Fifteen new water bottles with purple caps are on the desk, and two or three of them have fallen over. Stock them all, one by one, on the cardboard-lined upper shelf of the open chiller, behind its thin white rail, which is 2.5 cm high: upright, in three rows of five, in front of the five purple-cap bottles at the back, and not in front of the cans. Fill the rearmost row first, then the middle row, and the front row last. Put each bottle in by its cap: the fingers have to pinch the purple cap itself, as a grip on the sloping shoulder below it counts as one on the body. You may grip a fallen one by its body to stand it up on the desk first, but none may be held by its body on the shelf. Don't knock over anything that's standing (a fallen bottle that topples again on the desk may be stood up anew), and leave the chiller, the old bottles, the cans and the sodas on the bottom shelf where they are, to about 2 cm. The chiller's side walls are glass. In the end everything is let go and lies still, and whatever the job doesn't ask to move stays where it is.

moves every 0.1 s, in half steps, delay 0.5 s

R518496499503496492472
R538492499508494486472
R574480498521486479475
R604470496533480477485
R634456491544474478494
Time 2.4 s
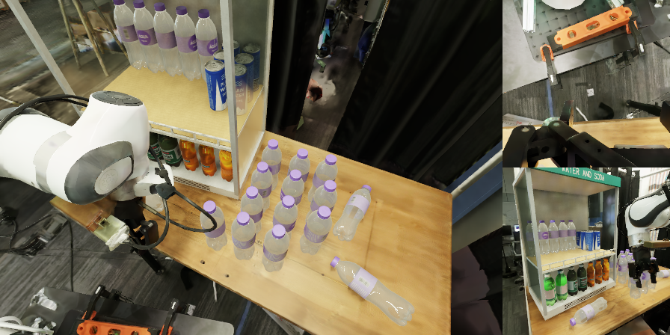C551 R432649306479593471413496550082e408547217

R654446486551470479500
R662442488553466480500
R663440490554464481500
R659442495555462484500
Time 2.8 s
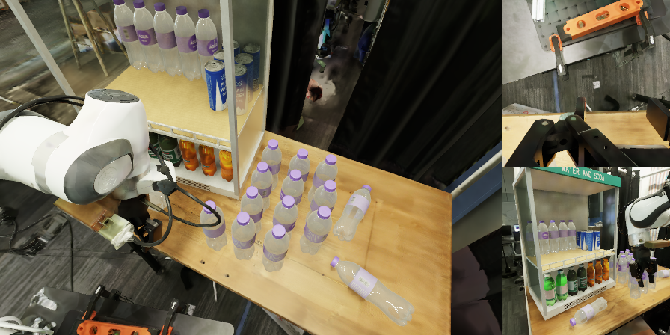C551 R438648308486596475411499546057e408548216

R658444500554462485500
R657446501552462487500
R658446507551460489500
R654448512552460491500
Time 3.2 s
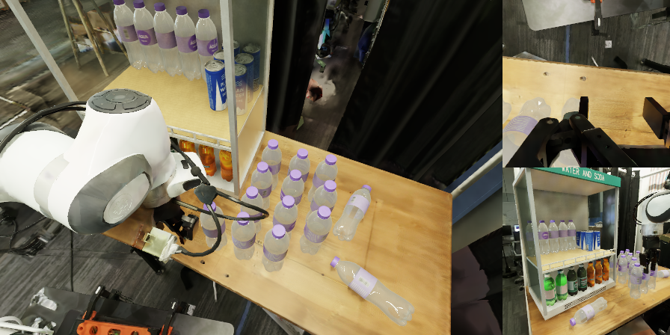C551 R462640309498600497406499534055e406551207

R647450521554460495500
R641458526556462499500
R639464528557464501500
R632474527558468503500
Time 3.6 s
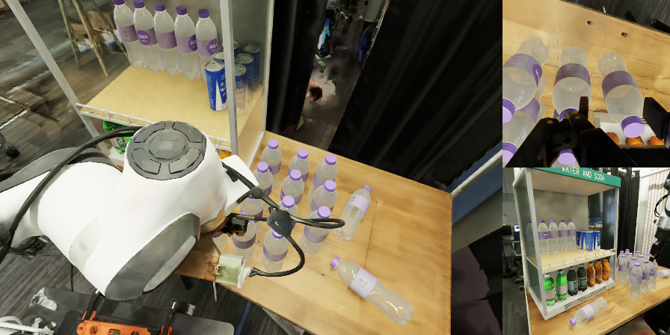C551 R486632309503597525401499516055e409555199

R627478524558470503500
R616486523561472506500
R607490521564474508500
R597498518566474512500
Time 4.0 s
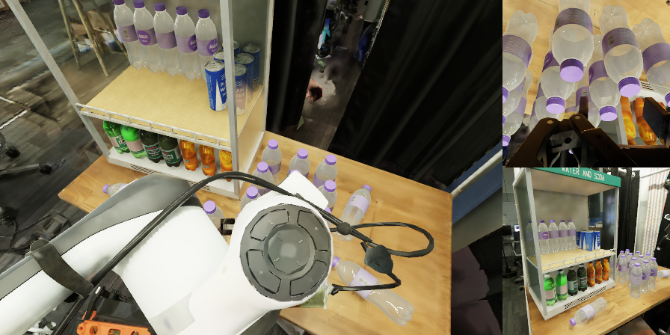C551 R508626309498586551400499498055e421557195

R589504515569474515500
R584508516568474516500
R581512516567476518500
R574510516556480515500
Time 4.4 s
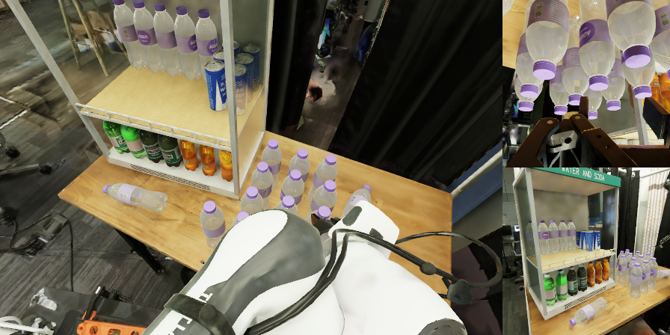C551 R527626311489569571401500485055e439564193

R566508515548484513500
R546498512534490508500
R530488507523492503500
R515484504513494500500
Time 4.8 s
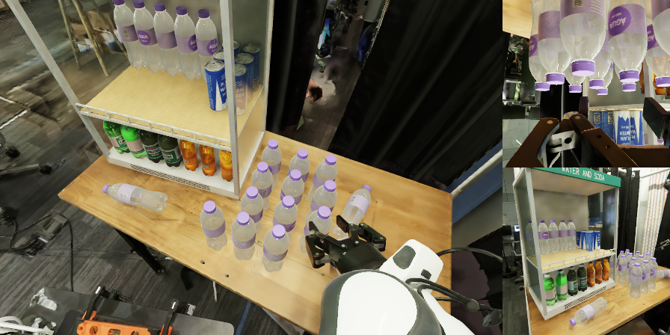C551 R540629311478547585403499476055e457579188

R510484500507496498500
R507486500505496496500
R504488501505496496500
R503490502504496498500
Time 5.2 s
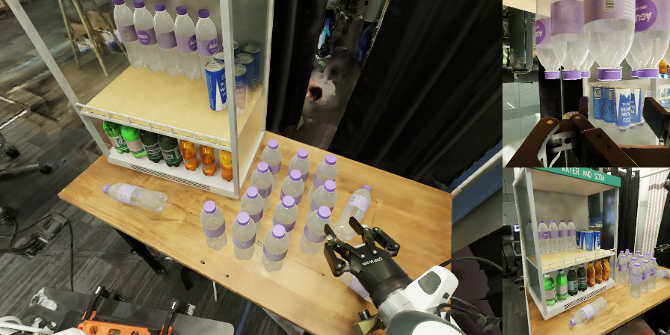C551 R548633313470528591405498470055e469596187

R503492502
R503494502
hold
hold
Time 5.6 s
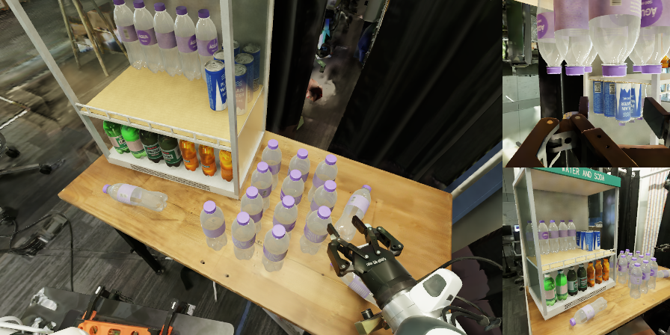C551 R549632313470526592405499469055e470598187

hold
hold
hold
hold
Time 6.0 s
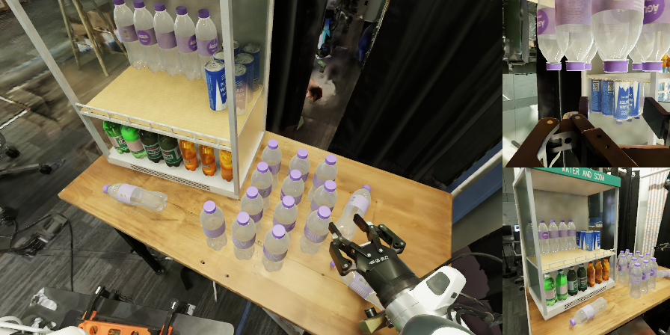C551 R550631313468525591405500467055e471599188

hold
hold
R490512510
R483524522
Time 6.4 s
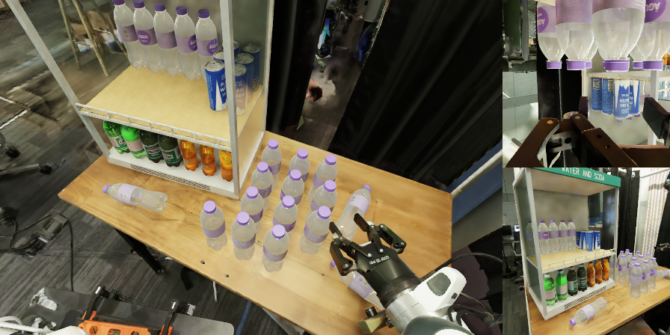C551 R550631314468524592405500467055e471599188

R474536538
R470548553
R475548553
R477544550
R485534539
R490526530
R494522521500504497494
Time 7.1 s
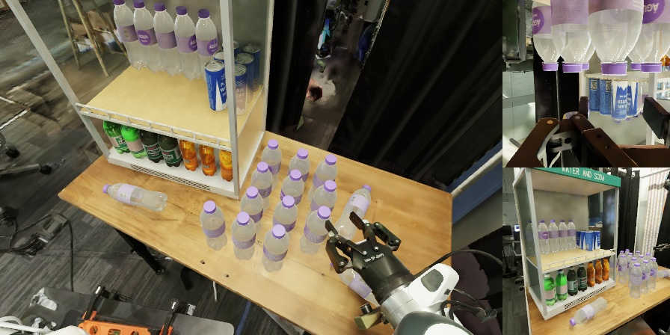C551 R548633316467524591406499466055e472600188

R495520516500504497494
R499518512498504499490
R500516507498504499494
R501516506497504498495
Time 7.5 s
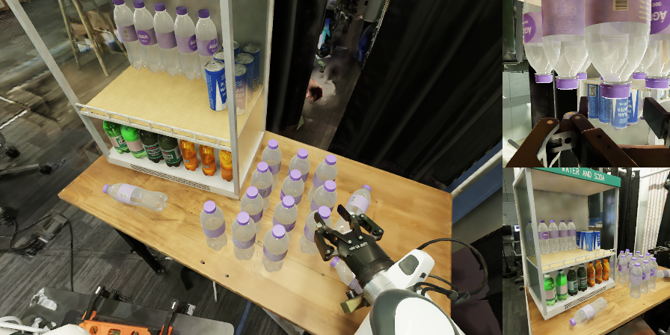C551 R544637323466523591406499466055e474601190

R501514506
R501514506
R501514506
R499514504
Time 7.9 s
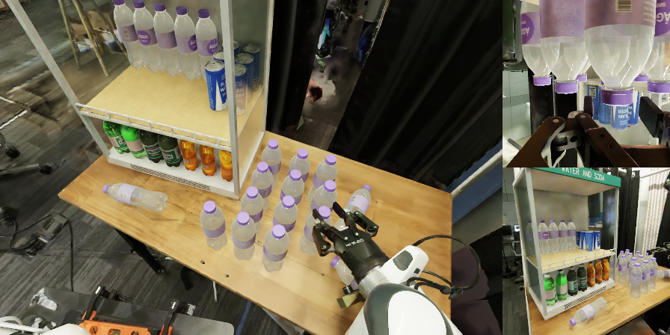C551 R543638325466523591406499466045e474602190

R499512502
R498508499
R500506497
R501502496498500499460
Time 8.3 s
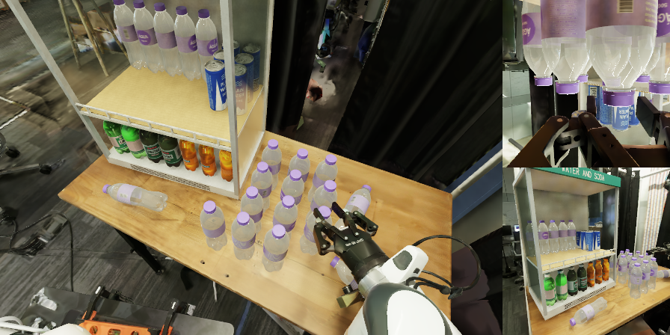C551 R544638325467523592406499466042e474602190

R501502496500500500460
R500500497500500500461
R500500497500500500469
R500500497500500500470
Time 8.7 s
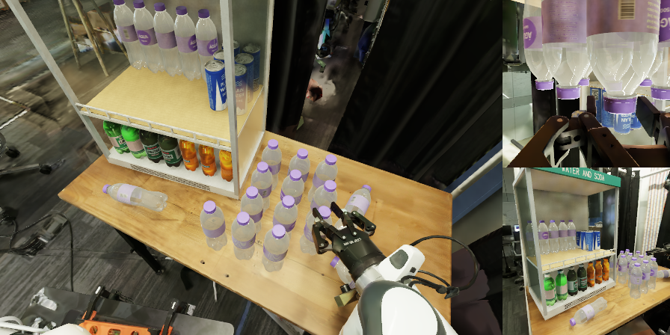C551 R543640326468524592405500467042e474602190

R500500497500500500470
hold
hold
hold
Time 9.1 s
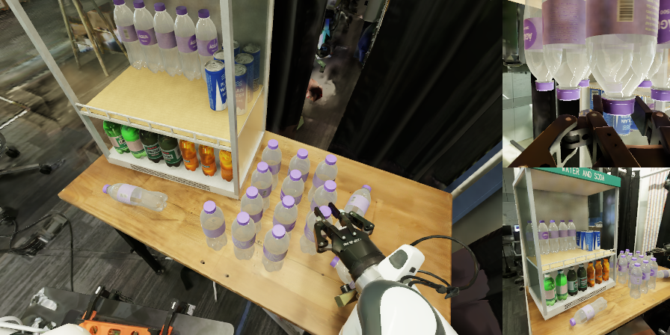C551 R543640326468524592405500467031e474602190

hold
R500490497
R500480497
R500460497
R498440499
R497414500
R496394502
R495394504
R493404502
R493428502498498506490
R495446504500498507490
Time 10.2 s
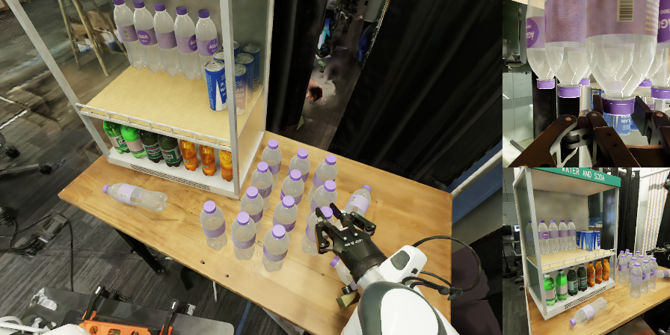C551 R544638325469524592405501468031e474602189

R496458502500498507490
R496462502501498508490
R498462503502498507490
R498462503502498507490
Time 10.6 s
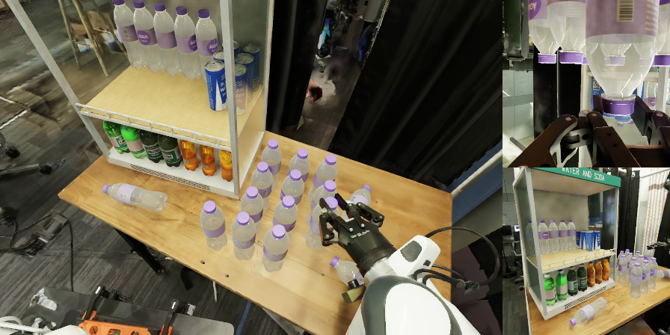C551 R544628325470525592405503468031e472599189

R498464503502500507490
R499472504
R500486503
hold
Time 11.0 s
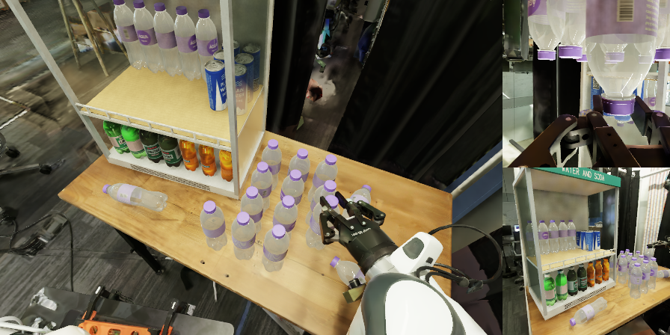C551 R544627325470526592405502468031e472598189

hold
R500504500
R500504500
R500504500
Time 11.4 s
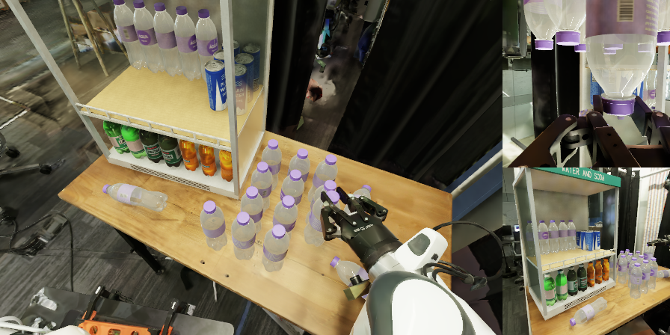C551 R543622325469524592405500468031e472597189

R500504500
R500504500
hold
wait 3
R503478492
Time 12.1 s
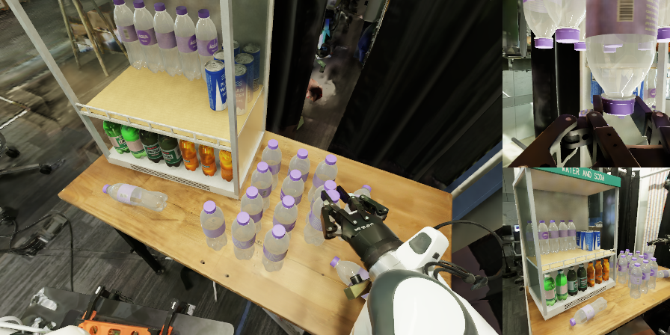C551 R543622325469524592405500468031e471596190

R505456484
R505414471501504498490
R503380460
R485354461498506499490
R468344466496506499490
R442348487494506501490
R421356505493506500490
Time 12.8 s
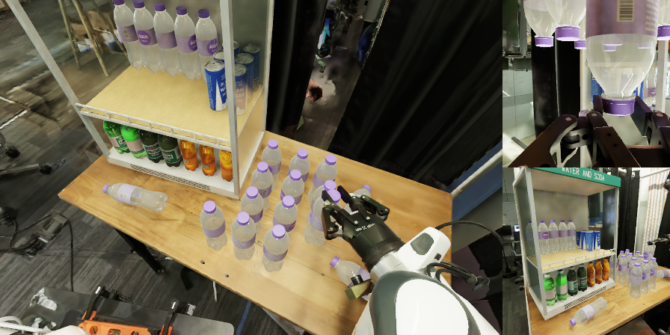C551 R544620325469524592405500468031e471595189

R396376531493504500490
R382392546493506500490
R374410563494506501490
R371422571496508502490
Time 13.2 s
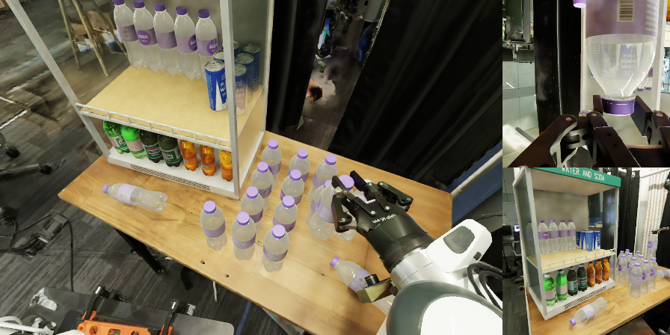C551 R542598319471521593404501470031e465591186

R370436579497508500490
R370444582497508500490
R371452588497508500490
R371458591499508502490
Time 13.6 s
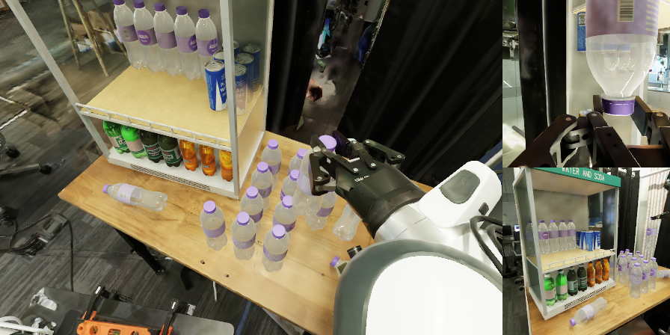C551 R527576323471523593405501470031e456582185

R375464596500508500490
R377468600500508500490
R380472602501508498490
R382474606501508498490
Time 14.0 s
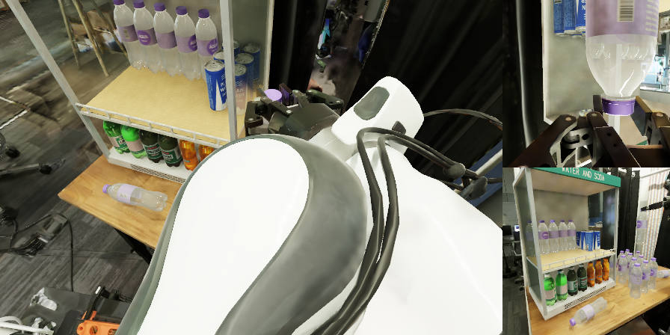C551 R505564335471524593405500470031e450576185

R392478603503506500490
R402480599503506500490
R428484581504506501490
R450484563504506501490
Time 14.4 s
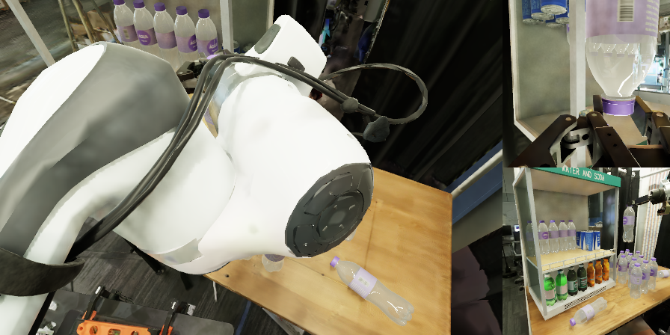C551 R483559350471525592405499470031e447570189

R479482537506506499490
R501480516506506499490
R513476502506506499490
R515474496507506500490
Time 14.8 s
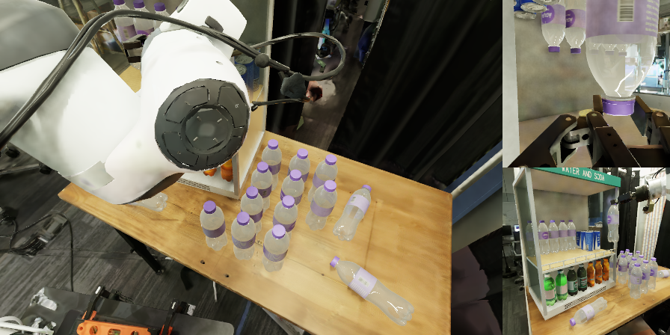C551 R464557365471526592404499471031e447564197

R515474496507506500490
R515474496507506500490
R510478497506504499490
R504482495
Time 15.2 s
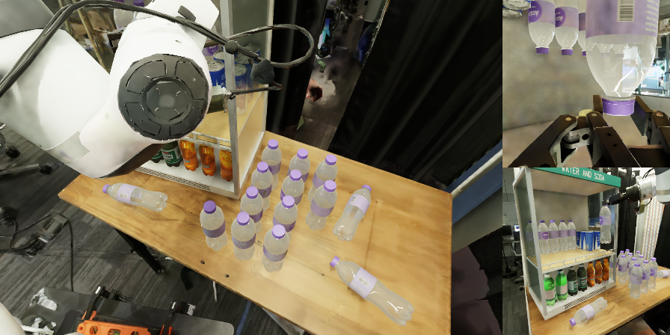C551 R458558372472527592404499471031e447561202

R500488497
R498494499
hold
hold
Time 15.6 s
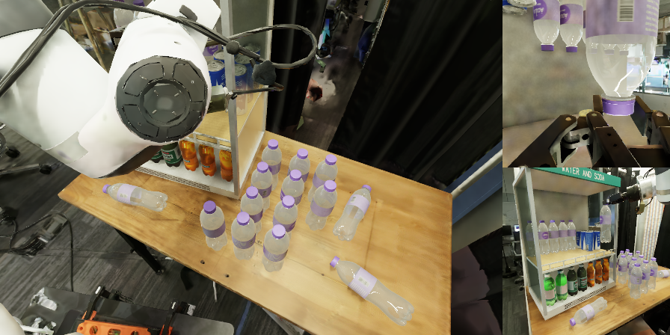C551 R459557372474526593404499473031e447561202

hold
hold
hold
hold
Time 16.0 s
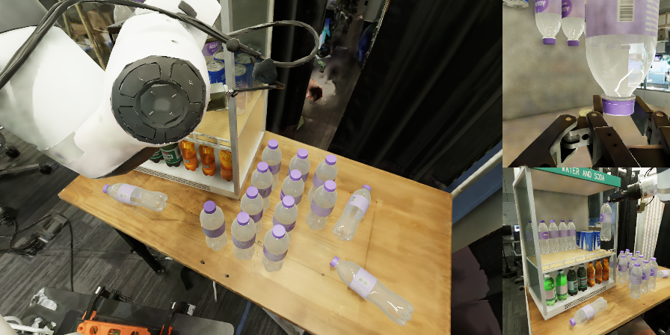C551 R460555371475524594403499474031e448562201

hold
hold
hold
R488506519
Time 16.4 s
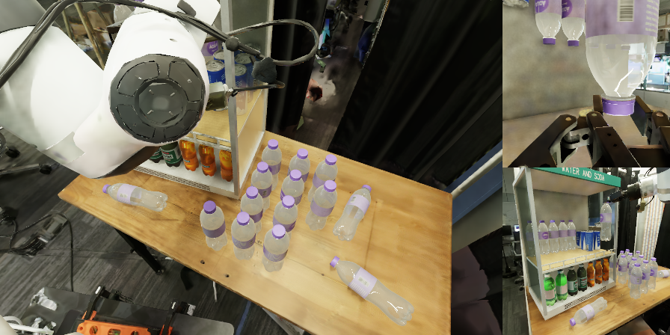C551 R460555371475524594403500474031e448562201

R475508536
R448514566
R428520591
R413526605
R410528612
R405530616497504500490
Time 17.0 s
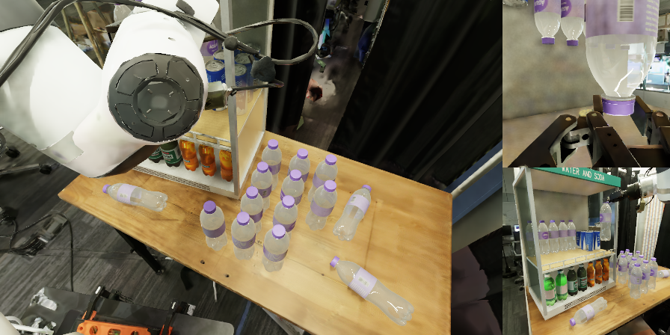C551 R459555372474524594404500474031e448561202

R402528616497508500490
R397530616498512499490
R393532615498514499490
R404530610498514499490
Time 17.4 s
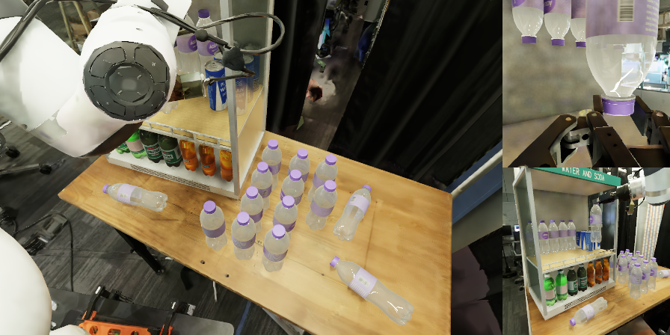C551 R447557383473523593404500472031e451558211

R416524607498512499490
R442514597500508497490
R462504589500506497490
R480496580
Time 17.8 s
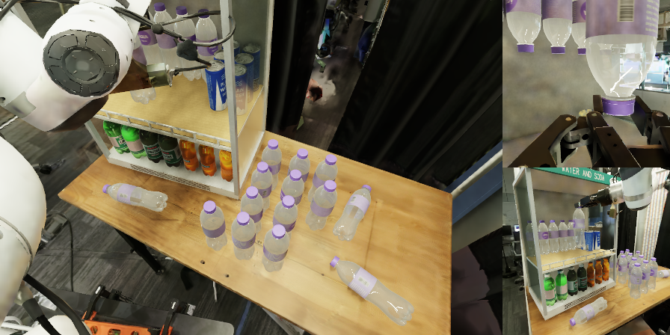C551 R429562398475524594403499474031e450553228

R489492574502504497490
R492488570502502497490
R492486567
R492484564502500497490
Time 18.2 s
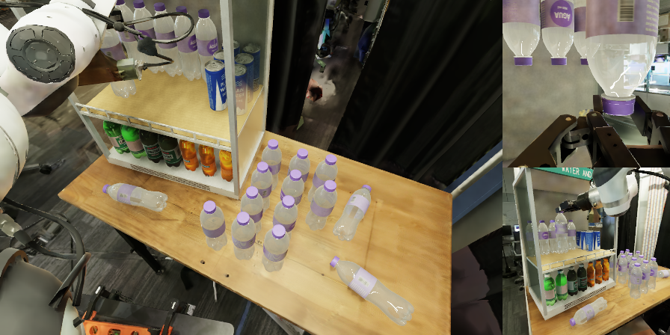C551 R413567412477525594403499476031e445550246

R492482564502498497490
R492480564502496497490
R492480564502496497490
R494478564504494495490
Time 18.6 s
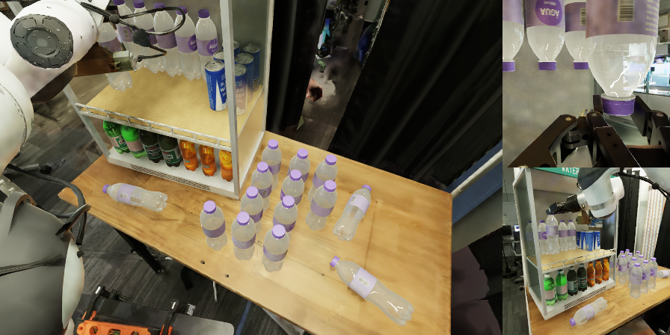C551 R408569422476525594403498476031e441550257

R496476565504494495490
R500474563504494498490
R503472560504494498490
R508474556504494498490
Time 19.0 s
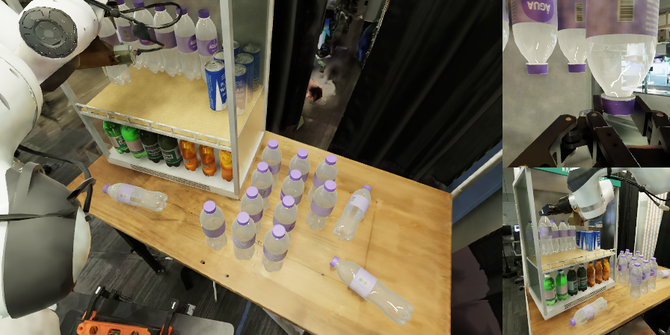C551 R404570430475525594403498475031e438552266

R512474554504496501490
R516482545
R518486536
R518496526
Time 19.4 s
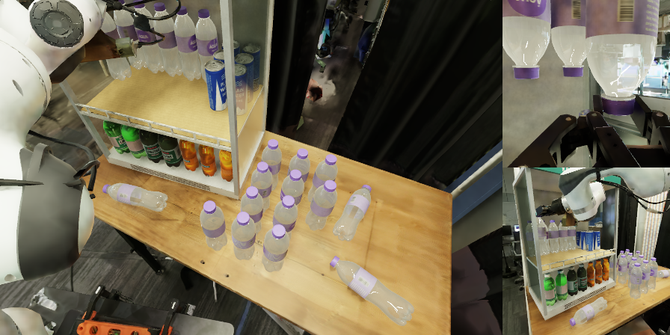C551 R401571439473526593404499472031e436554273

R518500519
R519498514507500498490
R520494513507500498490
R520486510508500496490
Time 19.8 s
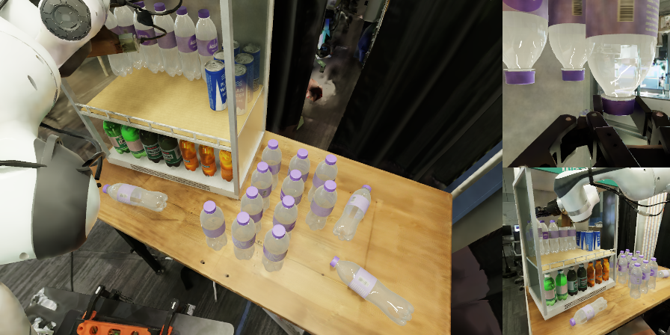C551 R400572445472526592404499471031e435556278

R520478507508500496490
R519472504508502496490
R519472504508502496490
R519472504508502496490
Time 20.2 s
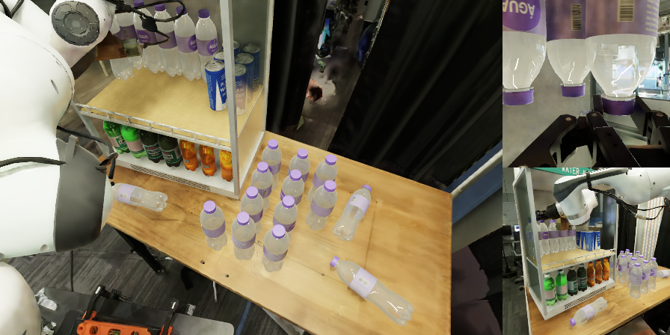C551 R400577447470527592405497470031e436558281

R519472504508502496490
R516474505506500495490
R513480502
R509486502
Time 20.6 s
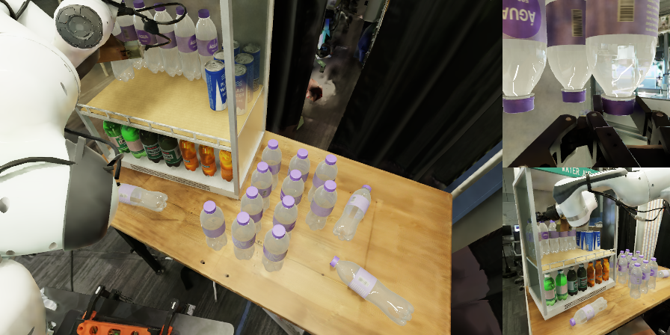C551 R400578447470527591405497469031e437559282

R506494499
hold
R498504499
R496504499
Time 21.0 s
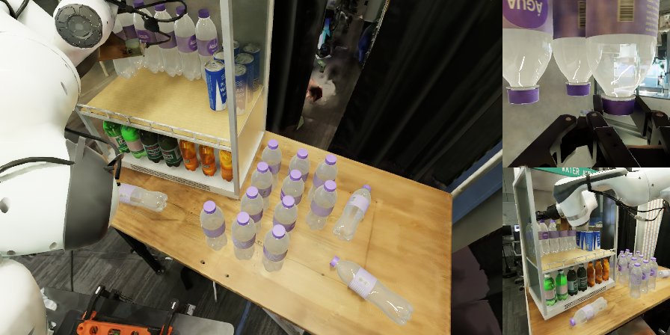C551 R402576448471525592404499470031e437559282

R496504499
R496502499
hold
hold
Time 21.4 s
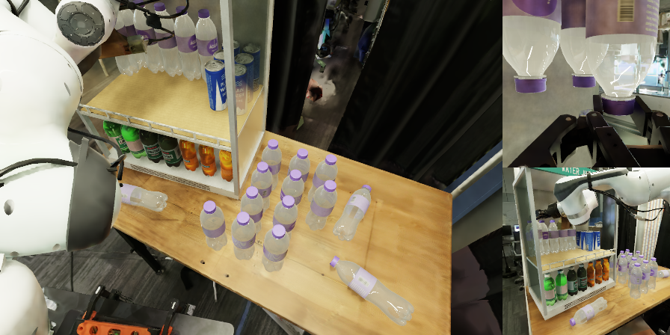C551 R403574448471524593404500470031e438559282

hold
hold
hold
R502508501
R499516504
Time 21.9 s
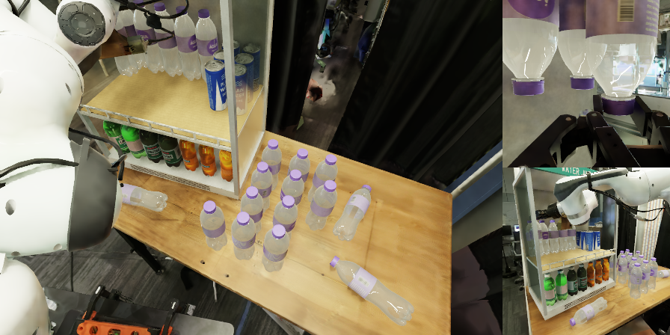C551 R403574448471524592405500470031e438560282

R499520504
R498524506
R498522506
R496518505
R496512502503502500516
R496510502503502500516
R496508502503502500516
R496512502500500500510
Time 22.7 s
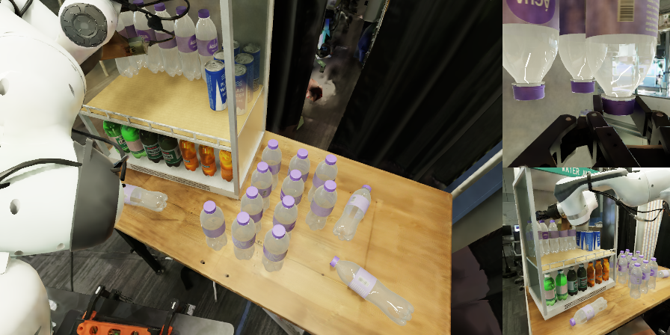C551 R403576448470525592405500469031e439560282

R498518503
R500520503
R502518501
R503512500
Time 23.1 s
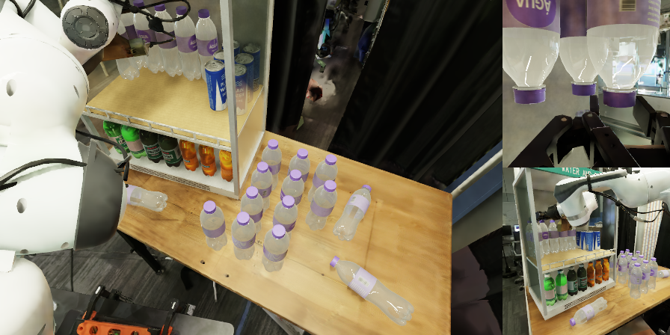C551 R403576448471524593405500470041e439560283

R501508498
R500504497
hold
hold
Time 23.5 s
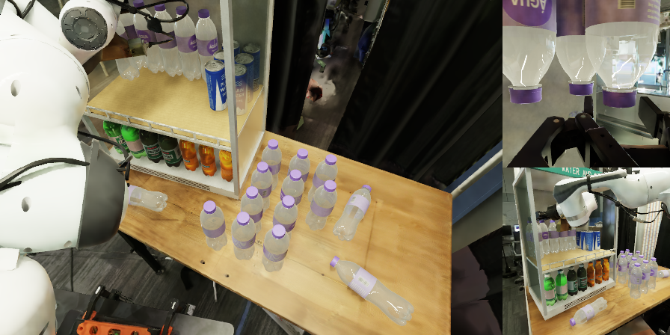C551 R402576449470524592405499469047e439561283

R505496484
R510490470
R518484453
R523480440
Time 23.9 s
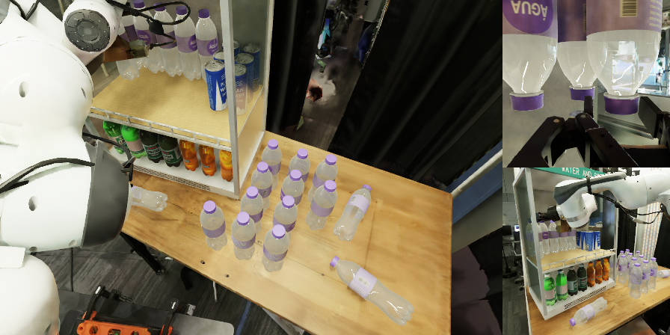C551 R402578449470524592405499469047e440561284

R537486418500502497500
R546494402
R564512376500504497500
R579530356500504497500
R590542342500504497500
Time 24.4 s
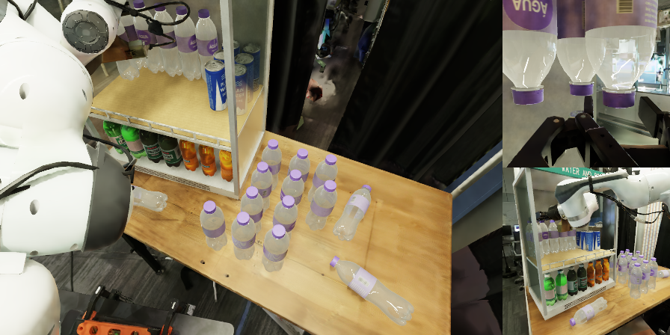C551 R403576447470523593405499470047e442561281

R592548336
R591546330502498501500
R586542327
R583540324502494504500
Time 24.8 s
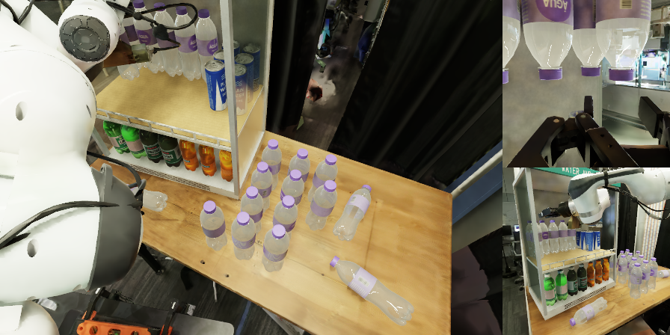C551 R411572434473521594404499472047e449558269

R581540323500494503500
R581544323499492502500
R582548326499490502500
R585552331499490502508
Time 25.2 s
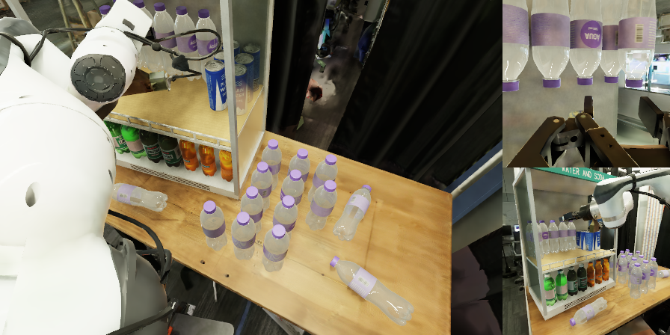C551 R427578413478522595403501477047e459558249

R588554338498490503508
R590554348498490503506
R594554356498490503500
R602560369498490503500
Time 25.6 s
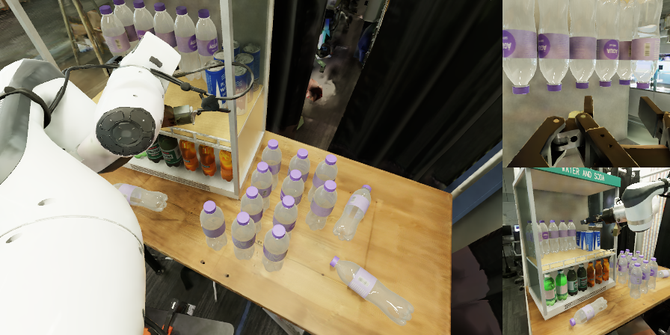C551 R444582391480522595402501479047e466565224

R609566379496492502500
R615568394498492503500
R620566408498492503500
R629564422498492503500
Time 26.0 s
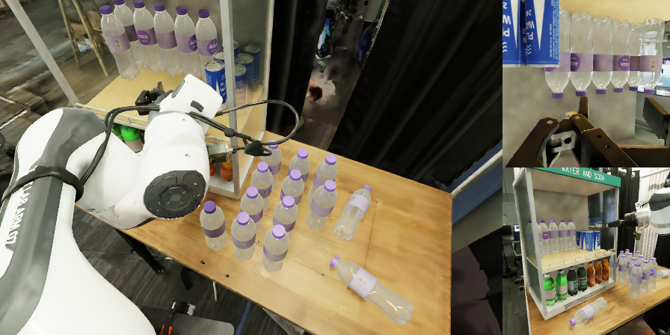C551 R463589370480524595402501479055e464575200

R638564431498492503500
R643566440496492502500
R647566446496494502500
R648566454498494503500
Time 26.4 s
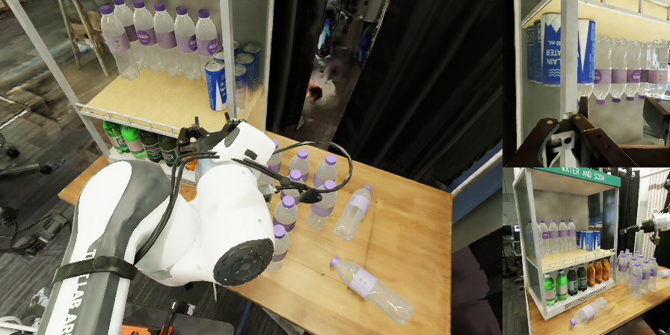C551 R483598353480526595402502479055e458584185

R647566461499494504500
R648568467501494506500
R650568471502494504500
R641562473505496504500
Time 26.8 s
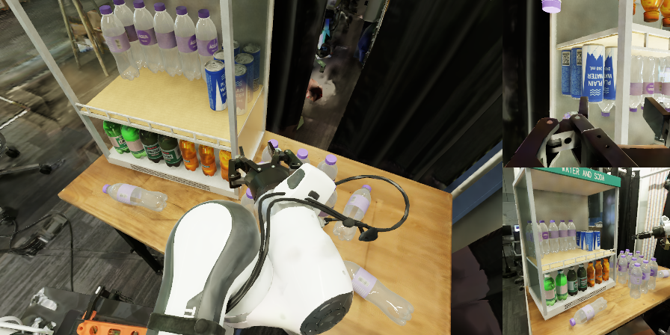C551 R506608342481527594402502479055e459590181

R631558476506496505500
R601544479506496505500
R579532482506496505500
R544512488508496503500
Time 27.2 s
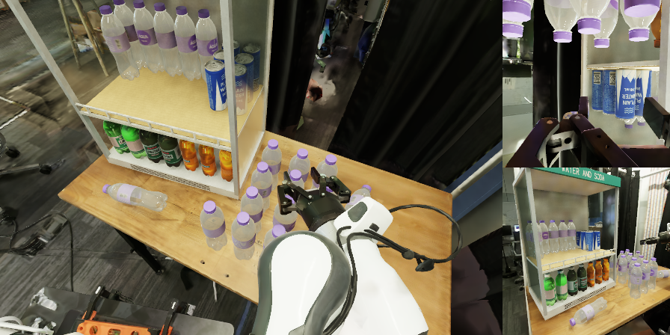C551 R530620335482529594402501481055e465594184

R520498493506494502500
R504490495503494502500
R496488495503494502500
R495488494503494502500
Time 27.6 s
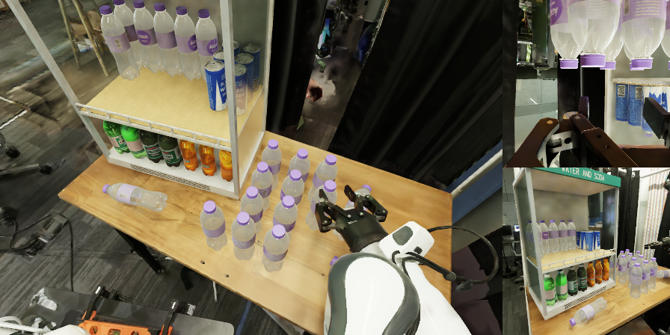C551 R549630332483529594402501482055e473601189

R495488494503494502500
R498488493
R498490496
R498490499
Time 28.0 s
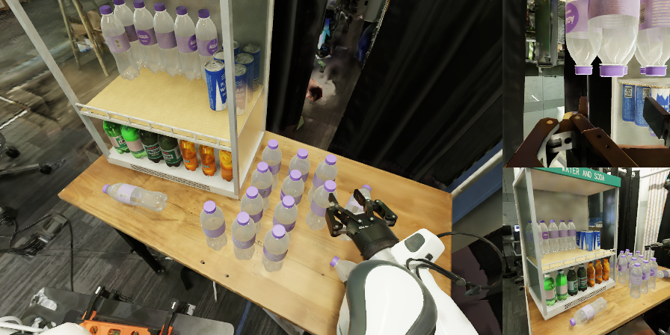C551 R554632331483527595402501482055e476604191

R497494500
R497496500
hold
hold
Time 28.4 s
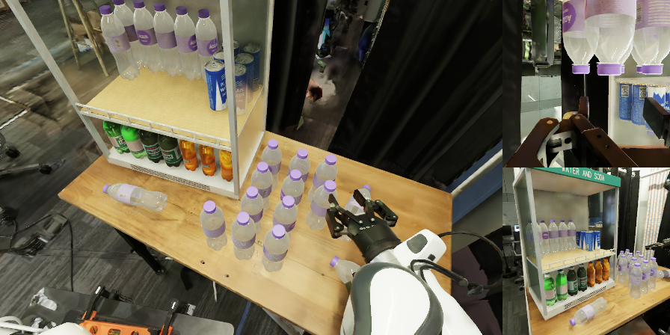C551 R554632330481527595402500480055e476605191

hold
hold
R496512515
R493524530
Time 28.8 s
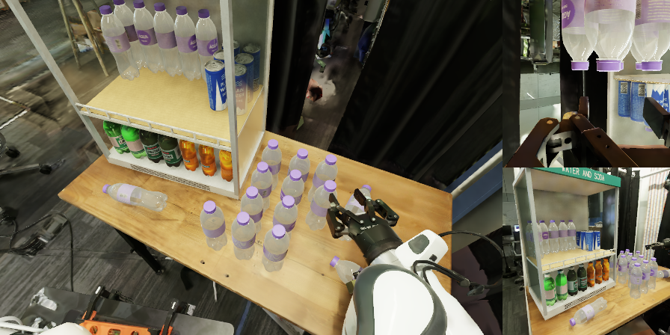C551 R554631330480525595402500480055e476605191

R488536549
R487548563
R490548563
R492544557
R497534540
R501526528498506496500
R504520518498506496493
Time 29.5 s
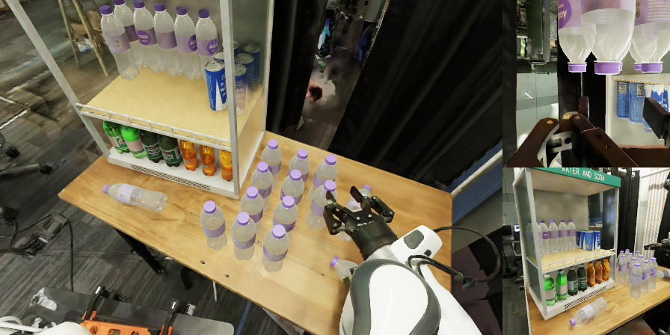C551 R552633334479525595402499479055e478606192

R503518512498504496493
R501516508498504496490
R504516505498504496495
R505514504
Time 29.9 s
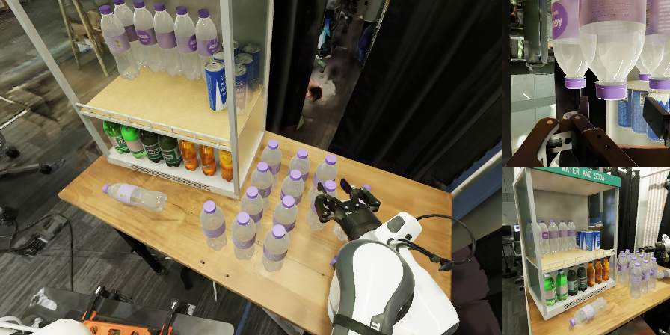C551 R550637342478525594402498478055e481609197

R504514501
R504514501
R504514501
R502512501
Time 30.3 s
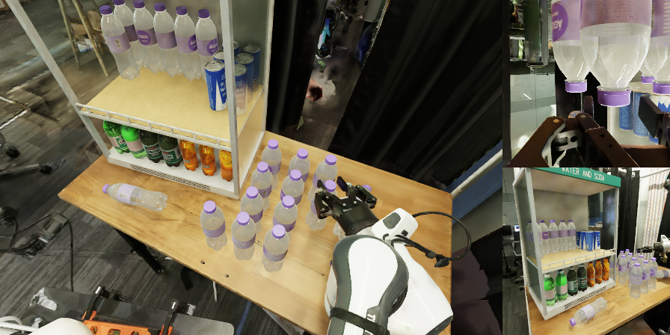C551 R550638344479525595402499478045e482609198

R500508503
hold
hold
R501500498499500502460
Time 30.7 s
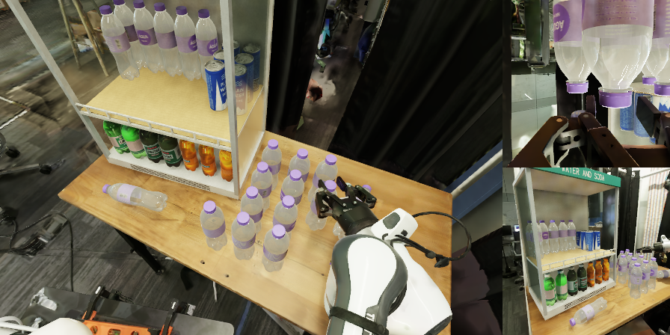C551 R550639344480525595402499479043e482609198

R501500498499500502460
R501500498499500502461
R501500498499500502469
R501500498499500502469
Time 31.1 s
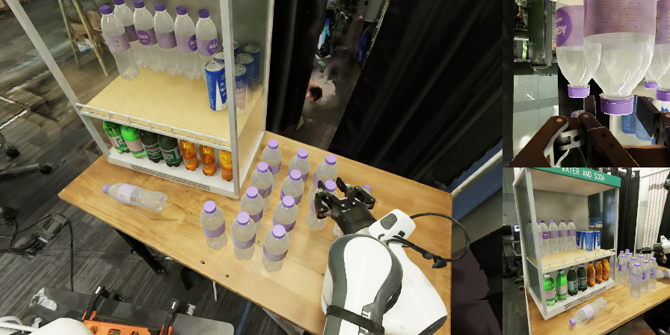C551 R550640345481525595402500480043e482609198

R501500498499500502469
hold
hold
hold
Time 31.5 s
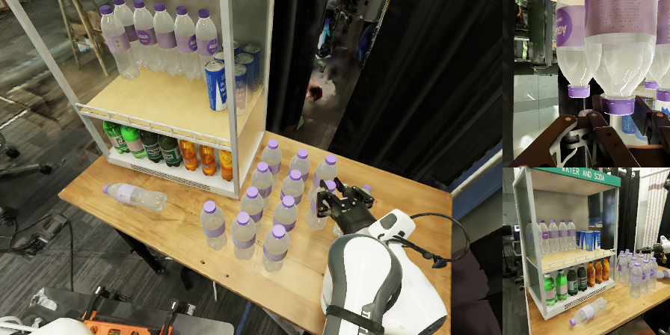C551 R550640345481525595402500480031e482609198

hold
R501490498
R501480498
R498458499
R498438499
R498414499
R498394499
R497394498
R496402495
R495428494
R495448494
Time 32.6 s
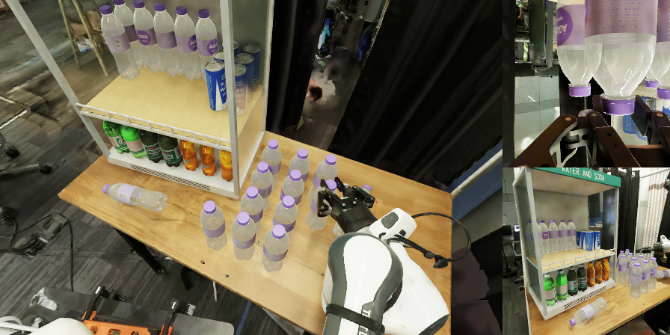C551 R551638345481526595402500481031e482608198

R495460494
R494464495
R495464496506498502490
R496468495
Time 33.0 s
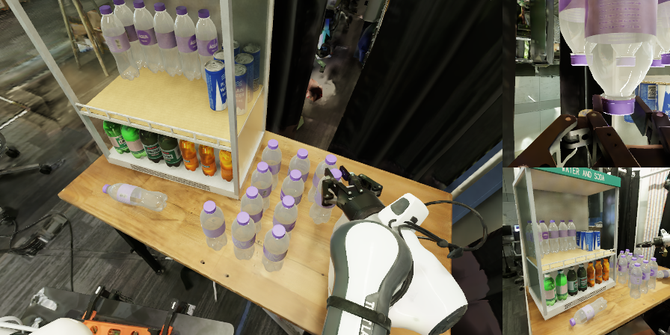C551 R551628345482527594402500481031e481604199

R498476496
R498486499
R500496500
hold
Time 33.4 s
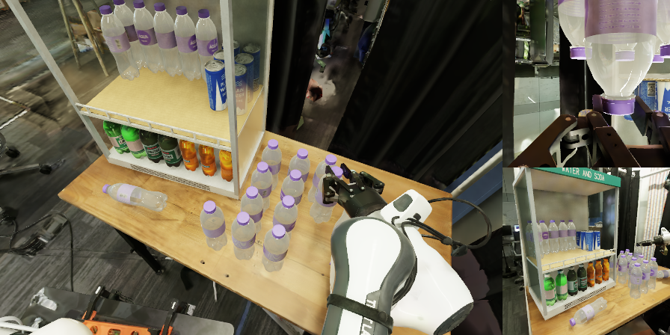C551 R551626345481528594402500481031e481602198

hold
hold
hold
hold
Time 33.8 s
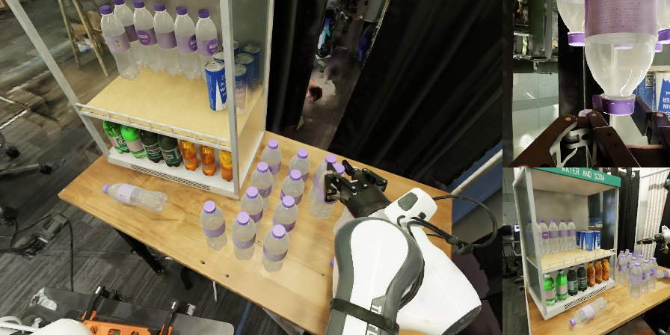C551 R551622344481526595402500480031e480602198

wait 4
R498478499500506500490
R495454494500510500490
R487410488500520500490
R479376479498530499490
R458354473496538499490
R440348470491542498490
R417358474488544499490
R400372482488546499490
R382398493487546500490
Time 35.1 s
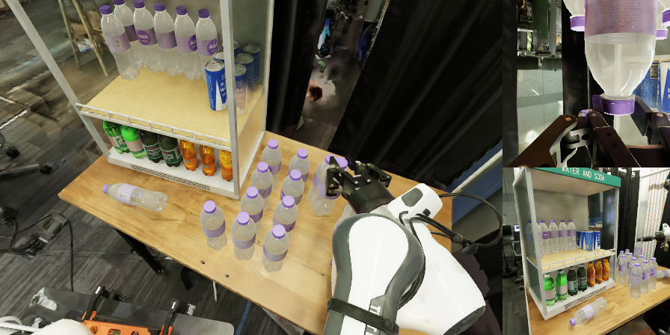C551 R551615344485523596401499484031e478600196

R369418501487544500490
R359442511487540500490
R356456514487538500490
R356468519490534500490
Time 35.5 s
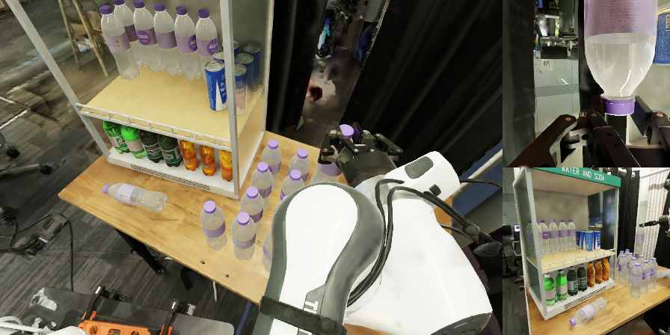C551 R544586341502520598400499502031e466587191

R357472523493530500490
R358478528494526498490
R362478533497522498490
R365482543498520499490
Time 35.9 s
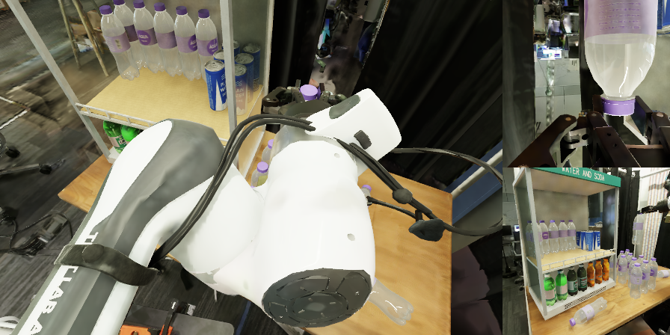C551 R522567343519522596402499520031e446571189

R369484551501518498490
R377488563501516498490
R386492571501514498490
R399498584501512498490
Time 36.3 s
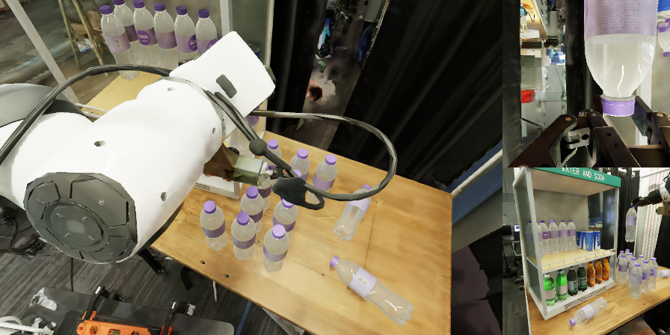C551 R495560349528526592404499529031e424560193

R409498594502510497490
R419496604504510498490
R427492613506510499490
R436492617506510499490
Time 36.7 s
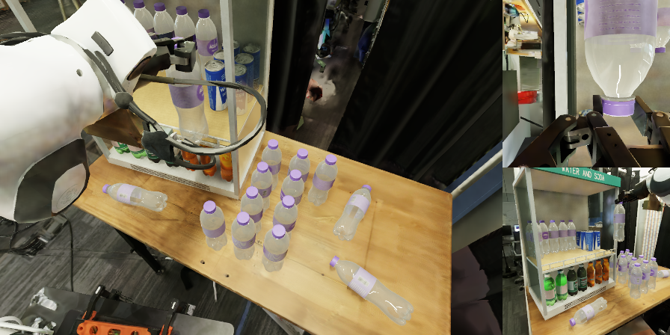C551 R469556358532527591406500533031e405555200

R442490619506508499490
R449490620506508499490
R453488618508506499490
R449490624508506499490
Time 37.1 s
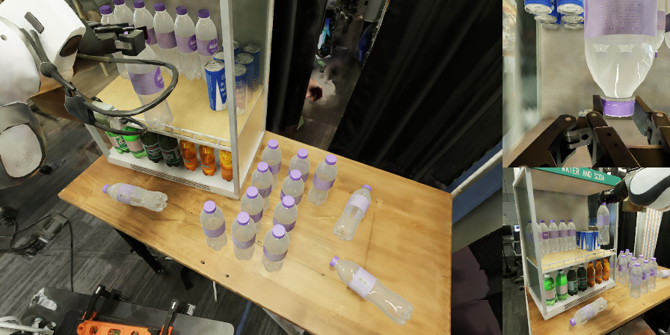C551 R447559372533528590406501534031e392553210

R443492632508506499490
R448496629508506499490
R456496625508506499490
R487492610508508496490
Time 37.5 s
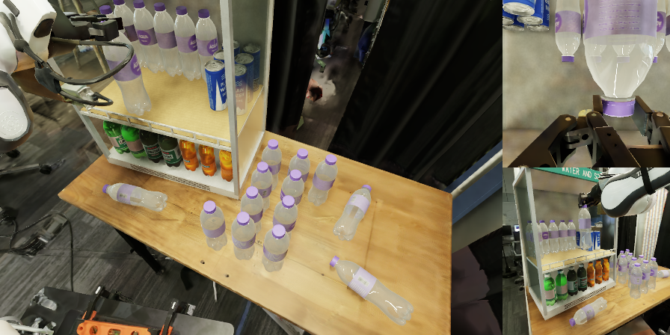C551 R431562389533529590406501535031e382552226

R513484602508508496490
R542474597508510493490
R560468596508510493490
R569464595508510493490
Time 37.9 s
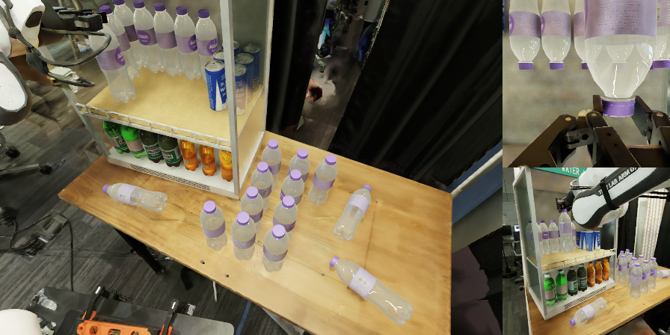C551 R415568408532530590406500534031e374554242

R570462593508508493490
R568460586506508495490
R564458578506506495490
R559460562506506495490
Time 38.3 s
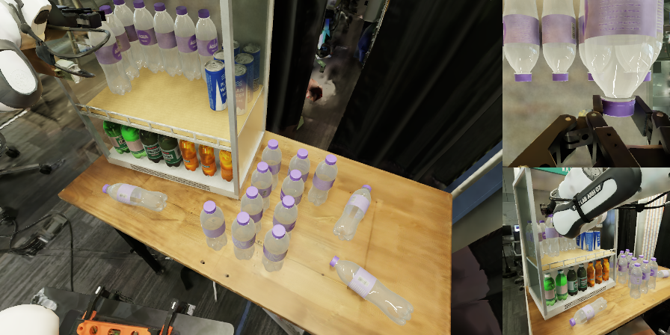C551 R409572423532530590406499534031e371558256

R553462550509506494490
R546474532509506494490
R540484523509506494490
R535486517509504494490
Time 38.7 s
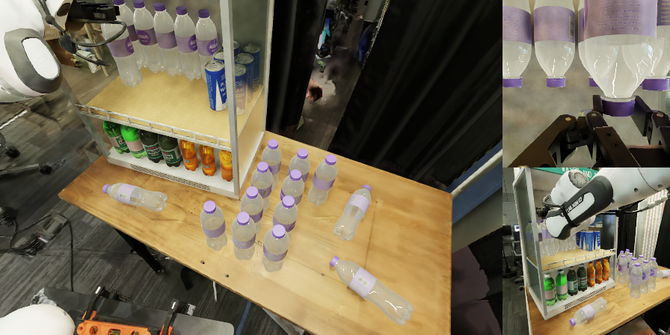C551 R413574435533530589406499535031e374560269

R532484514510504493490
R533476513512504494490
R536470509512506494490
R534470508511506496490
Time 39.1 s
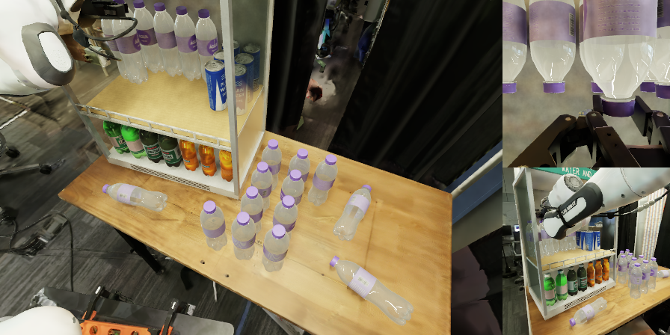C551 R416576441533531589406499535031e376562275

R534470508509506494490
R535470507509506494490
R535470507509506494490
R532470507509504494490
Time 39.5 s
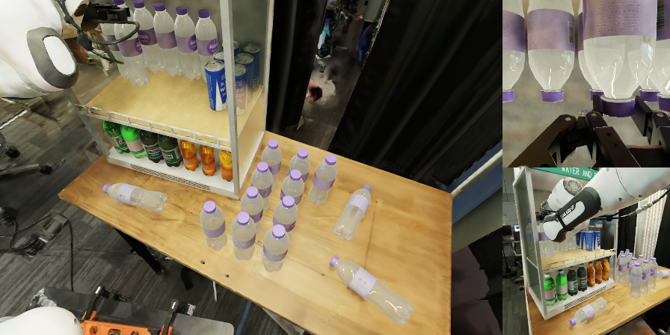C551 R416578442533531589406500535031e376562276

R525472507508504493490
R516474505506502495490
R507482500
R501490498
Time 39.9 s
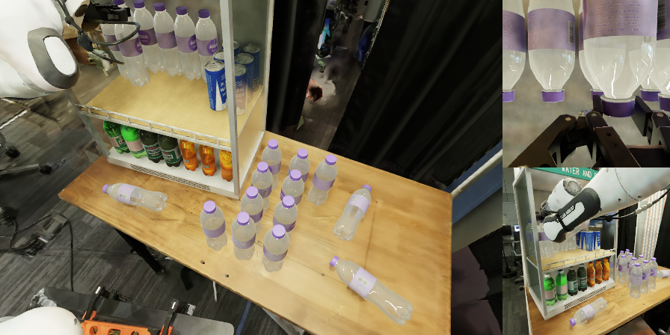C551 R416578442534530589407499536031e376563277

R500496497
hold
R501502496
R501502496
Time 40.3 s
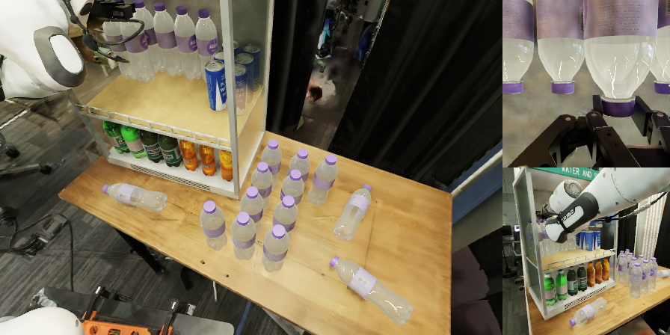C551 R420575443536526590407500537031e376564278

R501504496
R500504497
R500504497
R500504497
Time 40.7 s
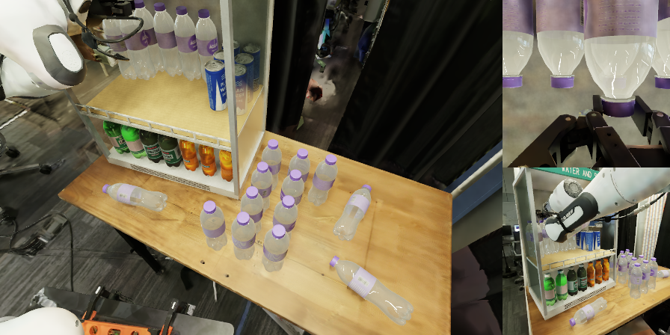C551 R420574444536525590407500537031e376564279

R500504497
R500504497
R501514498
R504524501
R505528504
R505526506
R502518507
R504510508
R504504508502498501523
R504502508502498501523
R503502510502498501523
R504508508499500502516
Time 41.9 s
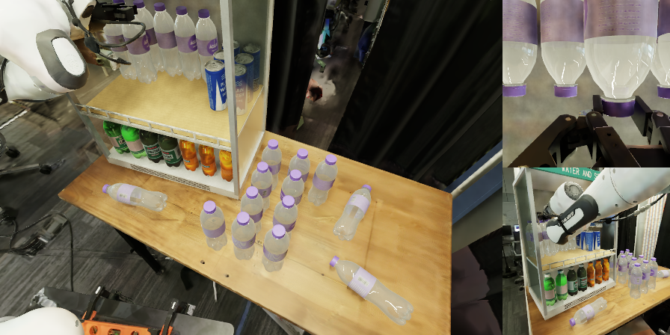C551 R421577443536527589407501538031e376564279

R502514507499500502508
R498516506
R496514505
R498508503
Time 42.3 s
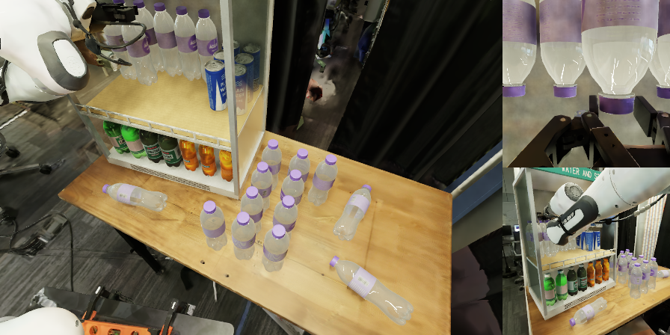C551 R421577443536525590407501537042e376564279

hold
hold
hold
hold
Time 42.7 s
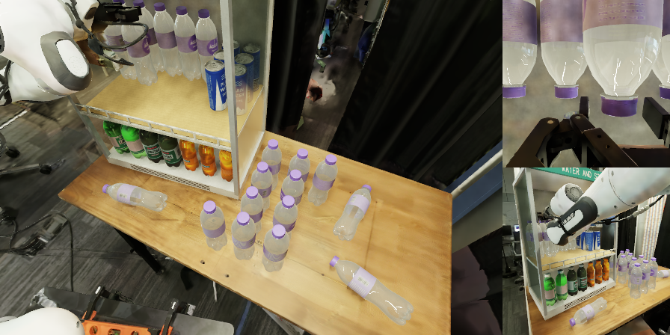C551 R421578444536525590407500537054e376565280

R496494485
R489488472
R483480452
R480480434
R478488406496504502500
R478496383495508504500
R482502348491514506500
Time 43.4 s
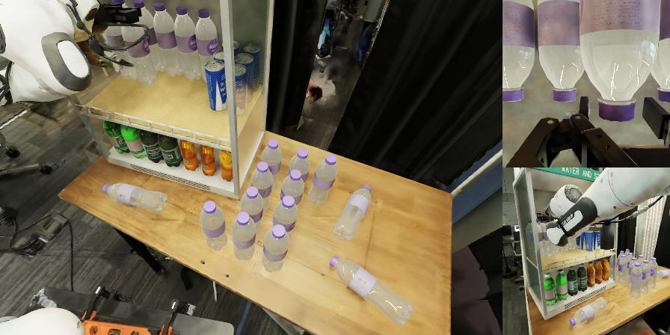C551 R421578444536525590407500537054e376565279

R484506322491518506500
R489508303494522505500
R495510291496524502500
R507512285497528500500
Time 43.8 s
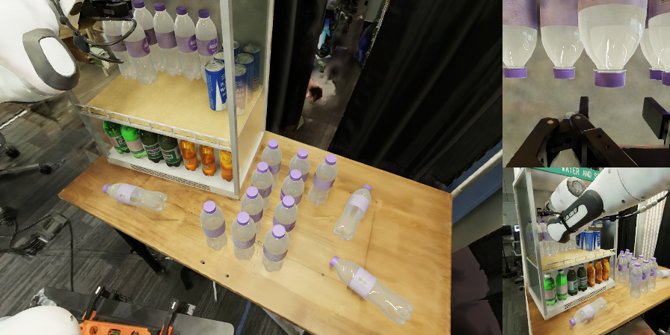C551 R418572437536523590407501537054e372563272

R518512278501532498500
R535516278505534496500
R548520278510536493500
R568538291513542490500
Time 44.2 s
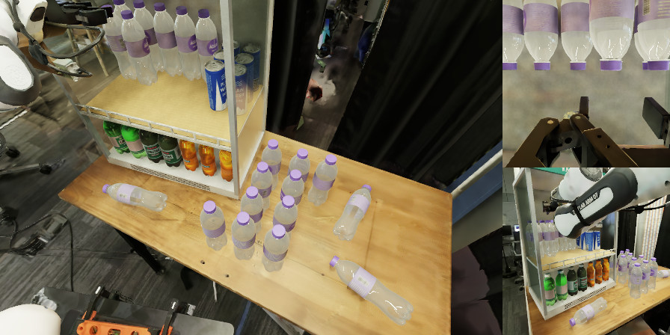C551 R413568416540527588409500541054e364562252

R584554303514546488500
R603580314514556488500
R615598321515564486500
R620616332514568485500
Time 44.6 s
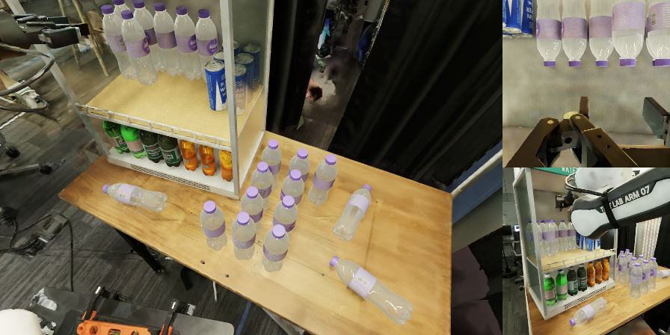C551 R411566390548525584413500550054e354572230

R621620341514572485500
R624616350512574484500e478706493
R622608359512572484500e492668497
R619608369510572487500
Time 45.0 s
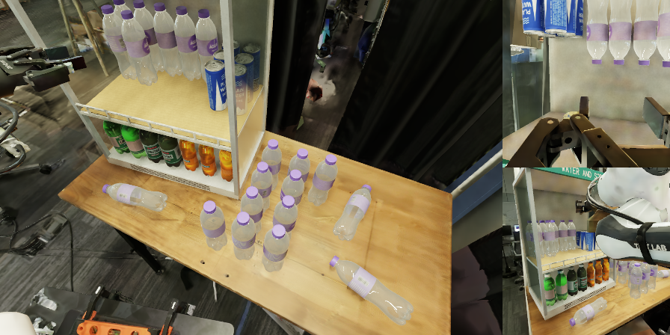C551 R419573368564519574424501565054e344593216

R500500500500500500500
R500500500500500500500
R510510490495506504500
R515512486495508504500
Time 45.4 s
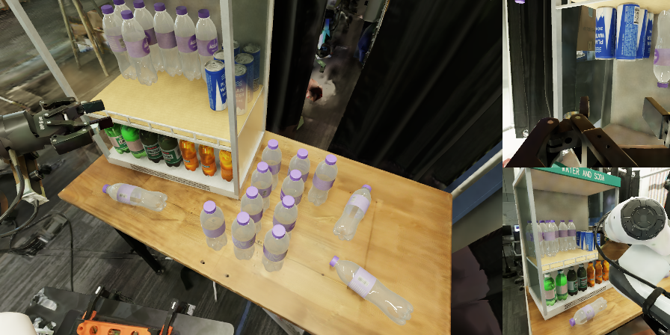C551 R432593351584515552447501585054e337618214

R515510486496508502500
R515510486496506502500
R518510486496506502500
R518510486496506502500
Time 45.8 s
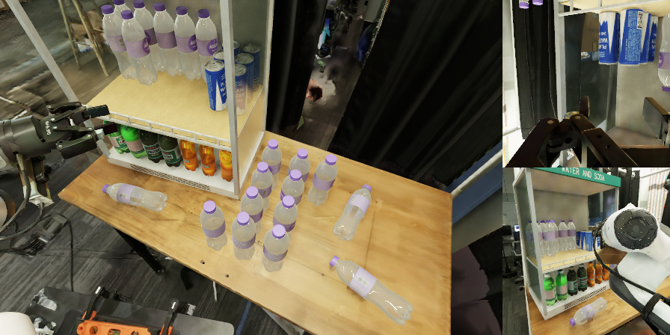C551 R431594352584514552448500585054e337619214

R518510486496506502500
R517508488496506502500
R514504491
R510502493
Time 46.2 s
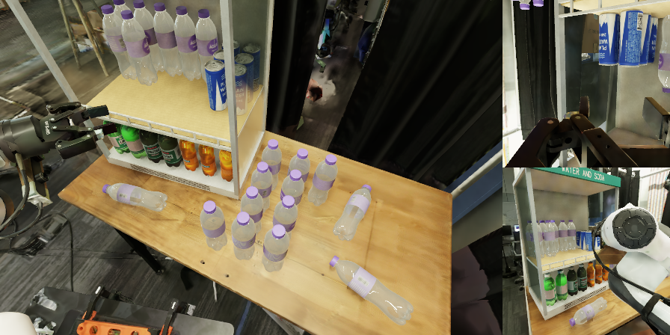C551 R431594352584514552448500585054e337619214

R508498496
R507498498
R504496498
R503496500
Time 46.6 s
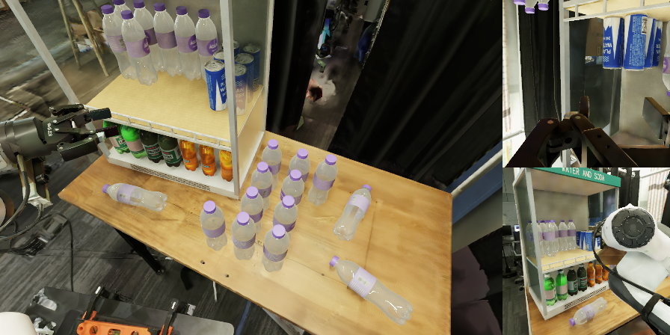C551 R432596351585516550450500586054e337619214

R503494500
R503494500
R503494500e505478494
R503494500e512452484
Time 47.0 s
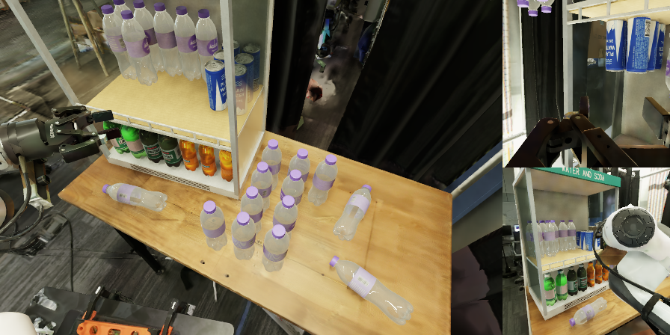C551 R433596351586517549450501587054e337619214

R502494501e521424473
R496504505e529400465
R489520512501492508500e541378456
R483530512499490512500e551368449
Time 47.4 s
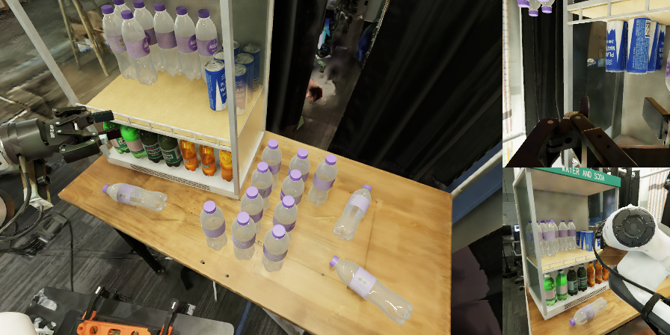C551 R433596351586517549450501587054e337619214

R480532510496490512500e560370447
R484530505496492512500e563378453
R494520501497496508500e562392464
R502510497e559406475
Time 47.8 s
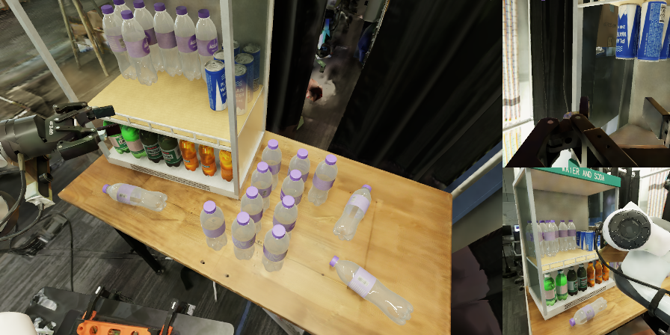C551 R436592349589511545454502589054e338614213

R506498495e556418482
R504488498501504496500e555426487
R500482500504504495500e557430488
R496482502e563430490
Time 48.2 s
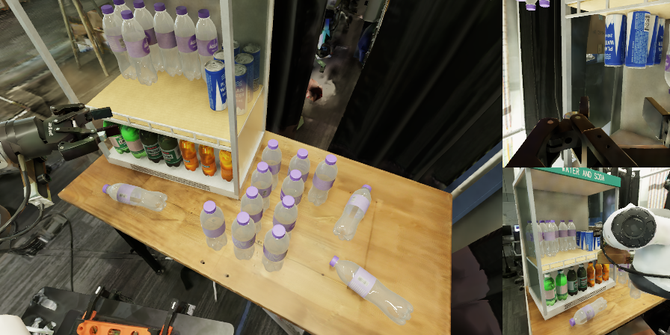C551 R433595351585516550449501586054e345597207

R498486503e568428489
R499494502e576428490
Re580428493
Re584430496
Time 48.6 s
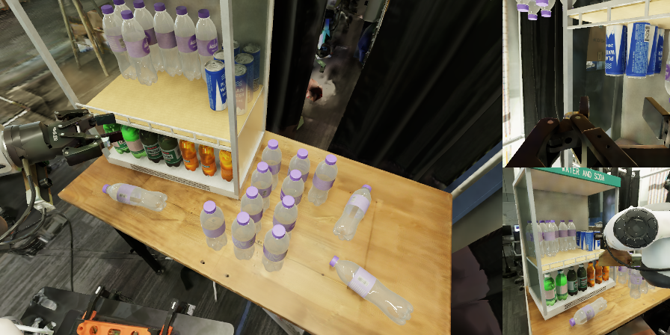C551 R434598350585518549450501586054e354583203

R499504502e581438499
hold
hold
R500494500
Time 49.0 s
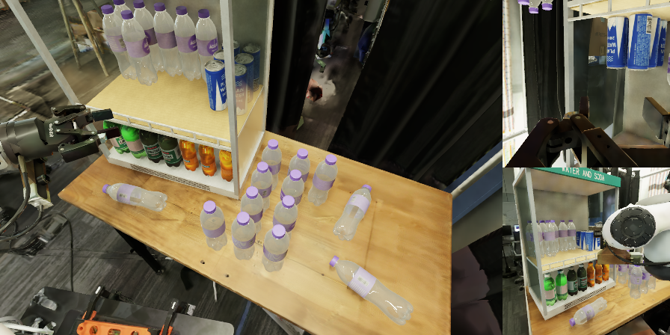C551 R433595350586516549451500587054e363574202

R502490497
R502490494
R502494494
R502496494
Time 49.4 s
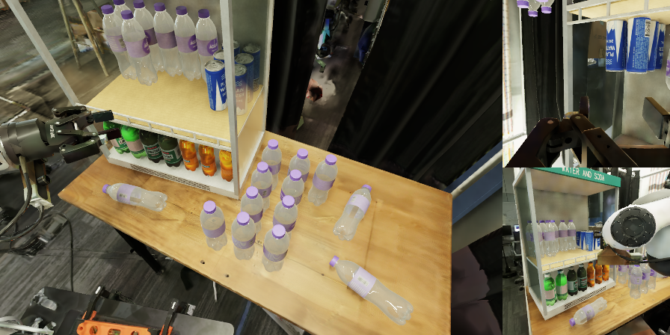C551 R433596351586517549450500587054e374565202

R501496496
R501496496
R501498496
R501498496
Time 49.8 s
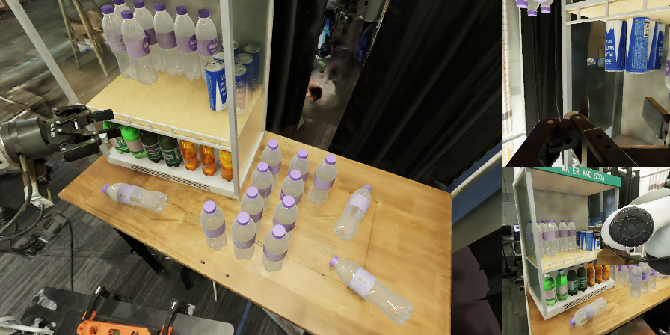C551 R433596351586517549450500587054e375564202

R501500496
R501502496
R501504496
R502504497
R501504498
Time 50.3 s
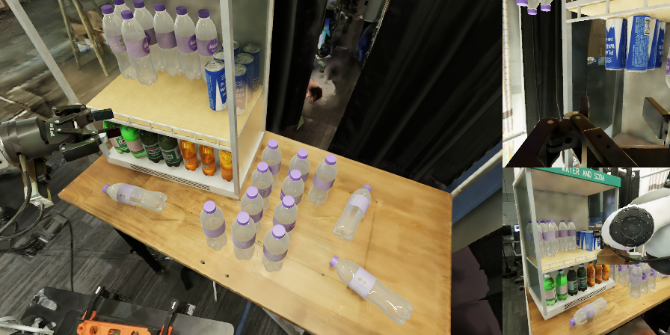C551 R433595351586516549451500587054e375564202

hold
hold
hold
hold
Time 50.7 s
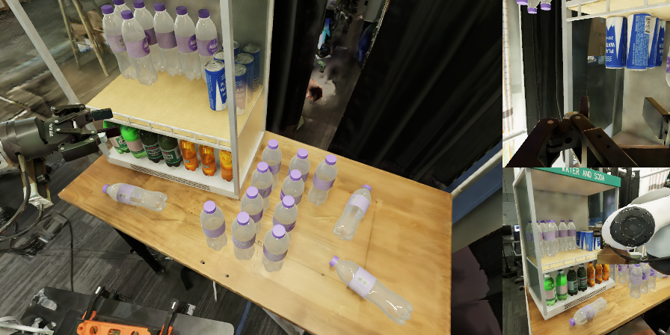C551 R433595351586516549451500587054e375564202

R511512488499506502500
R522524474496514502500
R548550453496524505500
R563572440495532506500
R579596429496540509500
R590612425496546509500
R597620425497550510500
R602624429498550513500
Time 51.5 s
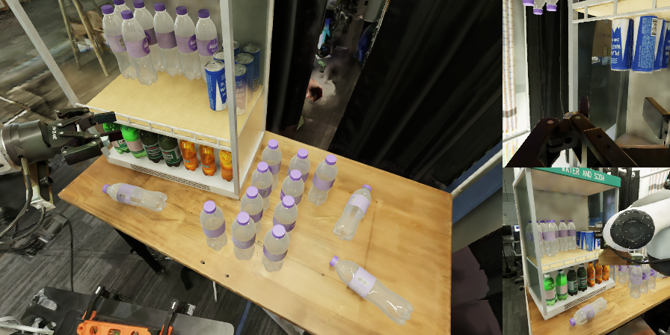C551 R436597349587516546454501589054e375565202

R594616436498546513500
R585608444498542513500
R564588458499532512500
R547572471500526510500
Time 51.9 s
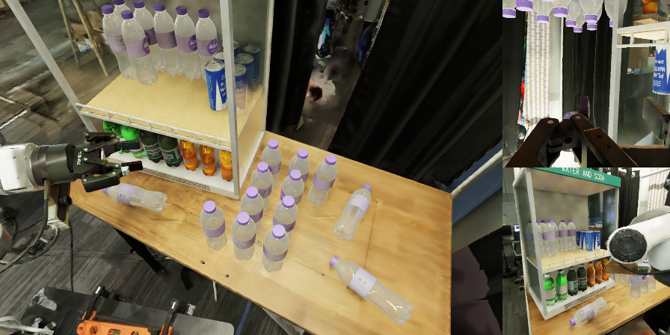C551 R447609337594519529471502596054e374564204

R524548485500516507500e519472554
R510528497501510506500e518480536
R500516503500506503500
R498508509
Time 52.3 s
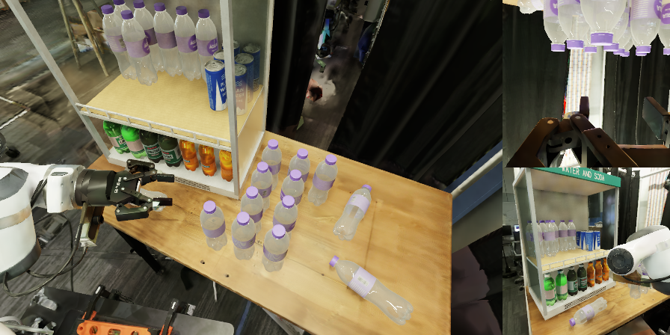C551 R462624326597523508492502600054e371560215

R498504509
R497504510
R497502510
R500502510
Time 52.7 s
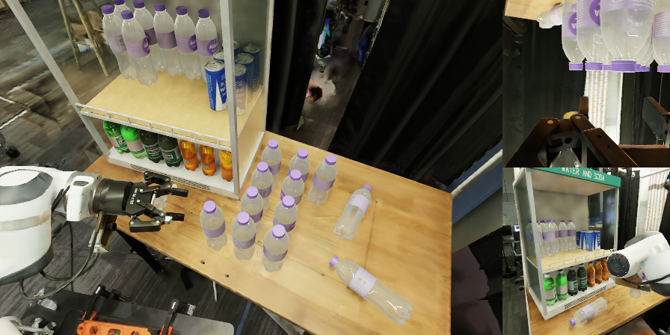C551 R467631322597526500499502600054e373557221

R502502507
R503502502
hold
hold
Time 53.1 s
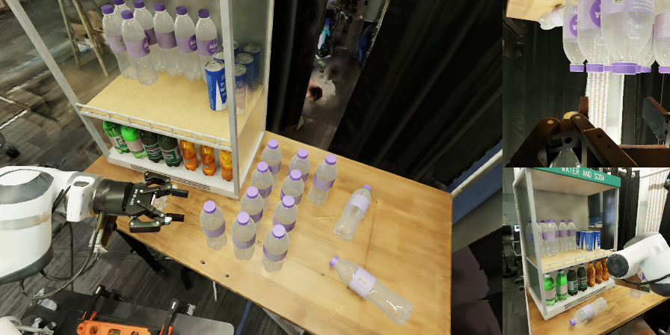C551 R466632322597526499500502600054e373557222

hold
hold
hold
hold
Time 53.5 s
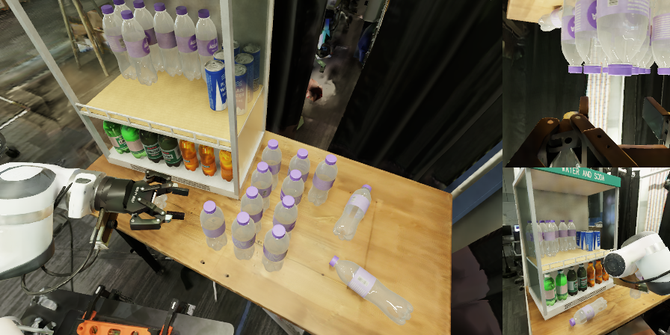C551 R467632324596527498501502600054e374556224

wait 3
R500494510503498500500
R501492521504498501500
R510500523
R523508523
R542526517
R556542515
R558548513
R554550511
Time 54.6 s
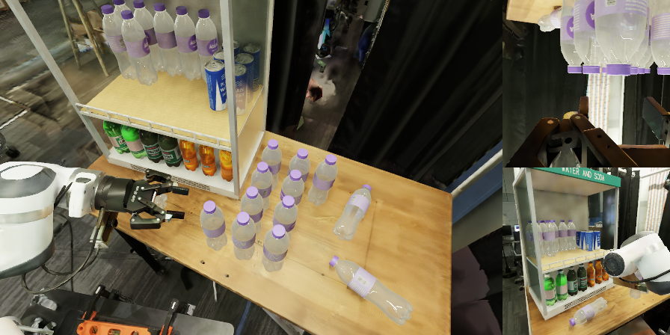C551 R466632324596527499501501600054e374556225

R542544511
R532536511
R522528514500498503494
R516522515500496503495
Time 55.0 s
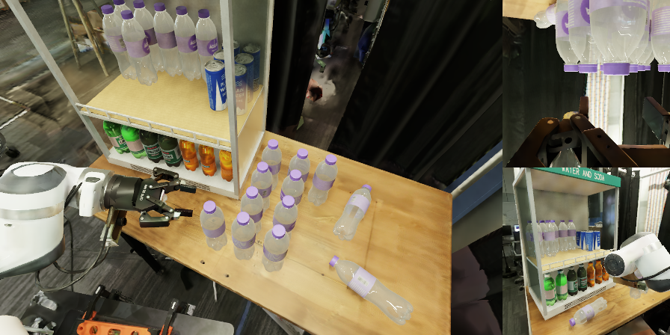C551 R472633325597525499501500600054e374555229

R511516516500496503490
R506512515501496506494e520490513
R503512512501496506494e518490509
R503510512
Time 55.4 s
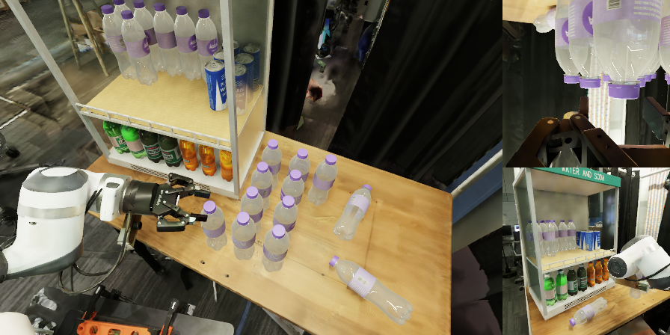C551 R478637325597525498502500600054e377553236

R503510510
R503510510
R501510508
R500508507
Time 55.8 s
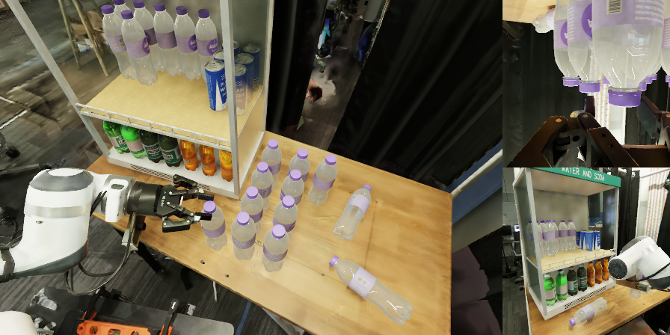C551 R480638325597525498502500600043e378552238

R498506506
R498502503
hold
R497498500501500498460
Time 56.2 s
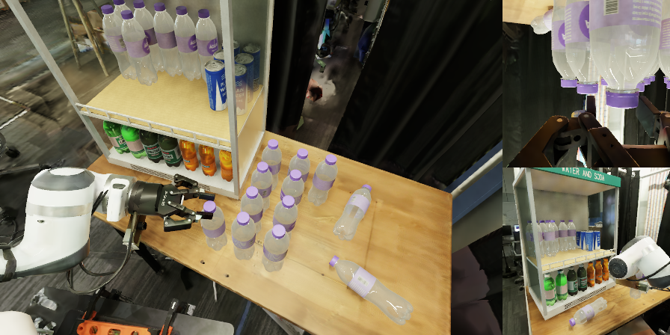C551 R480639326597526499501500600042e379552238

R498498499501500498460
R500498497500500497461
R500498497498500499469
R500498497498500499469
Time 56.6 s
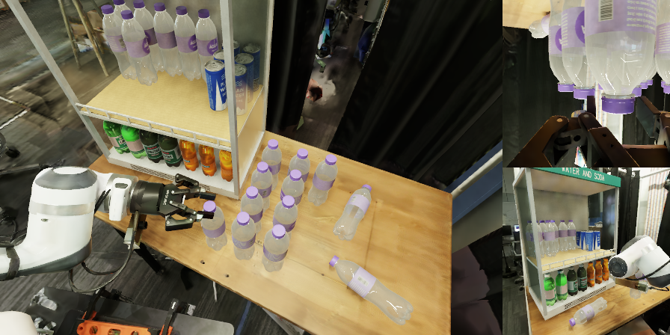C551 R480640327596528500500500600042e380551239

R500498497498500499469
hold
hold
hold
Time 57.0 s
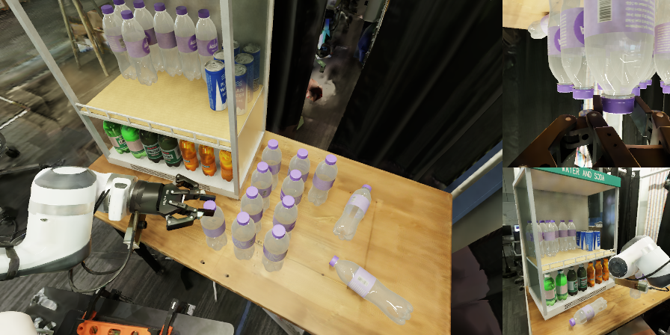C551 R480640327596528500500500600031e380551239

hold
R500490497
R500480497
R500460497
R501438496
R502414497
R502394497
R500394500
R499400502
R497424500
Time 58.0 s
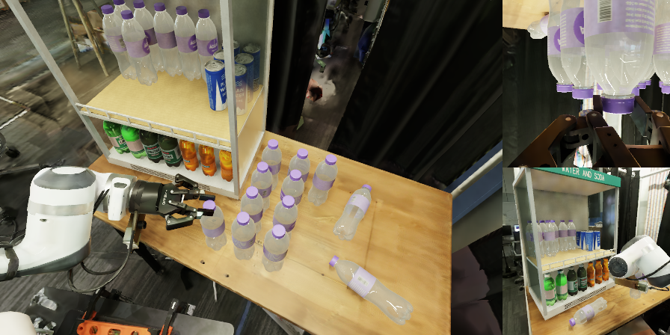C551 R480639327596528500500500600031e380551238

R499446502
R499462502
R502472501
R502474501
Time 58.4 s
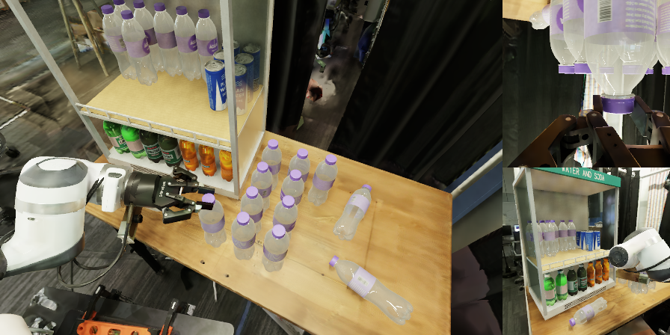C551 R480630327596528499500501600031e378552232

R502474501
R502474501
R500478503
R500488503
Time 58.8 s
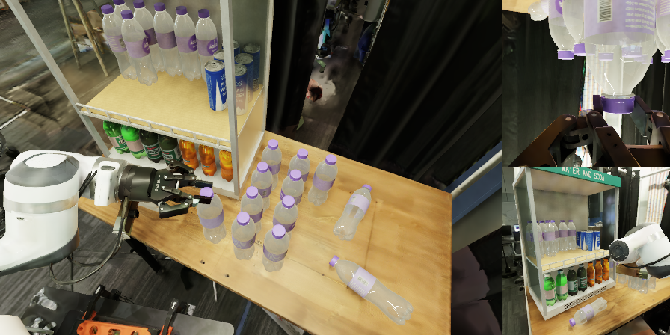C551 R480625327596527500500500600031e376554228

R502496501
hold
R503504500
R503506500
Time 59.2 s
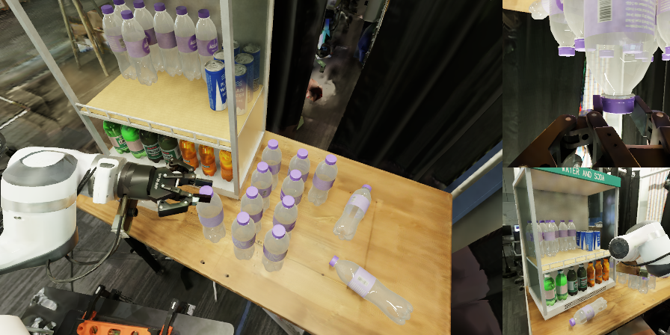C551 R480623327596527500500501600031e375555227

R503506500
R503506500
R503506500
R503506500
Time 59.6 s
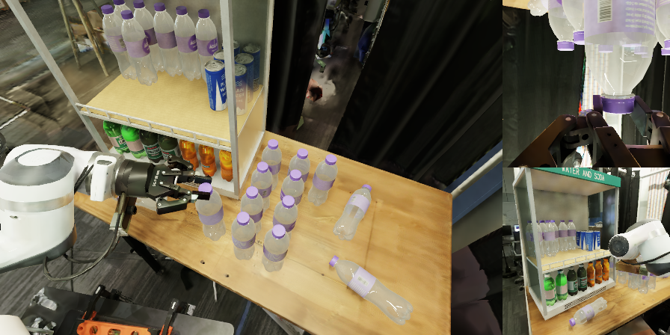C551 R480621327596527500500500600031e374555226

R503506500
R500504500
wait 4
R489480512
R480460523501498498490
R460424543501492498490
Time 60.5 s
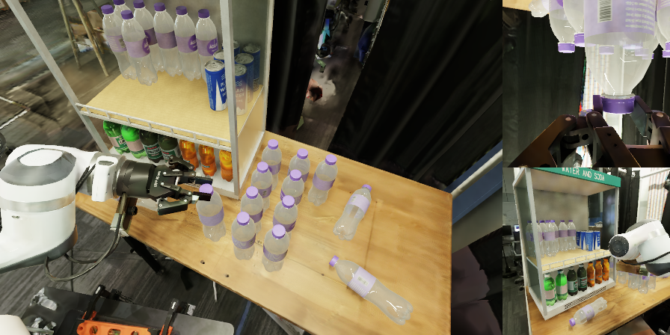C551 R480622327596527500500501600031e374555227

R444392561501486498490
R428362571501476498490
R419344574500468497490
R417336573500460497490
R416340574500452497490
R417344573501448498490
R417346573500446500490
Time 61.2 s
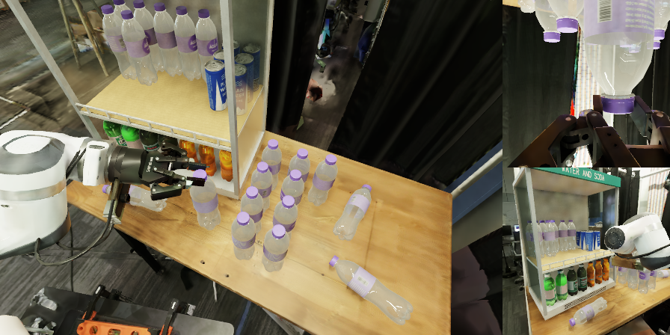C551 R476614334596528505495500600031e374556225

R416352577500446500490
R416356584499444502490
R420378595499446502490
R426398607498446503490
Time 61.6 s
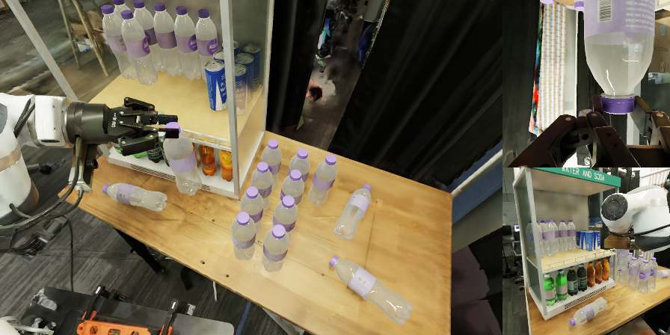C551 R464591347593527524475500597031e375558216

R433436628496446505490
R439468647495446504490
R445500662494446505490
R451518671495446504490
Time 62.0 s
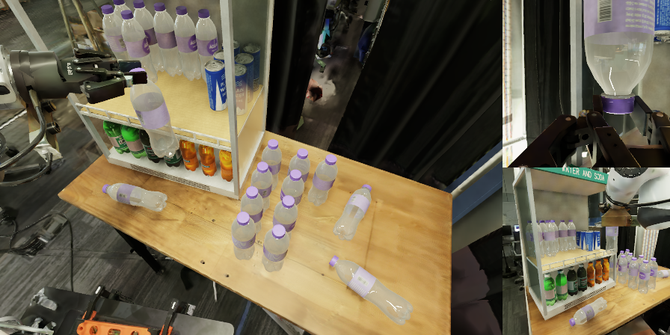C551 R451568358583525550449500586031e380558209

R454534673495446504490
R458542674498446503490
R466544665499452504490
R470544655501456506490
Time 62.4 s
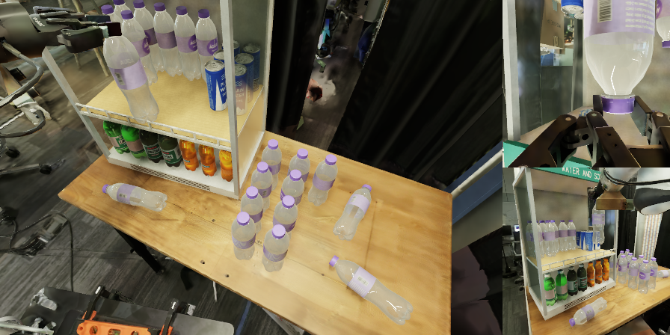C551 R440556372567524570428500569031e387553212

R485534649501468508490
R496522648503476510490
R510510646504484508490
R517504643506488509490
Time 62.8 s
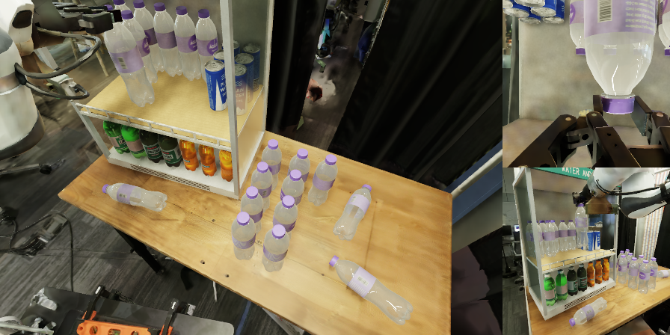C551 R432561394546526585412503547031e396547227

R523502633506492509490
R524502621506496509490
R518506602504498508490
R512508584504498505490
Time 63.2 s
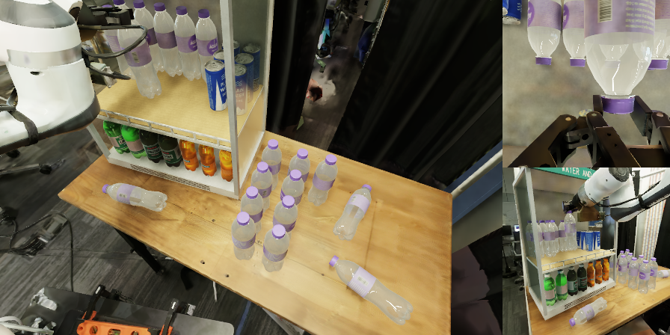C551 R431567412532528590405505532031e406544245

R504516561
R497524543
R494528531
R490528523502502507490
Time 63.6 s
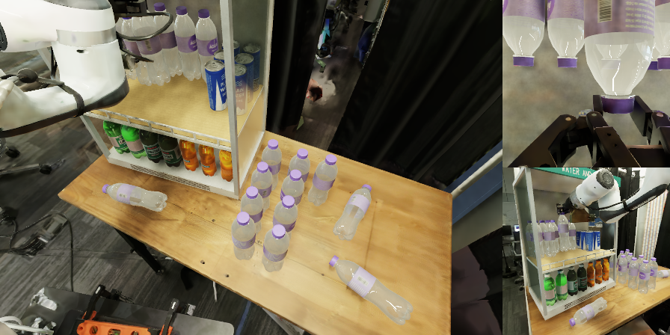C551 R434568427528527592404502529031e417546259

R490524520502502507490
R490522517502502507490
R488516516502502507490
R488512516502502507490
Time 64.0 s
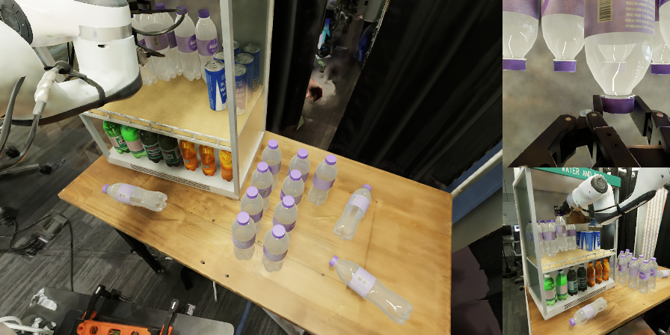C551 R437570434527527592404503527031e423548266

R488508516502502507490
R488508516502502507490
R489508514502504507490
R489508514502504507490
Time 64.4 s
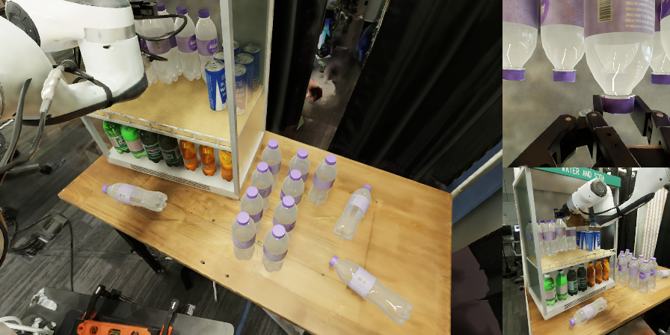C551 R437573435527527592404503527031e423549267

R489508514504502505490
R492504511
R498502506
hold
R504498498
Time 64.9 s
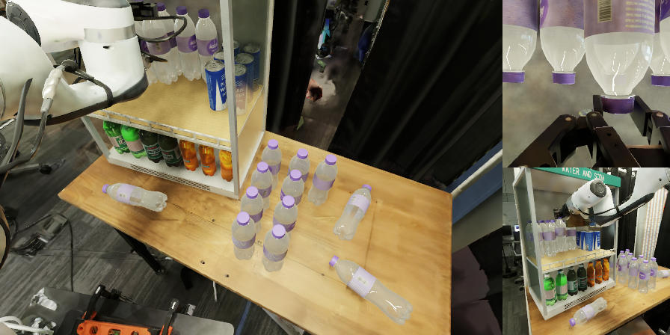C551 R437573435527527592404502528031e424549268

R502498497
R502498497
hold
hold
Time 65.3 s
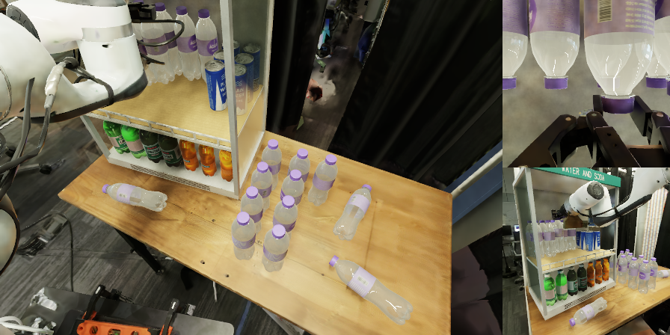C551 R435574437527527592404500528031e424550269

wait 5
R498510496
R498518496
R498522496
R497524498
R497522498
R498518499
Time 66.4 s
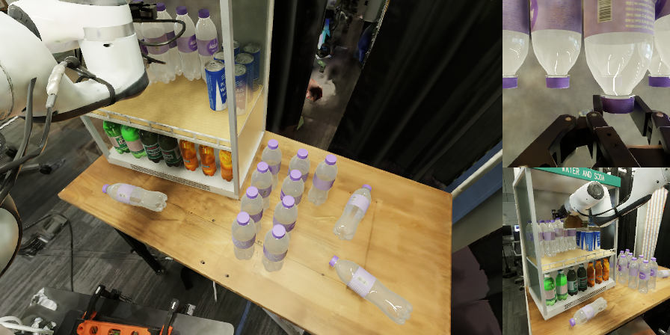C551 R436574437527527592404500529031e424550269

R498516499499500502524
R498514499499500502524
R498514499499500502524
R498516499496500502517
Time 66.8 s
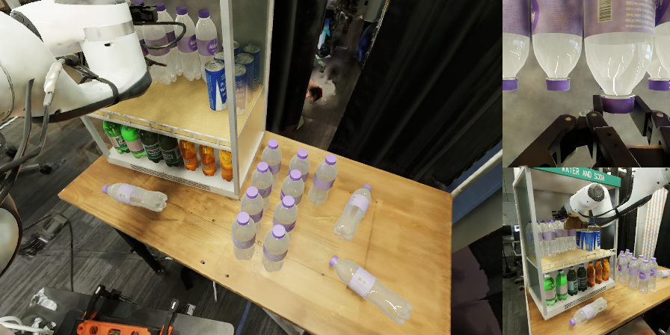C551 R436575437527526593404501528031e424550269

R497522498496500502508
R497524498
R497522498
R498520499
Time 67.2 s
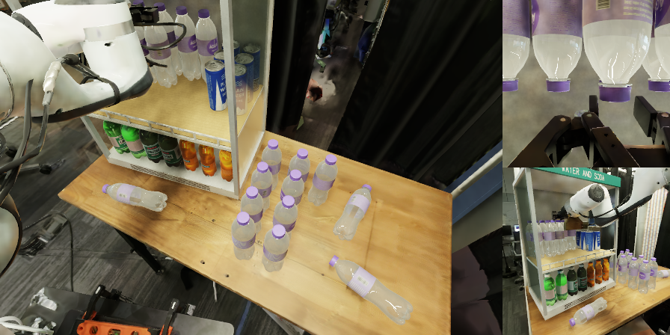C551 R436575437527525593404501528042e424550269

R500512500
R500506500
hold
hold
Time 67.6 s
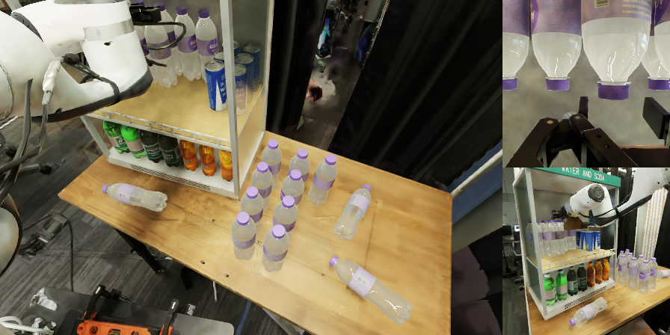C551 R436575437527525593404501528055e424550269

R494490481
R490482460
R490482430498506499500
R495482404500512497500
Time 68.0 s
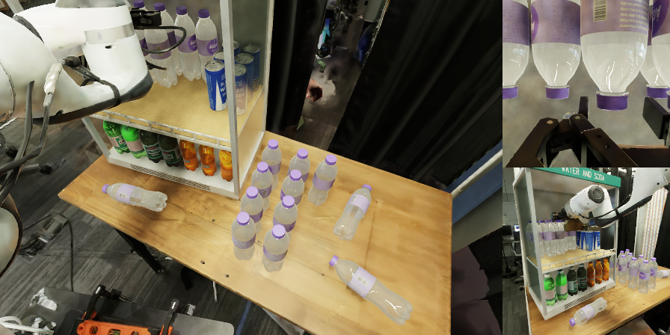C551 R435577437527527592404500528055e424550269

R516502369500526497500
R537522345501540496500
R560548322500554497500
R569564309501564496500
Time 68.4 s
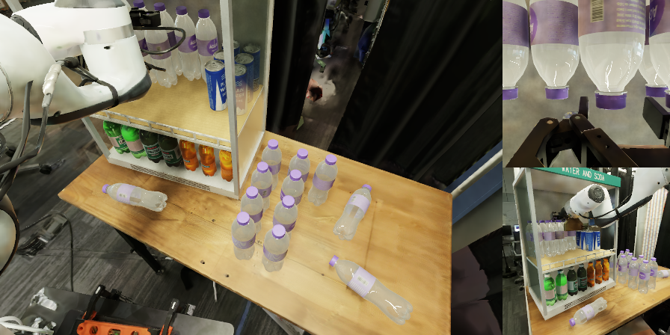C551 R435577436527527592404499529055e423549268

R577574302501566496500
R577578302501566496500
R576580307502562494500
R574578313502558494500
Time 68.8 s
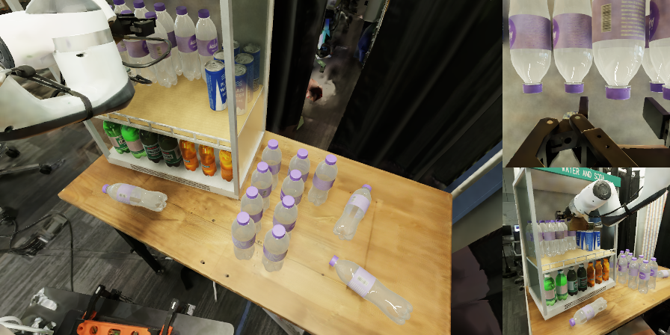C551 R436578423537527589408499539055e415546257

R575576318502556494500
R573574324502554494500
R572572329503554492500
R570572335503554492500
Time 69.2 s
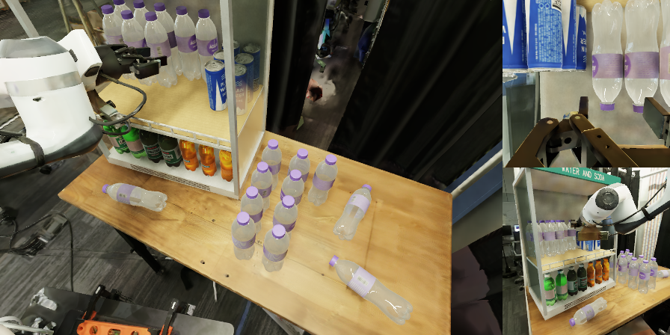C551 R447589399563529572425499566055e402545241

R569570339503554492500
R570570342503552492500
R572568346503550492500
R572568349503550492500e474508501
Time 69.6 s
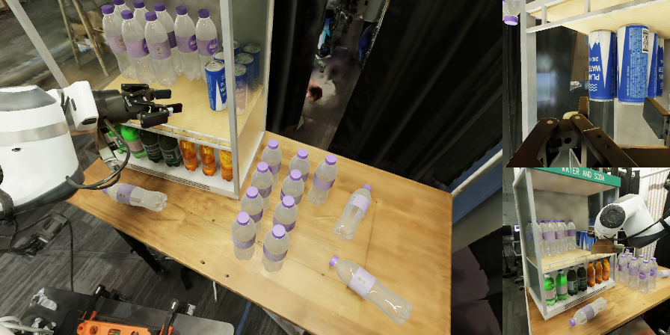C551 R460603373581530550447500585055e393547231

R567562362503544492500e481506508
R560556375502540494500
R547542405502528494500
R536532429502520494500
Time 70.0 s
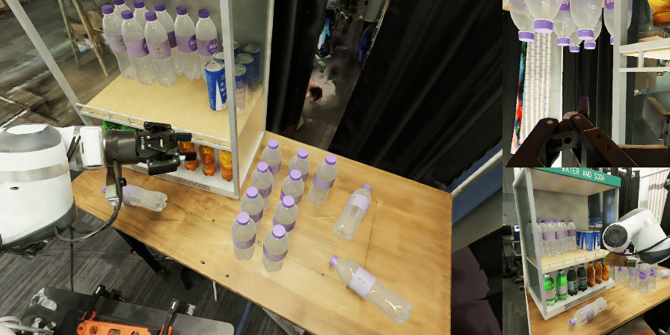C551 R471616349593529524474501597055e388549227

R519514464502510494500
R508502489501504496500
R502492504
R500490510
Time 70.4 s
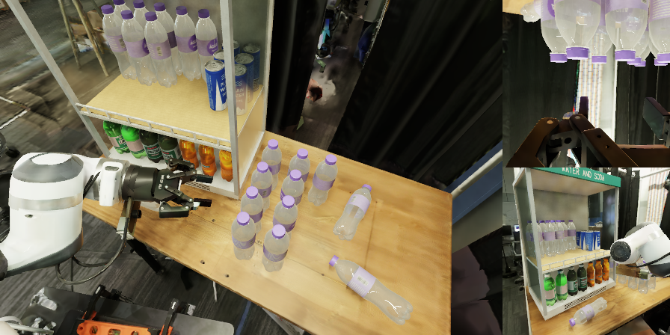C551 R482628326596528501498501600055e386549227

R500490510
R499490512
R500490510
R500490510
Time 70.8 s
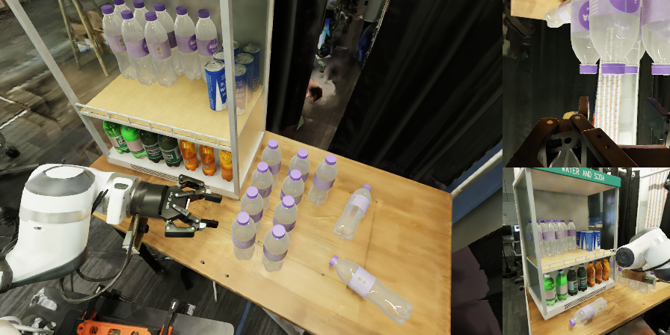C551 R485632319596527494506501600055e386549228

R501490508
R501492506
R502496504
hold
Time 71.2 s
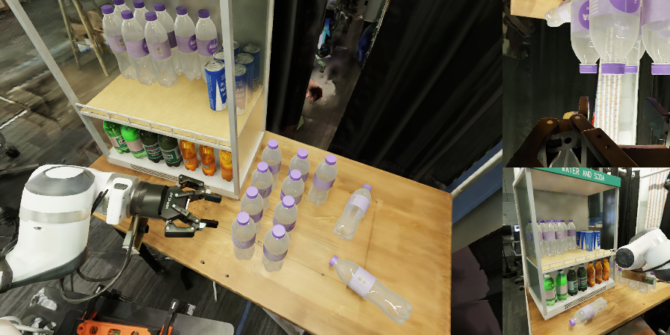C551 R485632319596527494506501600055e386549228

hold
hold
R514512501
R530524500
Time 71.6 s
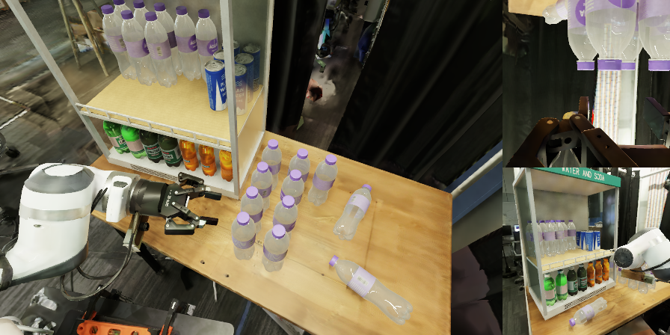C551 R485631320597526495506500600055e385550229

R548538499
R563554500
R560560500
R555558504
R541546509
R533536513
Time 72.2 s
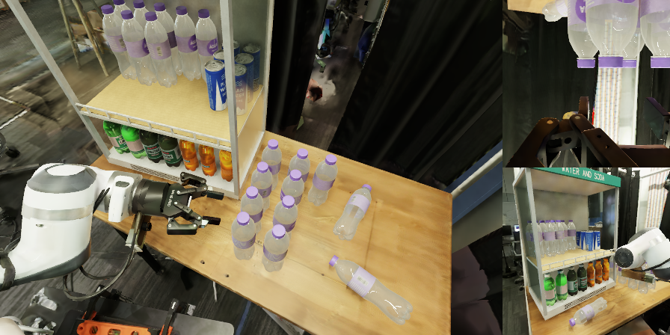C551 R487630319597524494506500600055e385549230

R526528512502498504494
R522524511502498504494
R516520509502498504490
R511518508502498504494
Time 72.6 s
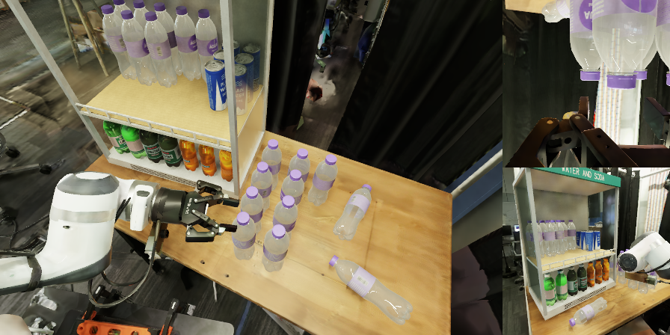C551 R496635318597523494506501600055e390547237

R507516508502498504495
R504514508
R504514508
R504514508
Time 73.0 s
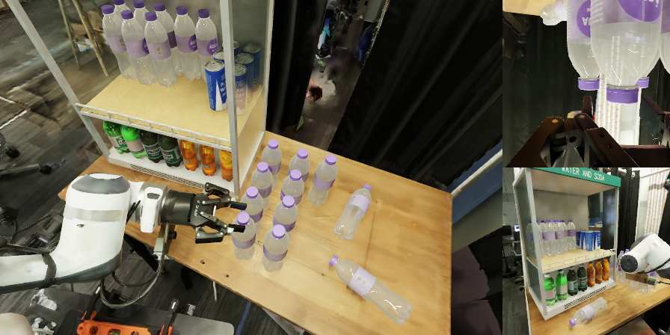C551 R499638318597523494506501600048e393546241

R505514506
R504510505
R499506504
R498502503
R496500502500500500460
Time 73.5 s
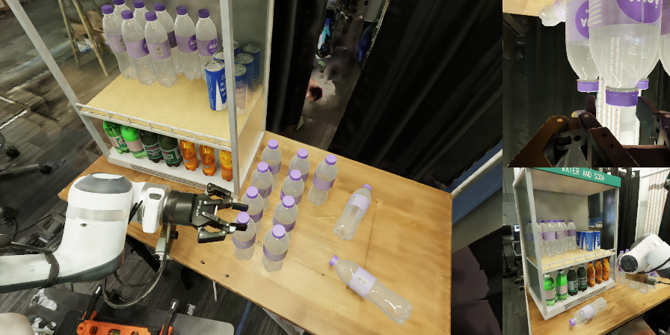C551 R500638318597524494506500600042e394546241

R497498500500500500460
R497498500500500500461
R496498499500500500469
R496498499500500500469
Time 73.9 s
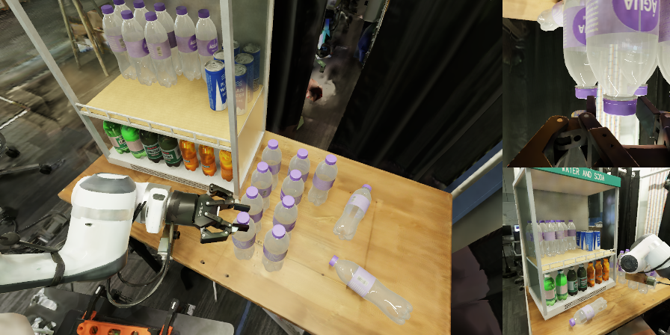C551 R501640319597525495505500600042e396546242

R497498500500500500469
hold
hold
hold
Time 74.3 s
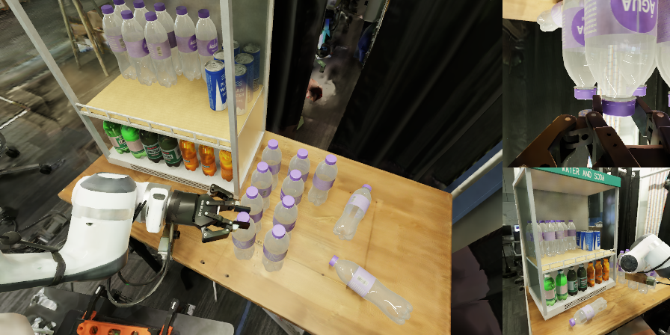C551 R501640319597526495505500600031e396546242

hold
R498490499
R500482497
R500460497
R500440497
R498414499
R500390497496500495490
R502386497498500493490
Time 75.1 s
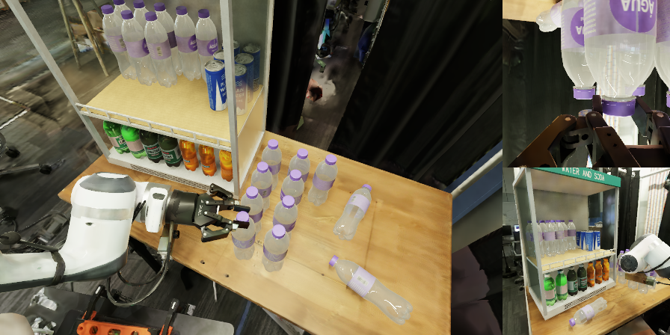C551 R500640320597526495505500600031e396546242

R502394494498500493490
R503420492498500493490
R502444491496500495490
R503460492496500495490
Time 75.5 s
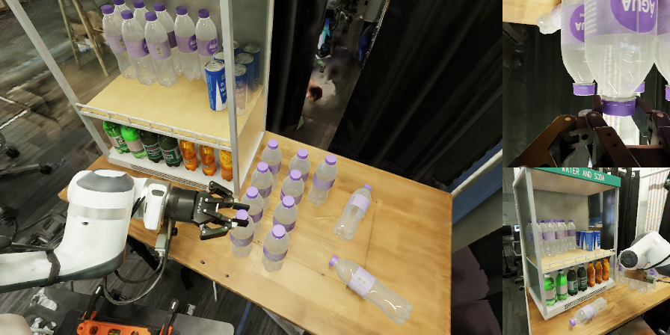C551 R500637320596529495505499600031e394546239

R503470492496500495490
R504472491496502495490
R504472491496502495490
R504474491496502495490
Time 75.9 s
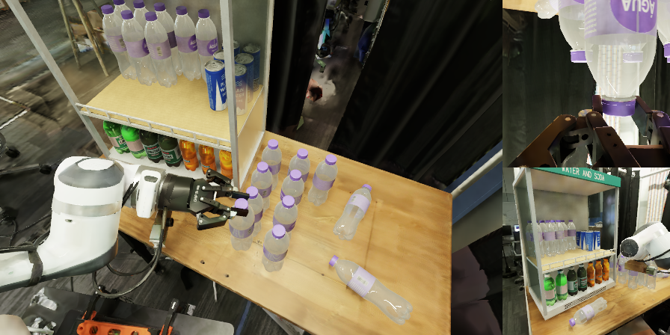C551 R500627320596528496505498600031e388548233

R503478492
R503486492
R502494494
R504500495
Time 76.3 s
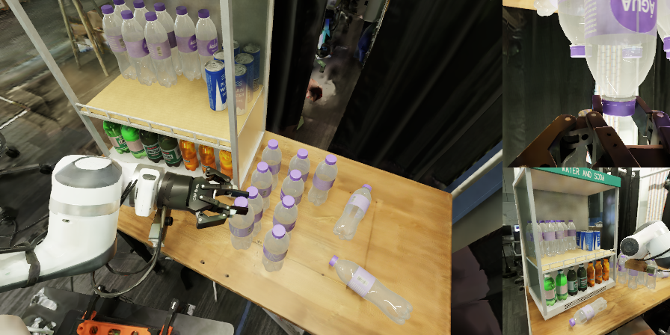C551 R500625320596527496505499600031e387548232

R502504497
R502504497
R501504498
hold
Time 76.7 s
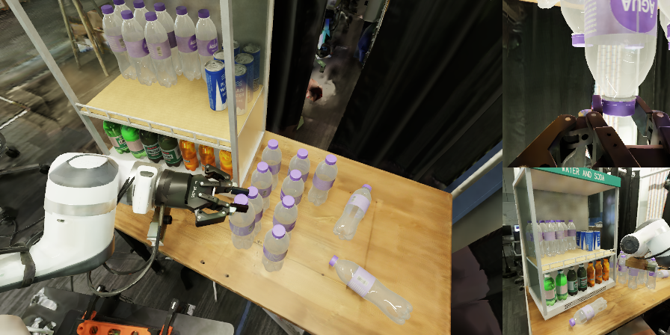C551 R500622320597526496505499600031e386549231

hold
R499502504
hold
hold
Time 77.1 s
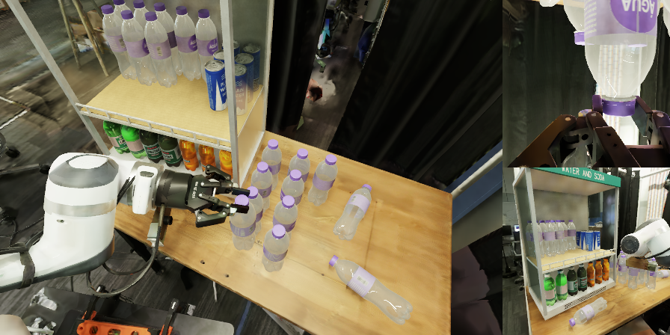C551 R500622319597525495505500600031e386549231

hold
hold
hold
R488484509500496500490
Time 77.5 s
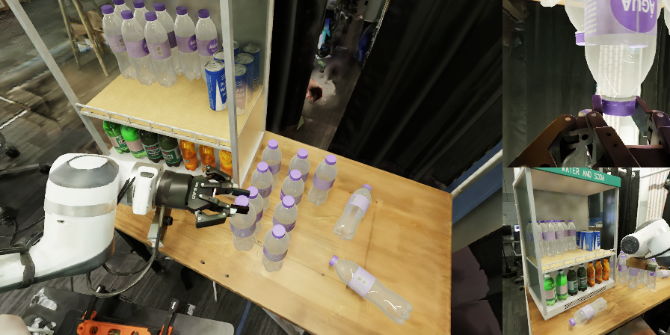C551 R500622319597525495505500600031e385549231

R474464515500490500490
R452436527500482500490
R434408538502474501490
R415382549502464501490
R406364554503458500490
R400354565503452500490
R398350571503448500490
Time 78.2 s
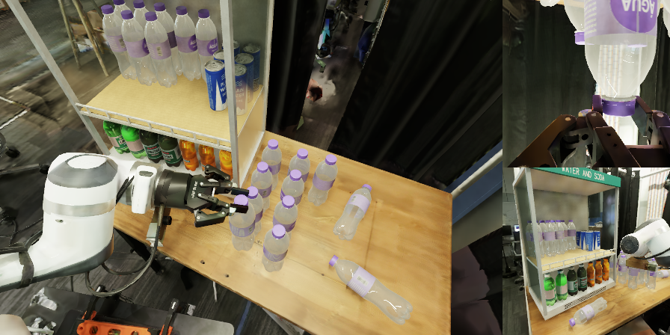C551 R499621320597525495505501600031e384550230

R401352581502446501490
R405356589502446501490
R409360597499448502490
R413364605499450502490
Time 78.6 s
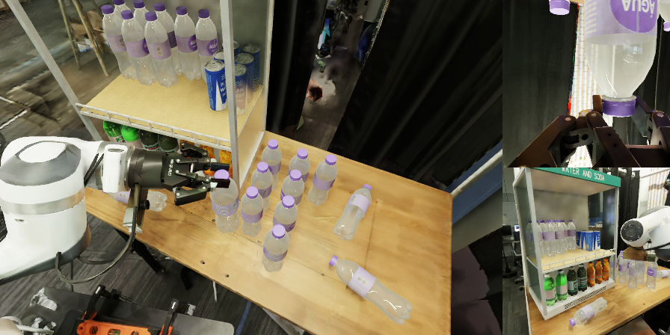C551 R489606328596525510490501599031e379555218

R416370617499450502490
R421376628499448504490
R431400638498450506490
R442420647498450506490
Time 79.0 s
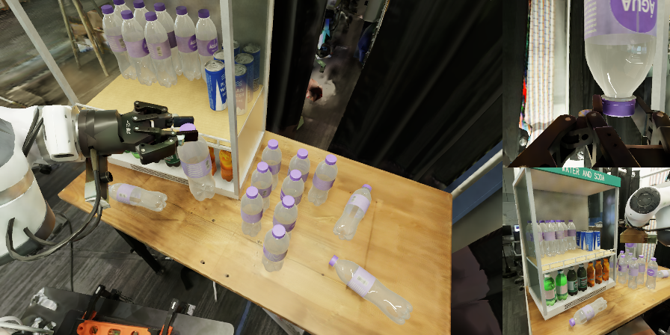C551 R474585339591524533466500594031e379560205

R454452661496448505490
R461476671496446505490
R470502678498446503490
R478518681498448503490
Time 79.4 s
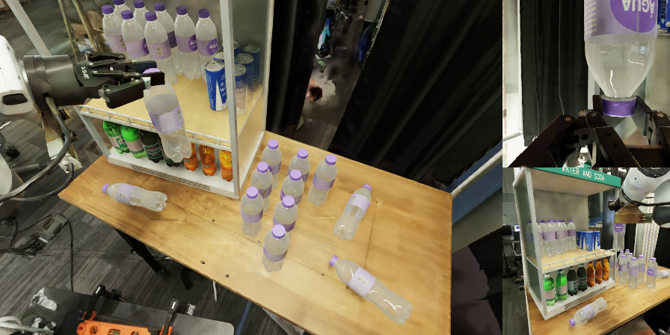C551 R460565353581523554445501583031e385558204

R483534688499452502490
R485544695502454504490
R493542691504464505490
R498538684502470507490
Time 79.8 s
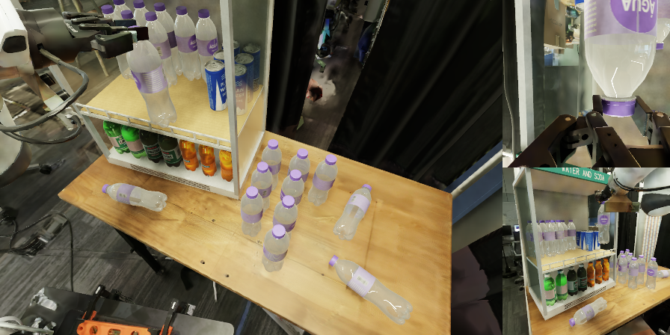C551 R452557372566524571426500568031e393551212

R505526672502478507490
R508514659504482508490
R513506638505486506490
R518504622505490506490
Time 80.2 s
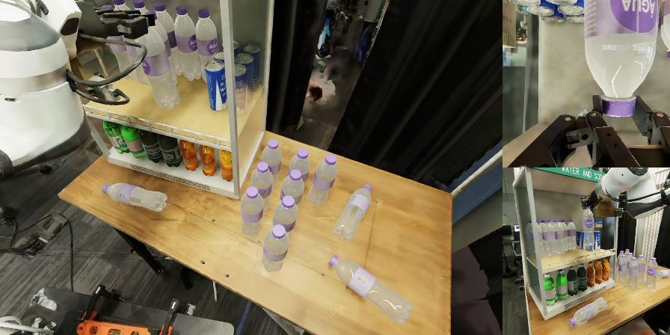C551 R448563394549525584413504549031e403545231

R519506597505492504490
R517510580503494502490
R512518557
R505524539
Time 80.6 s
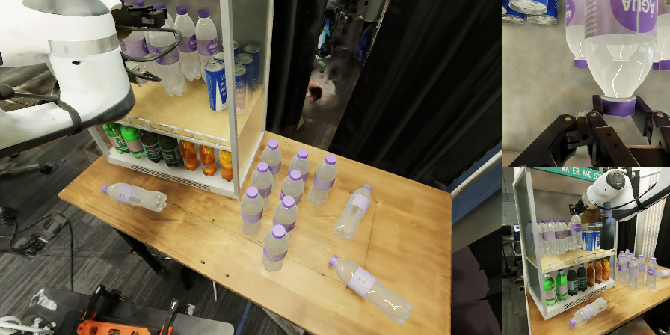C551 R449568416541526587409503542031e414544250

R502528527
R500528520
R498524516
R498522516
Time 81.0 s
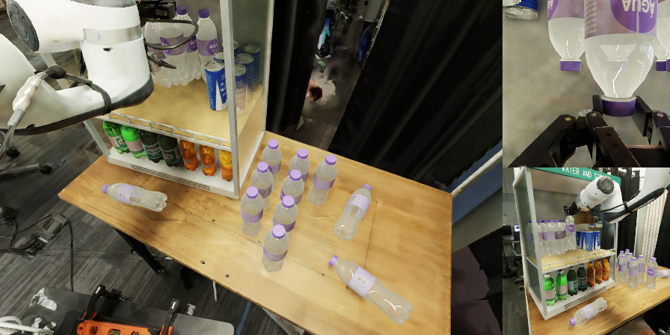C551 R451569428538526589408500540031e420547262

R498516513
R498512513
R498510513
R499508512
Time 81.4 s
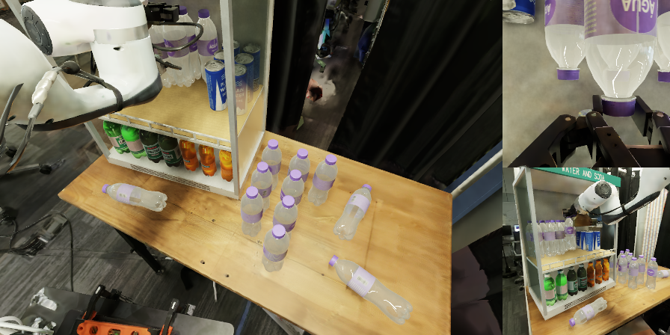C551 R452572430538526589408502539031e422548265

R499508512
R499508512
R498506509
R497504508
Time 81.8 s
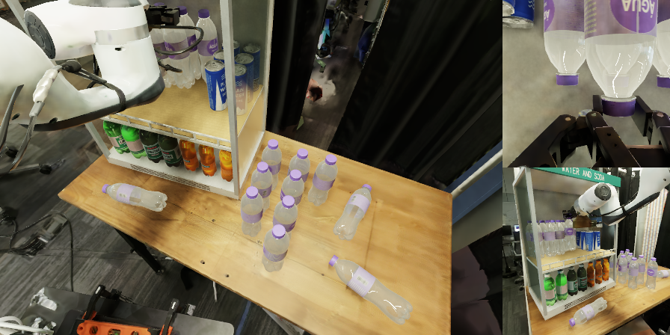C551 R452574431538526589408502539031e423548265

R495500504
R494498501
R497498498
hold
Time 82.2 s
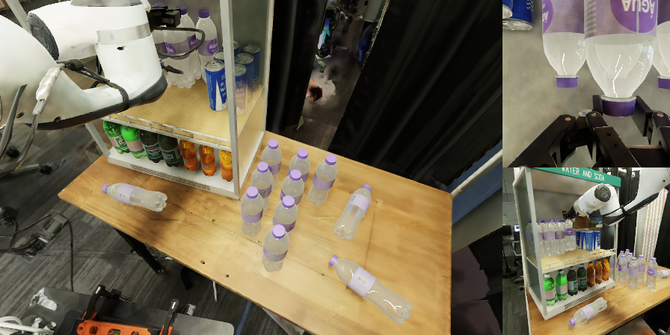C551 R452574431538525589408501539031e423548266

R502500497
R502500497
R502500497
hold
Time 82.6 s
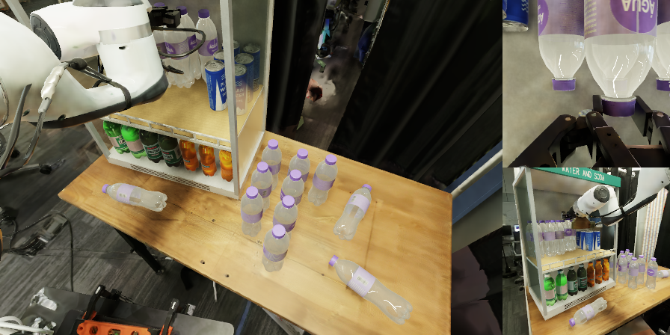C551 R452575433537525589408500538031e423549267

hold
hold
hold
R497508498
R498516499
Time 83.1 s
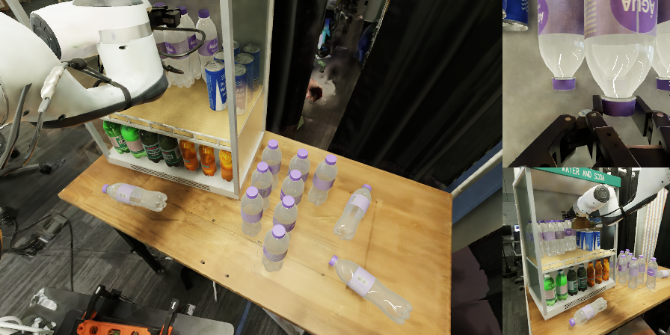C551 R452575433537525589408500538031e423549267

R498520499
R498524499
R500522500
R500518500
R500514500499502502523
R500510500499502502523
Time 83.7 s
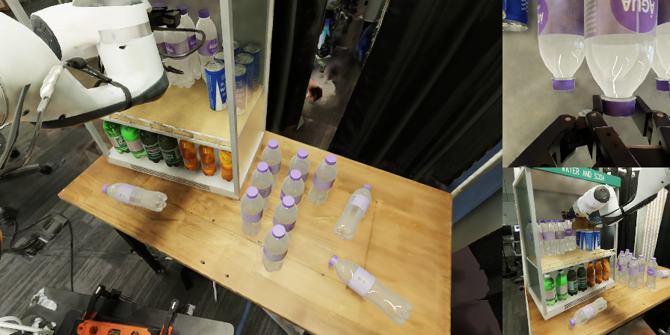C551 R452575432537525590407500538031e423549267

R500510497499502502523
R500514497499502502516
R501522496497502500508
R501522496
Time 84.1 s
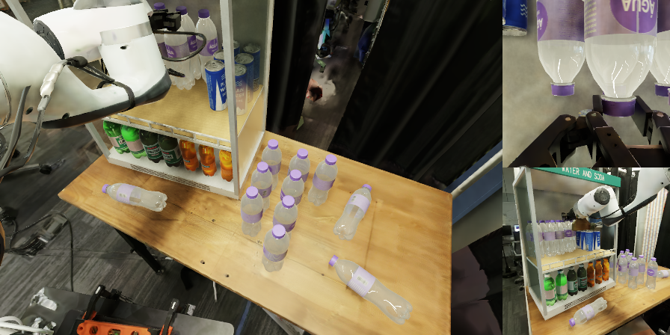C551 R452577433537525590407500538031e424549267

R501522496
R500518497
R500510497
hold
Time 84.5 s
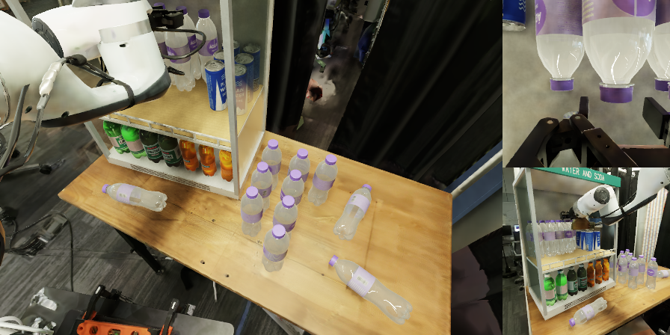C551 R452575433536524590407500538054e424549267

hold
hold
R493488480
R485480461
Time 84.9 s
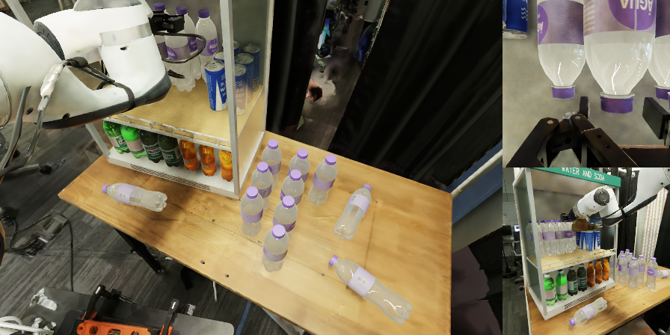C551 R452578433537525589408500538054e424549267

R484480432500504500500
R486482409500510500500
R505502378502522501500
R526524357502536501500
R544550335500546500500
R555568321500552500500
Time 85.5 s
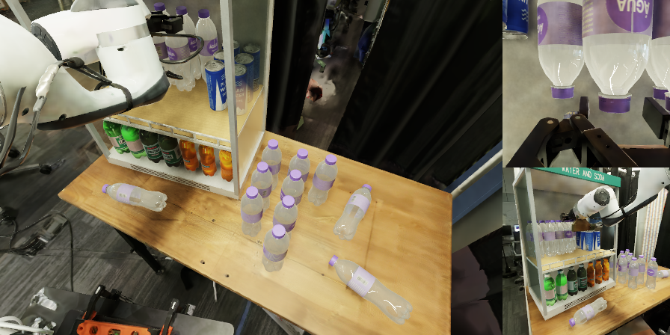C551 R451577431537525589408501538054e422548265

R562580316499552502500
R566586314499550502500
R569588316498546503500
R570586322498544503500
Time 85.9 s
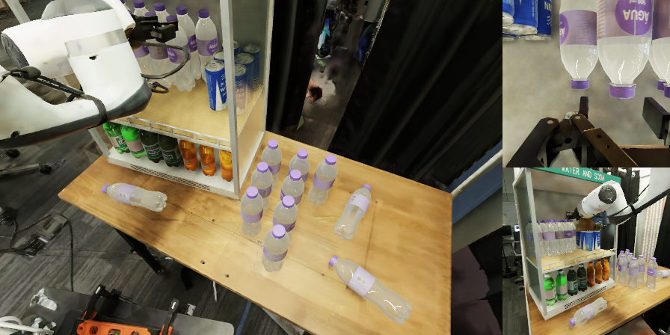C551 R451577418546524585412500548054e415545254

R569586326499544504500
R568586331500544503500
R567588335502546501500
R565590338501550498500
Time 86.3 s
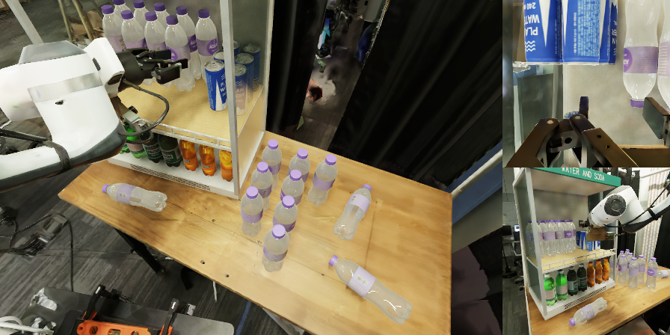C551 R460589395566524571426501568054e406544240

R565596348501548498500
R563602357500544500500
R563600374500534503500
R561596390499526504500
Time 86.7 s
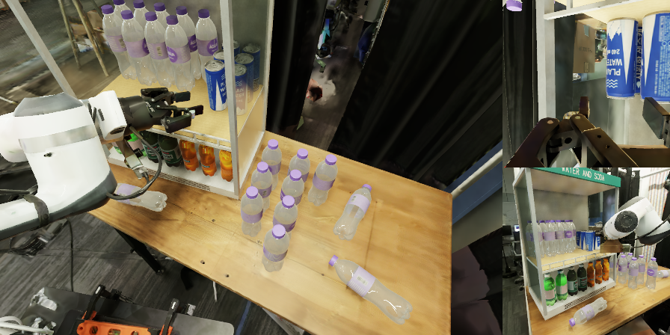C551 R472602371580524555444500583054e399546230

R549576419498518506500
R539558442499510504500
R522534471499504504500
R513518490
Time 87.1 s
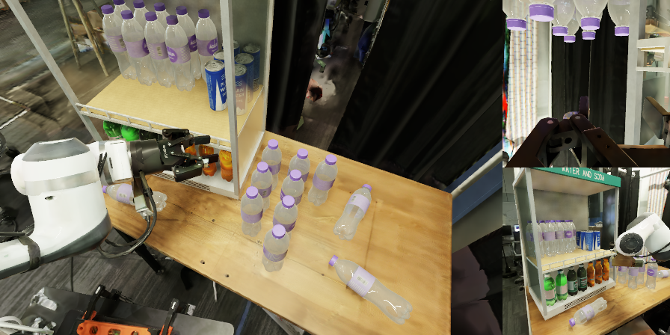C551 R482618349591522534465501594054e395547227

R506508502
R504504508
R504502508
R504502508
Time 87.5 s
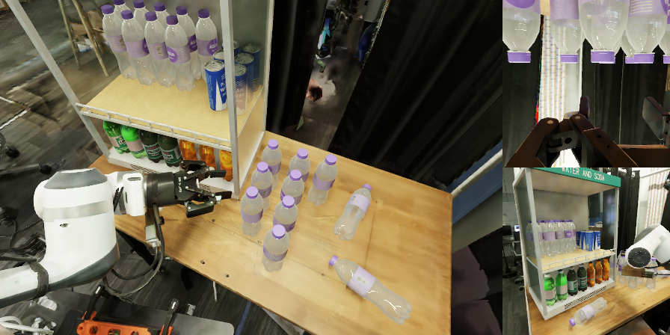C551 R490629335594523525475500597054e394547228

R504502508
R503502510
R501502508
R501502508
R501502506
R501502506
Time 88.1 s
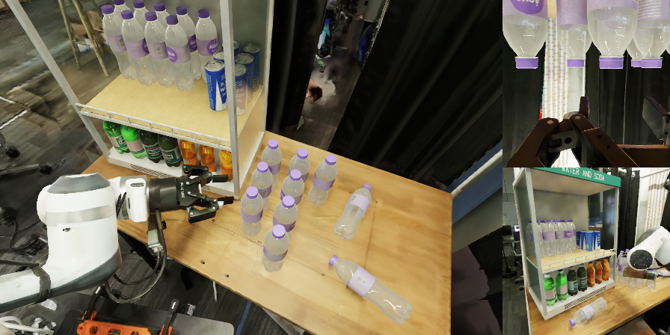C551 R491630333594524524475500597054e394547228

hold
hold
hold
hold
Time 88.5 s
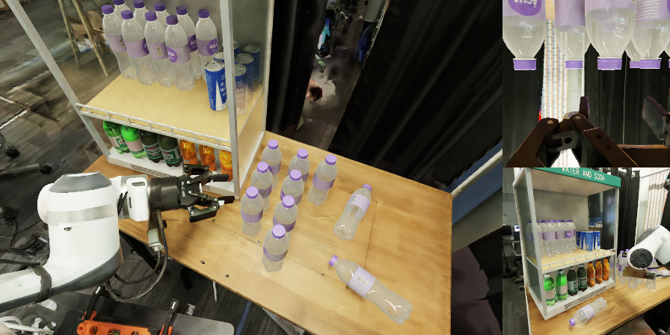C551 R491631334594525525475499597054e394547228

hold
hold
R514510501
R529522505
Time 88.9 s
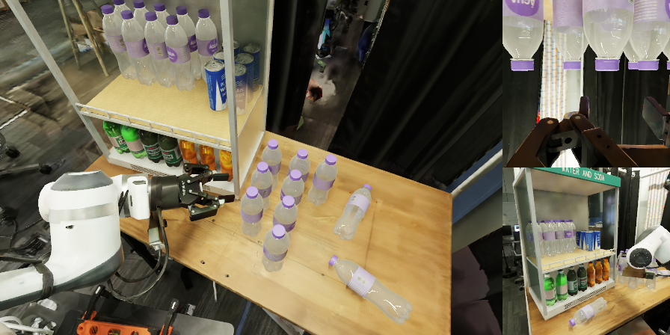C551 R491631335594525525475500597054e395547229

R547534511
R561544516
R558544519
R553540520506502502500
R540530520506502502500
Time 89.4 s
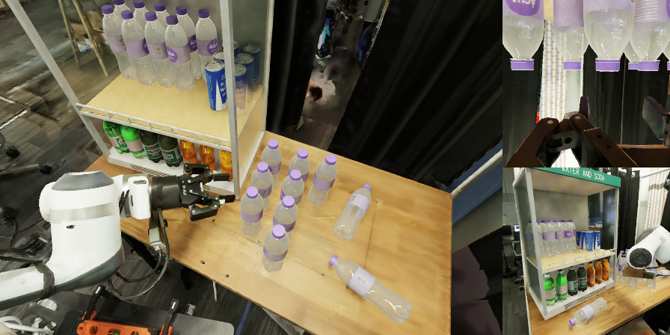C551 R492631334594525525474501597054e396546230

R531520519506502499500
R521512516507502498494
R516508512507502498494
R508504509507502498488
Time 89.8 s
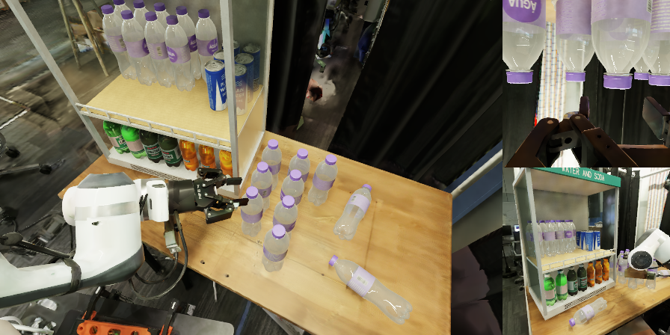C551 R500636335593526524474503597054e401545236

R504500505507502498493
R502498504507500498494
R499496502507500498500
R499498502507500498500
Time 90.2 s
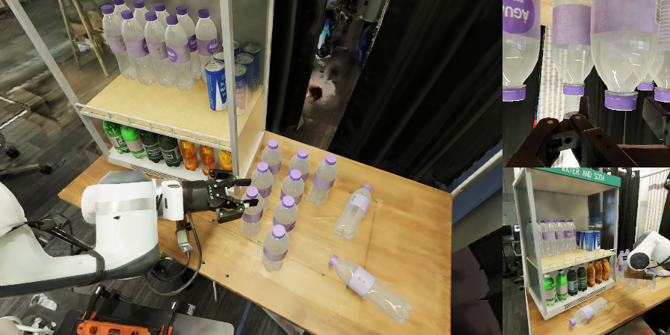C551 R505639337593527524474503597052e406544242

R499498502507502498500
R497498500507502498500
R496500502
R495500504
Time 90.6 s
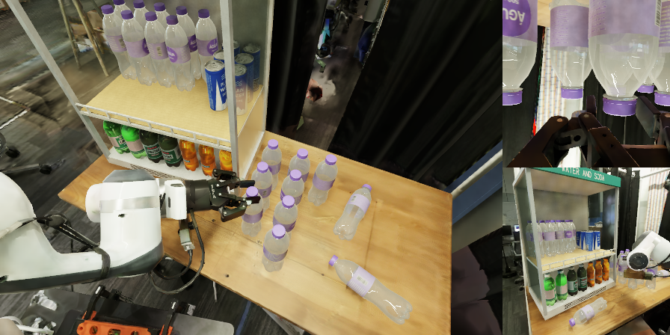C551 R506640338593527524475503597042e408544243

R493500502
R494500501500498500460
R496500499500498500460
R496500499500500500461
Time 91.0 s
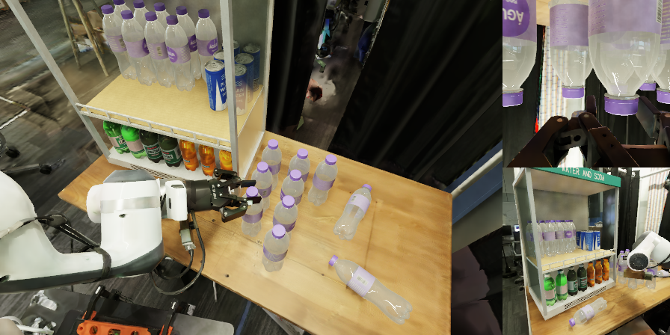C551 R506640337594526524475501597042e408544244

R497500498500500500469
R497500498500500500469
R497500498500500500469
hold
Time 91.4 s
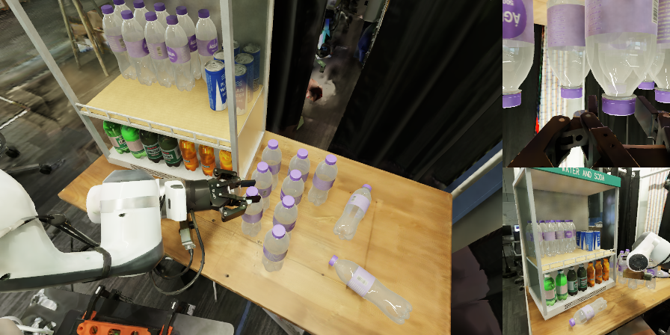C551 R506640338594525524475500597035e408544244

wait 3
R500494497
R500486497
R500464497
R500444497
R500418497
R501392498
R504384498
R504386501
R506408502
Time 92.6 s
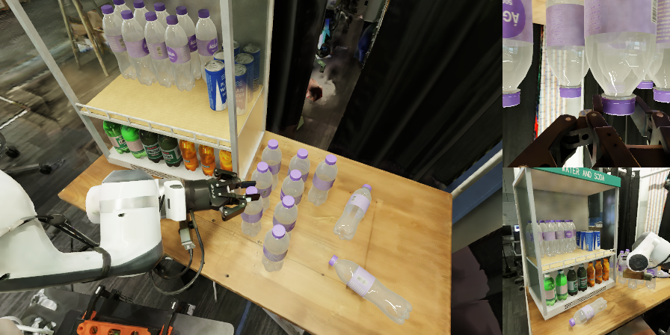C551 R505640338594525524475500597031e408544243

R506432505
R506450505
R508460506
R509464504
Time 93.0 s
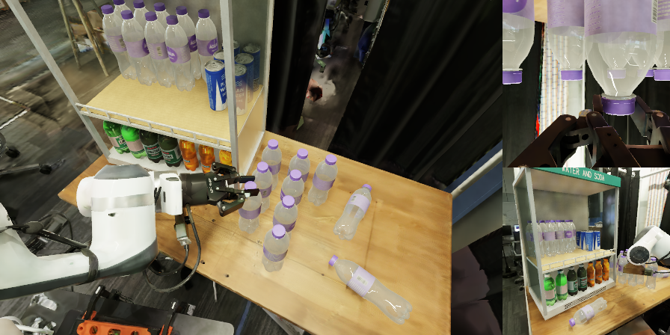C551 R505632338593527524475499597031e403544238

R509462504
R508464506
R506472505
R502484504
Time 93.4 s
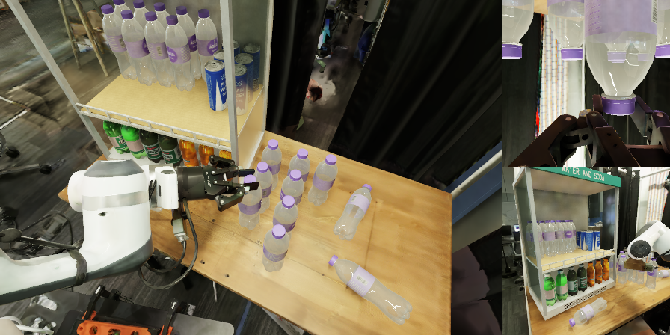C551 R504627337593526524475498597031e400545235

R502496501
R501504498
R501506498
R501506498
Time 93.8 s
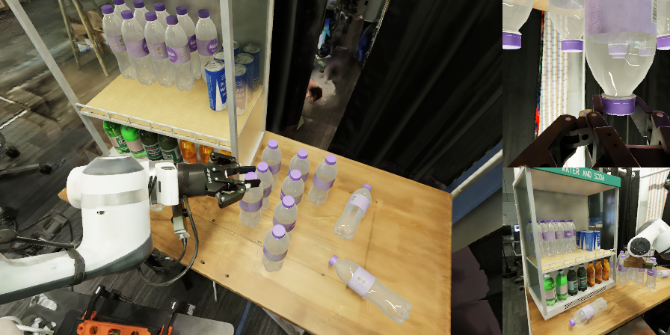C551 R505623338594525524475499597031e399545234

R501506498
R501506498
R501506498
R501506498
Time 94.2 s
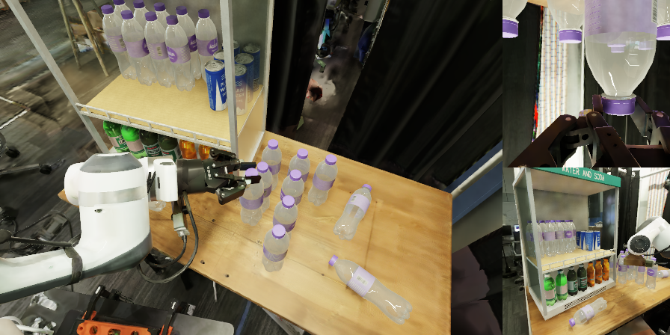C551 R505622338594525524475500597031e399545233

R501506498
R501506498
R501504498
hold
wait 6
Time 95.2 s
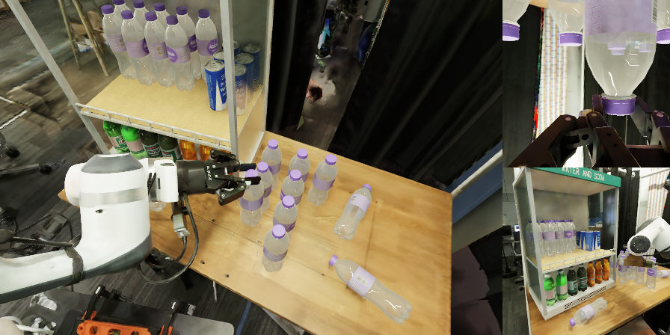C551 R505622338594525524475500597031e398545233

R487480508500496500490
R475460513500492500490
R451422525500486500490
R430386532500480497490
R408354538501476496490
R394336537501474496490
R386330534501474496490
R386332531501474496490
R389336531501474496490
R392342533500474497490
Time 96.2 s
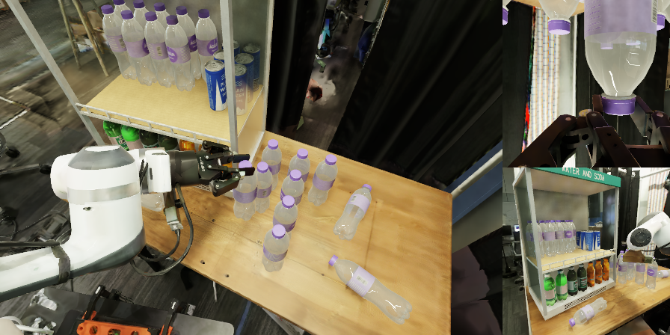C551 R500615341592527529470500595031e395547229

R397350547498470499490
R400354560498468499490
R411372578497464500490
R420388592497464500490
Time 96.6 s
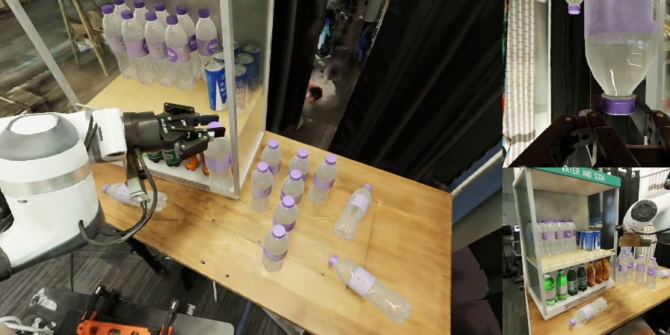C551 R484592348588526540458500591031e387552216

R436420607496464502490
R448448621496466502490
R464484641495464504490
R474508656495464504490
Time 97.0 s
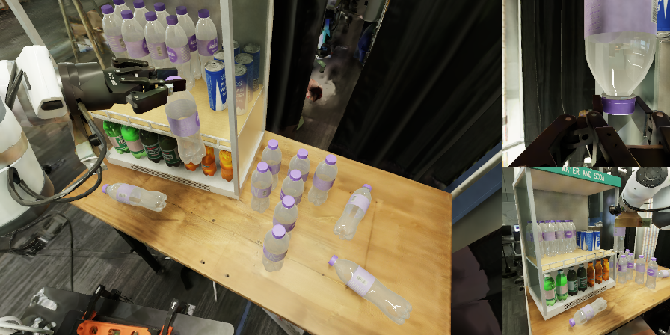C551 R468569354582524553446500584031e387556207

R496530668496458502490
R512542672497454500490
R537546676500456503490
R553546675501458506490
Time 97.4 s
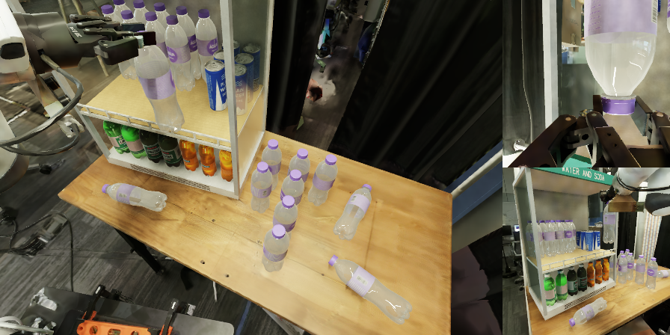C551 R457556365572523566433500574031e392553209

R556534671501466506490
R553524668502472504490
R544512657504480505490
R536504645505484504490
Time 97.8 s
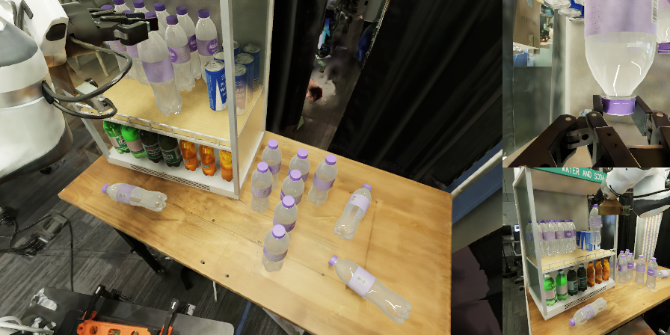C551 R453561385557525579419502558031e400547224

R529500625505488504490
R522500610505492504490
R513504585504494501490
R508510566503494500490
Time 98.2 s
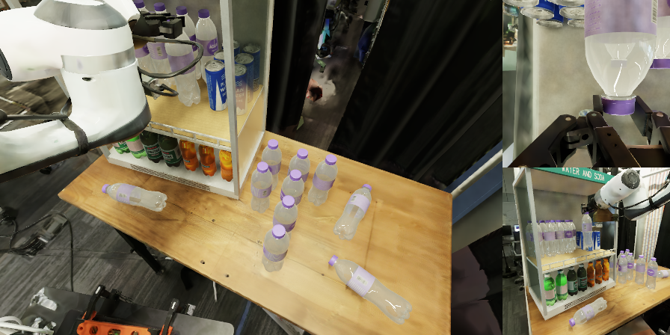C551 R461568405544526586411503545031e412544244

R502514547
R500518533
R499518524
R497518520
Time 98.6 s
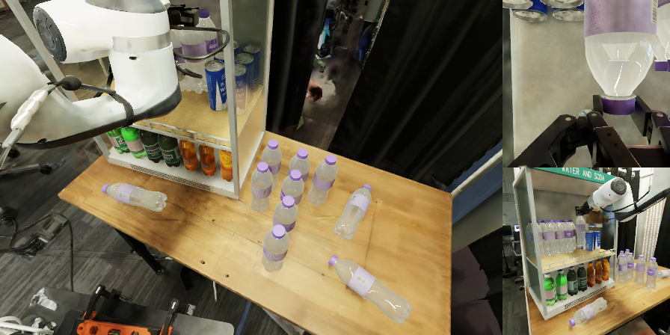C551 R466569420540526588409500541031e421546258

R497516520
R496516519
R496514519
R496514519
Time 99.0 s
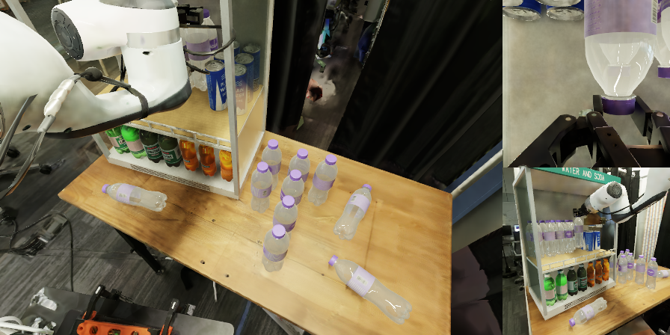C551 R468571424539526588408502540031e424547263

R496510519
R498506519
R498504519
R498502519
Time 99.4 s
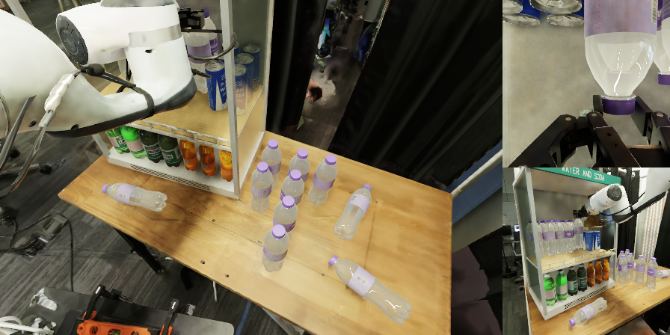C551 R468573425539526589408502539031e425548264

R498504516
R498504513
R498502509
hold
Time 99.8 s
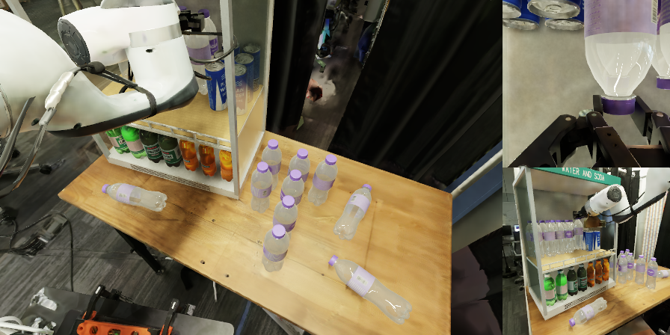C551 R468574425538526589408502539031e425548264

hold
hold
R500498497
R501500496
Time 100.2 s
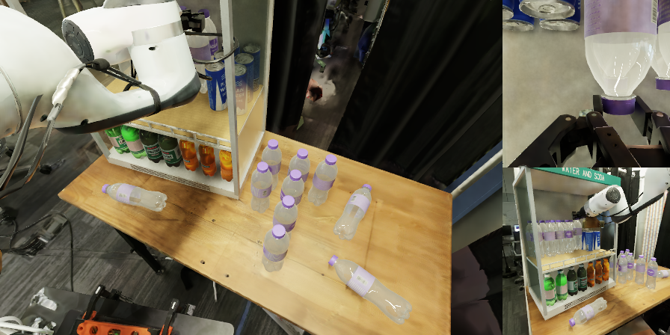C551 R467575427538525589408500539031e426549266

R501500496
R501500496
R501500496
R501500496
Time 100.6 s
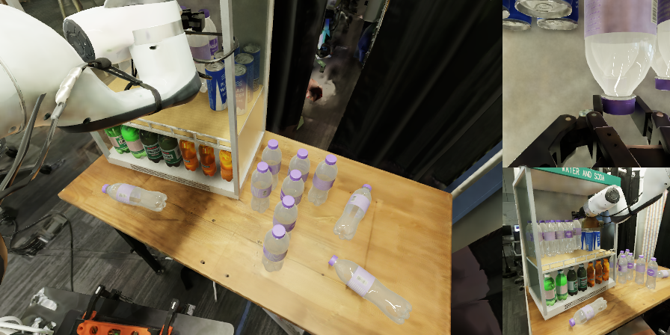C551 R467574428538525589408500539031e426549266

R501500496
R501508496
R499516494
R498520496
R498520496
R498516499
R498514499
R498512499499500502523
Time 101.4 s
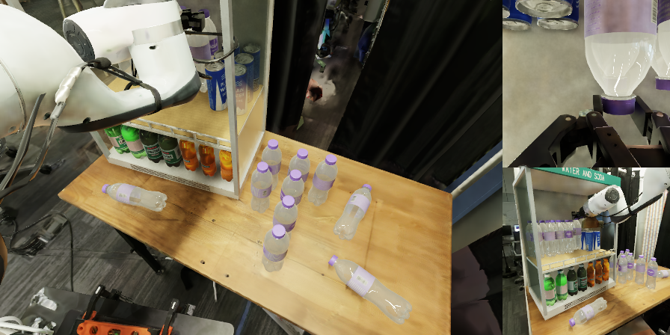C551 R467575428538525589408500539031e426549266

R498512499499500502523
R498512499499500502523
R496514499499500502517
R496522499496500502508
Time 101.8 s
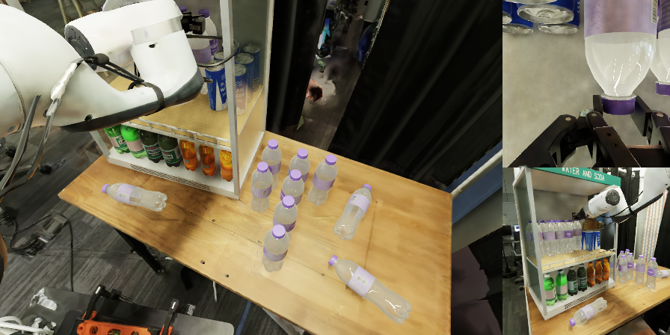C551 R468576427538525589408501539031e426549266

R497522498
R497522498
R498518499
R498512499
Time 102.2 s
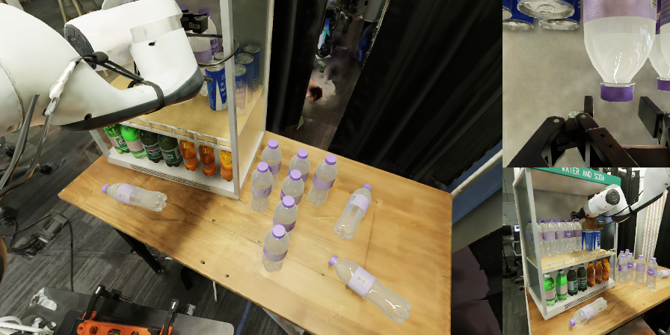C551 R468575427538524589408500539050e426549266

R501506498
hold
hold
R494490481
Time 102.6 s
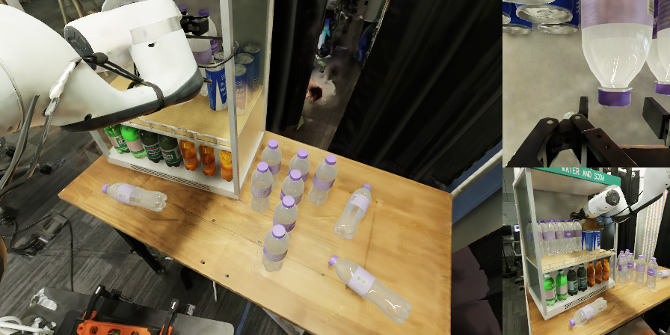C551 R467576427538525589408500539055e426549266

R487482460
R482478431500504500500
R478476406501510498500
R488496373501524498500
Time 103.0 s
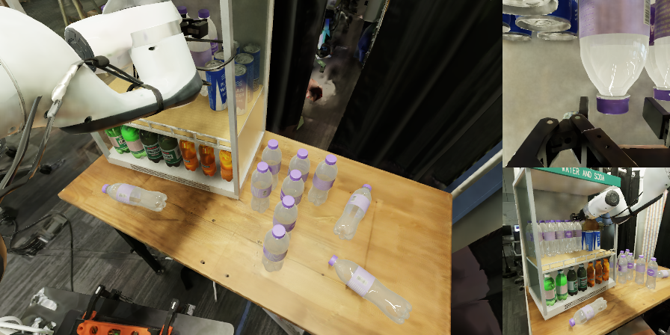C551 R467578427538526589408500539055e426549266

R502518348501538498500
R516548326502552501500
R525566311503560502500
R535578305503562502500
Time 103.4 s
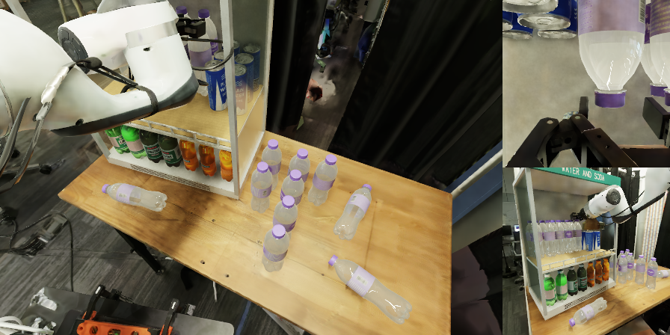C551 R465576424538526589408500540055e424548263

R540580305504562501500
R546578307504560501500
R548574313507560500500
R552570321508556499500
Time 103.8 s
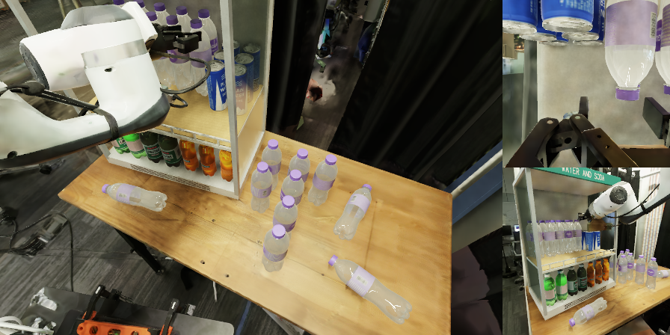C551 R466579407554525580417502555055e414544249

R554566330510554497500
R556564339510550497500
R557564345510546497500
R561562353510542497500
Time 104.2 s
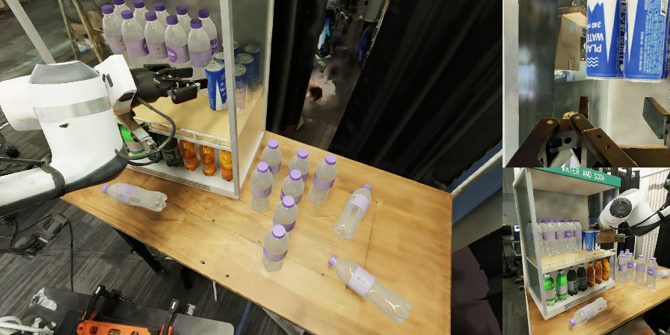C551 R473593381576527559438503579055e403544235

R563562357511540498500
R567562362512540497500
R566564367512540497500
R562558381511536496500
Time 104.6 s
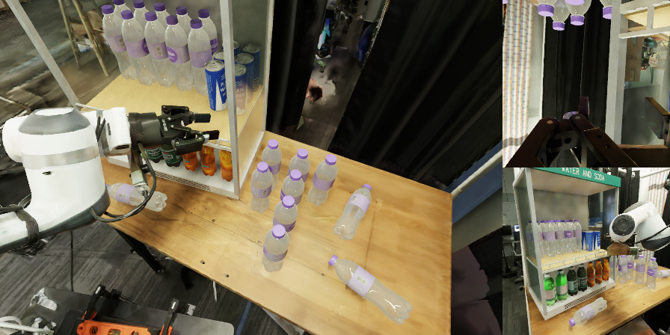C551 R483607356590527534464504593055e397546228

R557554395511532496500
R547542425510524497500
R537532451510518497500
R525514484510508497500
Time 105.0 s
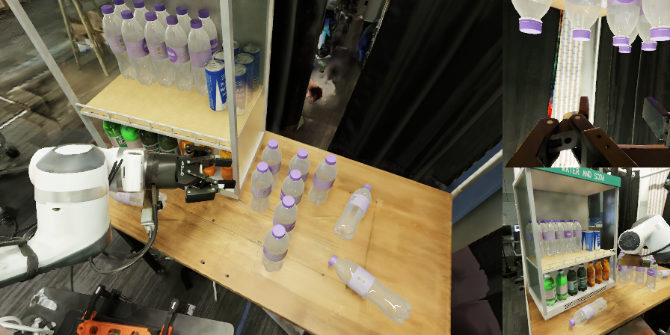C551 R494620332596526511487505599055e394547227

R515500506510502497500
R509492522511498496500
R506488525511496496500
R505488526511496496500
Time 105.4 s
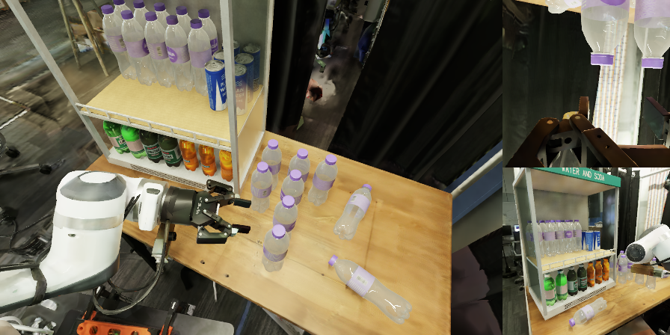C551 R502630313597525493506505600055e394547229

R505488526510496497500
R505488526508494496500
R505490524506496499500
R505496516
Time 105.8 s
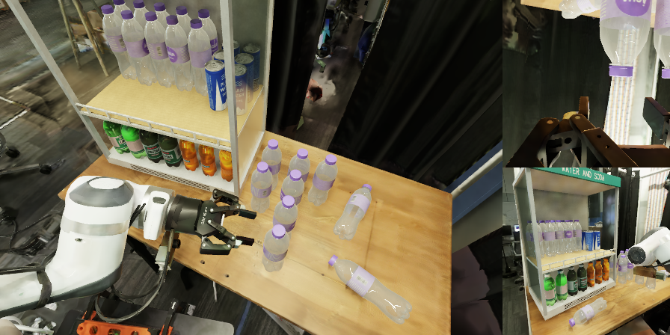C551 R504632309596525489510505599055e394546231

R503500510
R502504507
R502504501
hold
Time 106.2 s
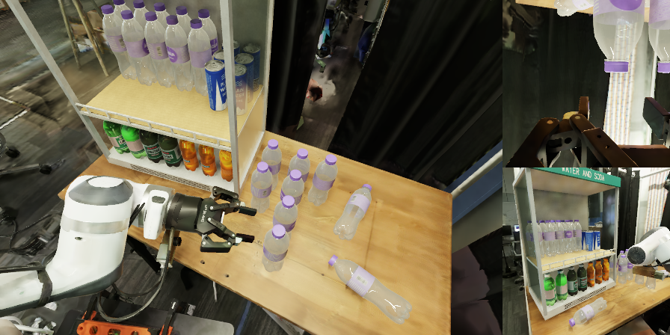C551 R504631310597524491509501600055e395546231

hold
hold
hold
R514510498
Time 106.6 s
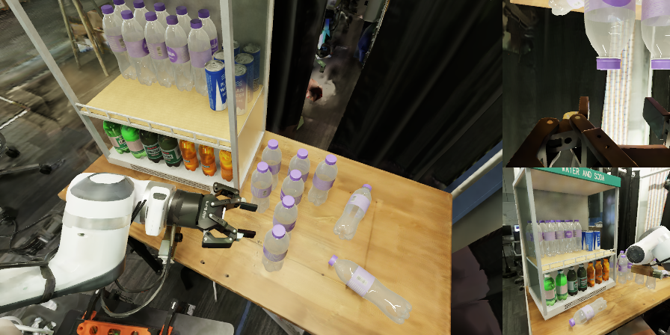C551 R505631312597524492508500600055e395546232

R528520496
R548534493
R563544493
R564544496
R558540499
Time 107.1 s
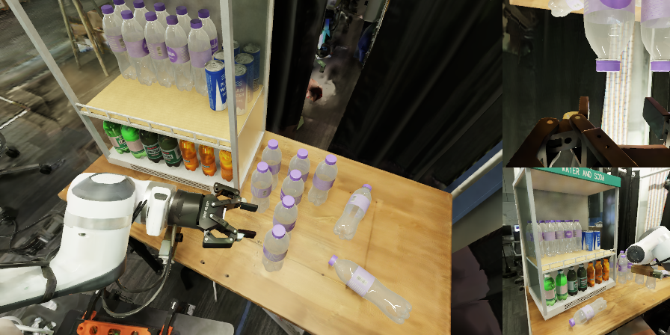C551 R505631312597525492508500600055e396546232

R546530502
R536522505
R526514505502500501494
R520510503500500500494
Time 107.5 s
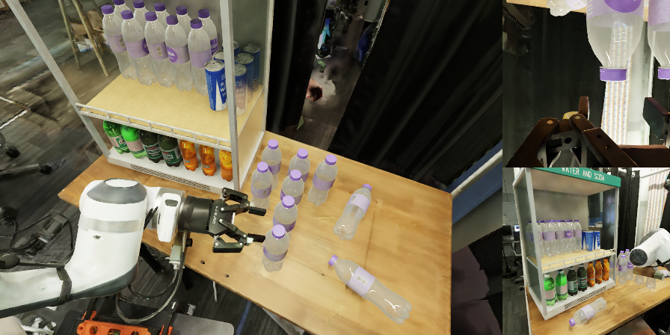C551 R511634311597523493507500600055e399545236

R513506502500500500489
R507504500500500500494
R504502501500500500495
hold
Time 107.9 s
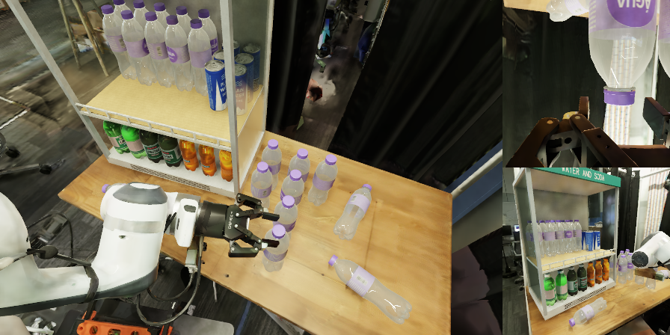C551 R518639310597524492508501600054e405544241

hold
hold
hold
hold
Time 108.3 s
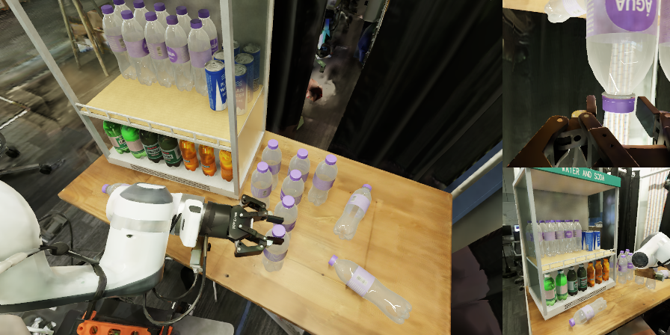C551 R519640311597524492508501600042e407544243

hold
hold
R498500503500500500460
R498500503500500500460
R498498503500500500461
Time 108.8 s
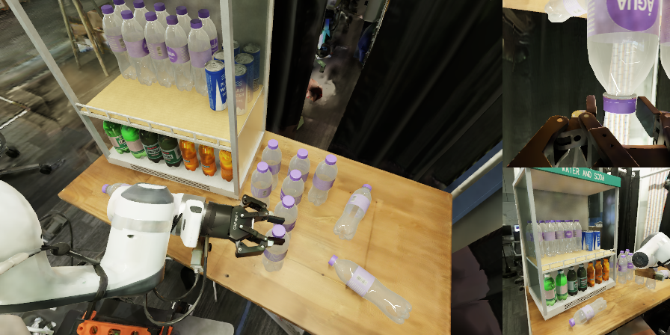C551 R520640311597524492508501600042e407544243

R497500500500500500469
R498500499500500500469
R498500499500500500469
hold
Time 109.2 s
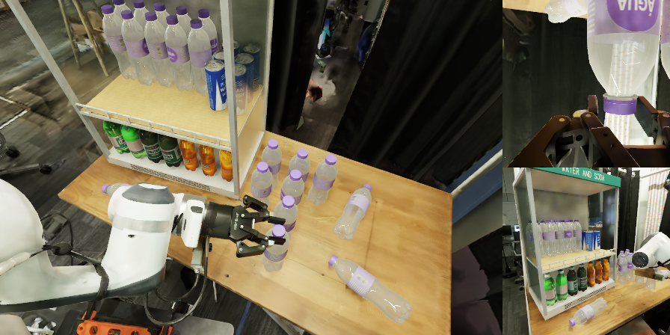C551 R520640311597524492508501600035e408544243

hold
hold
hold
R498490499
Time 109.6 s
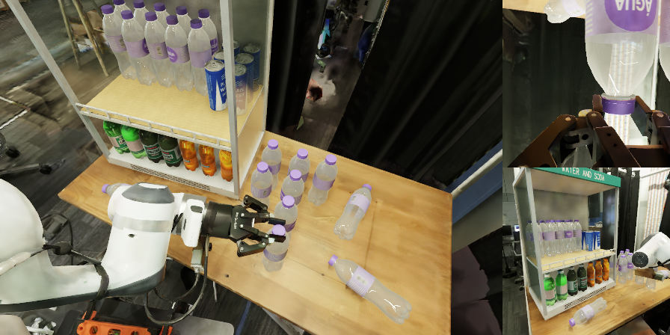C551 R520640311597524492508501600031e408544243

R498480499
R498460499
R498438499
R498414499
R498390499
R500386497
R498390496
R498416493
R498438493
R498456493
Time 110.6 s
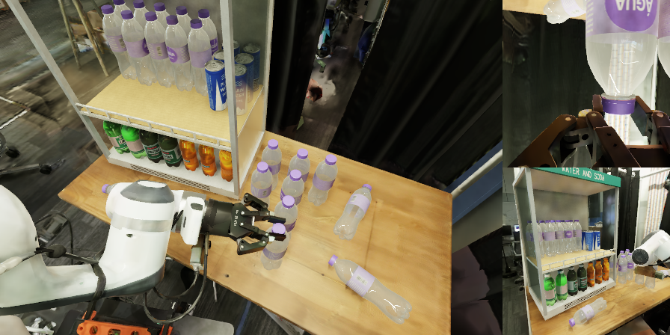C551 R520637311596526492508500600031e406544241

R498464493
R498466493
R498468496
R498474496
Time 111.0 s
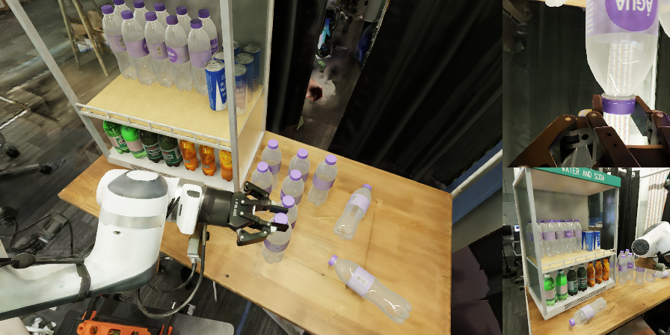C551 R520627312596526493508499600031e400545236

R500484497
R501496498
R501504498
R501508498
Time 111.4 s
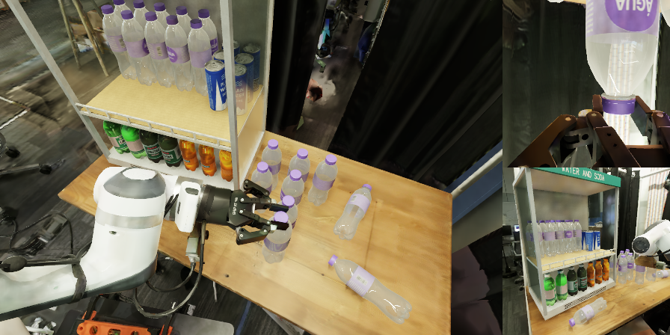C551 R520625311596525492508500600031e399545235

R501508498
R501508498
R501506498
R503506500
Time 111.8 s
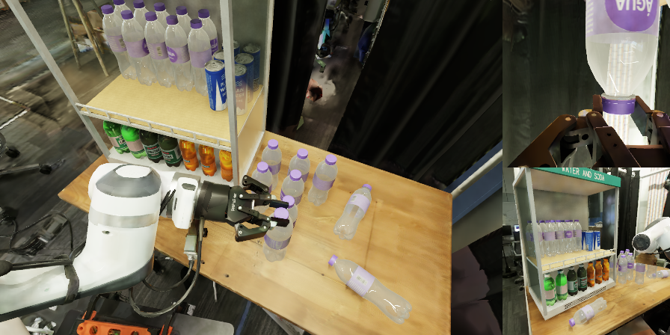C551 R520621311597524493508500600031e397546233

R502504501
R502502501
R503502502
hold
hold
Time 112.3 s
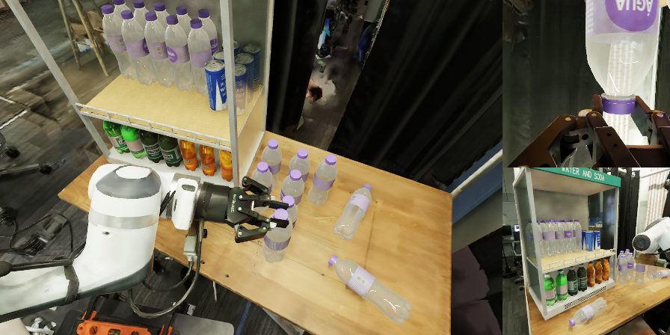C551 R519622311597524492508501600031e397546233

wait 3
R502498501
R489480512503494500490
R476464522503486500490
R451434538501472498490
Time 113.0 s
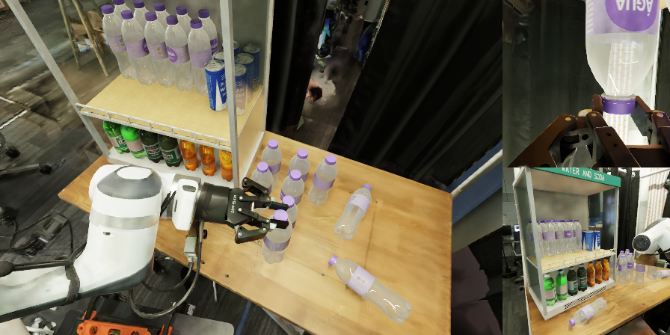C551 R520622311597525492508501600031e397546233

R429406547500462497490
R406378554499450494490
R389364557499442494490
R378362555499438494490
R370366552499436494490
R367374553499436494490
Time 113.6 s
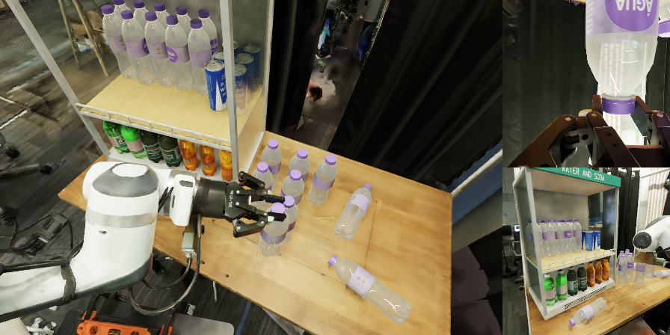C551 R517619315596526499501500600031e394547230

R368382555500436497490
R370388562500436497490
R372388569498434499490
R375390579500434497490
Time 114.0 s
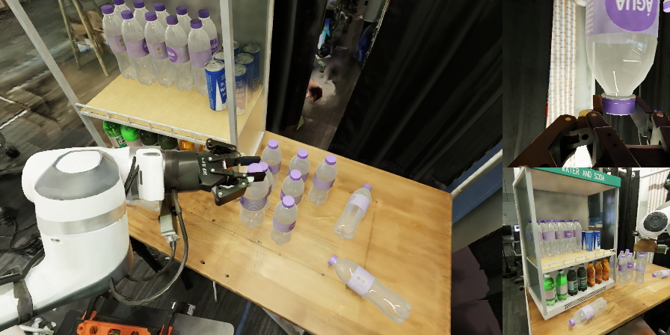C551 R504600327593526527473499596031e385553217

R376392584498432499490
R376402591498432499490
R374410597498432499490
R369422607499432502490
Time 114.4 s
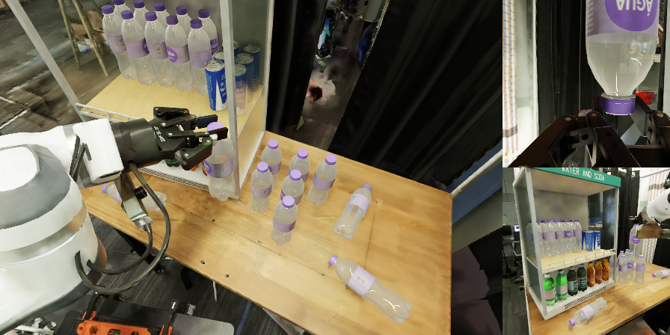C551 R486582337580525555443499582031e382559203

R369432617497430500490
R363444627497430500490
R362452636497430500490
R360468642497432500490
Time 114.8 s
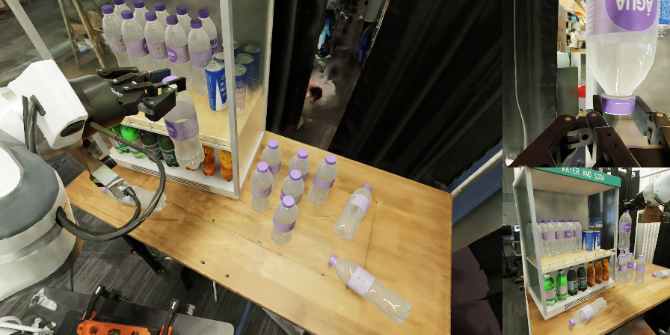C551 R467566348558523578420500560031e394561195

R358480648498434499490
R359496649498438499490
R361510651500442497490
R366526650501450498490
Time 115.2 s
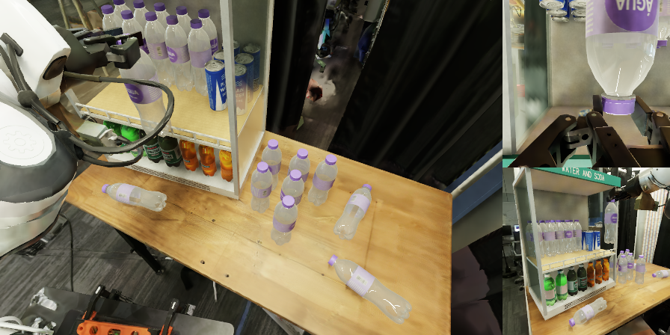C551 R449555361530523593405500531031e418558194

R370536645502456497490
R373544635502464497490
R373546627502470497490
R379536614504478498490
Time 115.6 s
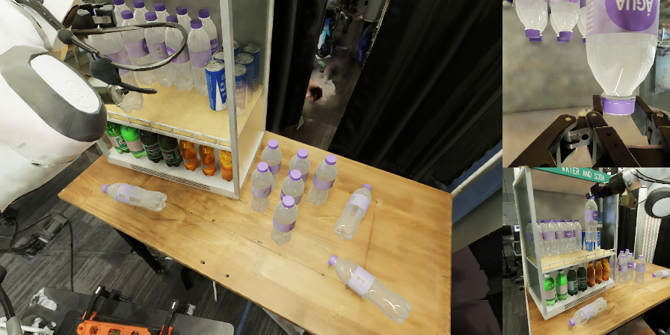C551 R430553380499525597400499499031e440555210

R386528604505482496490
R406512592505488496490
R424502583507490498490
R446492575507492498490
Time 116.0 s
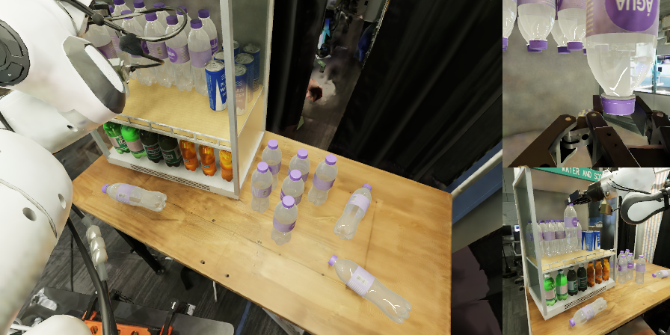C551 R414561399479526594402498478031e450552232

R461490568507494498490
R470488563507494498490
R474486561506494499490
R475486556506494499490
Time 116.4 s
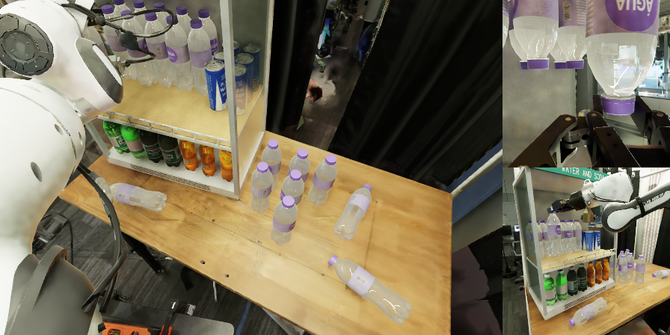C551 R402568413472527592404498471031e447551250

R475486553506494499490
R472492544504494501490
R471498535504492501490
R466506525504492501490
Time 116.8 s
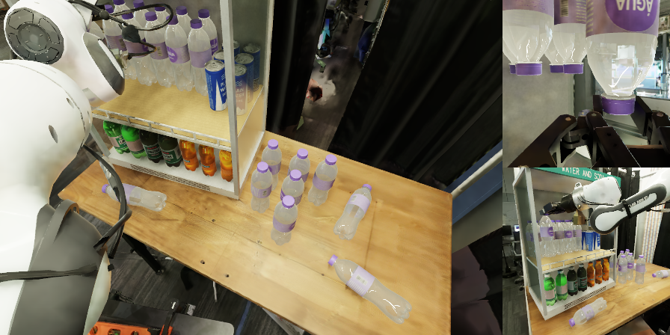C551 R400570422471526592405499470031e445552260

R465514516504492501490
R463512512504492501490
R461508508506492502490
R461498505506492502490
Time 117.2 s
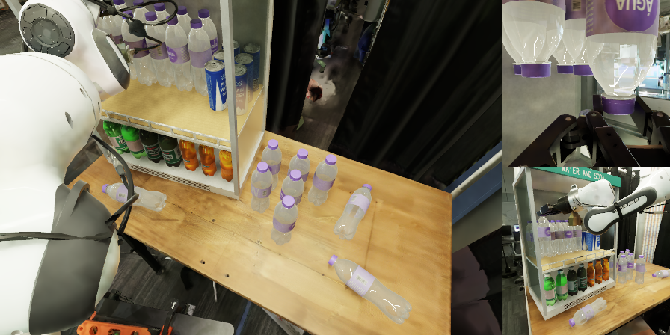C551 R401571429472526592404500471031e444554266

R462492504506492502490
R463488502506492502490
R463488502506492502490
R463488502506492502490
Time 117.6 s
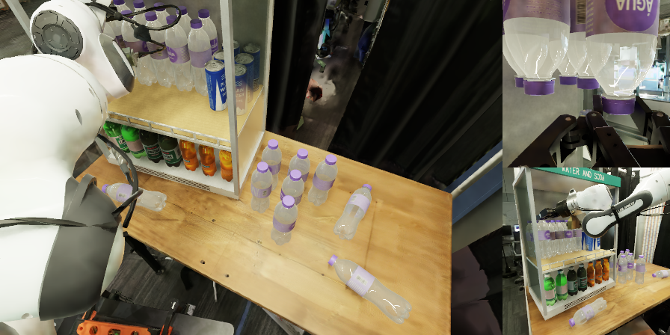C551 R402575431472527592404500471031e444555269

R463488502506492502490
R466488502504494501490
R479490501
R492492501
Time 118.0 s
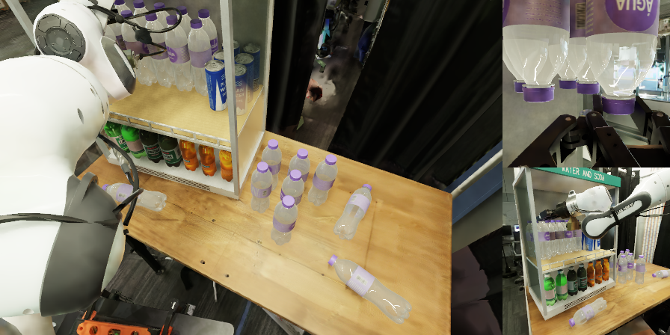C551 R402576432472527592404500471031e444555270

R503494502
R508496503
R506496502
hold
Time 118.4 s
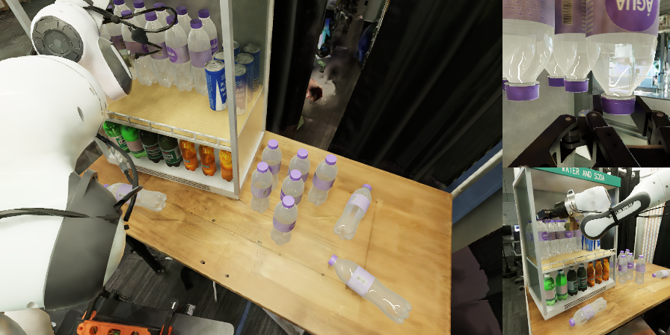C551 R397575432469525592405500468031e444556270

hold
hold
hold
hold
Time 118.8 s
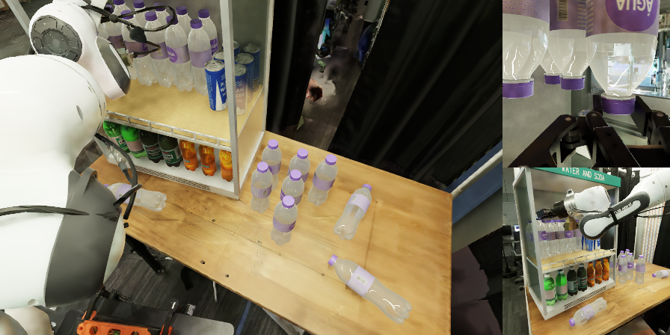C551 R397574432469524592405500468031e444556271

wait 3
R500510500
R502520501
R502524501
R503526502
R503520500
R501514498
R502508497502500501515
R501506496502500501515
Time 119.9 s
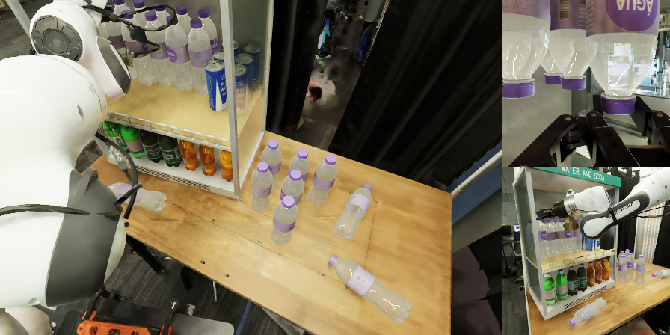C551 R397575432469524592405501468031e444556271

R501506496502500501515
R502514497499500502509
R502522497
R502522497
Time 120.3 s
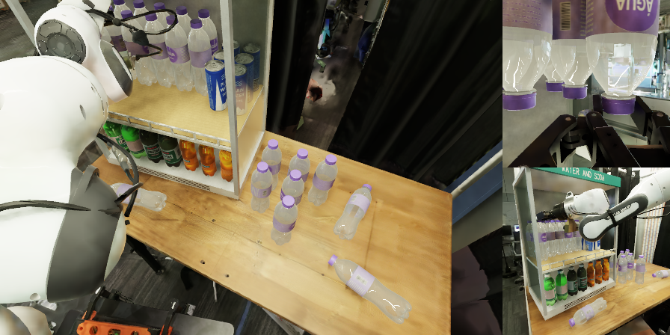C551 R397577433469525592405500468031e443556272

R501522498
R500518497
R498512499
R498504499
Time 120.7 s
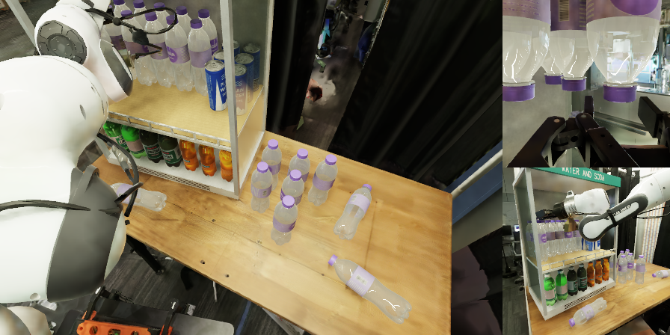C551 R397575433468522592405500467046e443556272

hold
R504494491
R507490480
R511486468
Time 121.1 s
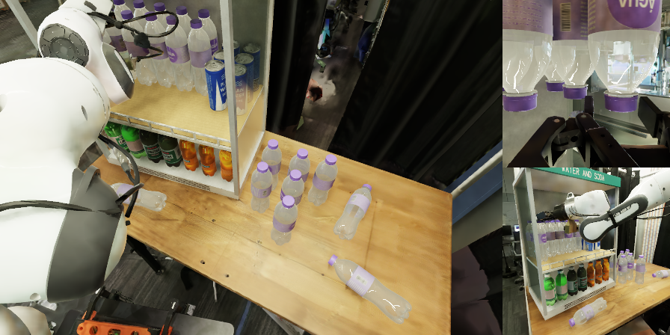C551 R397577432468524592405500468046e444556272

R516484459
R525486447
R530490437
R547504418500504497500
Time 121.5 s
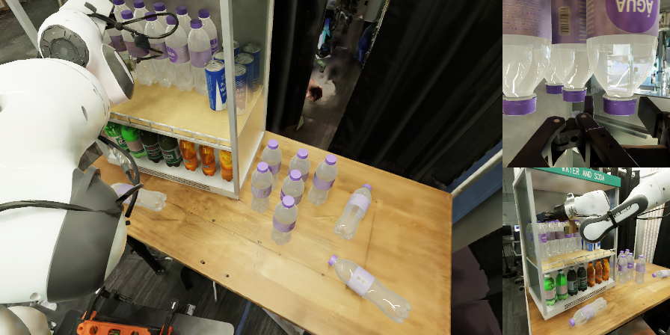C551 R397578432468524592405500467046e444556272

R562516404498506499500e507476405
R579534389498510499500
R587550382497512498500
R591566380492516497500
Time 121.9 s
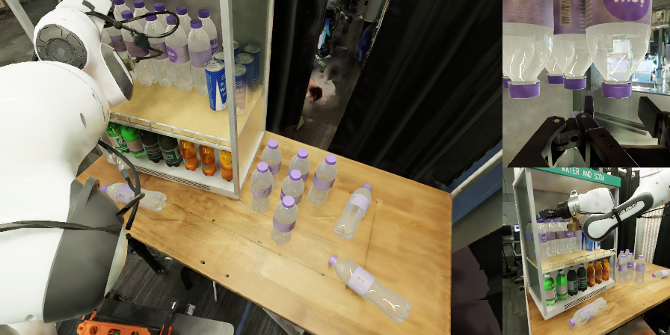C551 R399574427468523592405499467046e446555267

R589576382488518496500
R593582380484522495500
R600582375481526496500
R607584368477528497500
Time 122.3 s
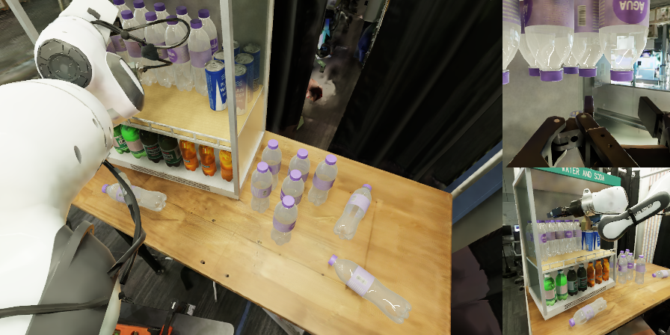C551 R409573415471521593405500470046e448552254

R614582363474530501500
R619586359473530502508
R620584358474530501508
R622588362477526500506
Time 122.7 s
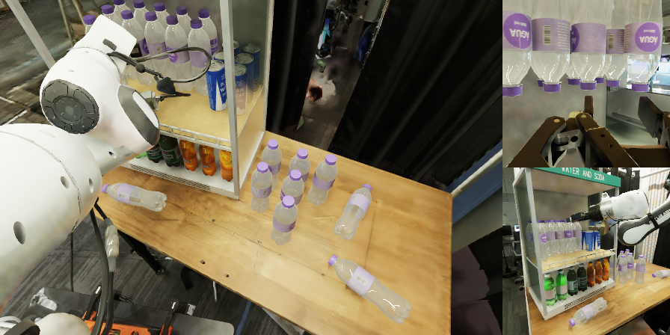C551 R424580399481524595402501480046e444549238

R625592369478522499500
R628598381483516500500
R628602391486512499500
R629604402491508498500
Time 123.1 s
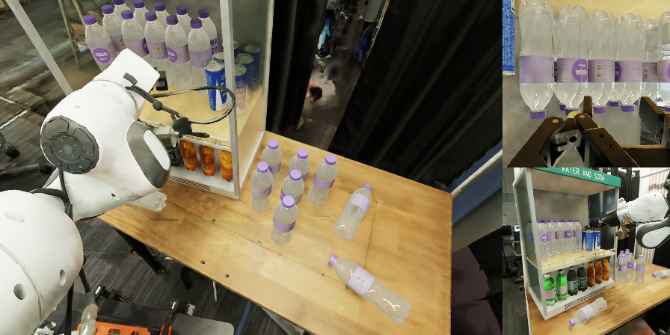C551 R443590383496533594400500496051e440550221

R630604411494504498500
R629604422500502497500
R626602433504498498500
R615590447511498498500e593618447
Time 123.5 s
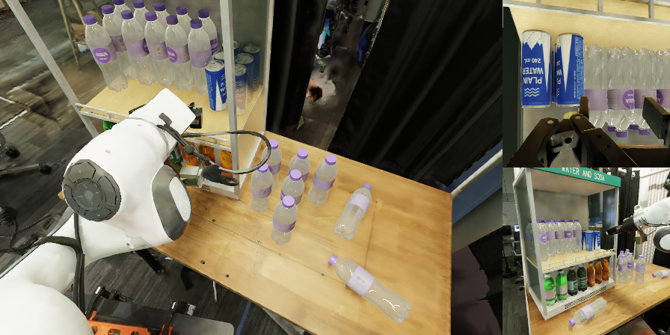C551 R464601367507541591400499508054e442557206

R613576457518498499500
R589554472522500497500
R570538480522502497500e557570491
R539518492515500496500e534540498
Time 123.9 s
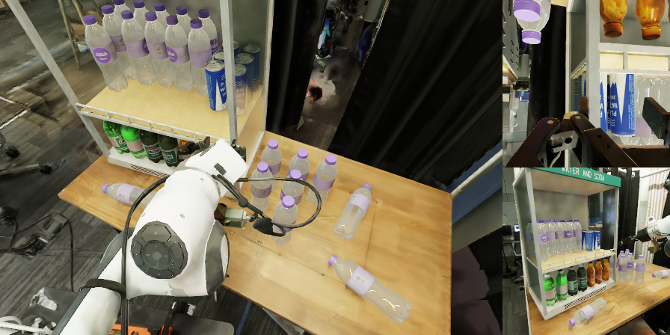C551 R487616354513543589401500514054e450567197

R518506499506498495500
R509496502504498495500
R507492500
R506494499
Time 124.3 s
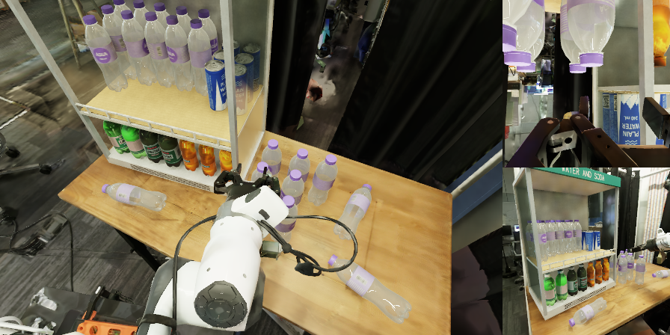C551 R504629346514536592401499516054e461580192

R506496499
R506498499
R503498500
hold
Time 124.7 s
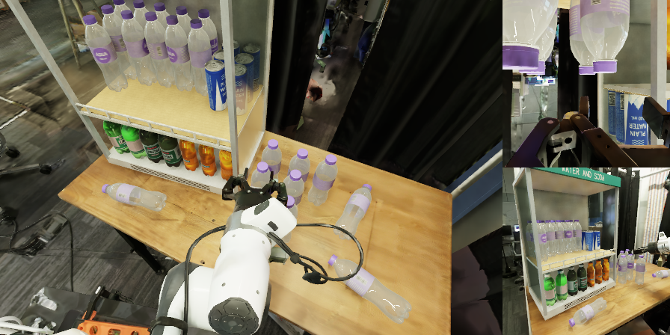C551 R507631346514532594401499515054e465583192

hold
hold
hold
hold
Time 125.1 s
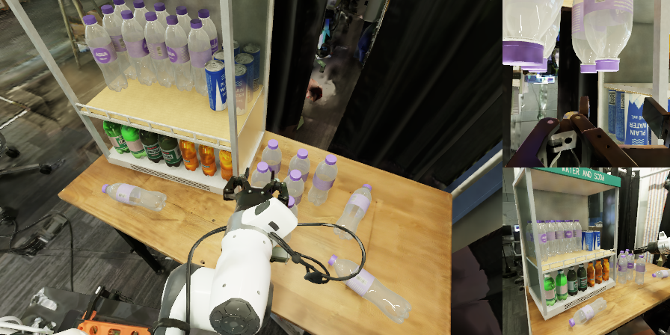C551 R507630345515531594401501515054e465584192

hold
R501492496
R500486493500502500500
R505472494497506500500e473458509
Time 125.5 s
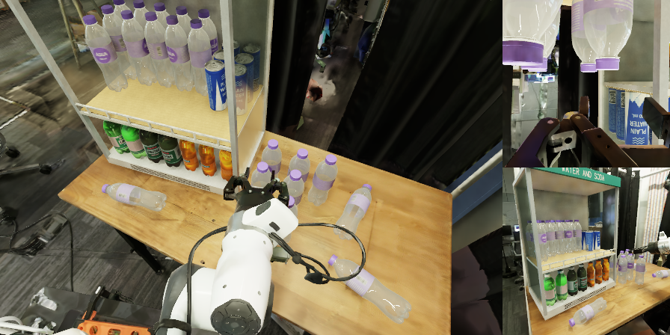C551 R507630345514531594401500515054e466584192

R508462493497512500500
R518440493493520500500
R523432493486530499500e387342573
R523434493477532500500e369346567
R514448491472532501500
R503486482465522503500
R502512474464516508500
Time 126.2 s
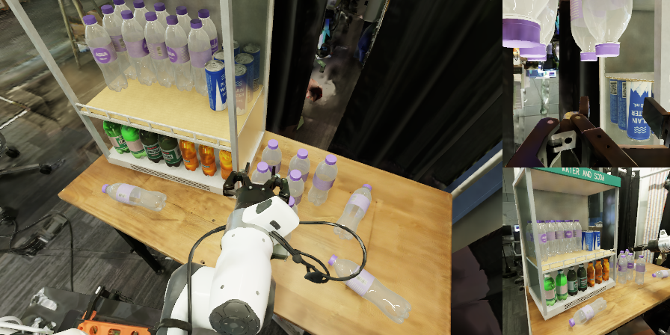C551 R508625346515527595401498517054e464582192

R496532469475500506500
R487536468490486503500
R478548476506476499500
R470560487517468498500
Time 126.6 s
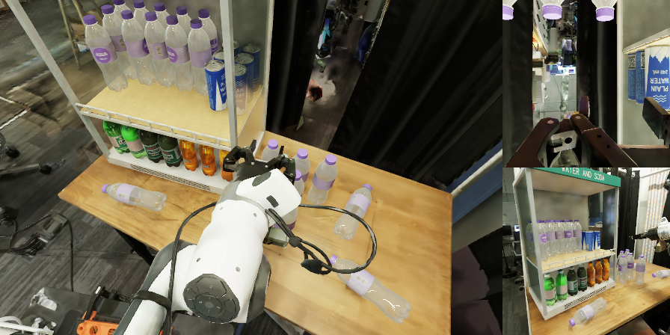C551 R511608347527530592404499528054e452567197

R461590505518468499500
R456608522516472499500e590602488
R458598526511478498500e570552518
R468582526507486498500
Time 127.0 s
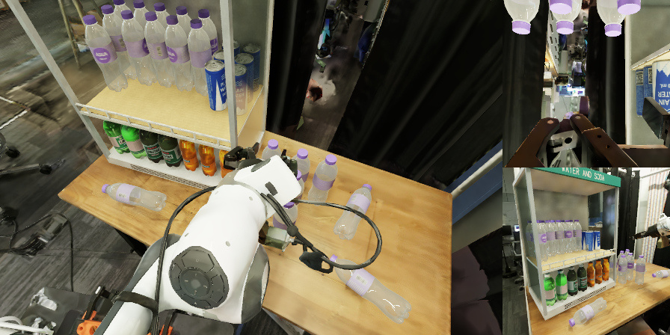C551 R513609343529540587405501531054e449568193

R482546517501492496500
R497522508498498493500
R504508501496500492500
R506506495494502491500e488476509
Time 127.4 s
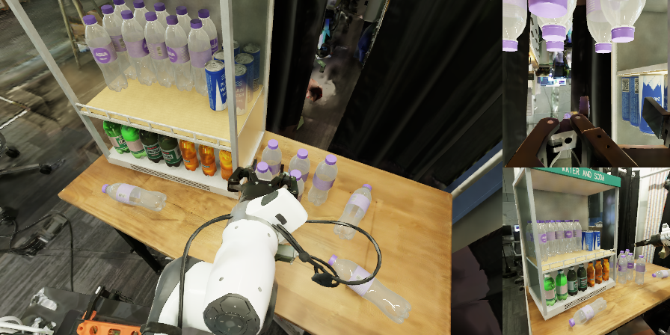C551 R511622343518533593402499520054e460584187

R505508494493502492500
R501508496495500494500
R491506496495500496500
R492506494e490484503
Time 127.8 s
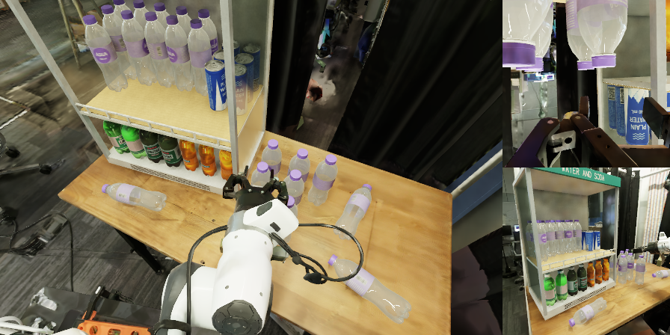C551 R507629346513529595401496515054e467588190

R495504494
R499502492
R502500494
R502498497
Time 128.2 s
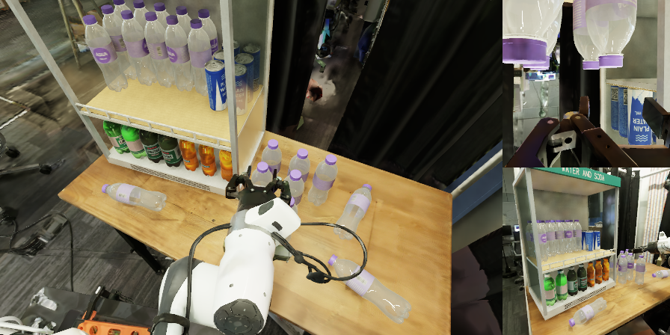C551 R508630346514529594401499515054e466586191

hold
hold
hold
hold
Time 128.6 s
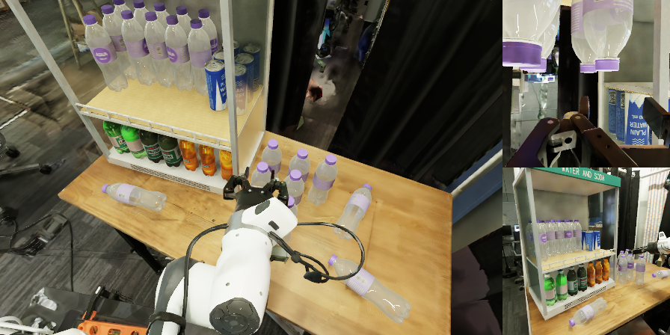C551 R507630346515531594401500515054e465584191

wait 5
R502510517
R503522532
R507538553
R512552570
R520548570495498494500
R522540564494500491500e542476594
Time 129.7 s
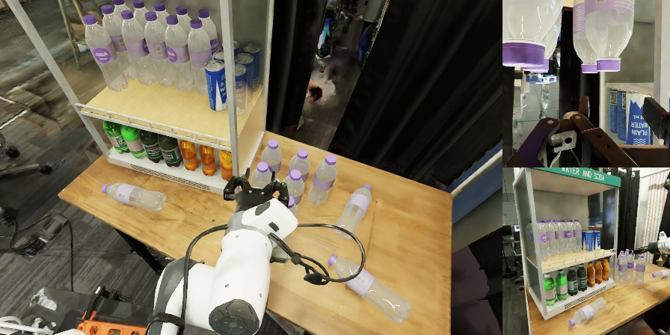C551 R508630345515531594401500516054e465584192

R525526549496500489500
R525520534497502490500
R523516523497502490494
R522516517496502492495
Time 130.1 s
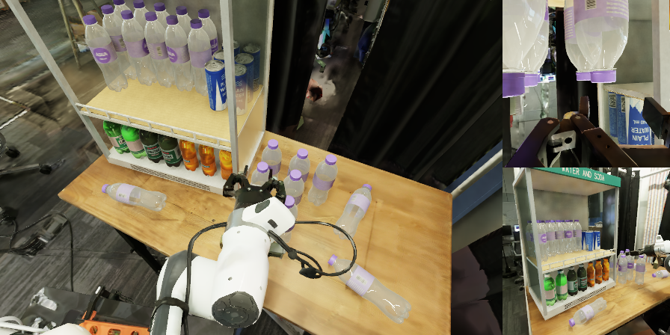C551 R506635351513529595401495515054e470582199

R519510512496502492490
R517508508496500492494e505498514
R515504506497500490494e503498510
R515504504499500492500
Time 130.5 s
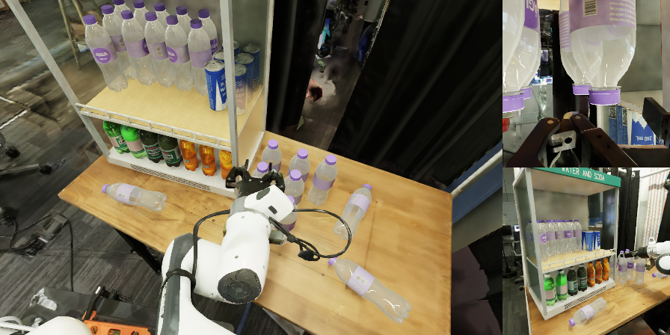C551 R507639359513530594401496515053e475581209

R511504506498500493500
R508502506499500494500
R508502506
R506502505
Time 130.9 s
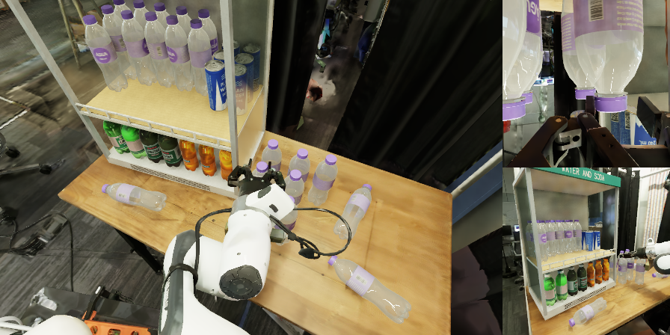C551 R508640360513531594401496515043e476581211

R506502502
R506502499
hold
R501500498500500500460
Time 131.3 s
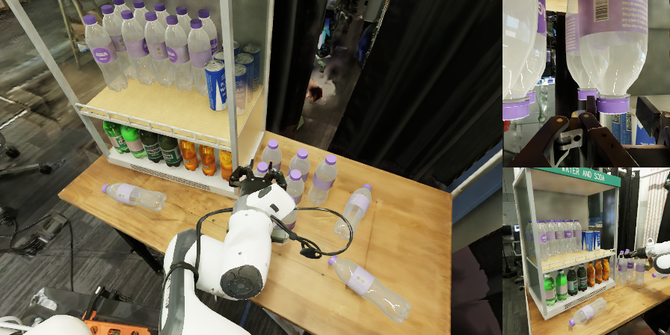C551 R509640360514531594401498515042e476581211

R498498499500500500460
R498498499500500500461
R498498499500500500469
R498498499500500500469
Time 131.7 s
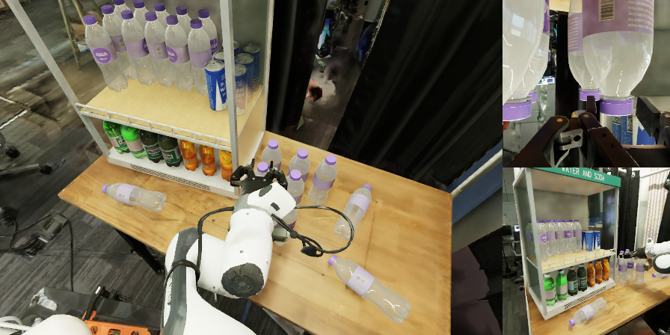C551 R510640361515531594401500515042e477581212

R498498499500500500469
hold
hold
hold
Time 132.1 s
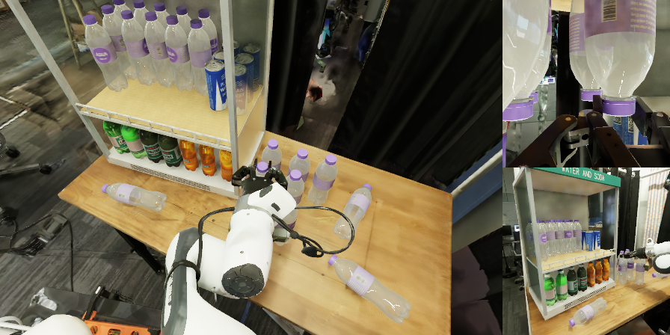C551 R510640361515531594401500516031e477581212

hold
R498496499
R498494499
R498490499
R498486499
R498468499
R498450499
R498422499
R500404497
R501404496
R502412494
R504440495
R504462495
R502476497
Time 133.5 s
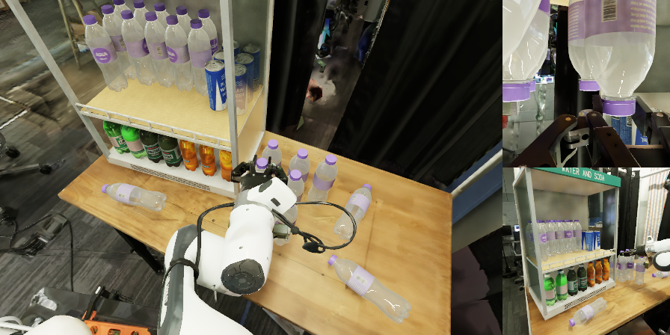C551 R510635361514531594401501515031e475580210

R504480498
R504480498
R504480498
R504480498
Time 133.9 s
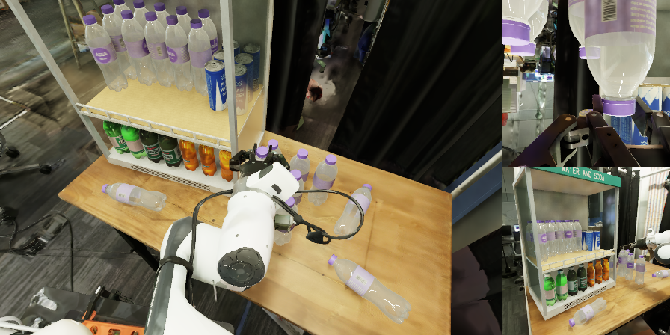C551 R509625361515531594401502515031e471577207

R503484500
R503490500
R502496501
hold
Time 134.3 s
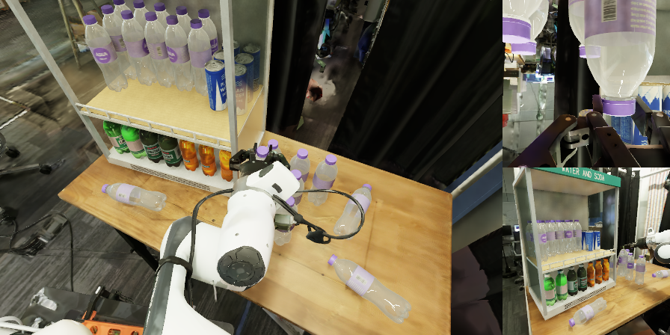C551 R509625361515531594401501515031e470577206

hold
hold
R489480492
R482462481
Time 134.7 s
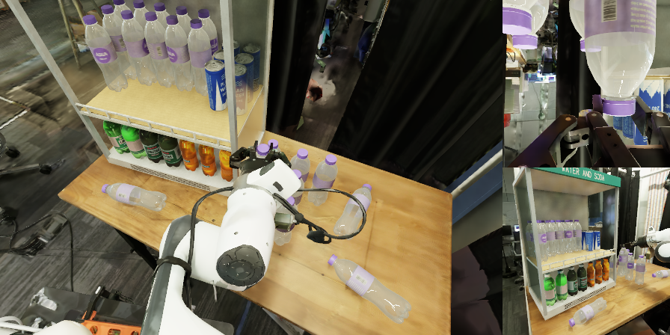C551 R510623361515531594401500516031e469576205

R463428462
R447404447500498500490
R423384439e418518393
R407372437
R393368449
R383370462
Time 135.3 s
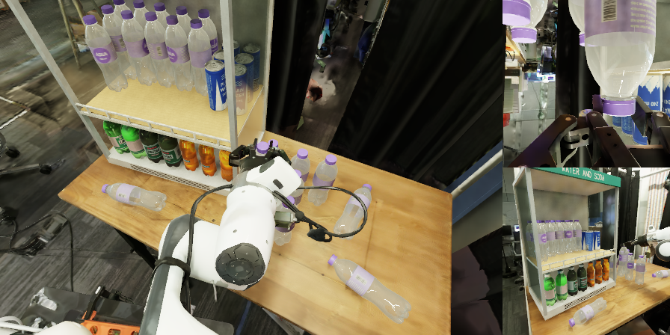C551 R509619360515531594401500516031e468576203

R371378485
R365386503501496506490
R359398527500500507490e428450506
R360410542497502508490e421428528
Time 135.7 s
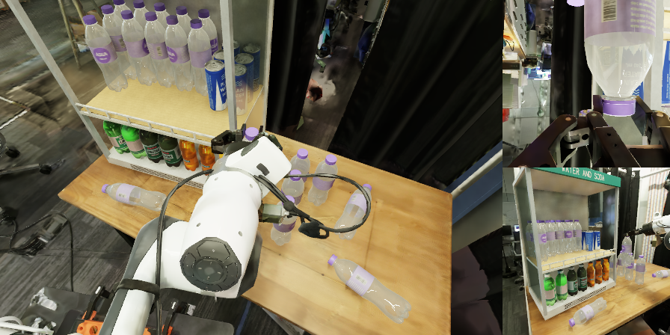C551 R501600353516531594401502516031e457576191

R369428561494508508490
R383444575491512506490
R400460595491516506490
R412468609491520506490
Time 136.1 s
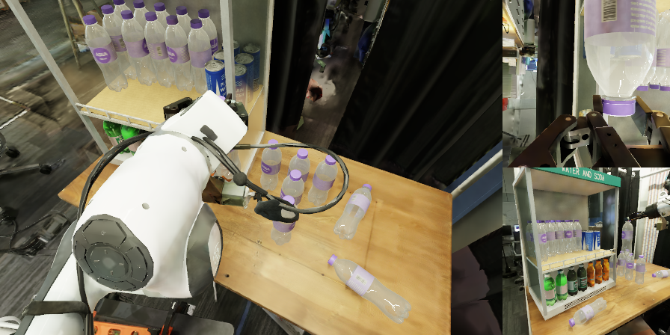C551 R484576350516528594401503516031e446576183

R416482634491520506490
R415492652492522507490
R419512670492520507490
R424528680495516506490
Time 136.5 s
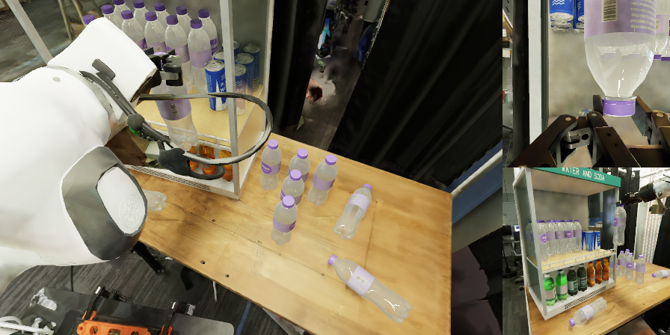C551 R462559354518527595402501518031e434568186

R433542685497512508490
R441550684497510508490
R446556680498508509490
R447556676498506509490
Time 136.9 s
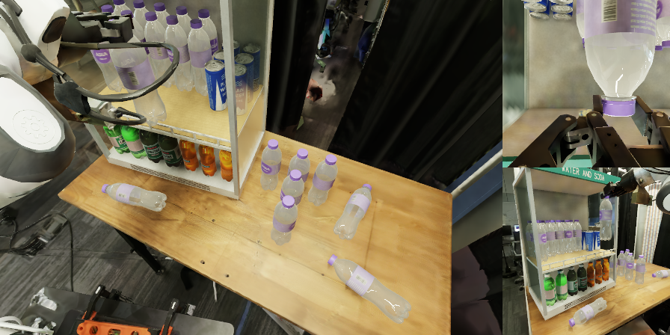C551 R444552368526528592403502526031e418555199

R458554661498506509490
R469550650500506510490
R487544630500504510490
R499540617500504510490
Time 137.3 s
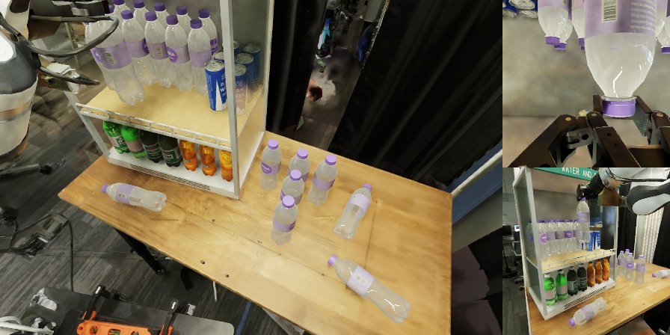C551 R427555389531530590405503531031e404547220

R517540600498504509490
R525540589498504509490
R532546570498504509490
R536550552497504508490
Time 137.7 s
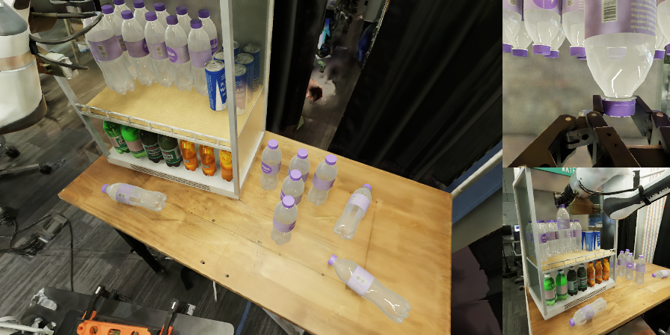C551 R414562409532529590405504532031e402545239

R537556538497504508490
R534560528497504508490
R533556523497504508490
R531552519495504506490
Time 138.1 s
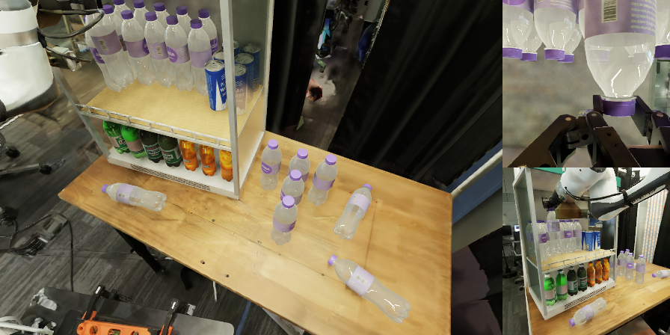C551 R410565420532529590405503532031e407545251

R531544516495504506490
R529540515495504506490
R529536515495504506490
R529536515495504506490
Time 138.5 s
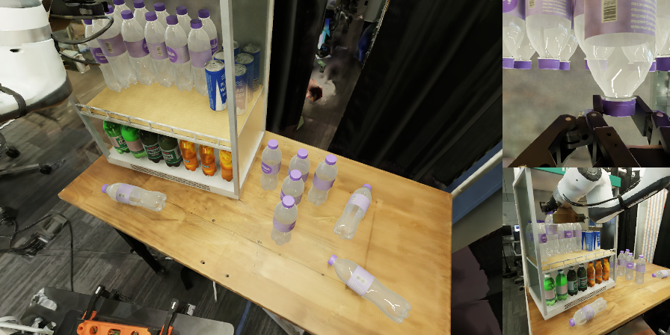C551 R411569424532528591405502532031e410545255

R529536515495504506490
R529536515495504506490
R526532512495502506490
R518520509
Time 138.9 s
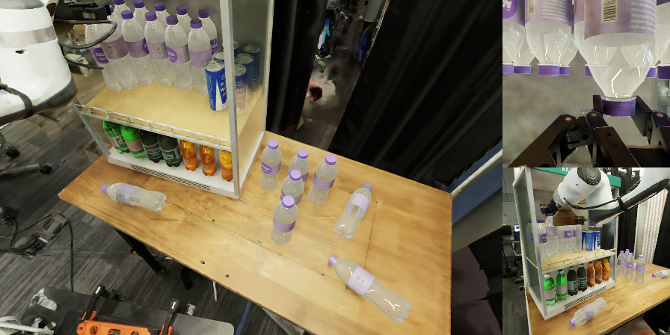C551 R411570425532528591405502532031e411545256

R509508504
hold
R497492498
R495494496
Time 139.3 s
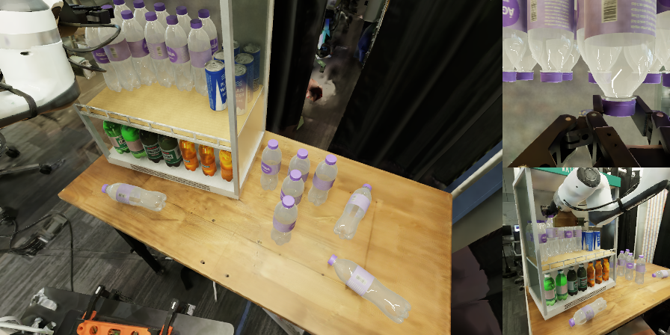C551 R413573426532529590406501534031e412545257

R495496496
R496500495
R498500496
R499500494
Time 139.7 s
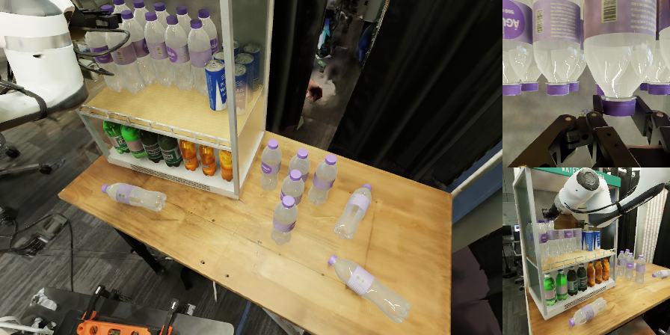C551 R416576427533531589406500534031e413546259

R501500496
R501500496
R501500496
R501500496
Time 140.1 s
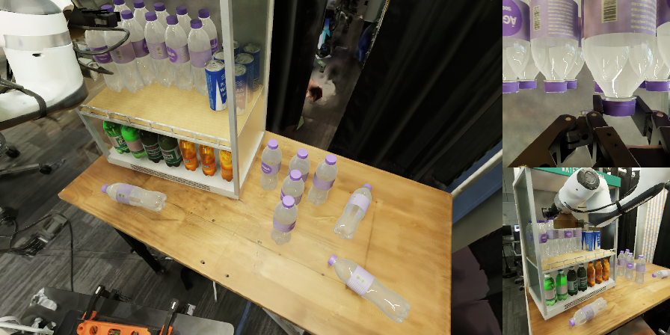C551 R415575427532531590406499534031e413546259

R499502494
R498502496
R498504496
R501504496
R501506496
R502504497
hold
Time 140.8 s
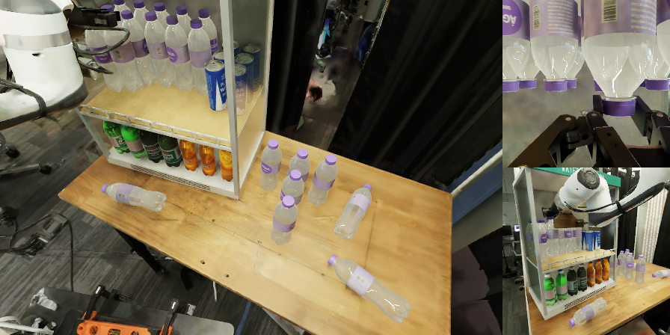C551 R415574427532531590406499534031e413546259

hold
hold
hold
R502508504
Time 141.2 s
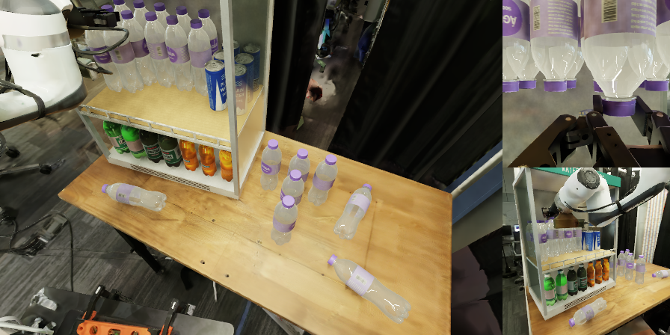C551 R415575427532531590406499534031e413546258

R504516508
R504520511
R503522512
R502516514
R502512514
R499508514503500502523
R499506514503500502523
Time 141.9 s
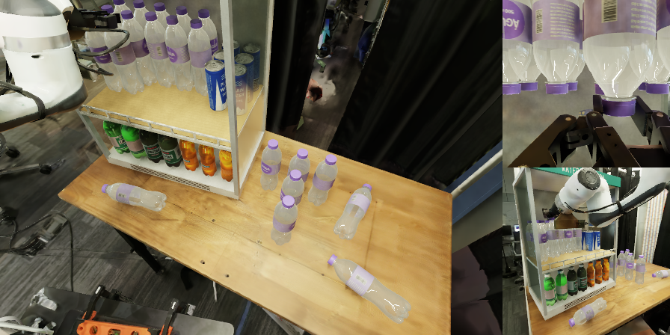C551 R415576426532531589406500534031e413546258

R499504514503500502523
R498508513502502504516
R499516512500502503508
R500520510
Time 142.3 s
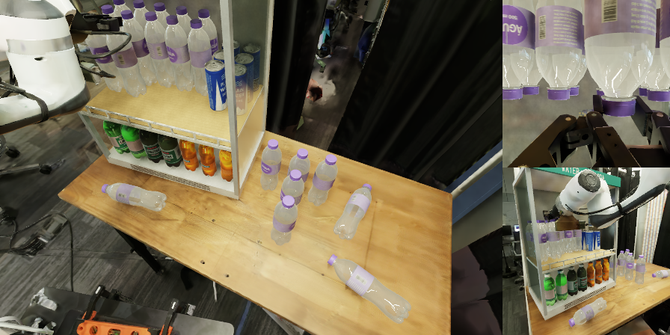C551 R416578426532532589406501534031e413546258

R500518510
R501512508
R501504506
hold
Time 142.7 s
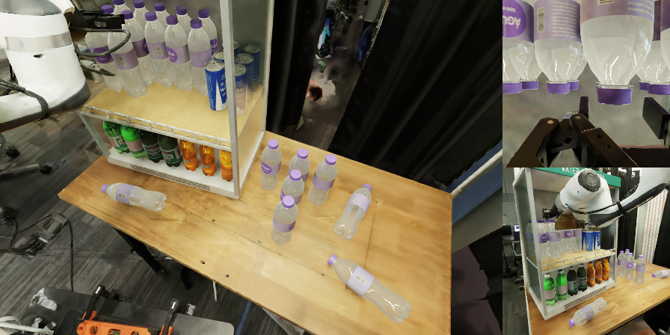C551 R416576426532530590406501534054e413546259

hold
hold
R492490481
R488482463
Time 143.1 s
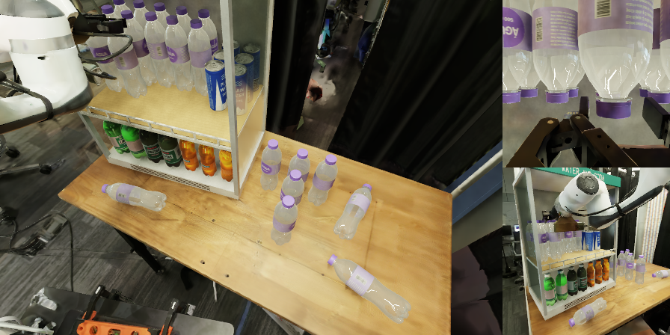C551 R416578428533531589406500534054e414546260

R487476440
R490474420498504499500
R512492401497508498500
R535510391497512498500
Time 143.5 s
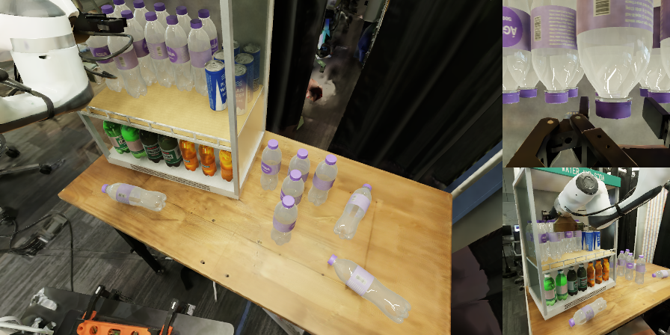C551 R416578428532531589406500534054e414546260

R570536378497518498500
R596556367497522500500
R616570357498524503500
R625576351499524502500
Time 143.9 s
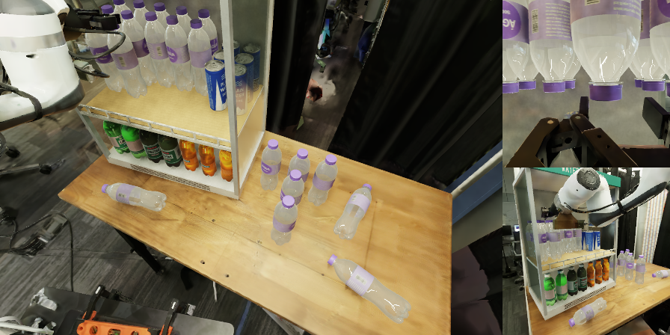C551 R414575425533530590406499535054e411545256

R629578349499524502500e424514408
R629578349500526500500e423518416
R628578348500528500500
R624578350500532500500
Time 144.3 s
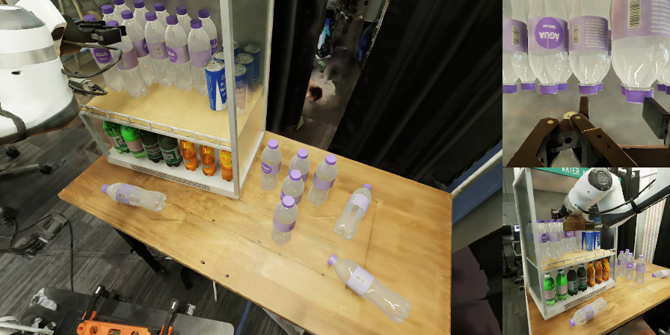C551 R422578412540530586409500542054e405544246

R621578351500534503500
R621576353500536503500
R624576353502538501500
R624574356500540500500
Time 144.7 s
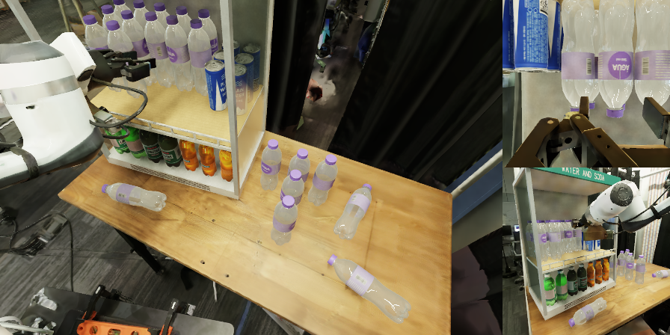C551 R442589395551531581415501553054e399545236

R623576357500540500500
R620574358500542500500
R620574358501542498500
R619576359500540500500
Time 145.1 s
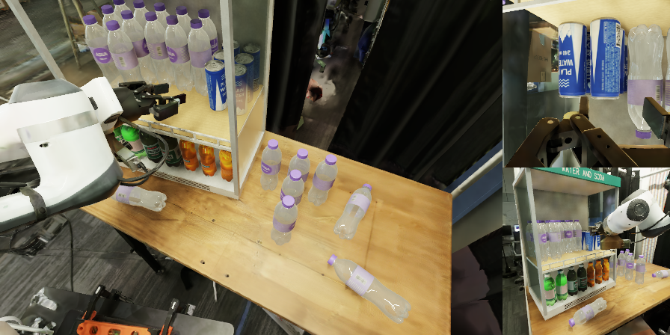C551 R461600378563531571425500566054e394547230

R618576361500540500500
R618578364502540501500
R610576375500536503500
R601576386499532504500
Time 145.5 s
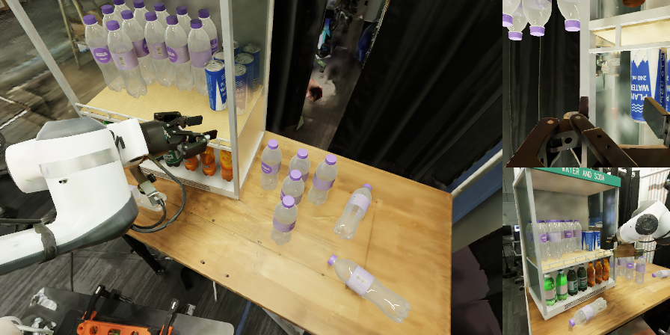C551 R480611360576531557440500580054e392547229

R580564410499524504500
R563554427499518504500
R536538452499512504500
R517528468499506504500
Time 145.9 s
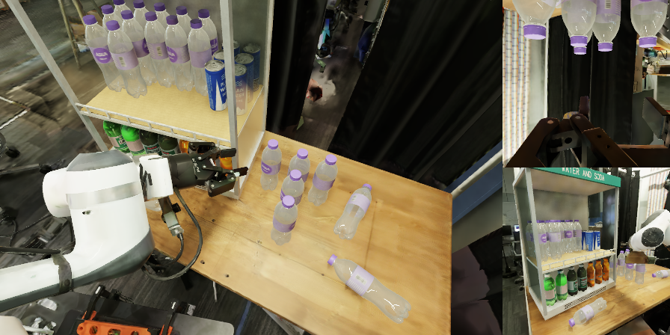C551 R499620342586529541457500590054e393547230

R504518478
R500514483
R500512483
R500512483
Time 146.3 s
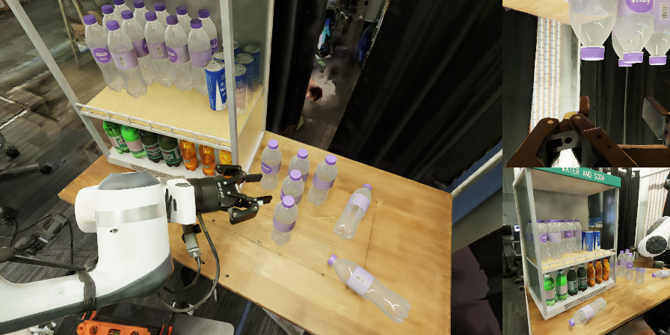C551 R511627330591530530469500595054e397546234

R500512483
R498512486
R496508492
R495502496
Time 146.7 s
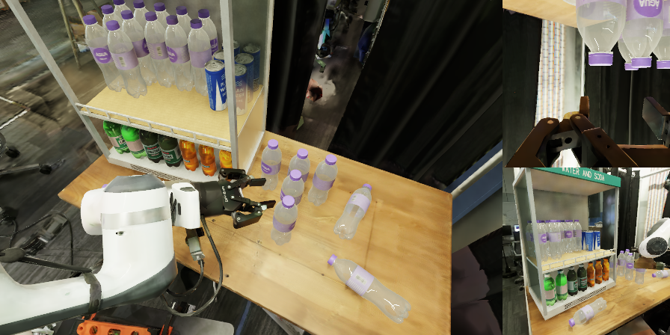C551 R513629329591530529470500595054e398545234

R496498499
R496496499
R497494500
R497494500
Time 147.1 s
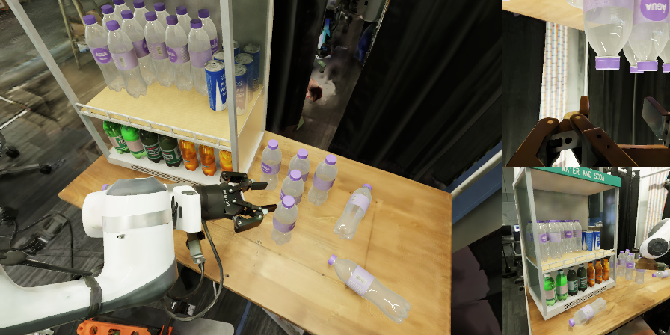C551 R513630327591531528471500596054e398545235

R498494499
hold
hold
hold
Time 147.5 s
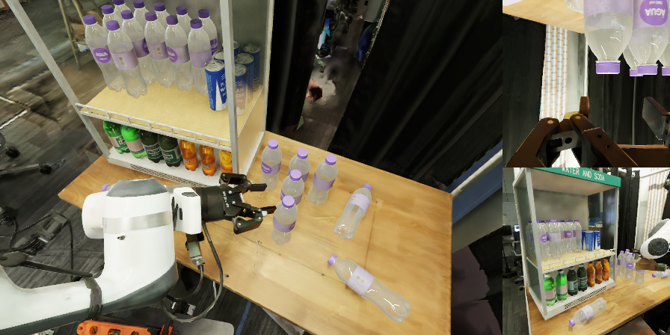C551 R513631327591532528471500596054e398545235

hold
hold
hold
hold
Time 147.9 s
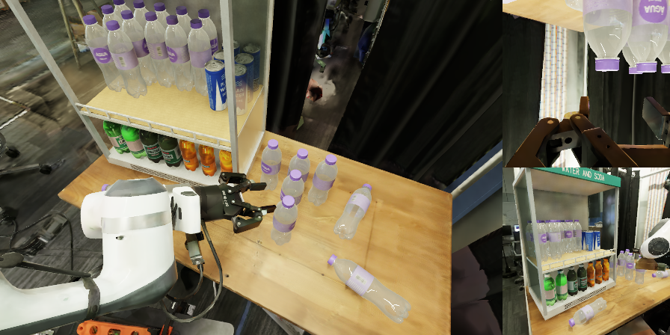C551 R513630327591531528470500596054e397545234

R514512505
R528524509
R548540516
R565552524
R570552530
R570548533
R560540533
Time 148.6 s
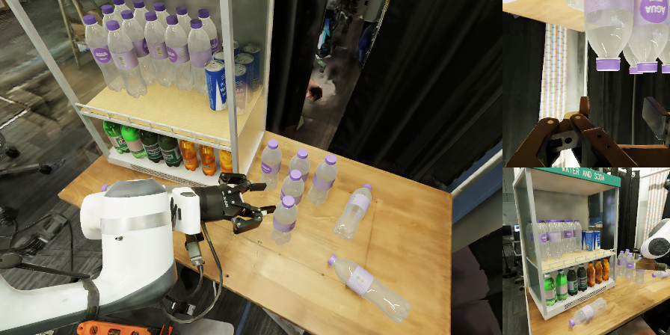C551 R513630327591531528470500595054e398545235

R553532530
R542524527502502501494
R536518522501502498494
R528514519501502498490
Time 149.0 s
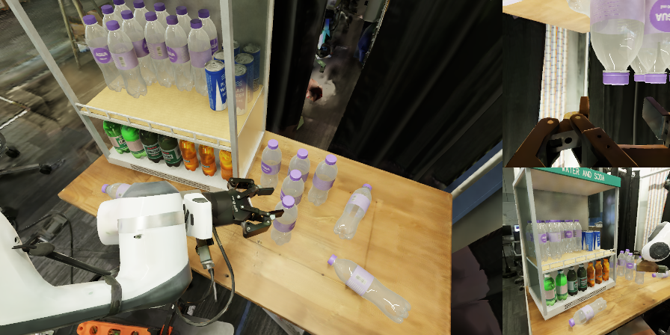C551 R518635327591531529470501595054e403544239

R524512515501502498494
R519510514502502501495
R518508513
R516508512
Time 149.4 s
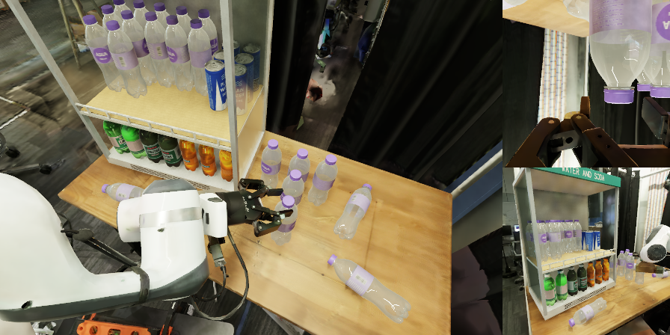C551 R524639329591532528470501595050e411544243

R514508511
R513508510
R508508509
R505504506
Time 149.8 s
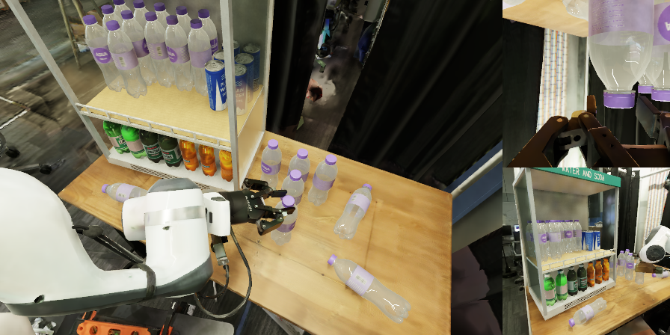C551 R525639330591531528470501595042e412544245

R501502506
R498498503501498498460
R494496501501498498460
R494496501500498497461
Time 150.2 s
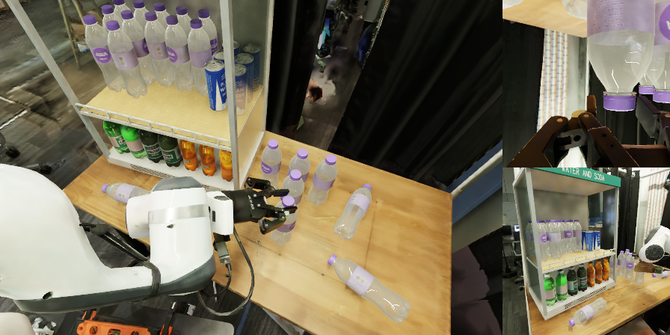C551 R526640331591532528471500596042e414544246

R496496499500500497469
R496496499500500497469
R494496498498500499469
R497496498
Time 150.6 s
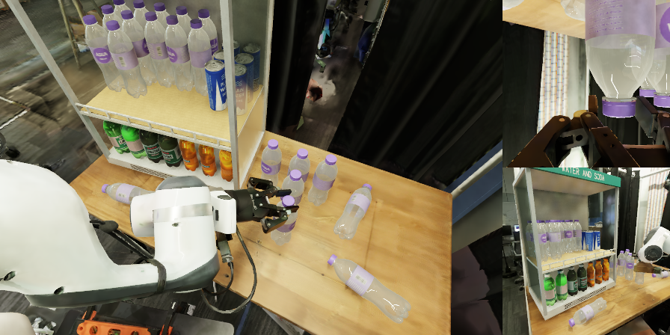C551 R527641331591532527471500596036e416544247

R497496498
R498496496
R498496496
R498492496
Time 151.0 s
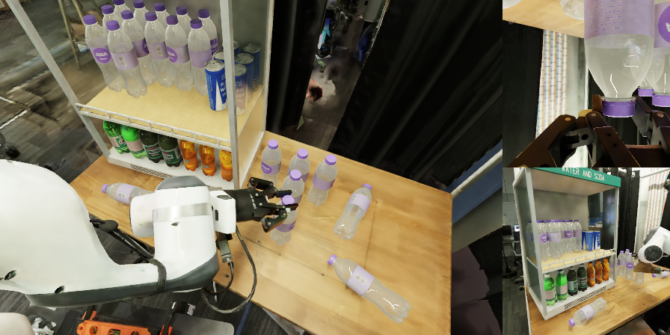C551 R527640332591531528471500596031e416544247

R498486496
R498466496
R498448496
R498420496
R500394497
R504388498e449500451
R506390499e454502455
R507418500
R505444504
R506464505
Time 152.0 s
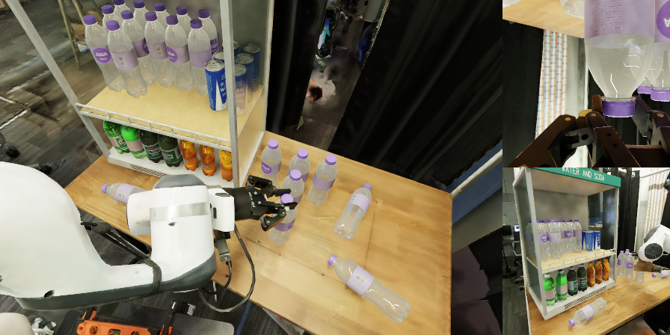C551 R526638332591533527471500596031e413544245

R505474506
R506476505
R506476505
R506476505
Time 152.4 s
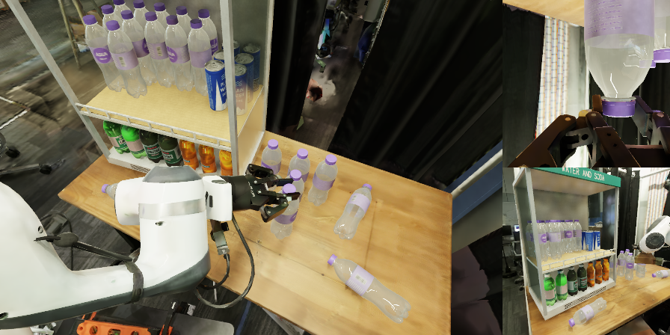C551 R526627331591532527471500596031e408544240

R506478505
R505486504
R502494501
hold
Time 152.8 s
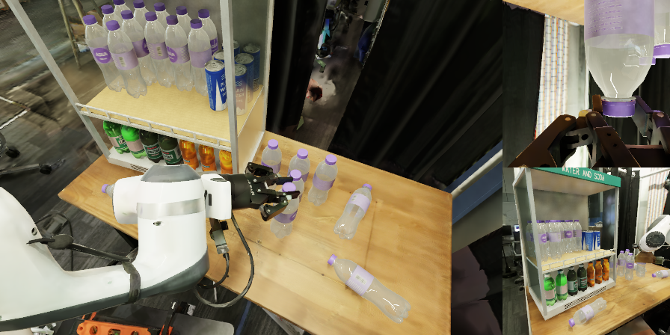C551 R526626331591532527471500596031e407544239

R501504498
R501504498
R501504498
R501504498
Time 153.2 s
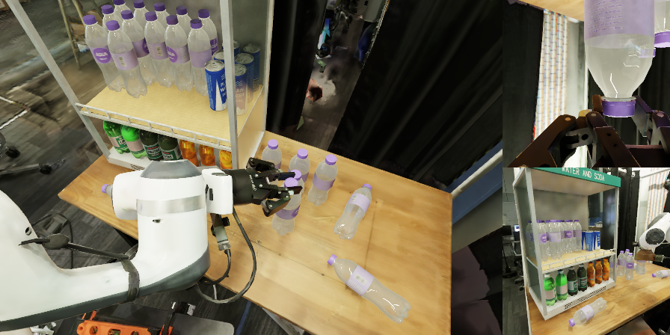C551 R527622332591531528471501596031e407544239

R501504498
R501504498
R501504498
R501504498
R485490504
R467474510
R436444524
R409416534502496497490
R383390542502488497490
R367376540502484494490
R359372537502478494490
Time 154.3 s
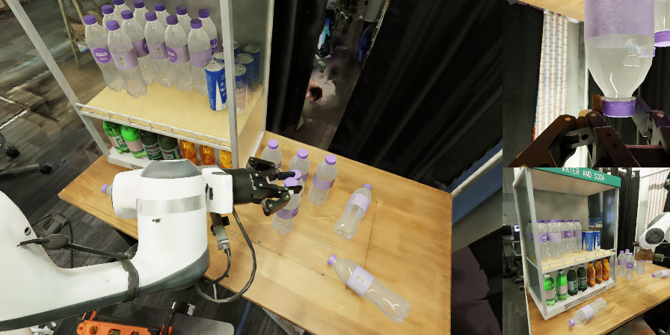C551 R526622332591532527471500596031e406544238

R359372531500472493490
R360376529499466494490
R363380529499462494490
R365382529500456497490
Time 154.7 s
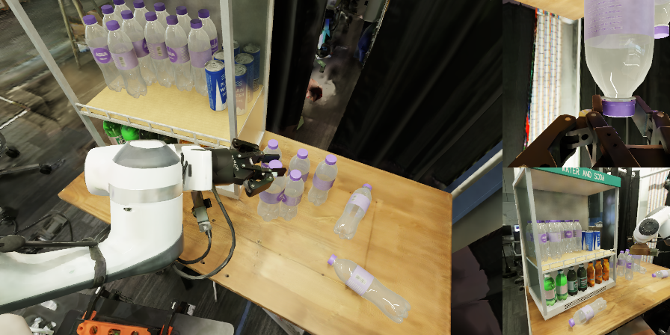C551 R515612339589534529469499595031e399545234

R366384531501452498490
R369388537500448500490
R371390541500448500490
R379400551500452500490
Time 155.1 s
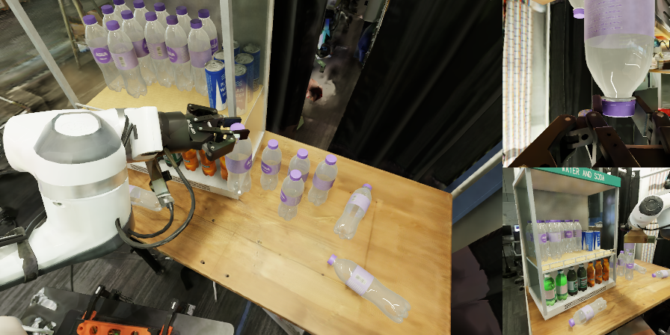C551 R495593347584532543455500589031e388550222

R384406563498456499490
R400426585497460500490
R414442600497466500490
R426468627496466502490
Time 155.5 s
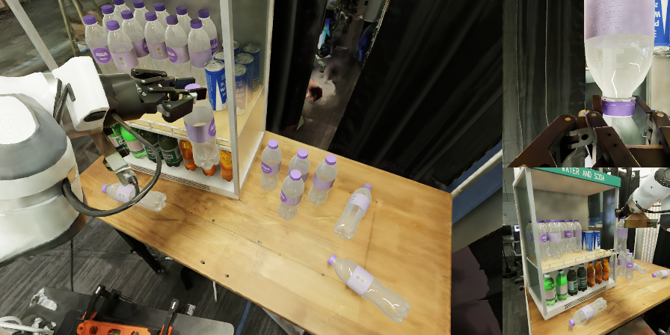C551 R475574353572531563434500575031e388555208

R431486654496464502490
R436504670496464502490
R439516677496466502490
R440528683496470502490
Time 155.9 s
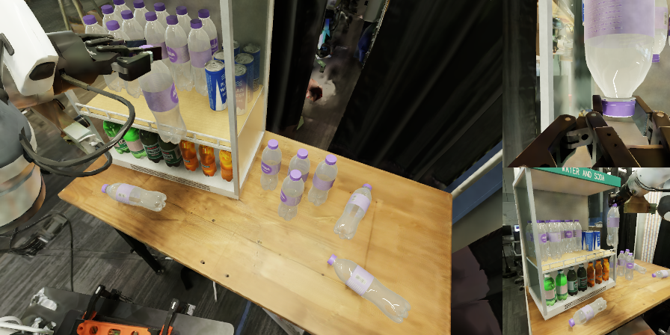C551 R457560360556529578419500558031e398556201

R437534683497472500490
R437538676498478499490
R442538667502484501490
R456534647502490504490
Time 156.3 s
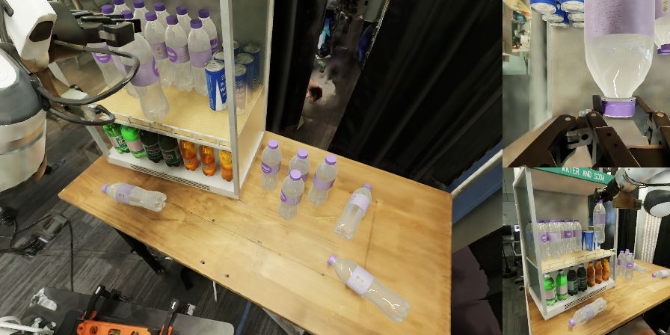C551 R446557376542530586410500544031e406550210

R469530630504492505490
R482524610504496505490
R492522594504496505490
R496520572
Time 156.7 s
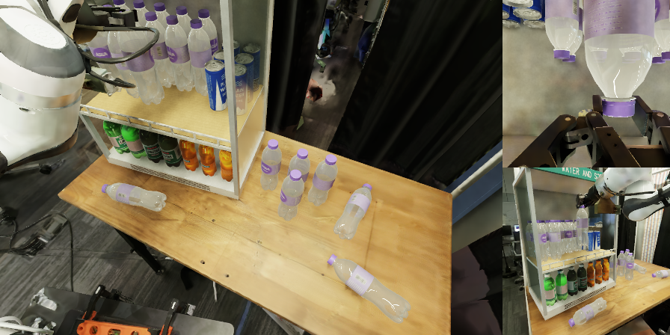C551 R437562397530531590405502531031e410544229

R499520554
R498520539
R498522529
R497522523
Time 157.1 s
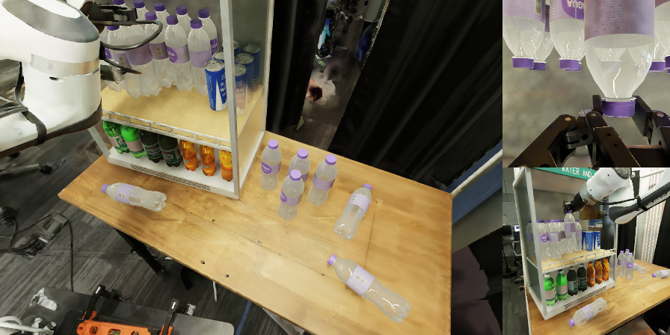C551 R432568413527532591404502527031e413544245

R497524520
R498522519
R498520519
R498518519
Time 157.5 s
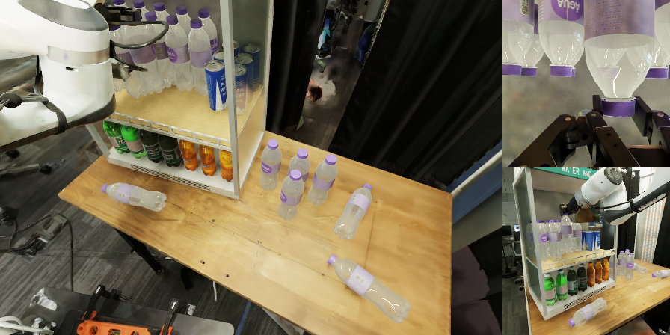C551 R432570418526532591404502527031e415544251

R497516520
R497512520
R497510518
R497508518
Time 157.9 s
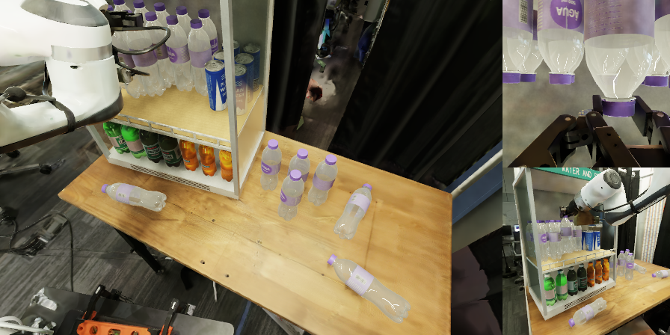C551 R432573419526531591404502527031e415544252

R498506516
R498506516
R498506516
R499504512
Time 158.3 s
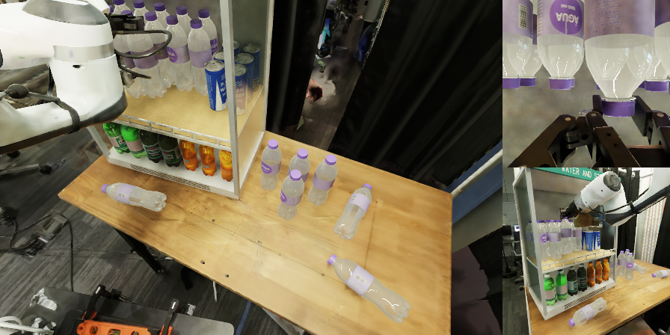C551 R432574419526531591404502527031e415545253

R500502507
hold
hold
hold
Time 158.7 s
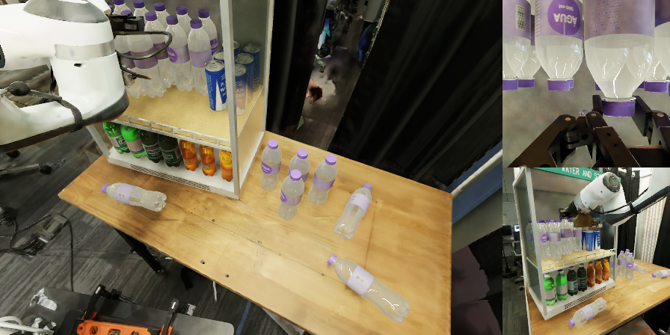C551 R431575420526531591404501527031e416545254

hold
hold
hold
hold
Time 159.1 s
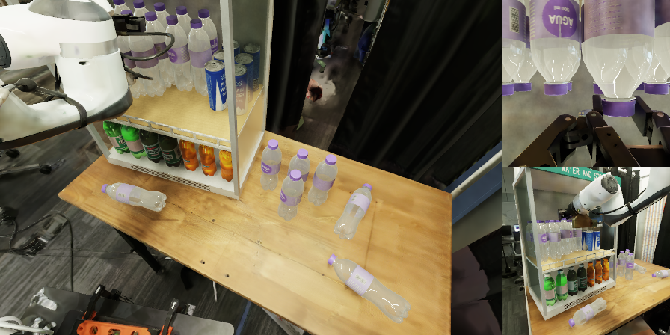C551 R431575422525531592404500526031e416545256

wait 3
R500508497
R498516499
R498518499
R498520499
R500516500
R502512501
R500510503499502502523
R500510503499502502523
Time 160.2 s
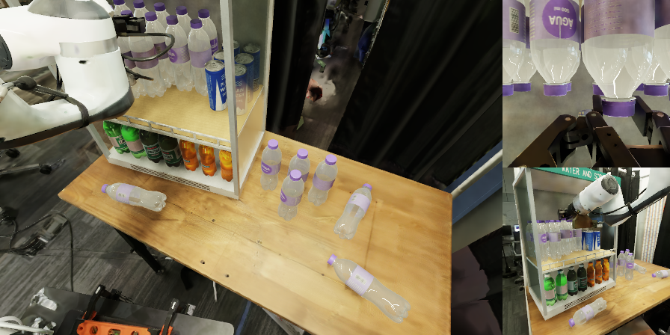C551 R431576421525531592403500526031e416545256

R500510503499502502523
R502512501499502502516
R502520501497502500507
R503522500
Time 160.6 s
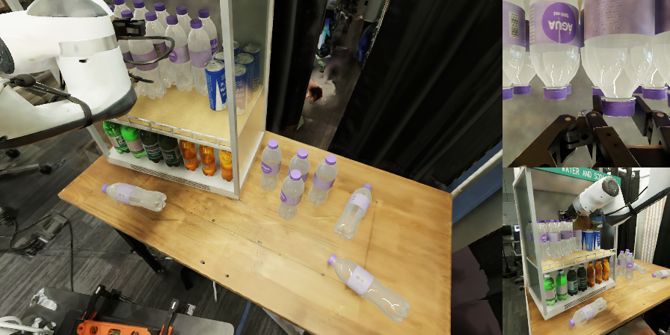C551 R431577421525531592403500526031e416545256

R503522500
R501520498
R500514500
R500506500
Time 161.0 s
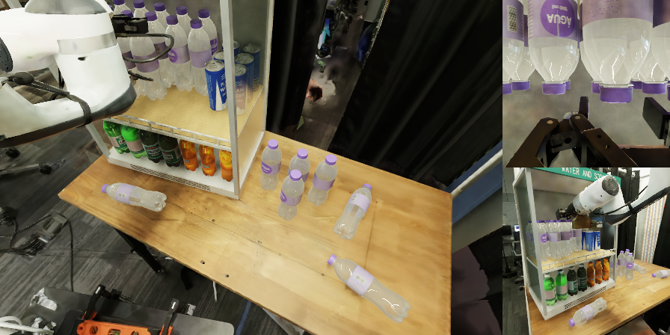C551 R431575421525530592403500526055e416545256

hold
hold
R494488481
R491480463
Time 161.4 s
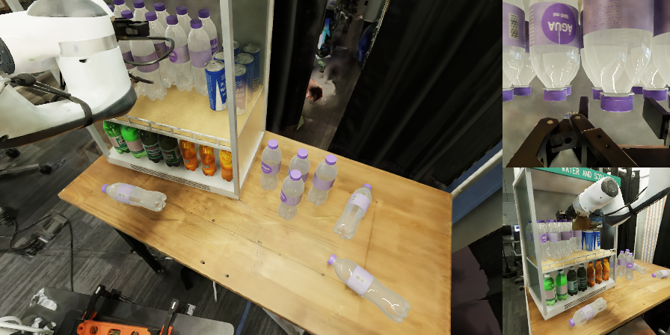C551 R431578422525531592404500527054e416545256

R493474437500502500500
R496472416500504500500
R515488394498510499500
R536506379500516497500
R567532365500524497500
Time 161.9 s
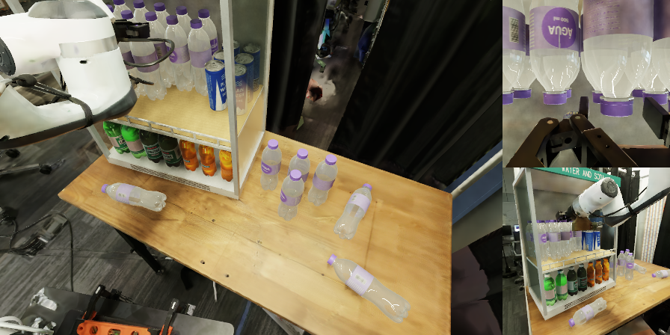C551 R431578421525531592404500527054e416545255

R587548355500530500500
R601558350500532500500
R606562347502534501500
R608564351502532501500
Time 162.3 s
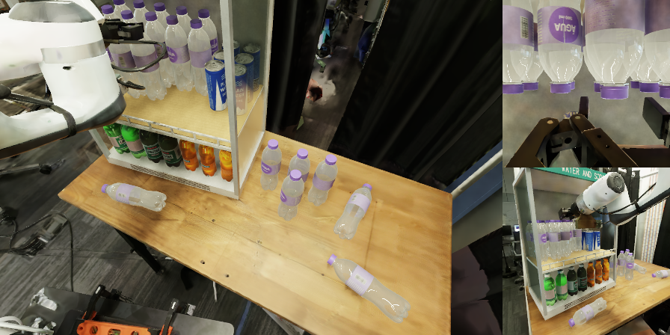C551 R430576413527530591404499529054e413544248

R607564353502532501500
R607564358502530501500
R607564363502530501500
R606566367502530501500
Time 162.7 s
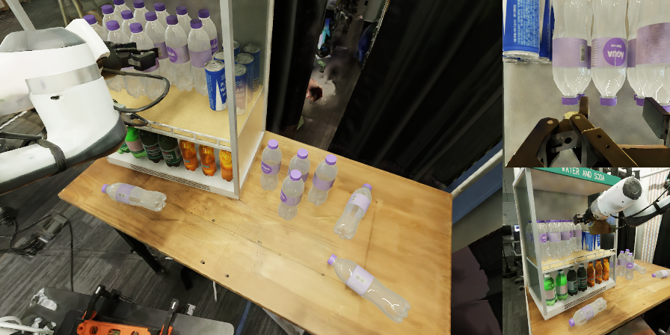C551 R443583396540531586409501542054e408544235

R607566373503530502500
R609568379503532502500
R611570386502532501500
R615572404502534501500
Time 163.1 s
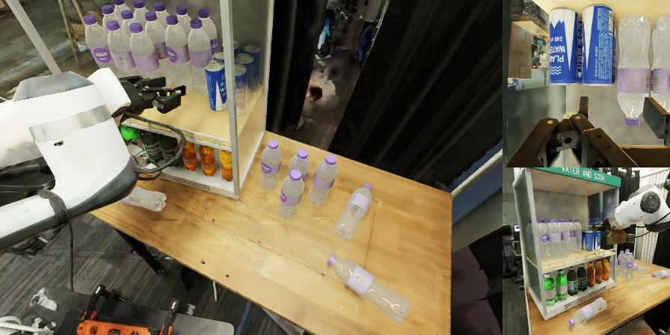C551 R461595377553532579417501556054e404546225

R617574418502534501500
R626578443502536501500
R635586464500536503500
R632586485500534503500
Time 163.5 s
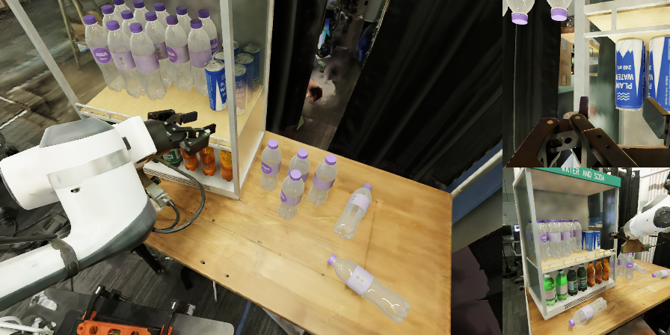C551 R479606360565532569427501569054e402547219

R629584502499532504500
R608568517499524504500
R590554520498518503500
R560534520498510503500
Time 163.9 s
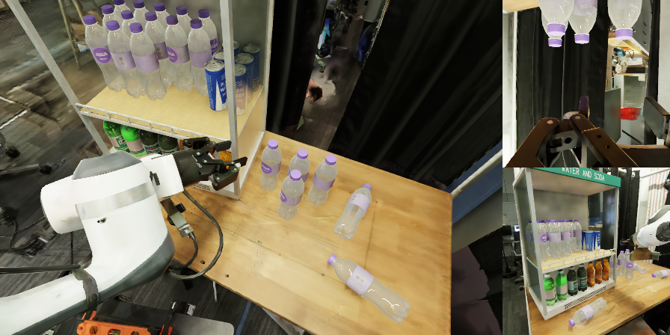C551 R497616346578530555442501581054e404546221

R538518516499506502500
R522508511
R512502507
R508500506
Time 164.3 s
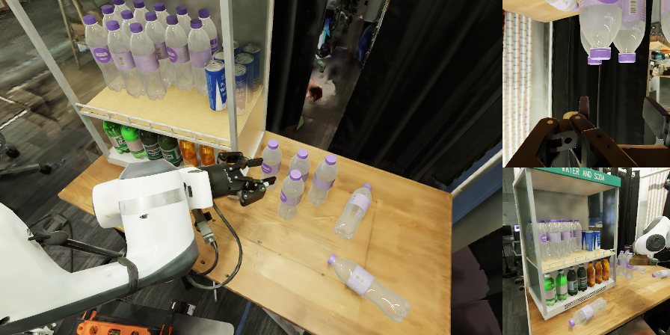C551 R514627343586530542456500590054e412544233

R506500505
R506502505
R505504504
R503506502
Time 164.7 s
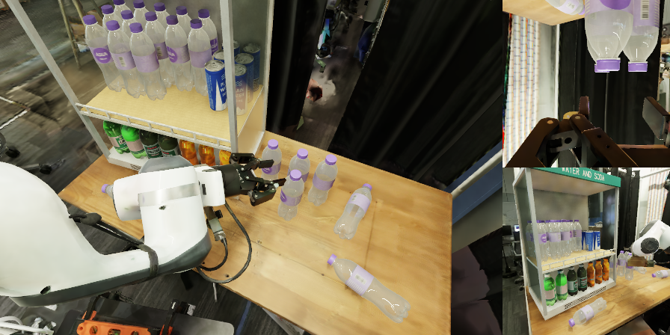C551 R519630345587530539459500591054e416544240

R499506502
R496504502
R496502502
hold
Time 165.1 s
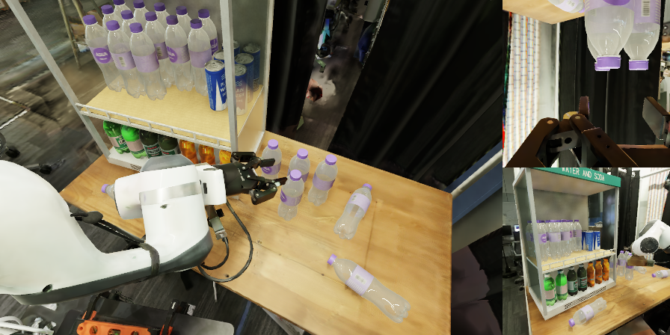C551 R520630345587529539460500591054e417544240

hold
hold
hold
R511510506
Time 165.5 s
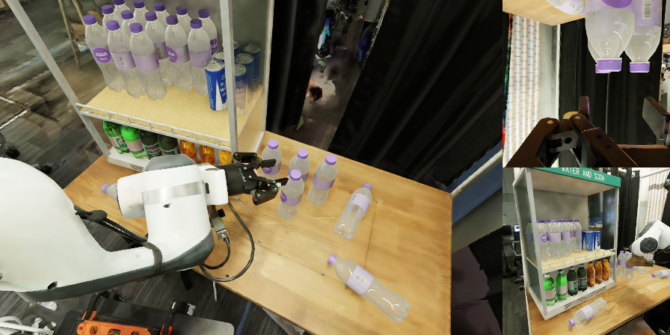C551 R520630346587530538460500591054e417544241

R524522511
R544536521
R558546529
R559544535
R556540535
R544530531
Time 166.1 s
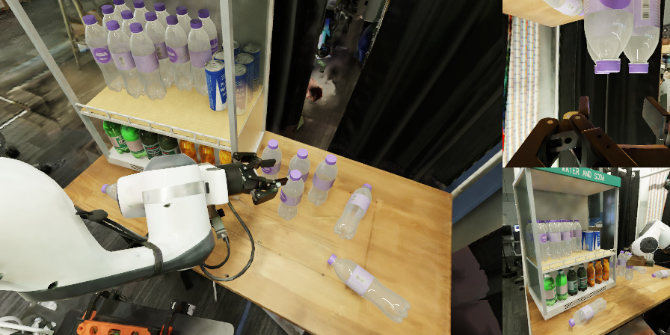C551 R521631346587531538460500591054e418544242

R536522525
R528514519504498498494
R522508514506498499494
R516504509506498499490
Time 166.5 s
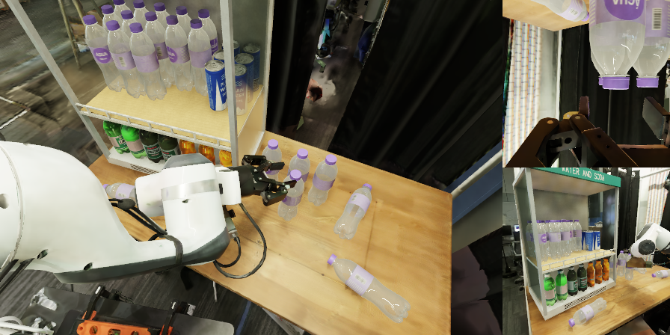C551 R527636348587532537460501592054e423544248

R511502506504498498494
R508502503503498500495
R506500502
R506500502
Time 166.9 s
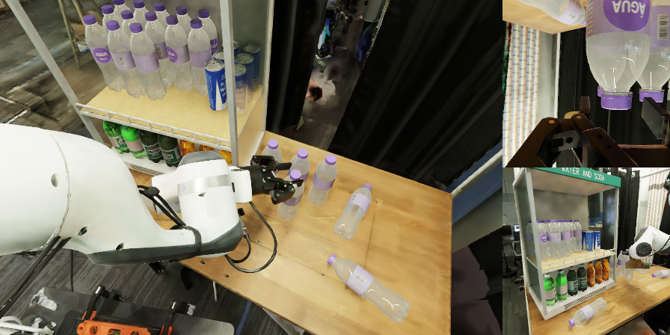C551 R532640351587532537460502592050e427546254

R504500501
hold
hold
hold
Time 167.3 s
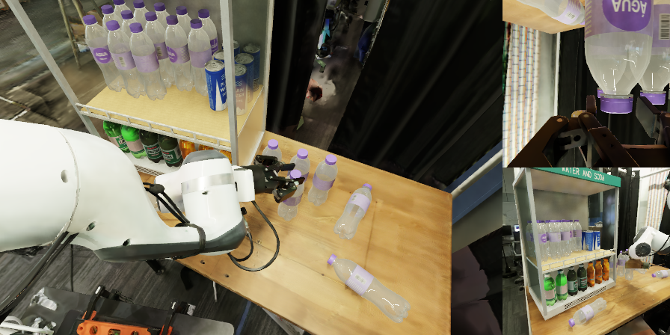C551 R533640352587532537460501592042e428546255

hold
R498500503501498498460
R498500503501498498460
R498500503500500500461
R498500499500500500469
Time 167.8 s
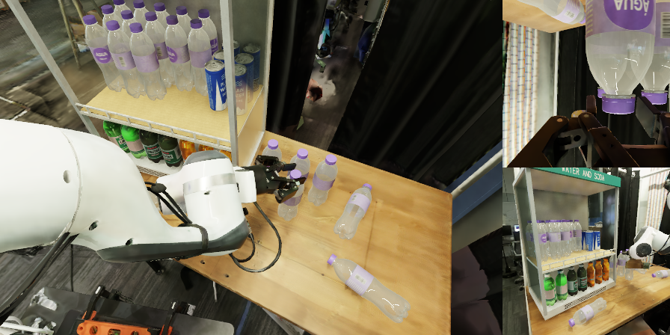C551 R534640352587531538460501592042e428546256

R498500499500500500469
R498500499500500500469
hold
hold
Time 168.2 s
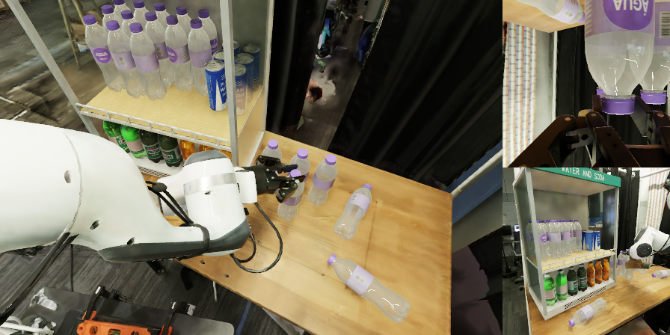C551 R534640352587531539459500591031e428546256

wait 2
R498492499
R498482499
R498462499
R498440499
R498416499
R501390498
R502382497
R504386495500502493490
R503412492500502493490
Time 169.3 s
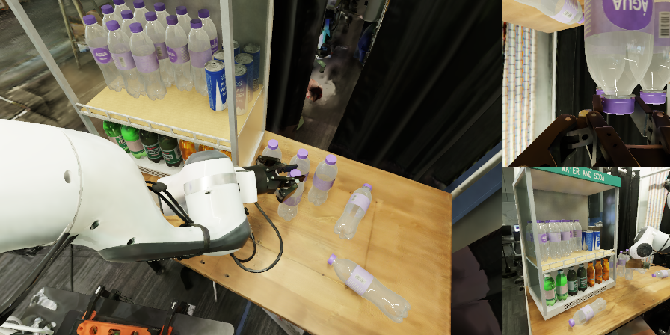C551 R534640352586532539459500591031e428546255

R502436494499502494490
R502454494
R502462494
R504462495
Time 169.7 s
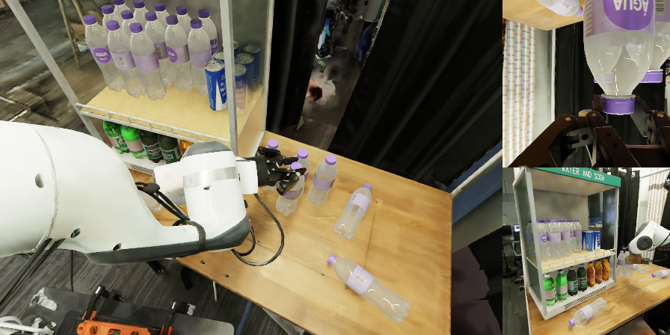C551 R533632353586533539459499591031e426545252

R504462495
R504462495
R502470497
R500482497
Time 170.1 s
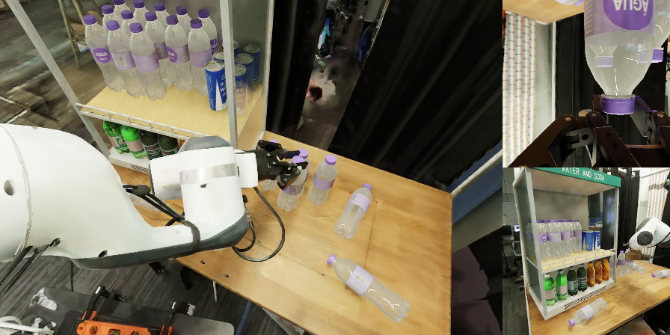C551 R533627353586533539459499591031e424545249

R498496499
R500506500
R500510500
R500510500
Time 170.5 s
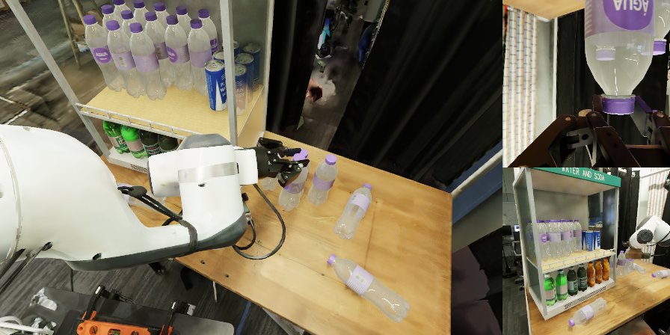C551 R534624352587532538460500591031e423545248

R500510500
R500508500
R500508500
R502504501
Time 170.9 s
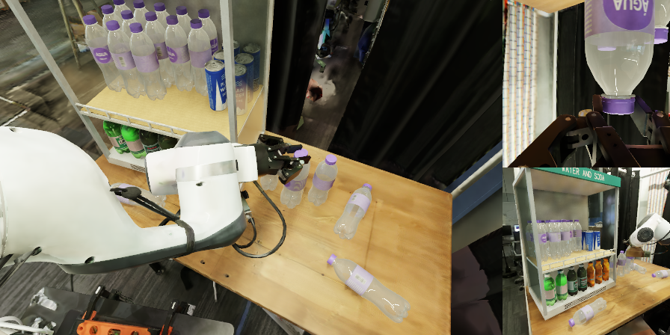C551 R534621352587531539460500591031e423544247

hold
hold
hold
hold
hold
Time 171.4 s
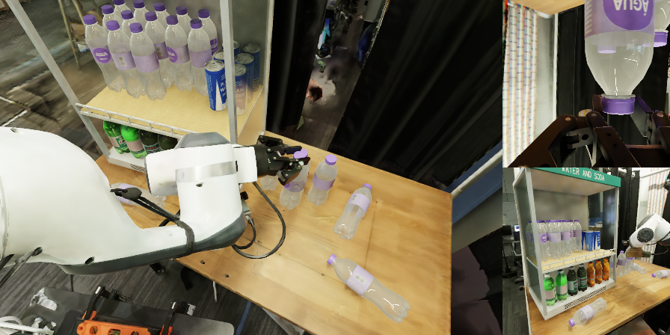C551 R533622352587531538460500591031e423544247

R484482498
R468466496
R434434490
R406406482500496497490
R379380471500494497490
R363366462500492497490
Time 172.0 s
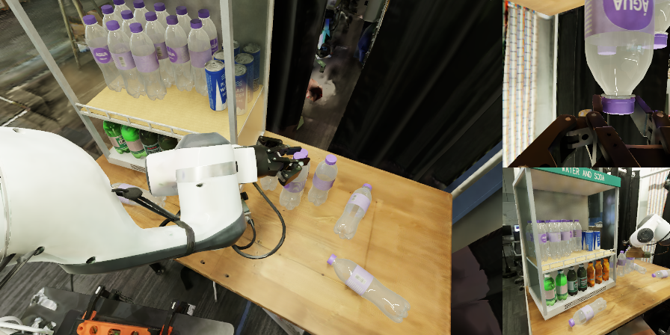C551 R533623352587531538460500591031e422544247

R354360457500488497490
R353360456498486496490
R355364463498482496490
R359366468498480496490
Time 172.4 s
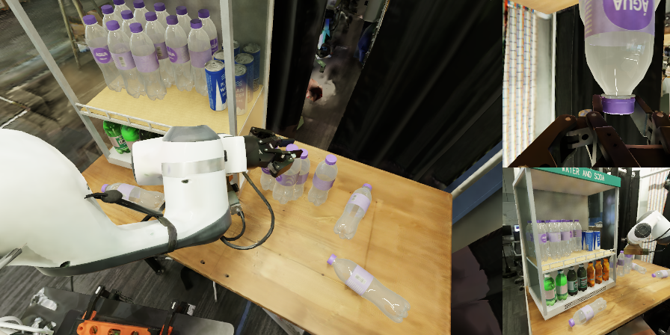C551 R527616353587532538460499592031e418544242

R359370481500474497490
R360374492500472497490
R362382513500466497490
R366390531500462497490
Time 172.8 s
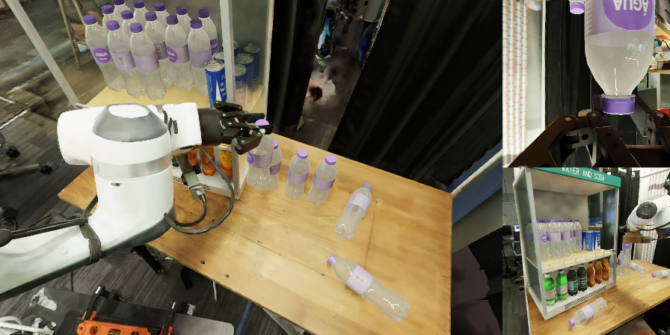C551 R508595352584532543455499589031e405546226

R378408555498460499490
R392420576498460499490
R406438604497456500490
R413454628499452502490
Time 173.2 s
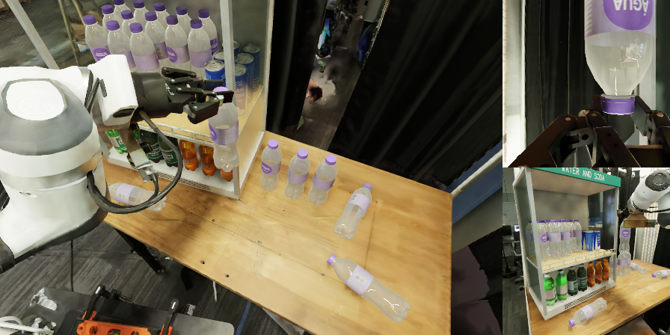C551 R487575351579531553445499583031e397551210

R420480648499452502490
R424500663499454502490
R432520666497460500490
R437528666497466500490
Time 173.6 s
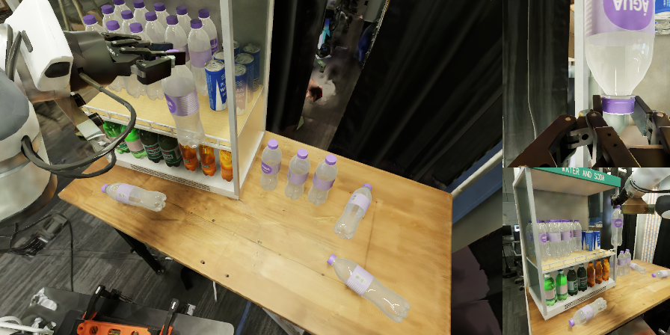C551 R468561358568530567430500571031e400554204

R450532663498474499490
R458532661501480498490
R473526648503486500490
R487520636504490501490
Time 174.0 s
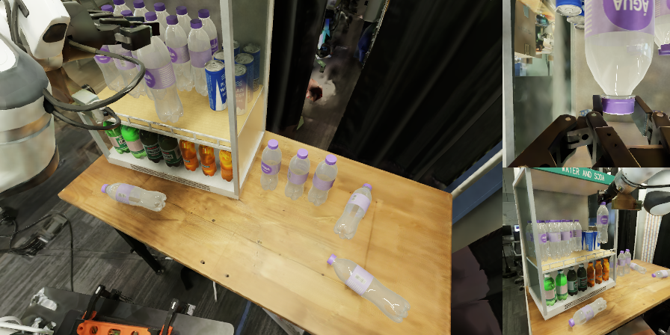C551 R454558375551530581415499553031e407549212

R503514615506494502490
R512508600506496502490
R513508575506498502490
R511508556
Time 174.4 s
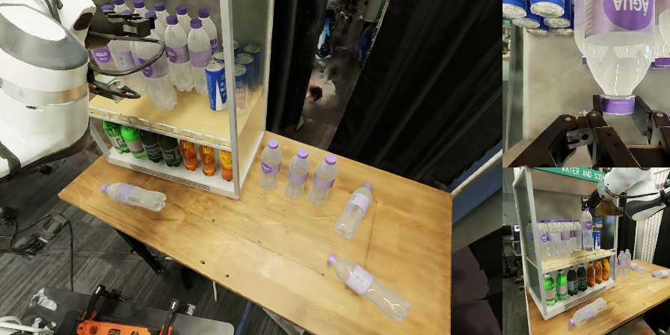C551 R446565395540532586409502542031e411544229

R505512539
R501514526
R500514520
R499514514
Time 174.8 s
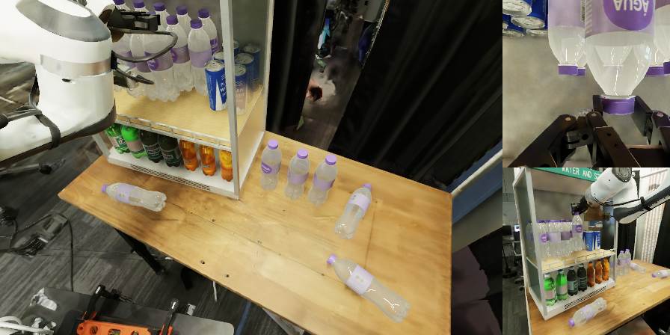C551 R446569410538532587408502539031e414544244

R499512514
R500508513
R500504513
R500500513
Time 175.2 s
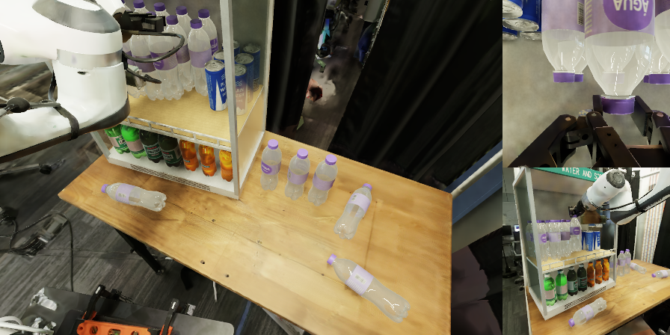C551 R447572414538532587408501539031e416544249

R500496513
R499494512
R499494512
R499496512
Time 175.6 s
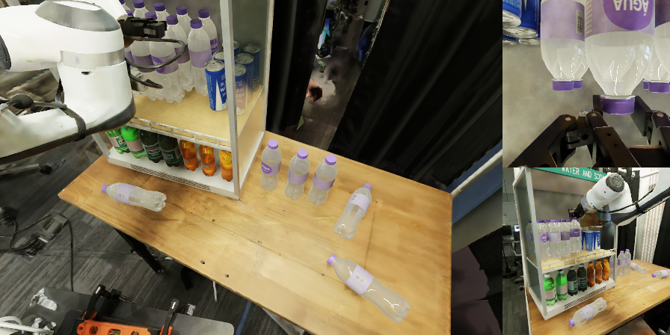C551 R447575414538532587408501539031e416544250

R500498510
R501498508
R501500506
hold
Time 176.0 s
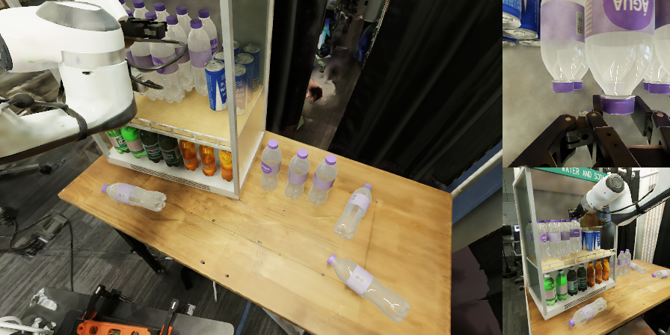C551 R447575415538532587408501539031e416544250

hold
hold
hold
hold
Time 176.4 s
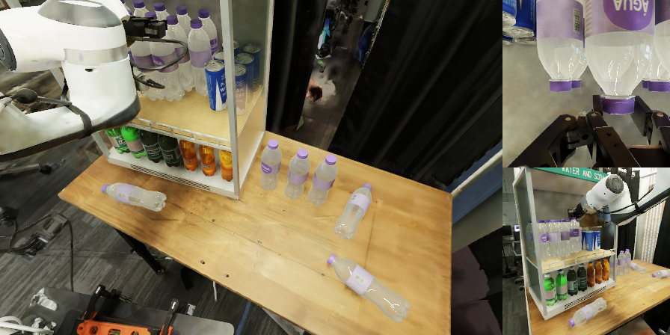C551 R447575416537531588408500539031e417544251

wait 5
R500508497
R500516497
R501520496
R500522497
R501520498
R500516497
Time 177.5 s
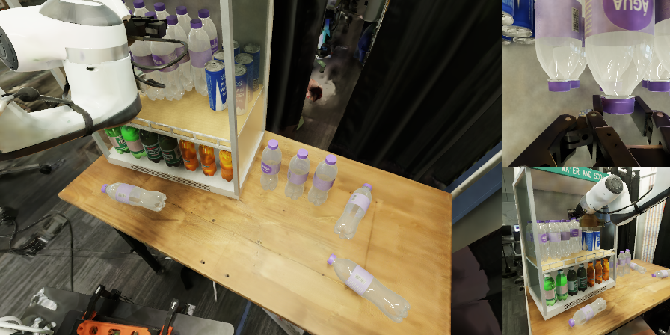C551 R446575416537531588408500539031e417544252

R500512497499500502523
R500510497499500502523
R500508497499500502523
R500512497497500500516
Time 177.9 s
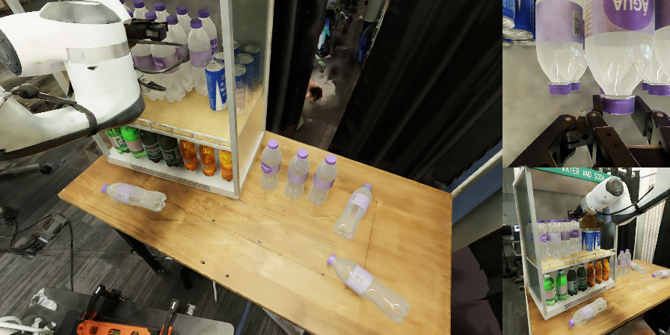C551 R447576416537530588408500539031e417544252

R498520496496500502508
R498522496
R498522496
R498518496
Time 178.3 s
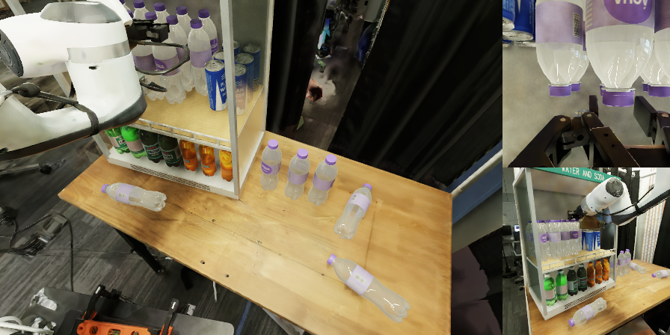C551 R447576416537530588408500539042e417544252

R500512497
R500506497
hold
hold
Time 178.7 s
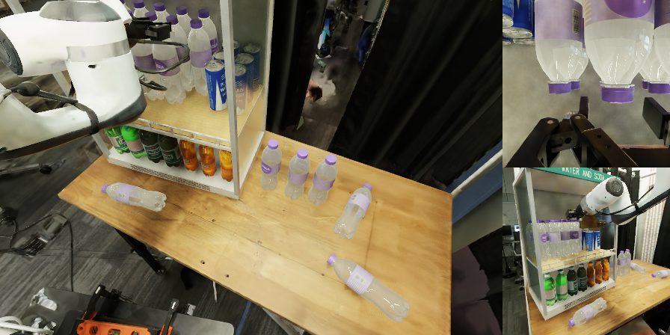C551 R447576416537530588408500538054e417544252

R494488481
R486478462
R488472433
R490466407498502499500
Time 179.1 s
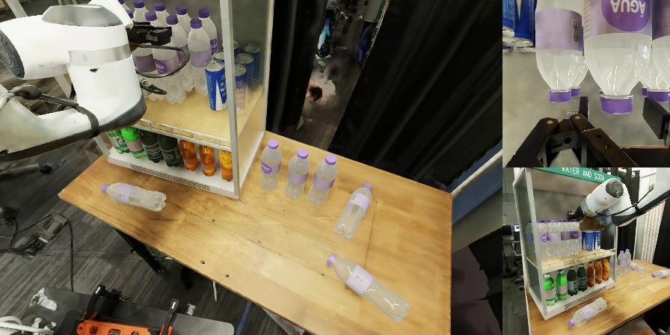C551 R446578416537531588408499539055e417544252

R511474376496504499500
R531484353493506500500
R558502333489506502500
R576516324488504503500
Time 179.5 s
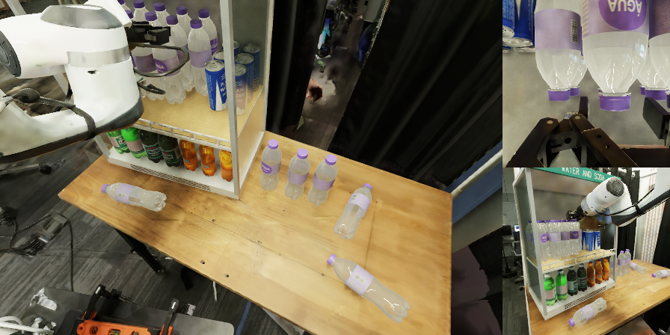C551 R446577415536532588408499538055e416544250

R582534326486500505500
R581548333488494506500
R582562346488488506500
R583572360488484506500
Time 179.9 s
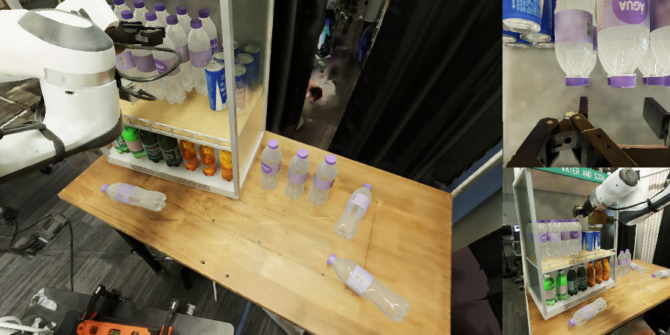C551 R447573401537533587408499540055e413544237

R589582379490482507500
R591588396492480507500
R596596420494478505500
R601600439496478505500
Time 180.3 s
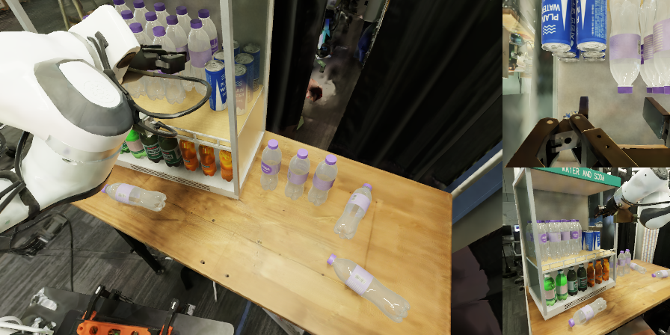C551 R463576377539539584409501542055e415547217

R605604464500480503500e623566467
R610604483503482502500e626560493
R616606505506484499500
R624604521508486496500
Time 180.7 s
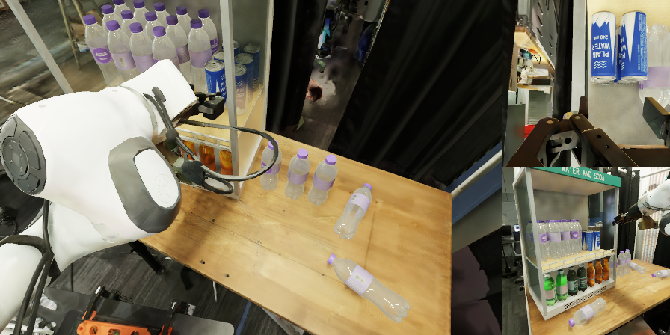C551 R481587359533544584407501536055e428556200

R633600536512490494500
R637600544513492492500
R629594548512496491500
R620586551512498491500
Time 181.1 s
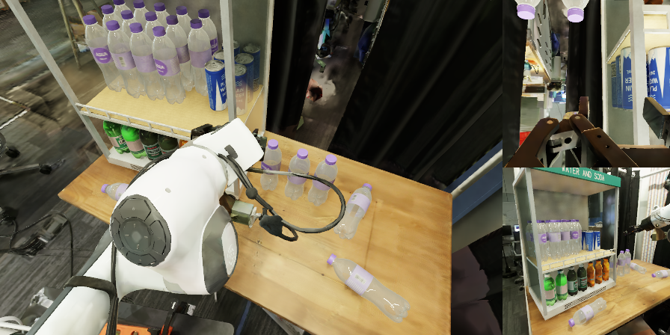C551 R499603350526544586405499530055e444565194

R598566546512498491500
R579550542510498490500
R552528534507498490500
R532514524506498492500
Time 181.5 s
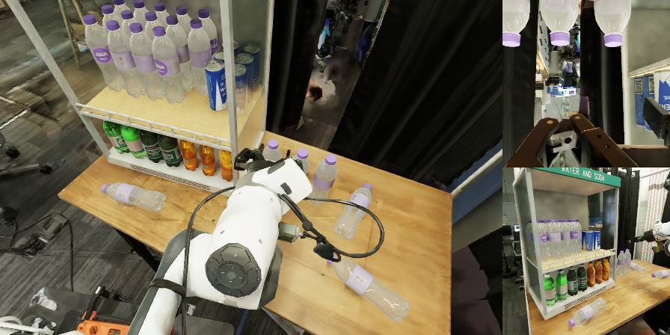C551 R518618351524539589404497527055e460571200

R518504519503496492500
R512502517500496493500
R512500517500496493500
R511502516500496493500
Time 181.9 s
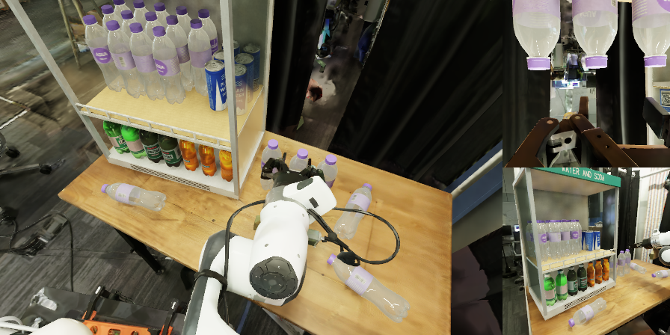C551 R531629355526533591404497528055e472578208

R509504514
R506504512
R504504508
hold
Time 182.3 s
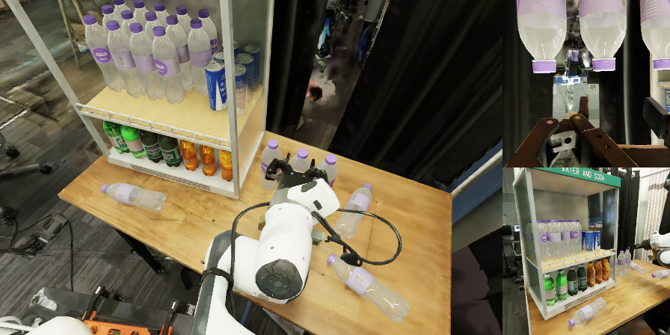C551 R533630356526531591404497528055e475580209

hold
hold
hold
hold
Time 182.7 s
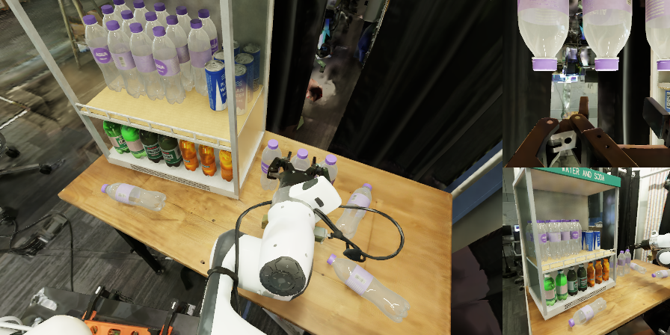C551 R534630358525531592404500527055e476581211

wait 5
R502512511
R506524525
R512538547
R519542564
R521534569
R522522564
R523510550
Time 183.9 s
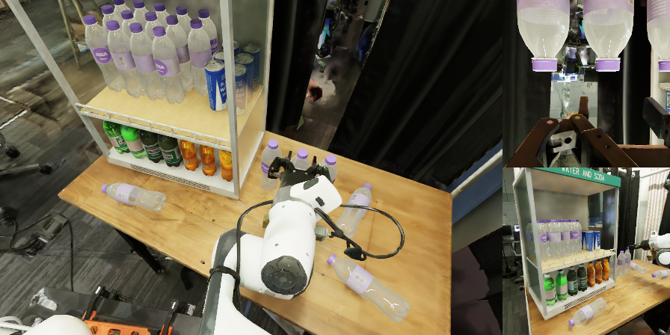C551 R534631358525530592404500526055e478582212

R523504535
R522500524501504498494
R521498519503504500494
R518496513503504500489e507508510
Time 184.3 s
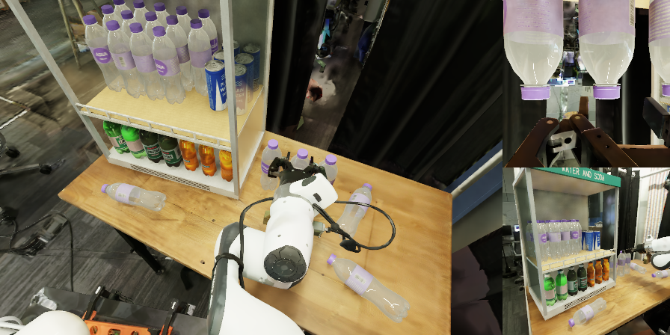C551 R535639365524532592403499525055e481584219

R514494511503504500494
R510494510503504500495
R503492510
R501492508e503506502
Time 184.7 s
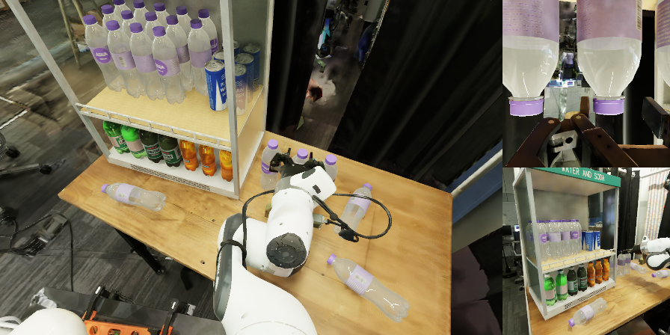C551 R536641371524532592403500525051e483585225

R501492508e504506501
R498492506
R495496504
R497498500
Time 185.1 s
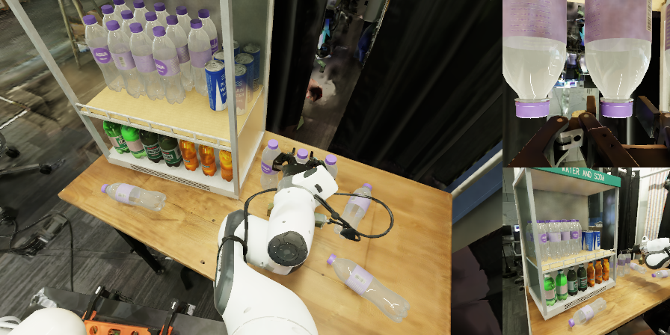C551 R538641371525533591404501526042e484585226

hold
R500500497502500501460
R500498497502500501460
R500498497500500500461
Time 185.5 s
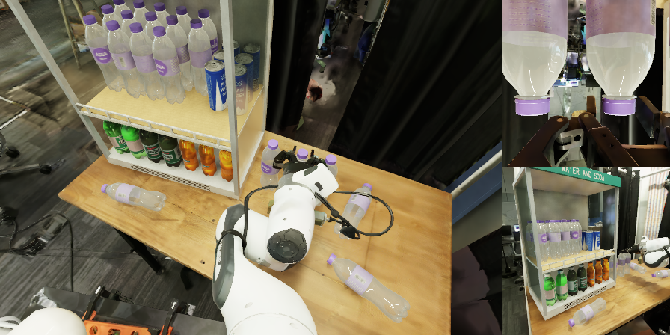C551 R539640372526532591404500527042e484585227

R500498497500500500469
R500498497500500500469
R500498497500500500469
hold
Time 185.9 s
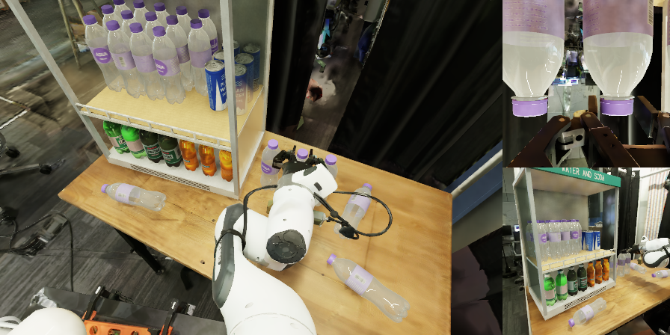C551 R538640372526531591404500527035e484586226

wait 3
R500494500
R500488500
R502470501
R502452501
R503424502
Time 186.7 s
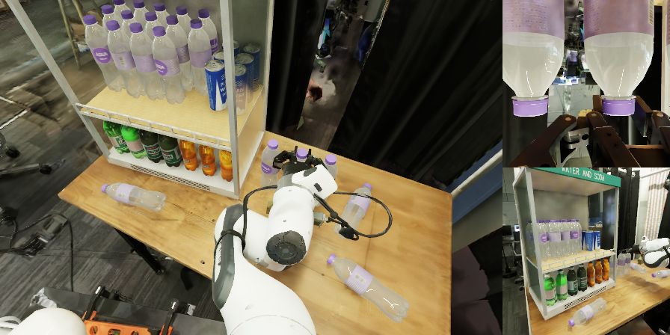C551 R538640372526531592404499527031e484586226

R503402502
R504402501
R504412501
R504442501
R503466502
R502482504
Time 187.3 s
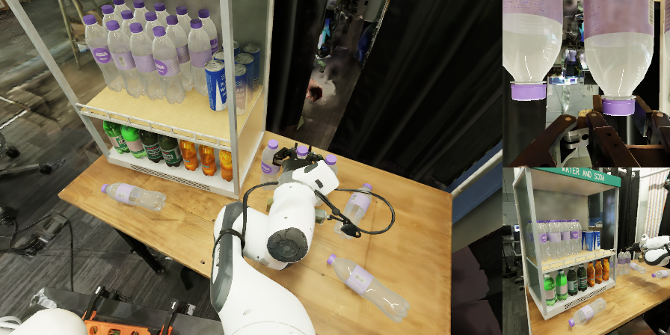C551 R538635372525531592404500526031e483585224

R502488504
R504488505
R504488505
R504488505
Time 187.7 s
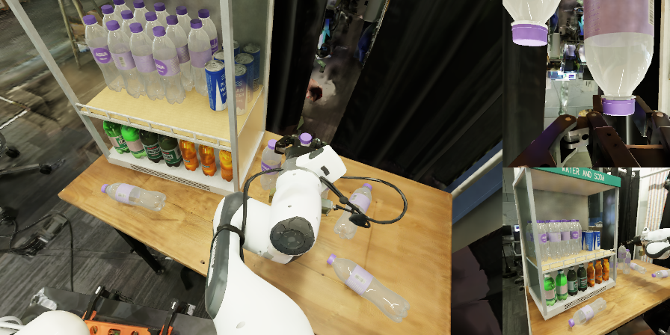C551 R538624372525530592403501526031e481583220

R504488505
R504492505
R505494504
R505498504
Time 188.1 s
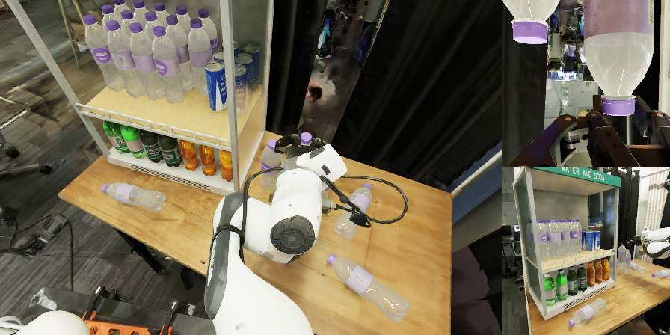C551 R538624371525530592403500526031e481583220

R505500504
R503502502
R502502504
R500504503
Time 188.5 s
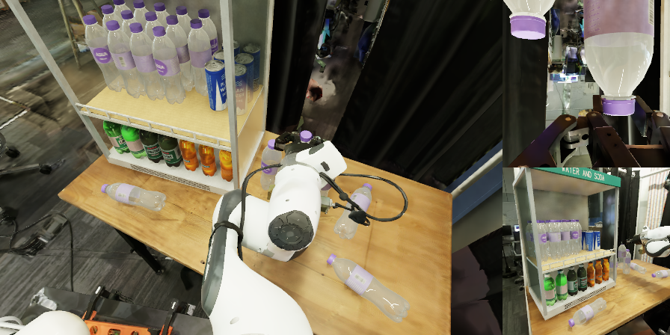C551 R538623372526531591404499527031e479580221

R500504503
hold
hold
hold
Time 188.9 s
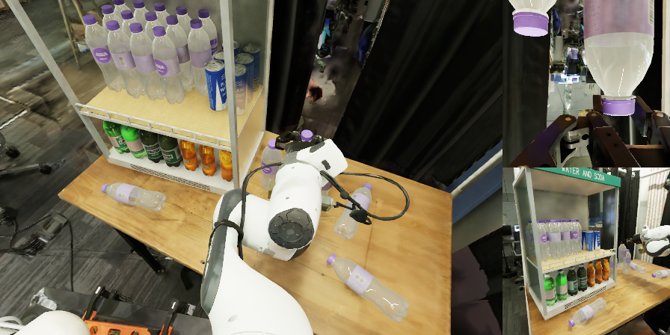C551 R538622372526532591404500528031e479579221

hold
hold
hold
hold
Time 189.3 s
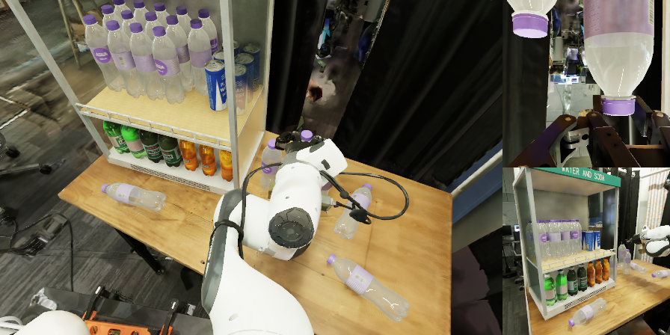C551 R538623372526532591404500527031e479579221

hold
hold
hold
hold
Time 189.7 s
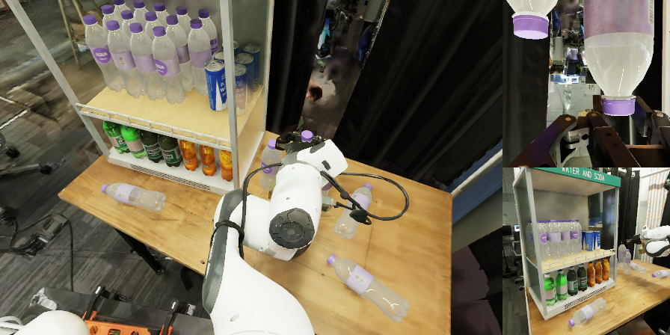C551 R538623372526532591404500527031e479580221

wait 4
R487484488
R477468475
R457442455
R437426434497498500490
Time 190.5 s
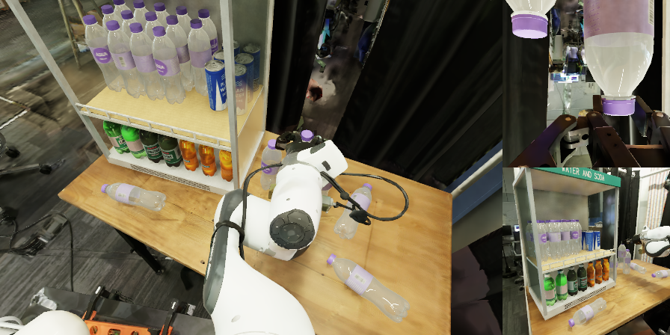C551 R538623372526531592404499527031e480580221

R417416417493498502490
R402416411490500503490
R389416411489500504490
R377420417488500506490
R370424429488500506490
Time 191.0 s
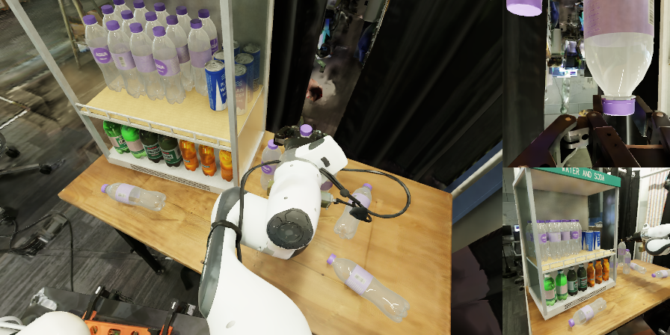C551 R536615371525528593404500526031e477579218

R364424437488500506490
R362426451490500507490
R360426459490500510490
R360428477492500511490
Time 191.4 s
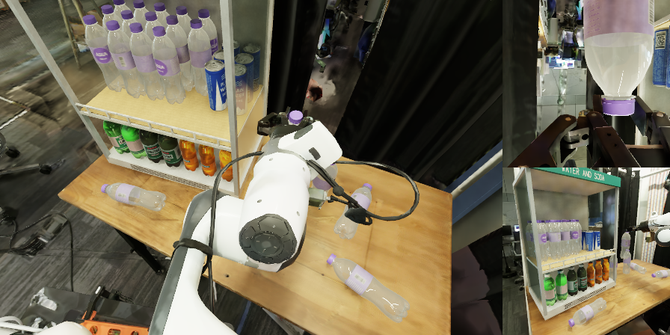C551 R525596360525525593403501525031e466574203

R360432489492500511490
R372448513490500513490
R385464533489500512490e467474510
R406490562489500512490e480456540
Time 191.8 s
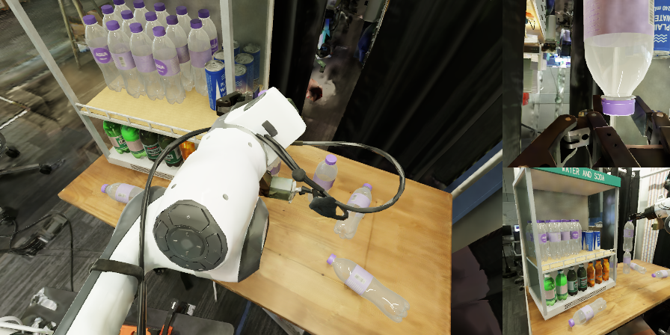C551 R506577352526526593403504526031e450570192

R426502582487500510490
R439518614487500510490
R445530642487498508490
R449544660487500508490
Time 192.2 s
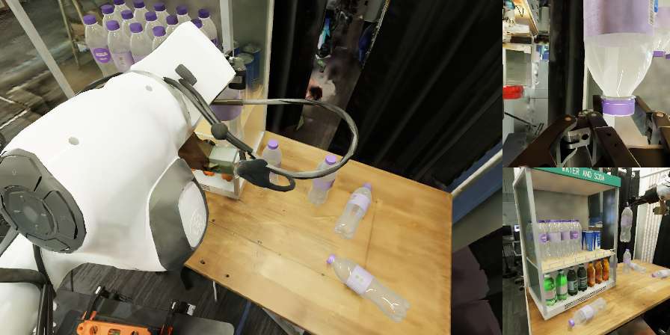C551 R486558351524525594403504524031e441569187

R452556669488500506490
R459570670488504506490
R465578669491506506490
R483580658491510506490
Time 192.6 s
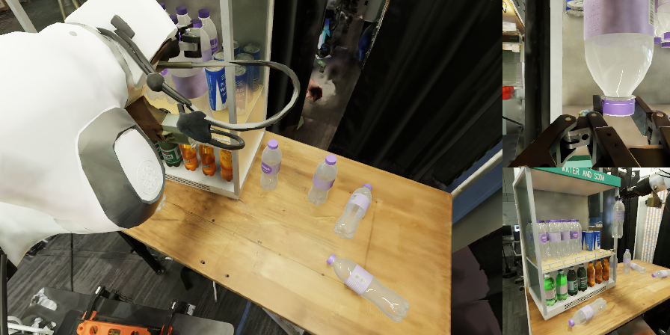C551 R471552360520525595402502521031e439564192

R503582648491512506490
R529578630491514506490
R547572613491514506490
R556564592492514507490
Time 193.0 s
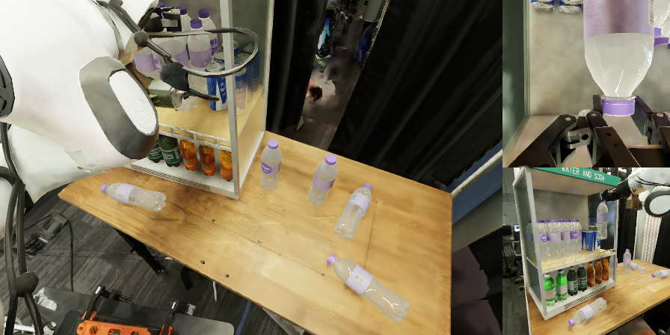C551 R460554380516527595401502516031e436553210

R556558575494512505490
R549558557494510505490
R543560543493510502490
R537566531493508502490
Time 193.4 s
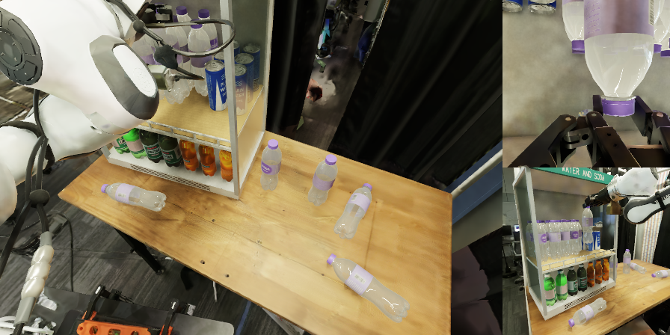C551 R453561398515528595401502516031e429546230

R534572521493508502490
R535574517492508504490
R536574512492510504490
R533568510491510506490
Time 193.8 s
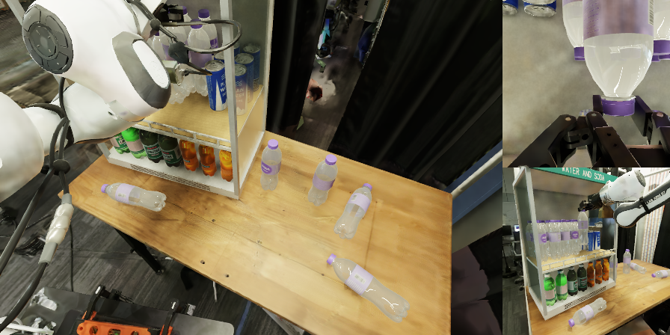C551 R457564408517528595402501518031e428545242

R532562507492510507490
R532560504491510508490
R533556503491508508490
R533556503491508508490
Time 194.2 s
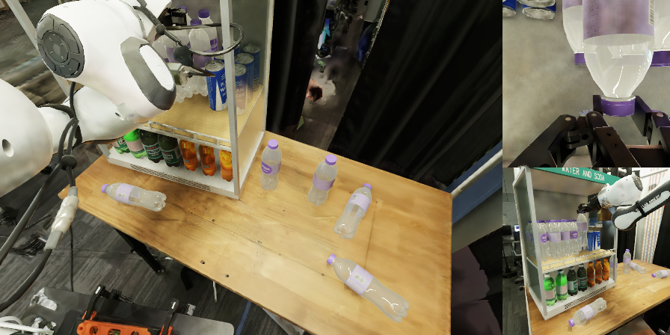C551 R457567410517527595401502517031e427545246

R532556501491508508490
R526548502492508507490
R514534501495506504490
R510518500
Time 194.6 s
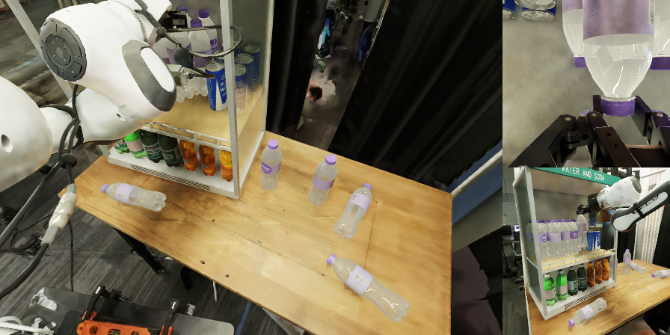C551 R457568411517527595402502517031e425545247

R507504498
R505496496
R504494495
R502494497
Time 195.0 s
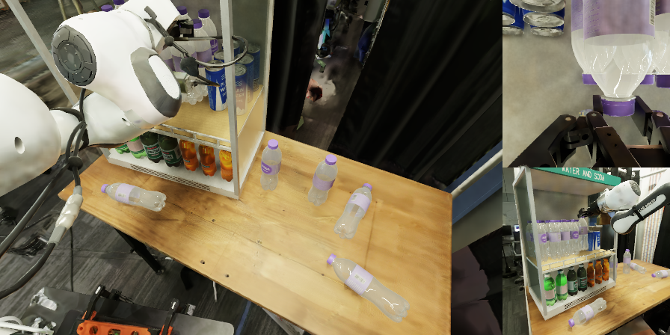C551 R460573411519530593402500520031e425545249

R501494496
R500496497
R497496498
R497496498
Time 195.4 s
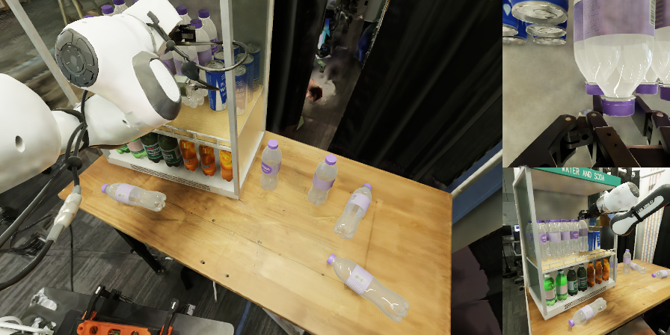C551 R461576412520531593402500521031e424545250

R500498497
hold
hold
hold
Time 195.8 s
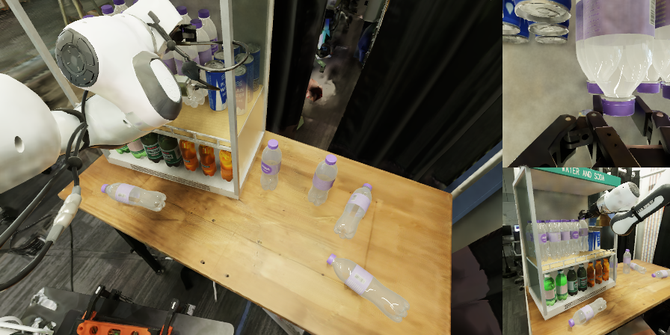C551 R461575411520531593402500521031e424545250

hold
hold
hold
hold
R496502499
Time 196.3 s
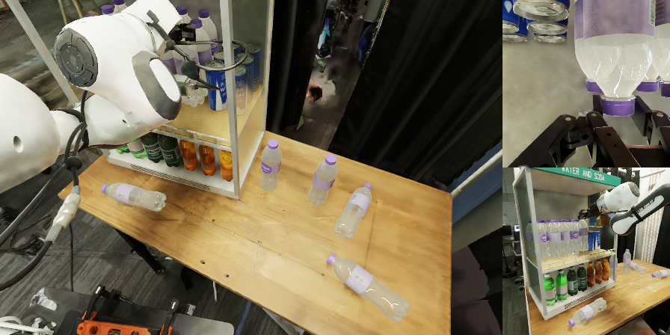C551 R461575411520531593402500521031e424545250

R494502501
R494500501
R496500499
hold
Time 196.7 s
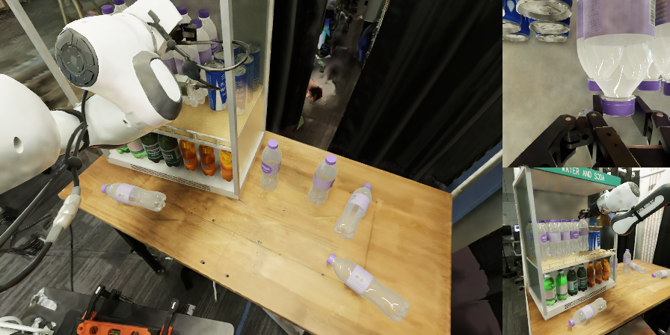C551 R462575411521530593402500522031e424545250

hold
hold
hold
hold
hold
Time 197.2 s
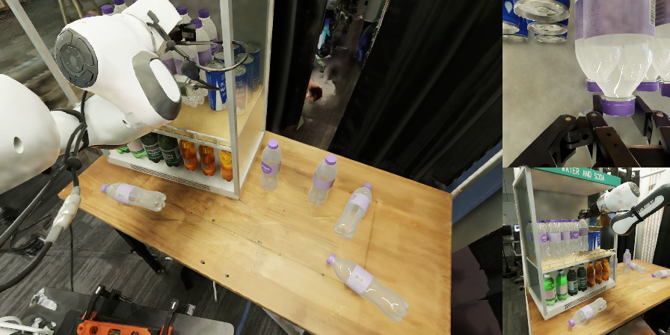C551 R461575411520531593402500521031e424545250

hold
R502510504
R501518508
R503522510
R503522512
R505516514
R508510513
R508506513502500501523
R509504512502500501523
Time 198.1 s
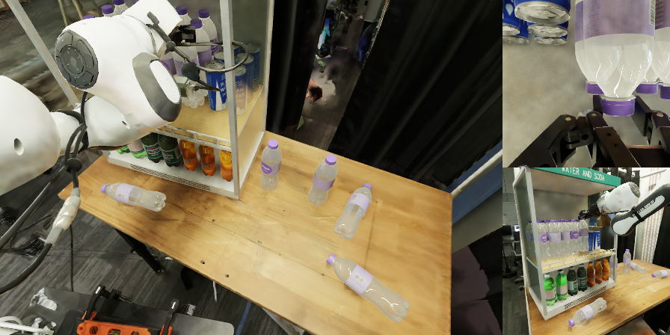C551 R461576411520531593402500521031e424545249

R508502513503500500523
R506508512502502501516
R503516512499502502508
R503522512
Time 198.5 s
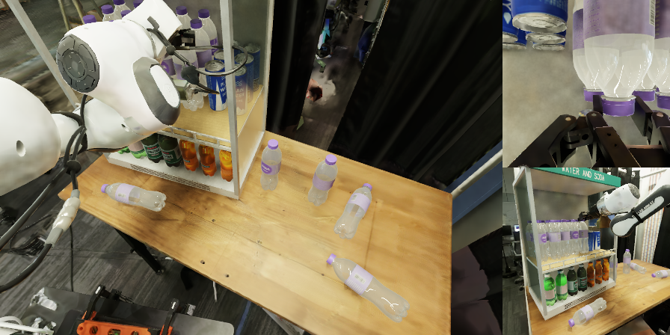C551 R460578411520532593402501521031e424545250

R506518509
R507512508
R505504504
R503498502
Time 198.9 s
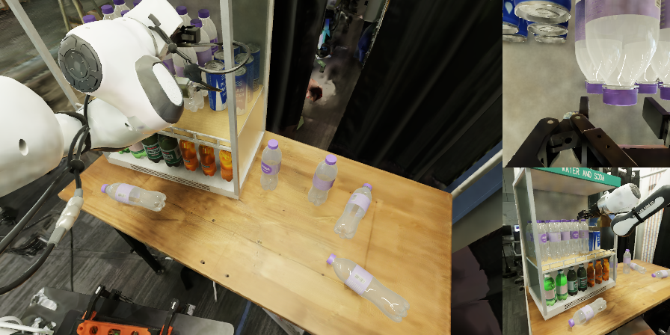C551 R461576411519530593402501520054e424545250

R500496500
R500496497
R496492485
R495488474
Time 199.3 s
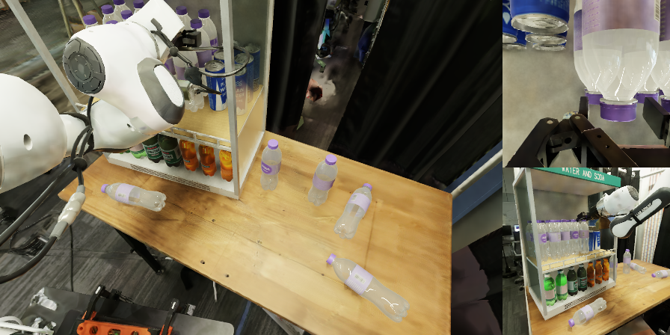C551 R461579412520531593402501521055e424545252

R491482448
R488478426
R493490384494498498500
R495502351490498500500
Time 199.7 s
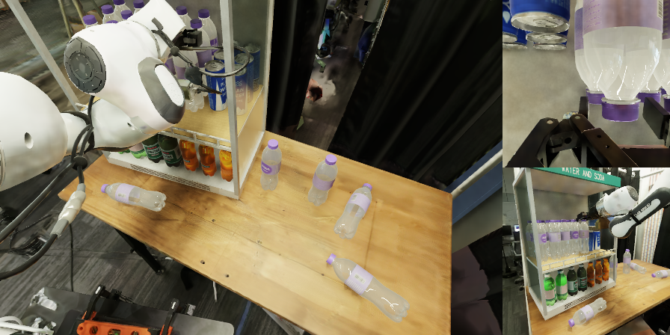C551 R461578413520531593402500521055e423545253

R505526321486498499500
R509542299486498499500
R520560292486496499500
R524572293486496499500
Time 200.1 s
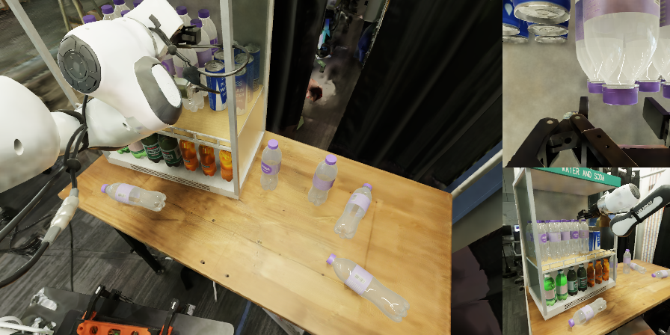C551 R461575410520529594402499522055e423545248

R529580316488494499500
R530580342493492500500
R538582373496490499500
R546582397498490499500
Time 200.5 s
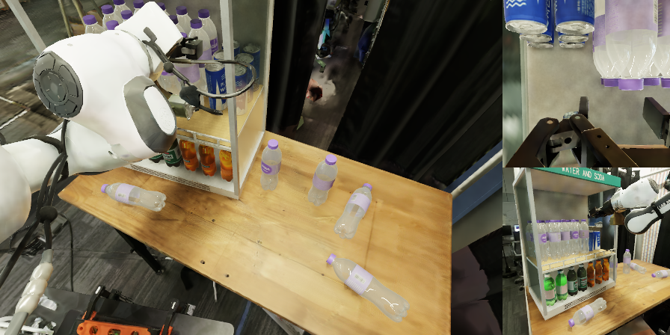C551 R466574391522532592403499524055e425545230

R565588424500490500500
R581592443503490500500
R597596465503492500500
R607598481503492500500
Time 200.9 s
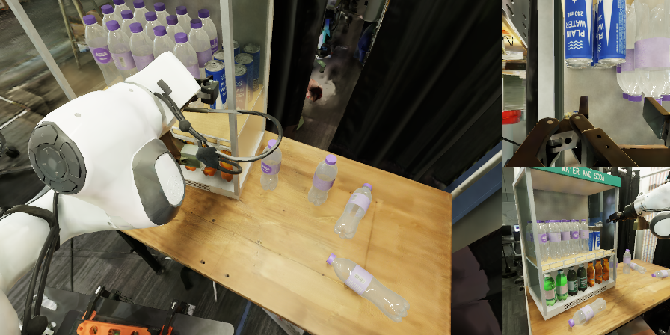C551 R476582366524535591403500526055e429552207

R615594497501494498500
R624588509500496497500
R630586518500500497500
R631586522500502497500
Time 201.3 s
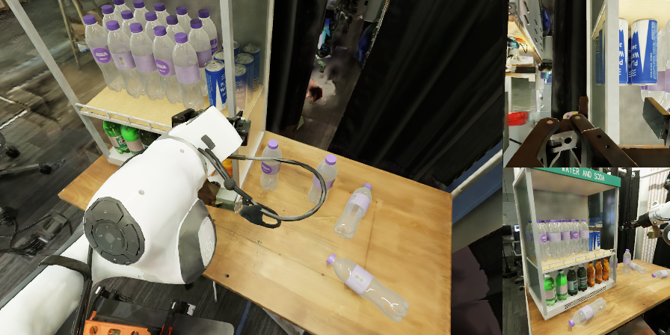C551 R491594353525535590404500527055e437559198

R635588524500504497500
R636590525500506497500
R627586528502506497500
R617582531502506497500
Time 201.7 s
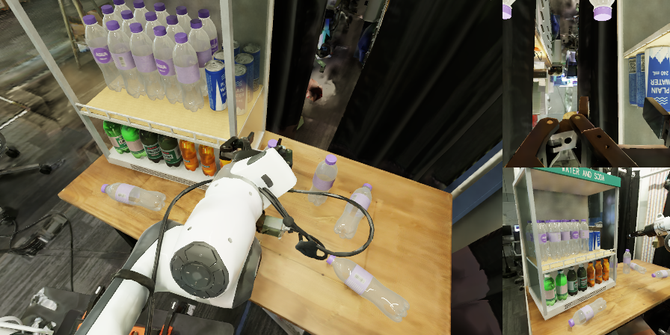C551 R513608349528535590405499530055e451565199

R589572532504504498500e578552556
R567562531504502498500
R535546529
R512536527
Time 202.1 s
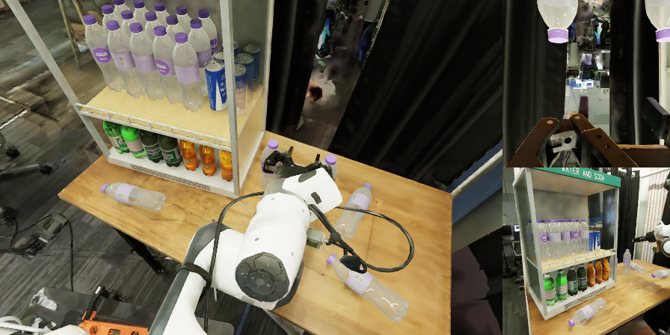C551 R535619349534535587407499537055e463569206

R496528525501494498500
R490526523501492498500
R489526522501492498500
R487526523501492498500
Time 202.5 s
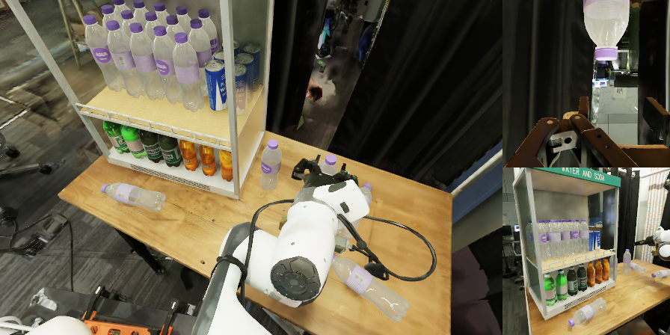C551 R551626349540534585409500542055e471573213

R487524520501492498500
R491518516
R497508508
hold
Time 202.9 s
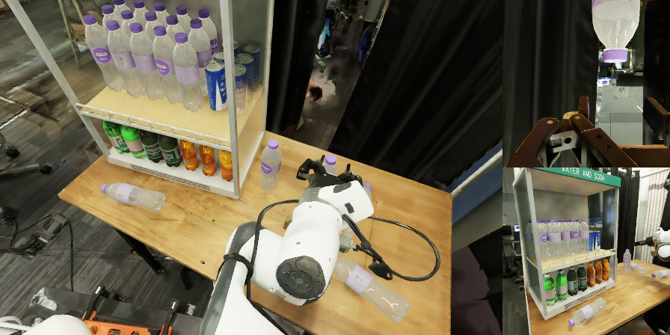C551 R553627350540533585410500543055e473575215

R502496497
R501494496
R500496497
R498496496
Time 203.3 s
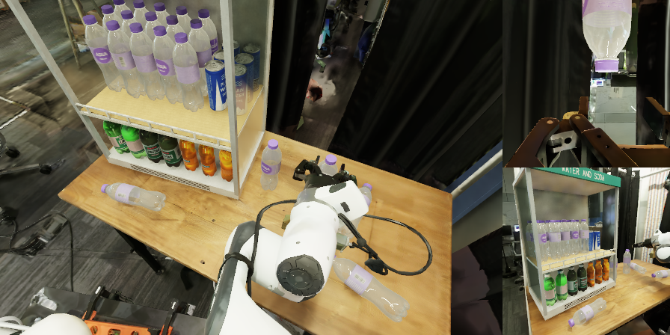C551 R551630353538533587408500540055e476578215

R497498498
R497498498
R497498498
R497498498
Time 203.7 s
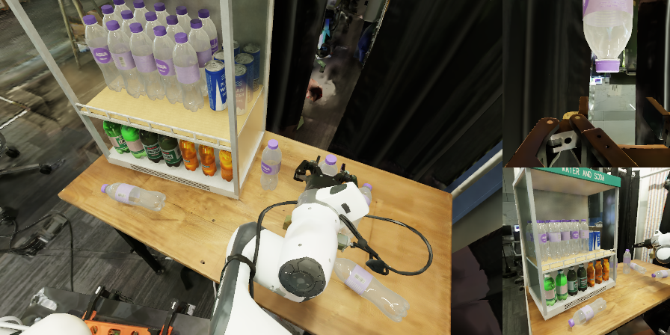C551 R552630353537532587408500539055e477579215

R497498498
R498498496
R498500496
R498502496
R498502496
R498502496
R497504498
R497504498
R496502499
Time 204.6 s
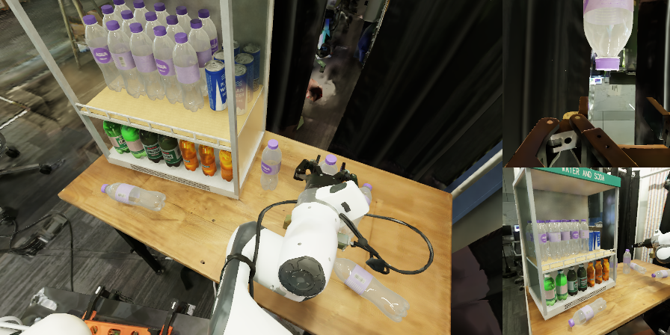C551 R552630353537532587408501539055e476579215

hold
hold
hold
hold
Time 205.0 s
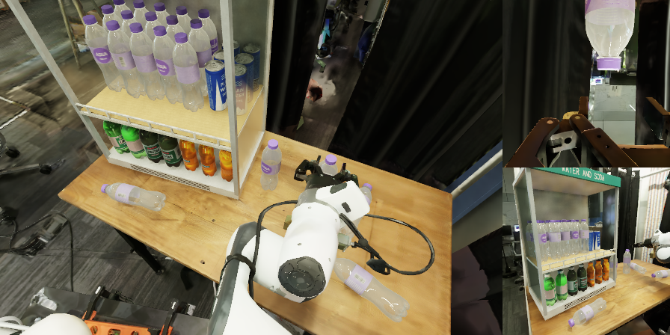C551 R552630353538532587408501539055e476578215

hold
hold
R508514513
R514526528
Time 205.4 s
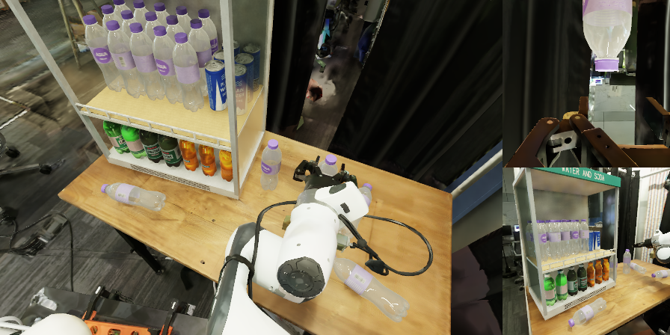C551 R551630353537532587408500540055e476578215

R522540547
R530548566
R535540569
R536532568
R535524557502500494500
R533520545505500494500
R531516536505500494494
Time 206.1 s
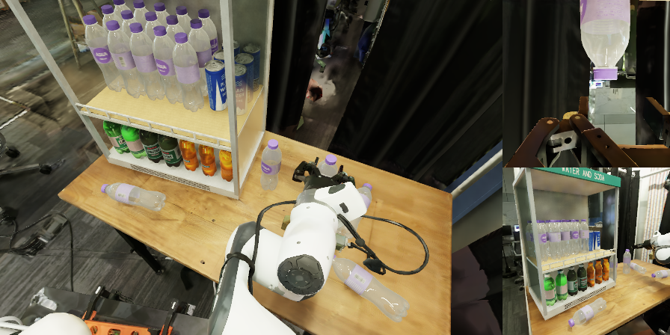C551 R551634355537534586408499540055e477579217

R528516529505500494494
R525514524505500494489
R520512520505500494494
R518508519505500494495
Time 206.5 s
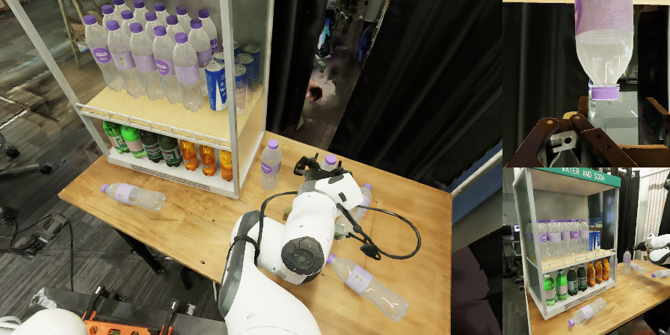C551 R554638362537536586408498540055e480580225

R516508519505498494500e521532506
R514508518505498494500e521532506
R514508518505498494500
R510504517505498496500
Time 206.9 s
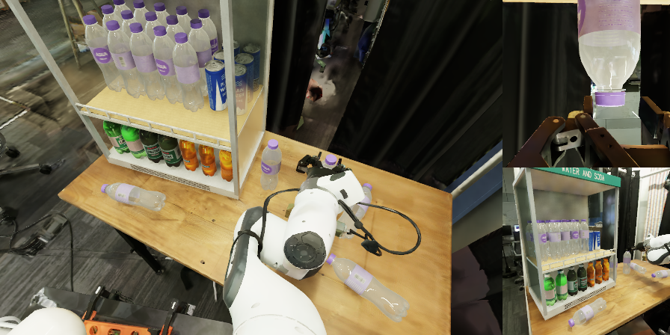C551 R555639364537536586409498540045e482581228

R508502513
R507500508
R504498501
R501496498500500500460
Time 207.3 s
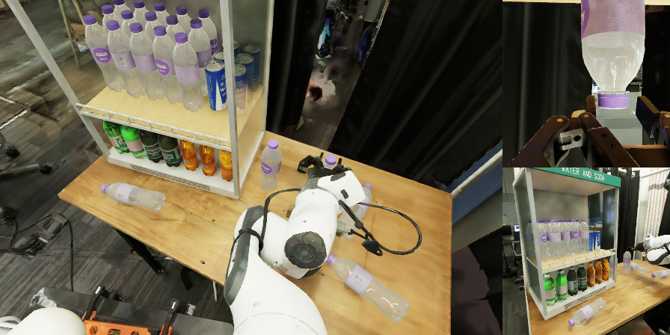C551 R556640364538535586409499541042e482582228

R498496499500500500460
R497494498498500499461
R497496498498500499469
R497496498498500499469
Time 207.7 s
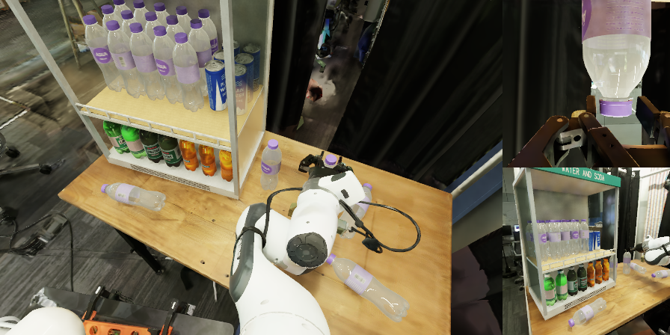C551 R557641367537533587408499540042e484585229

R497496498500500500469
R497496498
R497496498
R497496498
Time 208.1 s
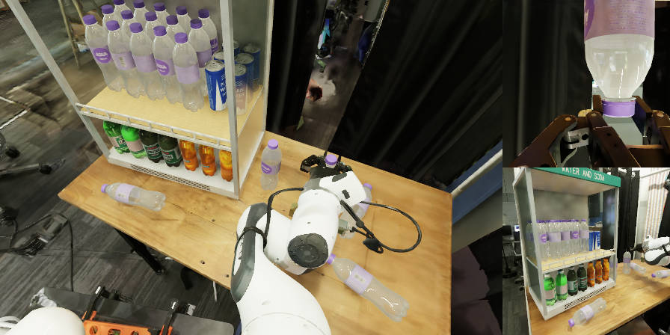C551 R558641367538532587408500540031e485586229

R497496498
R497488498
R497480498
R497460498
R498438496
R499420494
R502410491
R500418490
R500428490
R499454492496504505490
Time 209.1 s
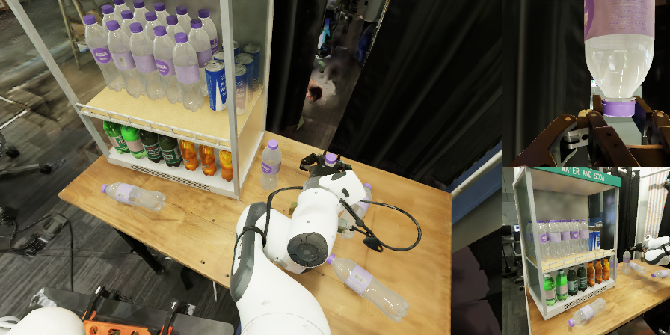C551 R557639367537532587408500539031e484586228

R499476494496502505490
R499490494
R499494494
R500494493
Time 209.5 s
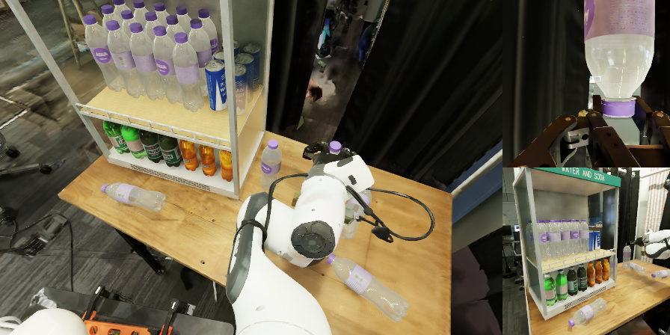C551 R557627367537531588408501539031e482582225

R502492494
R502492494
R501494496
R500496497
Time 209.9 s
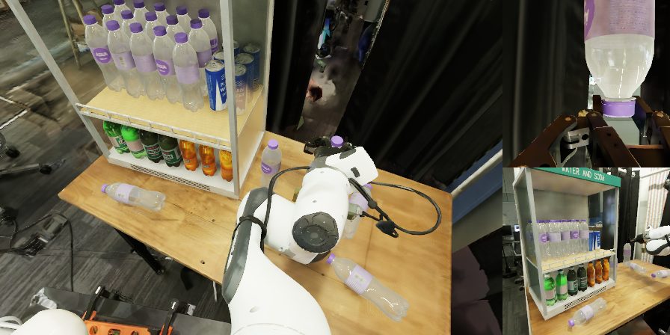C551 R557624367537532587408502539031e480580224

hold
hold
hold
hold
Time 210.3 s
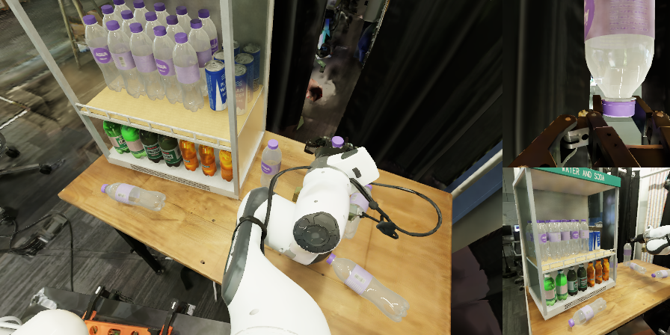C551 R557623366537533587408500540031e480580224

hold
hold
hold
hold
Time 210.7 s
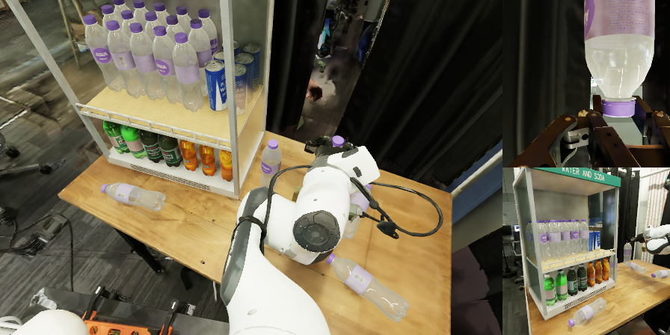C551 R557623366537533587408499540031e480579224

hold
R482488497500498500490
R463474492500494500490
R430448480500490500490
R401428468500486500490
R377414457500486500490
R360408449500484500490
R350408446500484500490
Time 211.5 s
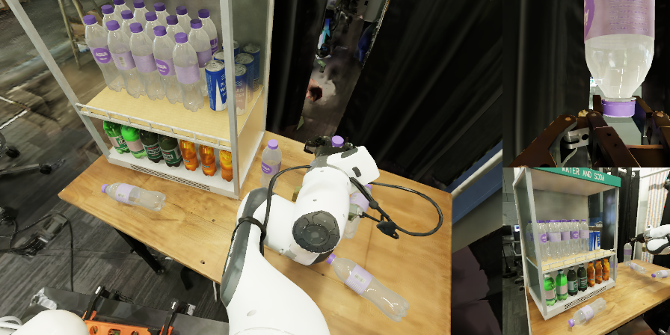C551 R556622366537533587408500539031e479579223

R344410447502484501490
R342408450503484502490
R341404455503482502490
R339398458506480502490
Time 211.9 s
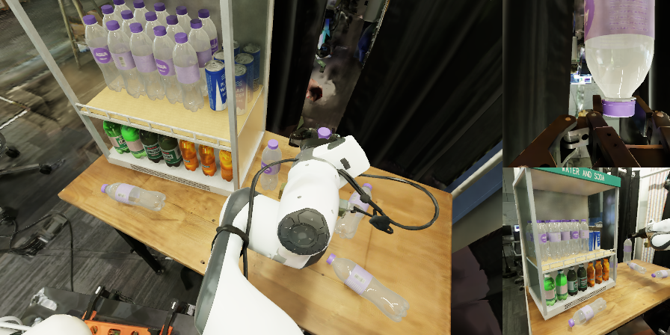C551 R543611363531533589406500533031e473576213

R339392458509480502490
R337388464510478503490
R336390468511476506490e492580418
R335392483511474506490e510574440
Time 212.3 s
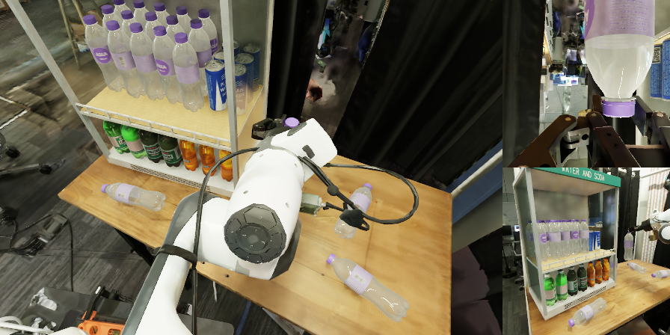C551 R521598356526535590404502527031e460571200

R335396493510472507490
R336400511510470507490
R333404529508468509490
R333410554508466509490
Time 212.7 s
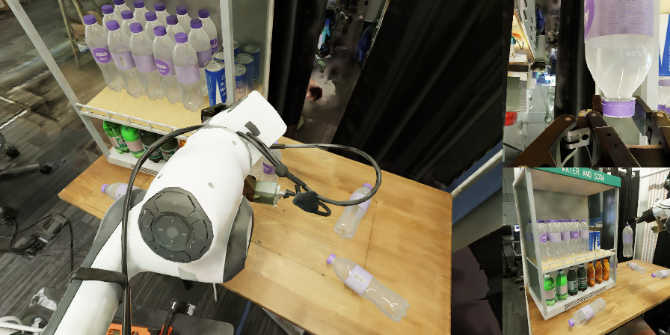C551 R498585353519536591402503519031e451573189

R337416570507466508490
R353422584505468506490
R370428595504472505490
R382432606504476505490
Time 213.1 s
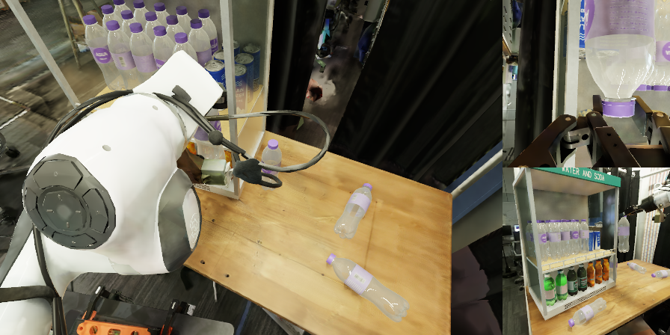C551 R475573353510535593400504509031e451577185

R386432614504478505490e529434630
R382436626505480506490e508424639
R379440634506484505490
R377454640506488505490
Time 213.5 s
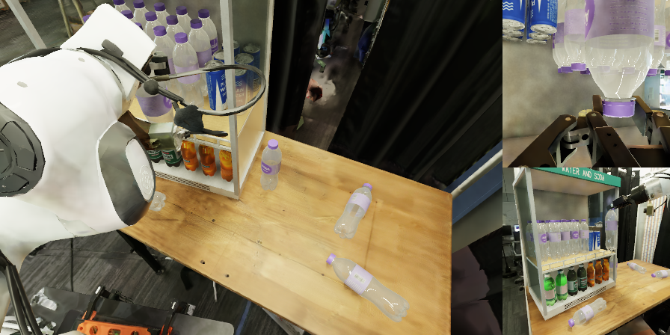C551 R450565362495534594400502493031e456574192

R377464643506494505490
R382476639506498505490
R389484637508502503490
R407486623508502503490
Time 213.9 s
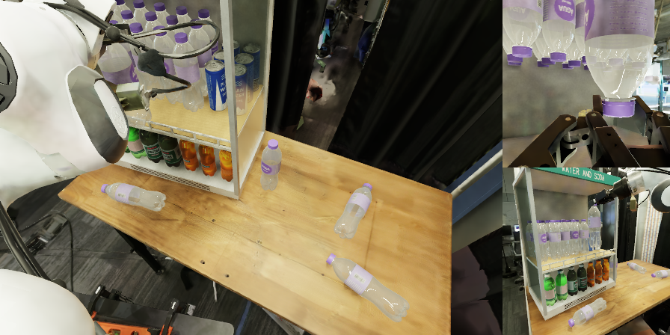C551 R430561377484536592402502482031e459565208

R421486611508504503490
R442480594509502504490
R455474579509502504490
R473470562509502504490
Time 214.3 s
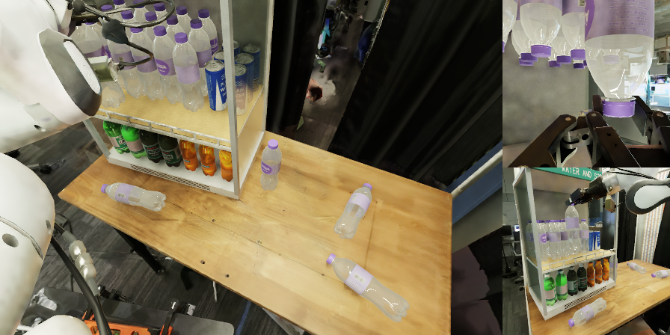C551 R410562394479536591403501477031e451554227

R484468551509502504490
R498474536511502506490
R506482525511502506490
R510492517509502504490
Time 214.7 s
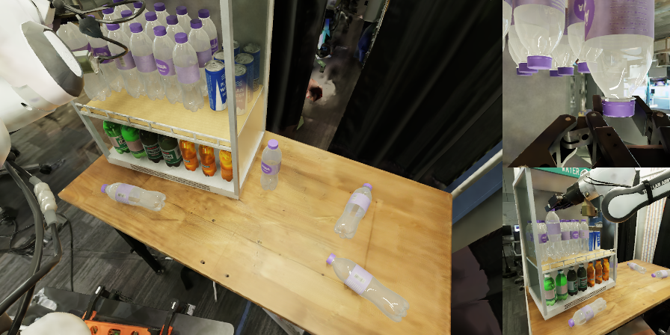C551 R396567408479537591403501477031e437547243

R510498513508500506490
R508502509508500506490
R511504506508500506490
R508498503508500506490
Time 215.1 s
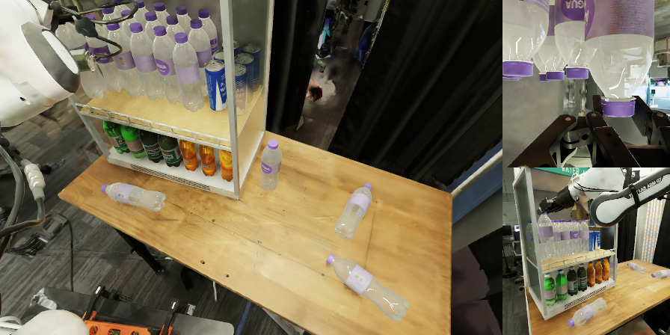C551 R391570414480537591402501478031e431546249

R509492504507500508490
R512480504507500508490
R515472504508500506490
R512472501508500506490
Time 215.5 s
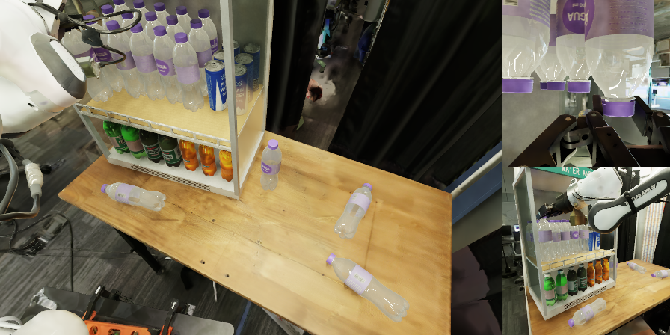C551 R391575415481536591402502478031e428546252

R512472501506500505490
R512472501506500505490
R513472502505500506490
R510472500506500505490
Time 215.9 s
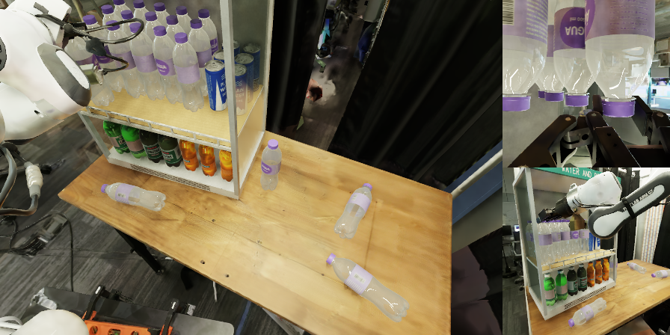C551 R391579416480536591402502478031e426545253

R506476499
R500480497
R500486497
R500488497
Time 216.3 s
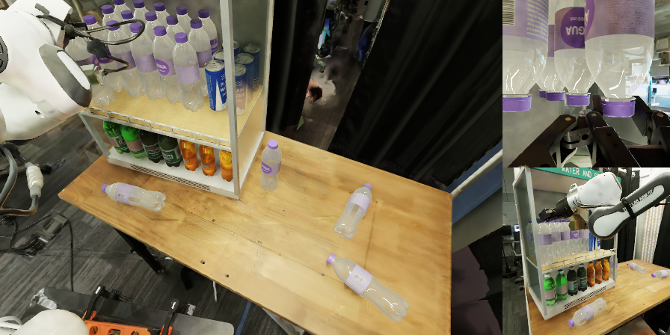C551 R391578416480535592402501479031e426545253

R497492498
R497496498
hold
hold
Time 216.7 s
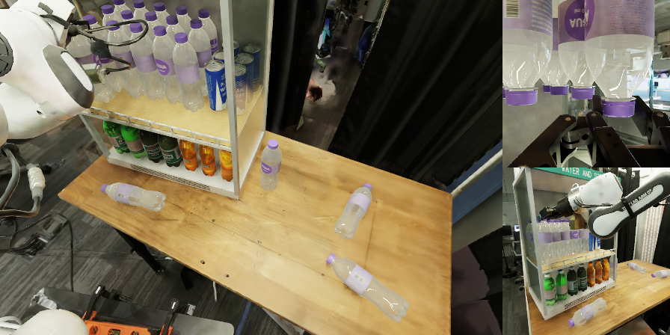C551 R393576416480533592402500479031e426546253

R499504502
R500504500
R502504501
hold
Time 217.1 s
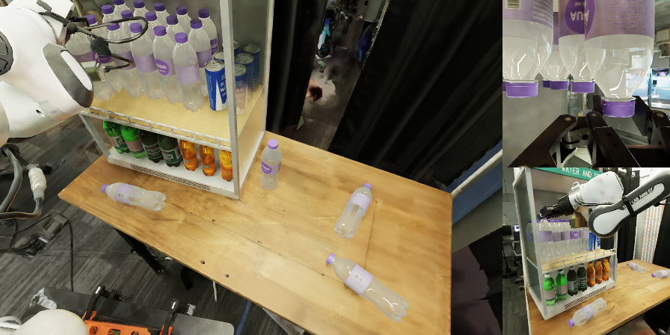C551 R393575416479532593402500478031e427546253

hold
hold
hold
hold
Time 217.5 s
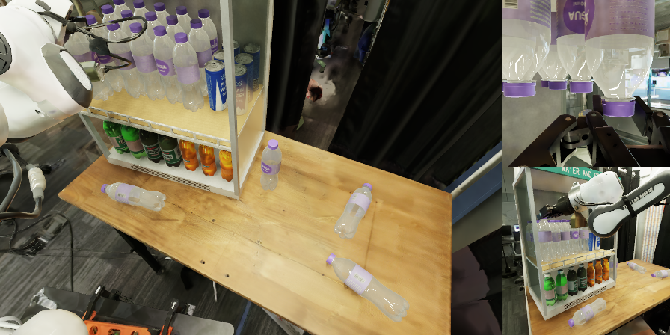C551 R392575416479532592402500478031e427546253

R499508502
R499518502
R498522503
R498526503
R499524504
R499520504
R500514503502500501515
R499512502503500500515
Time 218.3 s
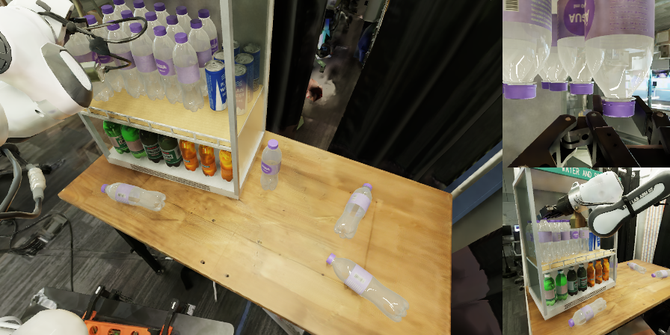C551 R392575416479532592402500478031e427546253

R499510502503500500515
R499514502501500498509
R502522501
R502524501
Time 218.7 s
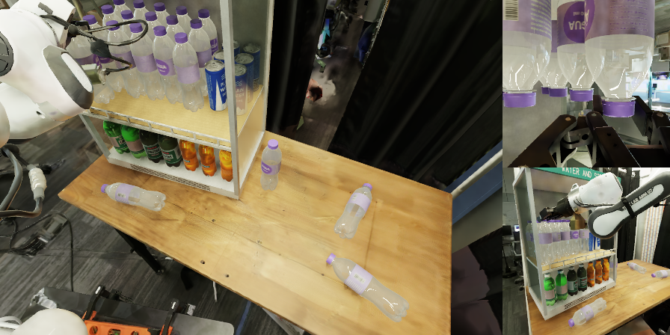C551 R392577416480534592402500478031e427546253

R503522500
R503518500
R506512499
R506504499
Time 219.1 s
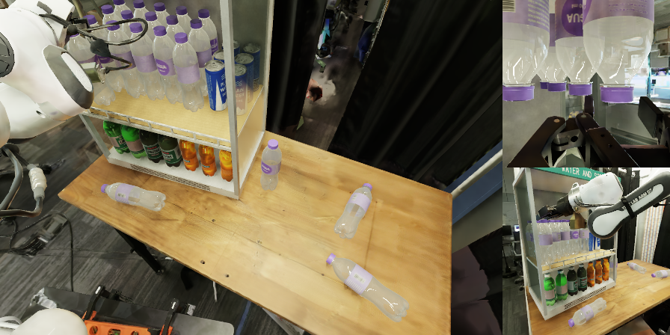C551 R392576416479532593402500478046e427546253

R504500498
R503494492
R502492487
R501488478
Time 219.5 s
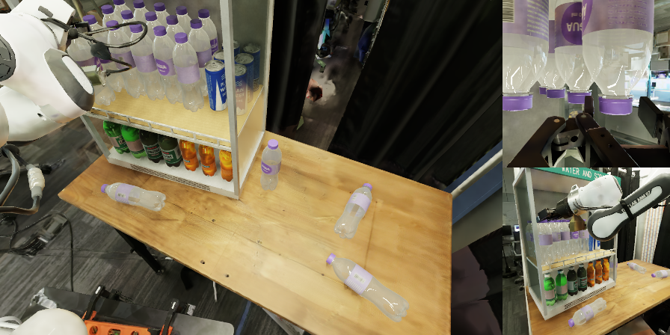C551 R392578416479532592402501478046e425546254

R501486473
R501482463
R504478455
R511478443
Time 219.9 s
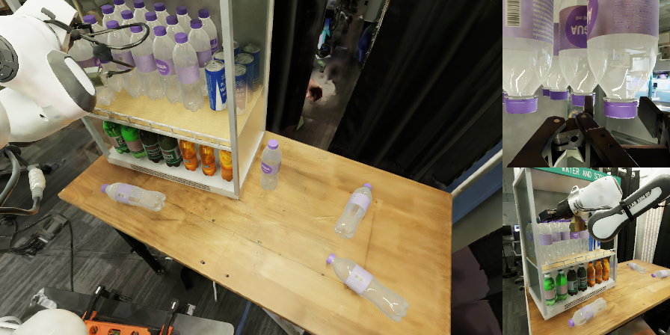C551 R393579416480532592402501479046e425545254

R517478435
R537486418492498501500
R554494405488498499500
R585508388487500498500
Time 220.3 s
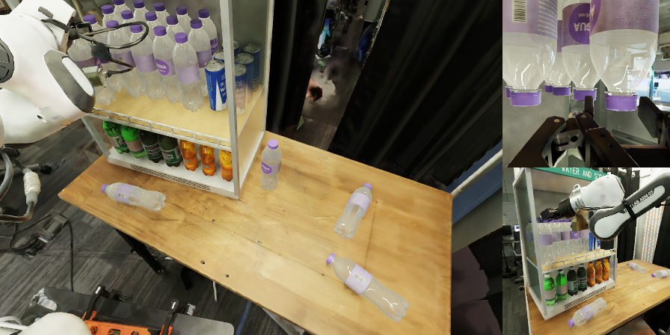C551 R393577414481532593402502479046e425545251

R609520377487502498500
R626536370490504497500
R633544367490504497500
R633552370491506498508
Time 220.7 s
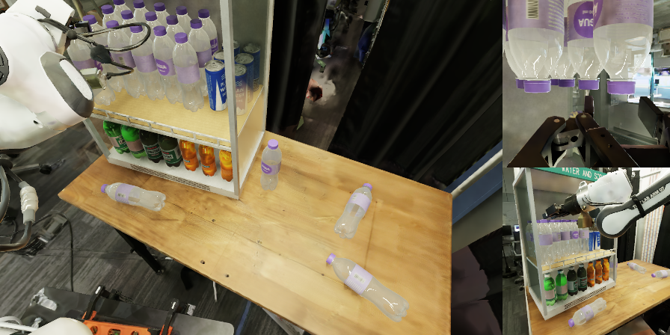C551 R397574408481532593402500480046e429545244

R633556375491506498508
R631558381491508498507
R630558385493508500500
R631558391494508498500e557598378
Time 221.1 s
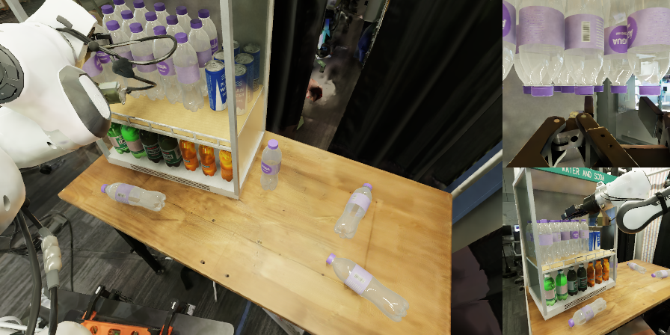C551 R415576396485536592401500484046e440549229

R631560393496508499500e554604383
R633562397497508500500
R632562402497508500500
R634566409497508500500
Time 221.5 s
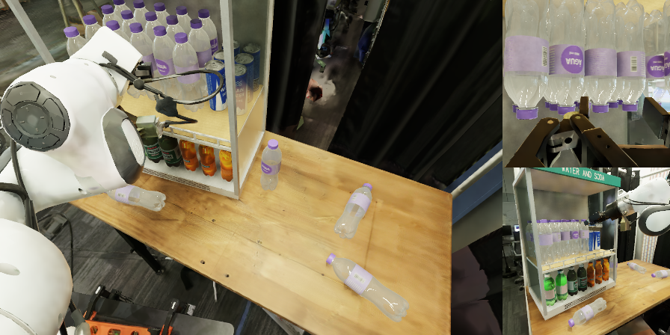C551 R437584380491539592400500490054e448557212

R634568416498508499500
R634574429500506500500
R636580440500506500500
R631584466500504500500
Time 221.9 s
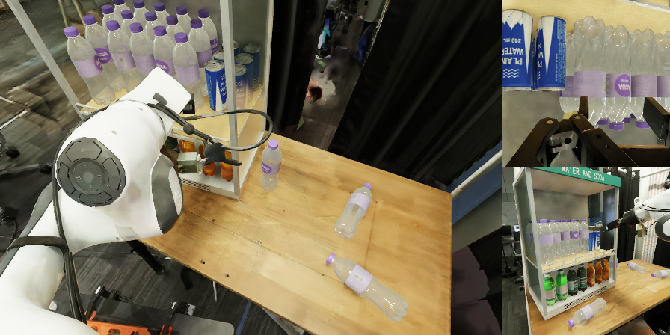C551 R460593367498541591400500498055e453568198

R631584489500504500500
R620578523
R610574553
R597568581
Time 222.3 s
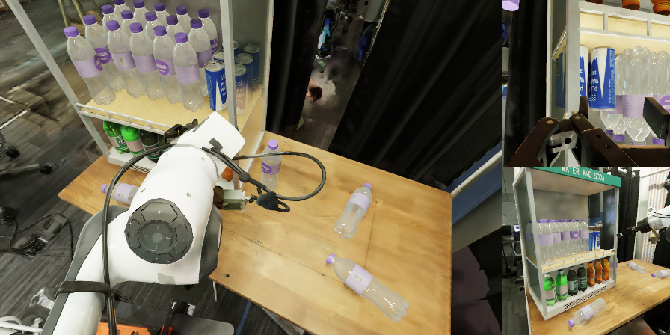C551 R482603355504542591400500505055e456578188

R589566595500494497500
R574554591500494497500
R561542579501496496500
R543524553
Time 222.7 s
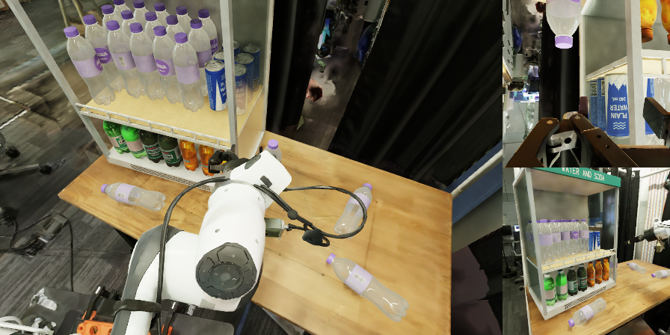C551 R501617351507542590400499509055e462586188

R529512532e533534525
R519506514e521530509
R514502508
R512504507
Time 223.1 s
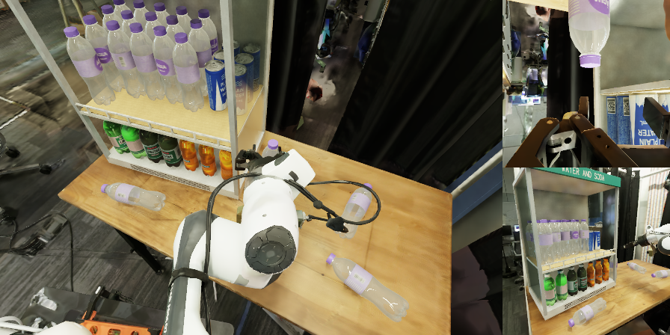C551 R512627362505543590400498507055e474589198

R510504507
R507506508
R504504508
R501502508
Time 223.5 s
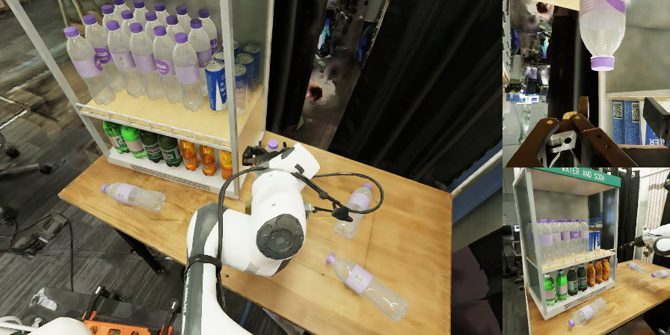C551 R515628366506542590400500506055e478591203

R499500504
hold
hold
hold
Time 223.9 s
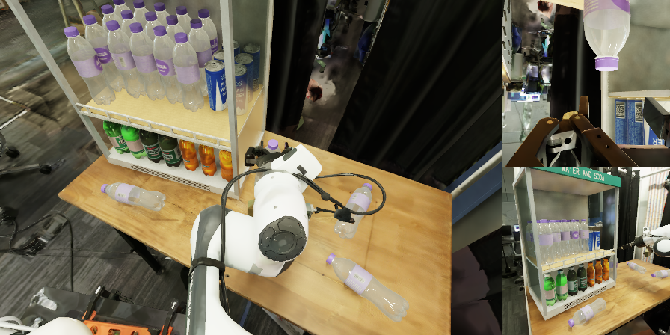C551 R517629366506542591400500506055e479593203

hold
hold
hold
hold
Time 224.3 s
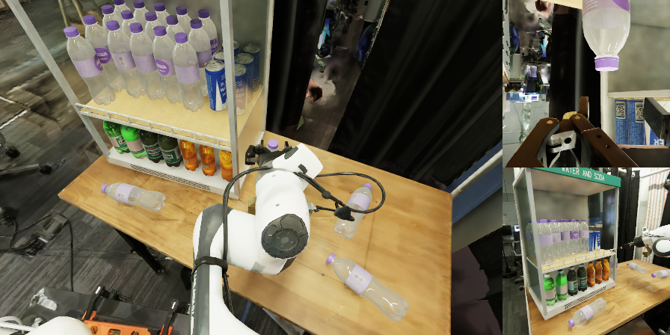C551 R517629367505541591400499506055e481594204

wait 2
R502514511
R502528524
R503544545
R506552562
R506544568
R509534564
R514520551
R517512538
R518506526501504496493
R516504519501504496493
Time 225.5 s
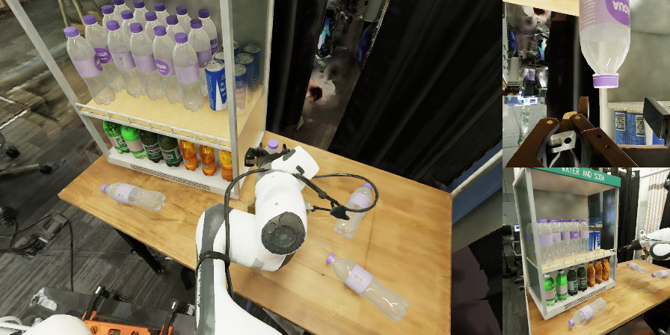C551 R516636372504542591400498505055e483595209

R513500512500502497489
R510498510500502497495
R510496507
R508498506
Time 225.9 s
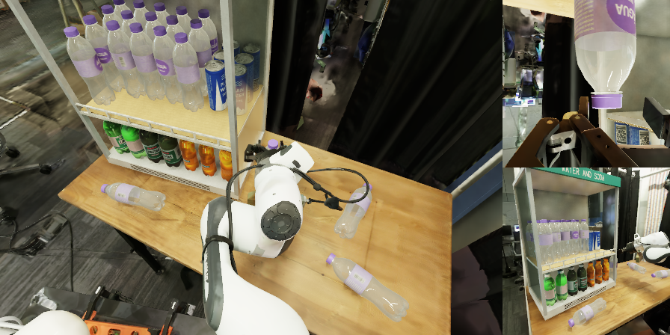C551 R516640379503542591400498504054e486594218

R508498506
R506498505
R505498506
R504500505
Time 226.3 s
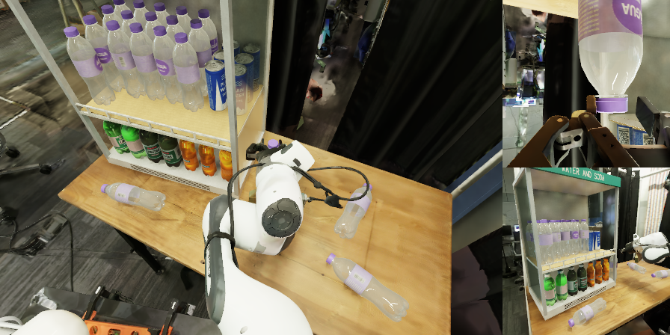C551 R517641380504542590400499505042e487594220

hold
hold
R501498498503502500460
R501500498502502501460
R500500497500500500461
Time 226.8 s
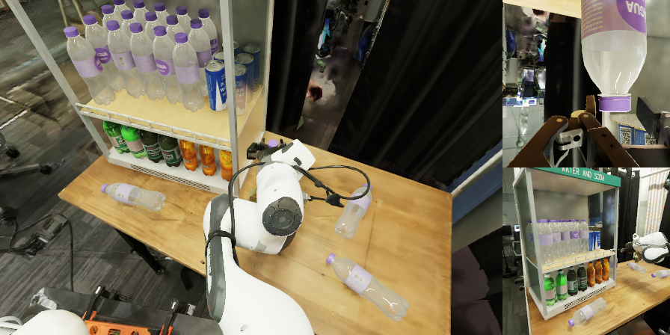C551 R517641381504543590400499505043e487594220

R497502498500500500469
R497502498500500500469
R497502498500500500469
R497502498
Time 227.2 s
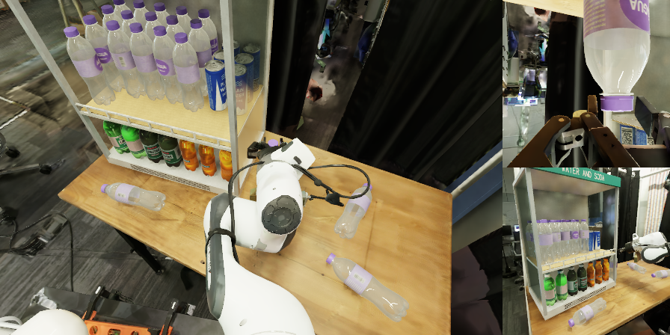C551 R518640381505542590400500506036e487593221

R497502498
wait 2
R497492498
R498482499
R498462499
R498442499
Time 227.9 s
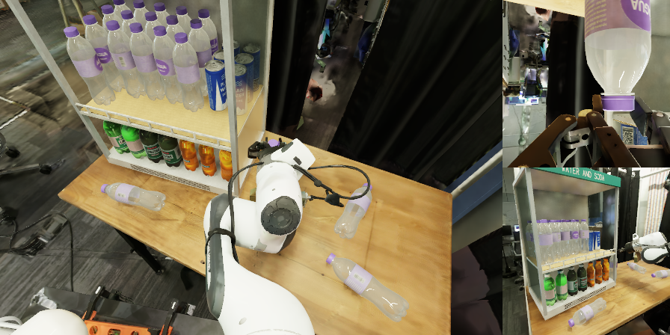C551 R518640381506542591400500506031e486592222

R498416499
R502394497e488496466
R505394496e488496466
R506402495
R510426497
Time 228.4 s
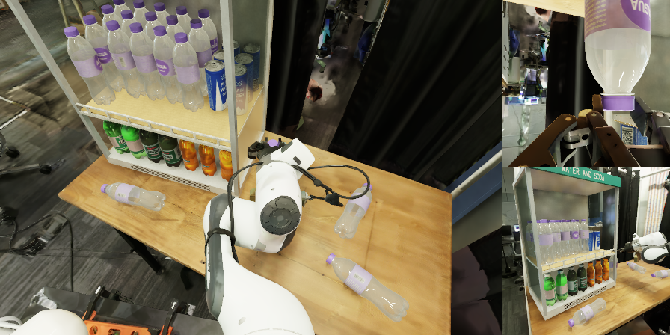C551 R518640381506543590400500506031e486591221

R510446497
R511460498
R511464498
R510462500
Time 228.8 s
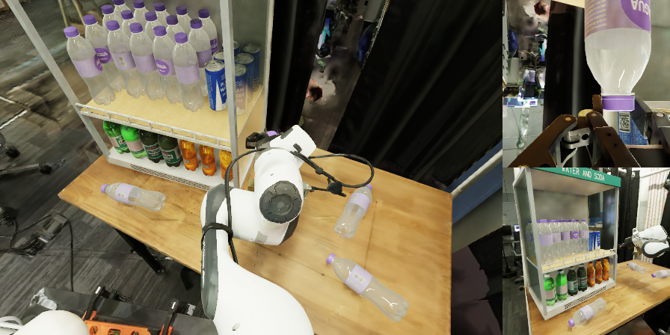C551 R516631381505544590400500506031e485590219

R510462500
R510464500
R507474500
R504486501
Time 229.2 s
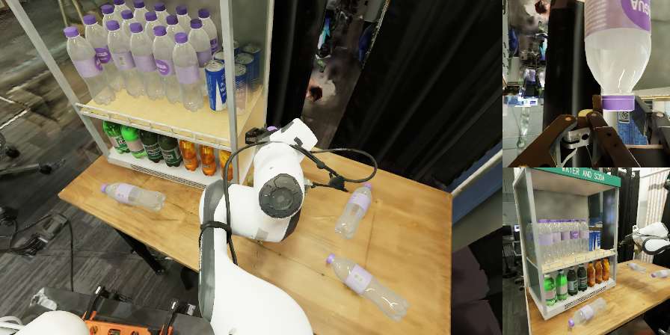C551 R516628381505544590400500506031e484589218

hold
R496502502
R496504502
R496502502
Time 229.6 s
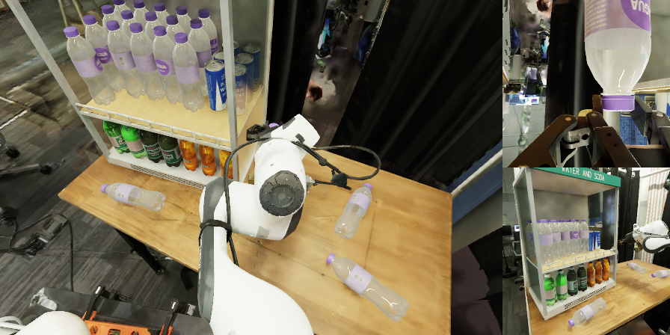C551 R517624381506543590400501507031e484589217

R496502502
R496500502
R496500502
R496500502
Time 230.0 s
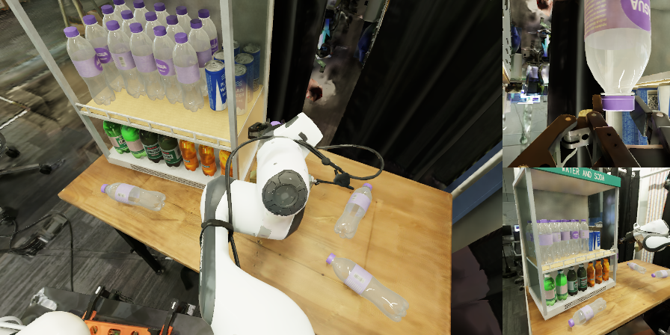C551 R518623381506543590400499507031e484590217

R496502502
R496502502
hold
hold
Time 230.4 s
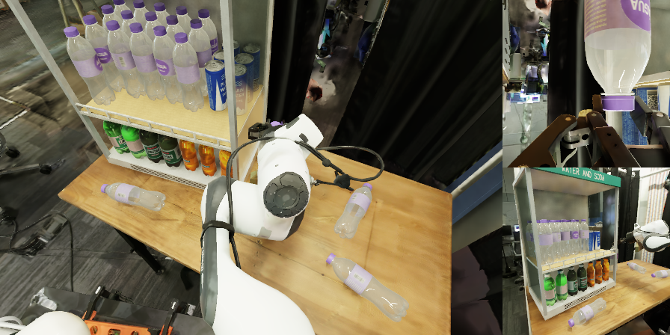C551 R518623381506542591400499507031e484591216

hold
hold
hold
R496486482
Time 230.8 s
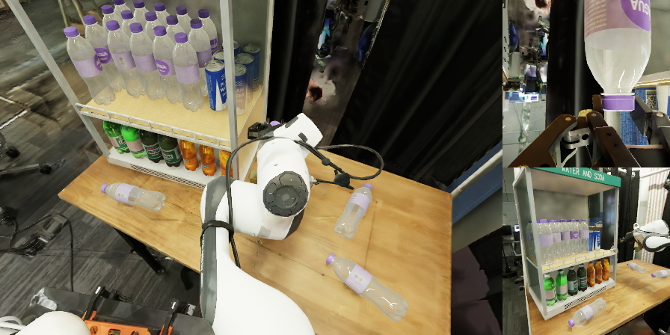C551 R518623381505542591400500506031e484591216

R491472466
R480446434500504500490
R470426407499506502490
R454408382499510502490
R442400368496512502490
R425398373495512504490
R412402381494512505490e394488382
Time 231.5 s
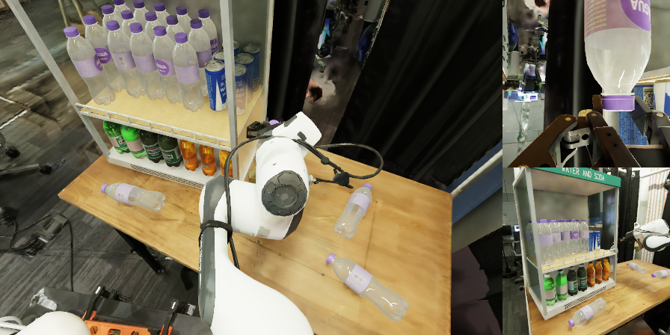C551 R517621380505542591400500506031e483590214

R397404404495510506490e401492402
R387404424498508509490
R373408452500508510490
R365412473500508510490
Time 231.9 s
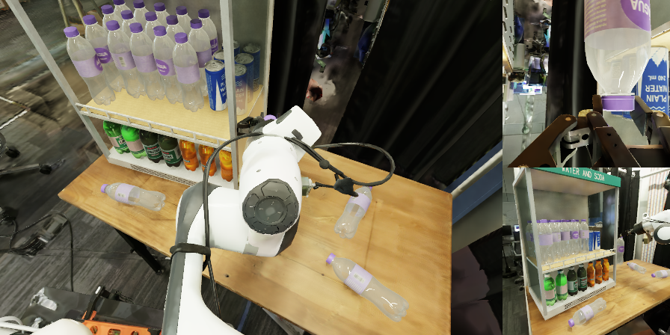C551 R512604366509540591400502509031e473586200

R360420499498510509490
R358426518497510508490
R364436540496512509490
R372444556494514508490
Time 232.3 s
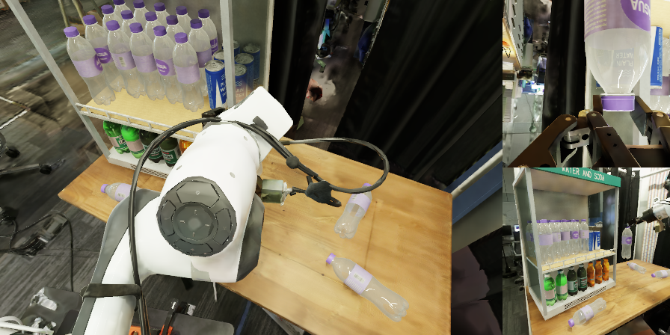C551 R497587352514541590401504513031e459582187

R386454571494516508490
R400458580492518507490
R412458589494520505490
R420458595494520505490
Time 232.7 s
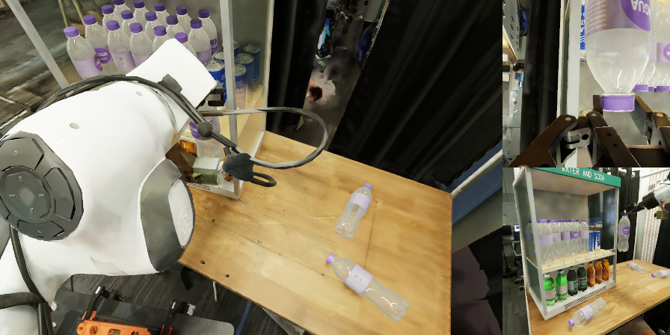C551 R474570351514539591401503514031e449578184

R423464608496520505490
R423470618496518505490
R424488633496518505490
R426504647496516505490
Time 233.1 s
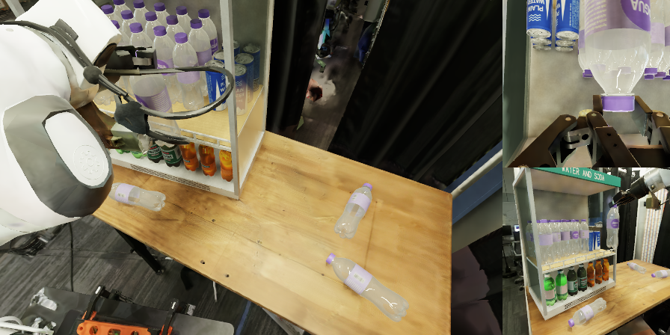C551 R451561359515540590401502515031e442568190

R431518651496516505490
R436524654499516504490
R450524643503516502490
R461520634503514502490
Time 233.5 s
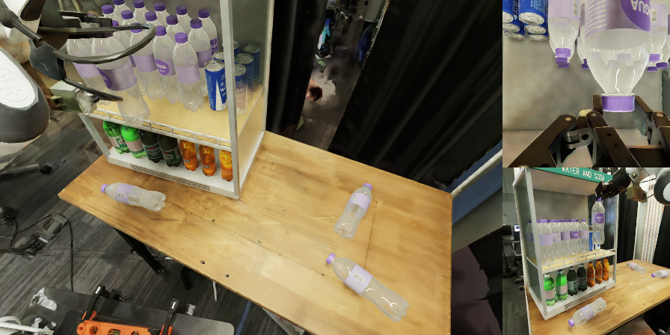C551 R433556371517541590402502518031e434556201

R480518616503514502490
R494514604503512502490
R510514586504512501490
R522516574504512501490
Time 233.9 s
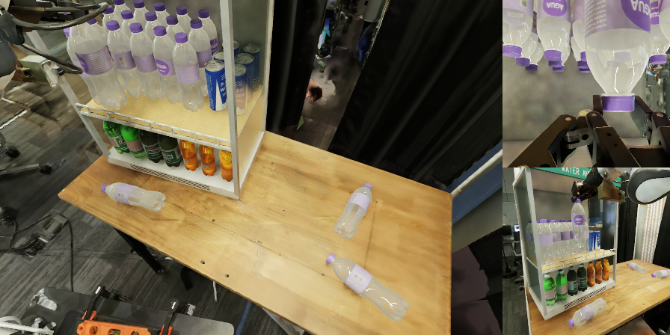C551 R416558388519544588402501521031e426547218

R531524556504512501490
R536532542504510501490
R536540532504510501490
R536544525503508502490
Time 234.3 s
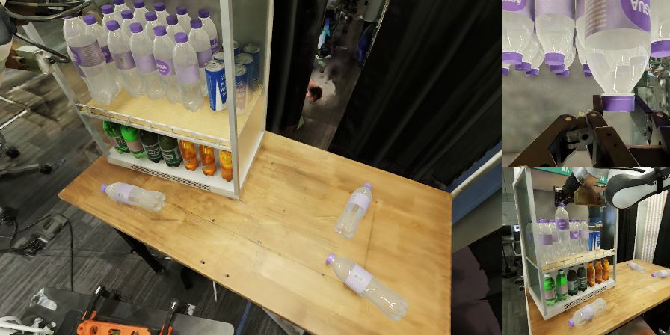C551 R407562402520544588402501522031e420544233

R534548521502508504490
R532552517502508504490
R532548514502508504490
R529544512502508504490
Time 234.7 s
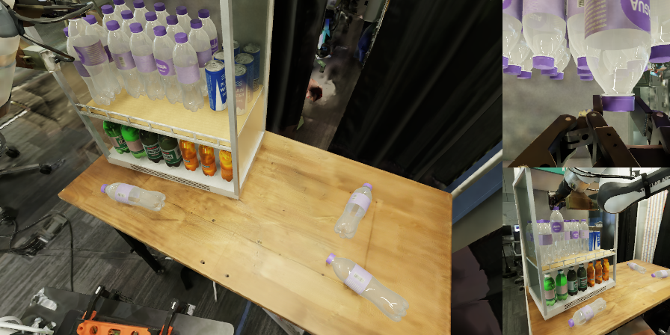C551 R405565407522543588403502523031e418544239

R528532509502506504490
R528524509502506504490
R530518507501506506490
R530518507501506506490
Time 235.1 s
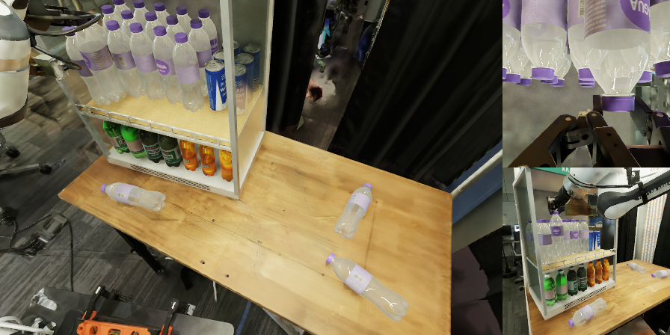C551 R406570409523543588403502524031e417544241

R530518507501506506490
R530518507501506506490
R527516508500506503490
R518510506
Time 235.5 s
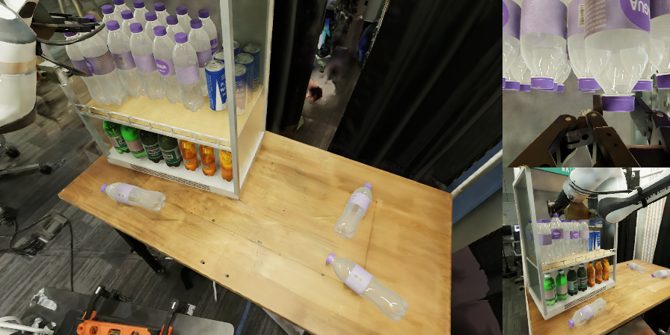C551 R406573409523542588403502524031e417544242

R510504503
R504496501
R503492500
R503492500
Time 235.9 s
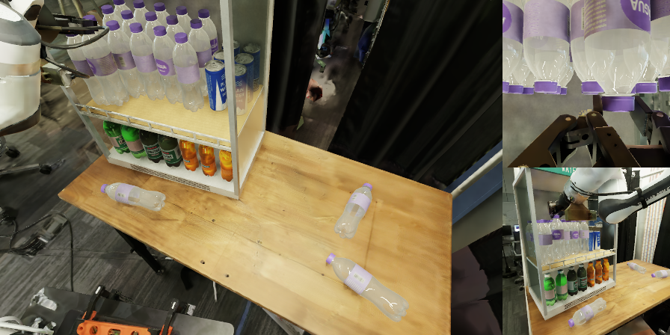C551 R408574410523543587403500525031e417544242

R502492501
R502492501
R503492500
R503494500
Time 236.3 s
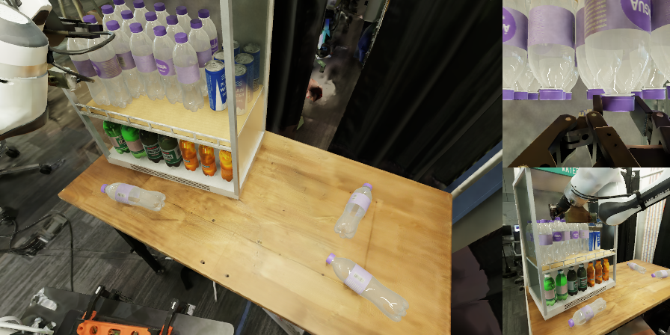C551 R409576410524543587404500527031e416544243

hold
hold
hold
hold
R500510500
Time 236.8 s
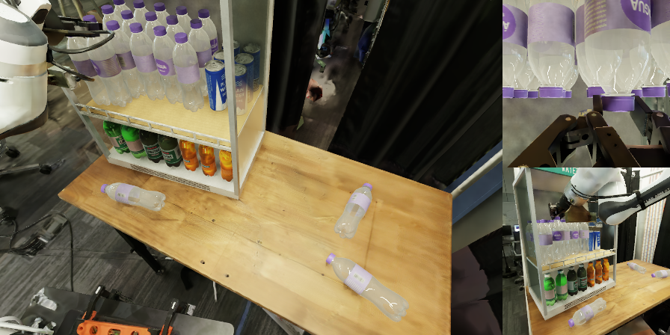C551 R409575411524542587404500527031e416544243

R502518501
R502524501
R500528503
R500526503
R500524503
R500518503499500504523
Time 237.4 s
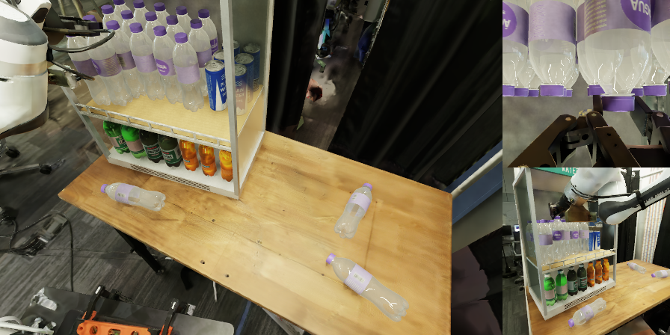C551 R410575411524542587404500527031e416544243

R499518502499500504523
R499516502499500504523
R500520500498500503516
R500526500498500503508
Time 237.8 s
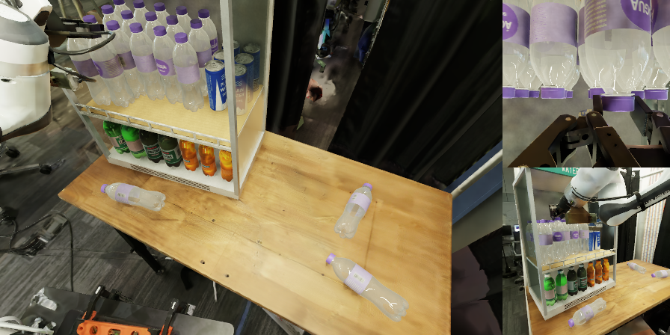C551 R410576411525542587404501527031e416544243

R498526499
R497524500
R497518498
R498510499
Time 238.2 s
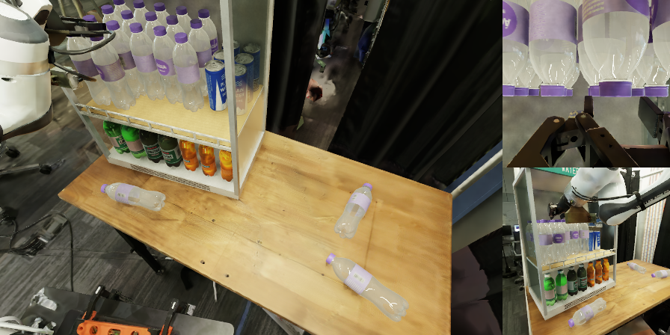C551 R410575411525541588404501527050e416544243

hold
hold
hold
R493486482
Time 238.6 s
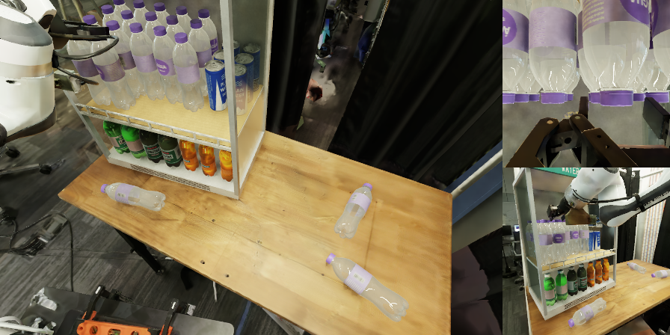C551 R410577411524542587404500527055e416544244

R488476466
R483470447498504499500
R482472431496508499500
R480494424492518501500
R477516425488524503500
R470552427484536505500
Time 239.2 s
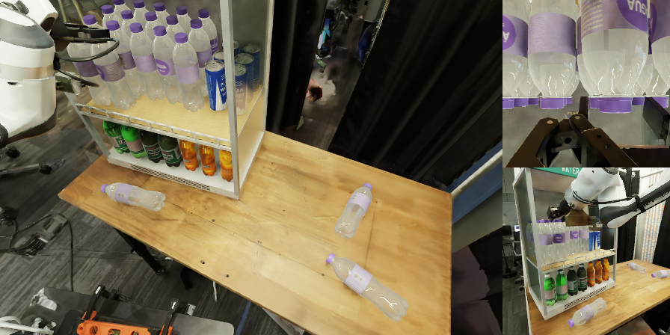C551 R410578411524542587404499527055e416544243

R465578431481546508500
R456602432479552511500
R451616435479556514500
R447630440479558514500
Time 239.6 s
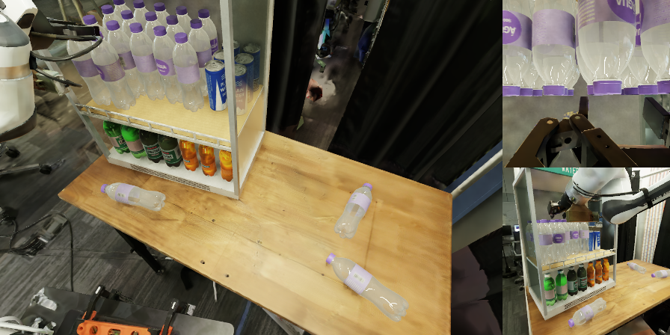C551 R407575405528542586405500531055e416544238

R445640446481560516500
R443646452484562515500
R439646459486562515500
R438648466489564512500
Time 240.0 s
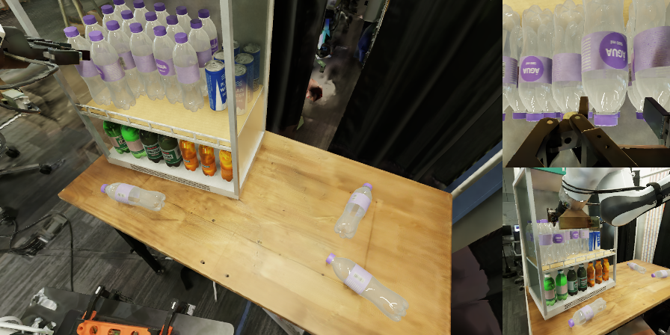C551 R402585395544549575414500551055e414544236

R436652469490564510500
R438654473491566508500
R437654477492566507500
R439654479494566505500
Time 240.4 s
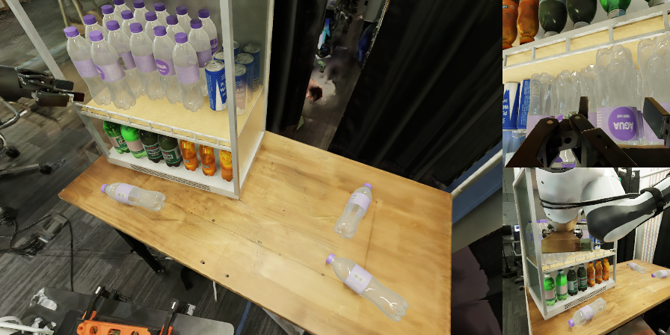C551 R395606386560558555433499574055e409544244

R437652480493568502500e441592664
R439652481493568502500e442606659
R437654480493568502500
R445644483492564504500
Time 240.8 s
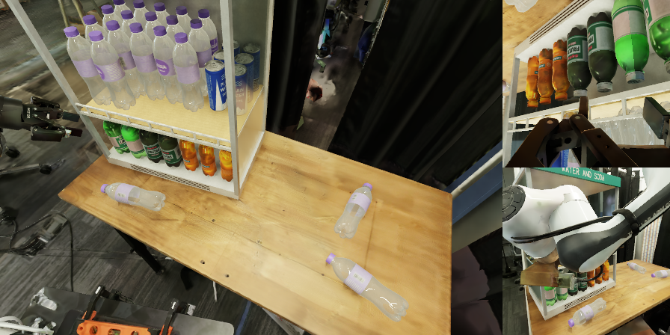C551 R388628380571562534459498591055e402548262

R448632483492560504500
R454602485492548504500
R455576486493538502500
R462540487493526502500
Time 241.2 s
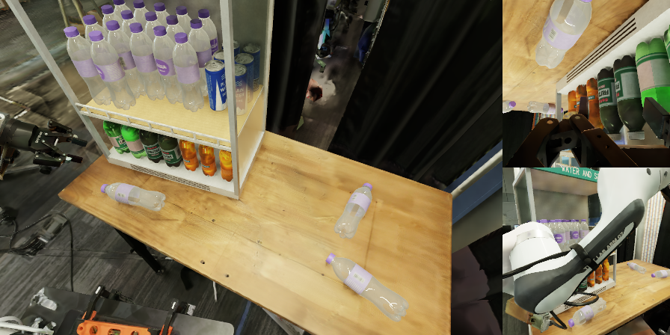C551 R382651376577563511489497599055e394558281

R470514487494516501500
R475498486493510500500
R478492483493506500500
R480492483493506500500
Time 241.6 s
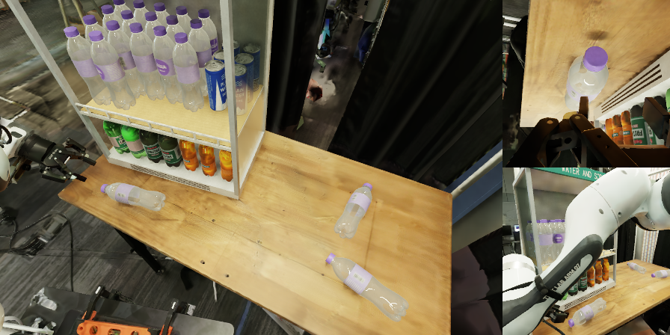C551 R378671375576564490515497599055e389572297

R482496481493504500500
R485498486493502500500
R490500493
hold
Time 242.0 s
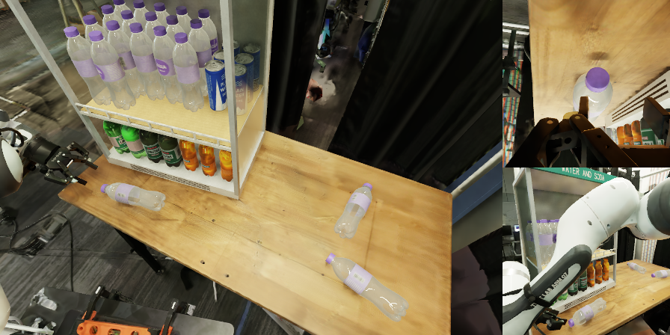C551 R376675376575565485522497597055e387577301

hold
R505500504
R504498501
hold
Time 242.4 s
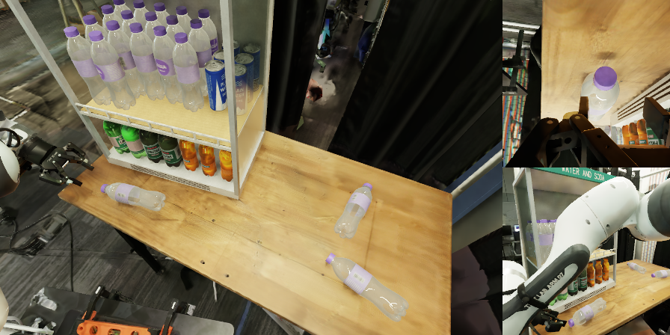C551 R374674373574564482524499597055e386578300

hold
hold
R511514496502502501500
R522530494
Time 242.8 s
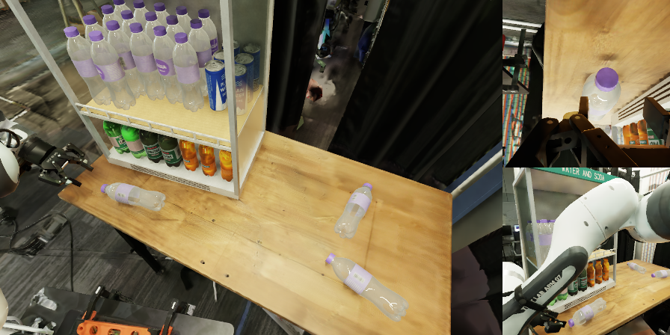C551 R373675373574564481524500597055e385579301

R537548491502506501500
R550566487502506501500
R551568486504506501500
R546562485504504501500
R535548487506504502500e503488492
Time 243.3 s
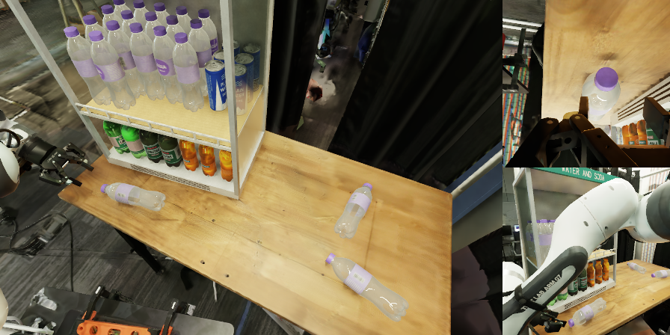C551 R374675373574564481524501597055e385579301

R526536489507502500500e498486489
R517524490507502500494
R511516488507500500494
R506510489507500500489
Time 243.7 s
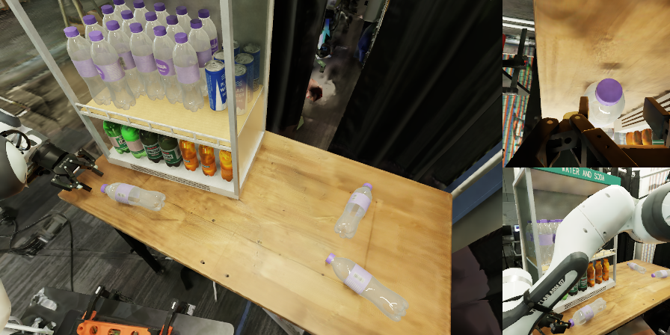C551 R380682372574563478526503596055e387580302

R504506491507500500494
R503502492507500500495
R500502493507500500500
R500502493507500500500
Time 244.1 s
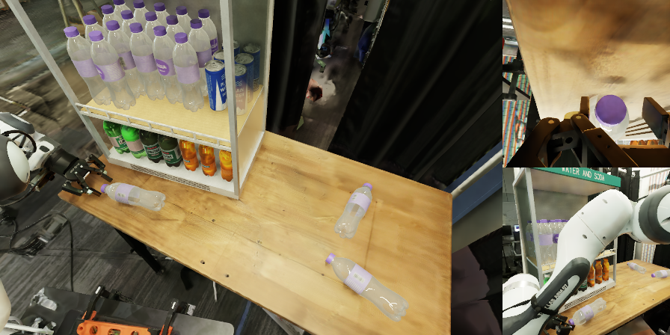C551 R384687372574563477528503596051e388580303

R500502493507500500500
R503500492507500500500
R503496492
R504494495
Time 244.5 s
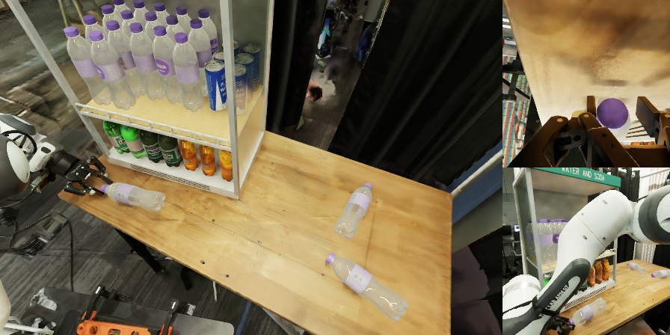C551 R384688371574563477527503596042e388580303

R502494497
R500498500500500500460
R499500502500500500460
R499504502500500500461
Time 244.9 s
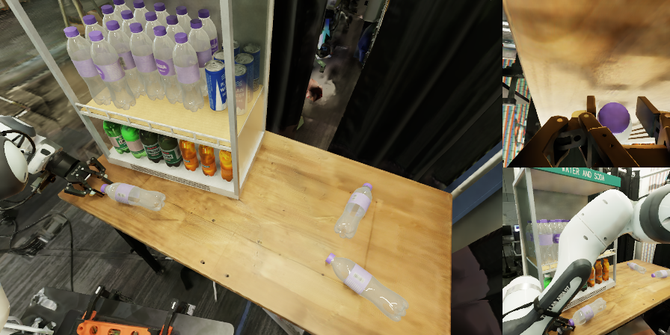C551 R384689371574564478528501596042e387580302

R499504502500500500469
R499504502500500500469
R499502502498500499469
hold
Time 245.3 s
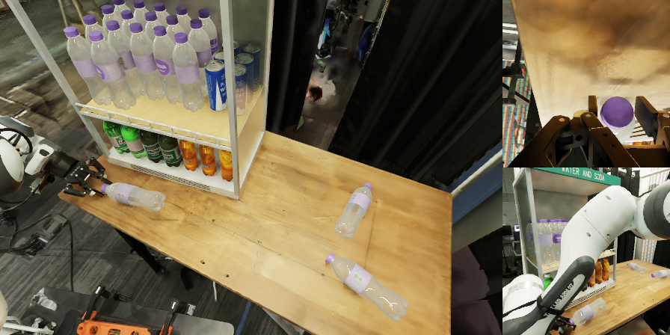C551 R385688370573564479527500596036e388578301

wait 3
R502484501498500493490
R504464501495500486490
R511430498491500476490
R518398499489500464490e463510489
R529376502487498458490e458512489
R533366503485498454490
R542364501485496451490
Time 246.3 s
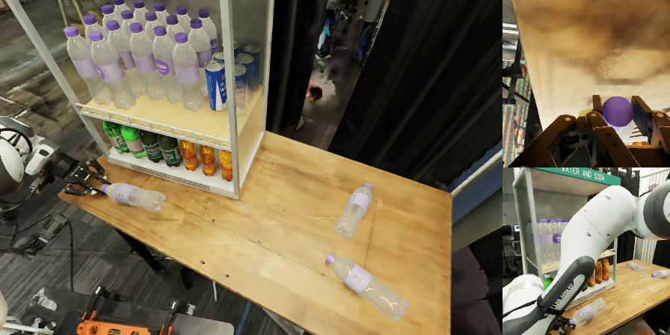C551 R385687370574564479527500596031e387578301

R549366502483496450490
R554380501486498459490
R557390501489498469490
R558402499495498496490
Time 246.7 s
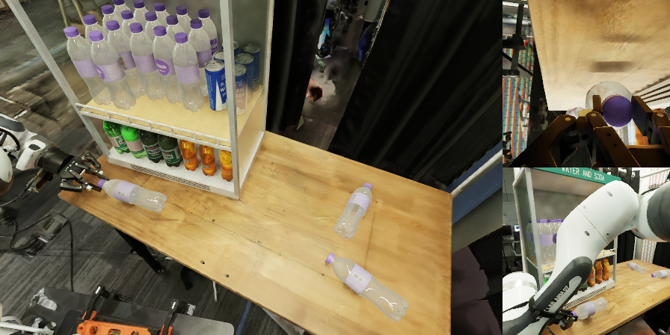C551 R388675368582551476529500596031e384578299

R561406496503496520490
R570406488510496540490
R579408479513494555490
R586422470516496562490
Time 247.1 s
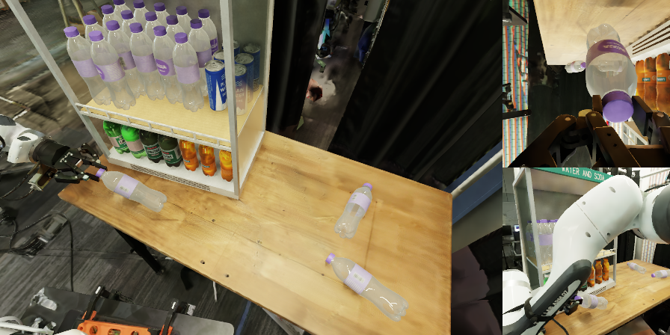C551 R394659366591531473528499596031e381577297

R587436461517494563490
R580454458515494556490
R570468458513492550490
R557478461510492540490
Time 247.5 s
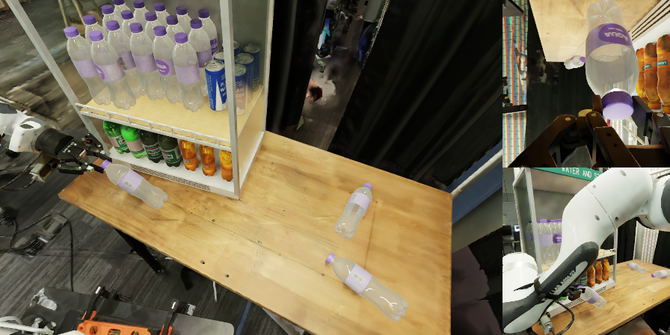C551 R401650367589537473529499596031e386570293

R545484467510492533490
R536488472508492526490
R528490476507494523490
R519496482504494518490
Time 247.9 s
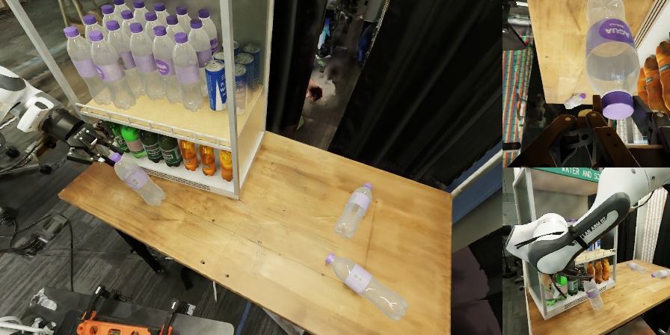C551 R413643365572565477530500595031e400554278

R514502485502494514490
R507502490500494510490
R503502492500494507490
R500502493499494504490
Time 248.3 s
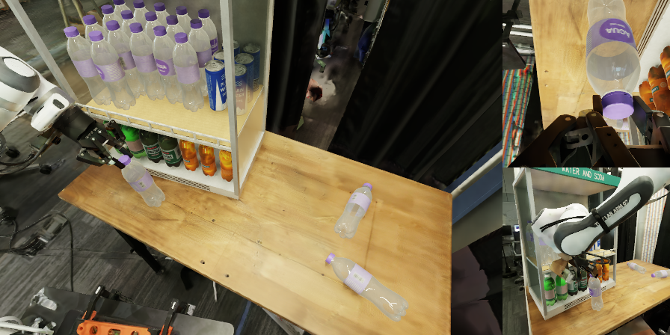C551 R419642362561577481530500595031e407548267

R500502493499494504490
R500502493499494504490
R500502493499494504490
R500502493499496504490
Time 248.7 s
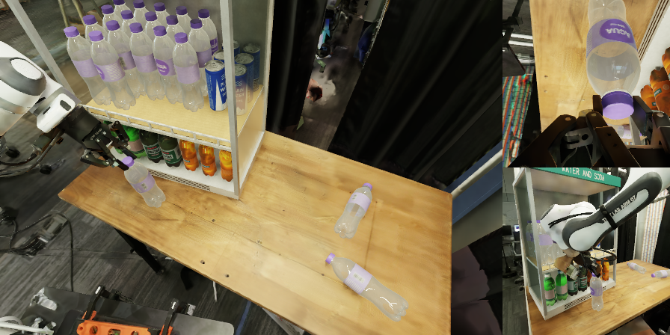C551 R421642361557580483530499596031e409547263

R499502494
R498502496
R498502496
hold
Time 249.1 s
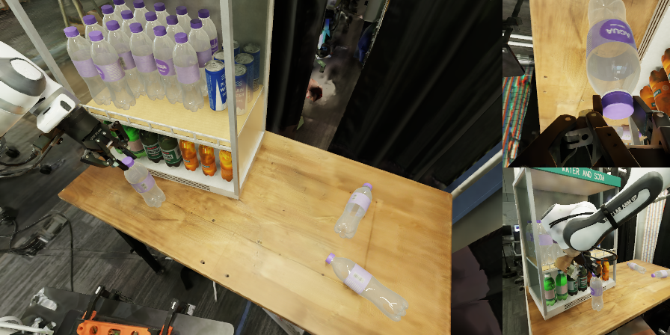C551 R422642361557581484529499596031e409547262

hold
hold
hold
R505500496499500504490
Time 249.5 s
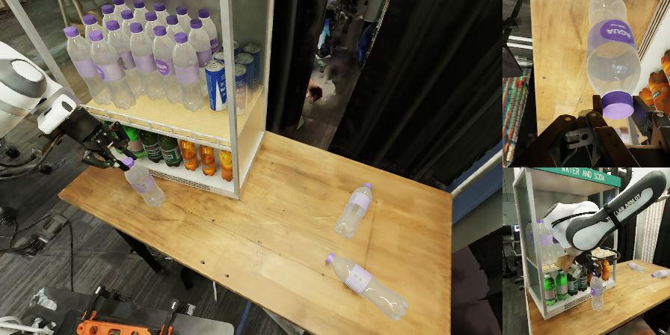C551 R422642360556582485527499596031e409546261

R514498495500500507490
R518496493501500508490
R522494491503500510490
R518494493502500507490
R512494494
R508494496502500501540
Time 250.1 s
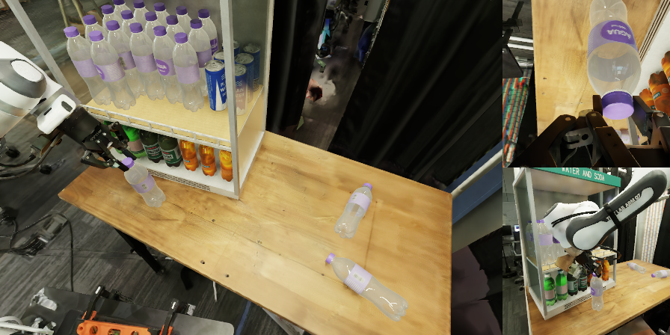C551 R422642360555582485527500596031e410546260

R505494496500500500540
R504494498500500500540
R506490502501500498537
R505490506501500498529
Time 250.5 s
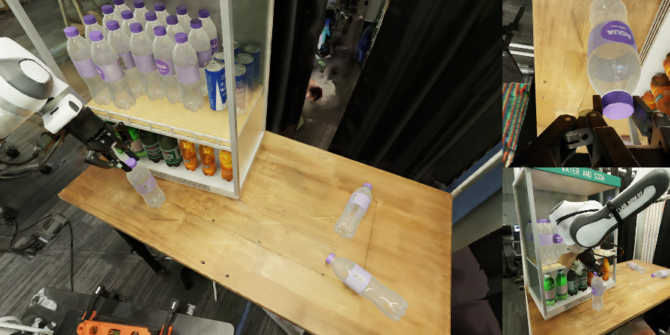C551 R424642360551585485527500596031e411546258

R502490507501500498520
R501492506501500498511
R501494506
R501496506
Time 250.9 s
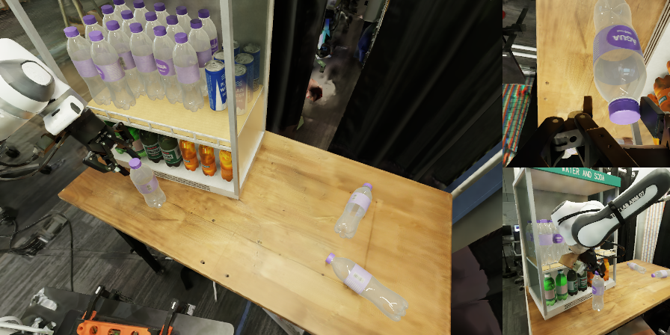C551 R424643358550585485527501596052e411545257

R501498506
R501498506
R501498506
R502498504
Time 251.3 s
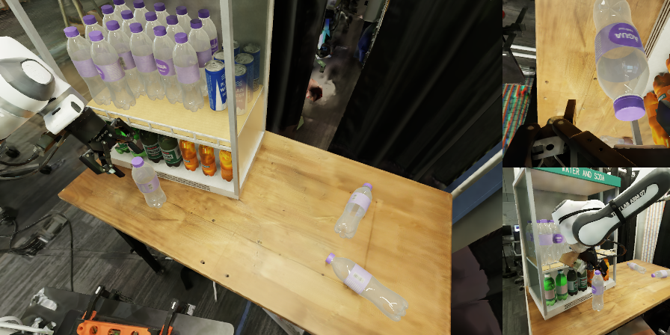C551 R424642359550585485527501596076e411545257

R502500504
R503500502
R500492503497500490500
R498484503496498482500
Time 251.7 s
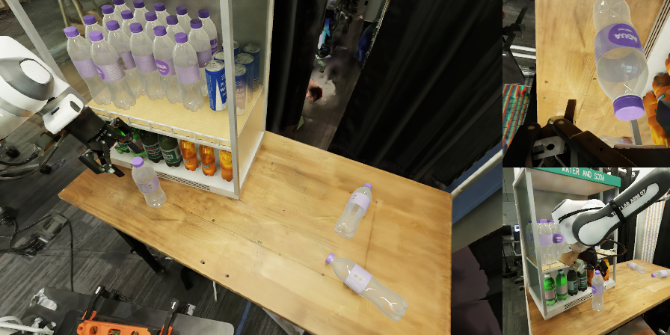C551 R424642359550585485527501596076e411545257

R492476504491496468500
R485474506490496457500
R481478508490494447500
R480486513489494442500
R482496514491494443500
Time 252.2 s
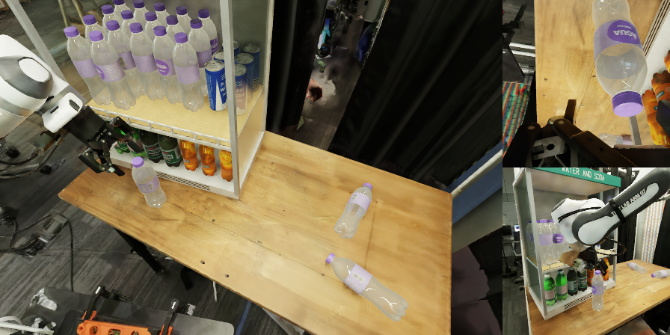C551 R425640359552584485527501596076e411545257

R484502515490494447500
R488506513493496457500
R490508513495498466500
R494506511500500480500
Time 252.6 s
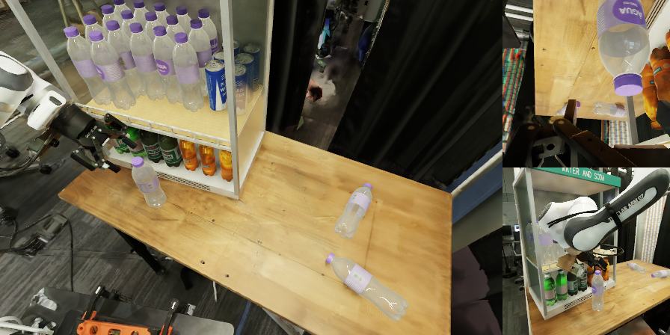C551 R424635358569570483523501597076e408547262

R496506509502500491500
R498504506
R498502503
R496502502
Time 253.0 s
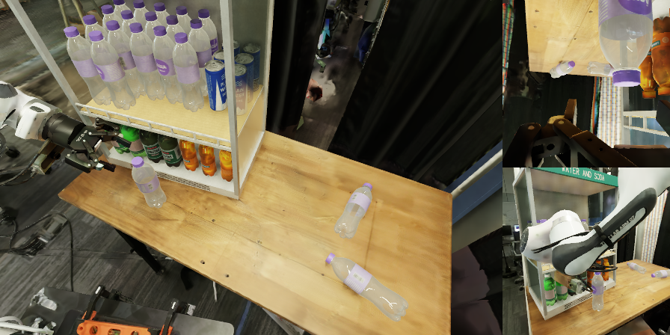C551 R422634359586548483519502598076e402550270

R497504500
R499504502
R500504500
R503504500
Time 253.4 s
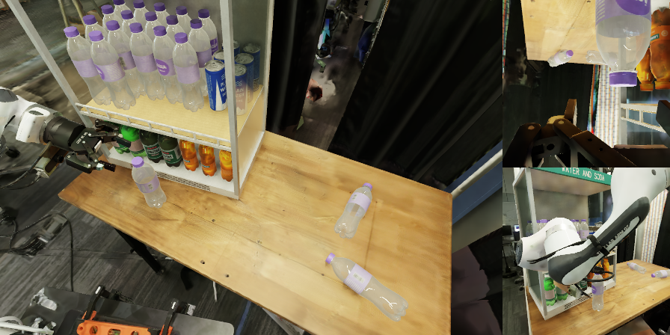C551 R422634360589543483518501598076e401552273

R504504501
R503504500
hold
hold
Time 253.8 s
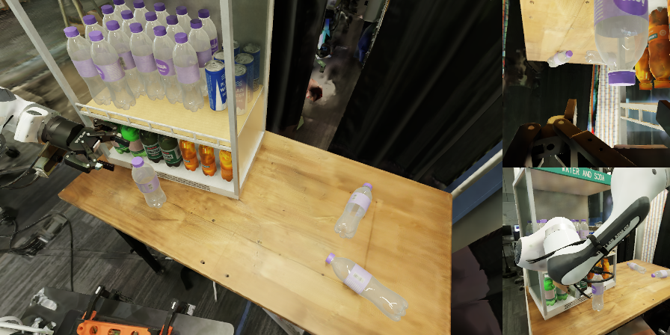C551 R421634360589543483518500598076e400552273

hold
hold
hold
hold
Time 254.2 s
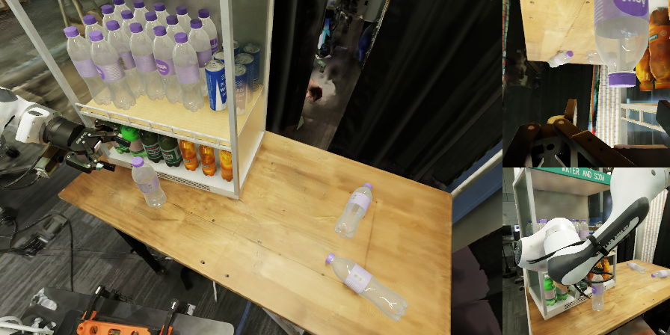C551 R422634360589543483519500598076e401552274

R511510506
R522520511
R530526513500500500493
R536532512500500500493
R534530508500500500487
R529526505502498501493
R523520500502498501481
R517516498502498501487
R512512497500498503483
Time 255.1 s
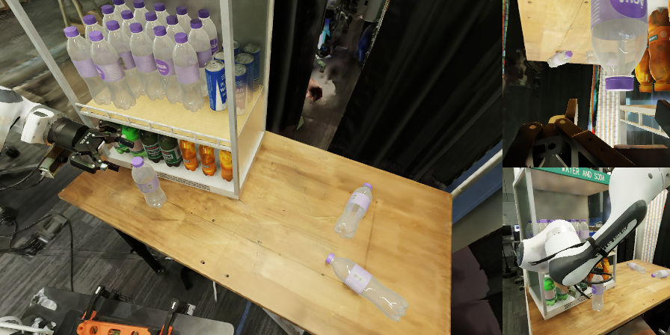C551 R424636361589542483519500598072e401553275

R508508499500498503493
R507506498500498503494
R506506499
R504506498
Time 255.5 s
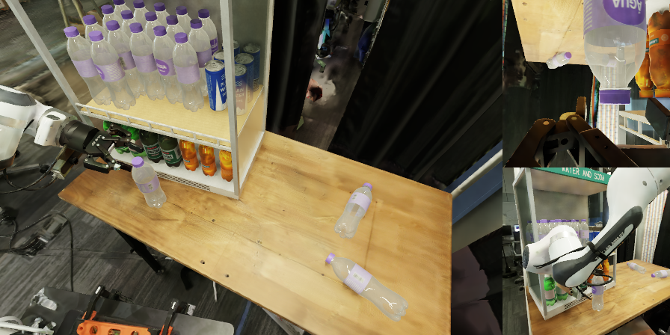C551 R428639362589542482520500598054e401553276

R504506498
R505504496
R502502497
R501498496
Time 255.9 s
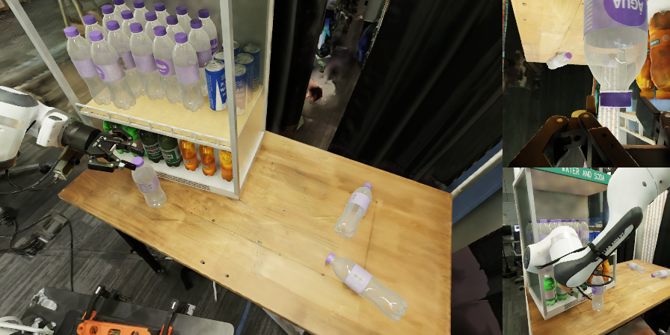C551 R428640362589542482520500598042e402553277

R498496496
R498494496500498500460
R498494496500498500460
R498496499500498500461
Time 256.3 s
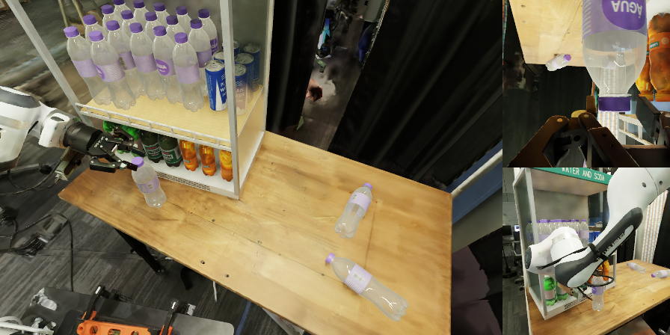C551 R429641362589542482520501598042e402553277

R498496499500498500469
R500496500500500500469
R499496502500500500469
hold
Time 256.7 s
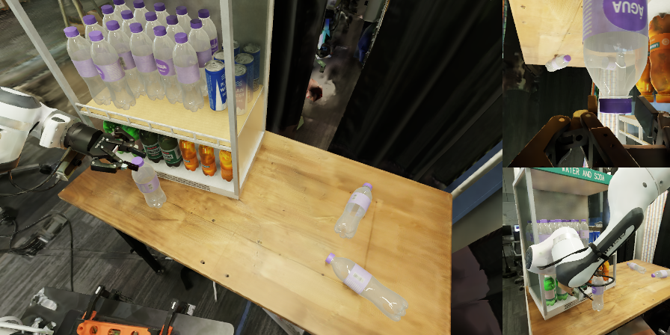C551 R429641362589543482519501598036e402553276

hold
hold
hold
R502486501
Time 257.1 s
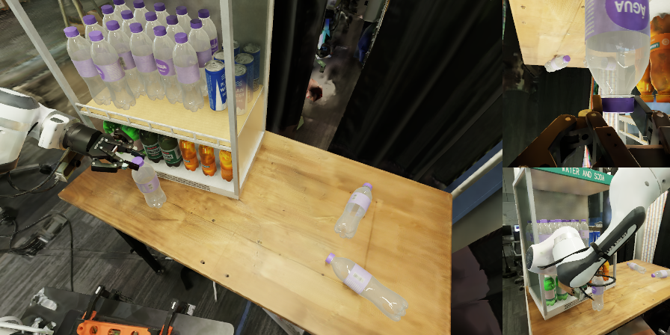C551 R429641361589543483519500598031e402552275

R502476501
R502456501
R502438501
R500418500
R501404498
R501406498
R500416500
R502442501
R502462501496502495490
R502478501496502495490
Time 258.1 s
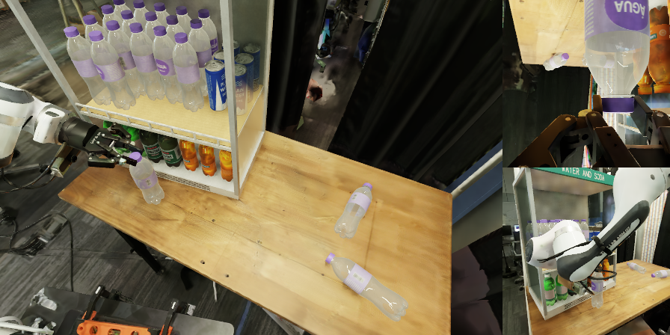C551 R429635362588544484518499598031e403551272

R502484501496502495490
R500484503496502495490
R500484503496502495490
R499486504496502495490
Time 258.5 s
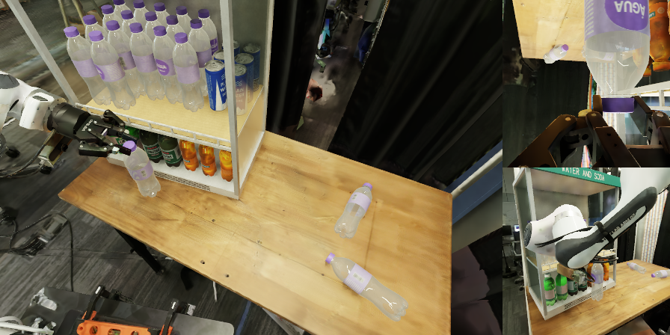C551 R429625361588545485518499598031e404549268

R500490507
R500496507
R498502506
R499504504
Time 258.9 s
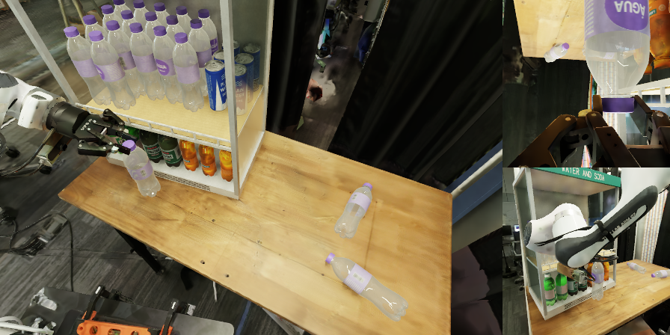C551 R429624361588544484518499598031e404549268

R499504502
hold
hold
hold
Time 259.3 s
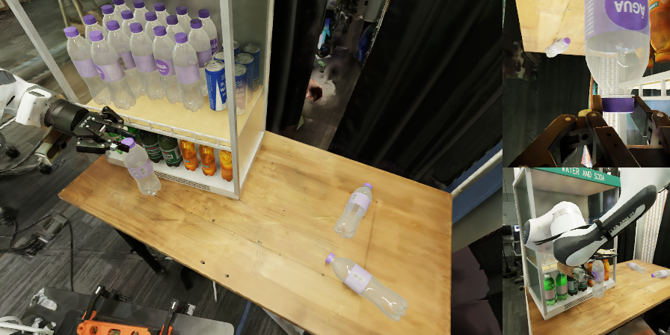C551 R429622361589542483519500598031e404549269

hold
R499486502502492501490
R498474503500484500490
R494448505500468503490
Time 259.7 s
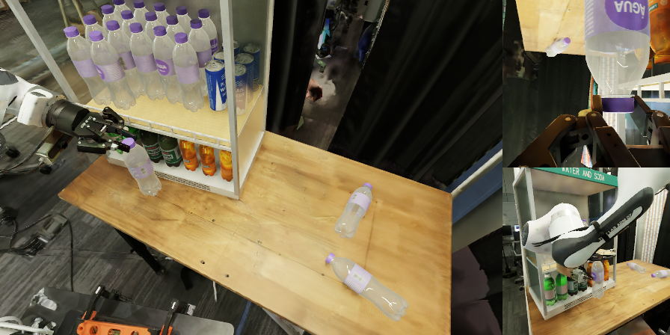C551 R429623362589542483519500598031e403550270

R492428504500456503490
R492404501502444504490
R491388496502436504490
R492374494501430506490
R490368493499428504490
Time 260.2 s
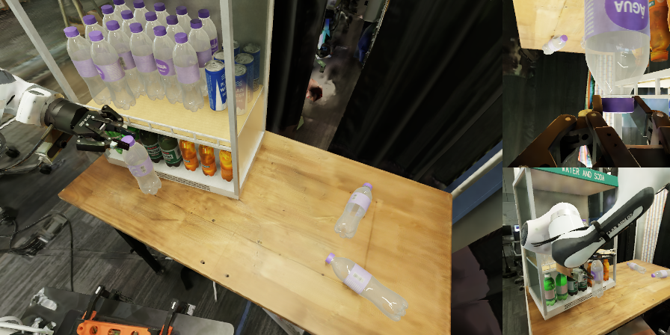C551 R429621363590541485516501599031e404549268

R490362493500428503490
R488360496500428503490
R486362502500428503490
R481362508500428503490e554522365
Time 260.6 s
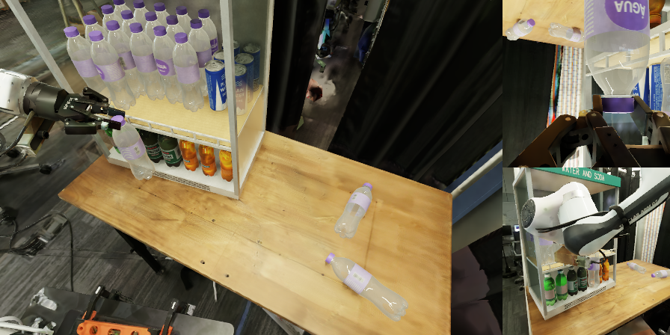C551 R426607367591541507492501600031e407546256

R482382514500432503490e548522391
R481400521502436501490
R487430528502436501490
R488452536500436503490
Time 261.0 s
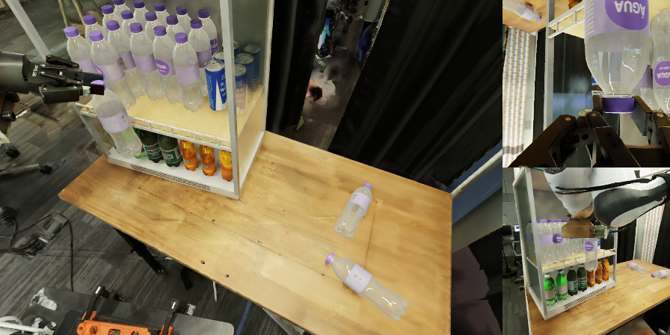C551 R424583369583542537459501591031e414544235

R488470539500436503490
R484480538499436504490
R479490541501436506490
R476496542501434506490
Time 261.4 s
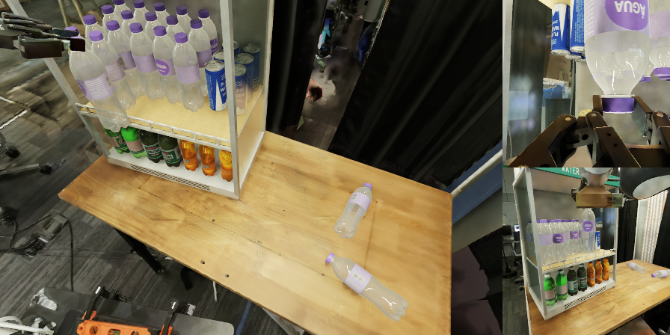C551 R422563372567542561433501574031e422546221

R477506547501440508490
R479510551501446508490
R485520566503458510490
R488526582503464510490
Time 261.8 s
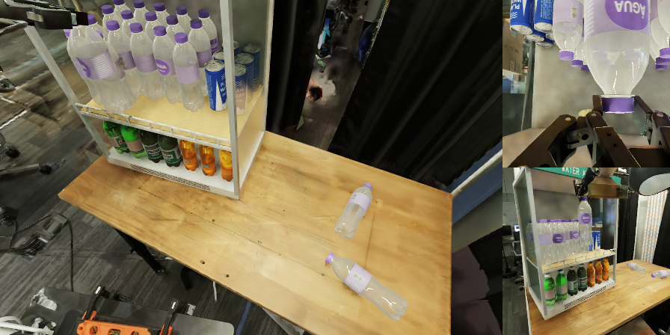C551 R423556379548542577414503552031e428548217

R490526586503474510490
R492520590503482510490
R492510580506488509490
R491502571507490508490
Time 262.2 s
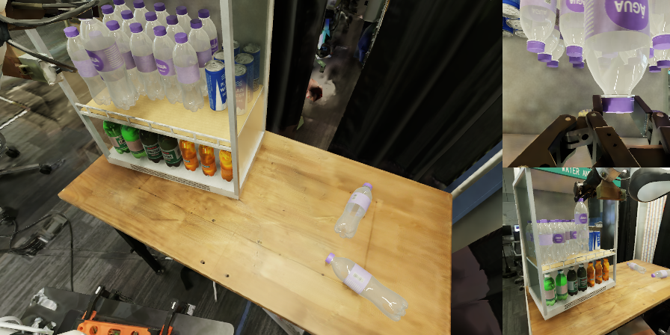C551 R424557387527543586404504528031e435549219

R487506553508492509490
R485510536508494509490
R485514524508494509490
R485516516507496510490
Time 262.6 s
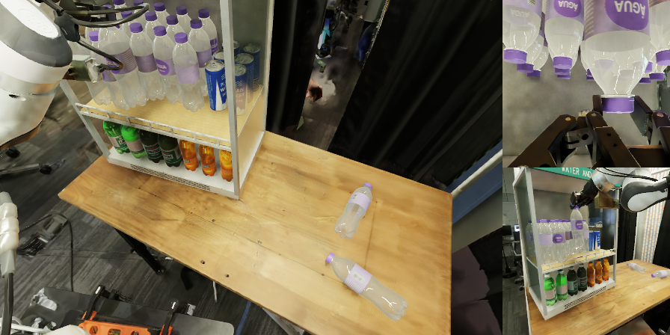C551 R426564396517545588402504517031e437548227

R488520509509498512490
R491524506509498512490e476494509
R490522503509498512490
R489518502508498513490
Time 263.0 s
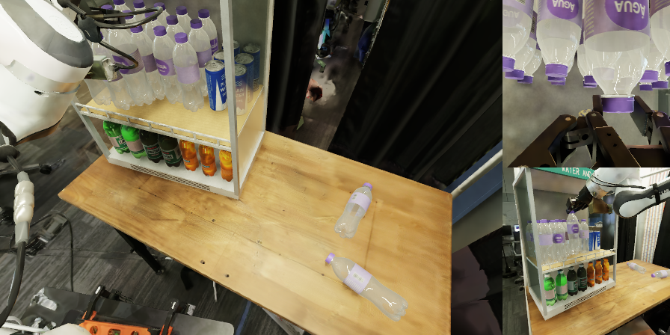C551 R427569403515545588401505515031e434546234

R487506500508498513490
R486498499508498513490
R487490498509498514490
R485488496510498513490
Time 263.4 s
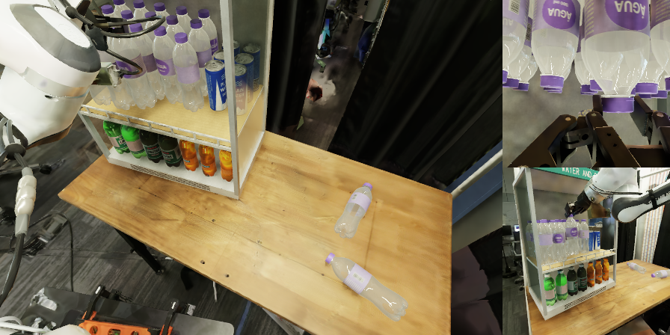C551 R426573405515545588401506514031e432546236

R488488496509498512490
R488490496508498513490
R490492497506498512490
R491494498504498508490
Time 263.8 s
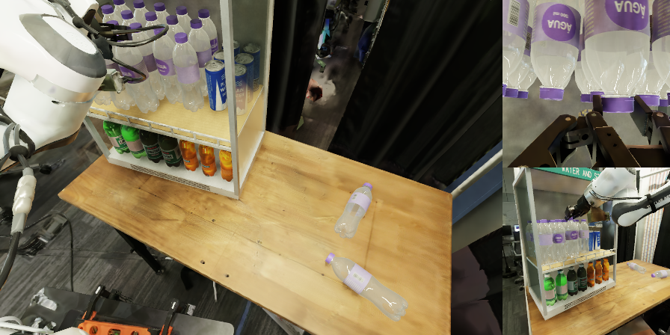C551 R427576405515545588401506514031e430545237

R494496498
hold
hold
hold
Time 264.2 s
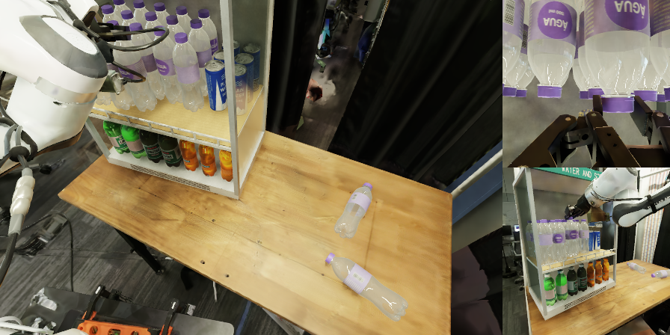C551 R426575405514543589401503514031e429545237

hold
hold
R501508498
R501518498
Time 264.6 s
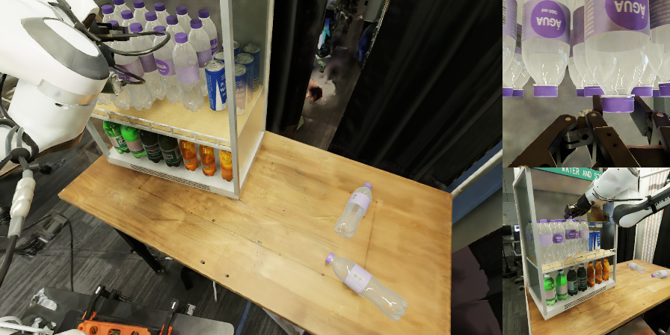C551 R425575405512542590401500513031e429545237

R501522498
R500524500
R500516503
R499510504
R499504504501500498523
R500500503501500498523
R502500504501500498523
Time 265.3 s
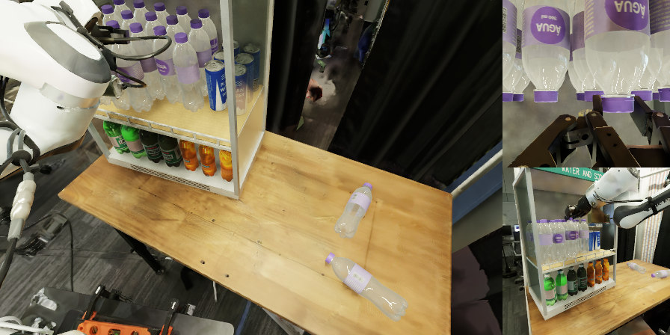C551 R425577404511543590401499513031e429545237

R505506504500502497516
R504514501498502496508
R502516501
R502516501
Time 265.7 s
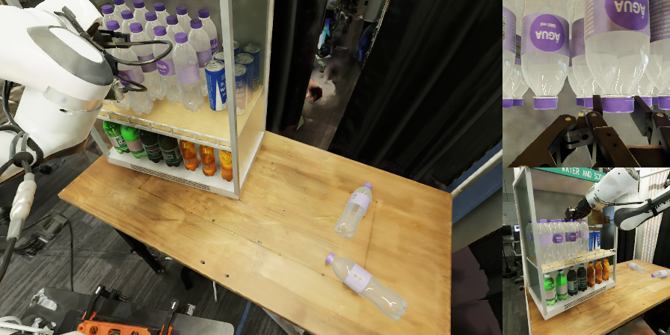C551 R425578404511543590401499513035e428545237

R500514503
R502510501
R502506501
hold
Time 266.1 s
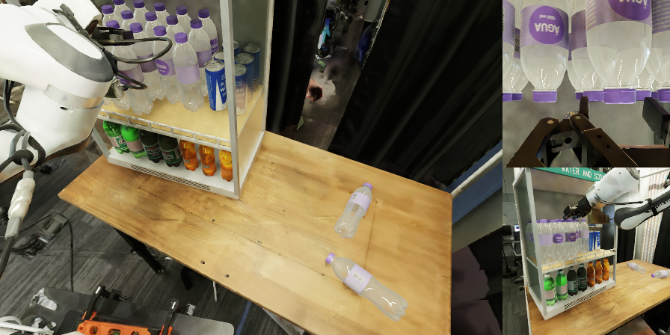C551 R425577404511541590401499513054e428545237

hold
R499486479
R496472459
R501466436499504502500
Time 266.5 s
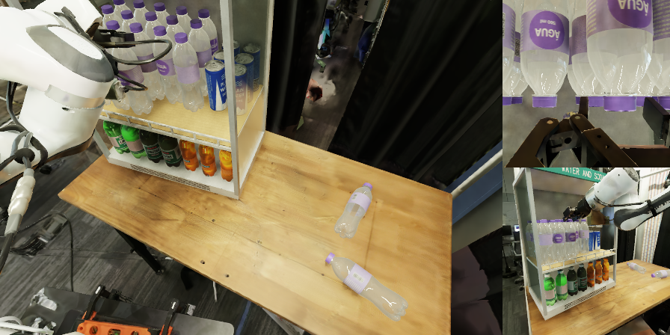C551 R425578405512542590401500513055e428545238

R507466415499508502500
R528490396495518504500
R549516386492526504500
R580546378488538506500
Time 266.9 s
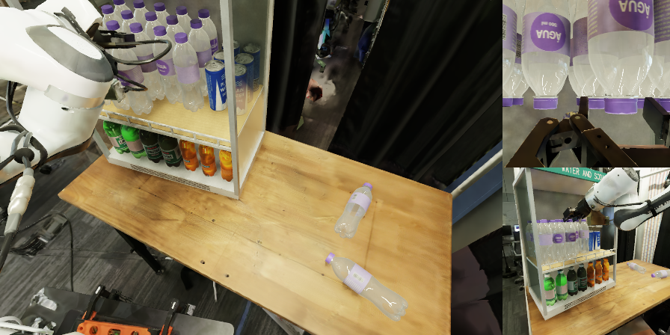C551 R425578405512542590401500514055e428545237

R599570372484548508500
R615584371480554510500
R618590374480556513500
R620594378481556516500e476518436
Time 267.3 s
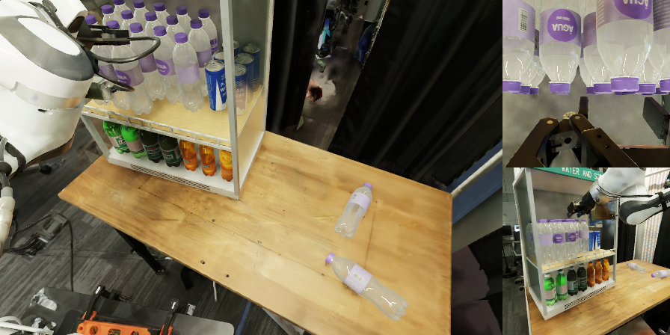C551 R427573397519543588402501521055e430546228

R619598382481556518500e472514451
R619602387481558521500
R615604391483558522500
R613606397485558524500
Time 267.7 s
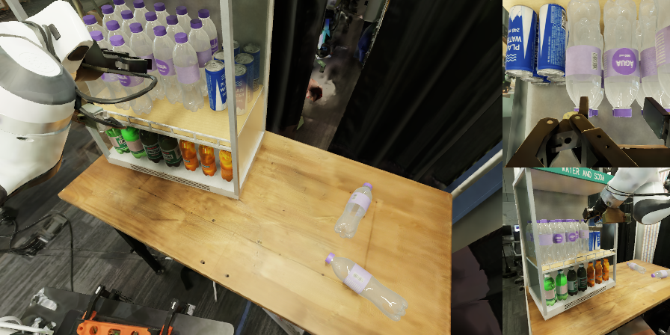C551 R444582381540551576411501546055e430549216

R611608403487558523500
R613614410489558524500
R616618417491558526500
R618622424493560525500
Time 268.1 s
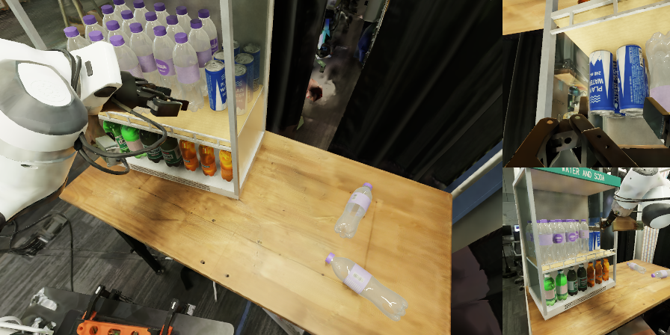C551 R465595364558560555430501572055e426550210

R618622427495560524500
R619622432497562523500
R621620439499564522500
R624620446500564517500e514480641
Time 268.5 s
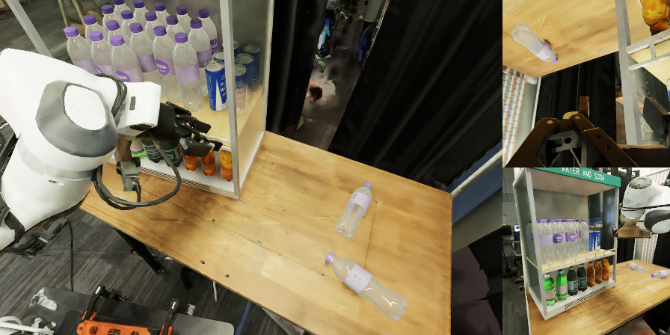C551 R484609349566568532456501590055e423549212

R626620453501564516500
R629624459503564512500
R632628465503566510500
R633630470502566504500
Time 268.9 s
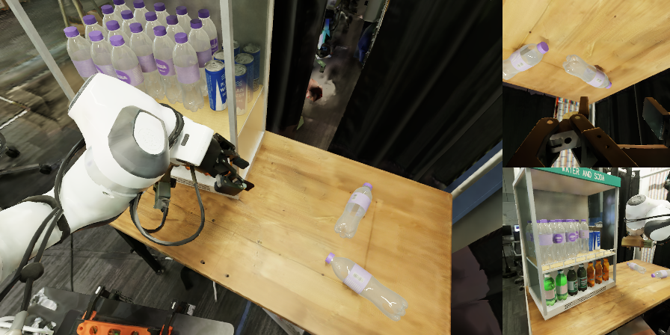C551 R503627335565576509486500599055e423546221

R634630476500566500500
R625624487498560493500
R618616497494554488500
R596592510492542487500
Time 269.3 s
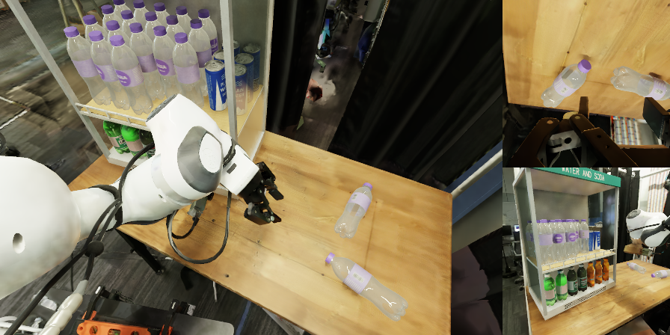C551 R521644324559580487520500598055e425545239

R574570518492532487500
R549538522497518490500
R530514517499510494500e515528536
R514496511
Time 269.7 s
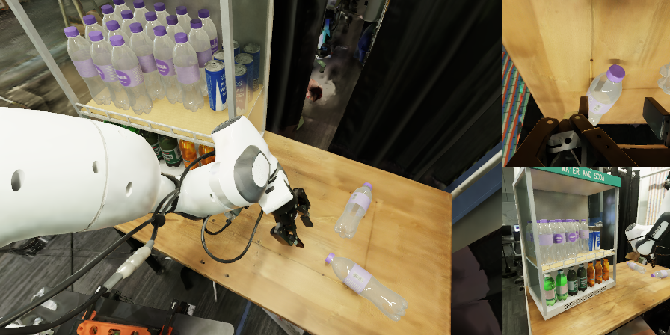C551 R538662316551580468552501586055e432550264

R507488508
R504488505
R498490506
R496494505
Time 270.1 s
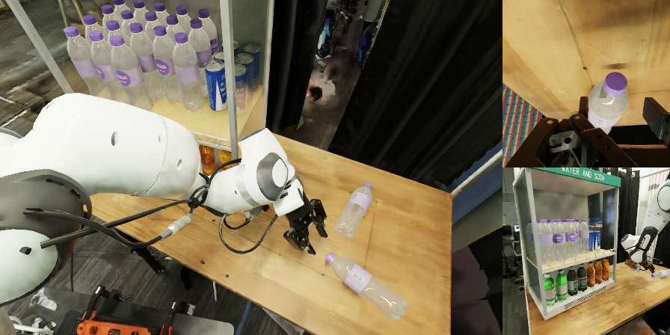C551 R548674317550575457564501577055e437559282

R495496504
R494498501
R496498499
R497498498
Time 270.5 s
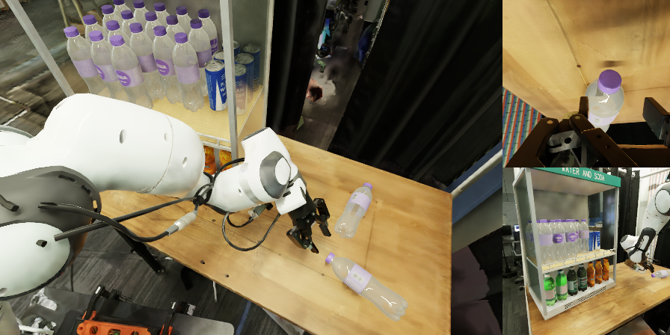C551 R550673317550575456565500576055e438560283

R497498498
hold
hold
hold
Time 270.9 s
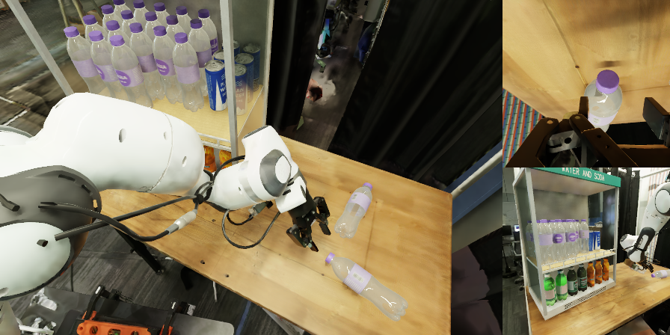C551 R549673318550575457566499575055e438560283

R497502498
R497502498
R497502498
R506518492
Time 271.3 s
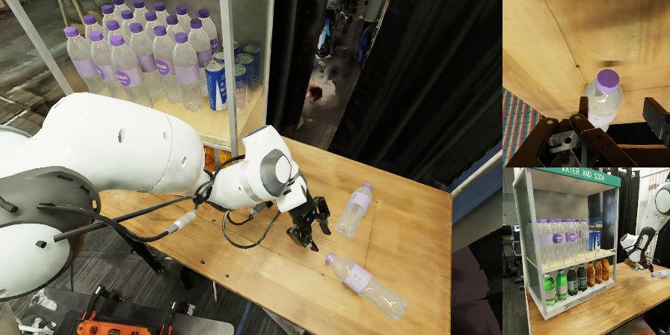C551 R550673318549575457566500575055e438560283

R515534486
R529554479
R543572477501502498500
R547576478
R545574484
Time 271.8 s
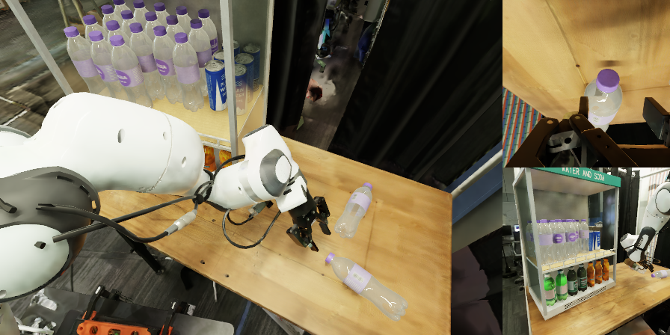C551 R549673318549575457566500575055e438560283

R540558493
R536546502
R532532507501500496494
R530528507501500496494
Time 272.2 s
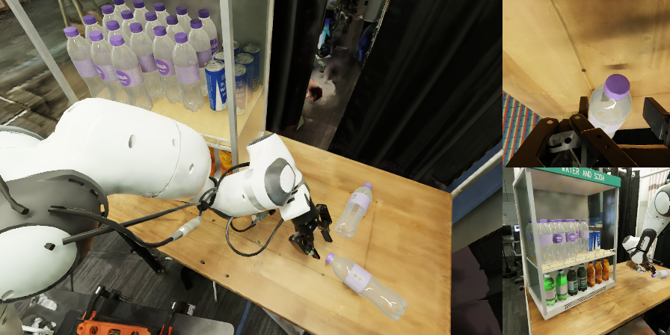C551 R551678313548576456567501575055e440562284

R527522508502500494489
R524518508501500496494
R523516510501500496495
R521514509
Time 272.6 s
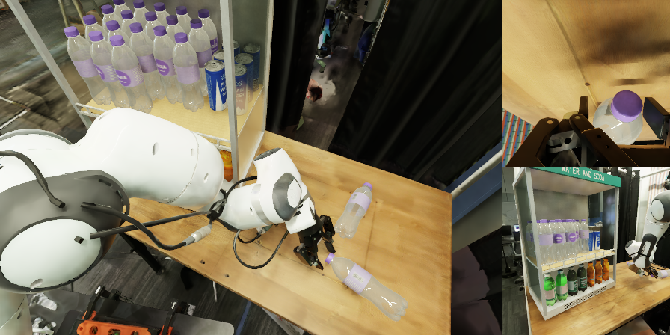C551 R554685310547576456567502575054e443565287

R521514509
R521514509
R518512509
R514510508
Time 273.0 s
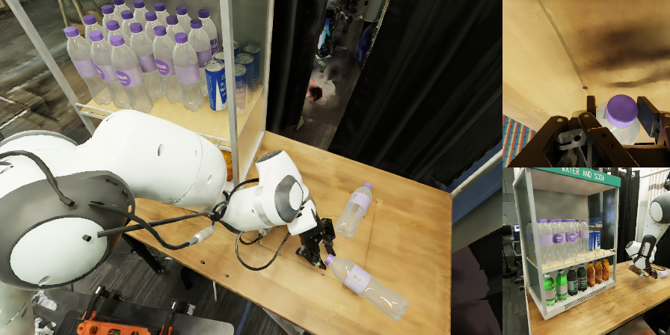C551 R555687310547577456567502575042e444566287

R508504506
R505500504
R502496501501500498460
R498494499501500498460
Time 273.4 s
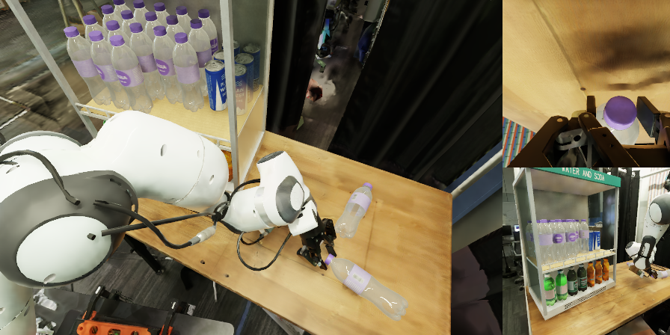C551 R556688310547576456567502575042e445567288

R498494499501500498461
R498496499501500498469
R497496498498500499469
R497496498498500499469
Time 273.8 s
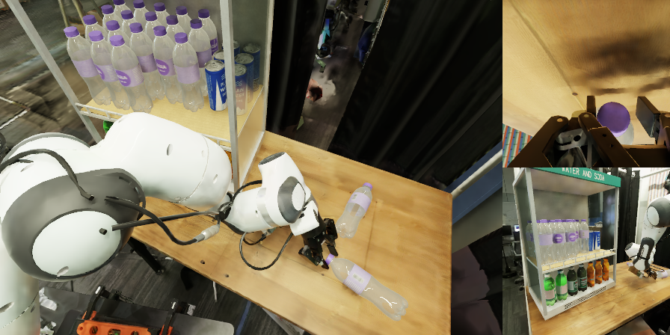C551 R558689311548576456567501575041e446569290

R497496498
R497496498
R497496498
R497496498
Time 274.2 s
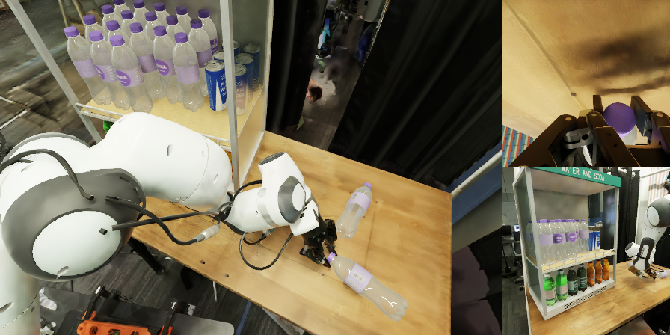C551 R558689311548576456567500574031e446569290

R499478494494498495490
R503460492490498490490
R511428486482500481490
R517400480475500473490
R526378472471500468490
R534368468468500466490e472476487
R545370461469500464490e481482488
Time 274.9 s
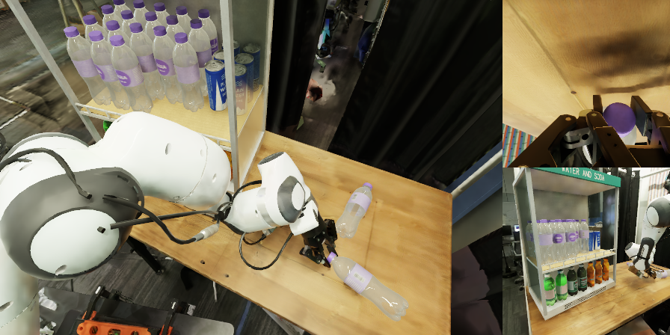C551 R558688311550575456567500575031e445569290

R551372456469502464490
R560378447471502465490
R563384443471502468490
R567396441490502490490
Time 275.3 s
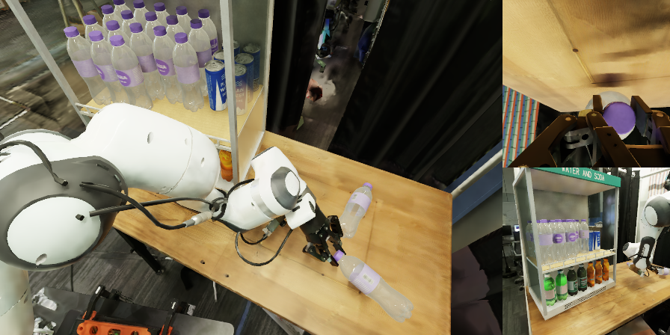C551 R561676308559562448566501575031e441567291

R573406440509502512490
R578412436524500531490
R584416433536498545490
R584426428541496549490
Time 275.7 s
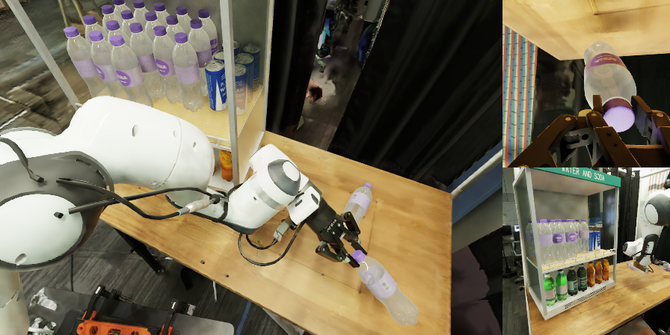C551 R568660301568543440566500575031e438566290

R581438433541496549490
R578454444539494545490
R578466456536492542490
R573476470532490534490
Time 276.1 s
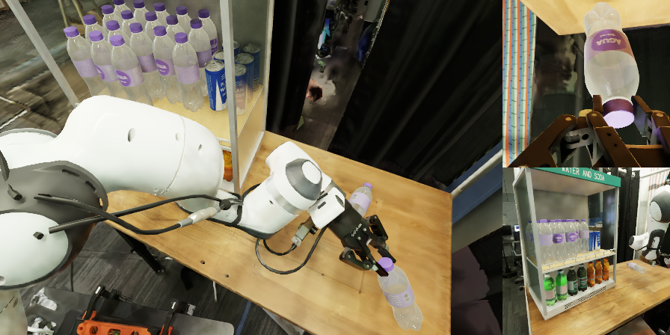C551 R578649292565546440568499574031e441563285

R571482476527490531490
R560490483519492524490
R553498490514494521490
R542506501509494514490
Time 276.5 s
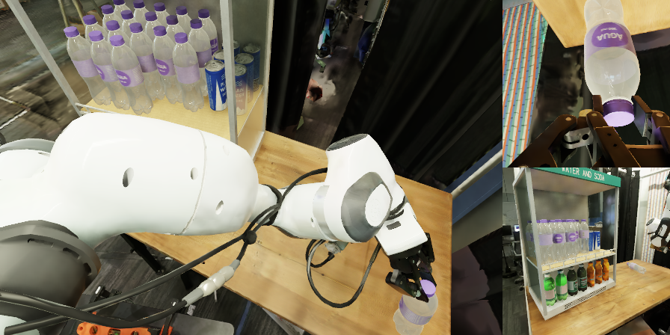C551 R589642279550572452570500572031e449559273

R531512509506494509490
R523508513504494505490
R518500513502494504490
R516494512502494504490
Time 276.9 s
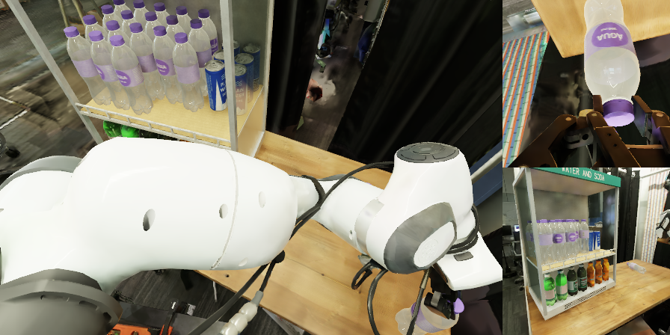C551 R596641272539585464568499573031e456561268

R516494509502496504490
R516494509
R516494509
R515494506
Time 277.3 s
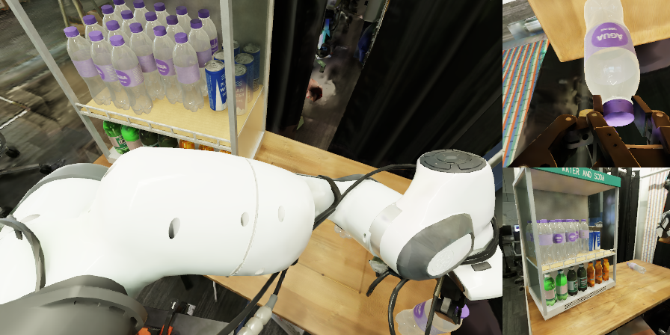C551 R599643271536587466568500573031e460563268

R510494503
R507494500
R503496500
hold
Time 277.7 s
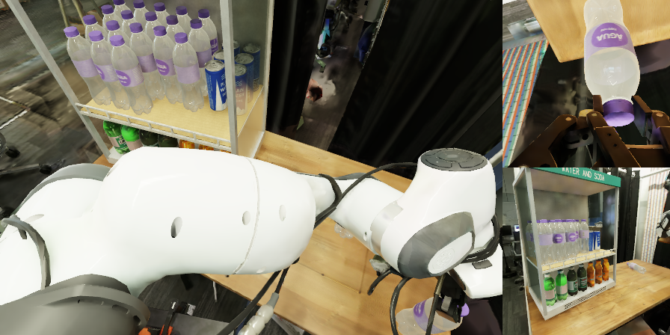C551 R599643272536587466568501574031e460564268

hold
hold
hold
hold
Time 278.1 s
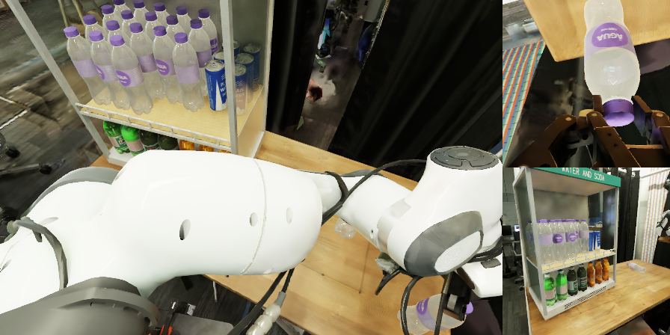C551 R601643273536588467567501575031e462565268

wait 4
R492502504498500496490
R486502509495500494490
R482502511494500491490
R480502513491500488490
R482498507494500488490
R484496501497502490490
R485496496500502493540
R488496496499502494540
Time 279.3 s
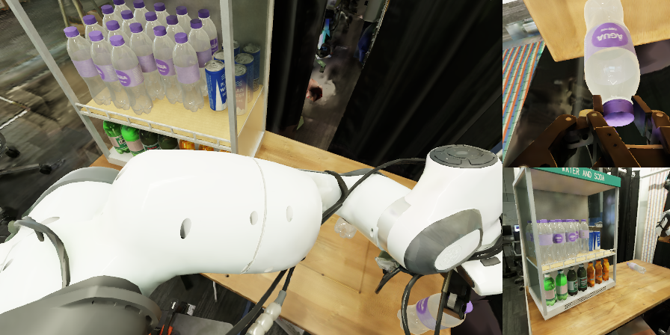C551 R601643273536587467566501575031e462565268

R488496496499502494540
R487502498501502496538
R484510498500502497529
R484516498500500500521
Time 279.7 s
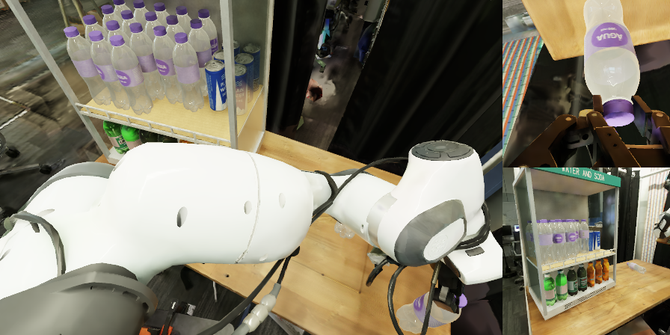C551 R600643275538585464566502575031e460565269

R490514497500500500512
R494508498
hold
R503496500
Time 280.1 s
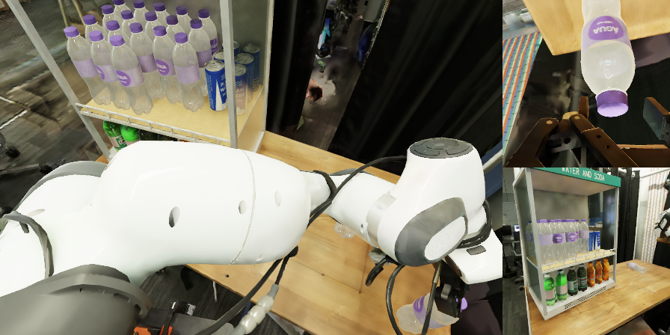C551 R600641275540584464566500575060e459564269

R504496501
R504496501
R504498501
hold
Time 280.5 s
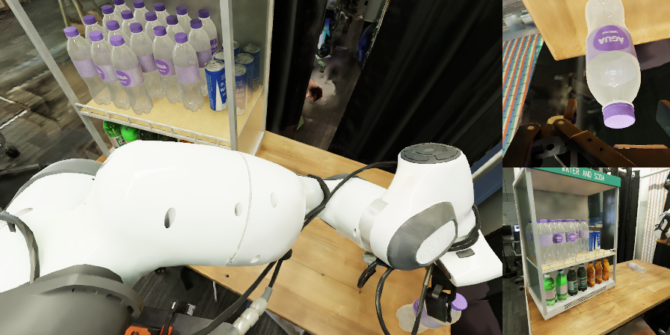C551 R598643275540584464566500575076e458563269

hold
R502488501494500495500
R500476503487500488500
R499466504478500476500
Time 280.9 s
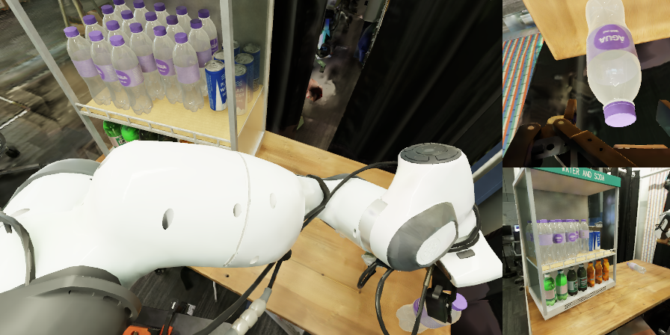C551 R598643275540584464566500575076e458562269

R494464508473500469500
R487474510469500464500
R483482510467500460500
R482490507467500460500
R486498505469500461500
R493504502474500468500
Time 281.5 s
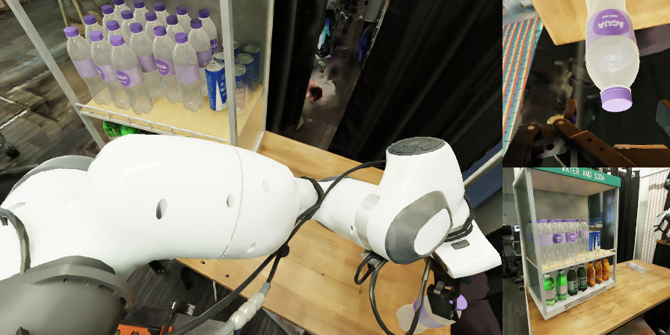C551 R599639275547578458566501575076e456562270

R500506500479500474500
R506504499485500484500
R508502499492500491500
R510498500495500494500e505506506
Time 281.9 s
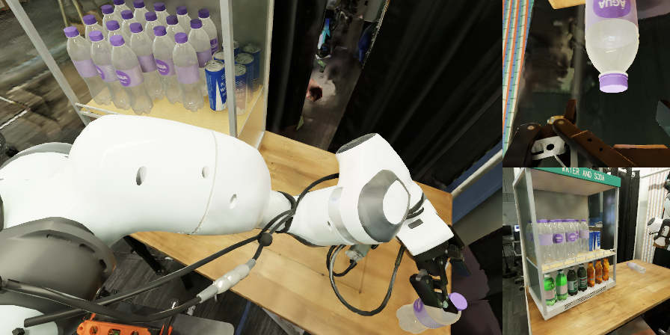C551 R597634276561558445567501575076e450561276

R507496500
R507496500
R504500501
R504500501
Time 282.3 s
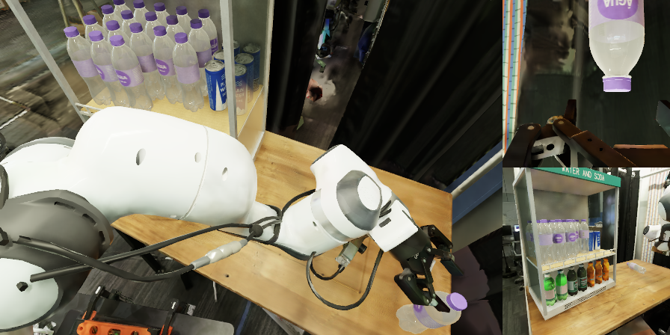C551 R596635276566545440567501575076e447563281

R504502501
R506500499
R506498499
R506496499
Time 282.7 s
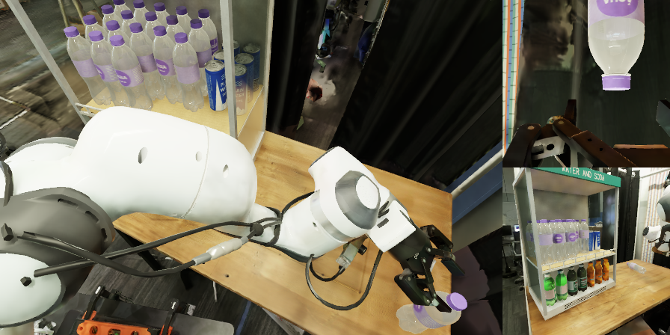C551 R596635276568542440566500575076e447563281

R504496501
R503496502
hold
hold
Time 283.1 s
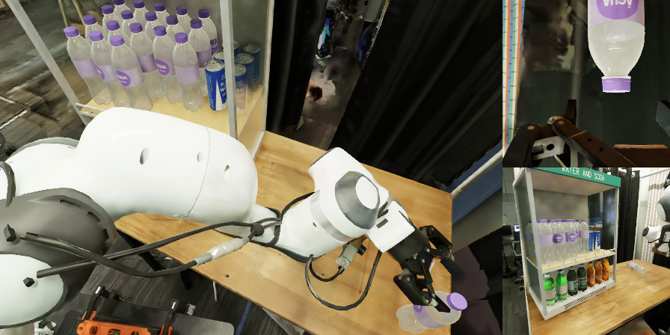C551 R596635276568542440566500575076e448563281

hold
hold
hold
hold
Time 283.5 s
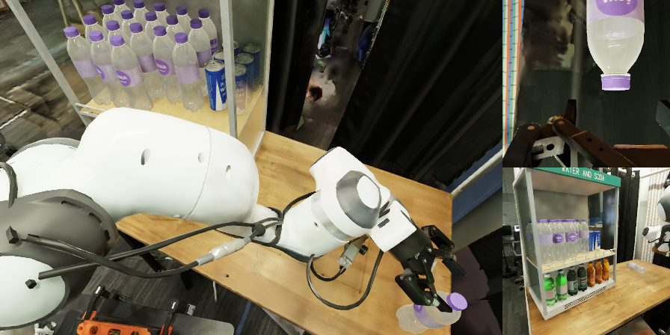C551 R597635276568542439567500575076e448563281

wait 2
R508512493
R516524489
R521530486502500501489
R524532488502498501489
R523526493503498500475
R521520496504498501483
R513514502506498499478
R508510506506498499487
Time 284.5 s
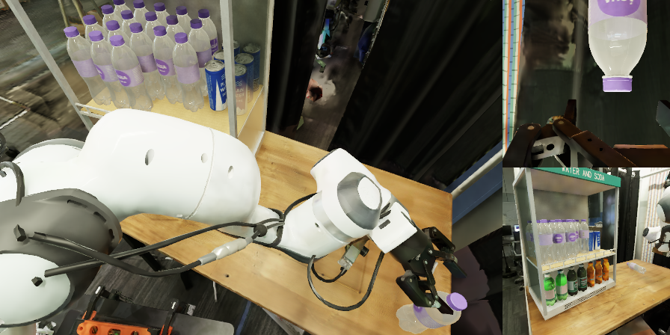C551 R597636275567541439567501574075e449564282

R504508508
R504506508
R504506508
R504506508
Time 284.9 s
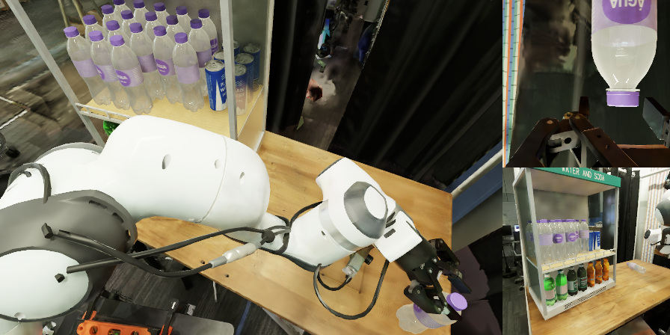C551 R600639272567541438567502574051e451566283

R502506504
R500506503
R500504500
hold
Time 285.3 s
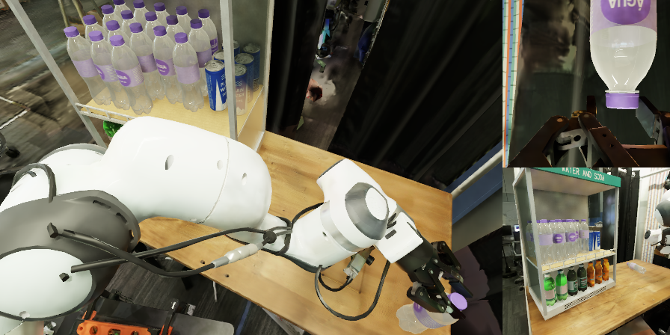C551 R600639272567541438567502574042e452567283

R500500500500500500460
R500500500500500500460
R500500500500500500461
R498500499499500502469
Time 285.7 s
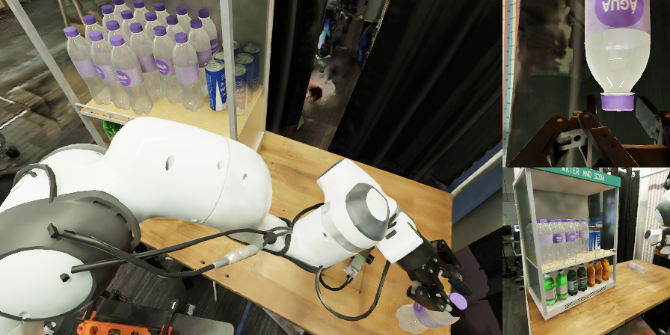C551 R601640273568542439567500575042e452567283

R498500499499500502470
R498500499499500502470
hold
hold
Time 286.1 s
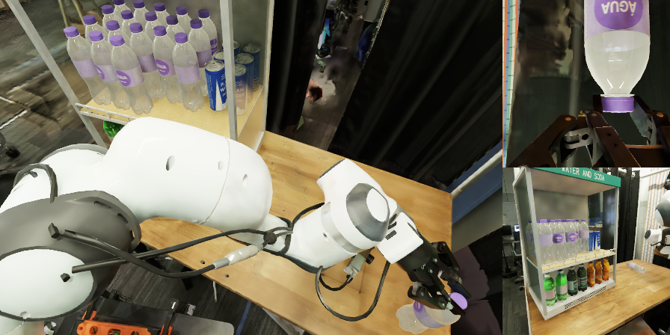C551 R601640273568542440567500575031e452567283

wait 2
R500490500
R500480500
R500458500
R500438500
R500414500
R500392497
R496388495
R492394494
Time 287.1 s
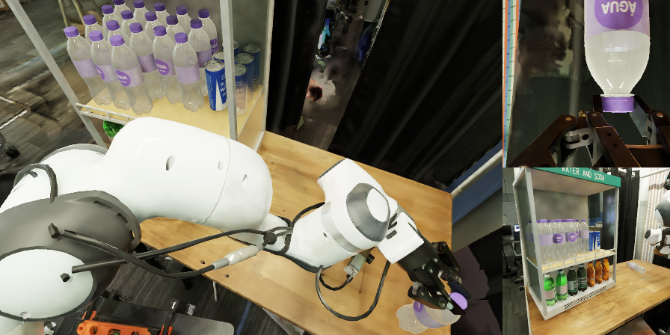C551 R601640273567543440567500574031e452567283

R489420494
R488444496
R488460499
R488468499
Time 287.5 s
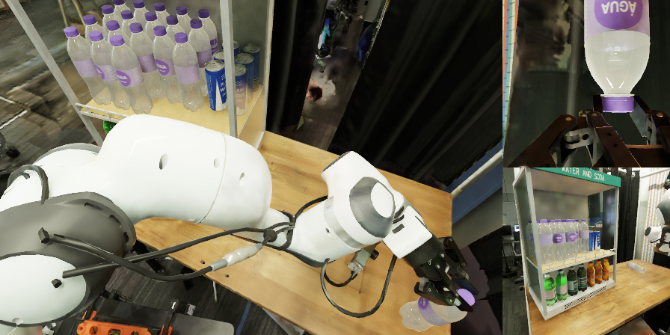C551 R602634274567543440566501575031e452566281

R490470500
R494476501
R496484499
R500492497
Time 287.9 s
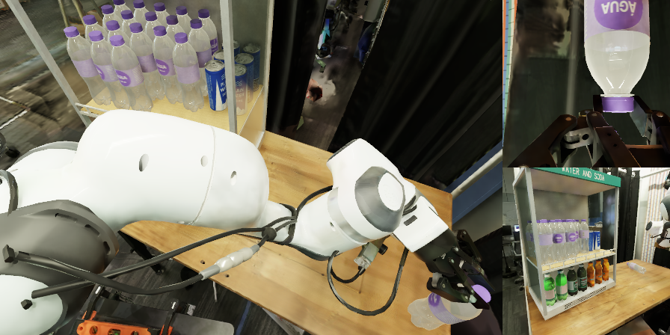C551 R602626273567543440566500575031e450563278

hold
R501504498
R500504500
R500504500
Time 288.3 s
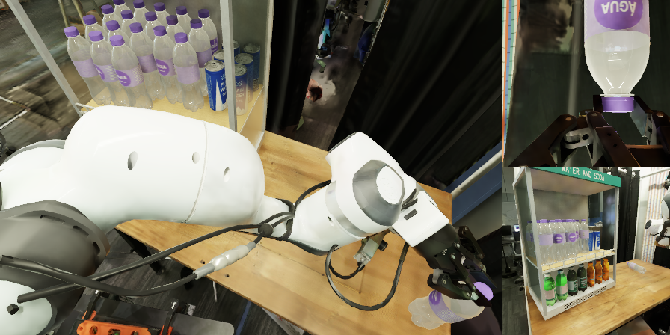C551 R601623274567543439567501574031e449562278

R500504500
hold
hold
hold
hold
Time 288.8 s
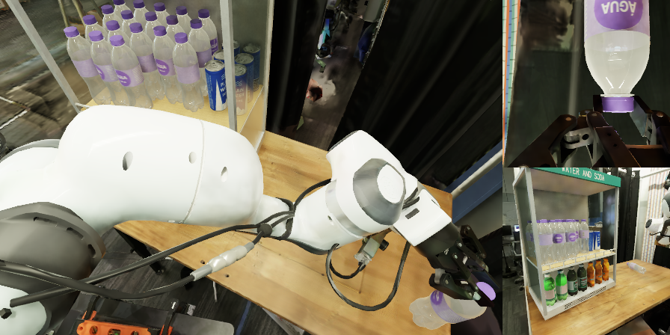C551 R601622273567543439567501574031e448561277

hold
R485490514501496498490
R467480523501494498490
R435464543504488498490
R405448556506482499490
R374436567506476502490
R354430573506470505490
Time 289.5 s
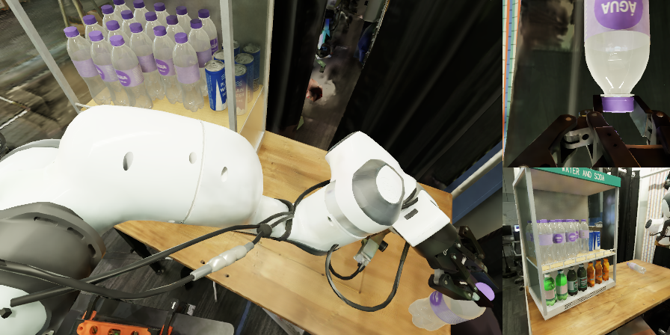C551 R601622273567542439566502575031e448561277

R345432576508464506490
R340434575510458507490
R340434575510452507490
R340432575510450507490
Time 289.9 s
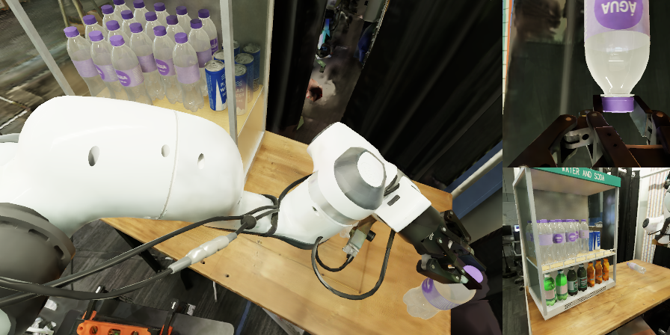C551 R594617281572539443561502579031e442556273

R340426575507446508490e456504293
R340422575504444505490e456518313
R344418573500442503490
R347416570499442502490
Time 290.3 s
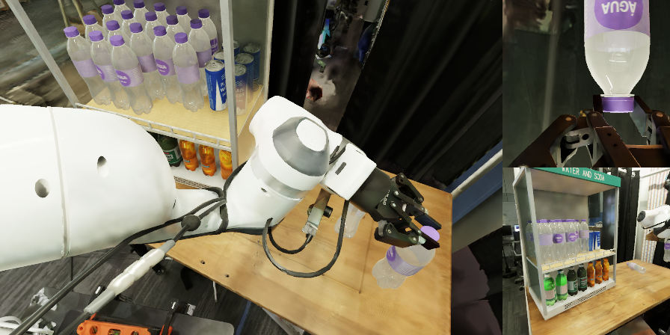C551 R575606294581538456546502589031e432547252

R351418568497442500490
R353420572497440500490
R352424579499438502490
R352428583499438502490
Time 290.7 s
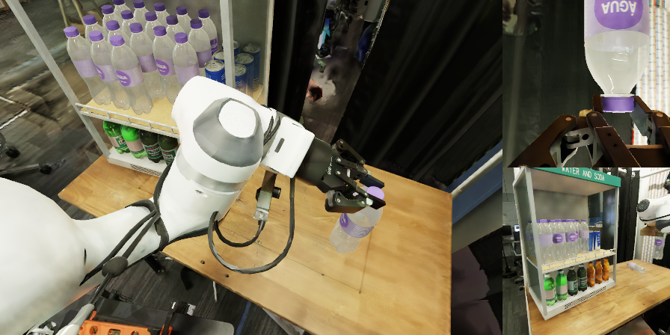C551 R553596309589542481521499598031e426546226

R351430588498440503490e498536430
R350430589498440503490e503530447
R350430592498440503490
R353430594498440503490
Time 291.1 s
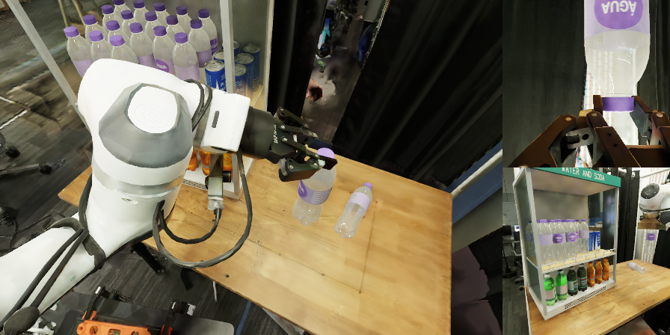C551 R532585321591541506493500600031e423551208

R354430597498438503490
R355428599499438502490
R362424599499440502490
R371422598499442502490
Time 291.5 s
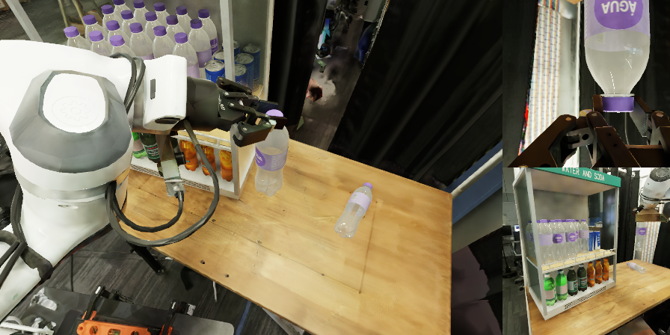C551 R510575334585541533464500593031e424556198

R377430603499442502490
R382438609500444500490e539478552
R384456623500452500490e523464575
R385472636500458500490
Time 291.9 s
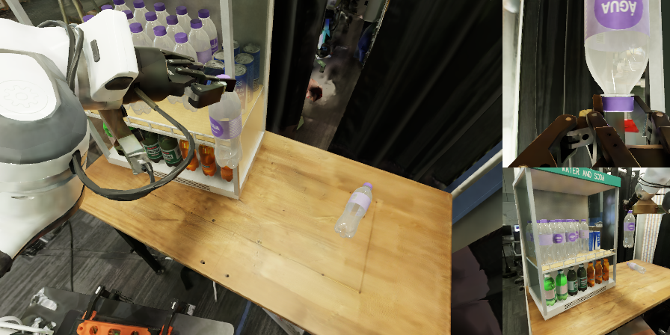C551 R489567348571542556438500579031e428559195

R389486647500468500490
R391494651499474502490
R406496644499480502490
R419496634502486501490
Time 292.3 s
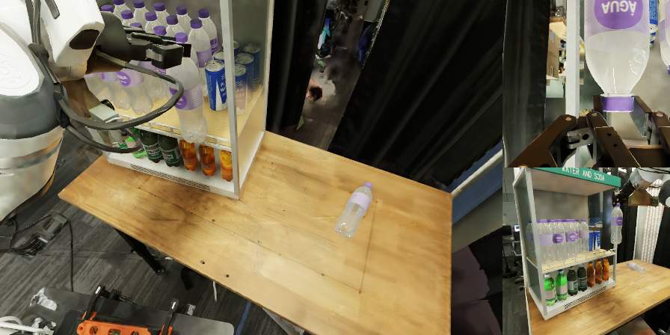C551 R469560360553542574419500558031e435559198

R439494620503490502490
R453494608505494504490
R470496593505496504490
R481498581505498504490
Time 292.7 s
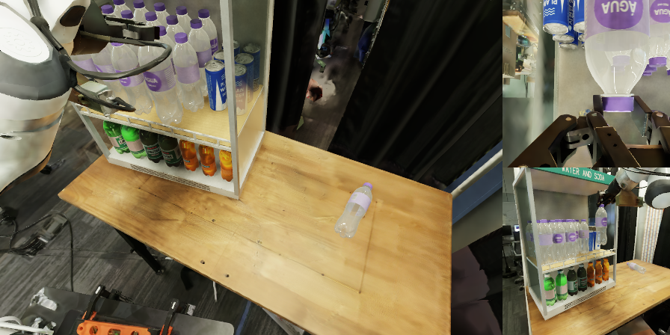C551 R453561376540543581410501544031e437554209

R489506562505498504490
R494512548506500505490
R495516536506500505490
R498518529505500504490
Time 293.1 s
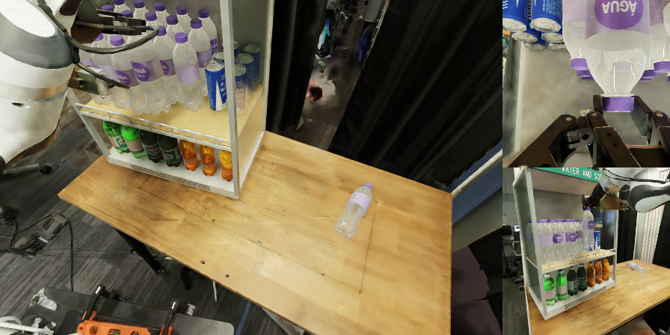C551 R443564390535543583408503538031e434548221

R501522526
R501526521
R501524518505500504490
R502520517505500504490
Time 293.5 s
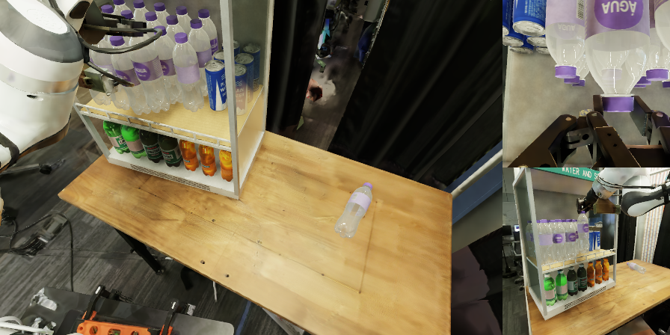C551 R441569396534544583407502537031e431546227

R504508515505500504490
R502498514505500504490
R502492514505500504490
R502490514505500504490e480494513
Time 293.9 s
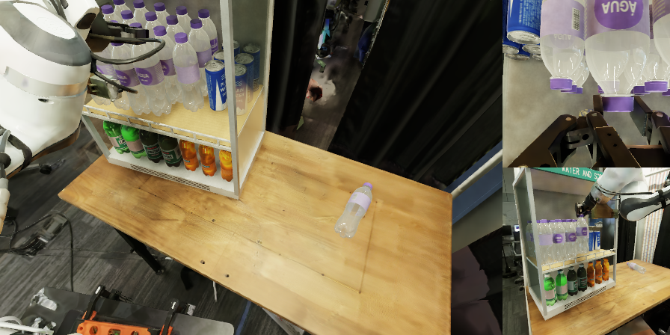C551 R441573397534544583407502537031e430546230

R502490514e480494513
R502490514
R500494513
R499494512
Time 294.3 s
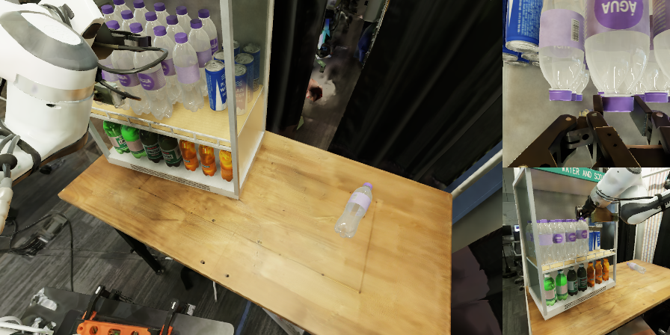C551 R441576398534544583407502537031e430546230

R499492512
R501492508
R501492506
R502496501
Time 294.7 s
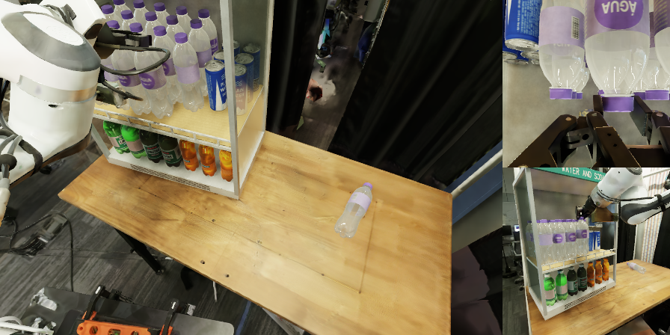C551 R441576398534543584407501537031e429545231

hold
hold
hold
hold
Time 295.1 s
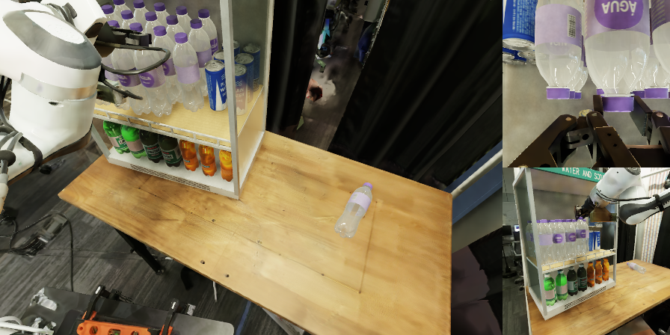C551 R441575399533543584407500537031e427545232

R500510497
R501520498
R500524497
R500526497
R499522494
R498516493
R498510493501500498524
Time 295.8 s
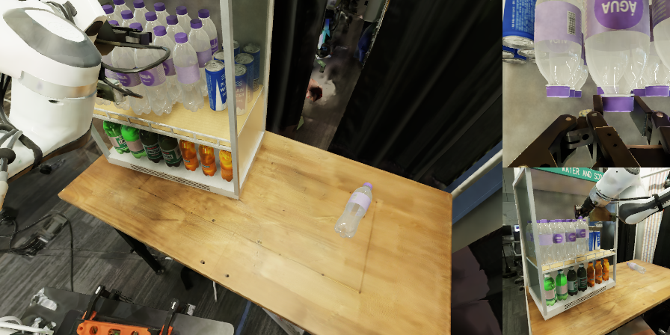C551 R441575400534543584407500537031e427545232

R498506493501500498524
R498506493501500498524
R499510492500500500517
R500518490500500500508
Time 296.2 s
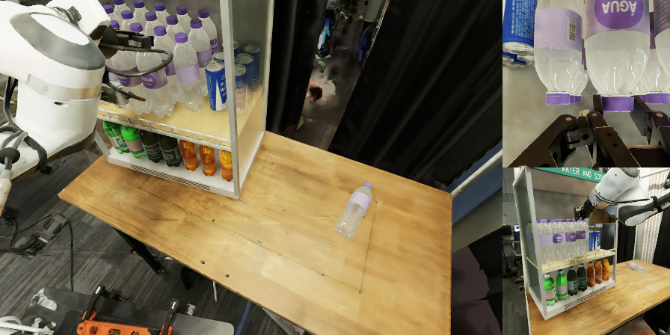C551 R441577400534543584407500537031e427545233

R500520490
R500520490
R499516492
R498508493
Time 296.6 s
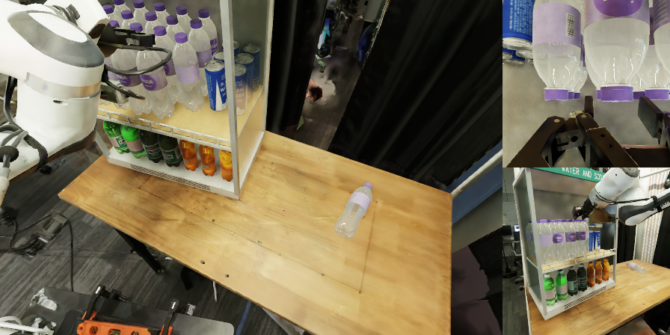C551 R441576400534542584407500537050e426545233

R499502494
hold
hold
R495488484
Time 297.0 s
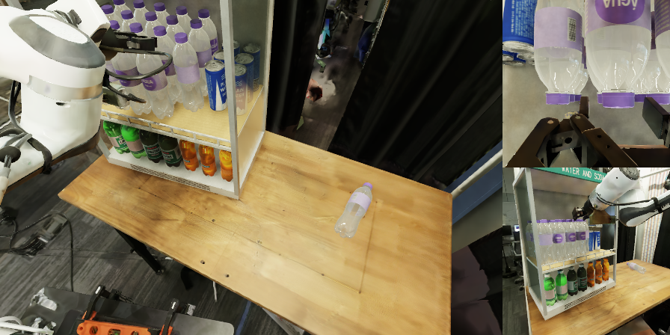C551 R441578400534542584407500537054e426545233

R490478467498502499500
R497472445497506500500
R506470426496512499500
R535480401493524500500
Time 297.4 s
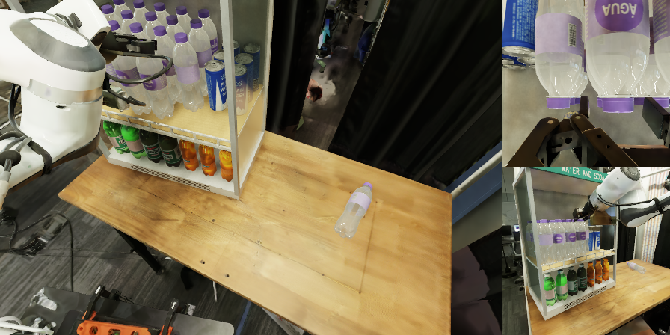C551 R441578399534542584407500537054e427545232

R562492381492534501500
R591506366489544504500
R611516356488552506500
R623524357487558510500
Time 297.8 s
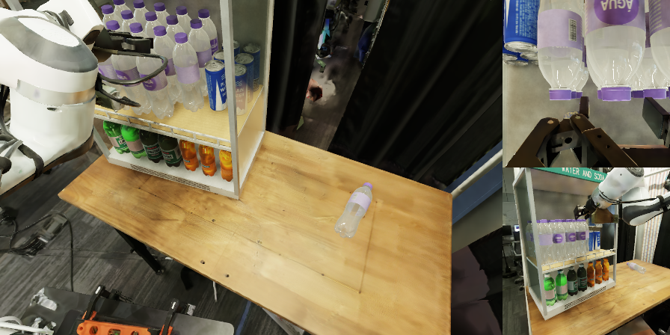C551 R440575396534541584408499538054e428546228

R628528361485560514500e468522436
R632532372484560518500e466512459
R635536381484560521500
R638538397483558525500
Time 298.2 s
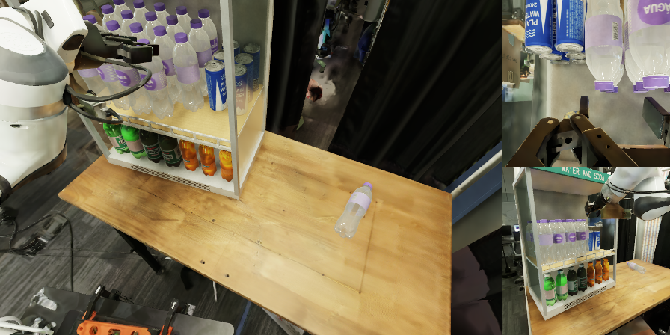C551 R450572380549543576416500554054e429549215

R640540411483558530500
R644538429482556537500
R650536448483554540500
R659542470482548544500
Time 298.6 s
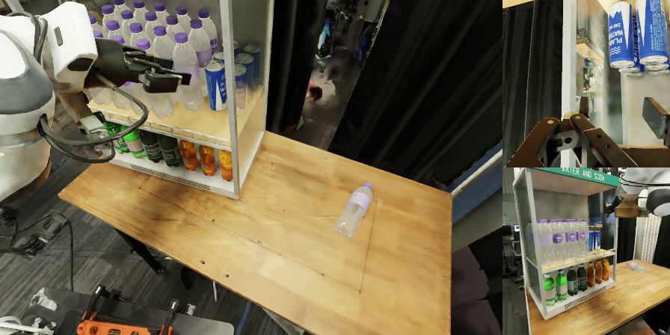C551 R471575360567550555436500577054e426552205

R664546486481544546500
R669554505482536547500
R671558519483530545500
R665564537484518538500
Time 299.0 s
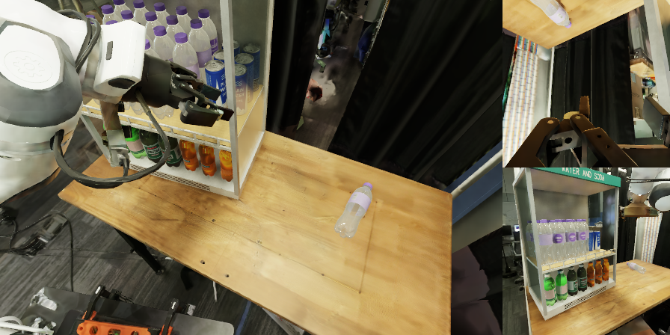C551 R492581343572562531462498592054e424552205

R661566556487506530500
R647568571490494520500
R638568579490486510500
R632572587489478502500
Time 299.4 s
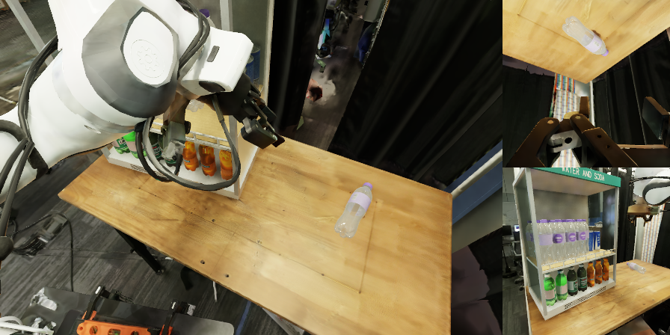C551 R516590336559580513484496599054e426548218

R630578591491470496500
R632592590492462491500e545566682
R634606589491456488500e564578657
R629620588494450488500
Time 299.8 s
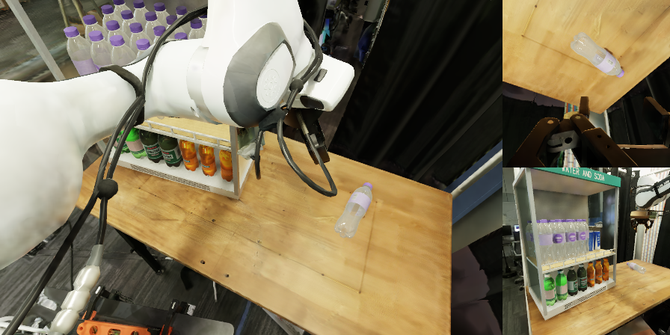C551 R538603337542590508489496599054e430546242

R625630587496446489500
R619636588499442492500
R618640587500440490500
R614644584502438491500
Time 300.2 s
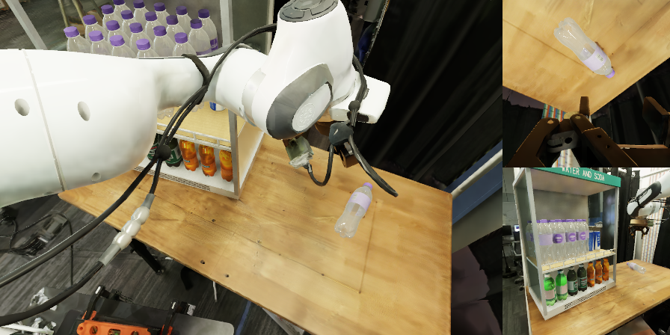C551 R555617346539591513476496597054e433550266

R612648580503438492500
R604642574504440495500e639642522
R599634568504444495500e633652510
R583608560505454496500
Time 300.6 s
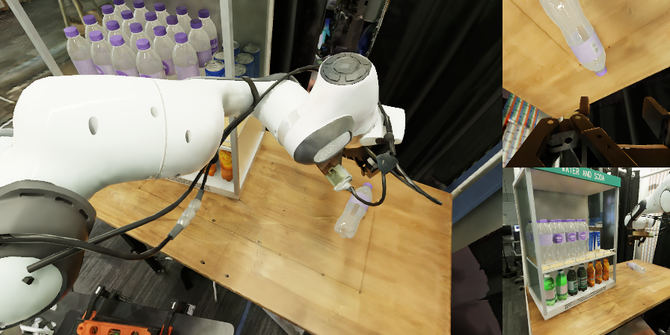C551 R572636354539590522453499588054e445561280

R566588552506464499500
R538556549504474501500
R519530547504482501500
R505516544504486501500
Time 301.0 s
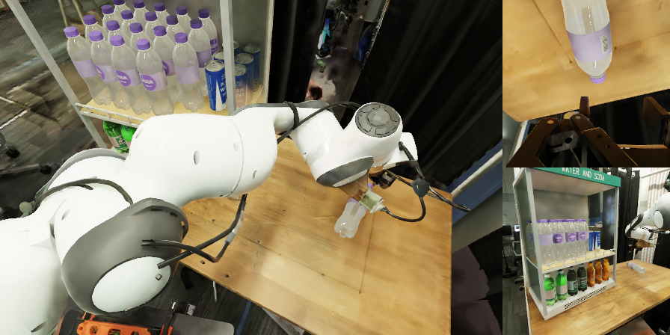C551 R585657360533589531431501572054e461576285

R497510538504490501500
R493512532503490502500
R492514527502492504500
R496514522503492502500
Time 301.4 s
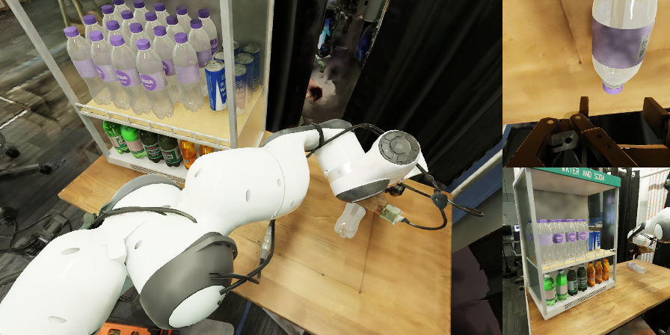C551 R595669362530589535421502562054e472589284

R501512516
R501506508
hold
hold
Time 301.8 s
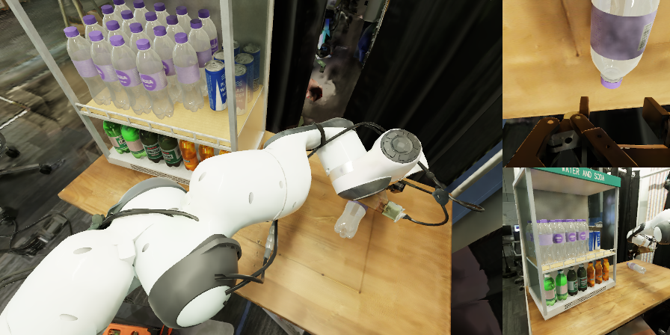C551 R596669365529588537420501560054e474592284

R500494497
R498496496
R498498496
R497500498
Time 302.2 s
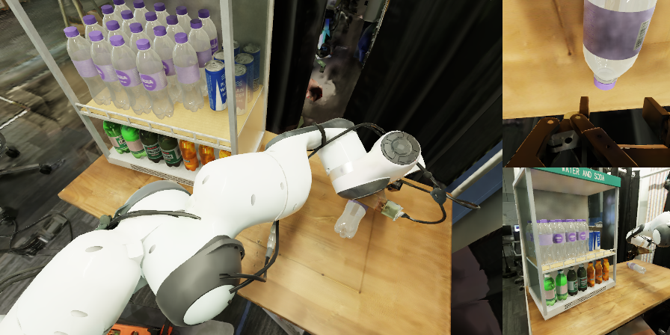C551 R595671367527588539418500557054e475594285

R497500498
R496500499
R496500499
R497500498
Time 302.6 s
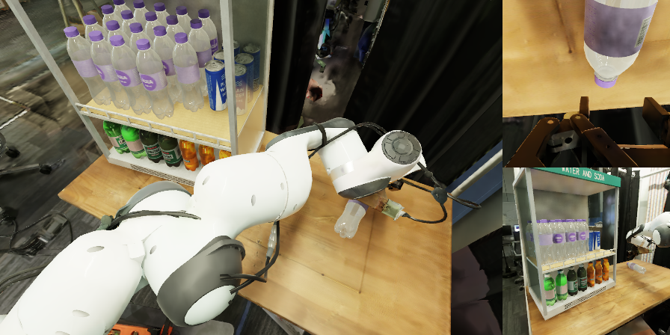C551 R596671367527588539418500557054e475595285

R497500498
R497500498
R502518504
R508538513499502502500
R516562522
R527580531
R532580534
R535572534501506498500
R533554530502506497500
R529538527501506496500
R524524521501506496495
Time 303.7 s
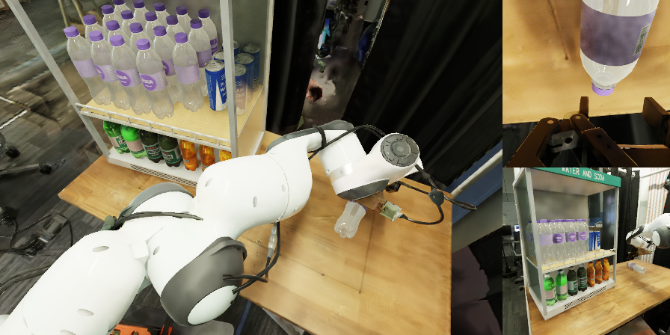C551 R595675368526588539418499557054e476598286

R521516519500506497495
R516510512500504497490
R514508508500504497494
R512506504498504496495
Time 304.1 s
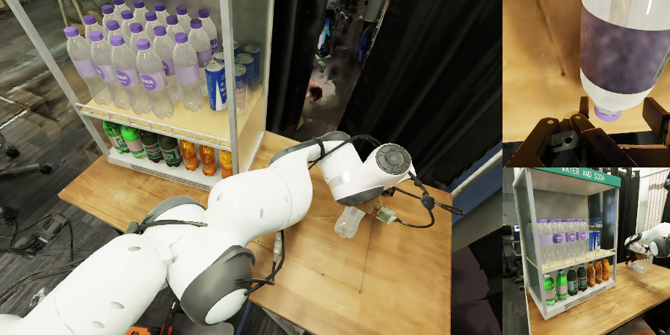C551 R597685371525589539418499557054e479609287

R509506504
R508506506
R508506506
R506506505
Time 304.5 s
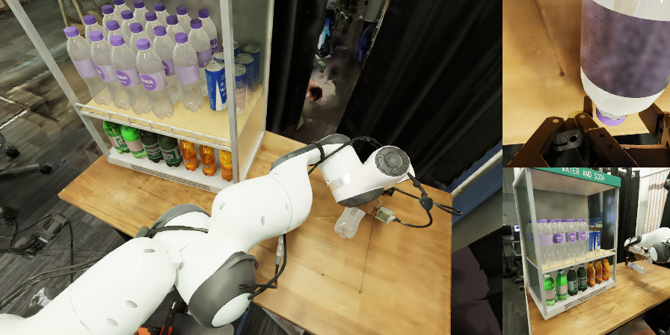C551 R599687373526588540418498557045e480615287

R506506502
R504502501
hold
R501498498499500502460
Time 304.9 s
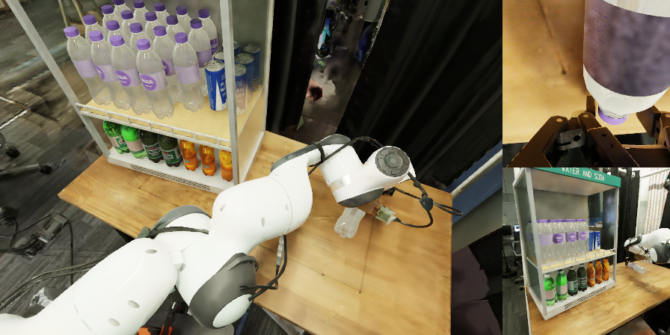C551 R600687373526588540418499557043e480616287

R500498497499500502460
R500498497499500502461
R498500499500500500469
R498500499500500500469
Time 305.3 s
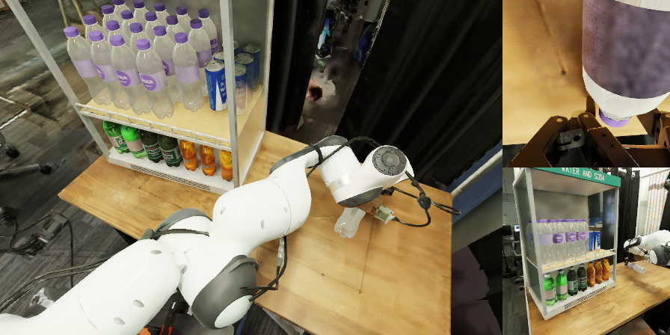C551 R600688374528588539419500558043e480619287

R498500499500500500469
hold
hold
hold
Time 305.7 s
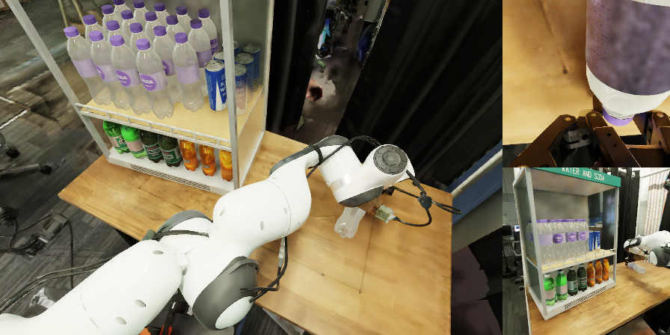C551 R600688374528588538419500558031e481620287

hold
R497480498
R495464494499500502490
R489430484495500504490
R481398476494500505490
R471374465490500507490
R460362457488500509490
R447366447487500510490
R439374441489500512490e456340469
R434390435490500510490e451346463
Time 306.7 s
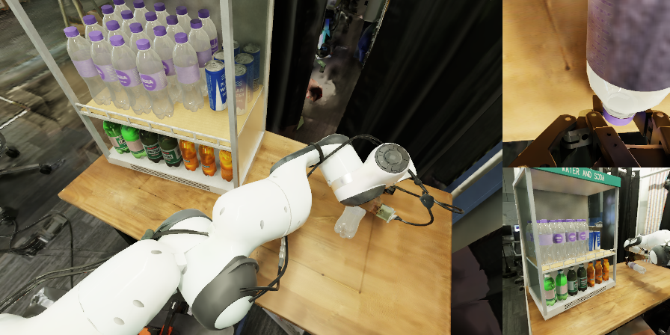C551 R601685373528588538419500558031e480617287

R428402436493500510490
R431420442505500504490
R431432448512498497490
R430438450525496487490
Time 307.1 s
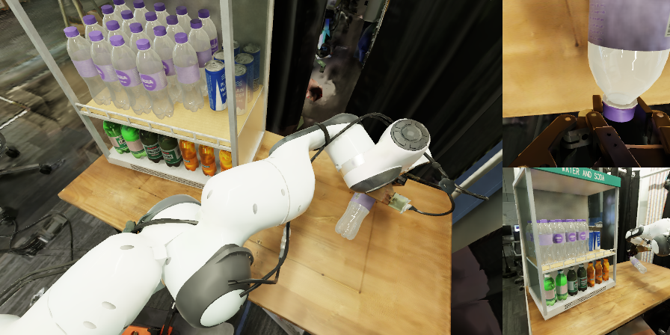C551 R599668368526591534419501558031e478603286

R424438448536494479490
R419440438542494474490
R415438430542494471490
R415446430536496472490
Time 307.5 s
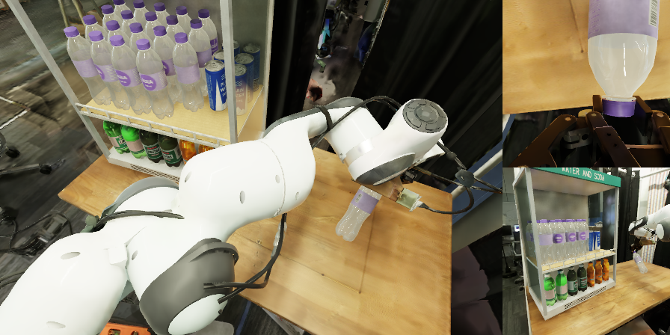C551 R594655359525592531420502560031e472586281

R418454436529496475490
R424464445524496478490
R432472451523496480490
R441476455522498481490
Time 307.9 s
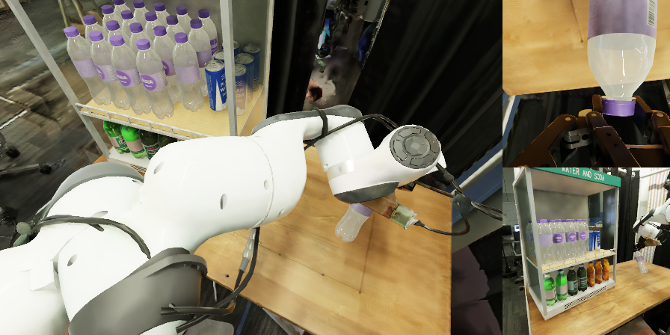C551 R590648353534582546420499560031e465571273

R449480459520498483490
R453484462518498483490
R457486465516498485490
R459488471514496485490
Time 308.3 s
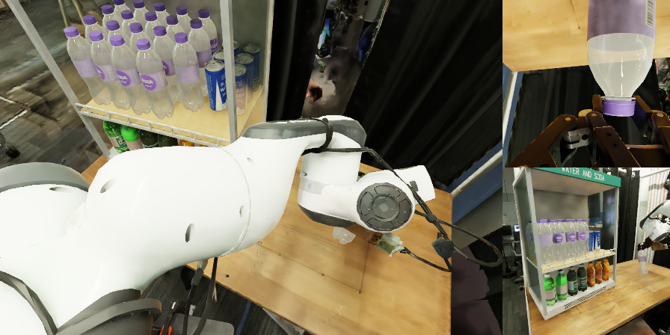C551 R582643344543569559420499559031e458560263

R462490474515496486490
R465492476514496488490
R467494477514496488490
R469494479511496488490
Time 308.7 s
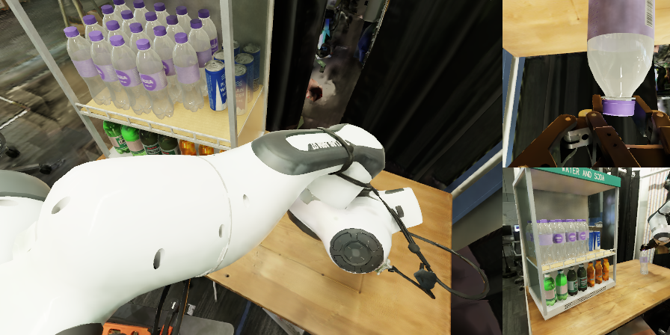C551 R577641339548558566420499560031e454556257

R472496481510498490490
R474500485507498490490
R477502487506498492490
R482502491504498495490
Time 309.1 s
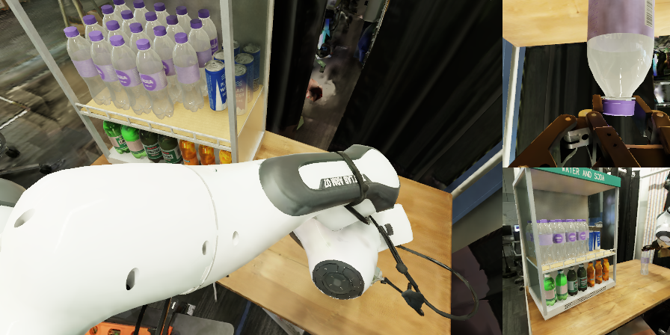C551 R574641335551550570420499560031e451554255

R485502494
R486502495
R488502496
R488502496
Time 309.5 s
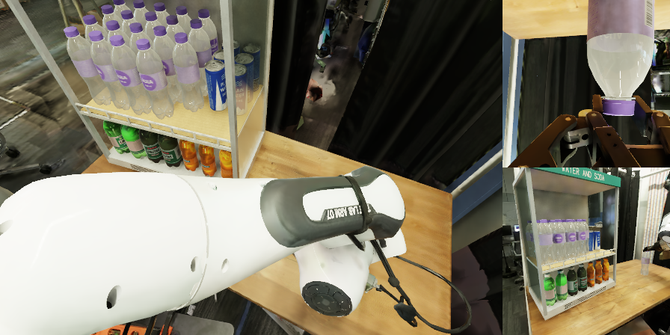C551 R572641333553545572419499559031e449553253

R488502496
R491502498
R493502500
R497502500
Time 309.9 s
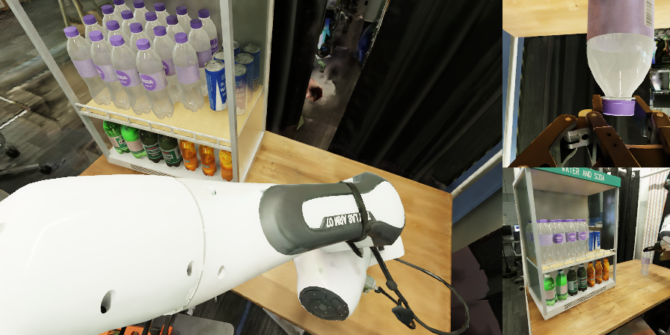C551 R571641332553544573419500559031e448552253

hold
hold
hold
R495500494505500496490
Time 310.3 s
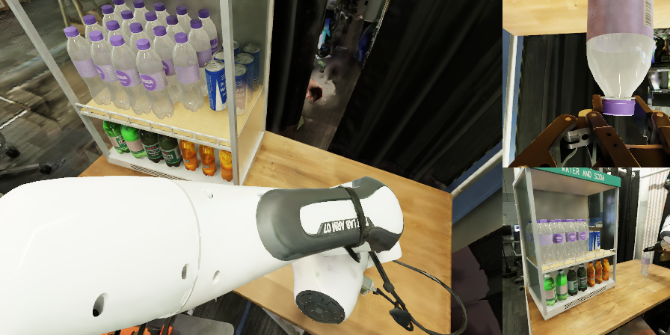C551 R570641332553543573419500558031e448552252

R488500486509500494490
R484500481512500491490
R484500475512500491490
R486500482508500493490
R490502487
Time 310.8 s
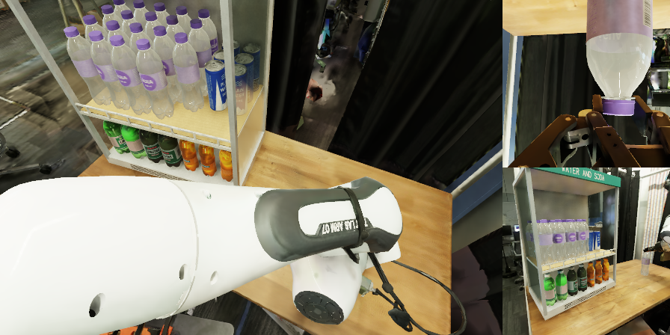C551 R570641331553543573419500558031e447552252

R493502492501500498540
R495502496500500500540
R497504498500500500540
R503496500498500499538
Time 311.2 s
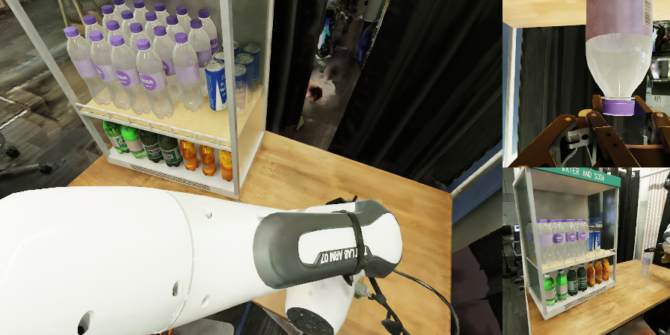C551 R568640329554536576419500558031e446551251

R510486500500500497529
R510484500500500497520
R510486500500500497512
R509490502
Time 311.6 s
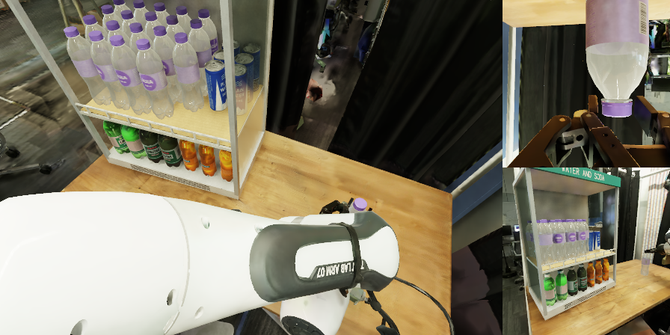C551 R567642328554535576419499558043e445550250

R508496503
R505500504
R502504504
R500506503
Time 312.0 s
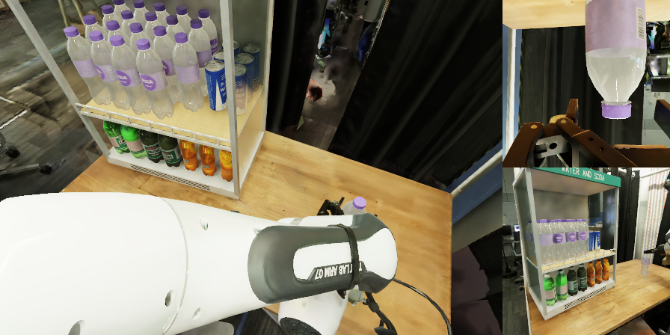C551 R566642328555535576419499559075e445550250

R500506503
R502506501
R502506501
R499502494499500502478
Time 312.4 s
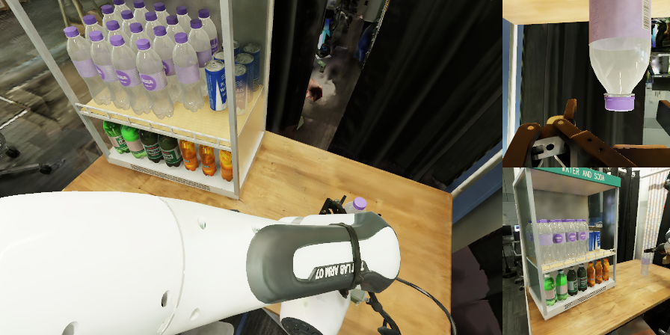C551 R567640328555534576419500559077e445550250

R496496492500500500478
R489484482499500502480
R481472473499500502490
R475468471500496503500
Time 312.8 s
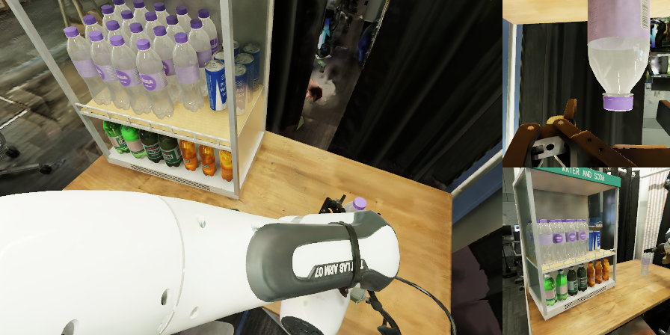C551 R567640328555534576419500558077e445550250

R470466470499494504500
R468470473498490506500
R468474473497486508500
R471474473500486507500
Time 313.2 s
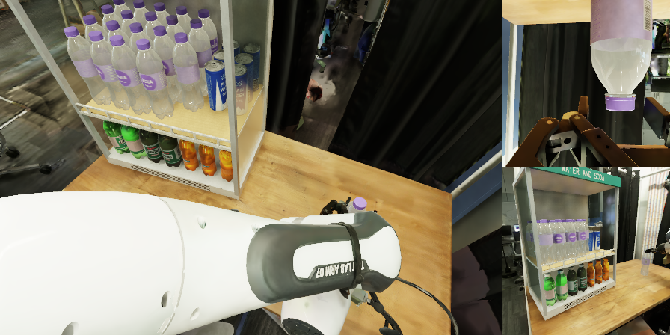C551 R567640327555535576419501558055e444550250

R472476471502486504500
R473476467505482504500
R472476464505476504500
R475472461505476504500
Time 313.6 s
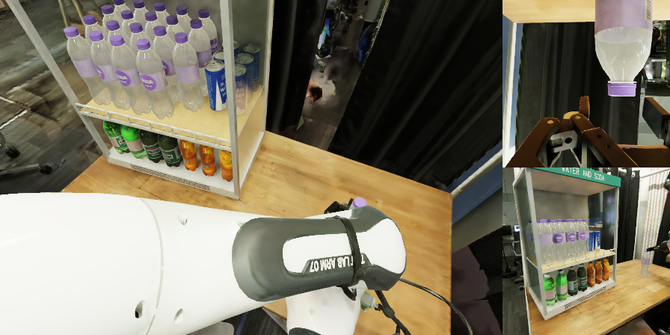C551 R566636324552537577416502555054e442549249

R477470457504478505500
R481474468502486504500
R486478482502492504500
R488482496
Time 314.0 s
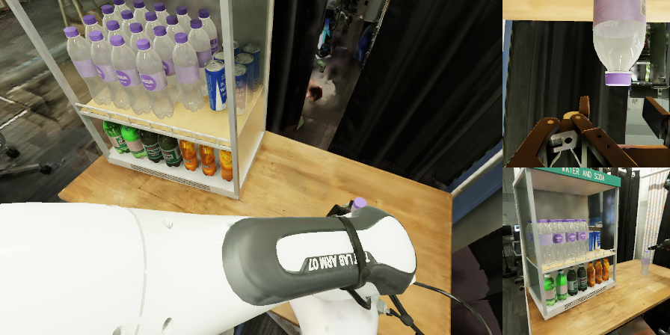C551 R565633322544538581412502547054e440548248

R487486500
R490486500
R491486498
R492488497
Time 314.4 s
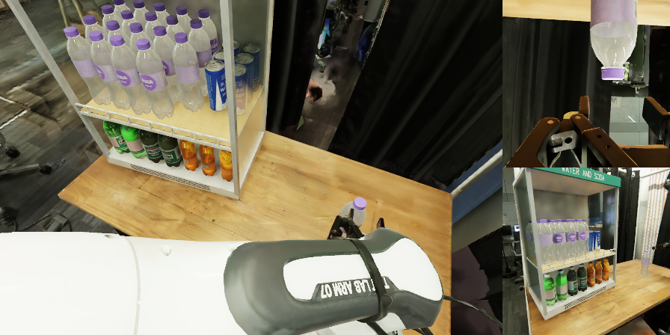C551 R563631316535538585407502537054e440548245

R492492497
R494496498
R494502498
R494504498
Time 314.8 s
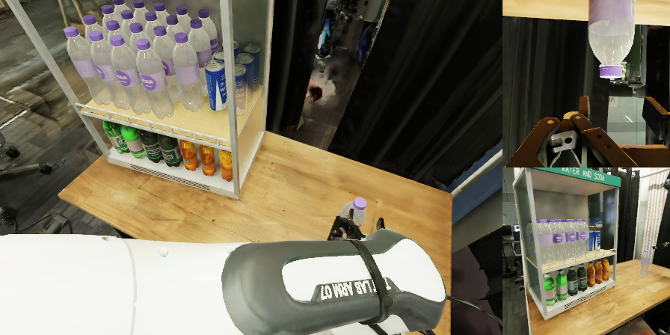C551 R563631316534538586407501536054e439548245

R494504498
R496504499
hold
hold
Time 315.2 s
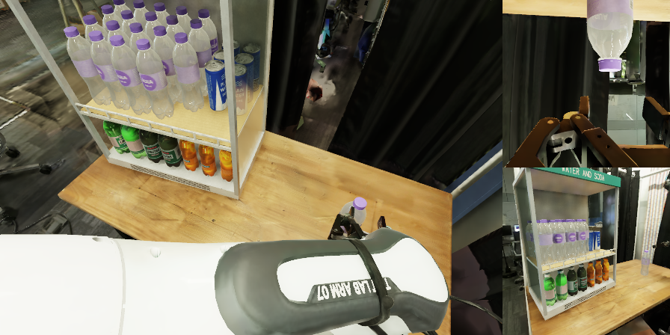C551 R563629316534538586407500536054e439547245

hold
hold
hold
R508510516
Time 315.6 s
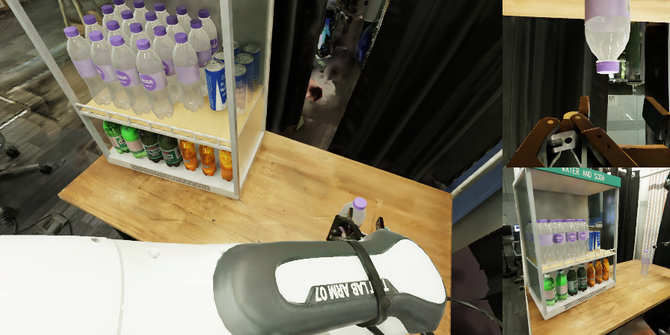C551 R562630316533538586407500536054e438547245

R513522532
R522538554
R534552571
R543554573
R550552570
R549542557
R548534546501506496500
R545526534501506496494
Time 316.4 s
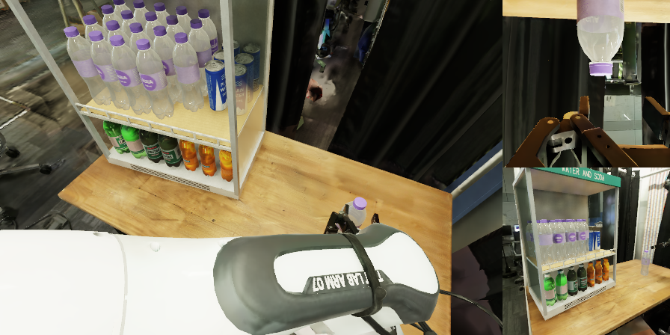C551 R560631319532538587406499535054e439548246

R541522529501504496495
R536516522499504494490
R531516519499504494494
R528514516498504496494
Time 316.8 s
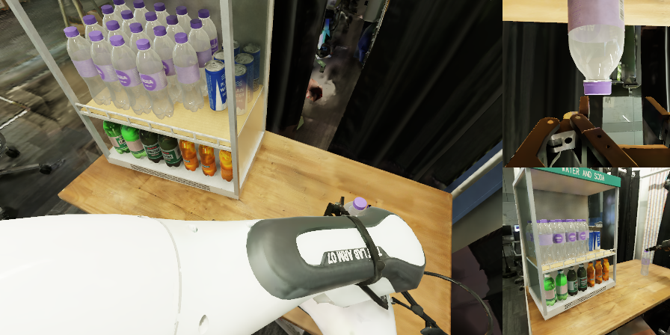C551 R562637328531538587406498534054e445550248

R525514517
R525516517
R524516515
R522514514
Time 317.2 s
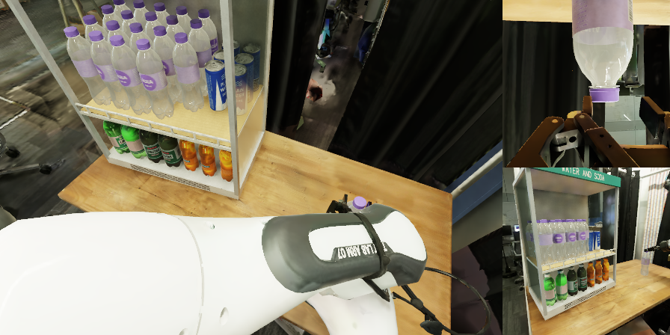C551 R564638330531538587406498535046e448551248

R516512509
R510506503
R507500498
R502496494
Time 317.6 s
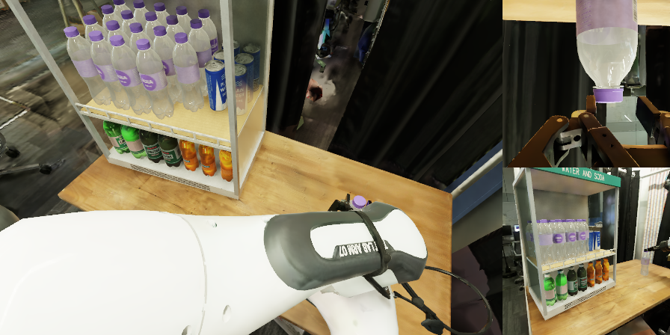C551 R565638330532538587406499535042e448552249

R499494494501502498460
R497494498501500498460
R494496498500500500461
R493498500500500500469
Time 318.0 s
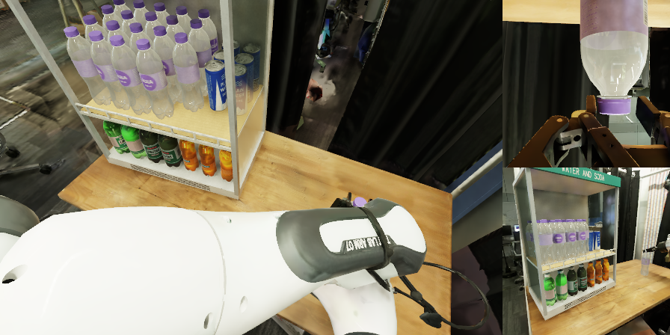C551 R567641333533538586407500536042e451553250

R494498498500500500469
R494498498500500500469
R494498498
R494498498
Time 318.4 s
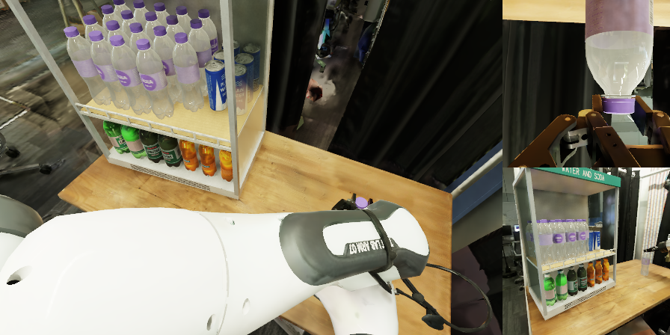C551 R568640332534538586407500537031e451553250

R494498498
R494498498
R494488498
R494478498
R496456499
R498436499
R500414500
R499398502
R499400502
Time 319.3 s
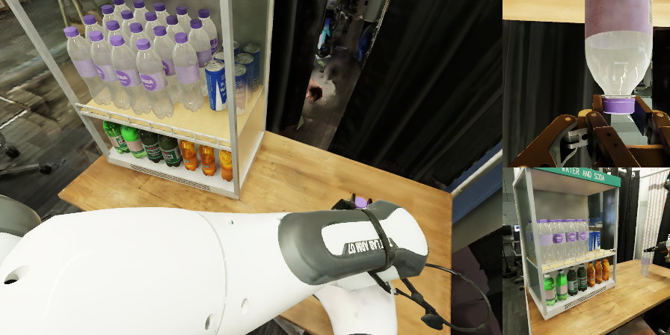C551 R568640332534538586407500537031e451553250

R500408503
R502434501
R503458502
R506476502
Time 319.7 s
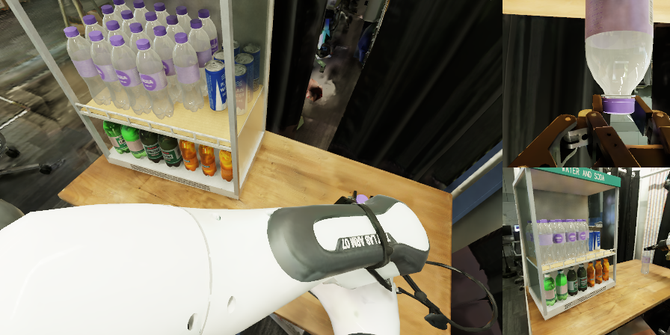C551 R568635332535537586407501537031e448552249

R506484502
R506484502
R506482502
R508482503
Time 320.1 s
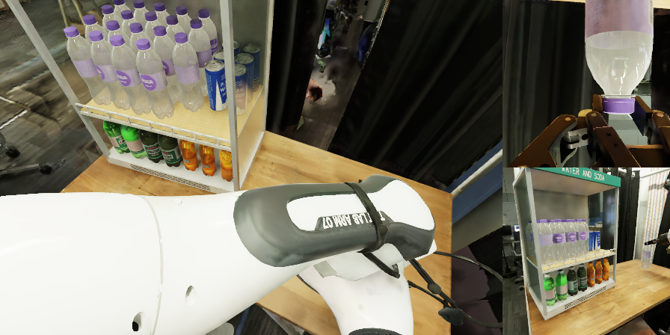C551 R567625332535537586407502537031e443549249

R508480503
R508484503
R505492504
hold
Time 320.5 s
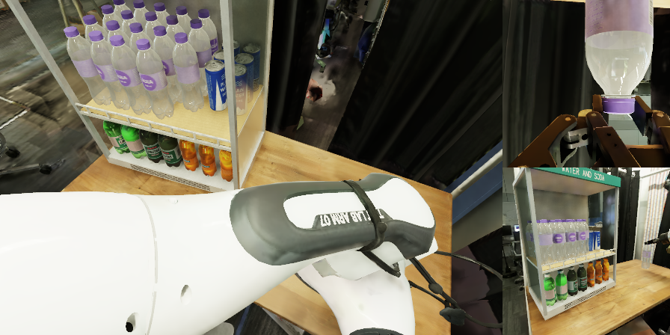C551 R567625331535538586407501537031e443549249

hold
R499504502
R499504502
R499504502
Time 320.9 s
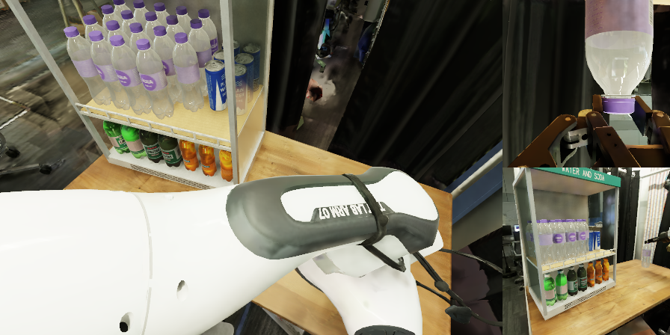C551 R567622332534538586407500537031e442549249

R499504502
R500504500
R500504500
R500504500
R500504500
R482490504
R464476508500498500490
R428450516500496500490
R396426521500494500490
R362404523
R340390522500496500490
R330386516
R328390512497498500490
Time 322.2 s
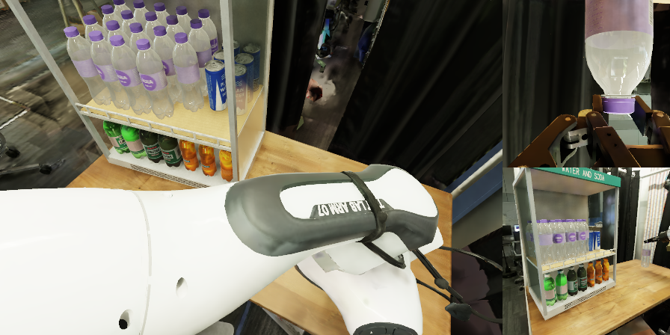C551 R567621333534538586407500536031e441549249

R328394508
R335398506
R338400505497506498490
R341402505497506498490
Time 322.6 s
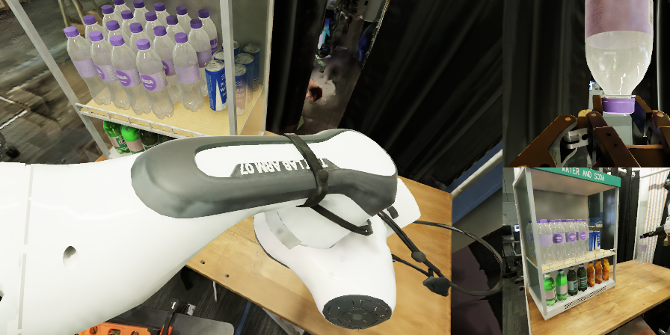C551 R551609339530537588406499533031e427545247

R344402504497506498490
R348402505498506499490
R351402508500508497490
R356402511500508497490
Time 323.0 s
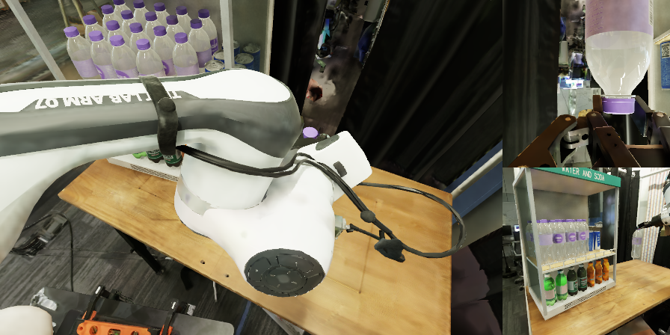C551 R528592344527537589405499530031e405544243

R364404520500508497490
R371404528500508497490
R396420541500508497490
R415430556501508496490
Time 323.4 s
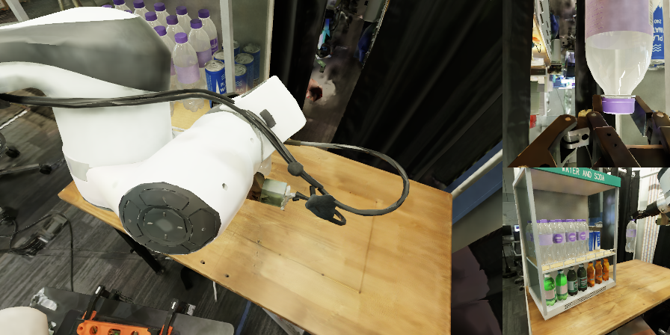C551 R505577349526538589404499529031e384549237

R434450580502508497490
R445466599502508497490
R449488617501506498490
R451502628501506498490
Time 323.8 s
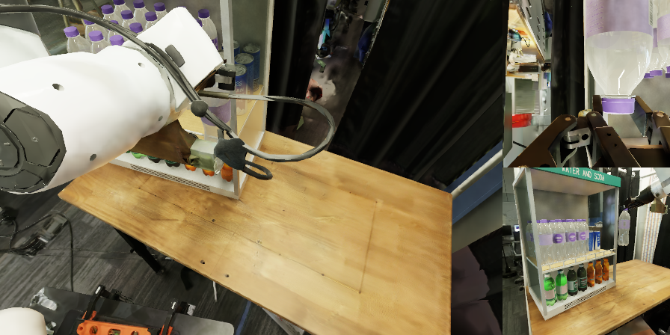C551 R482563354526539588404499529031e370557232

R463508622501506498490
R475508612504506498490
R490502593504506498490
R501496578506506499490
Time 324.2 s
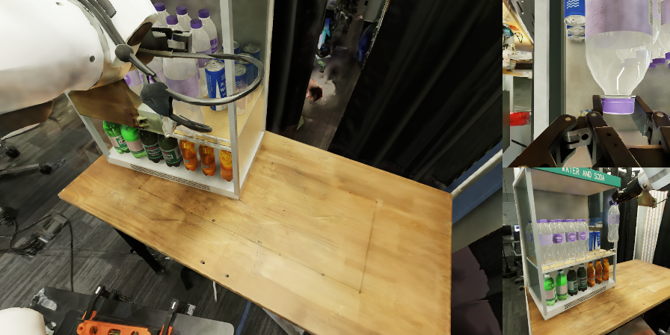C551 R467558366528539588405500530031e365560233

R510494563506506499490
R514494551507506498490
R521500536507504498490
R522508524507504498490
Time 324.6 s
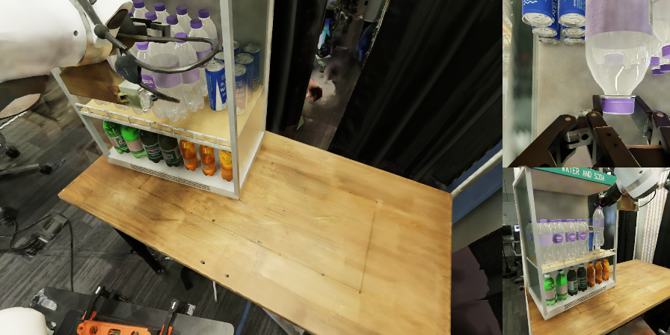C551 R456563382528540587405501530031e367559238

R525512517507504498490
R524518511507504498490
R521524509505502496490
R518528506505502496490
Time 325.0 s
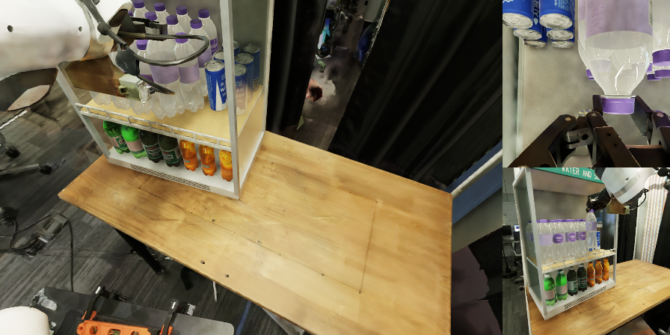C551 R453567391528541587405500531031e370557242

R514524505504502495490
R512520504504502495490
R512508501504502495490e523488500
R510500500504502495490
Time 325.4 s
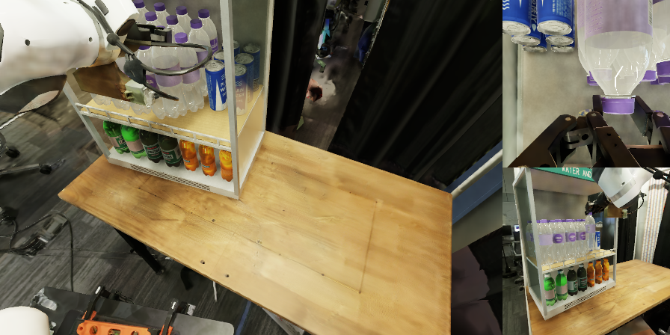C551 R454570393529540587405499532031e372555244

R510494500504502495490
R511492498504502495490
R511490498504502495490
R511490498504502495490
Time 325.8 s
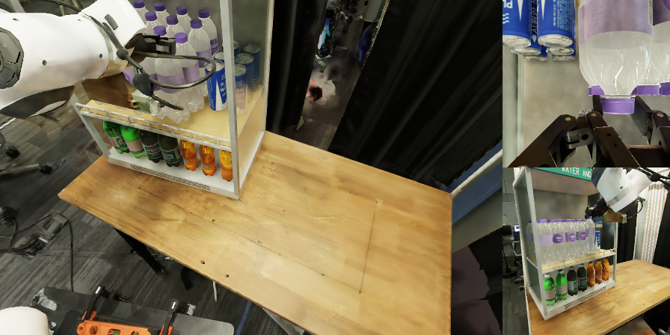C551 R455575394529540587405499532031e374554244

R511490498
R508492499
R507492500
R504494501
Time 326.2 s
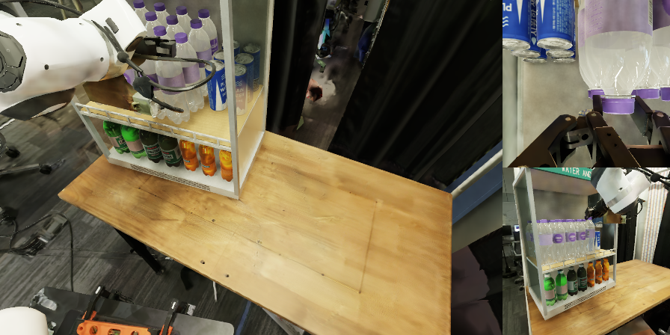C551 R455576394529540587405499532031e375553244

R502494501
R500494503
R498494503
R498496503
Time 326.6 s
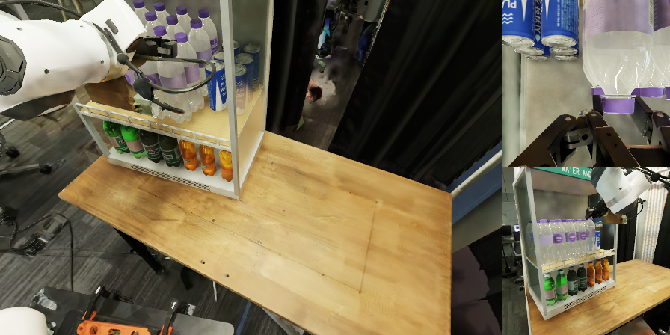C551 R456576393531538587406500533031e376553244

hold
hold
hold
hold
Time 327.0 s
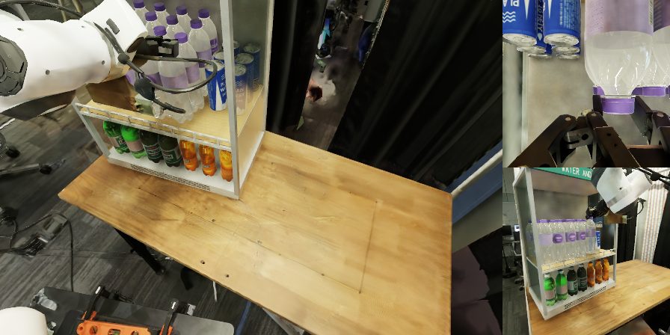C551 R456575393531538587406500533031e376553244

R502510501
R502518501
R500522503
R500524503
R502520501
R500514500
R500508500498500499523
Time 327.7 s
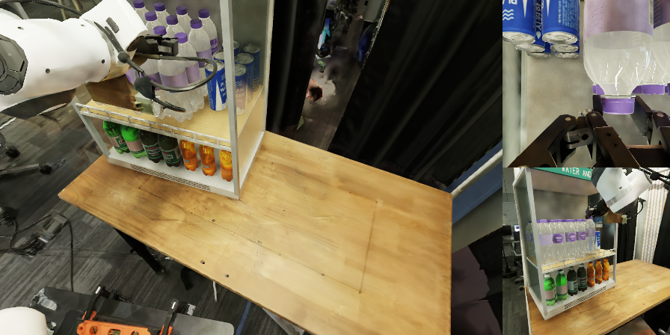C551 R456575394530538588406500533031e377553244

R498506499498500499523
R498504499500500497523
R497510498498500499516
R499520494497500500508
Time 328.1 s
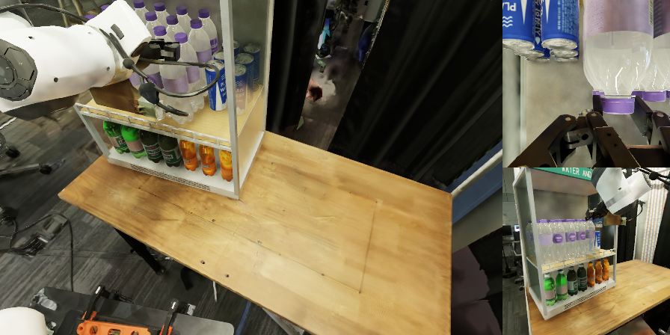C551 R456577394530538588405499532031e378552244

R499524494
R499524494
R498520496
R497514498
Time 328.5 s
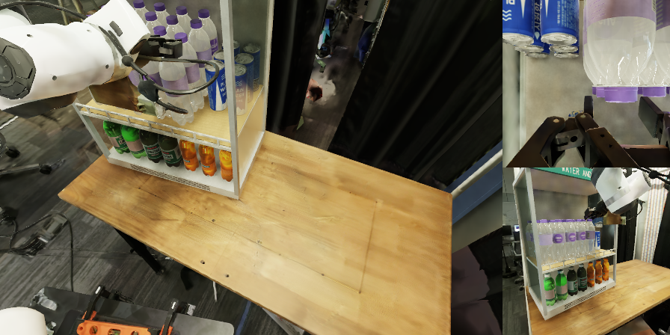C551 R456575394530536588405500532051e379552245

R498506499
hold
hold
R495490486
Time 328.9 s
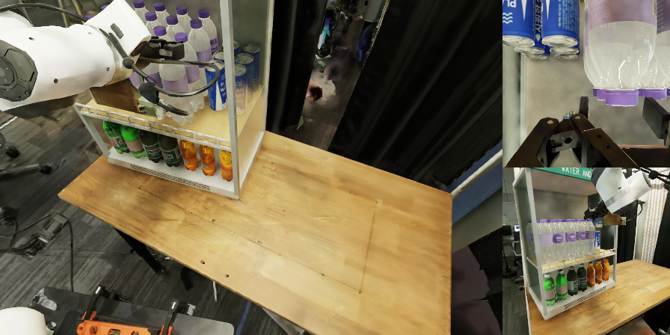C551 R457577394530537588405500533054e379552245

R490480470
R481466443
R472456418
R463454397
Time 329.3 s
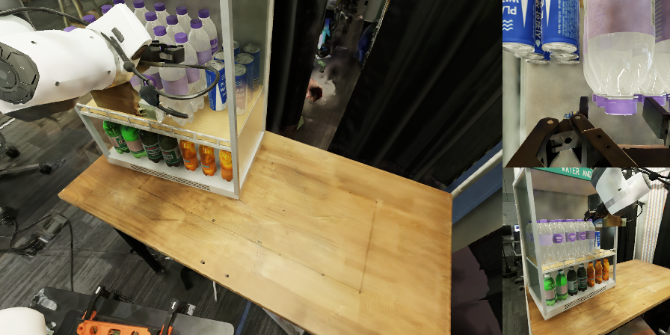C551 R456578394530538588405500532054e378552244

R457458382
R456468376
R459478376
R467490395496504502500e437570414
R475498411496504502500e452560428
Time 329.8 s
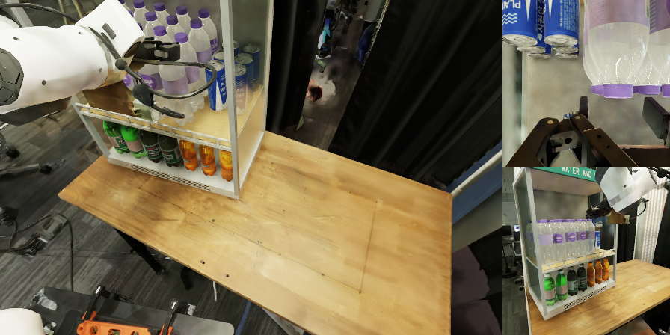C551 R455574389529537588405500531054e374554239

R483506440496504505500
R491510463496504505500
R499510479496504505500
R500508487496502505500
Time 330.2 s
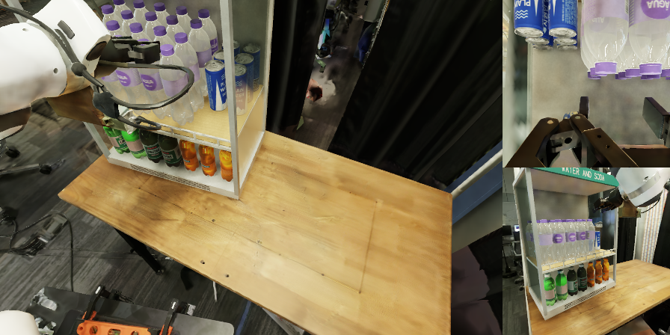C551 R449567374529536589405501531054e364562227

R500506490
R499504492
R499502492
R499500494
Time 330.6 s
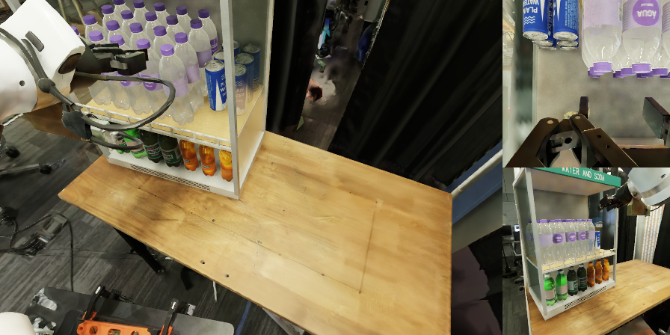C551 R446567366530536589405501532054e360568220

R498500496
hold
hold
hold
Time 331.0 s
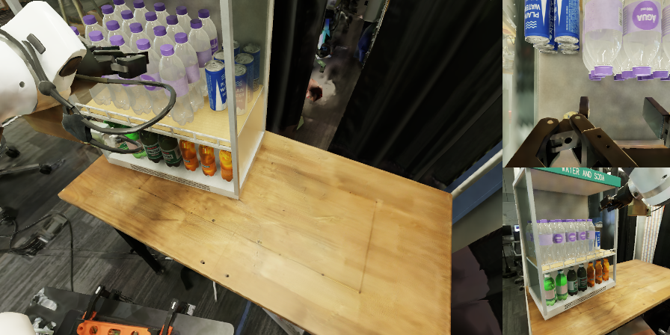C551 R447567366530537588405500532054e359568220

hold
hold
hold
hold
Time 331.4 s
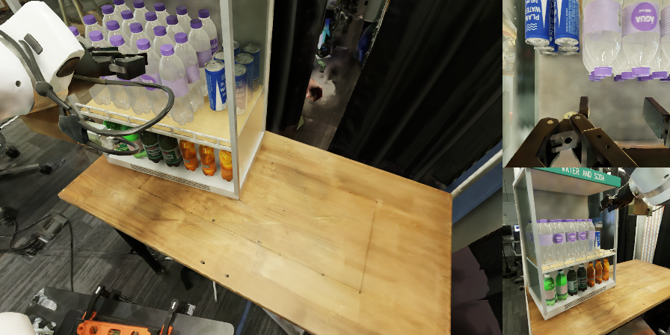C551 R446567365530538588405500532054e359569219

hold
hold
hold
hold
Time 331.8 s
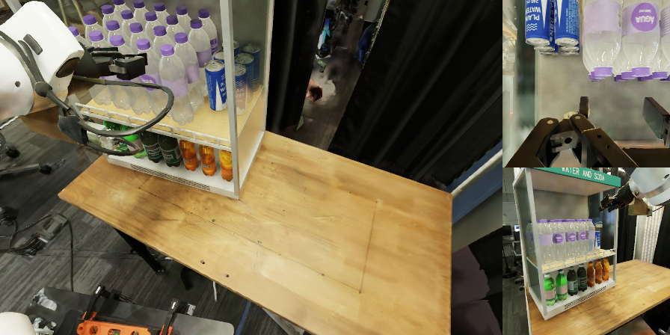C551 R446568365530538588405500532054e359569219

hold
hold
hold
hold
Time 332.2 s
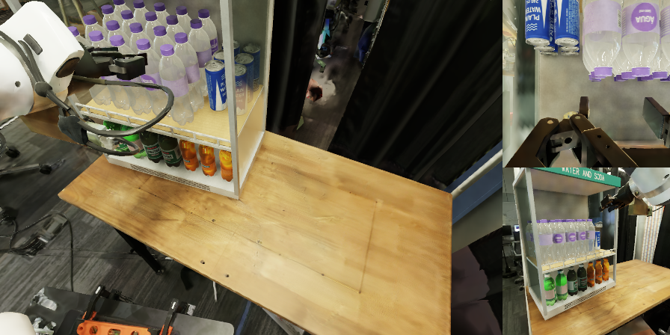C551 R446568365530538588405500532054e359569219

done
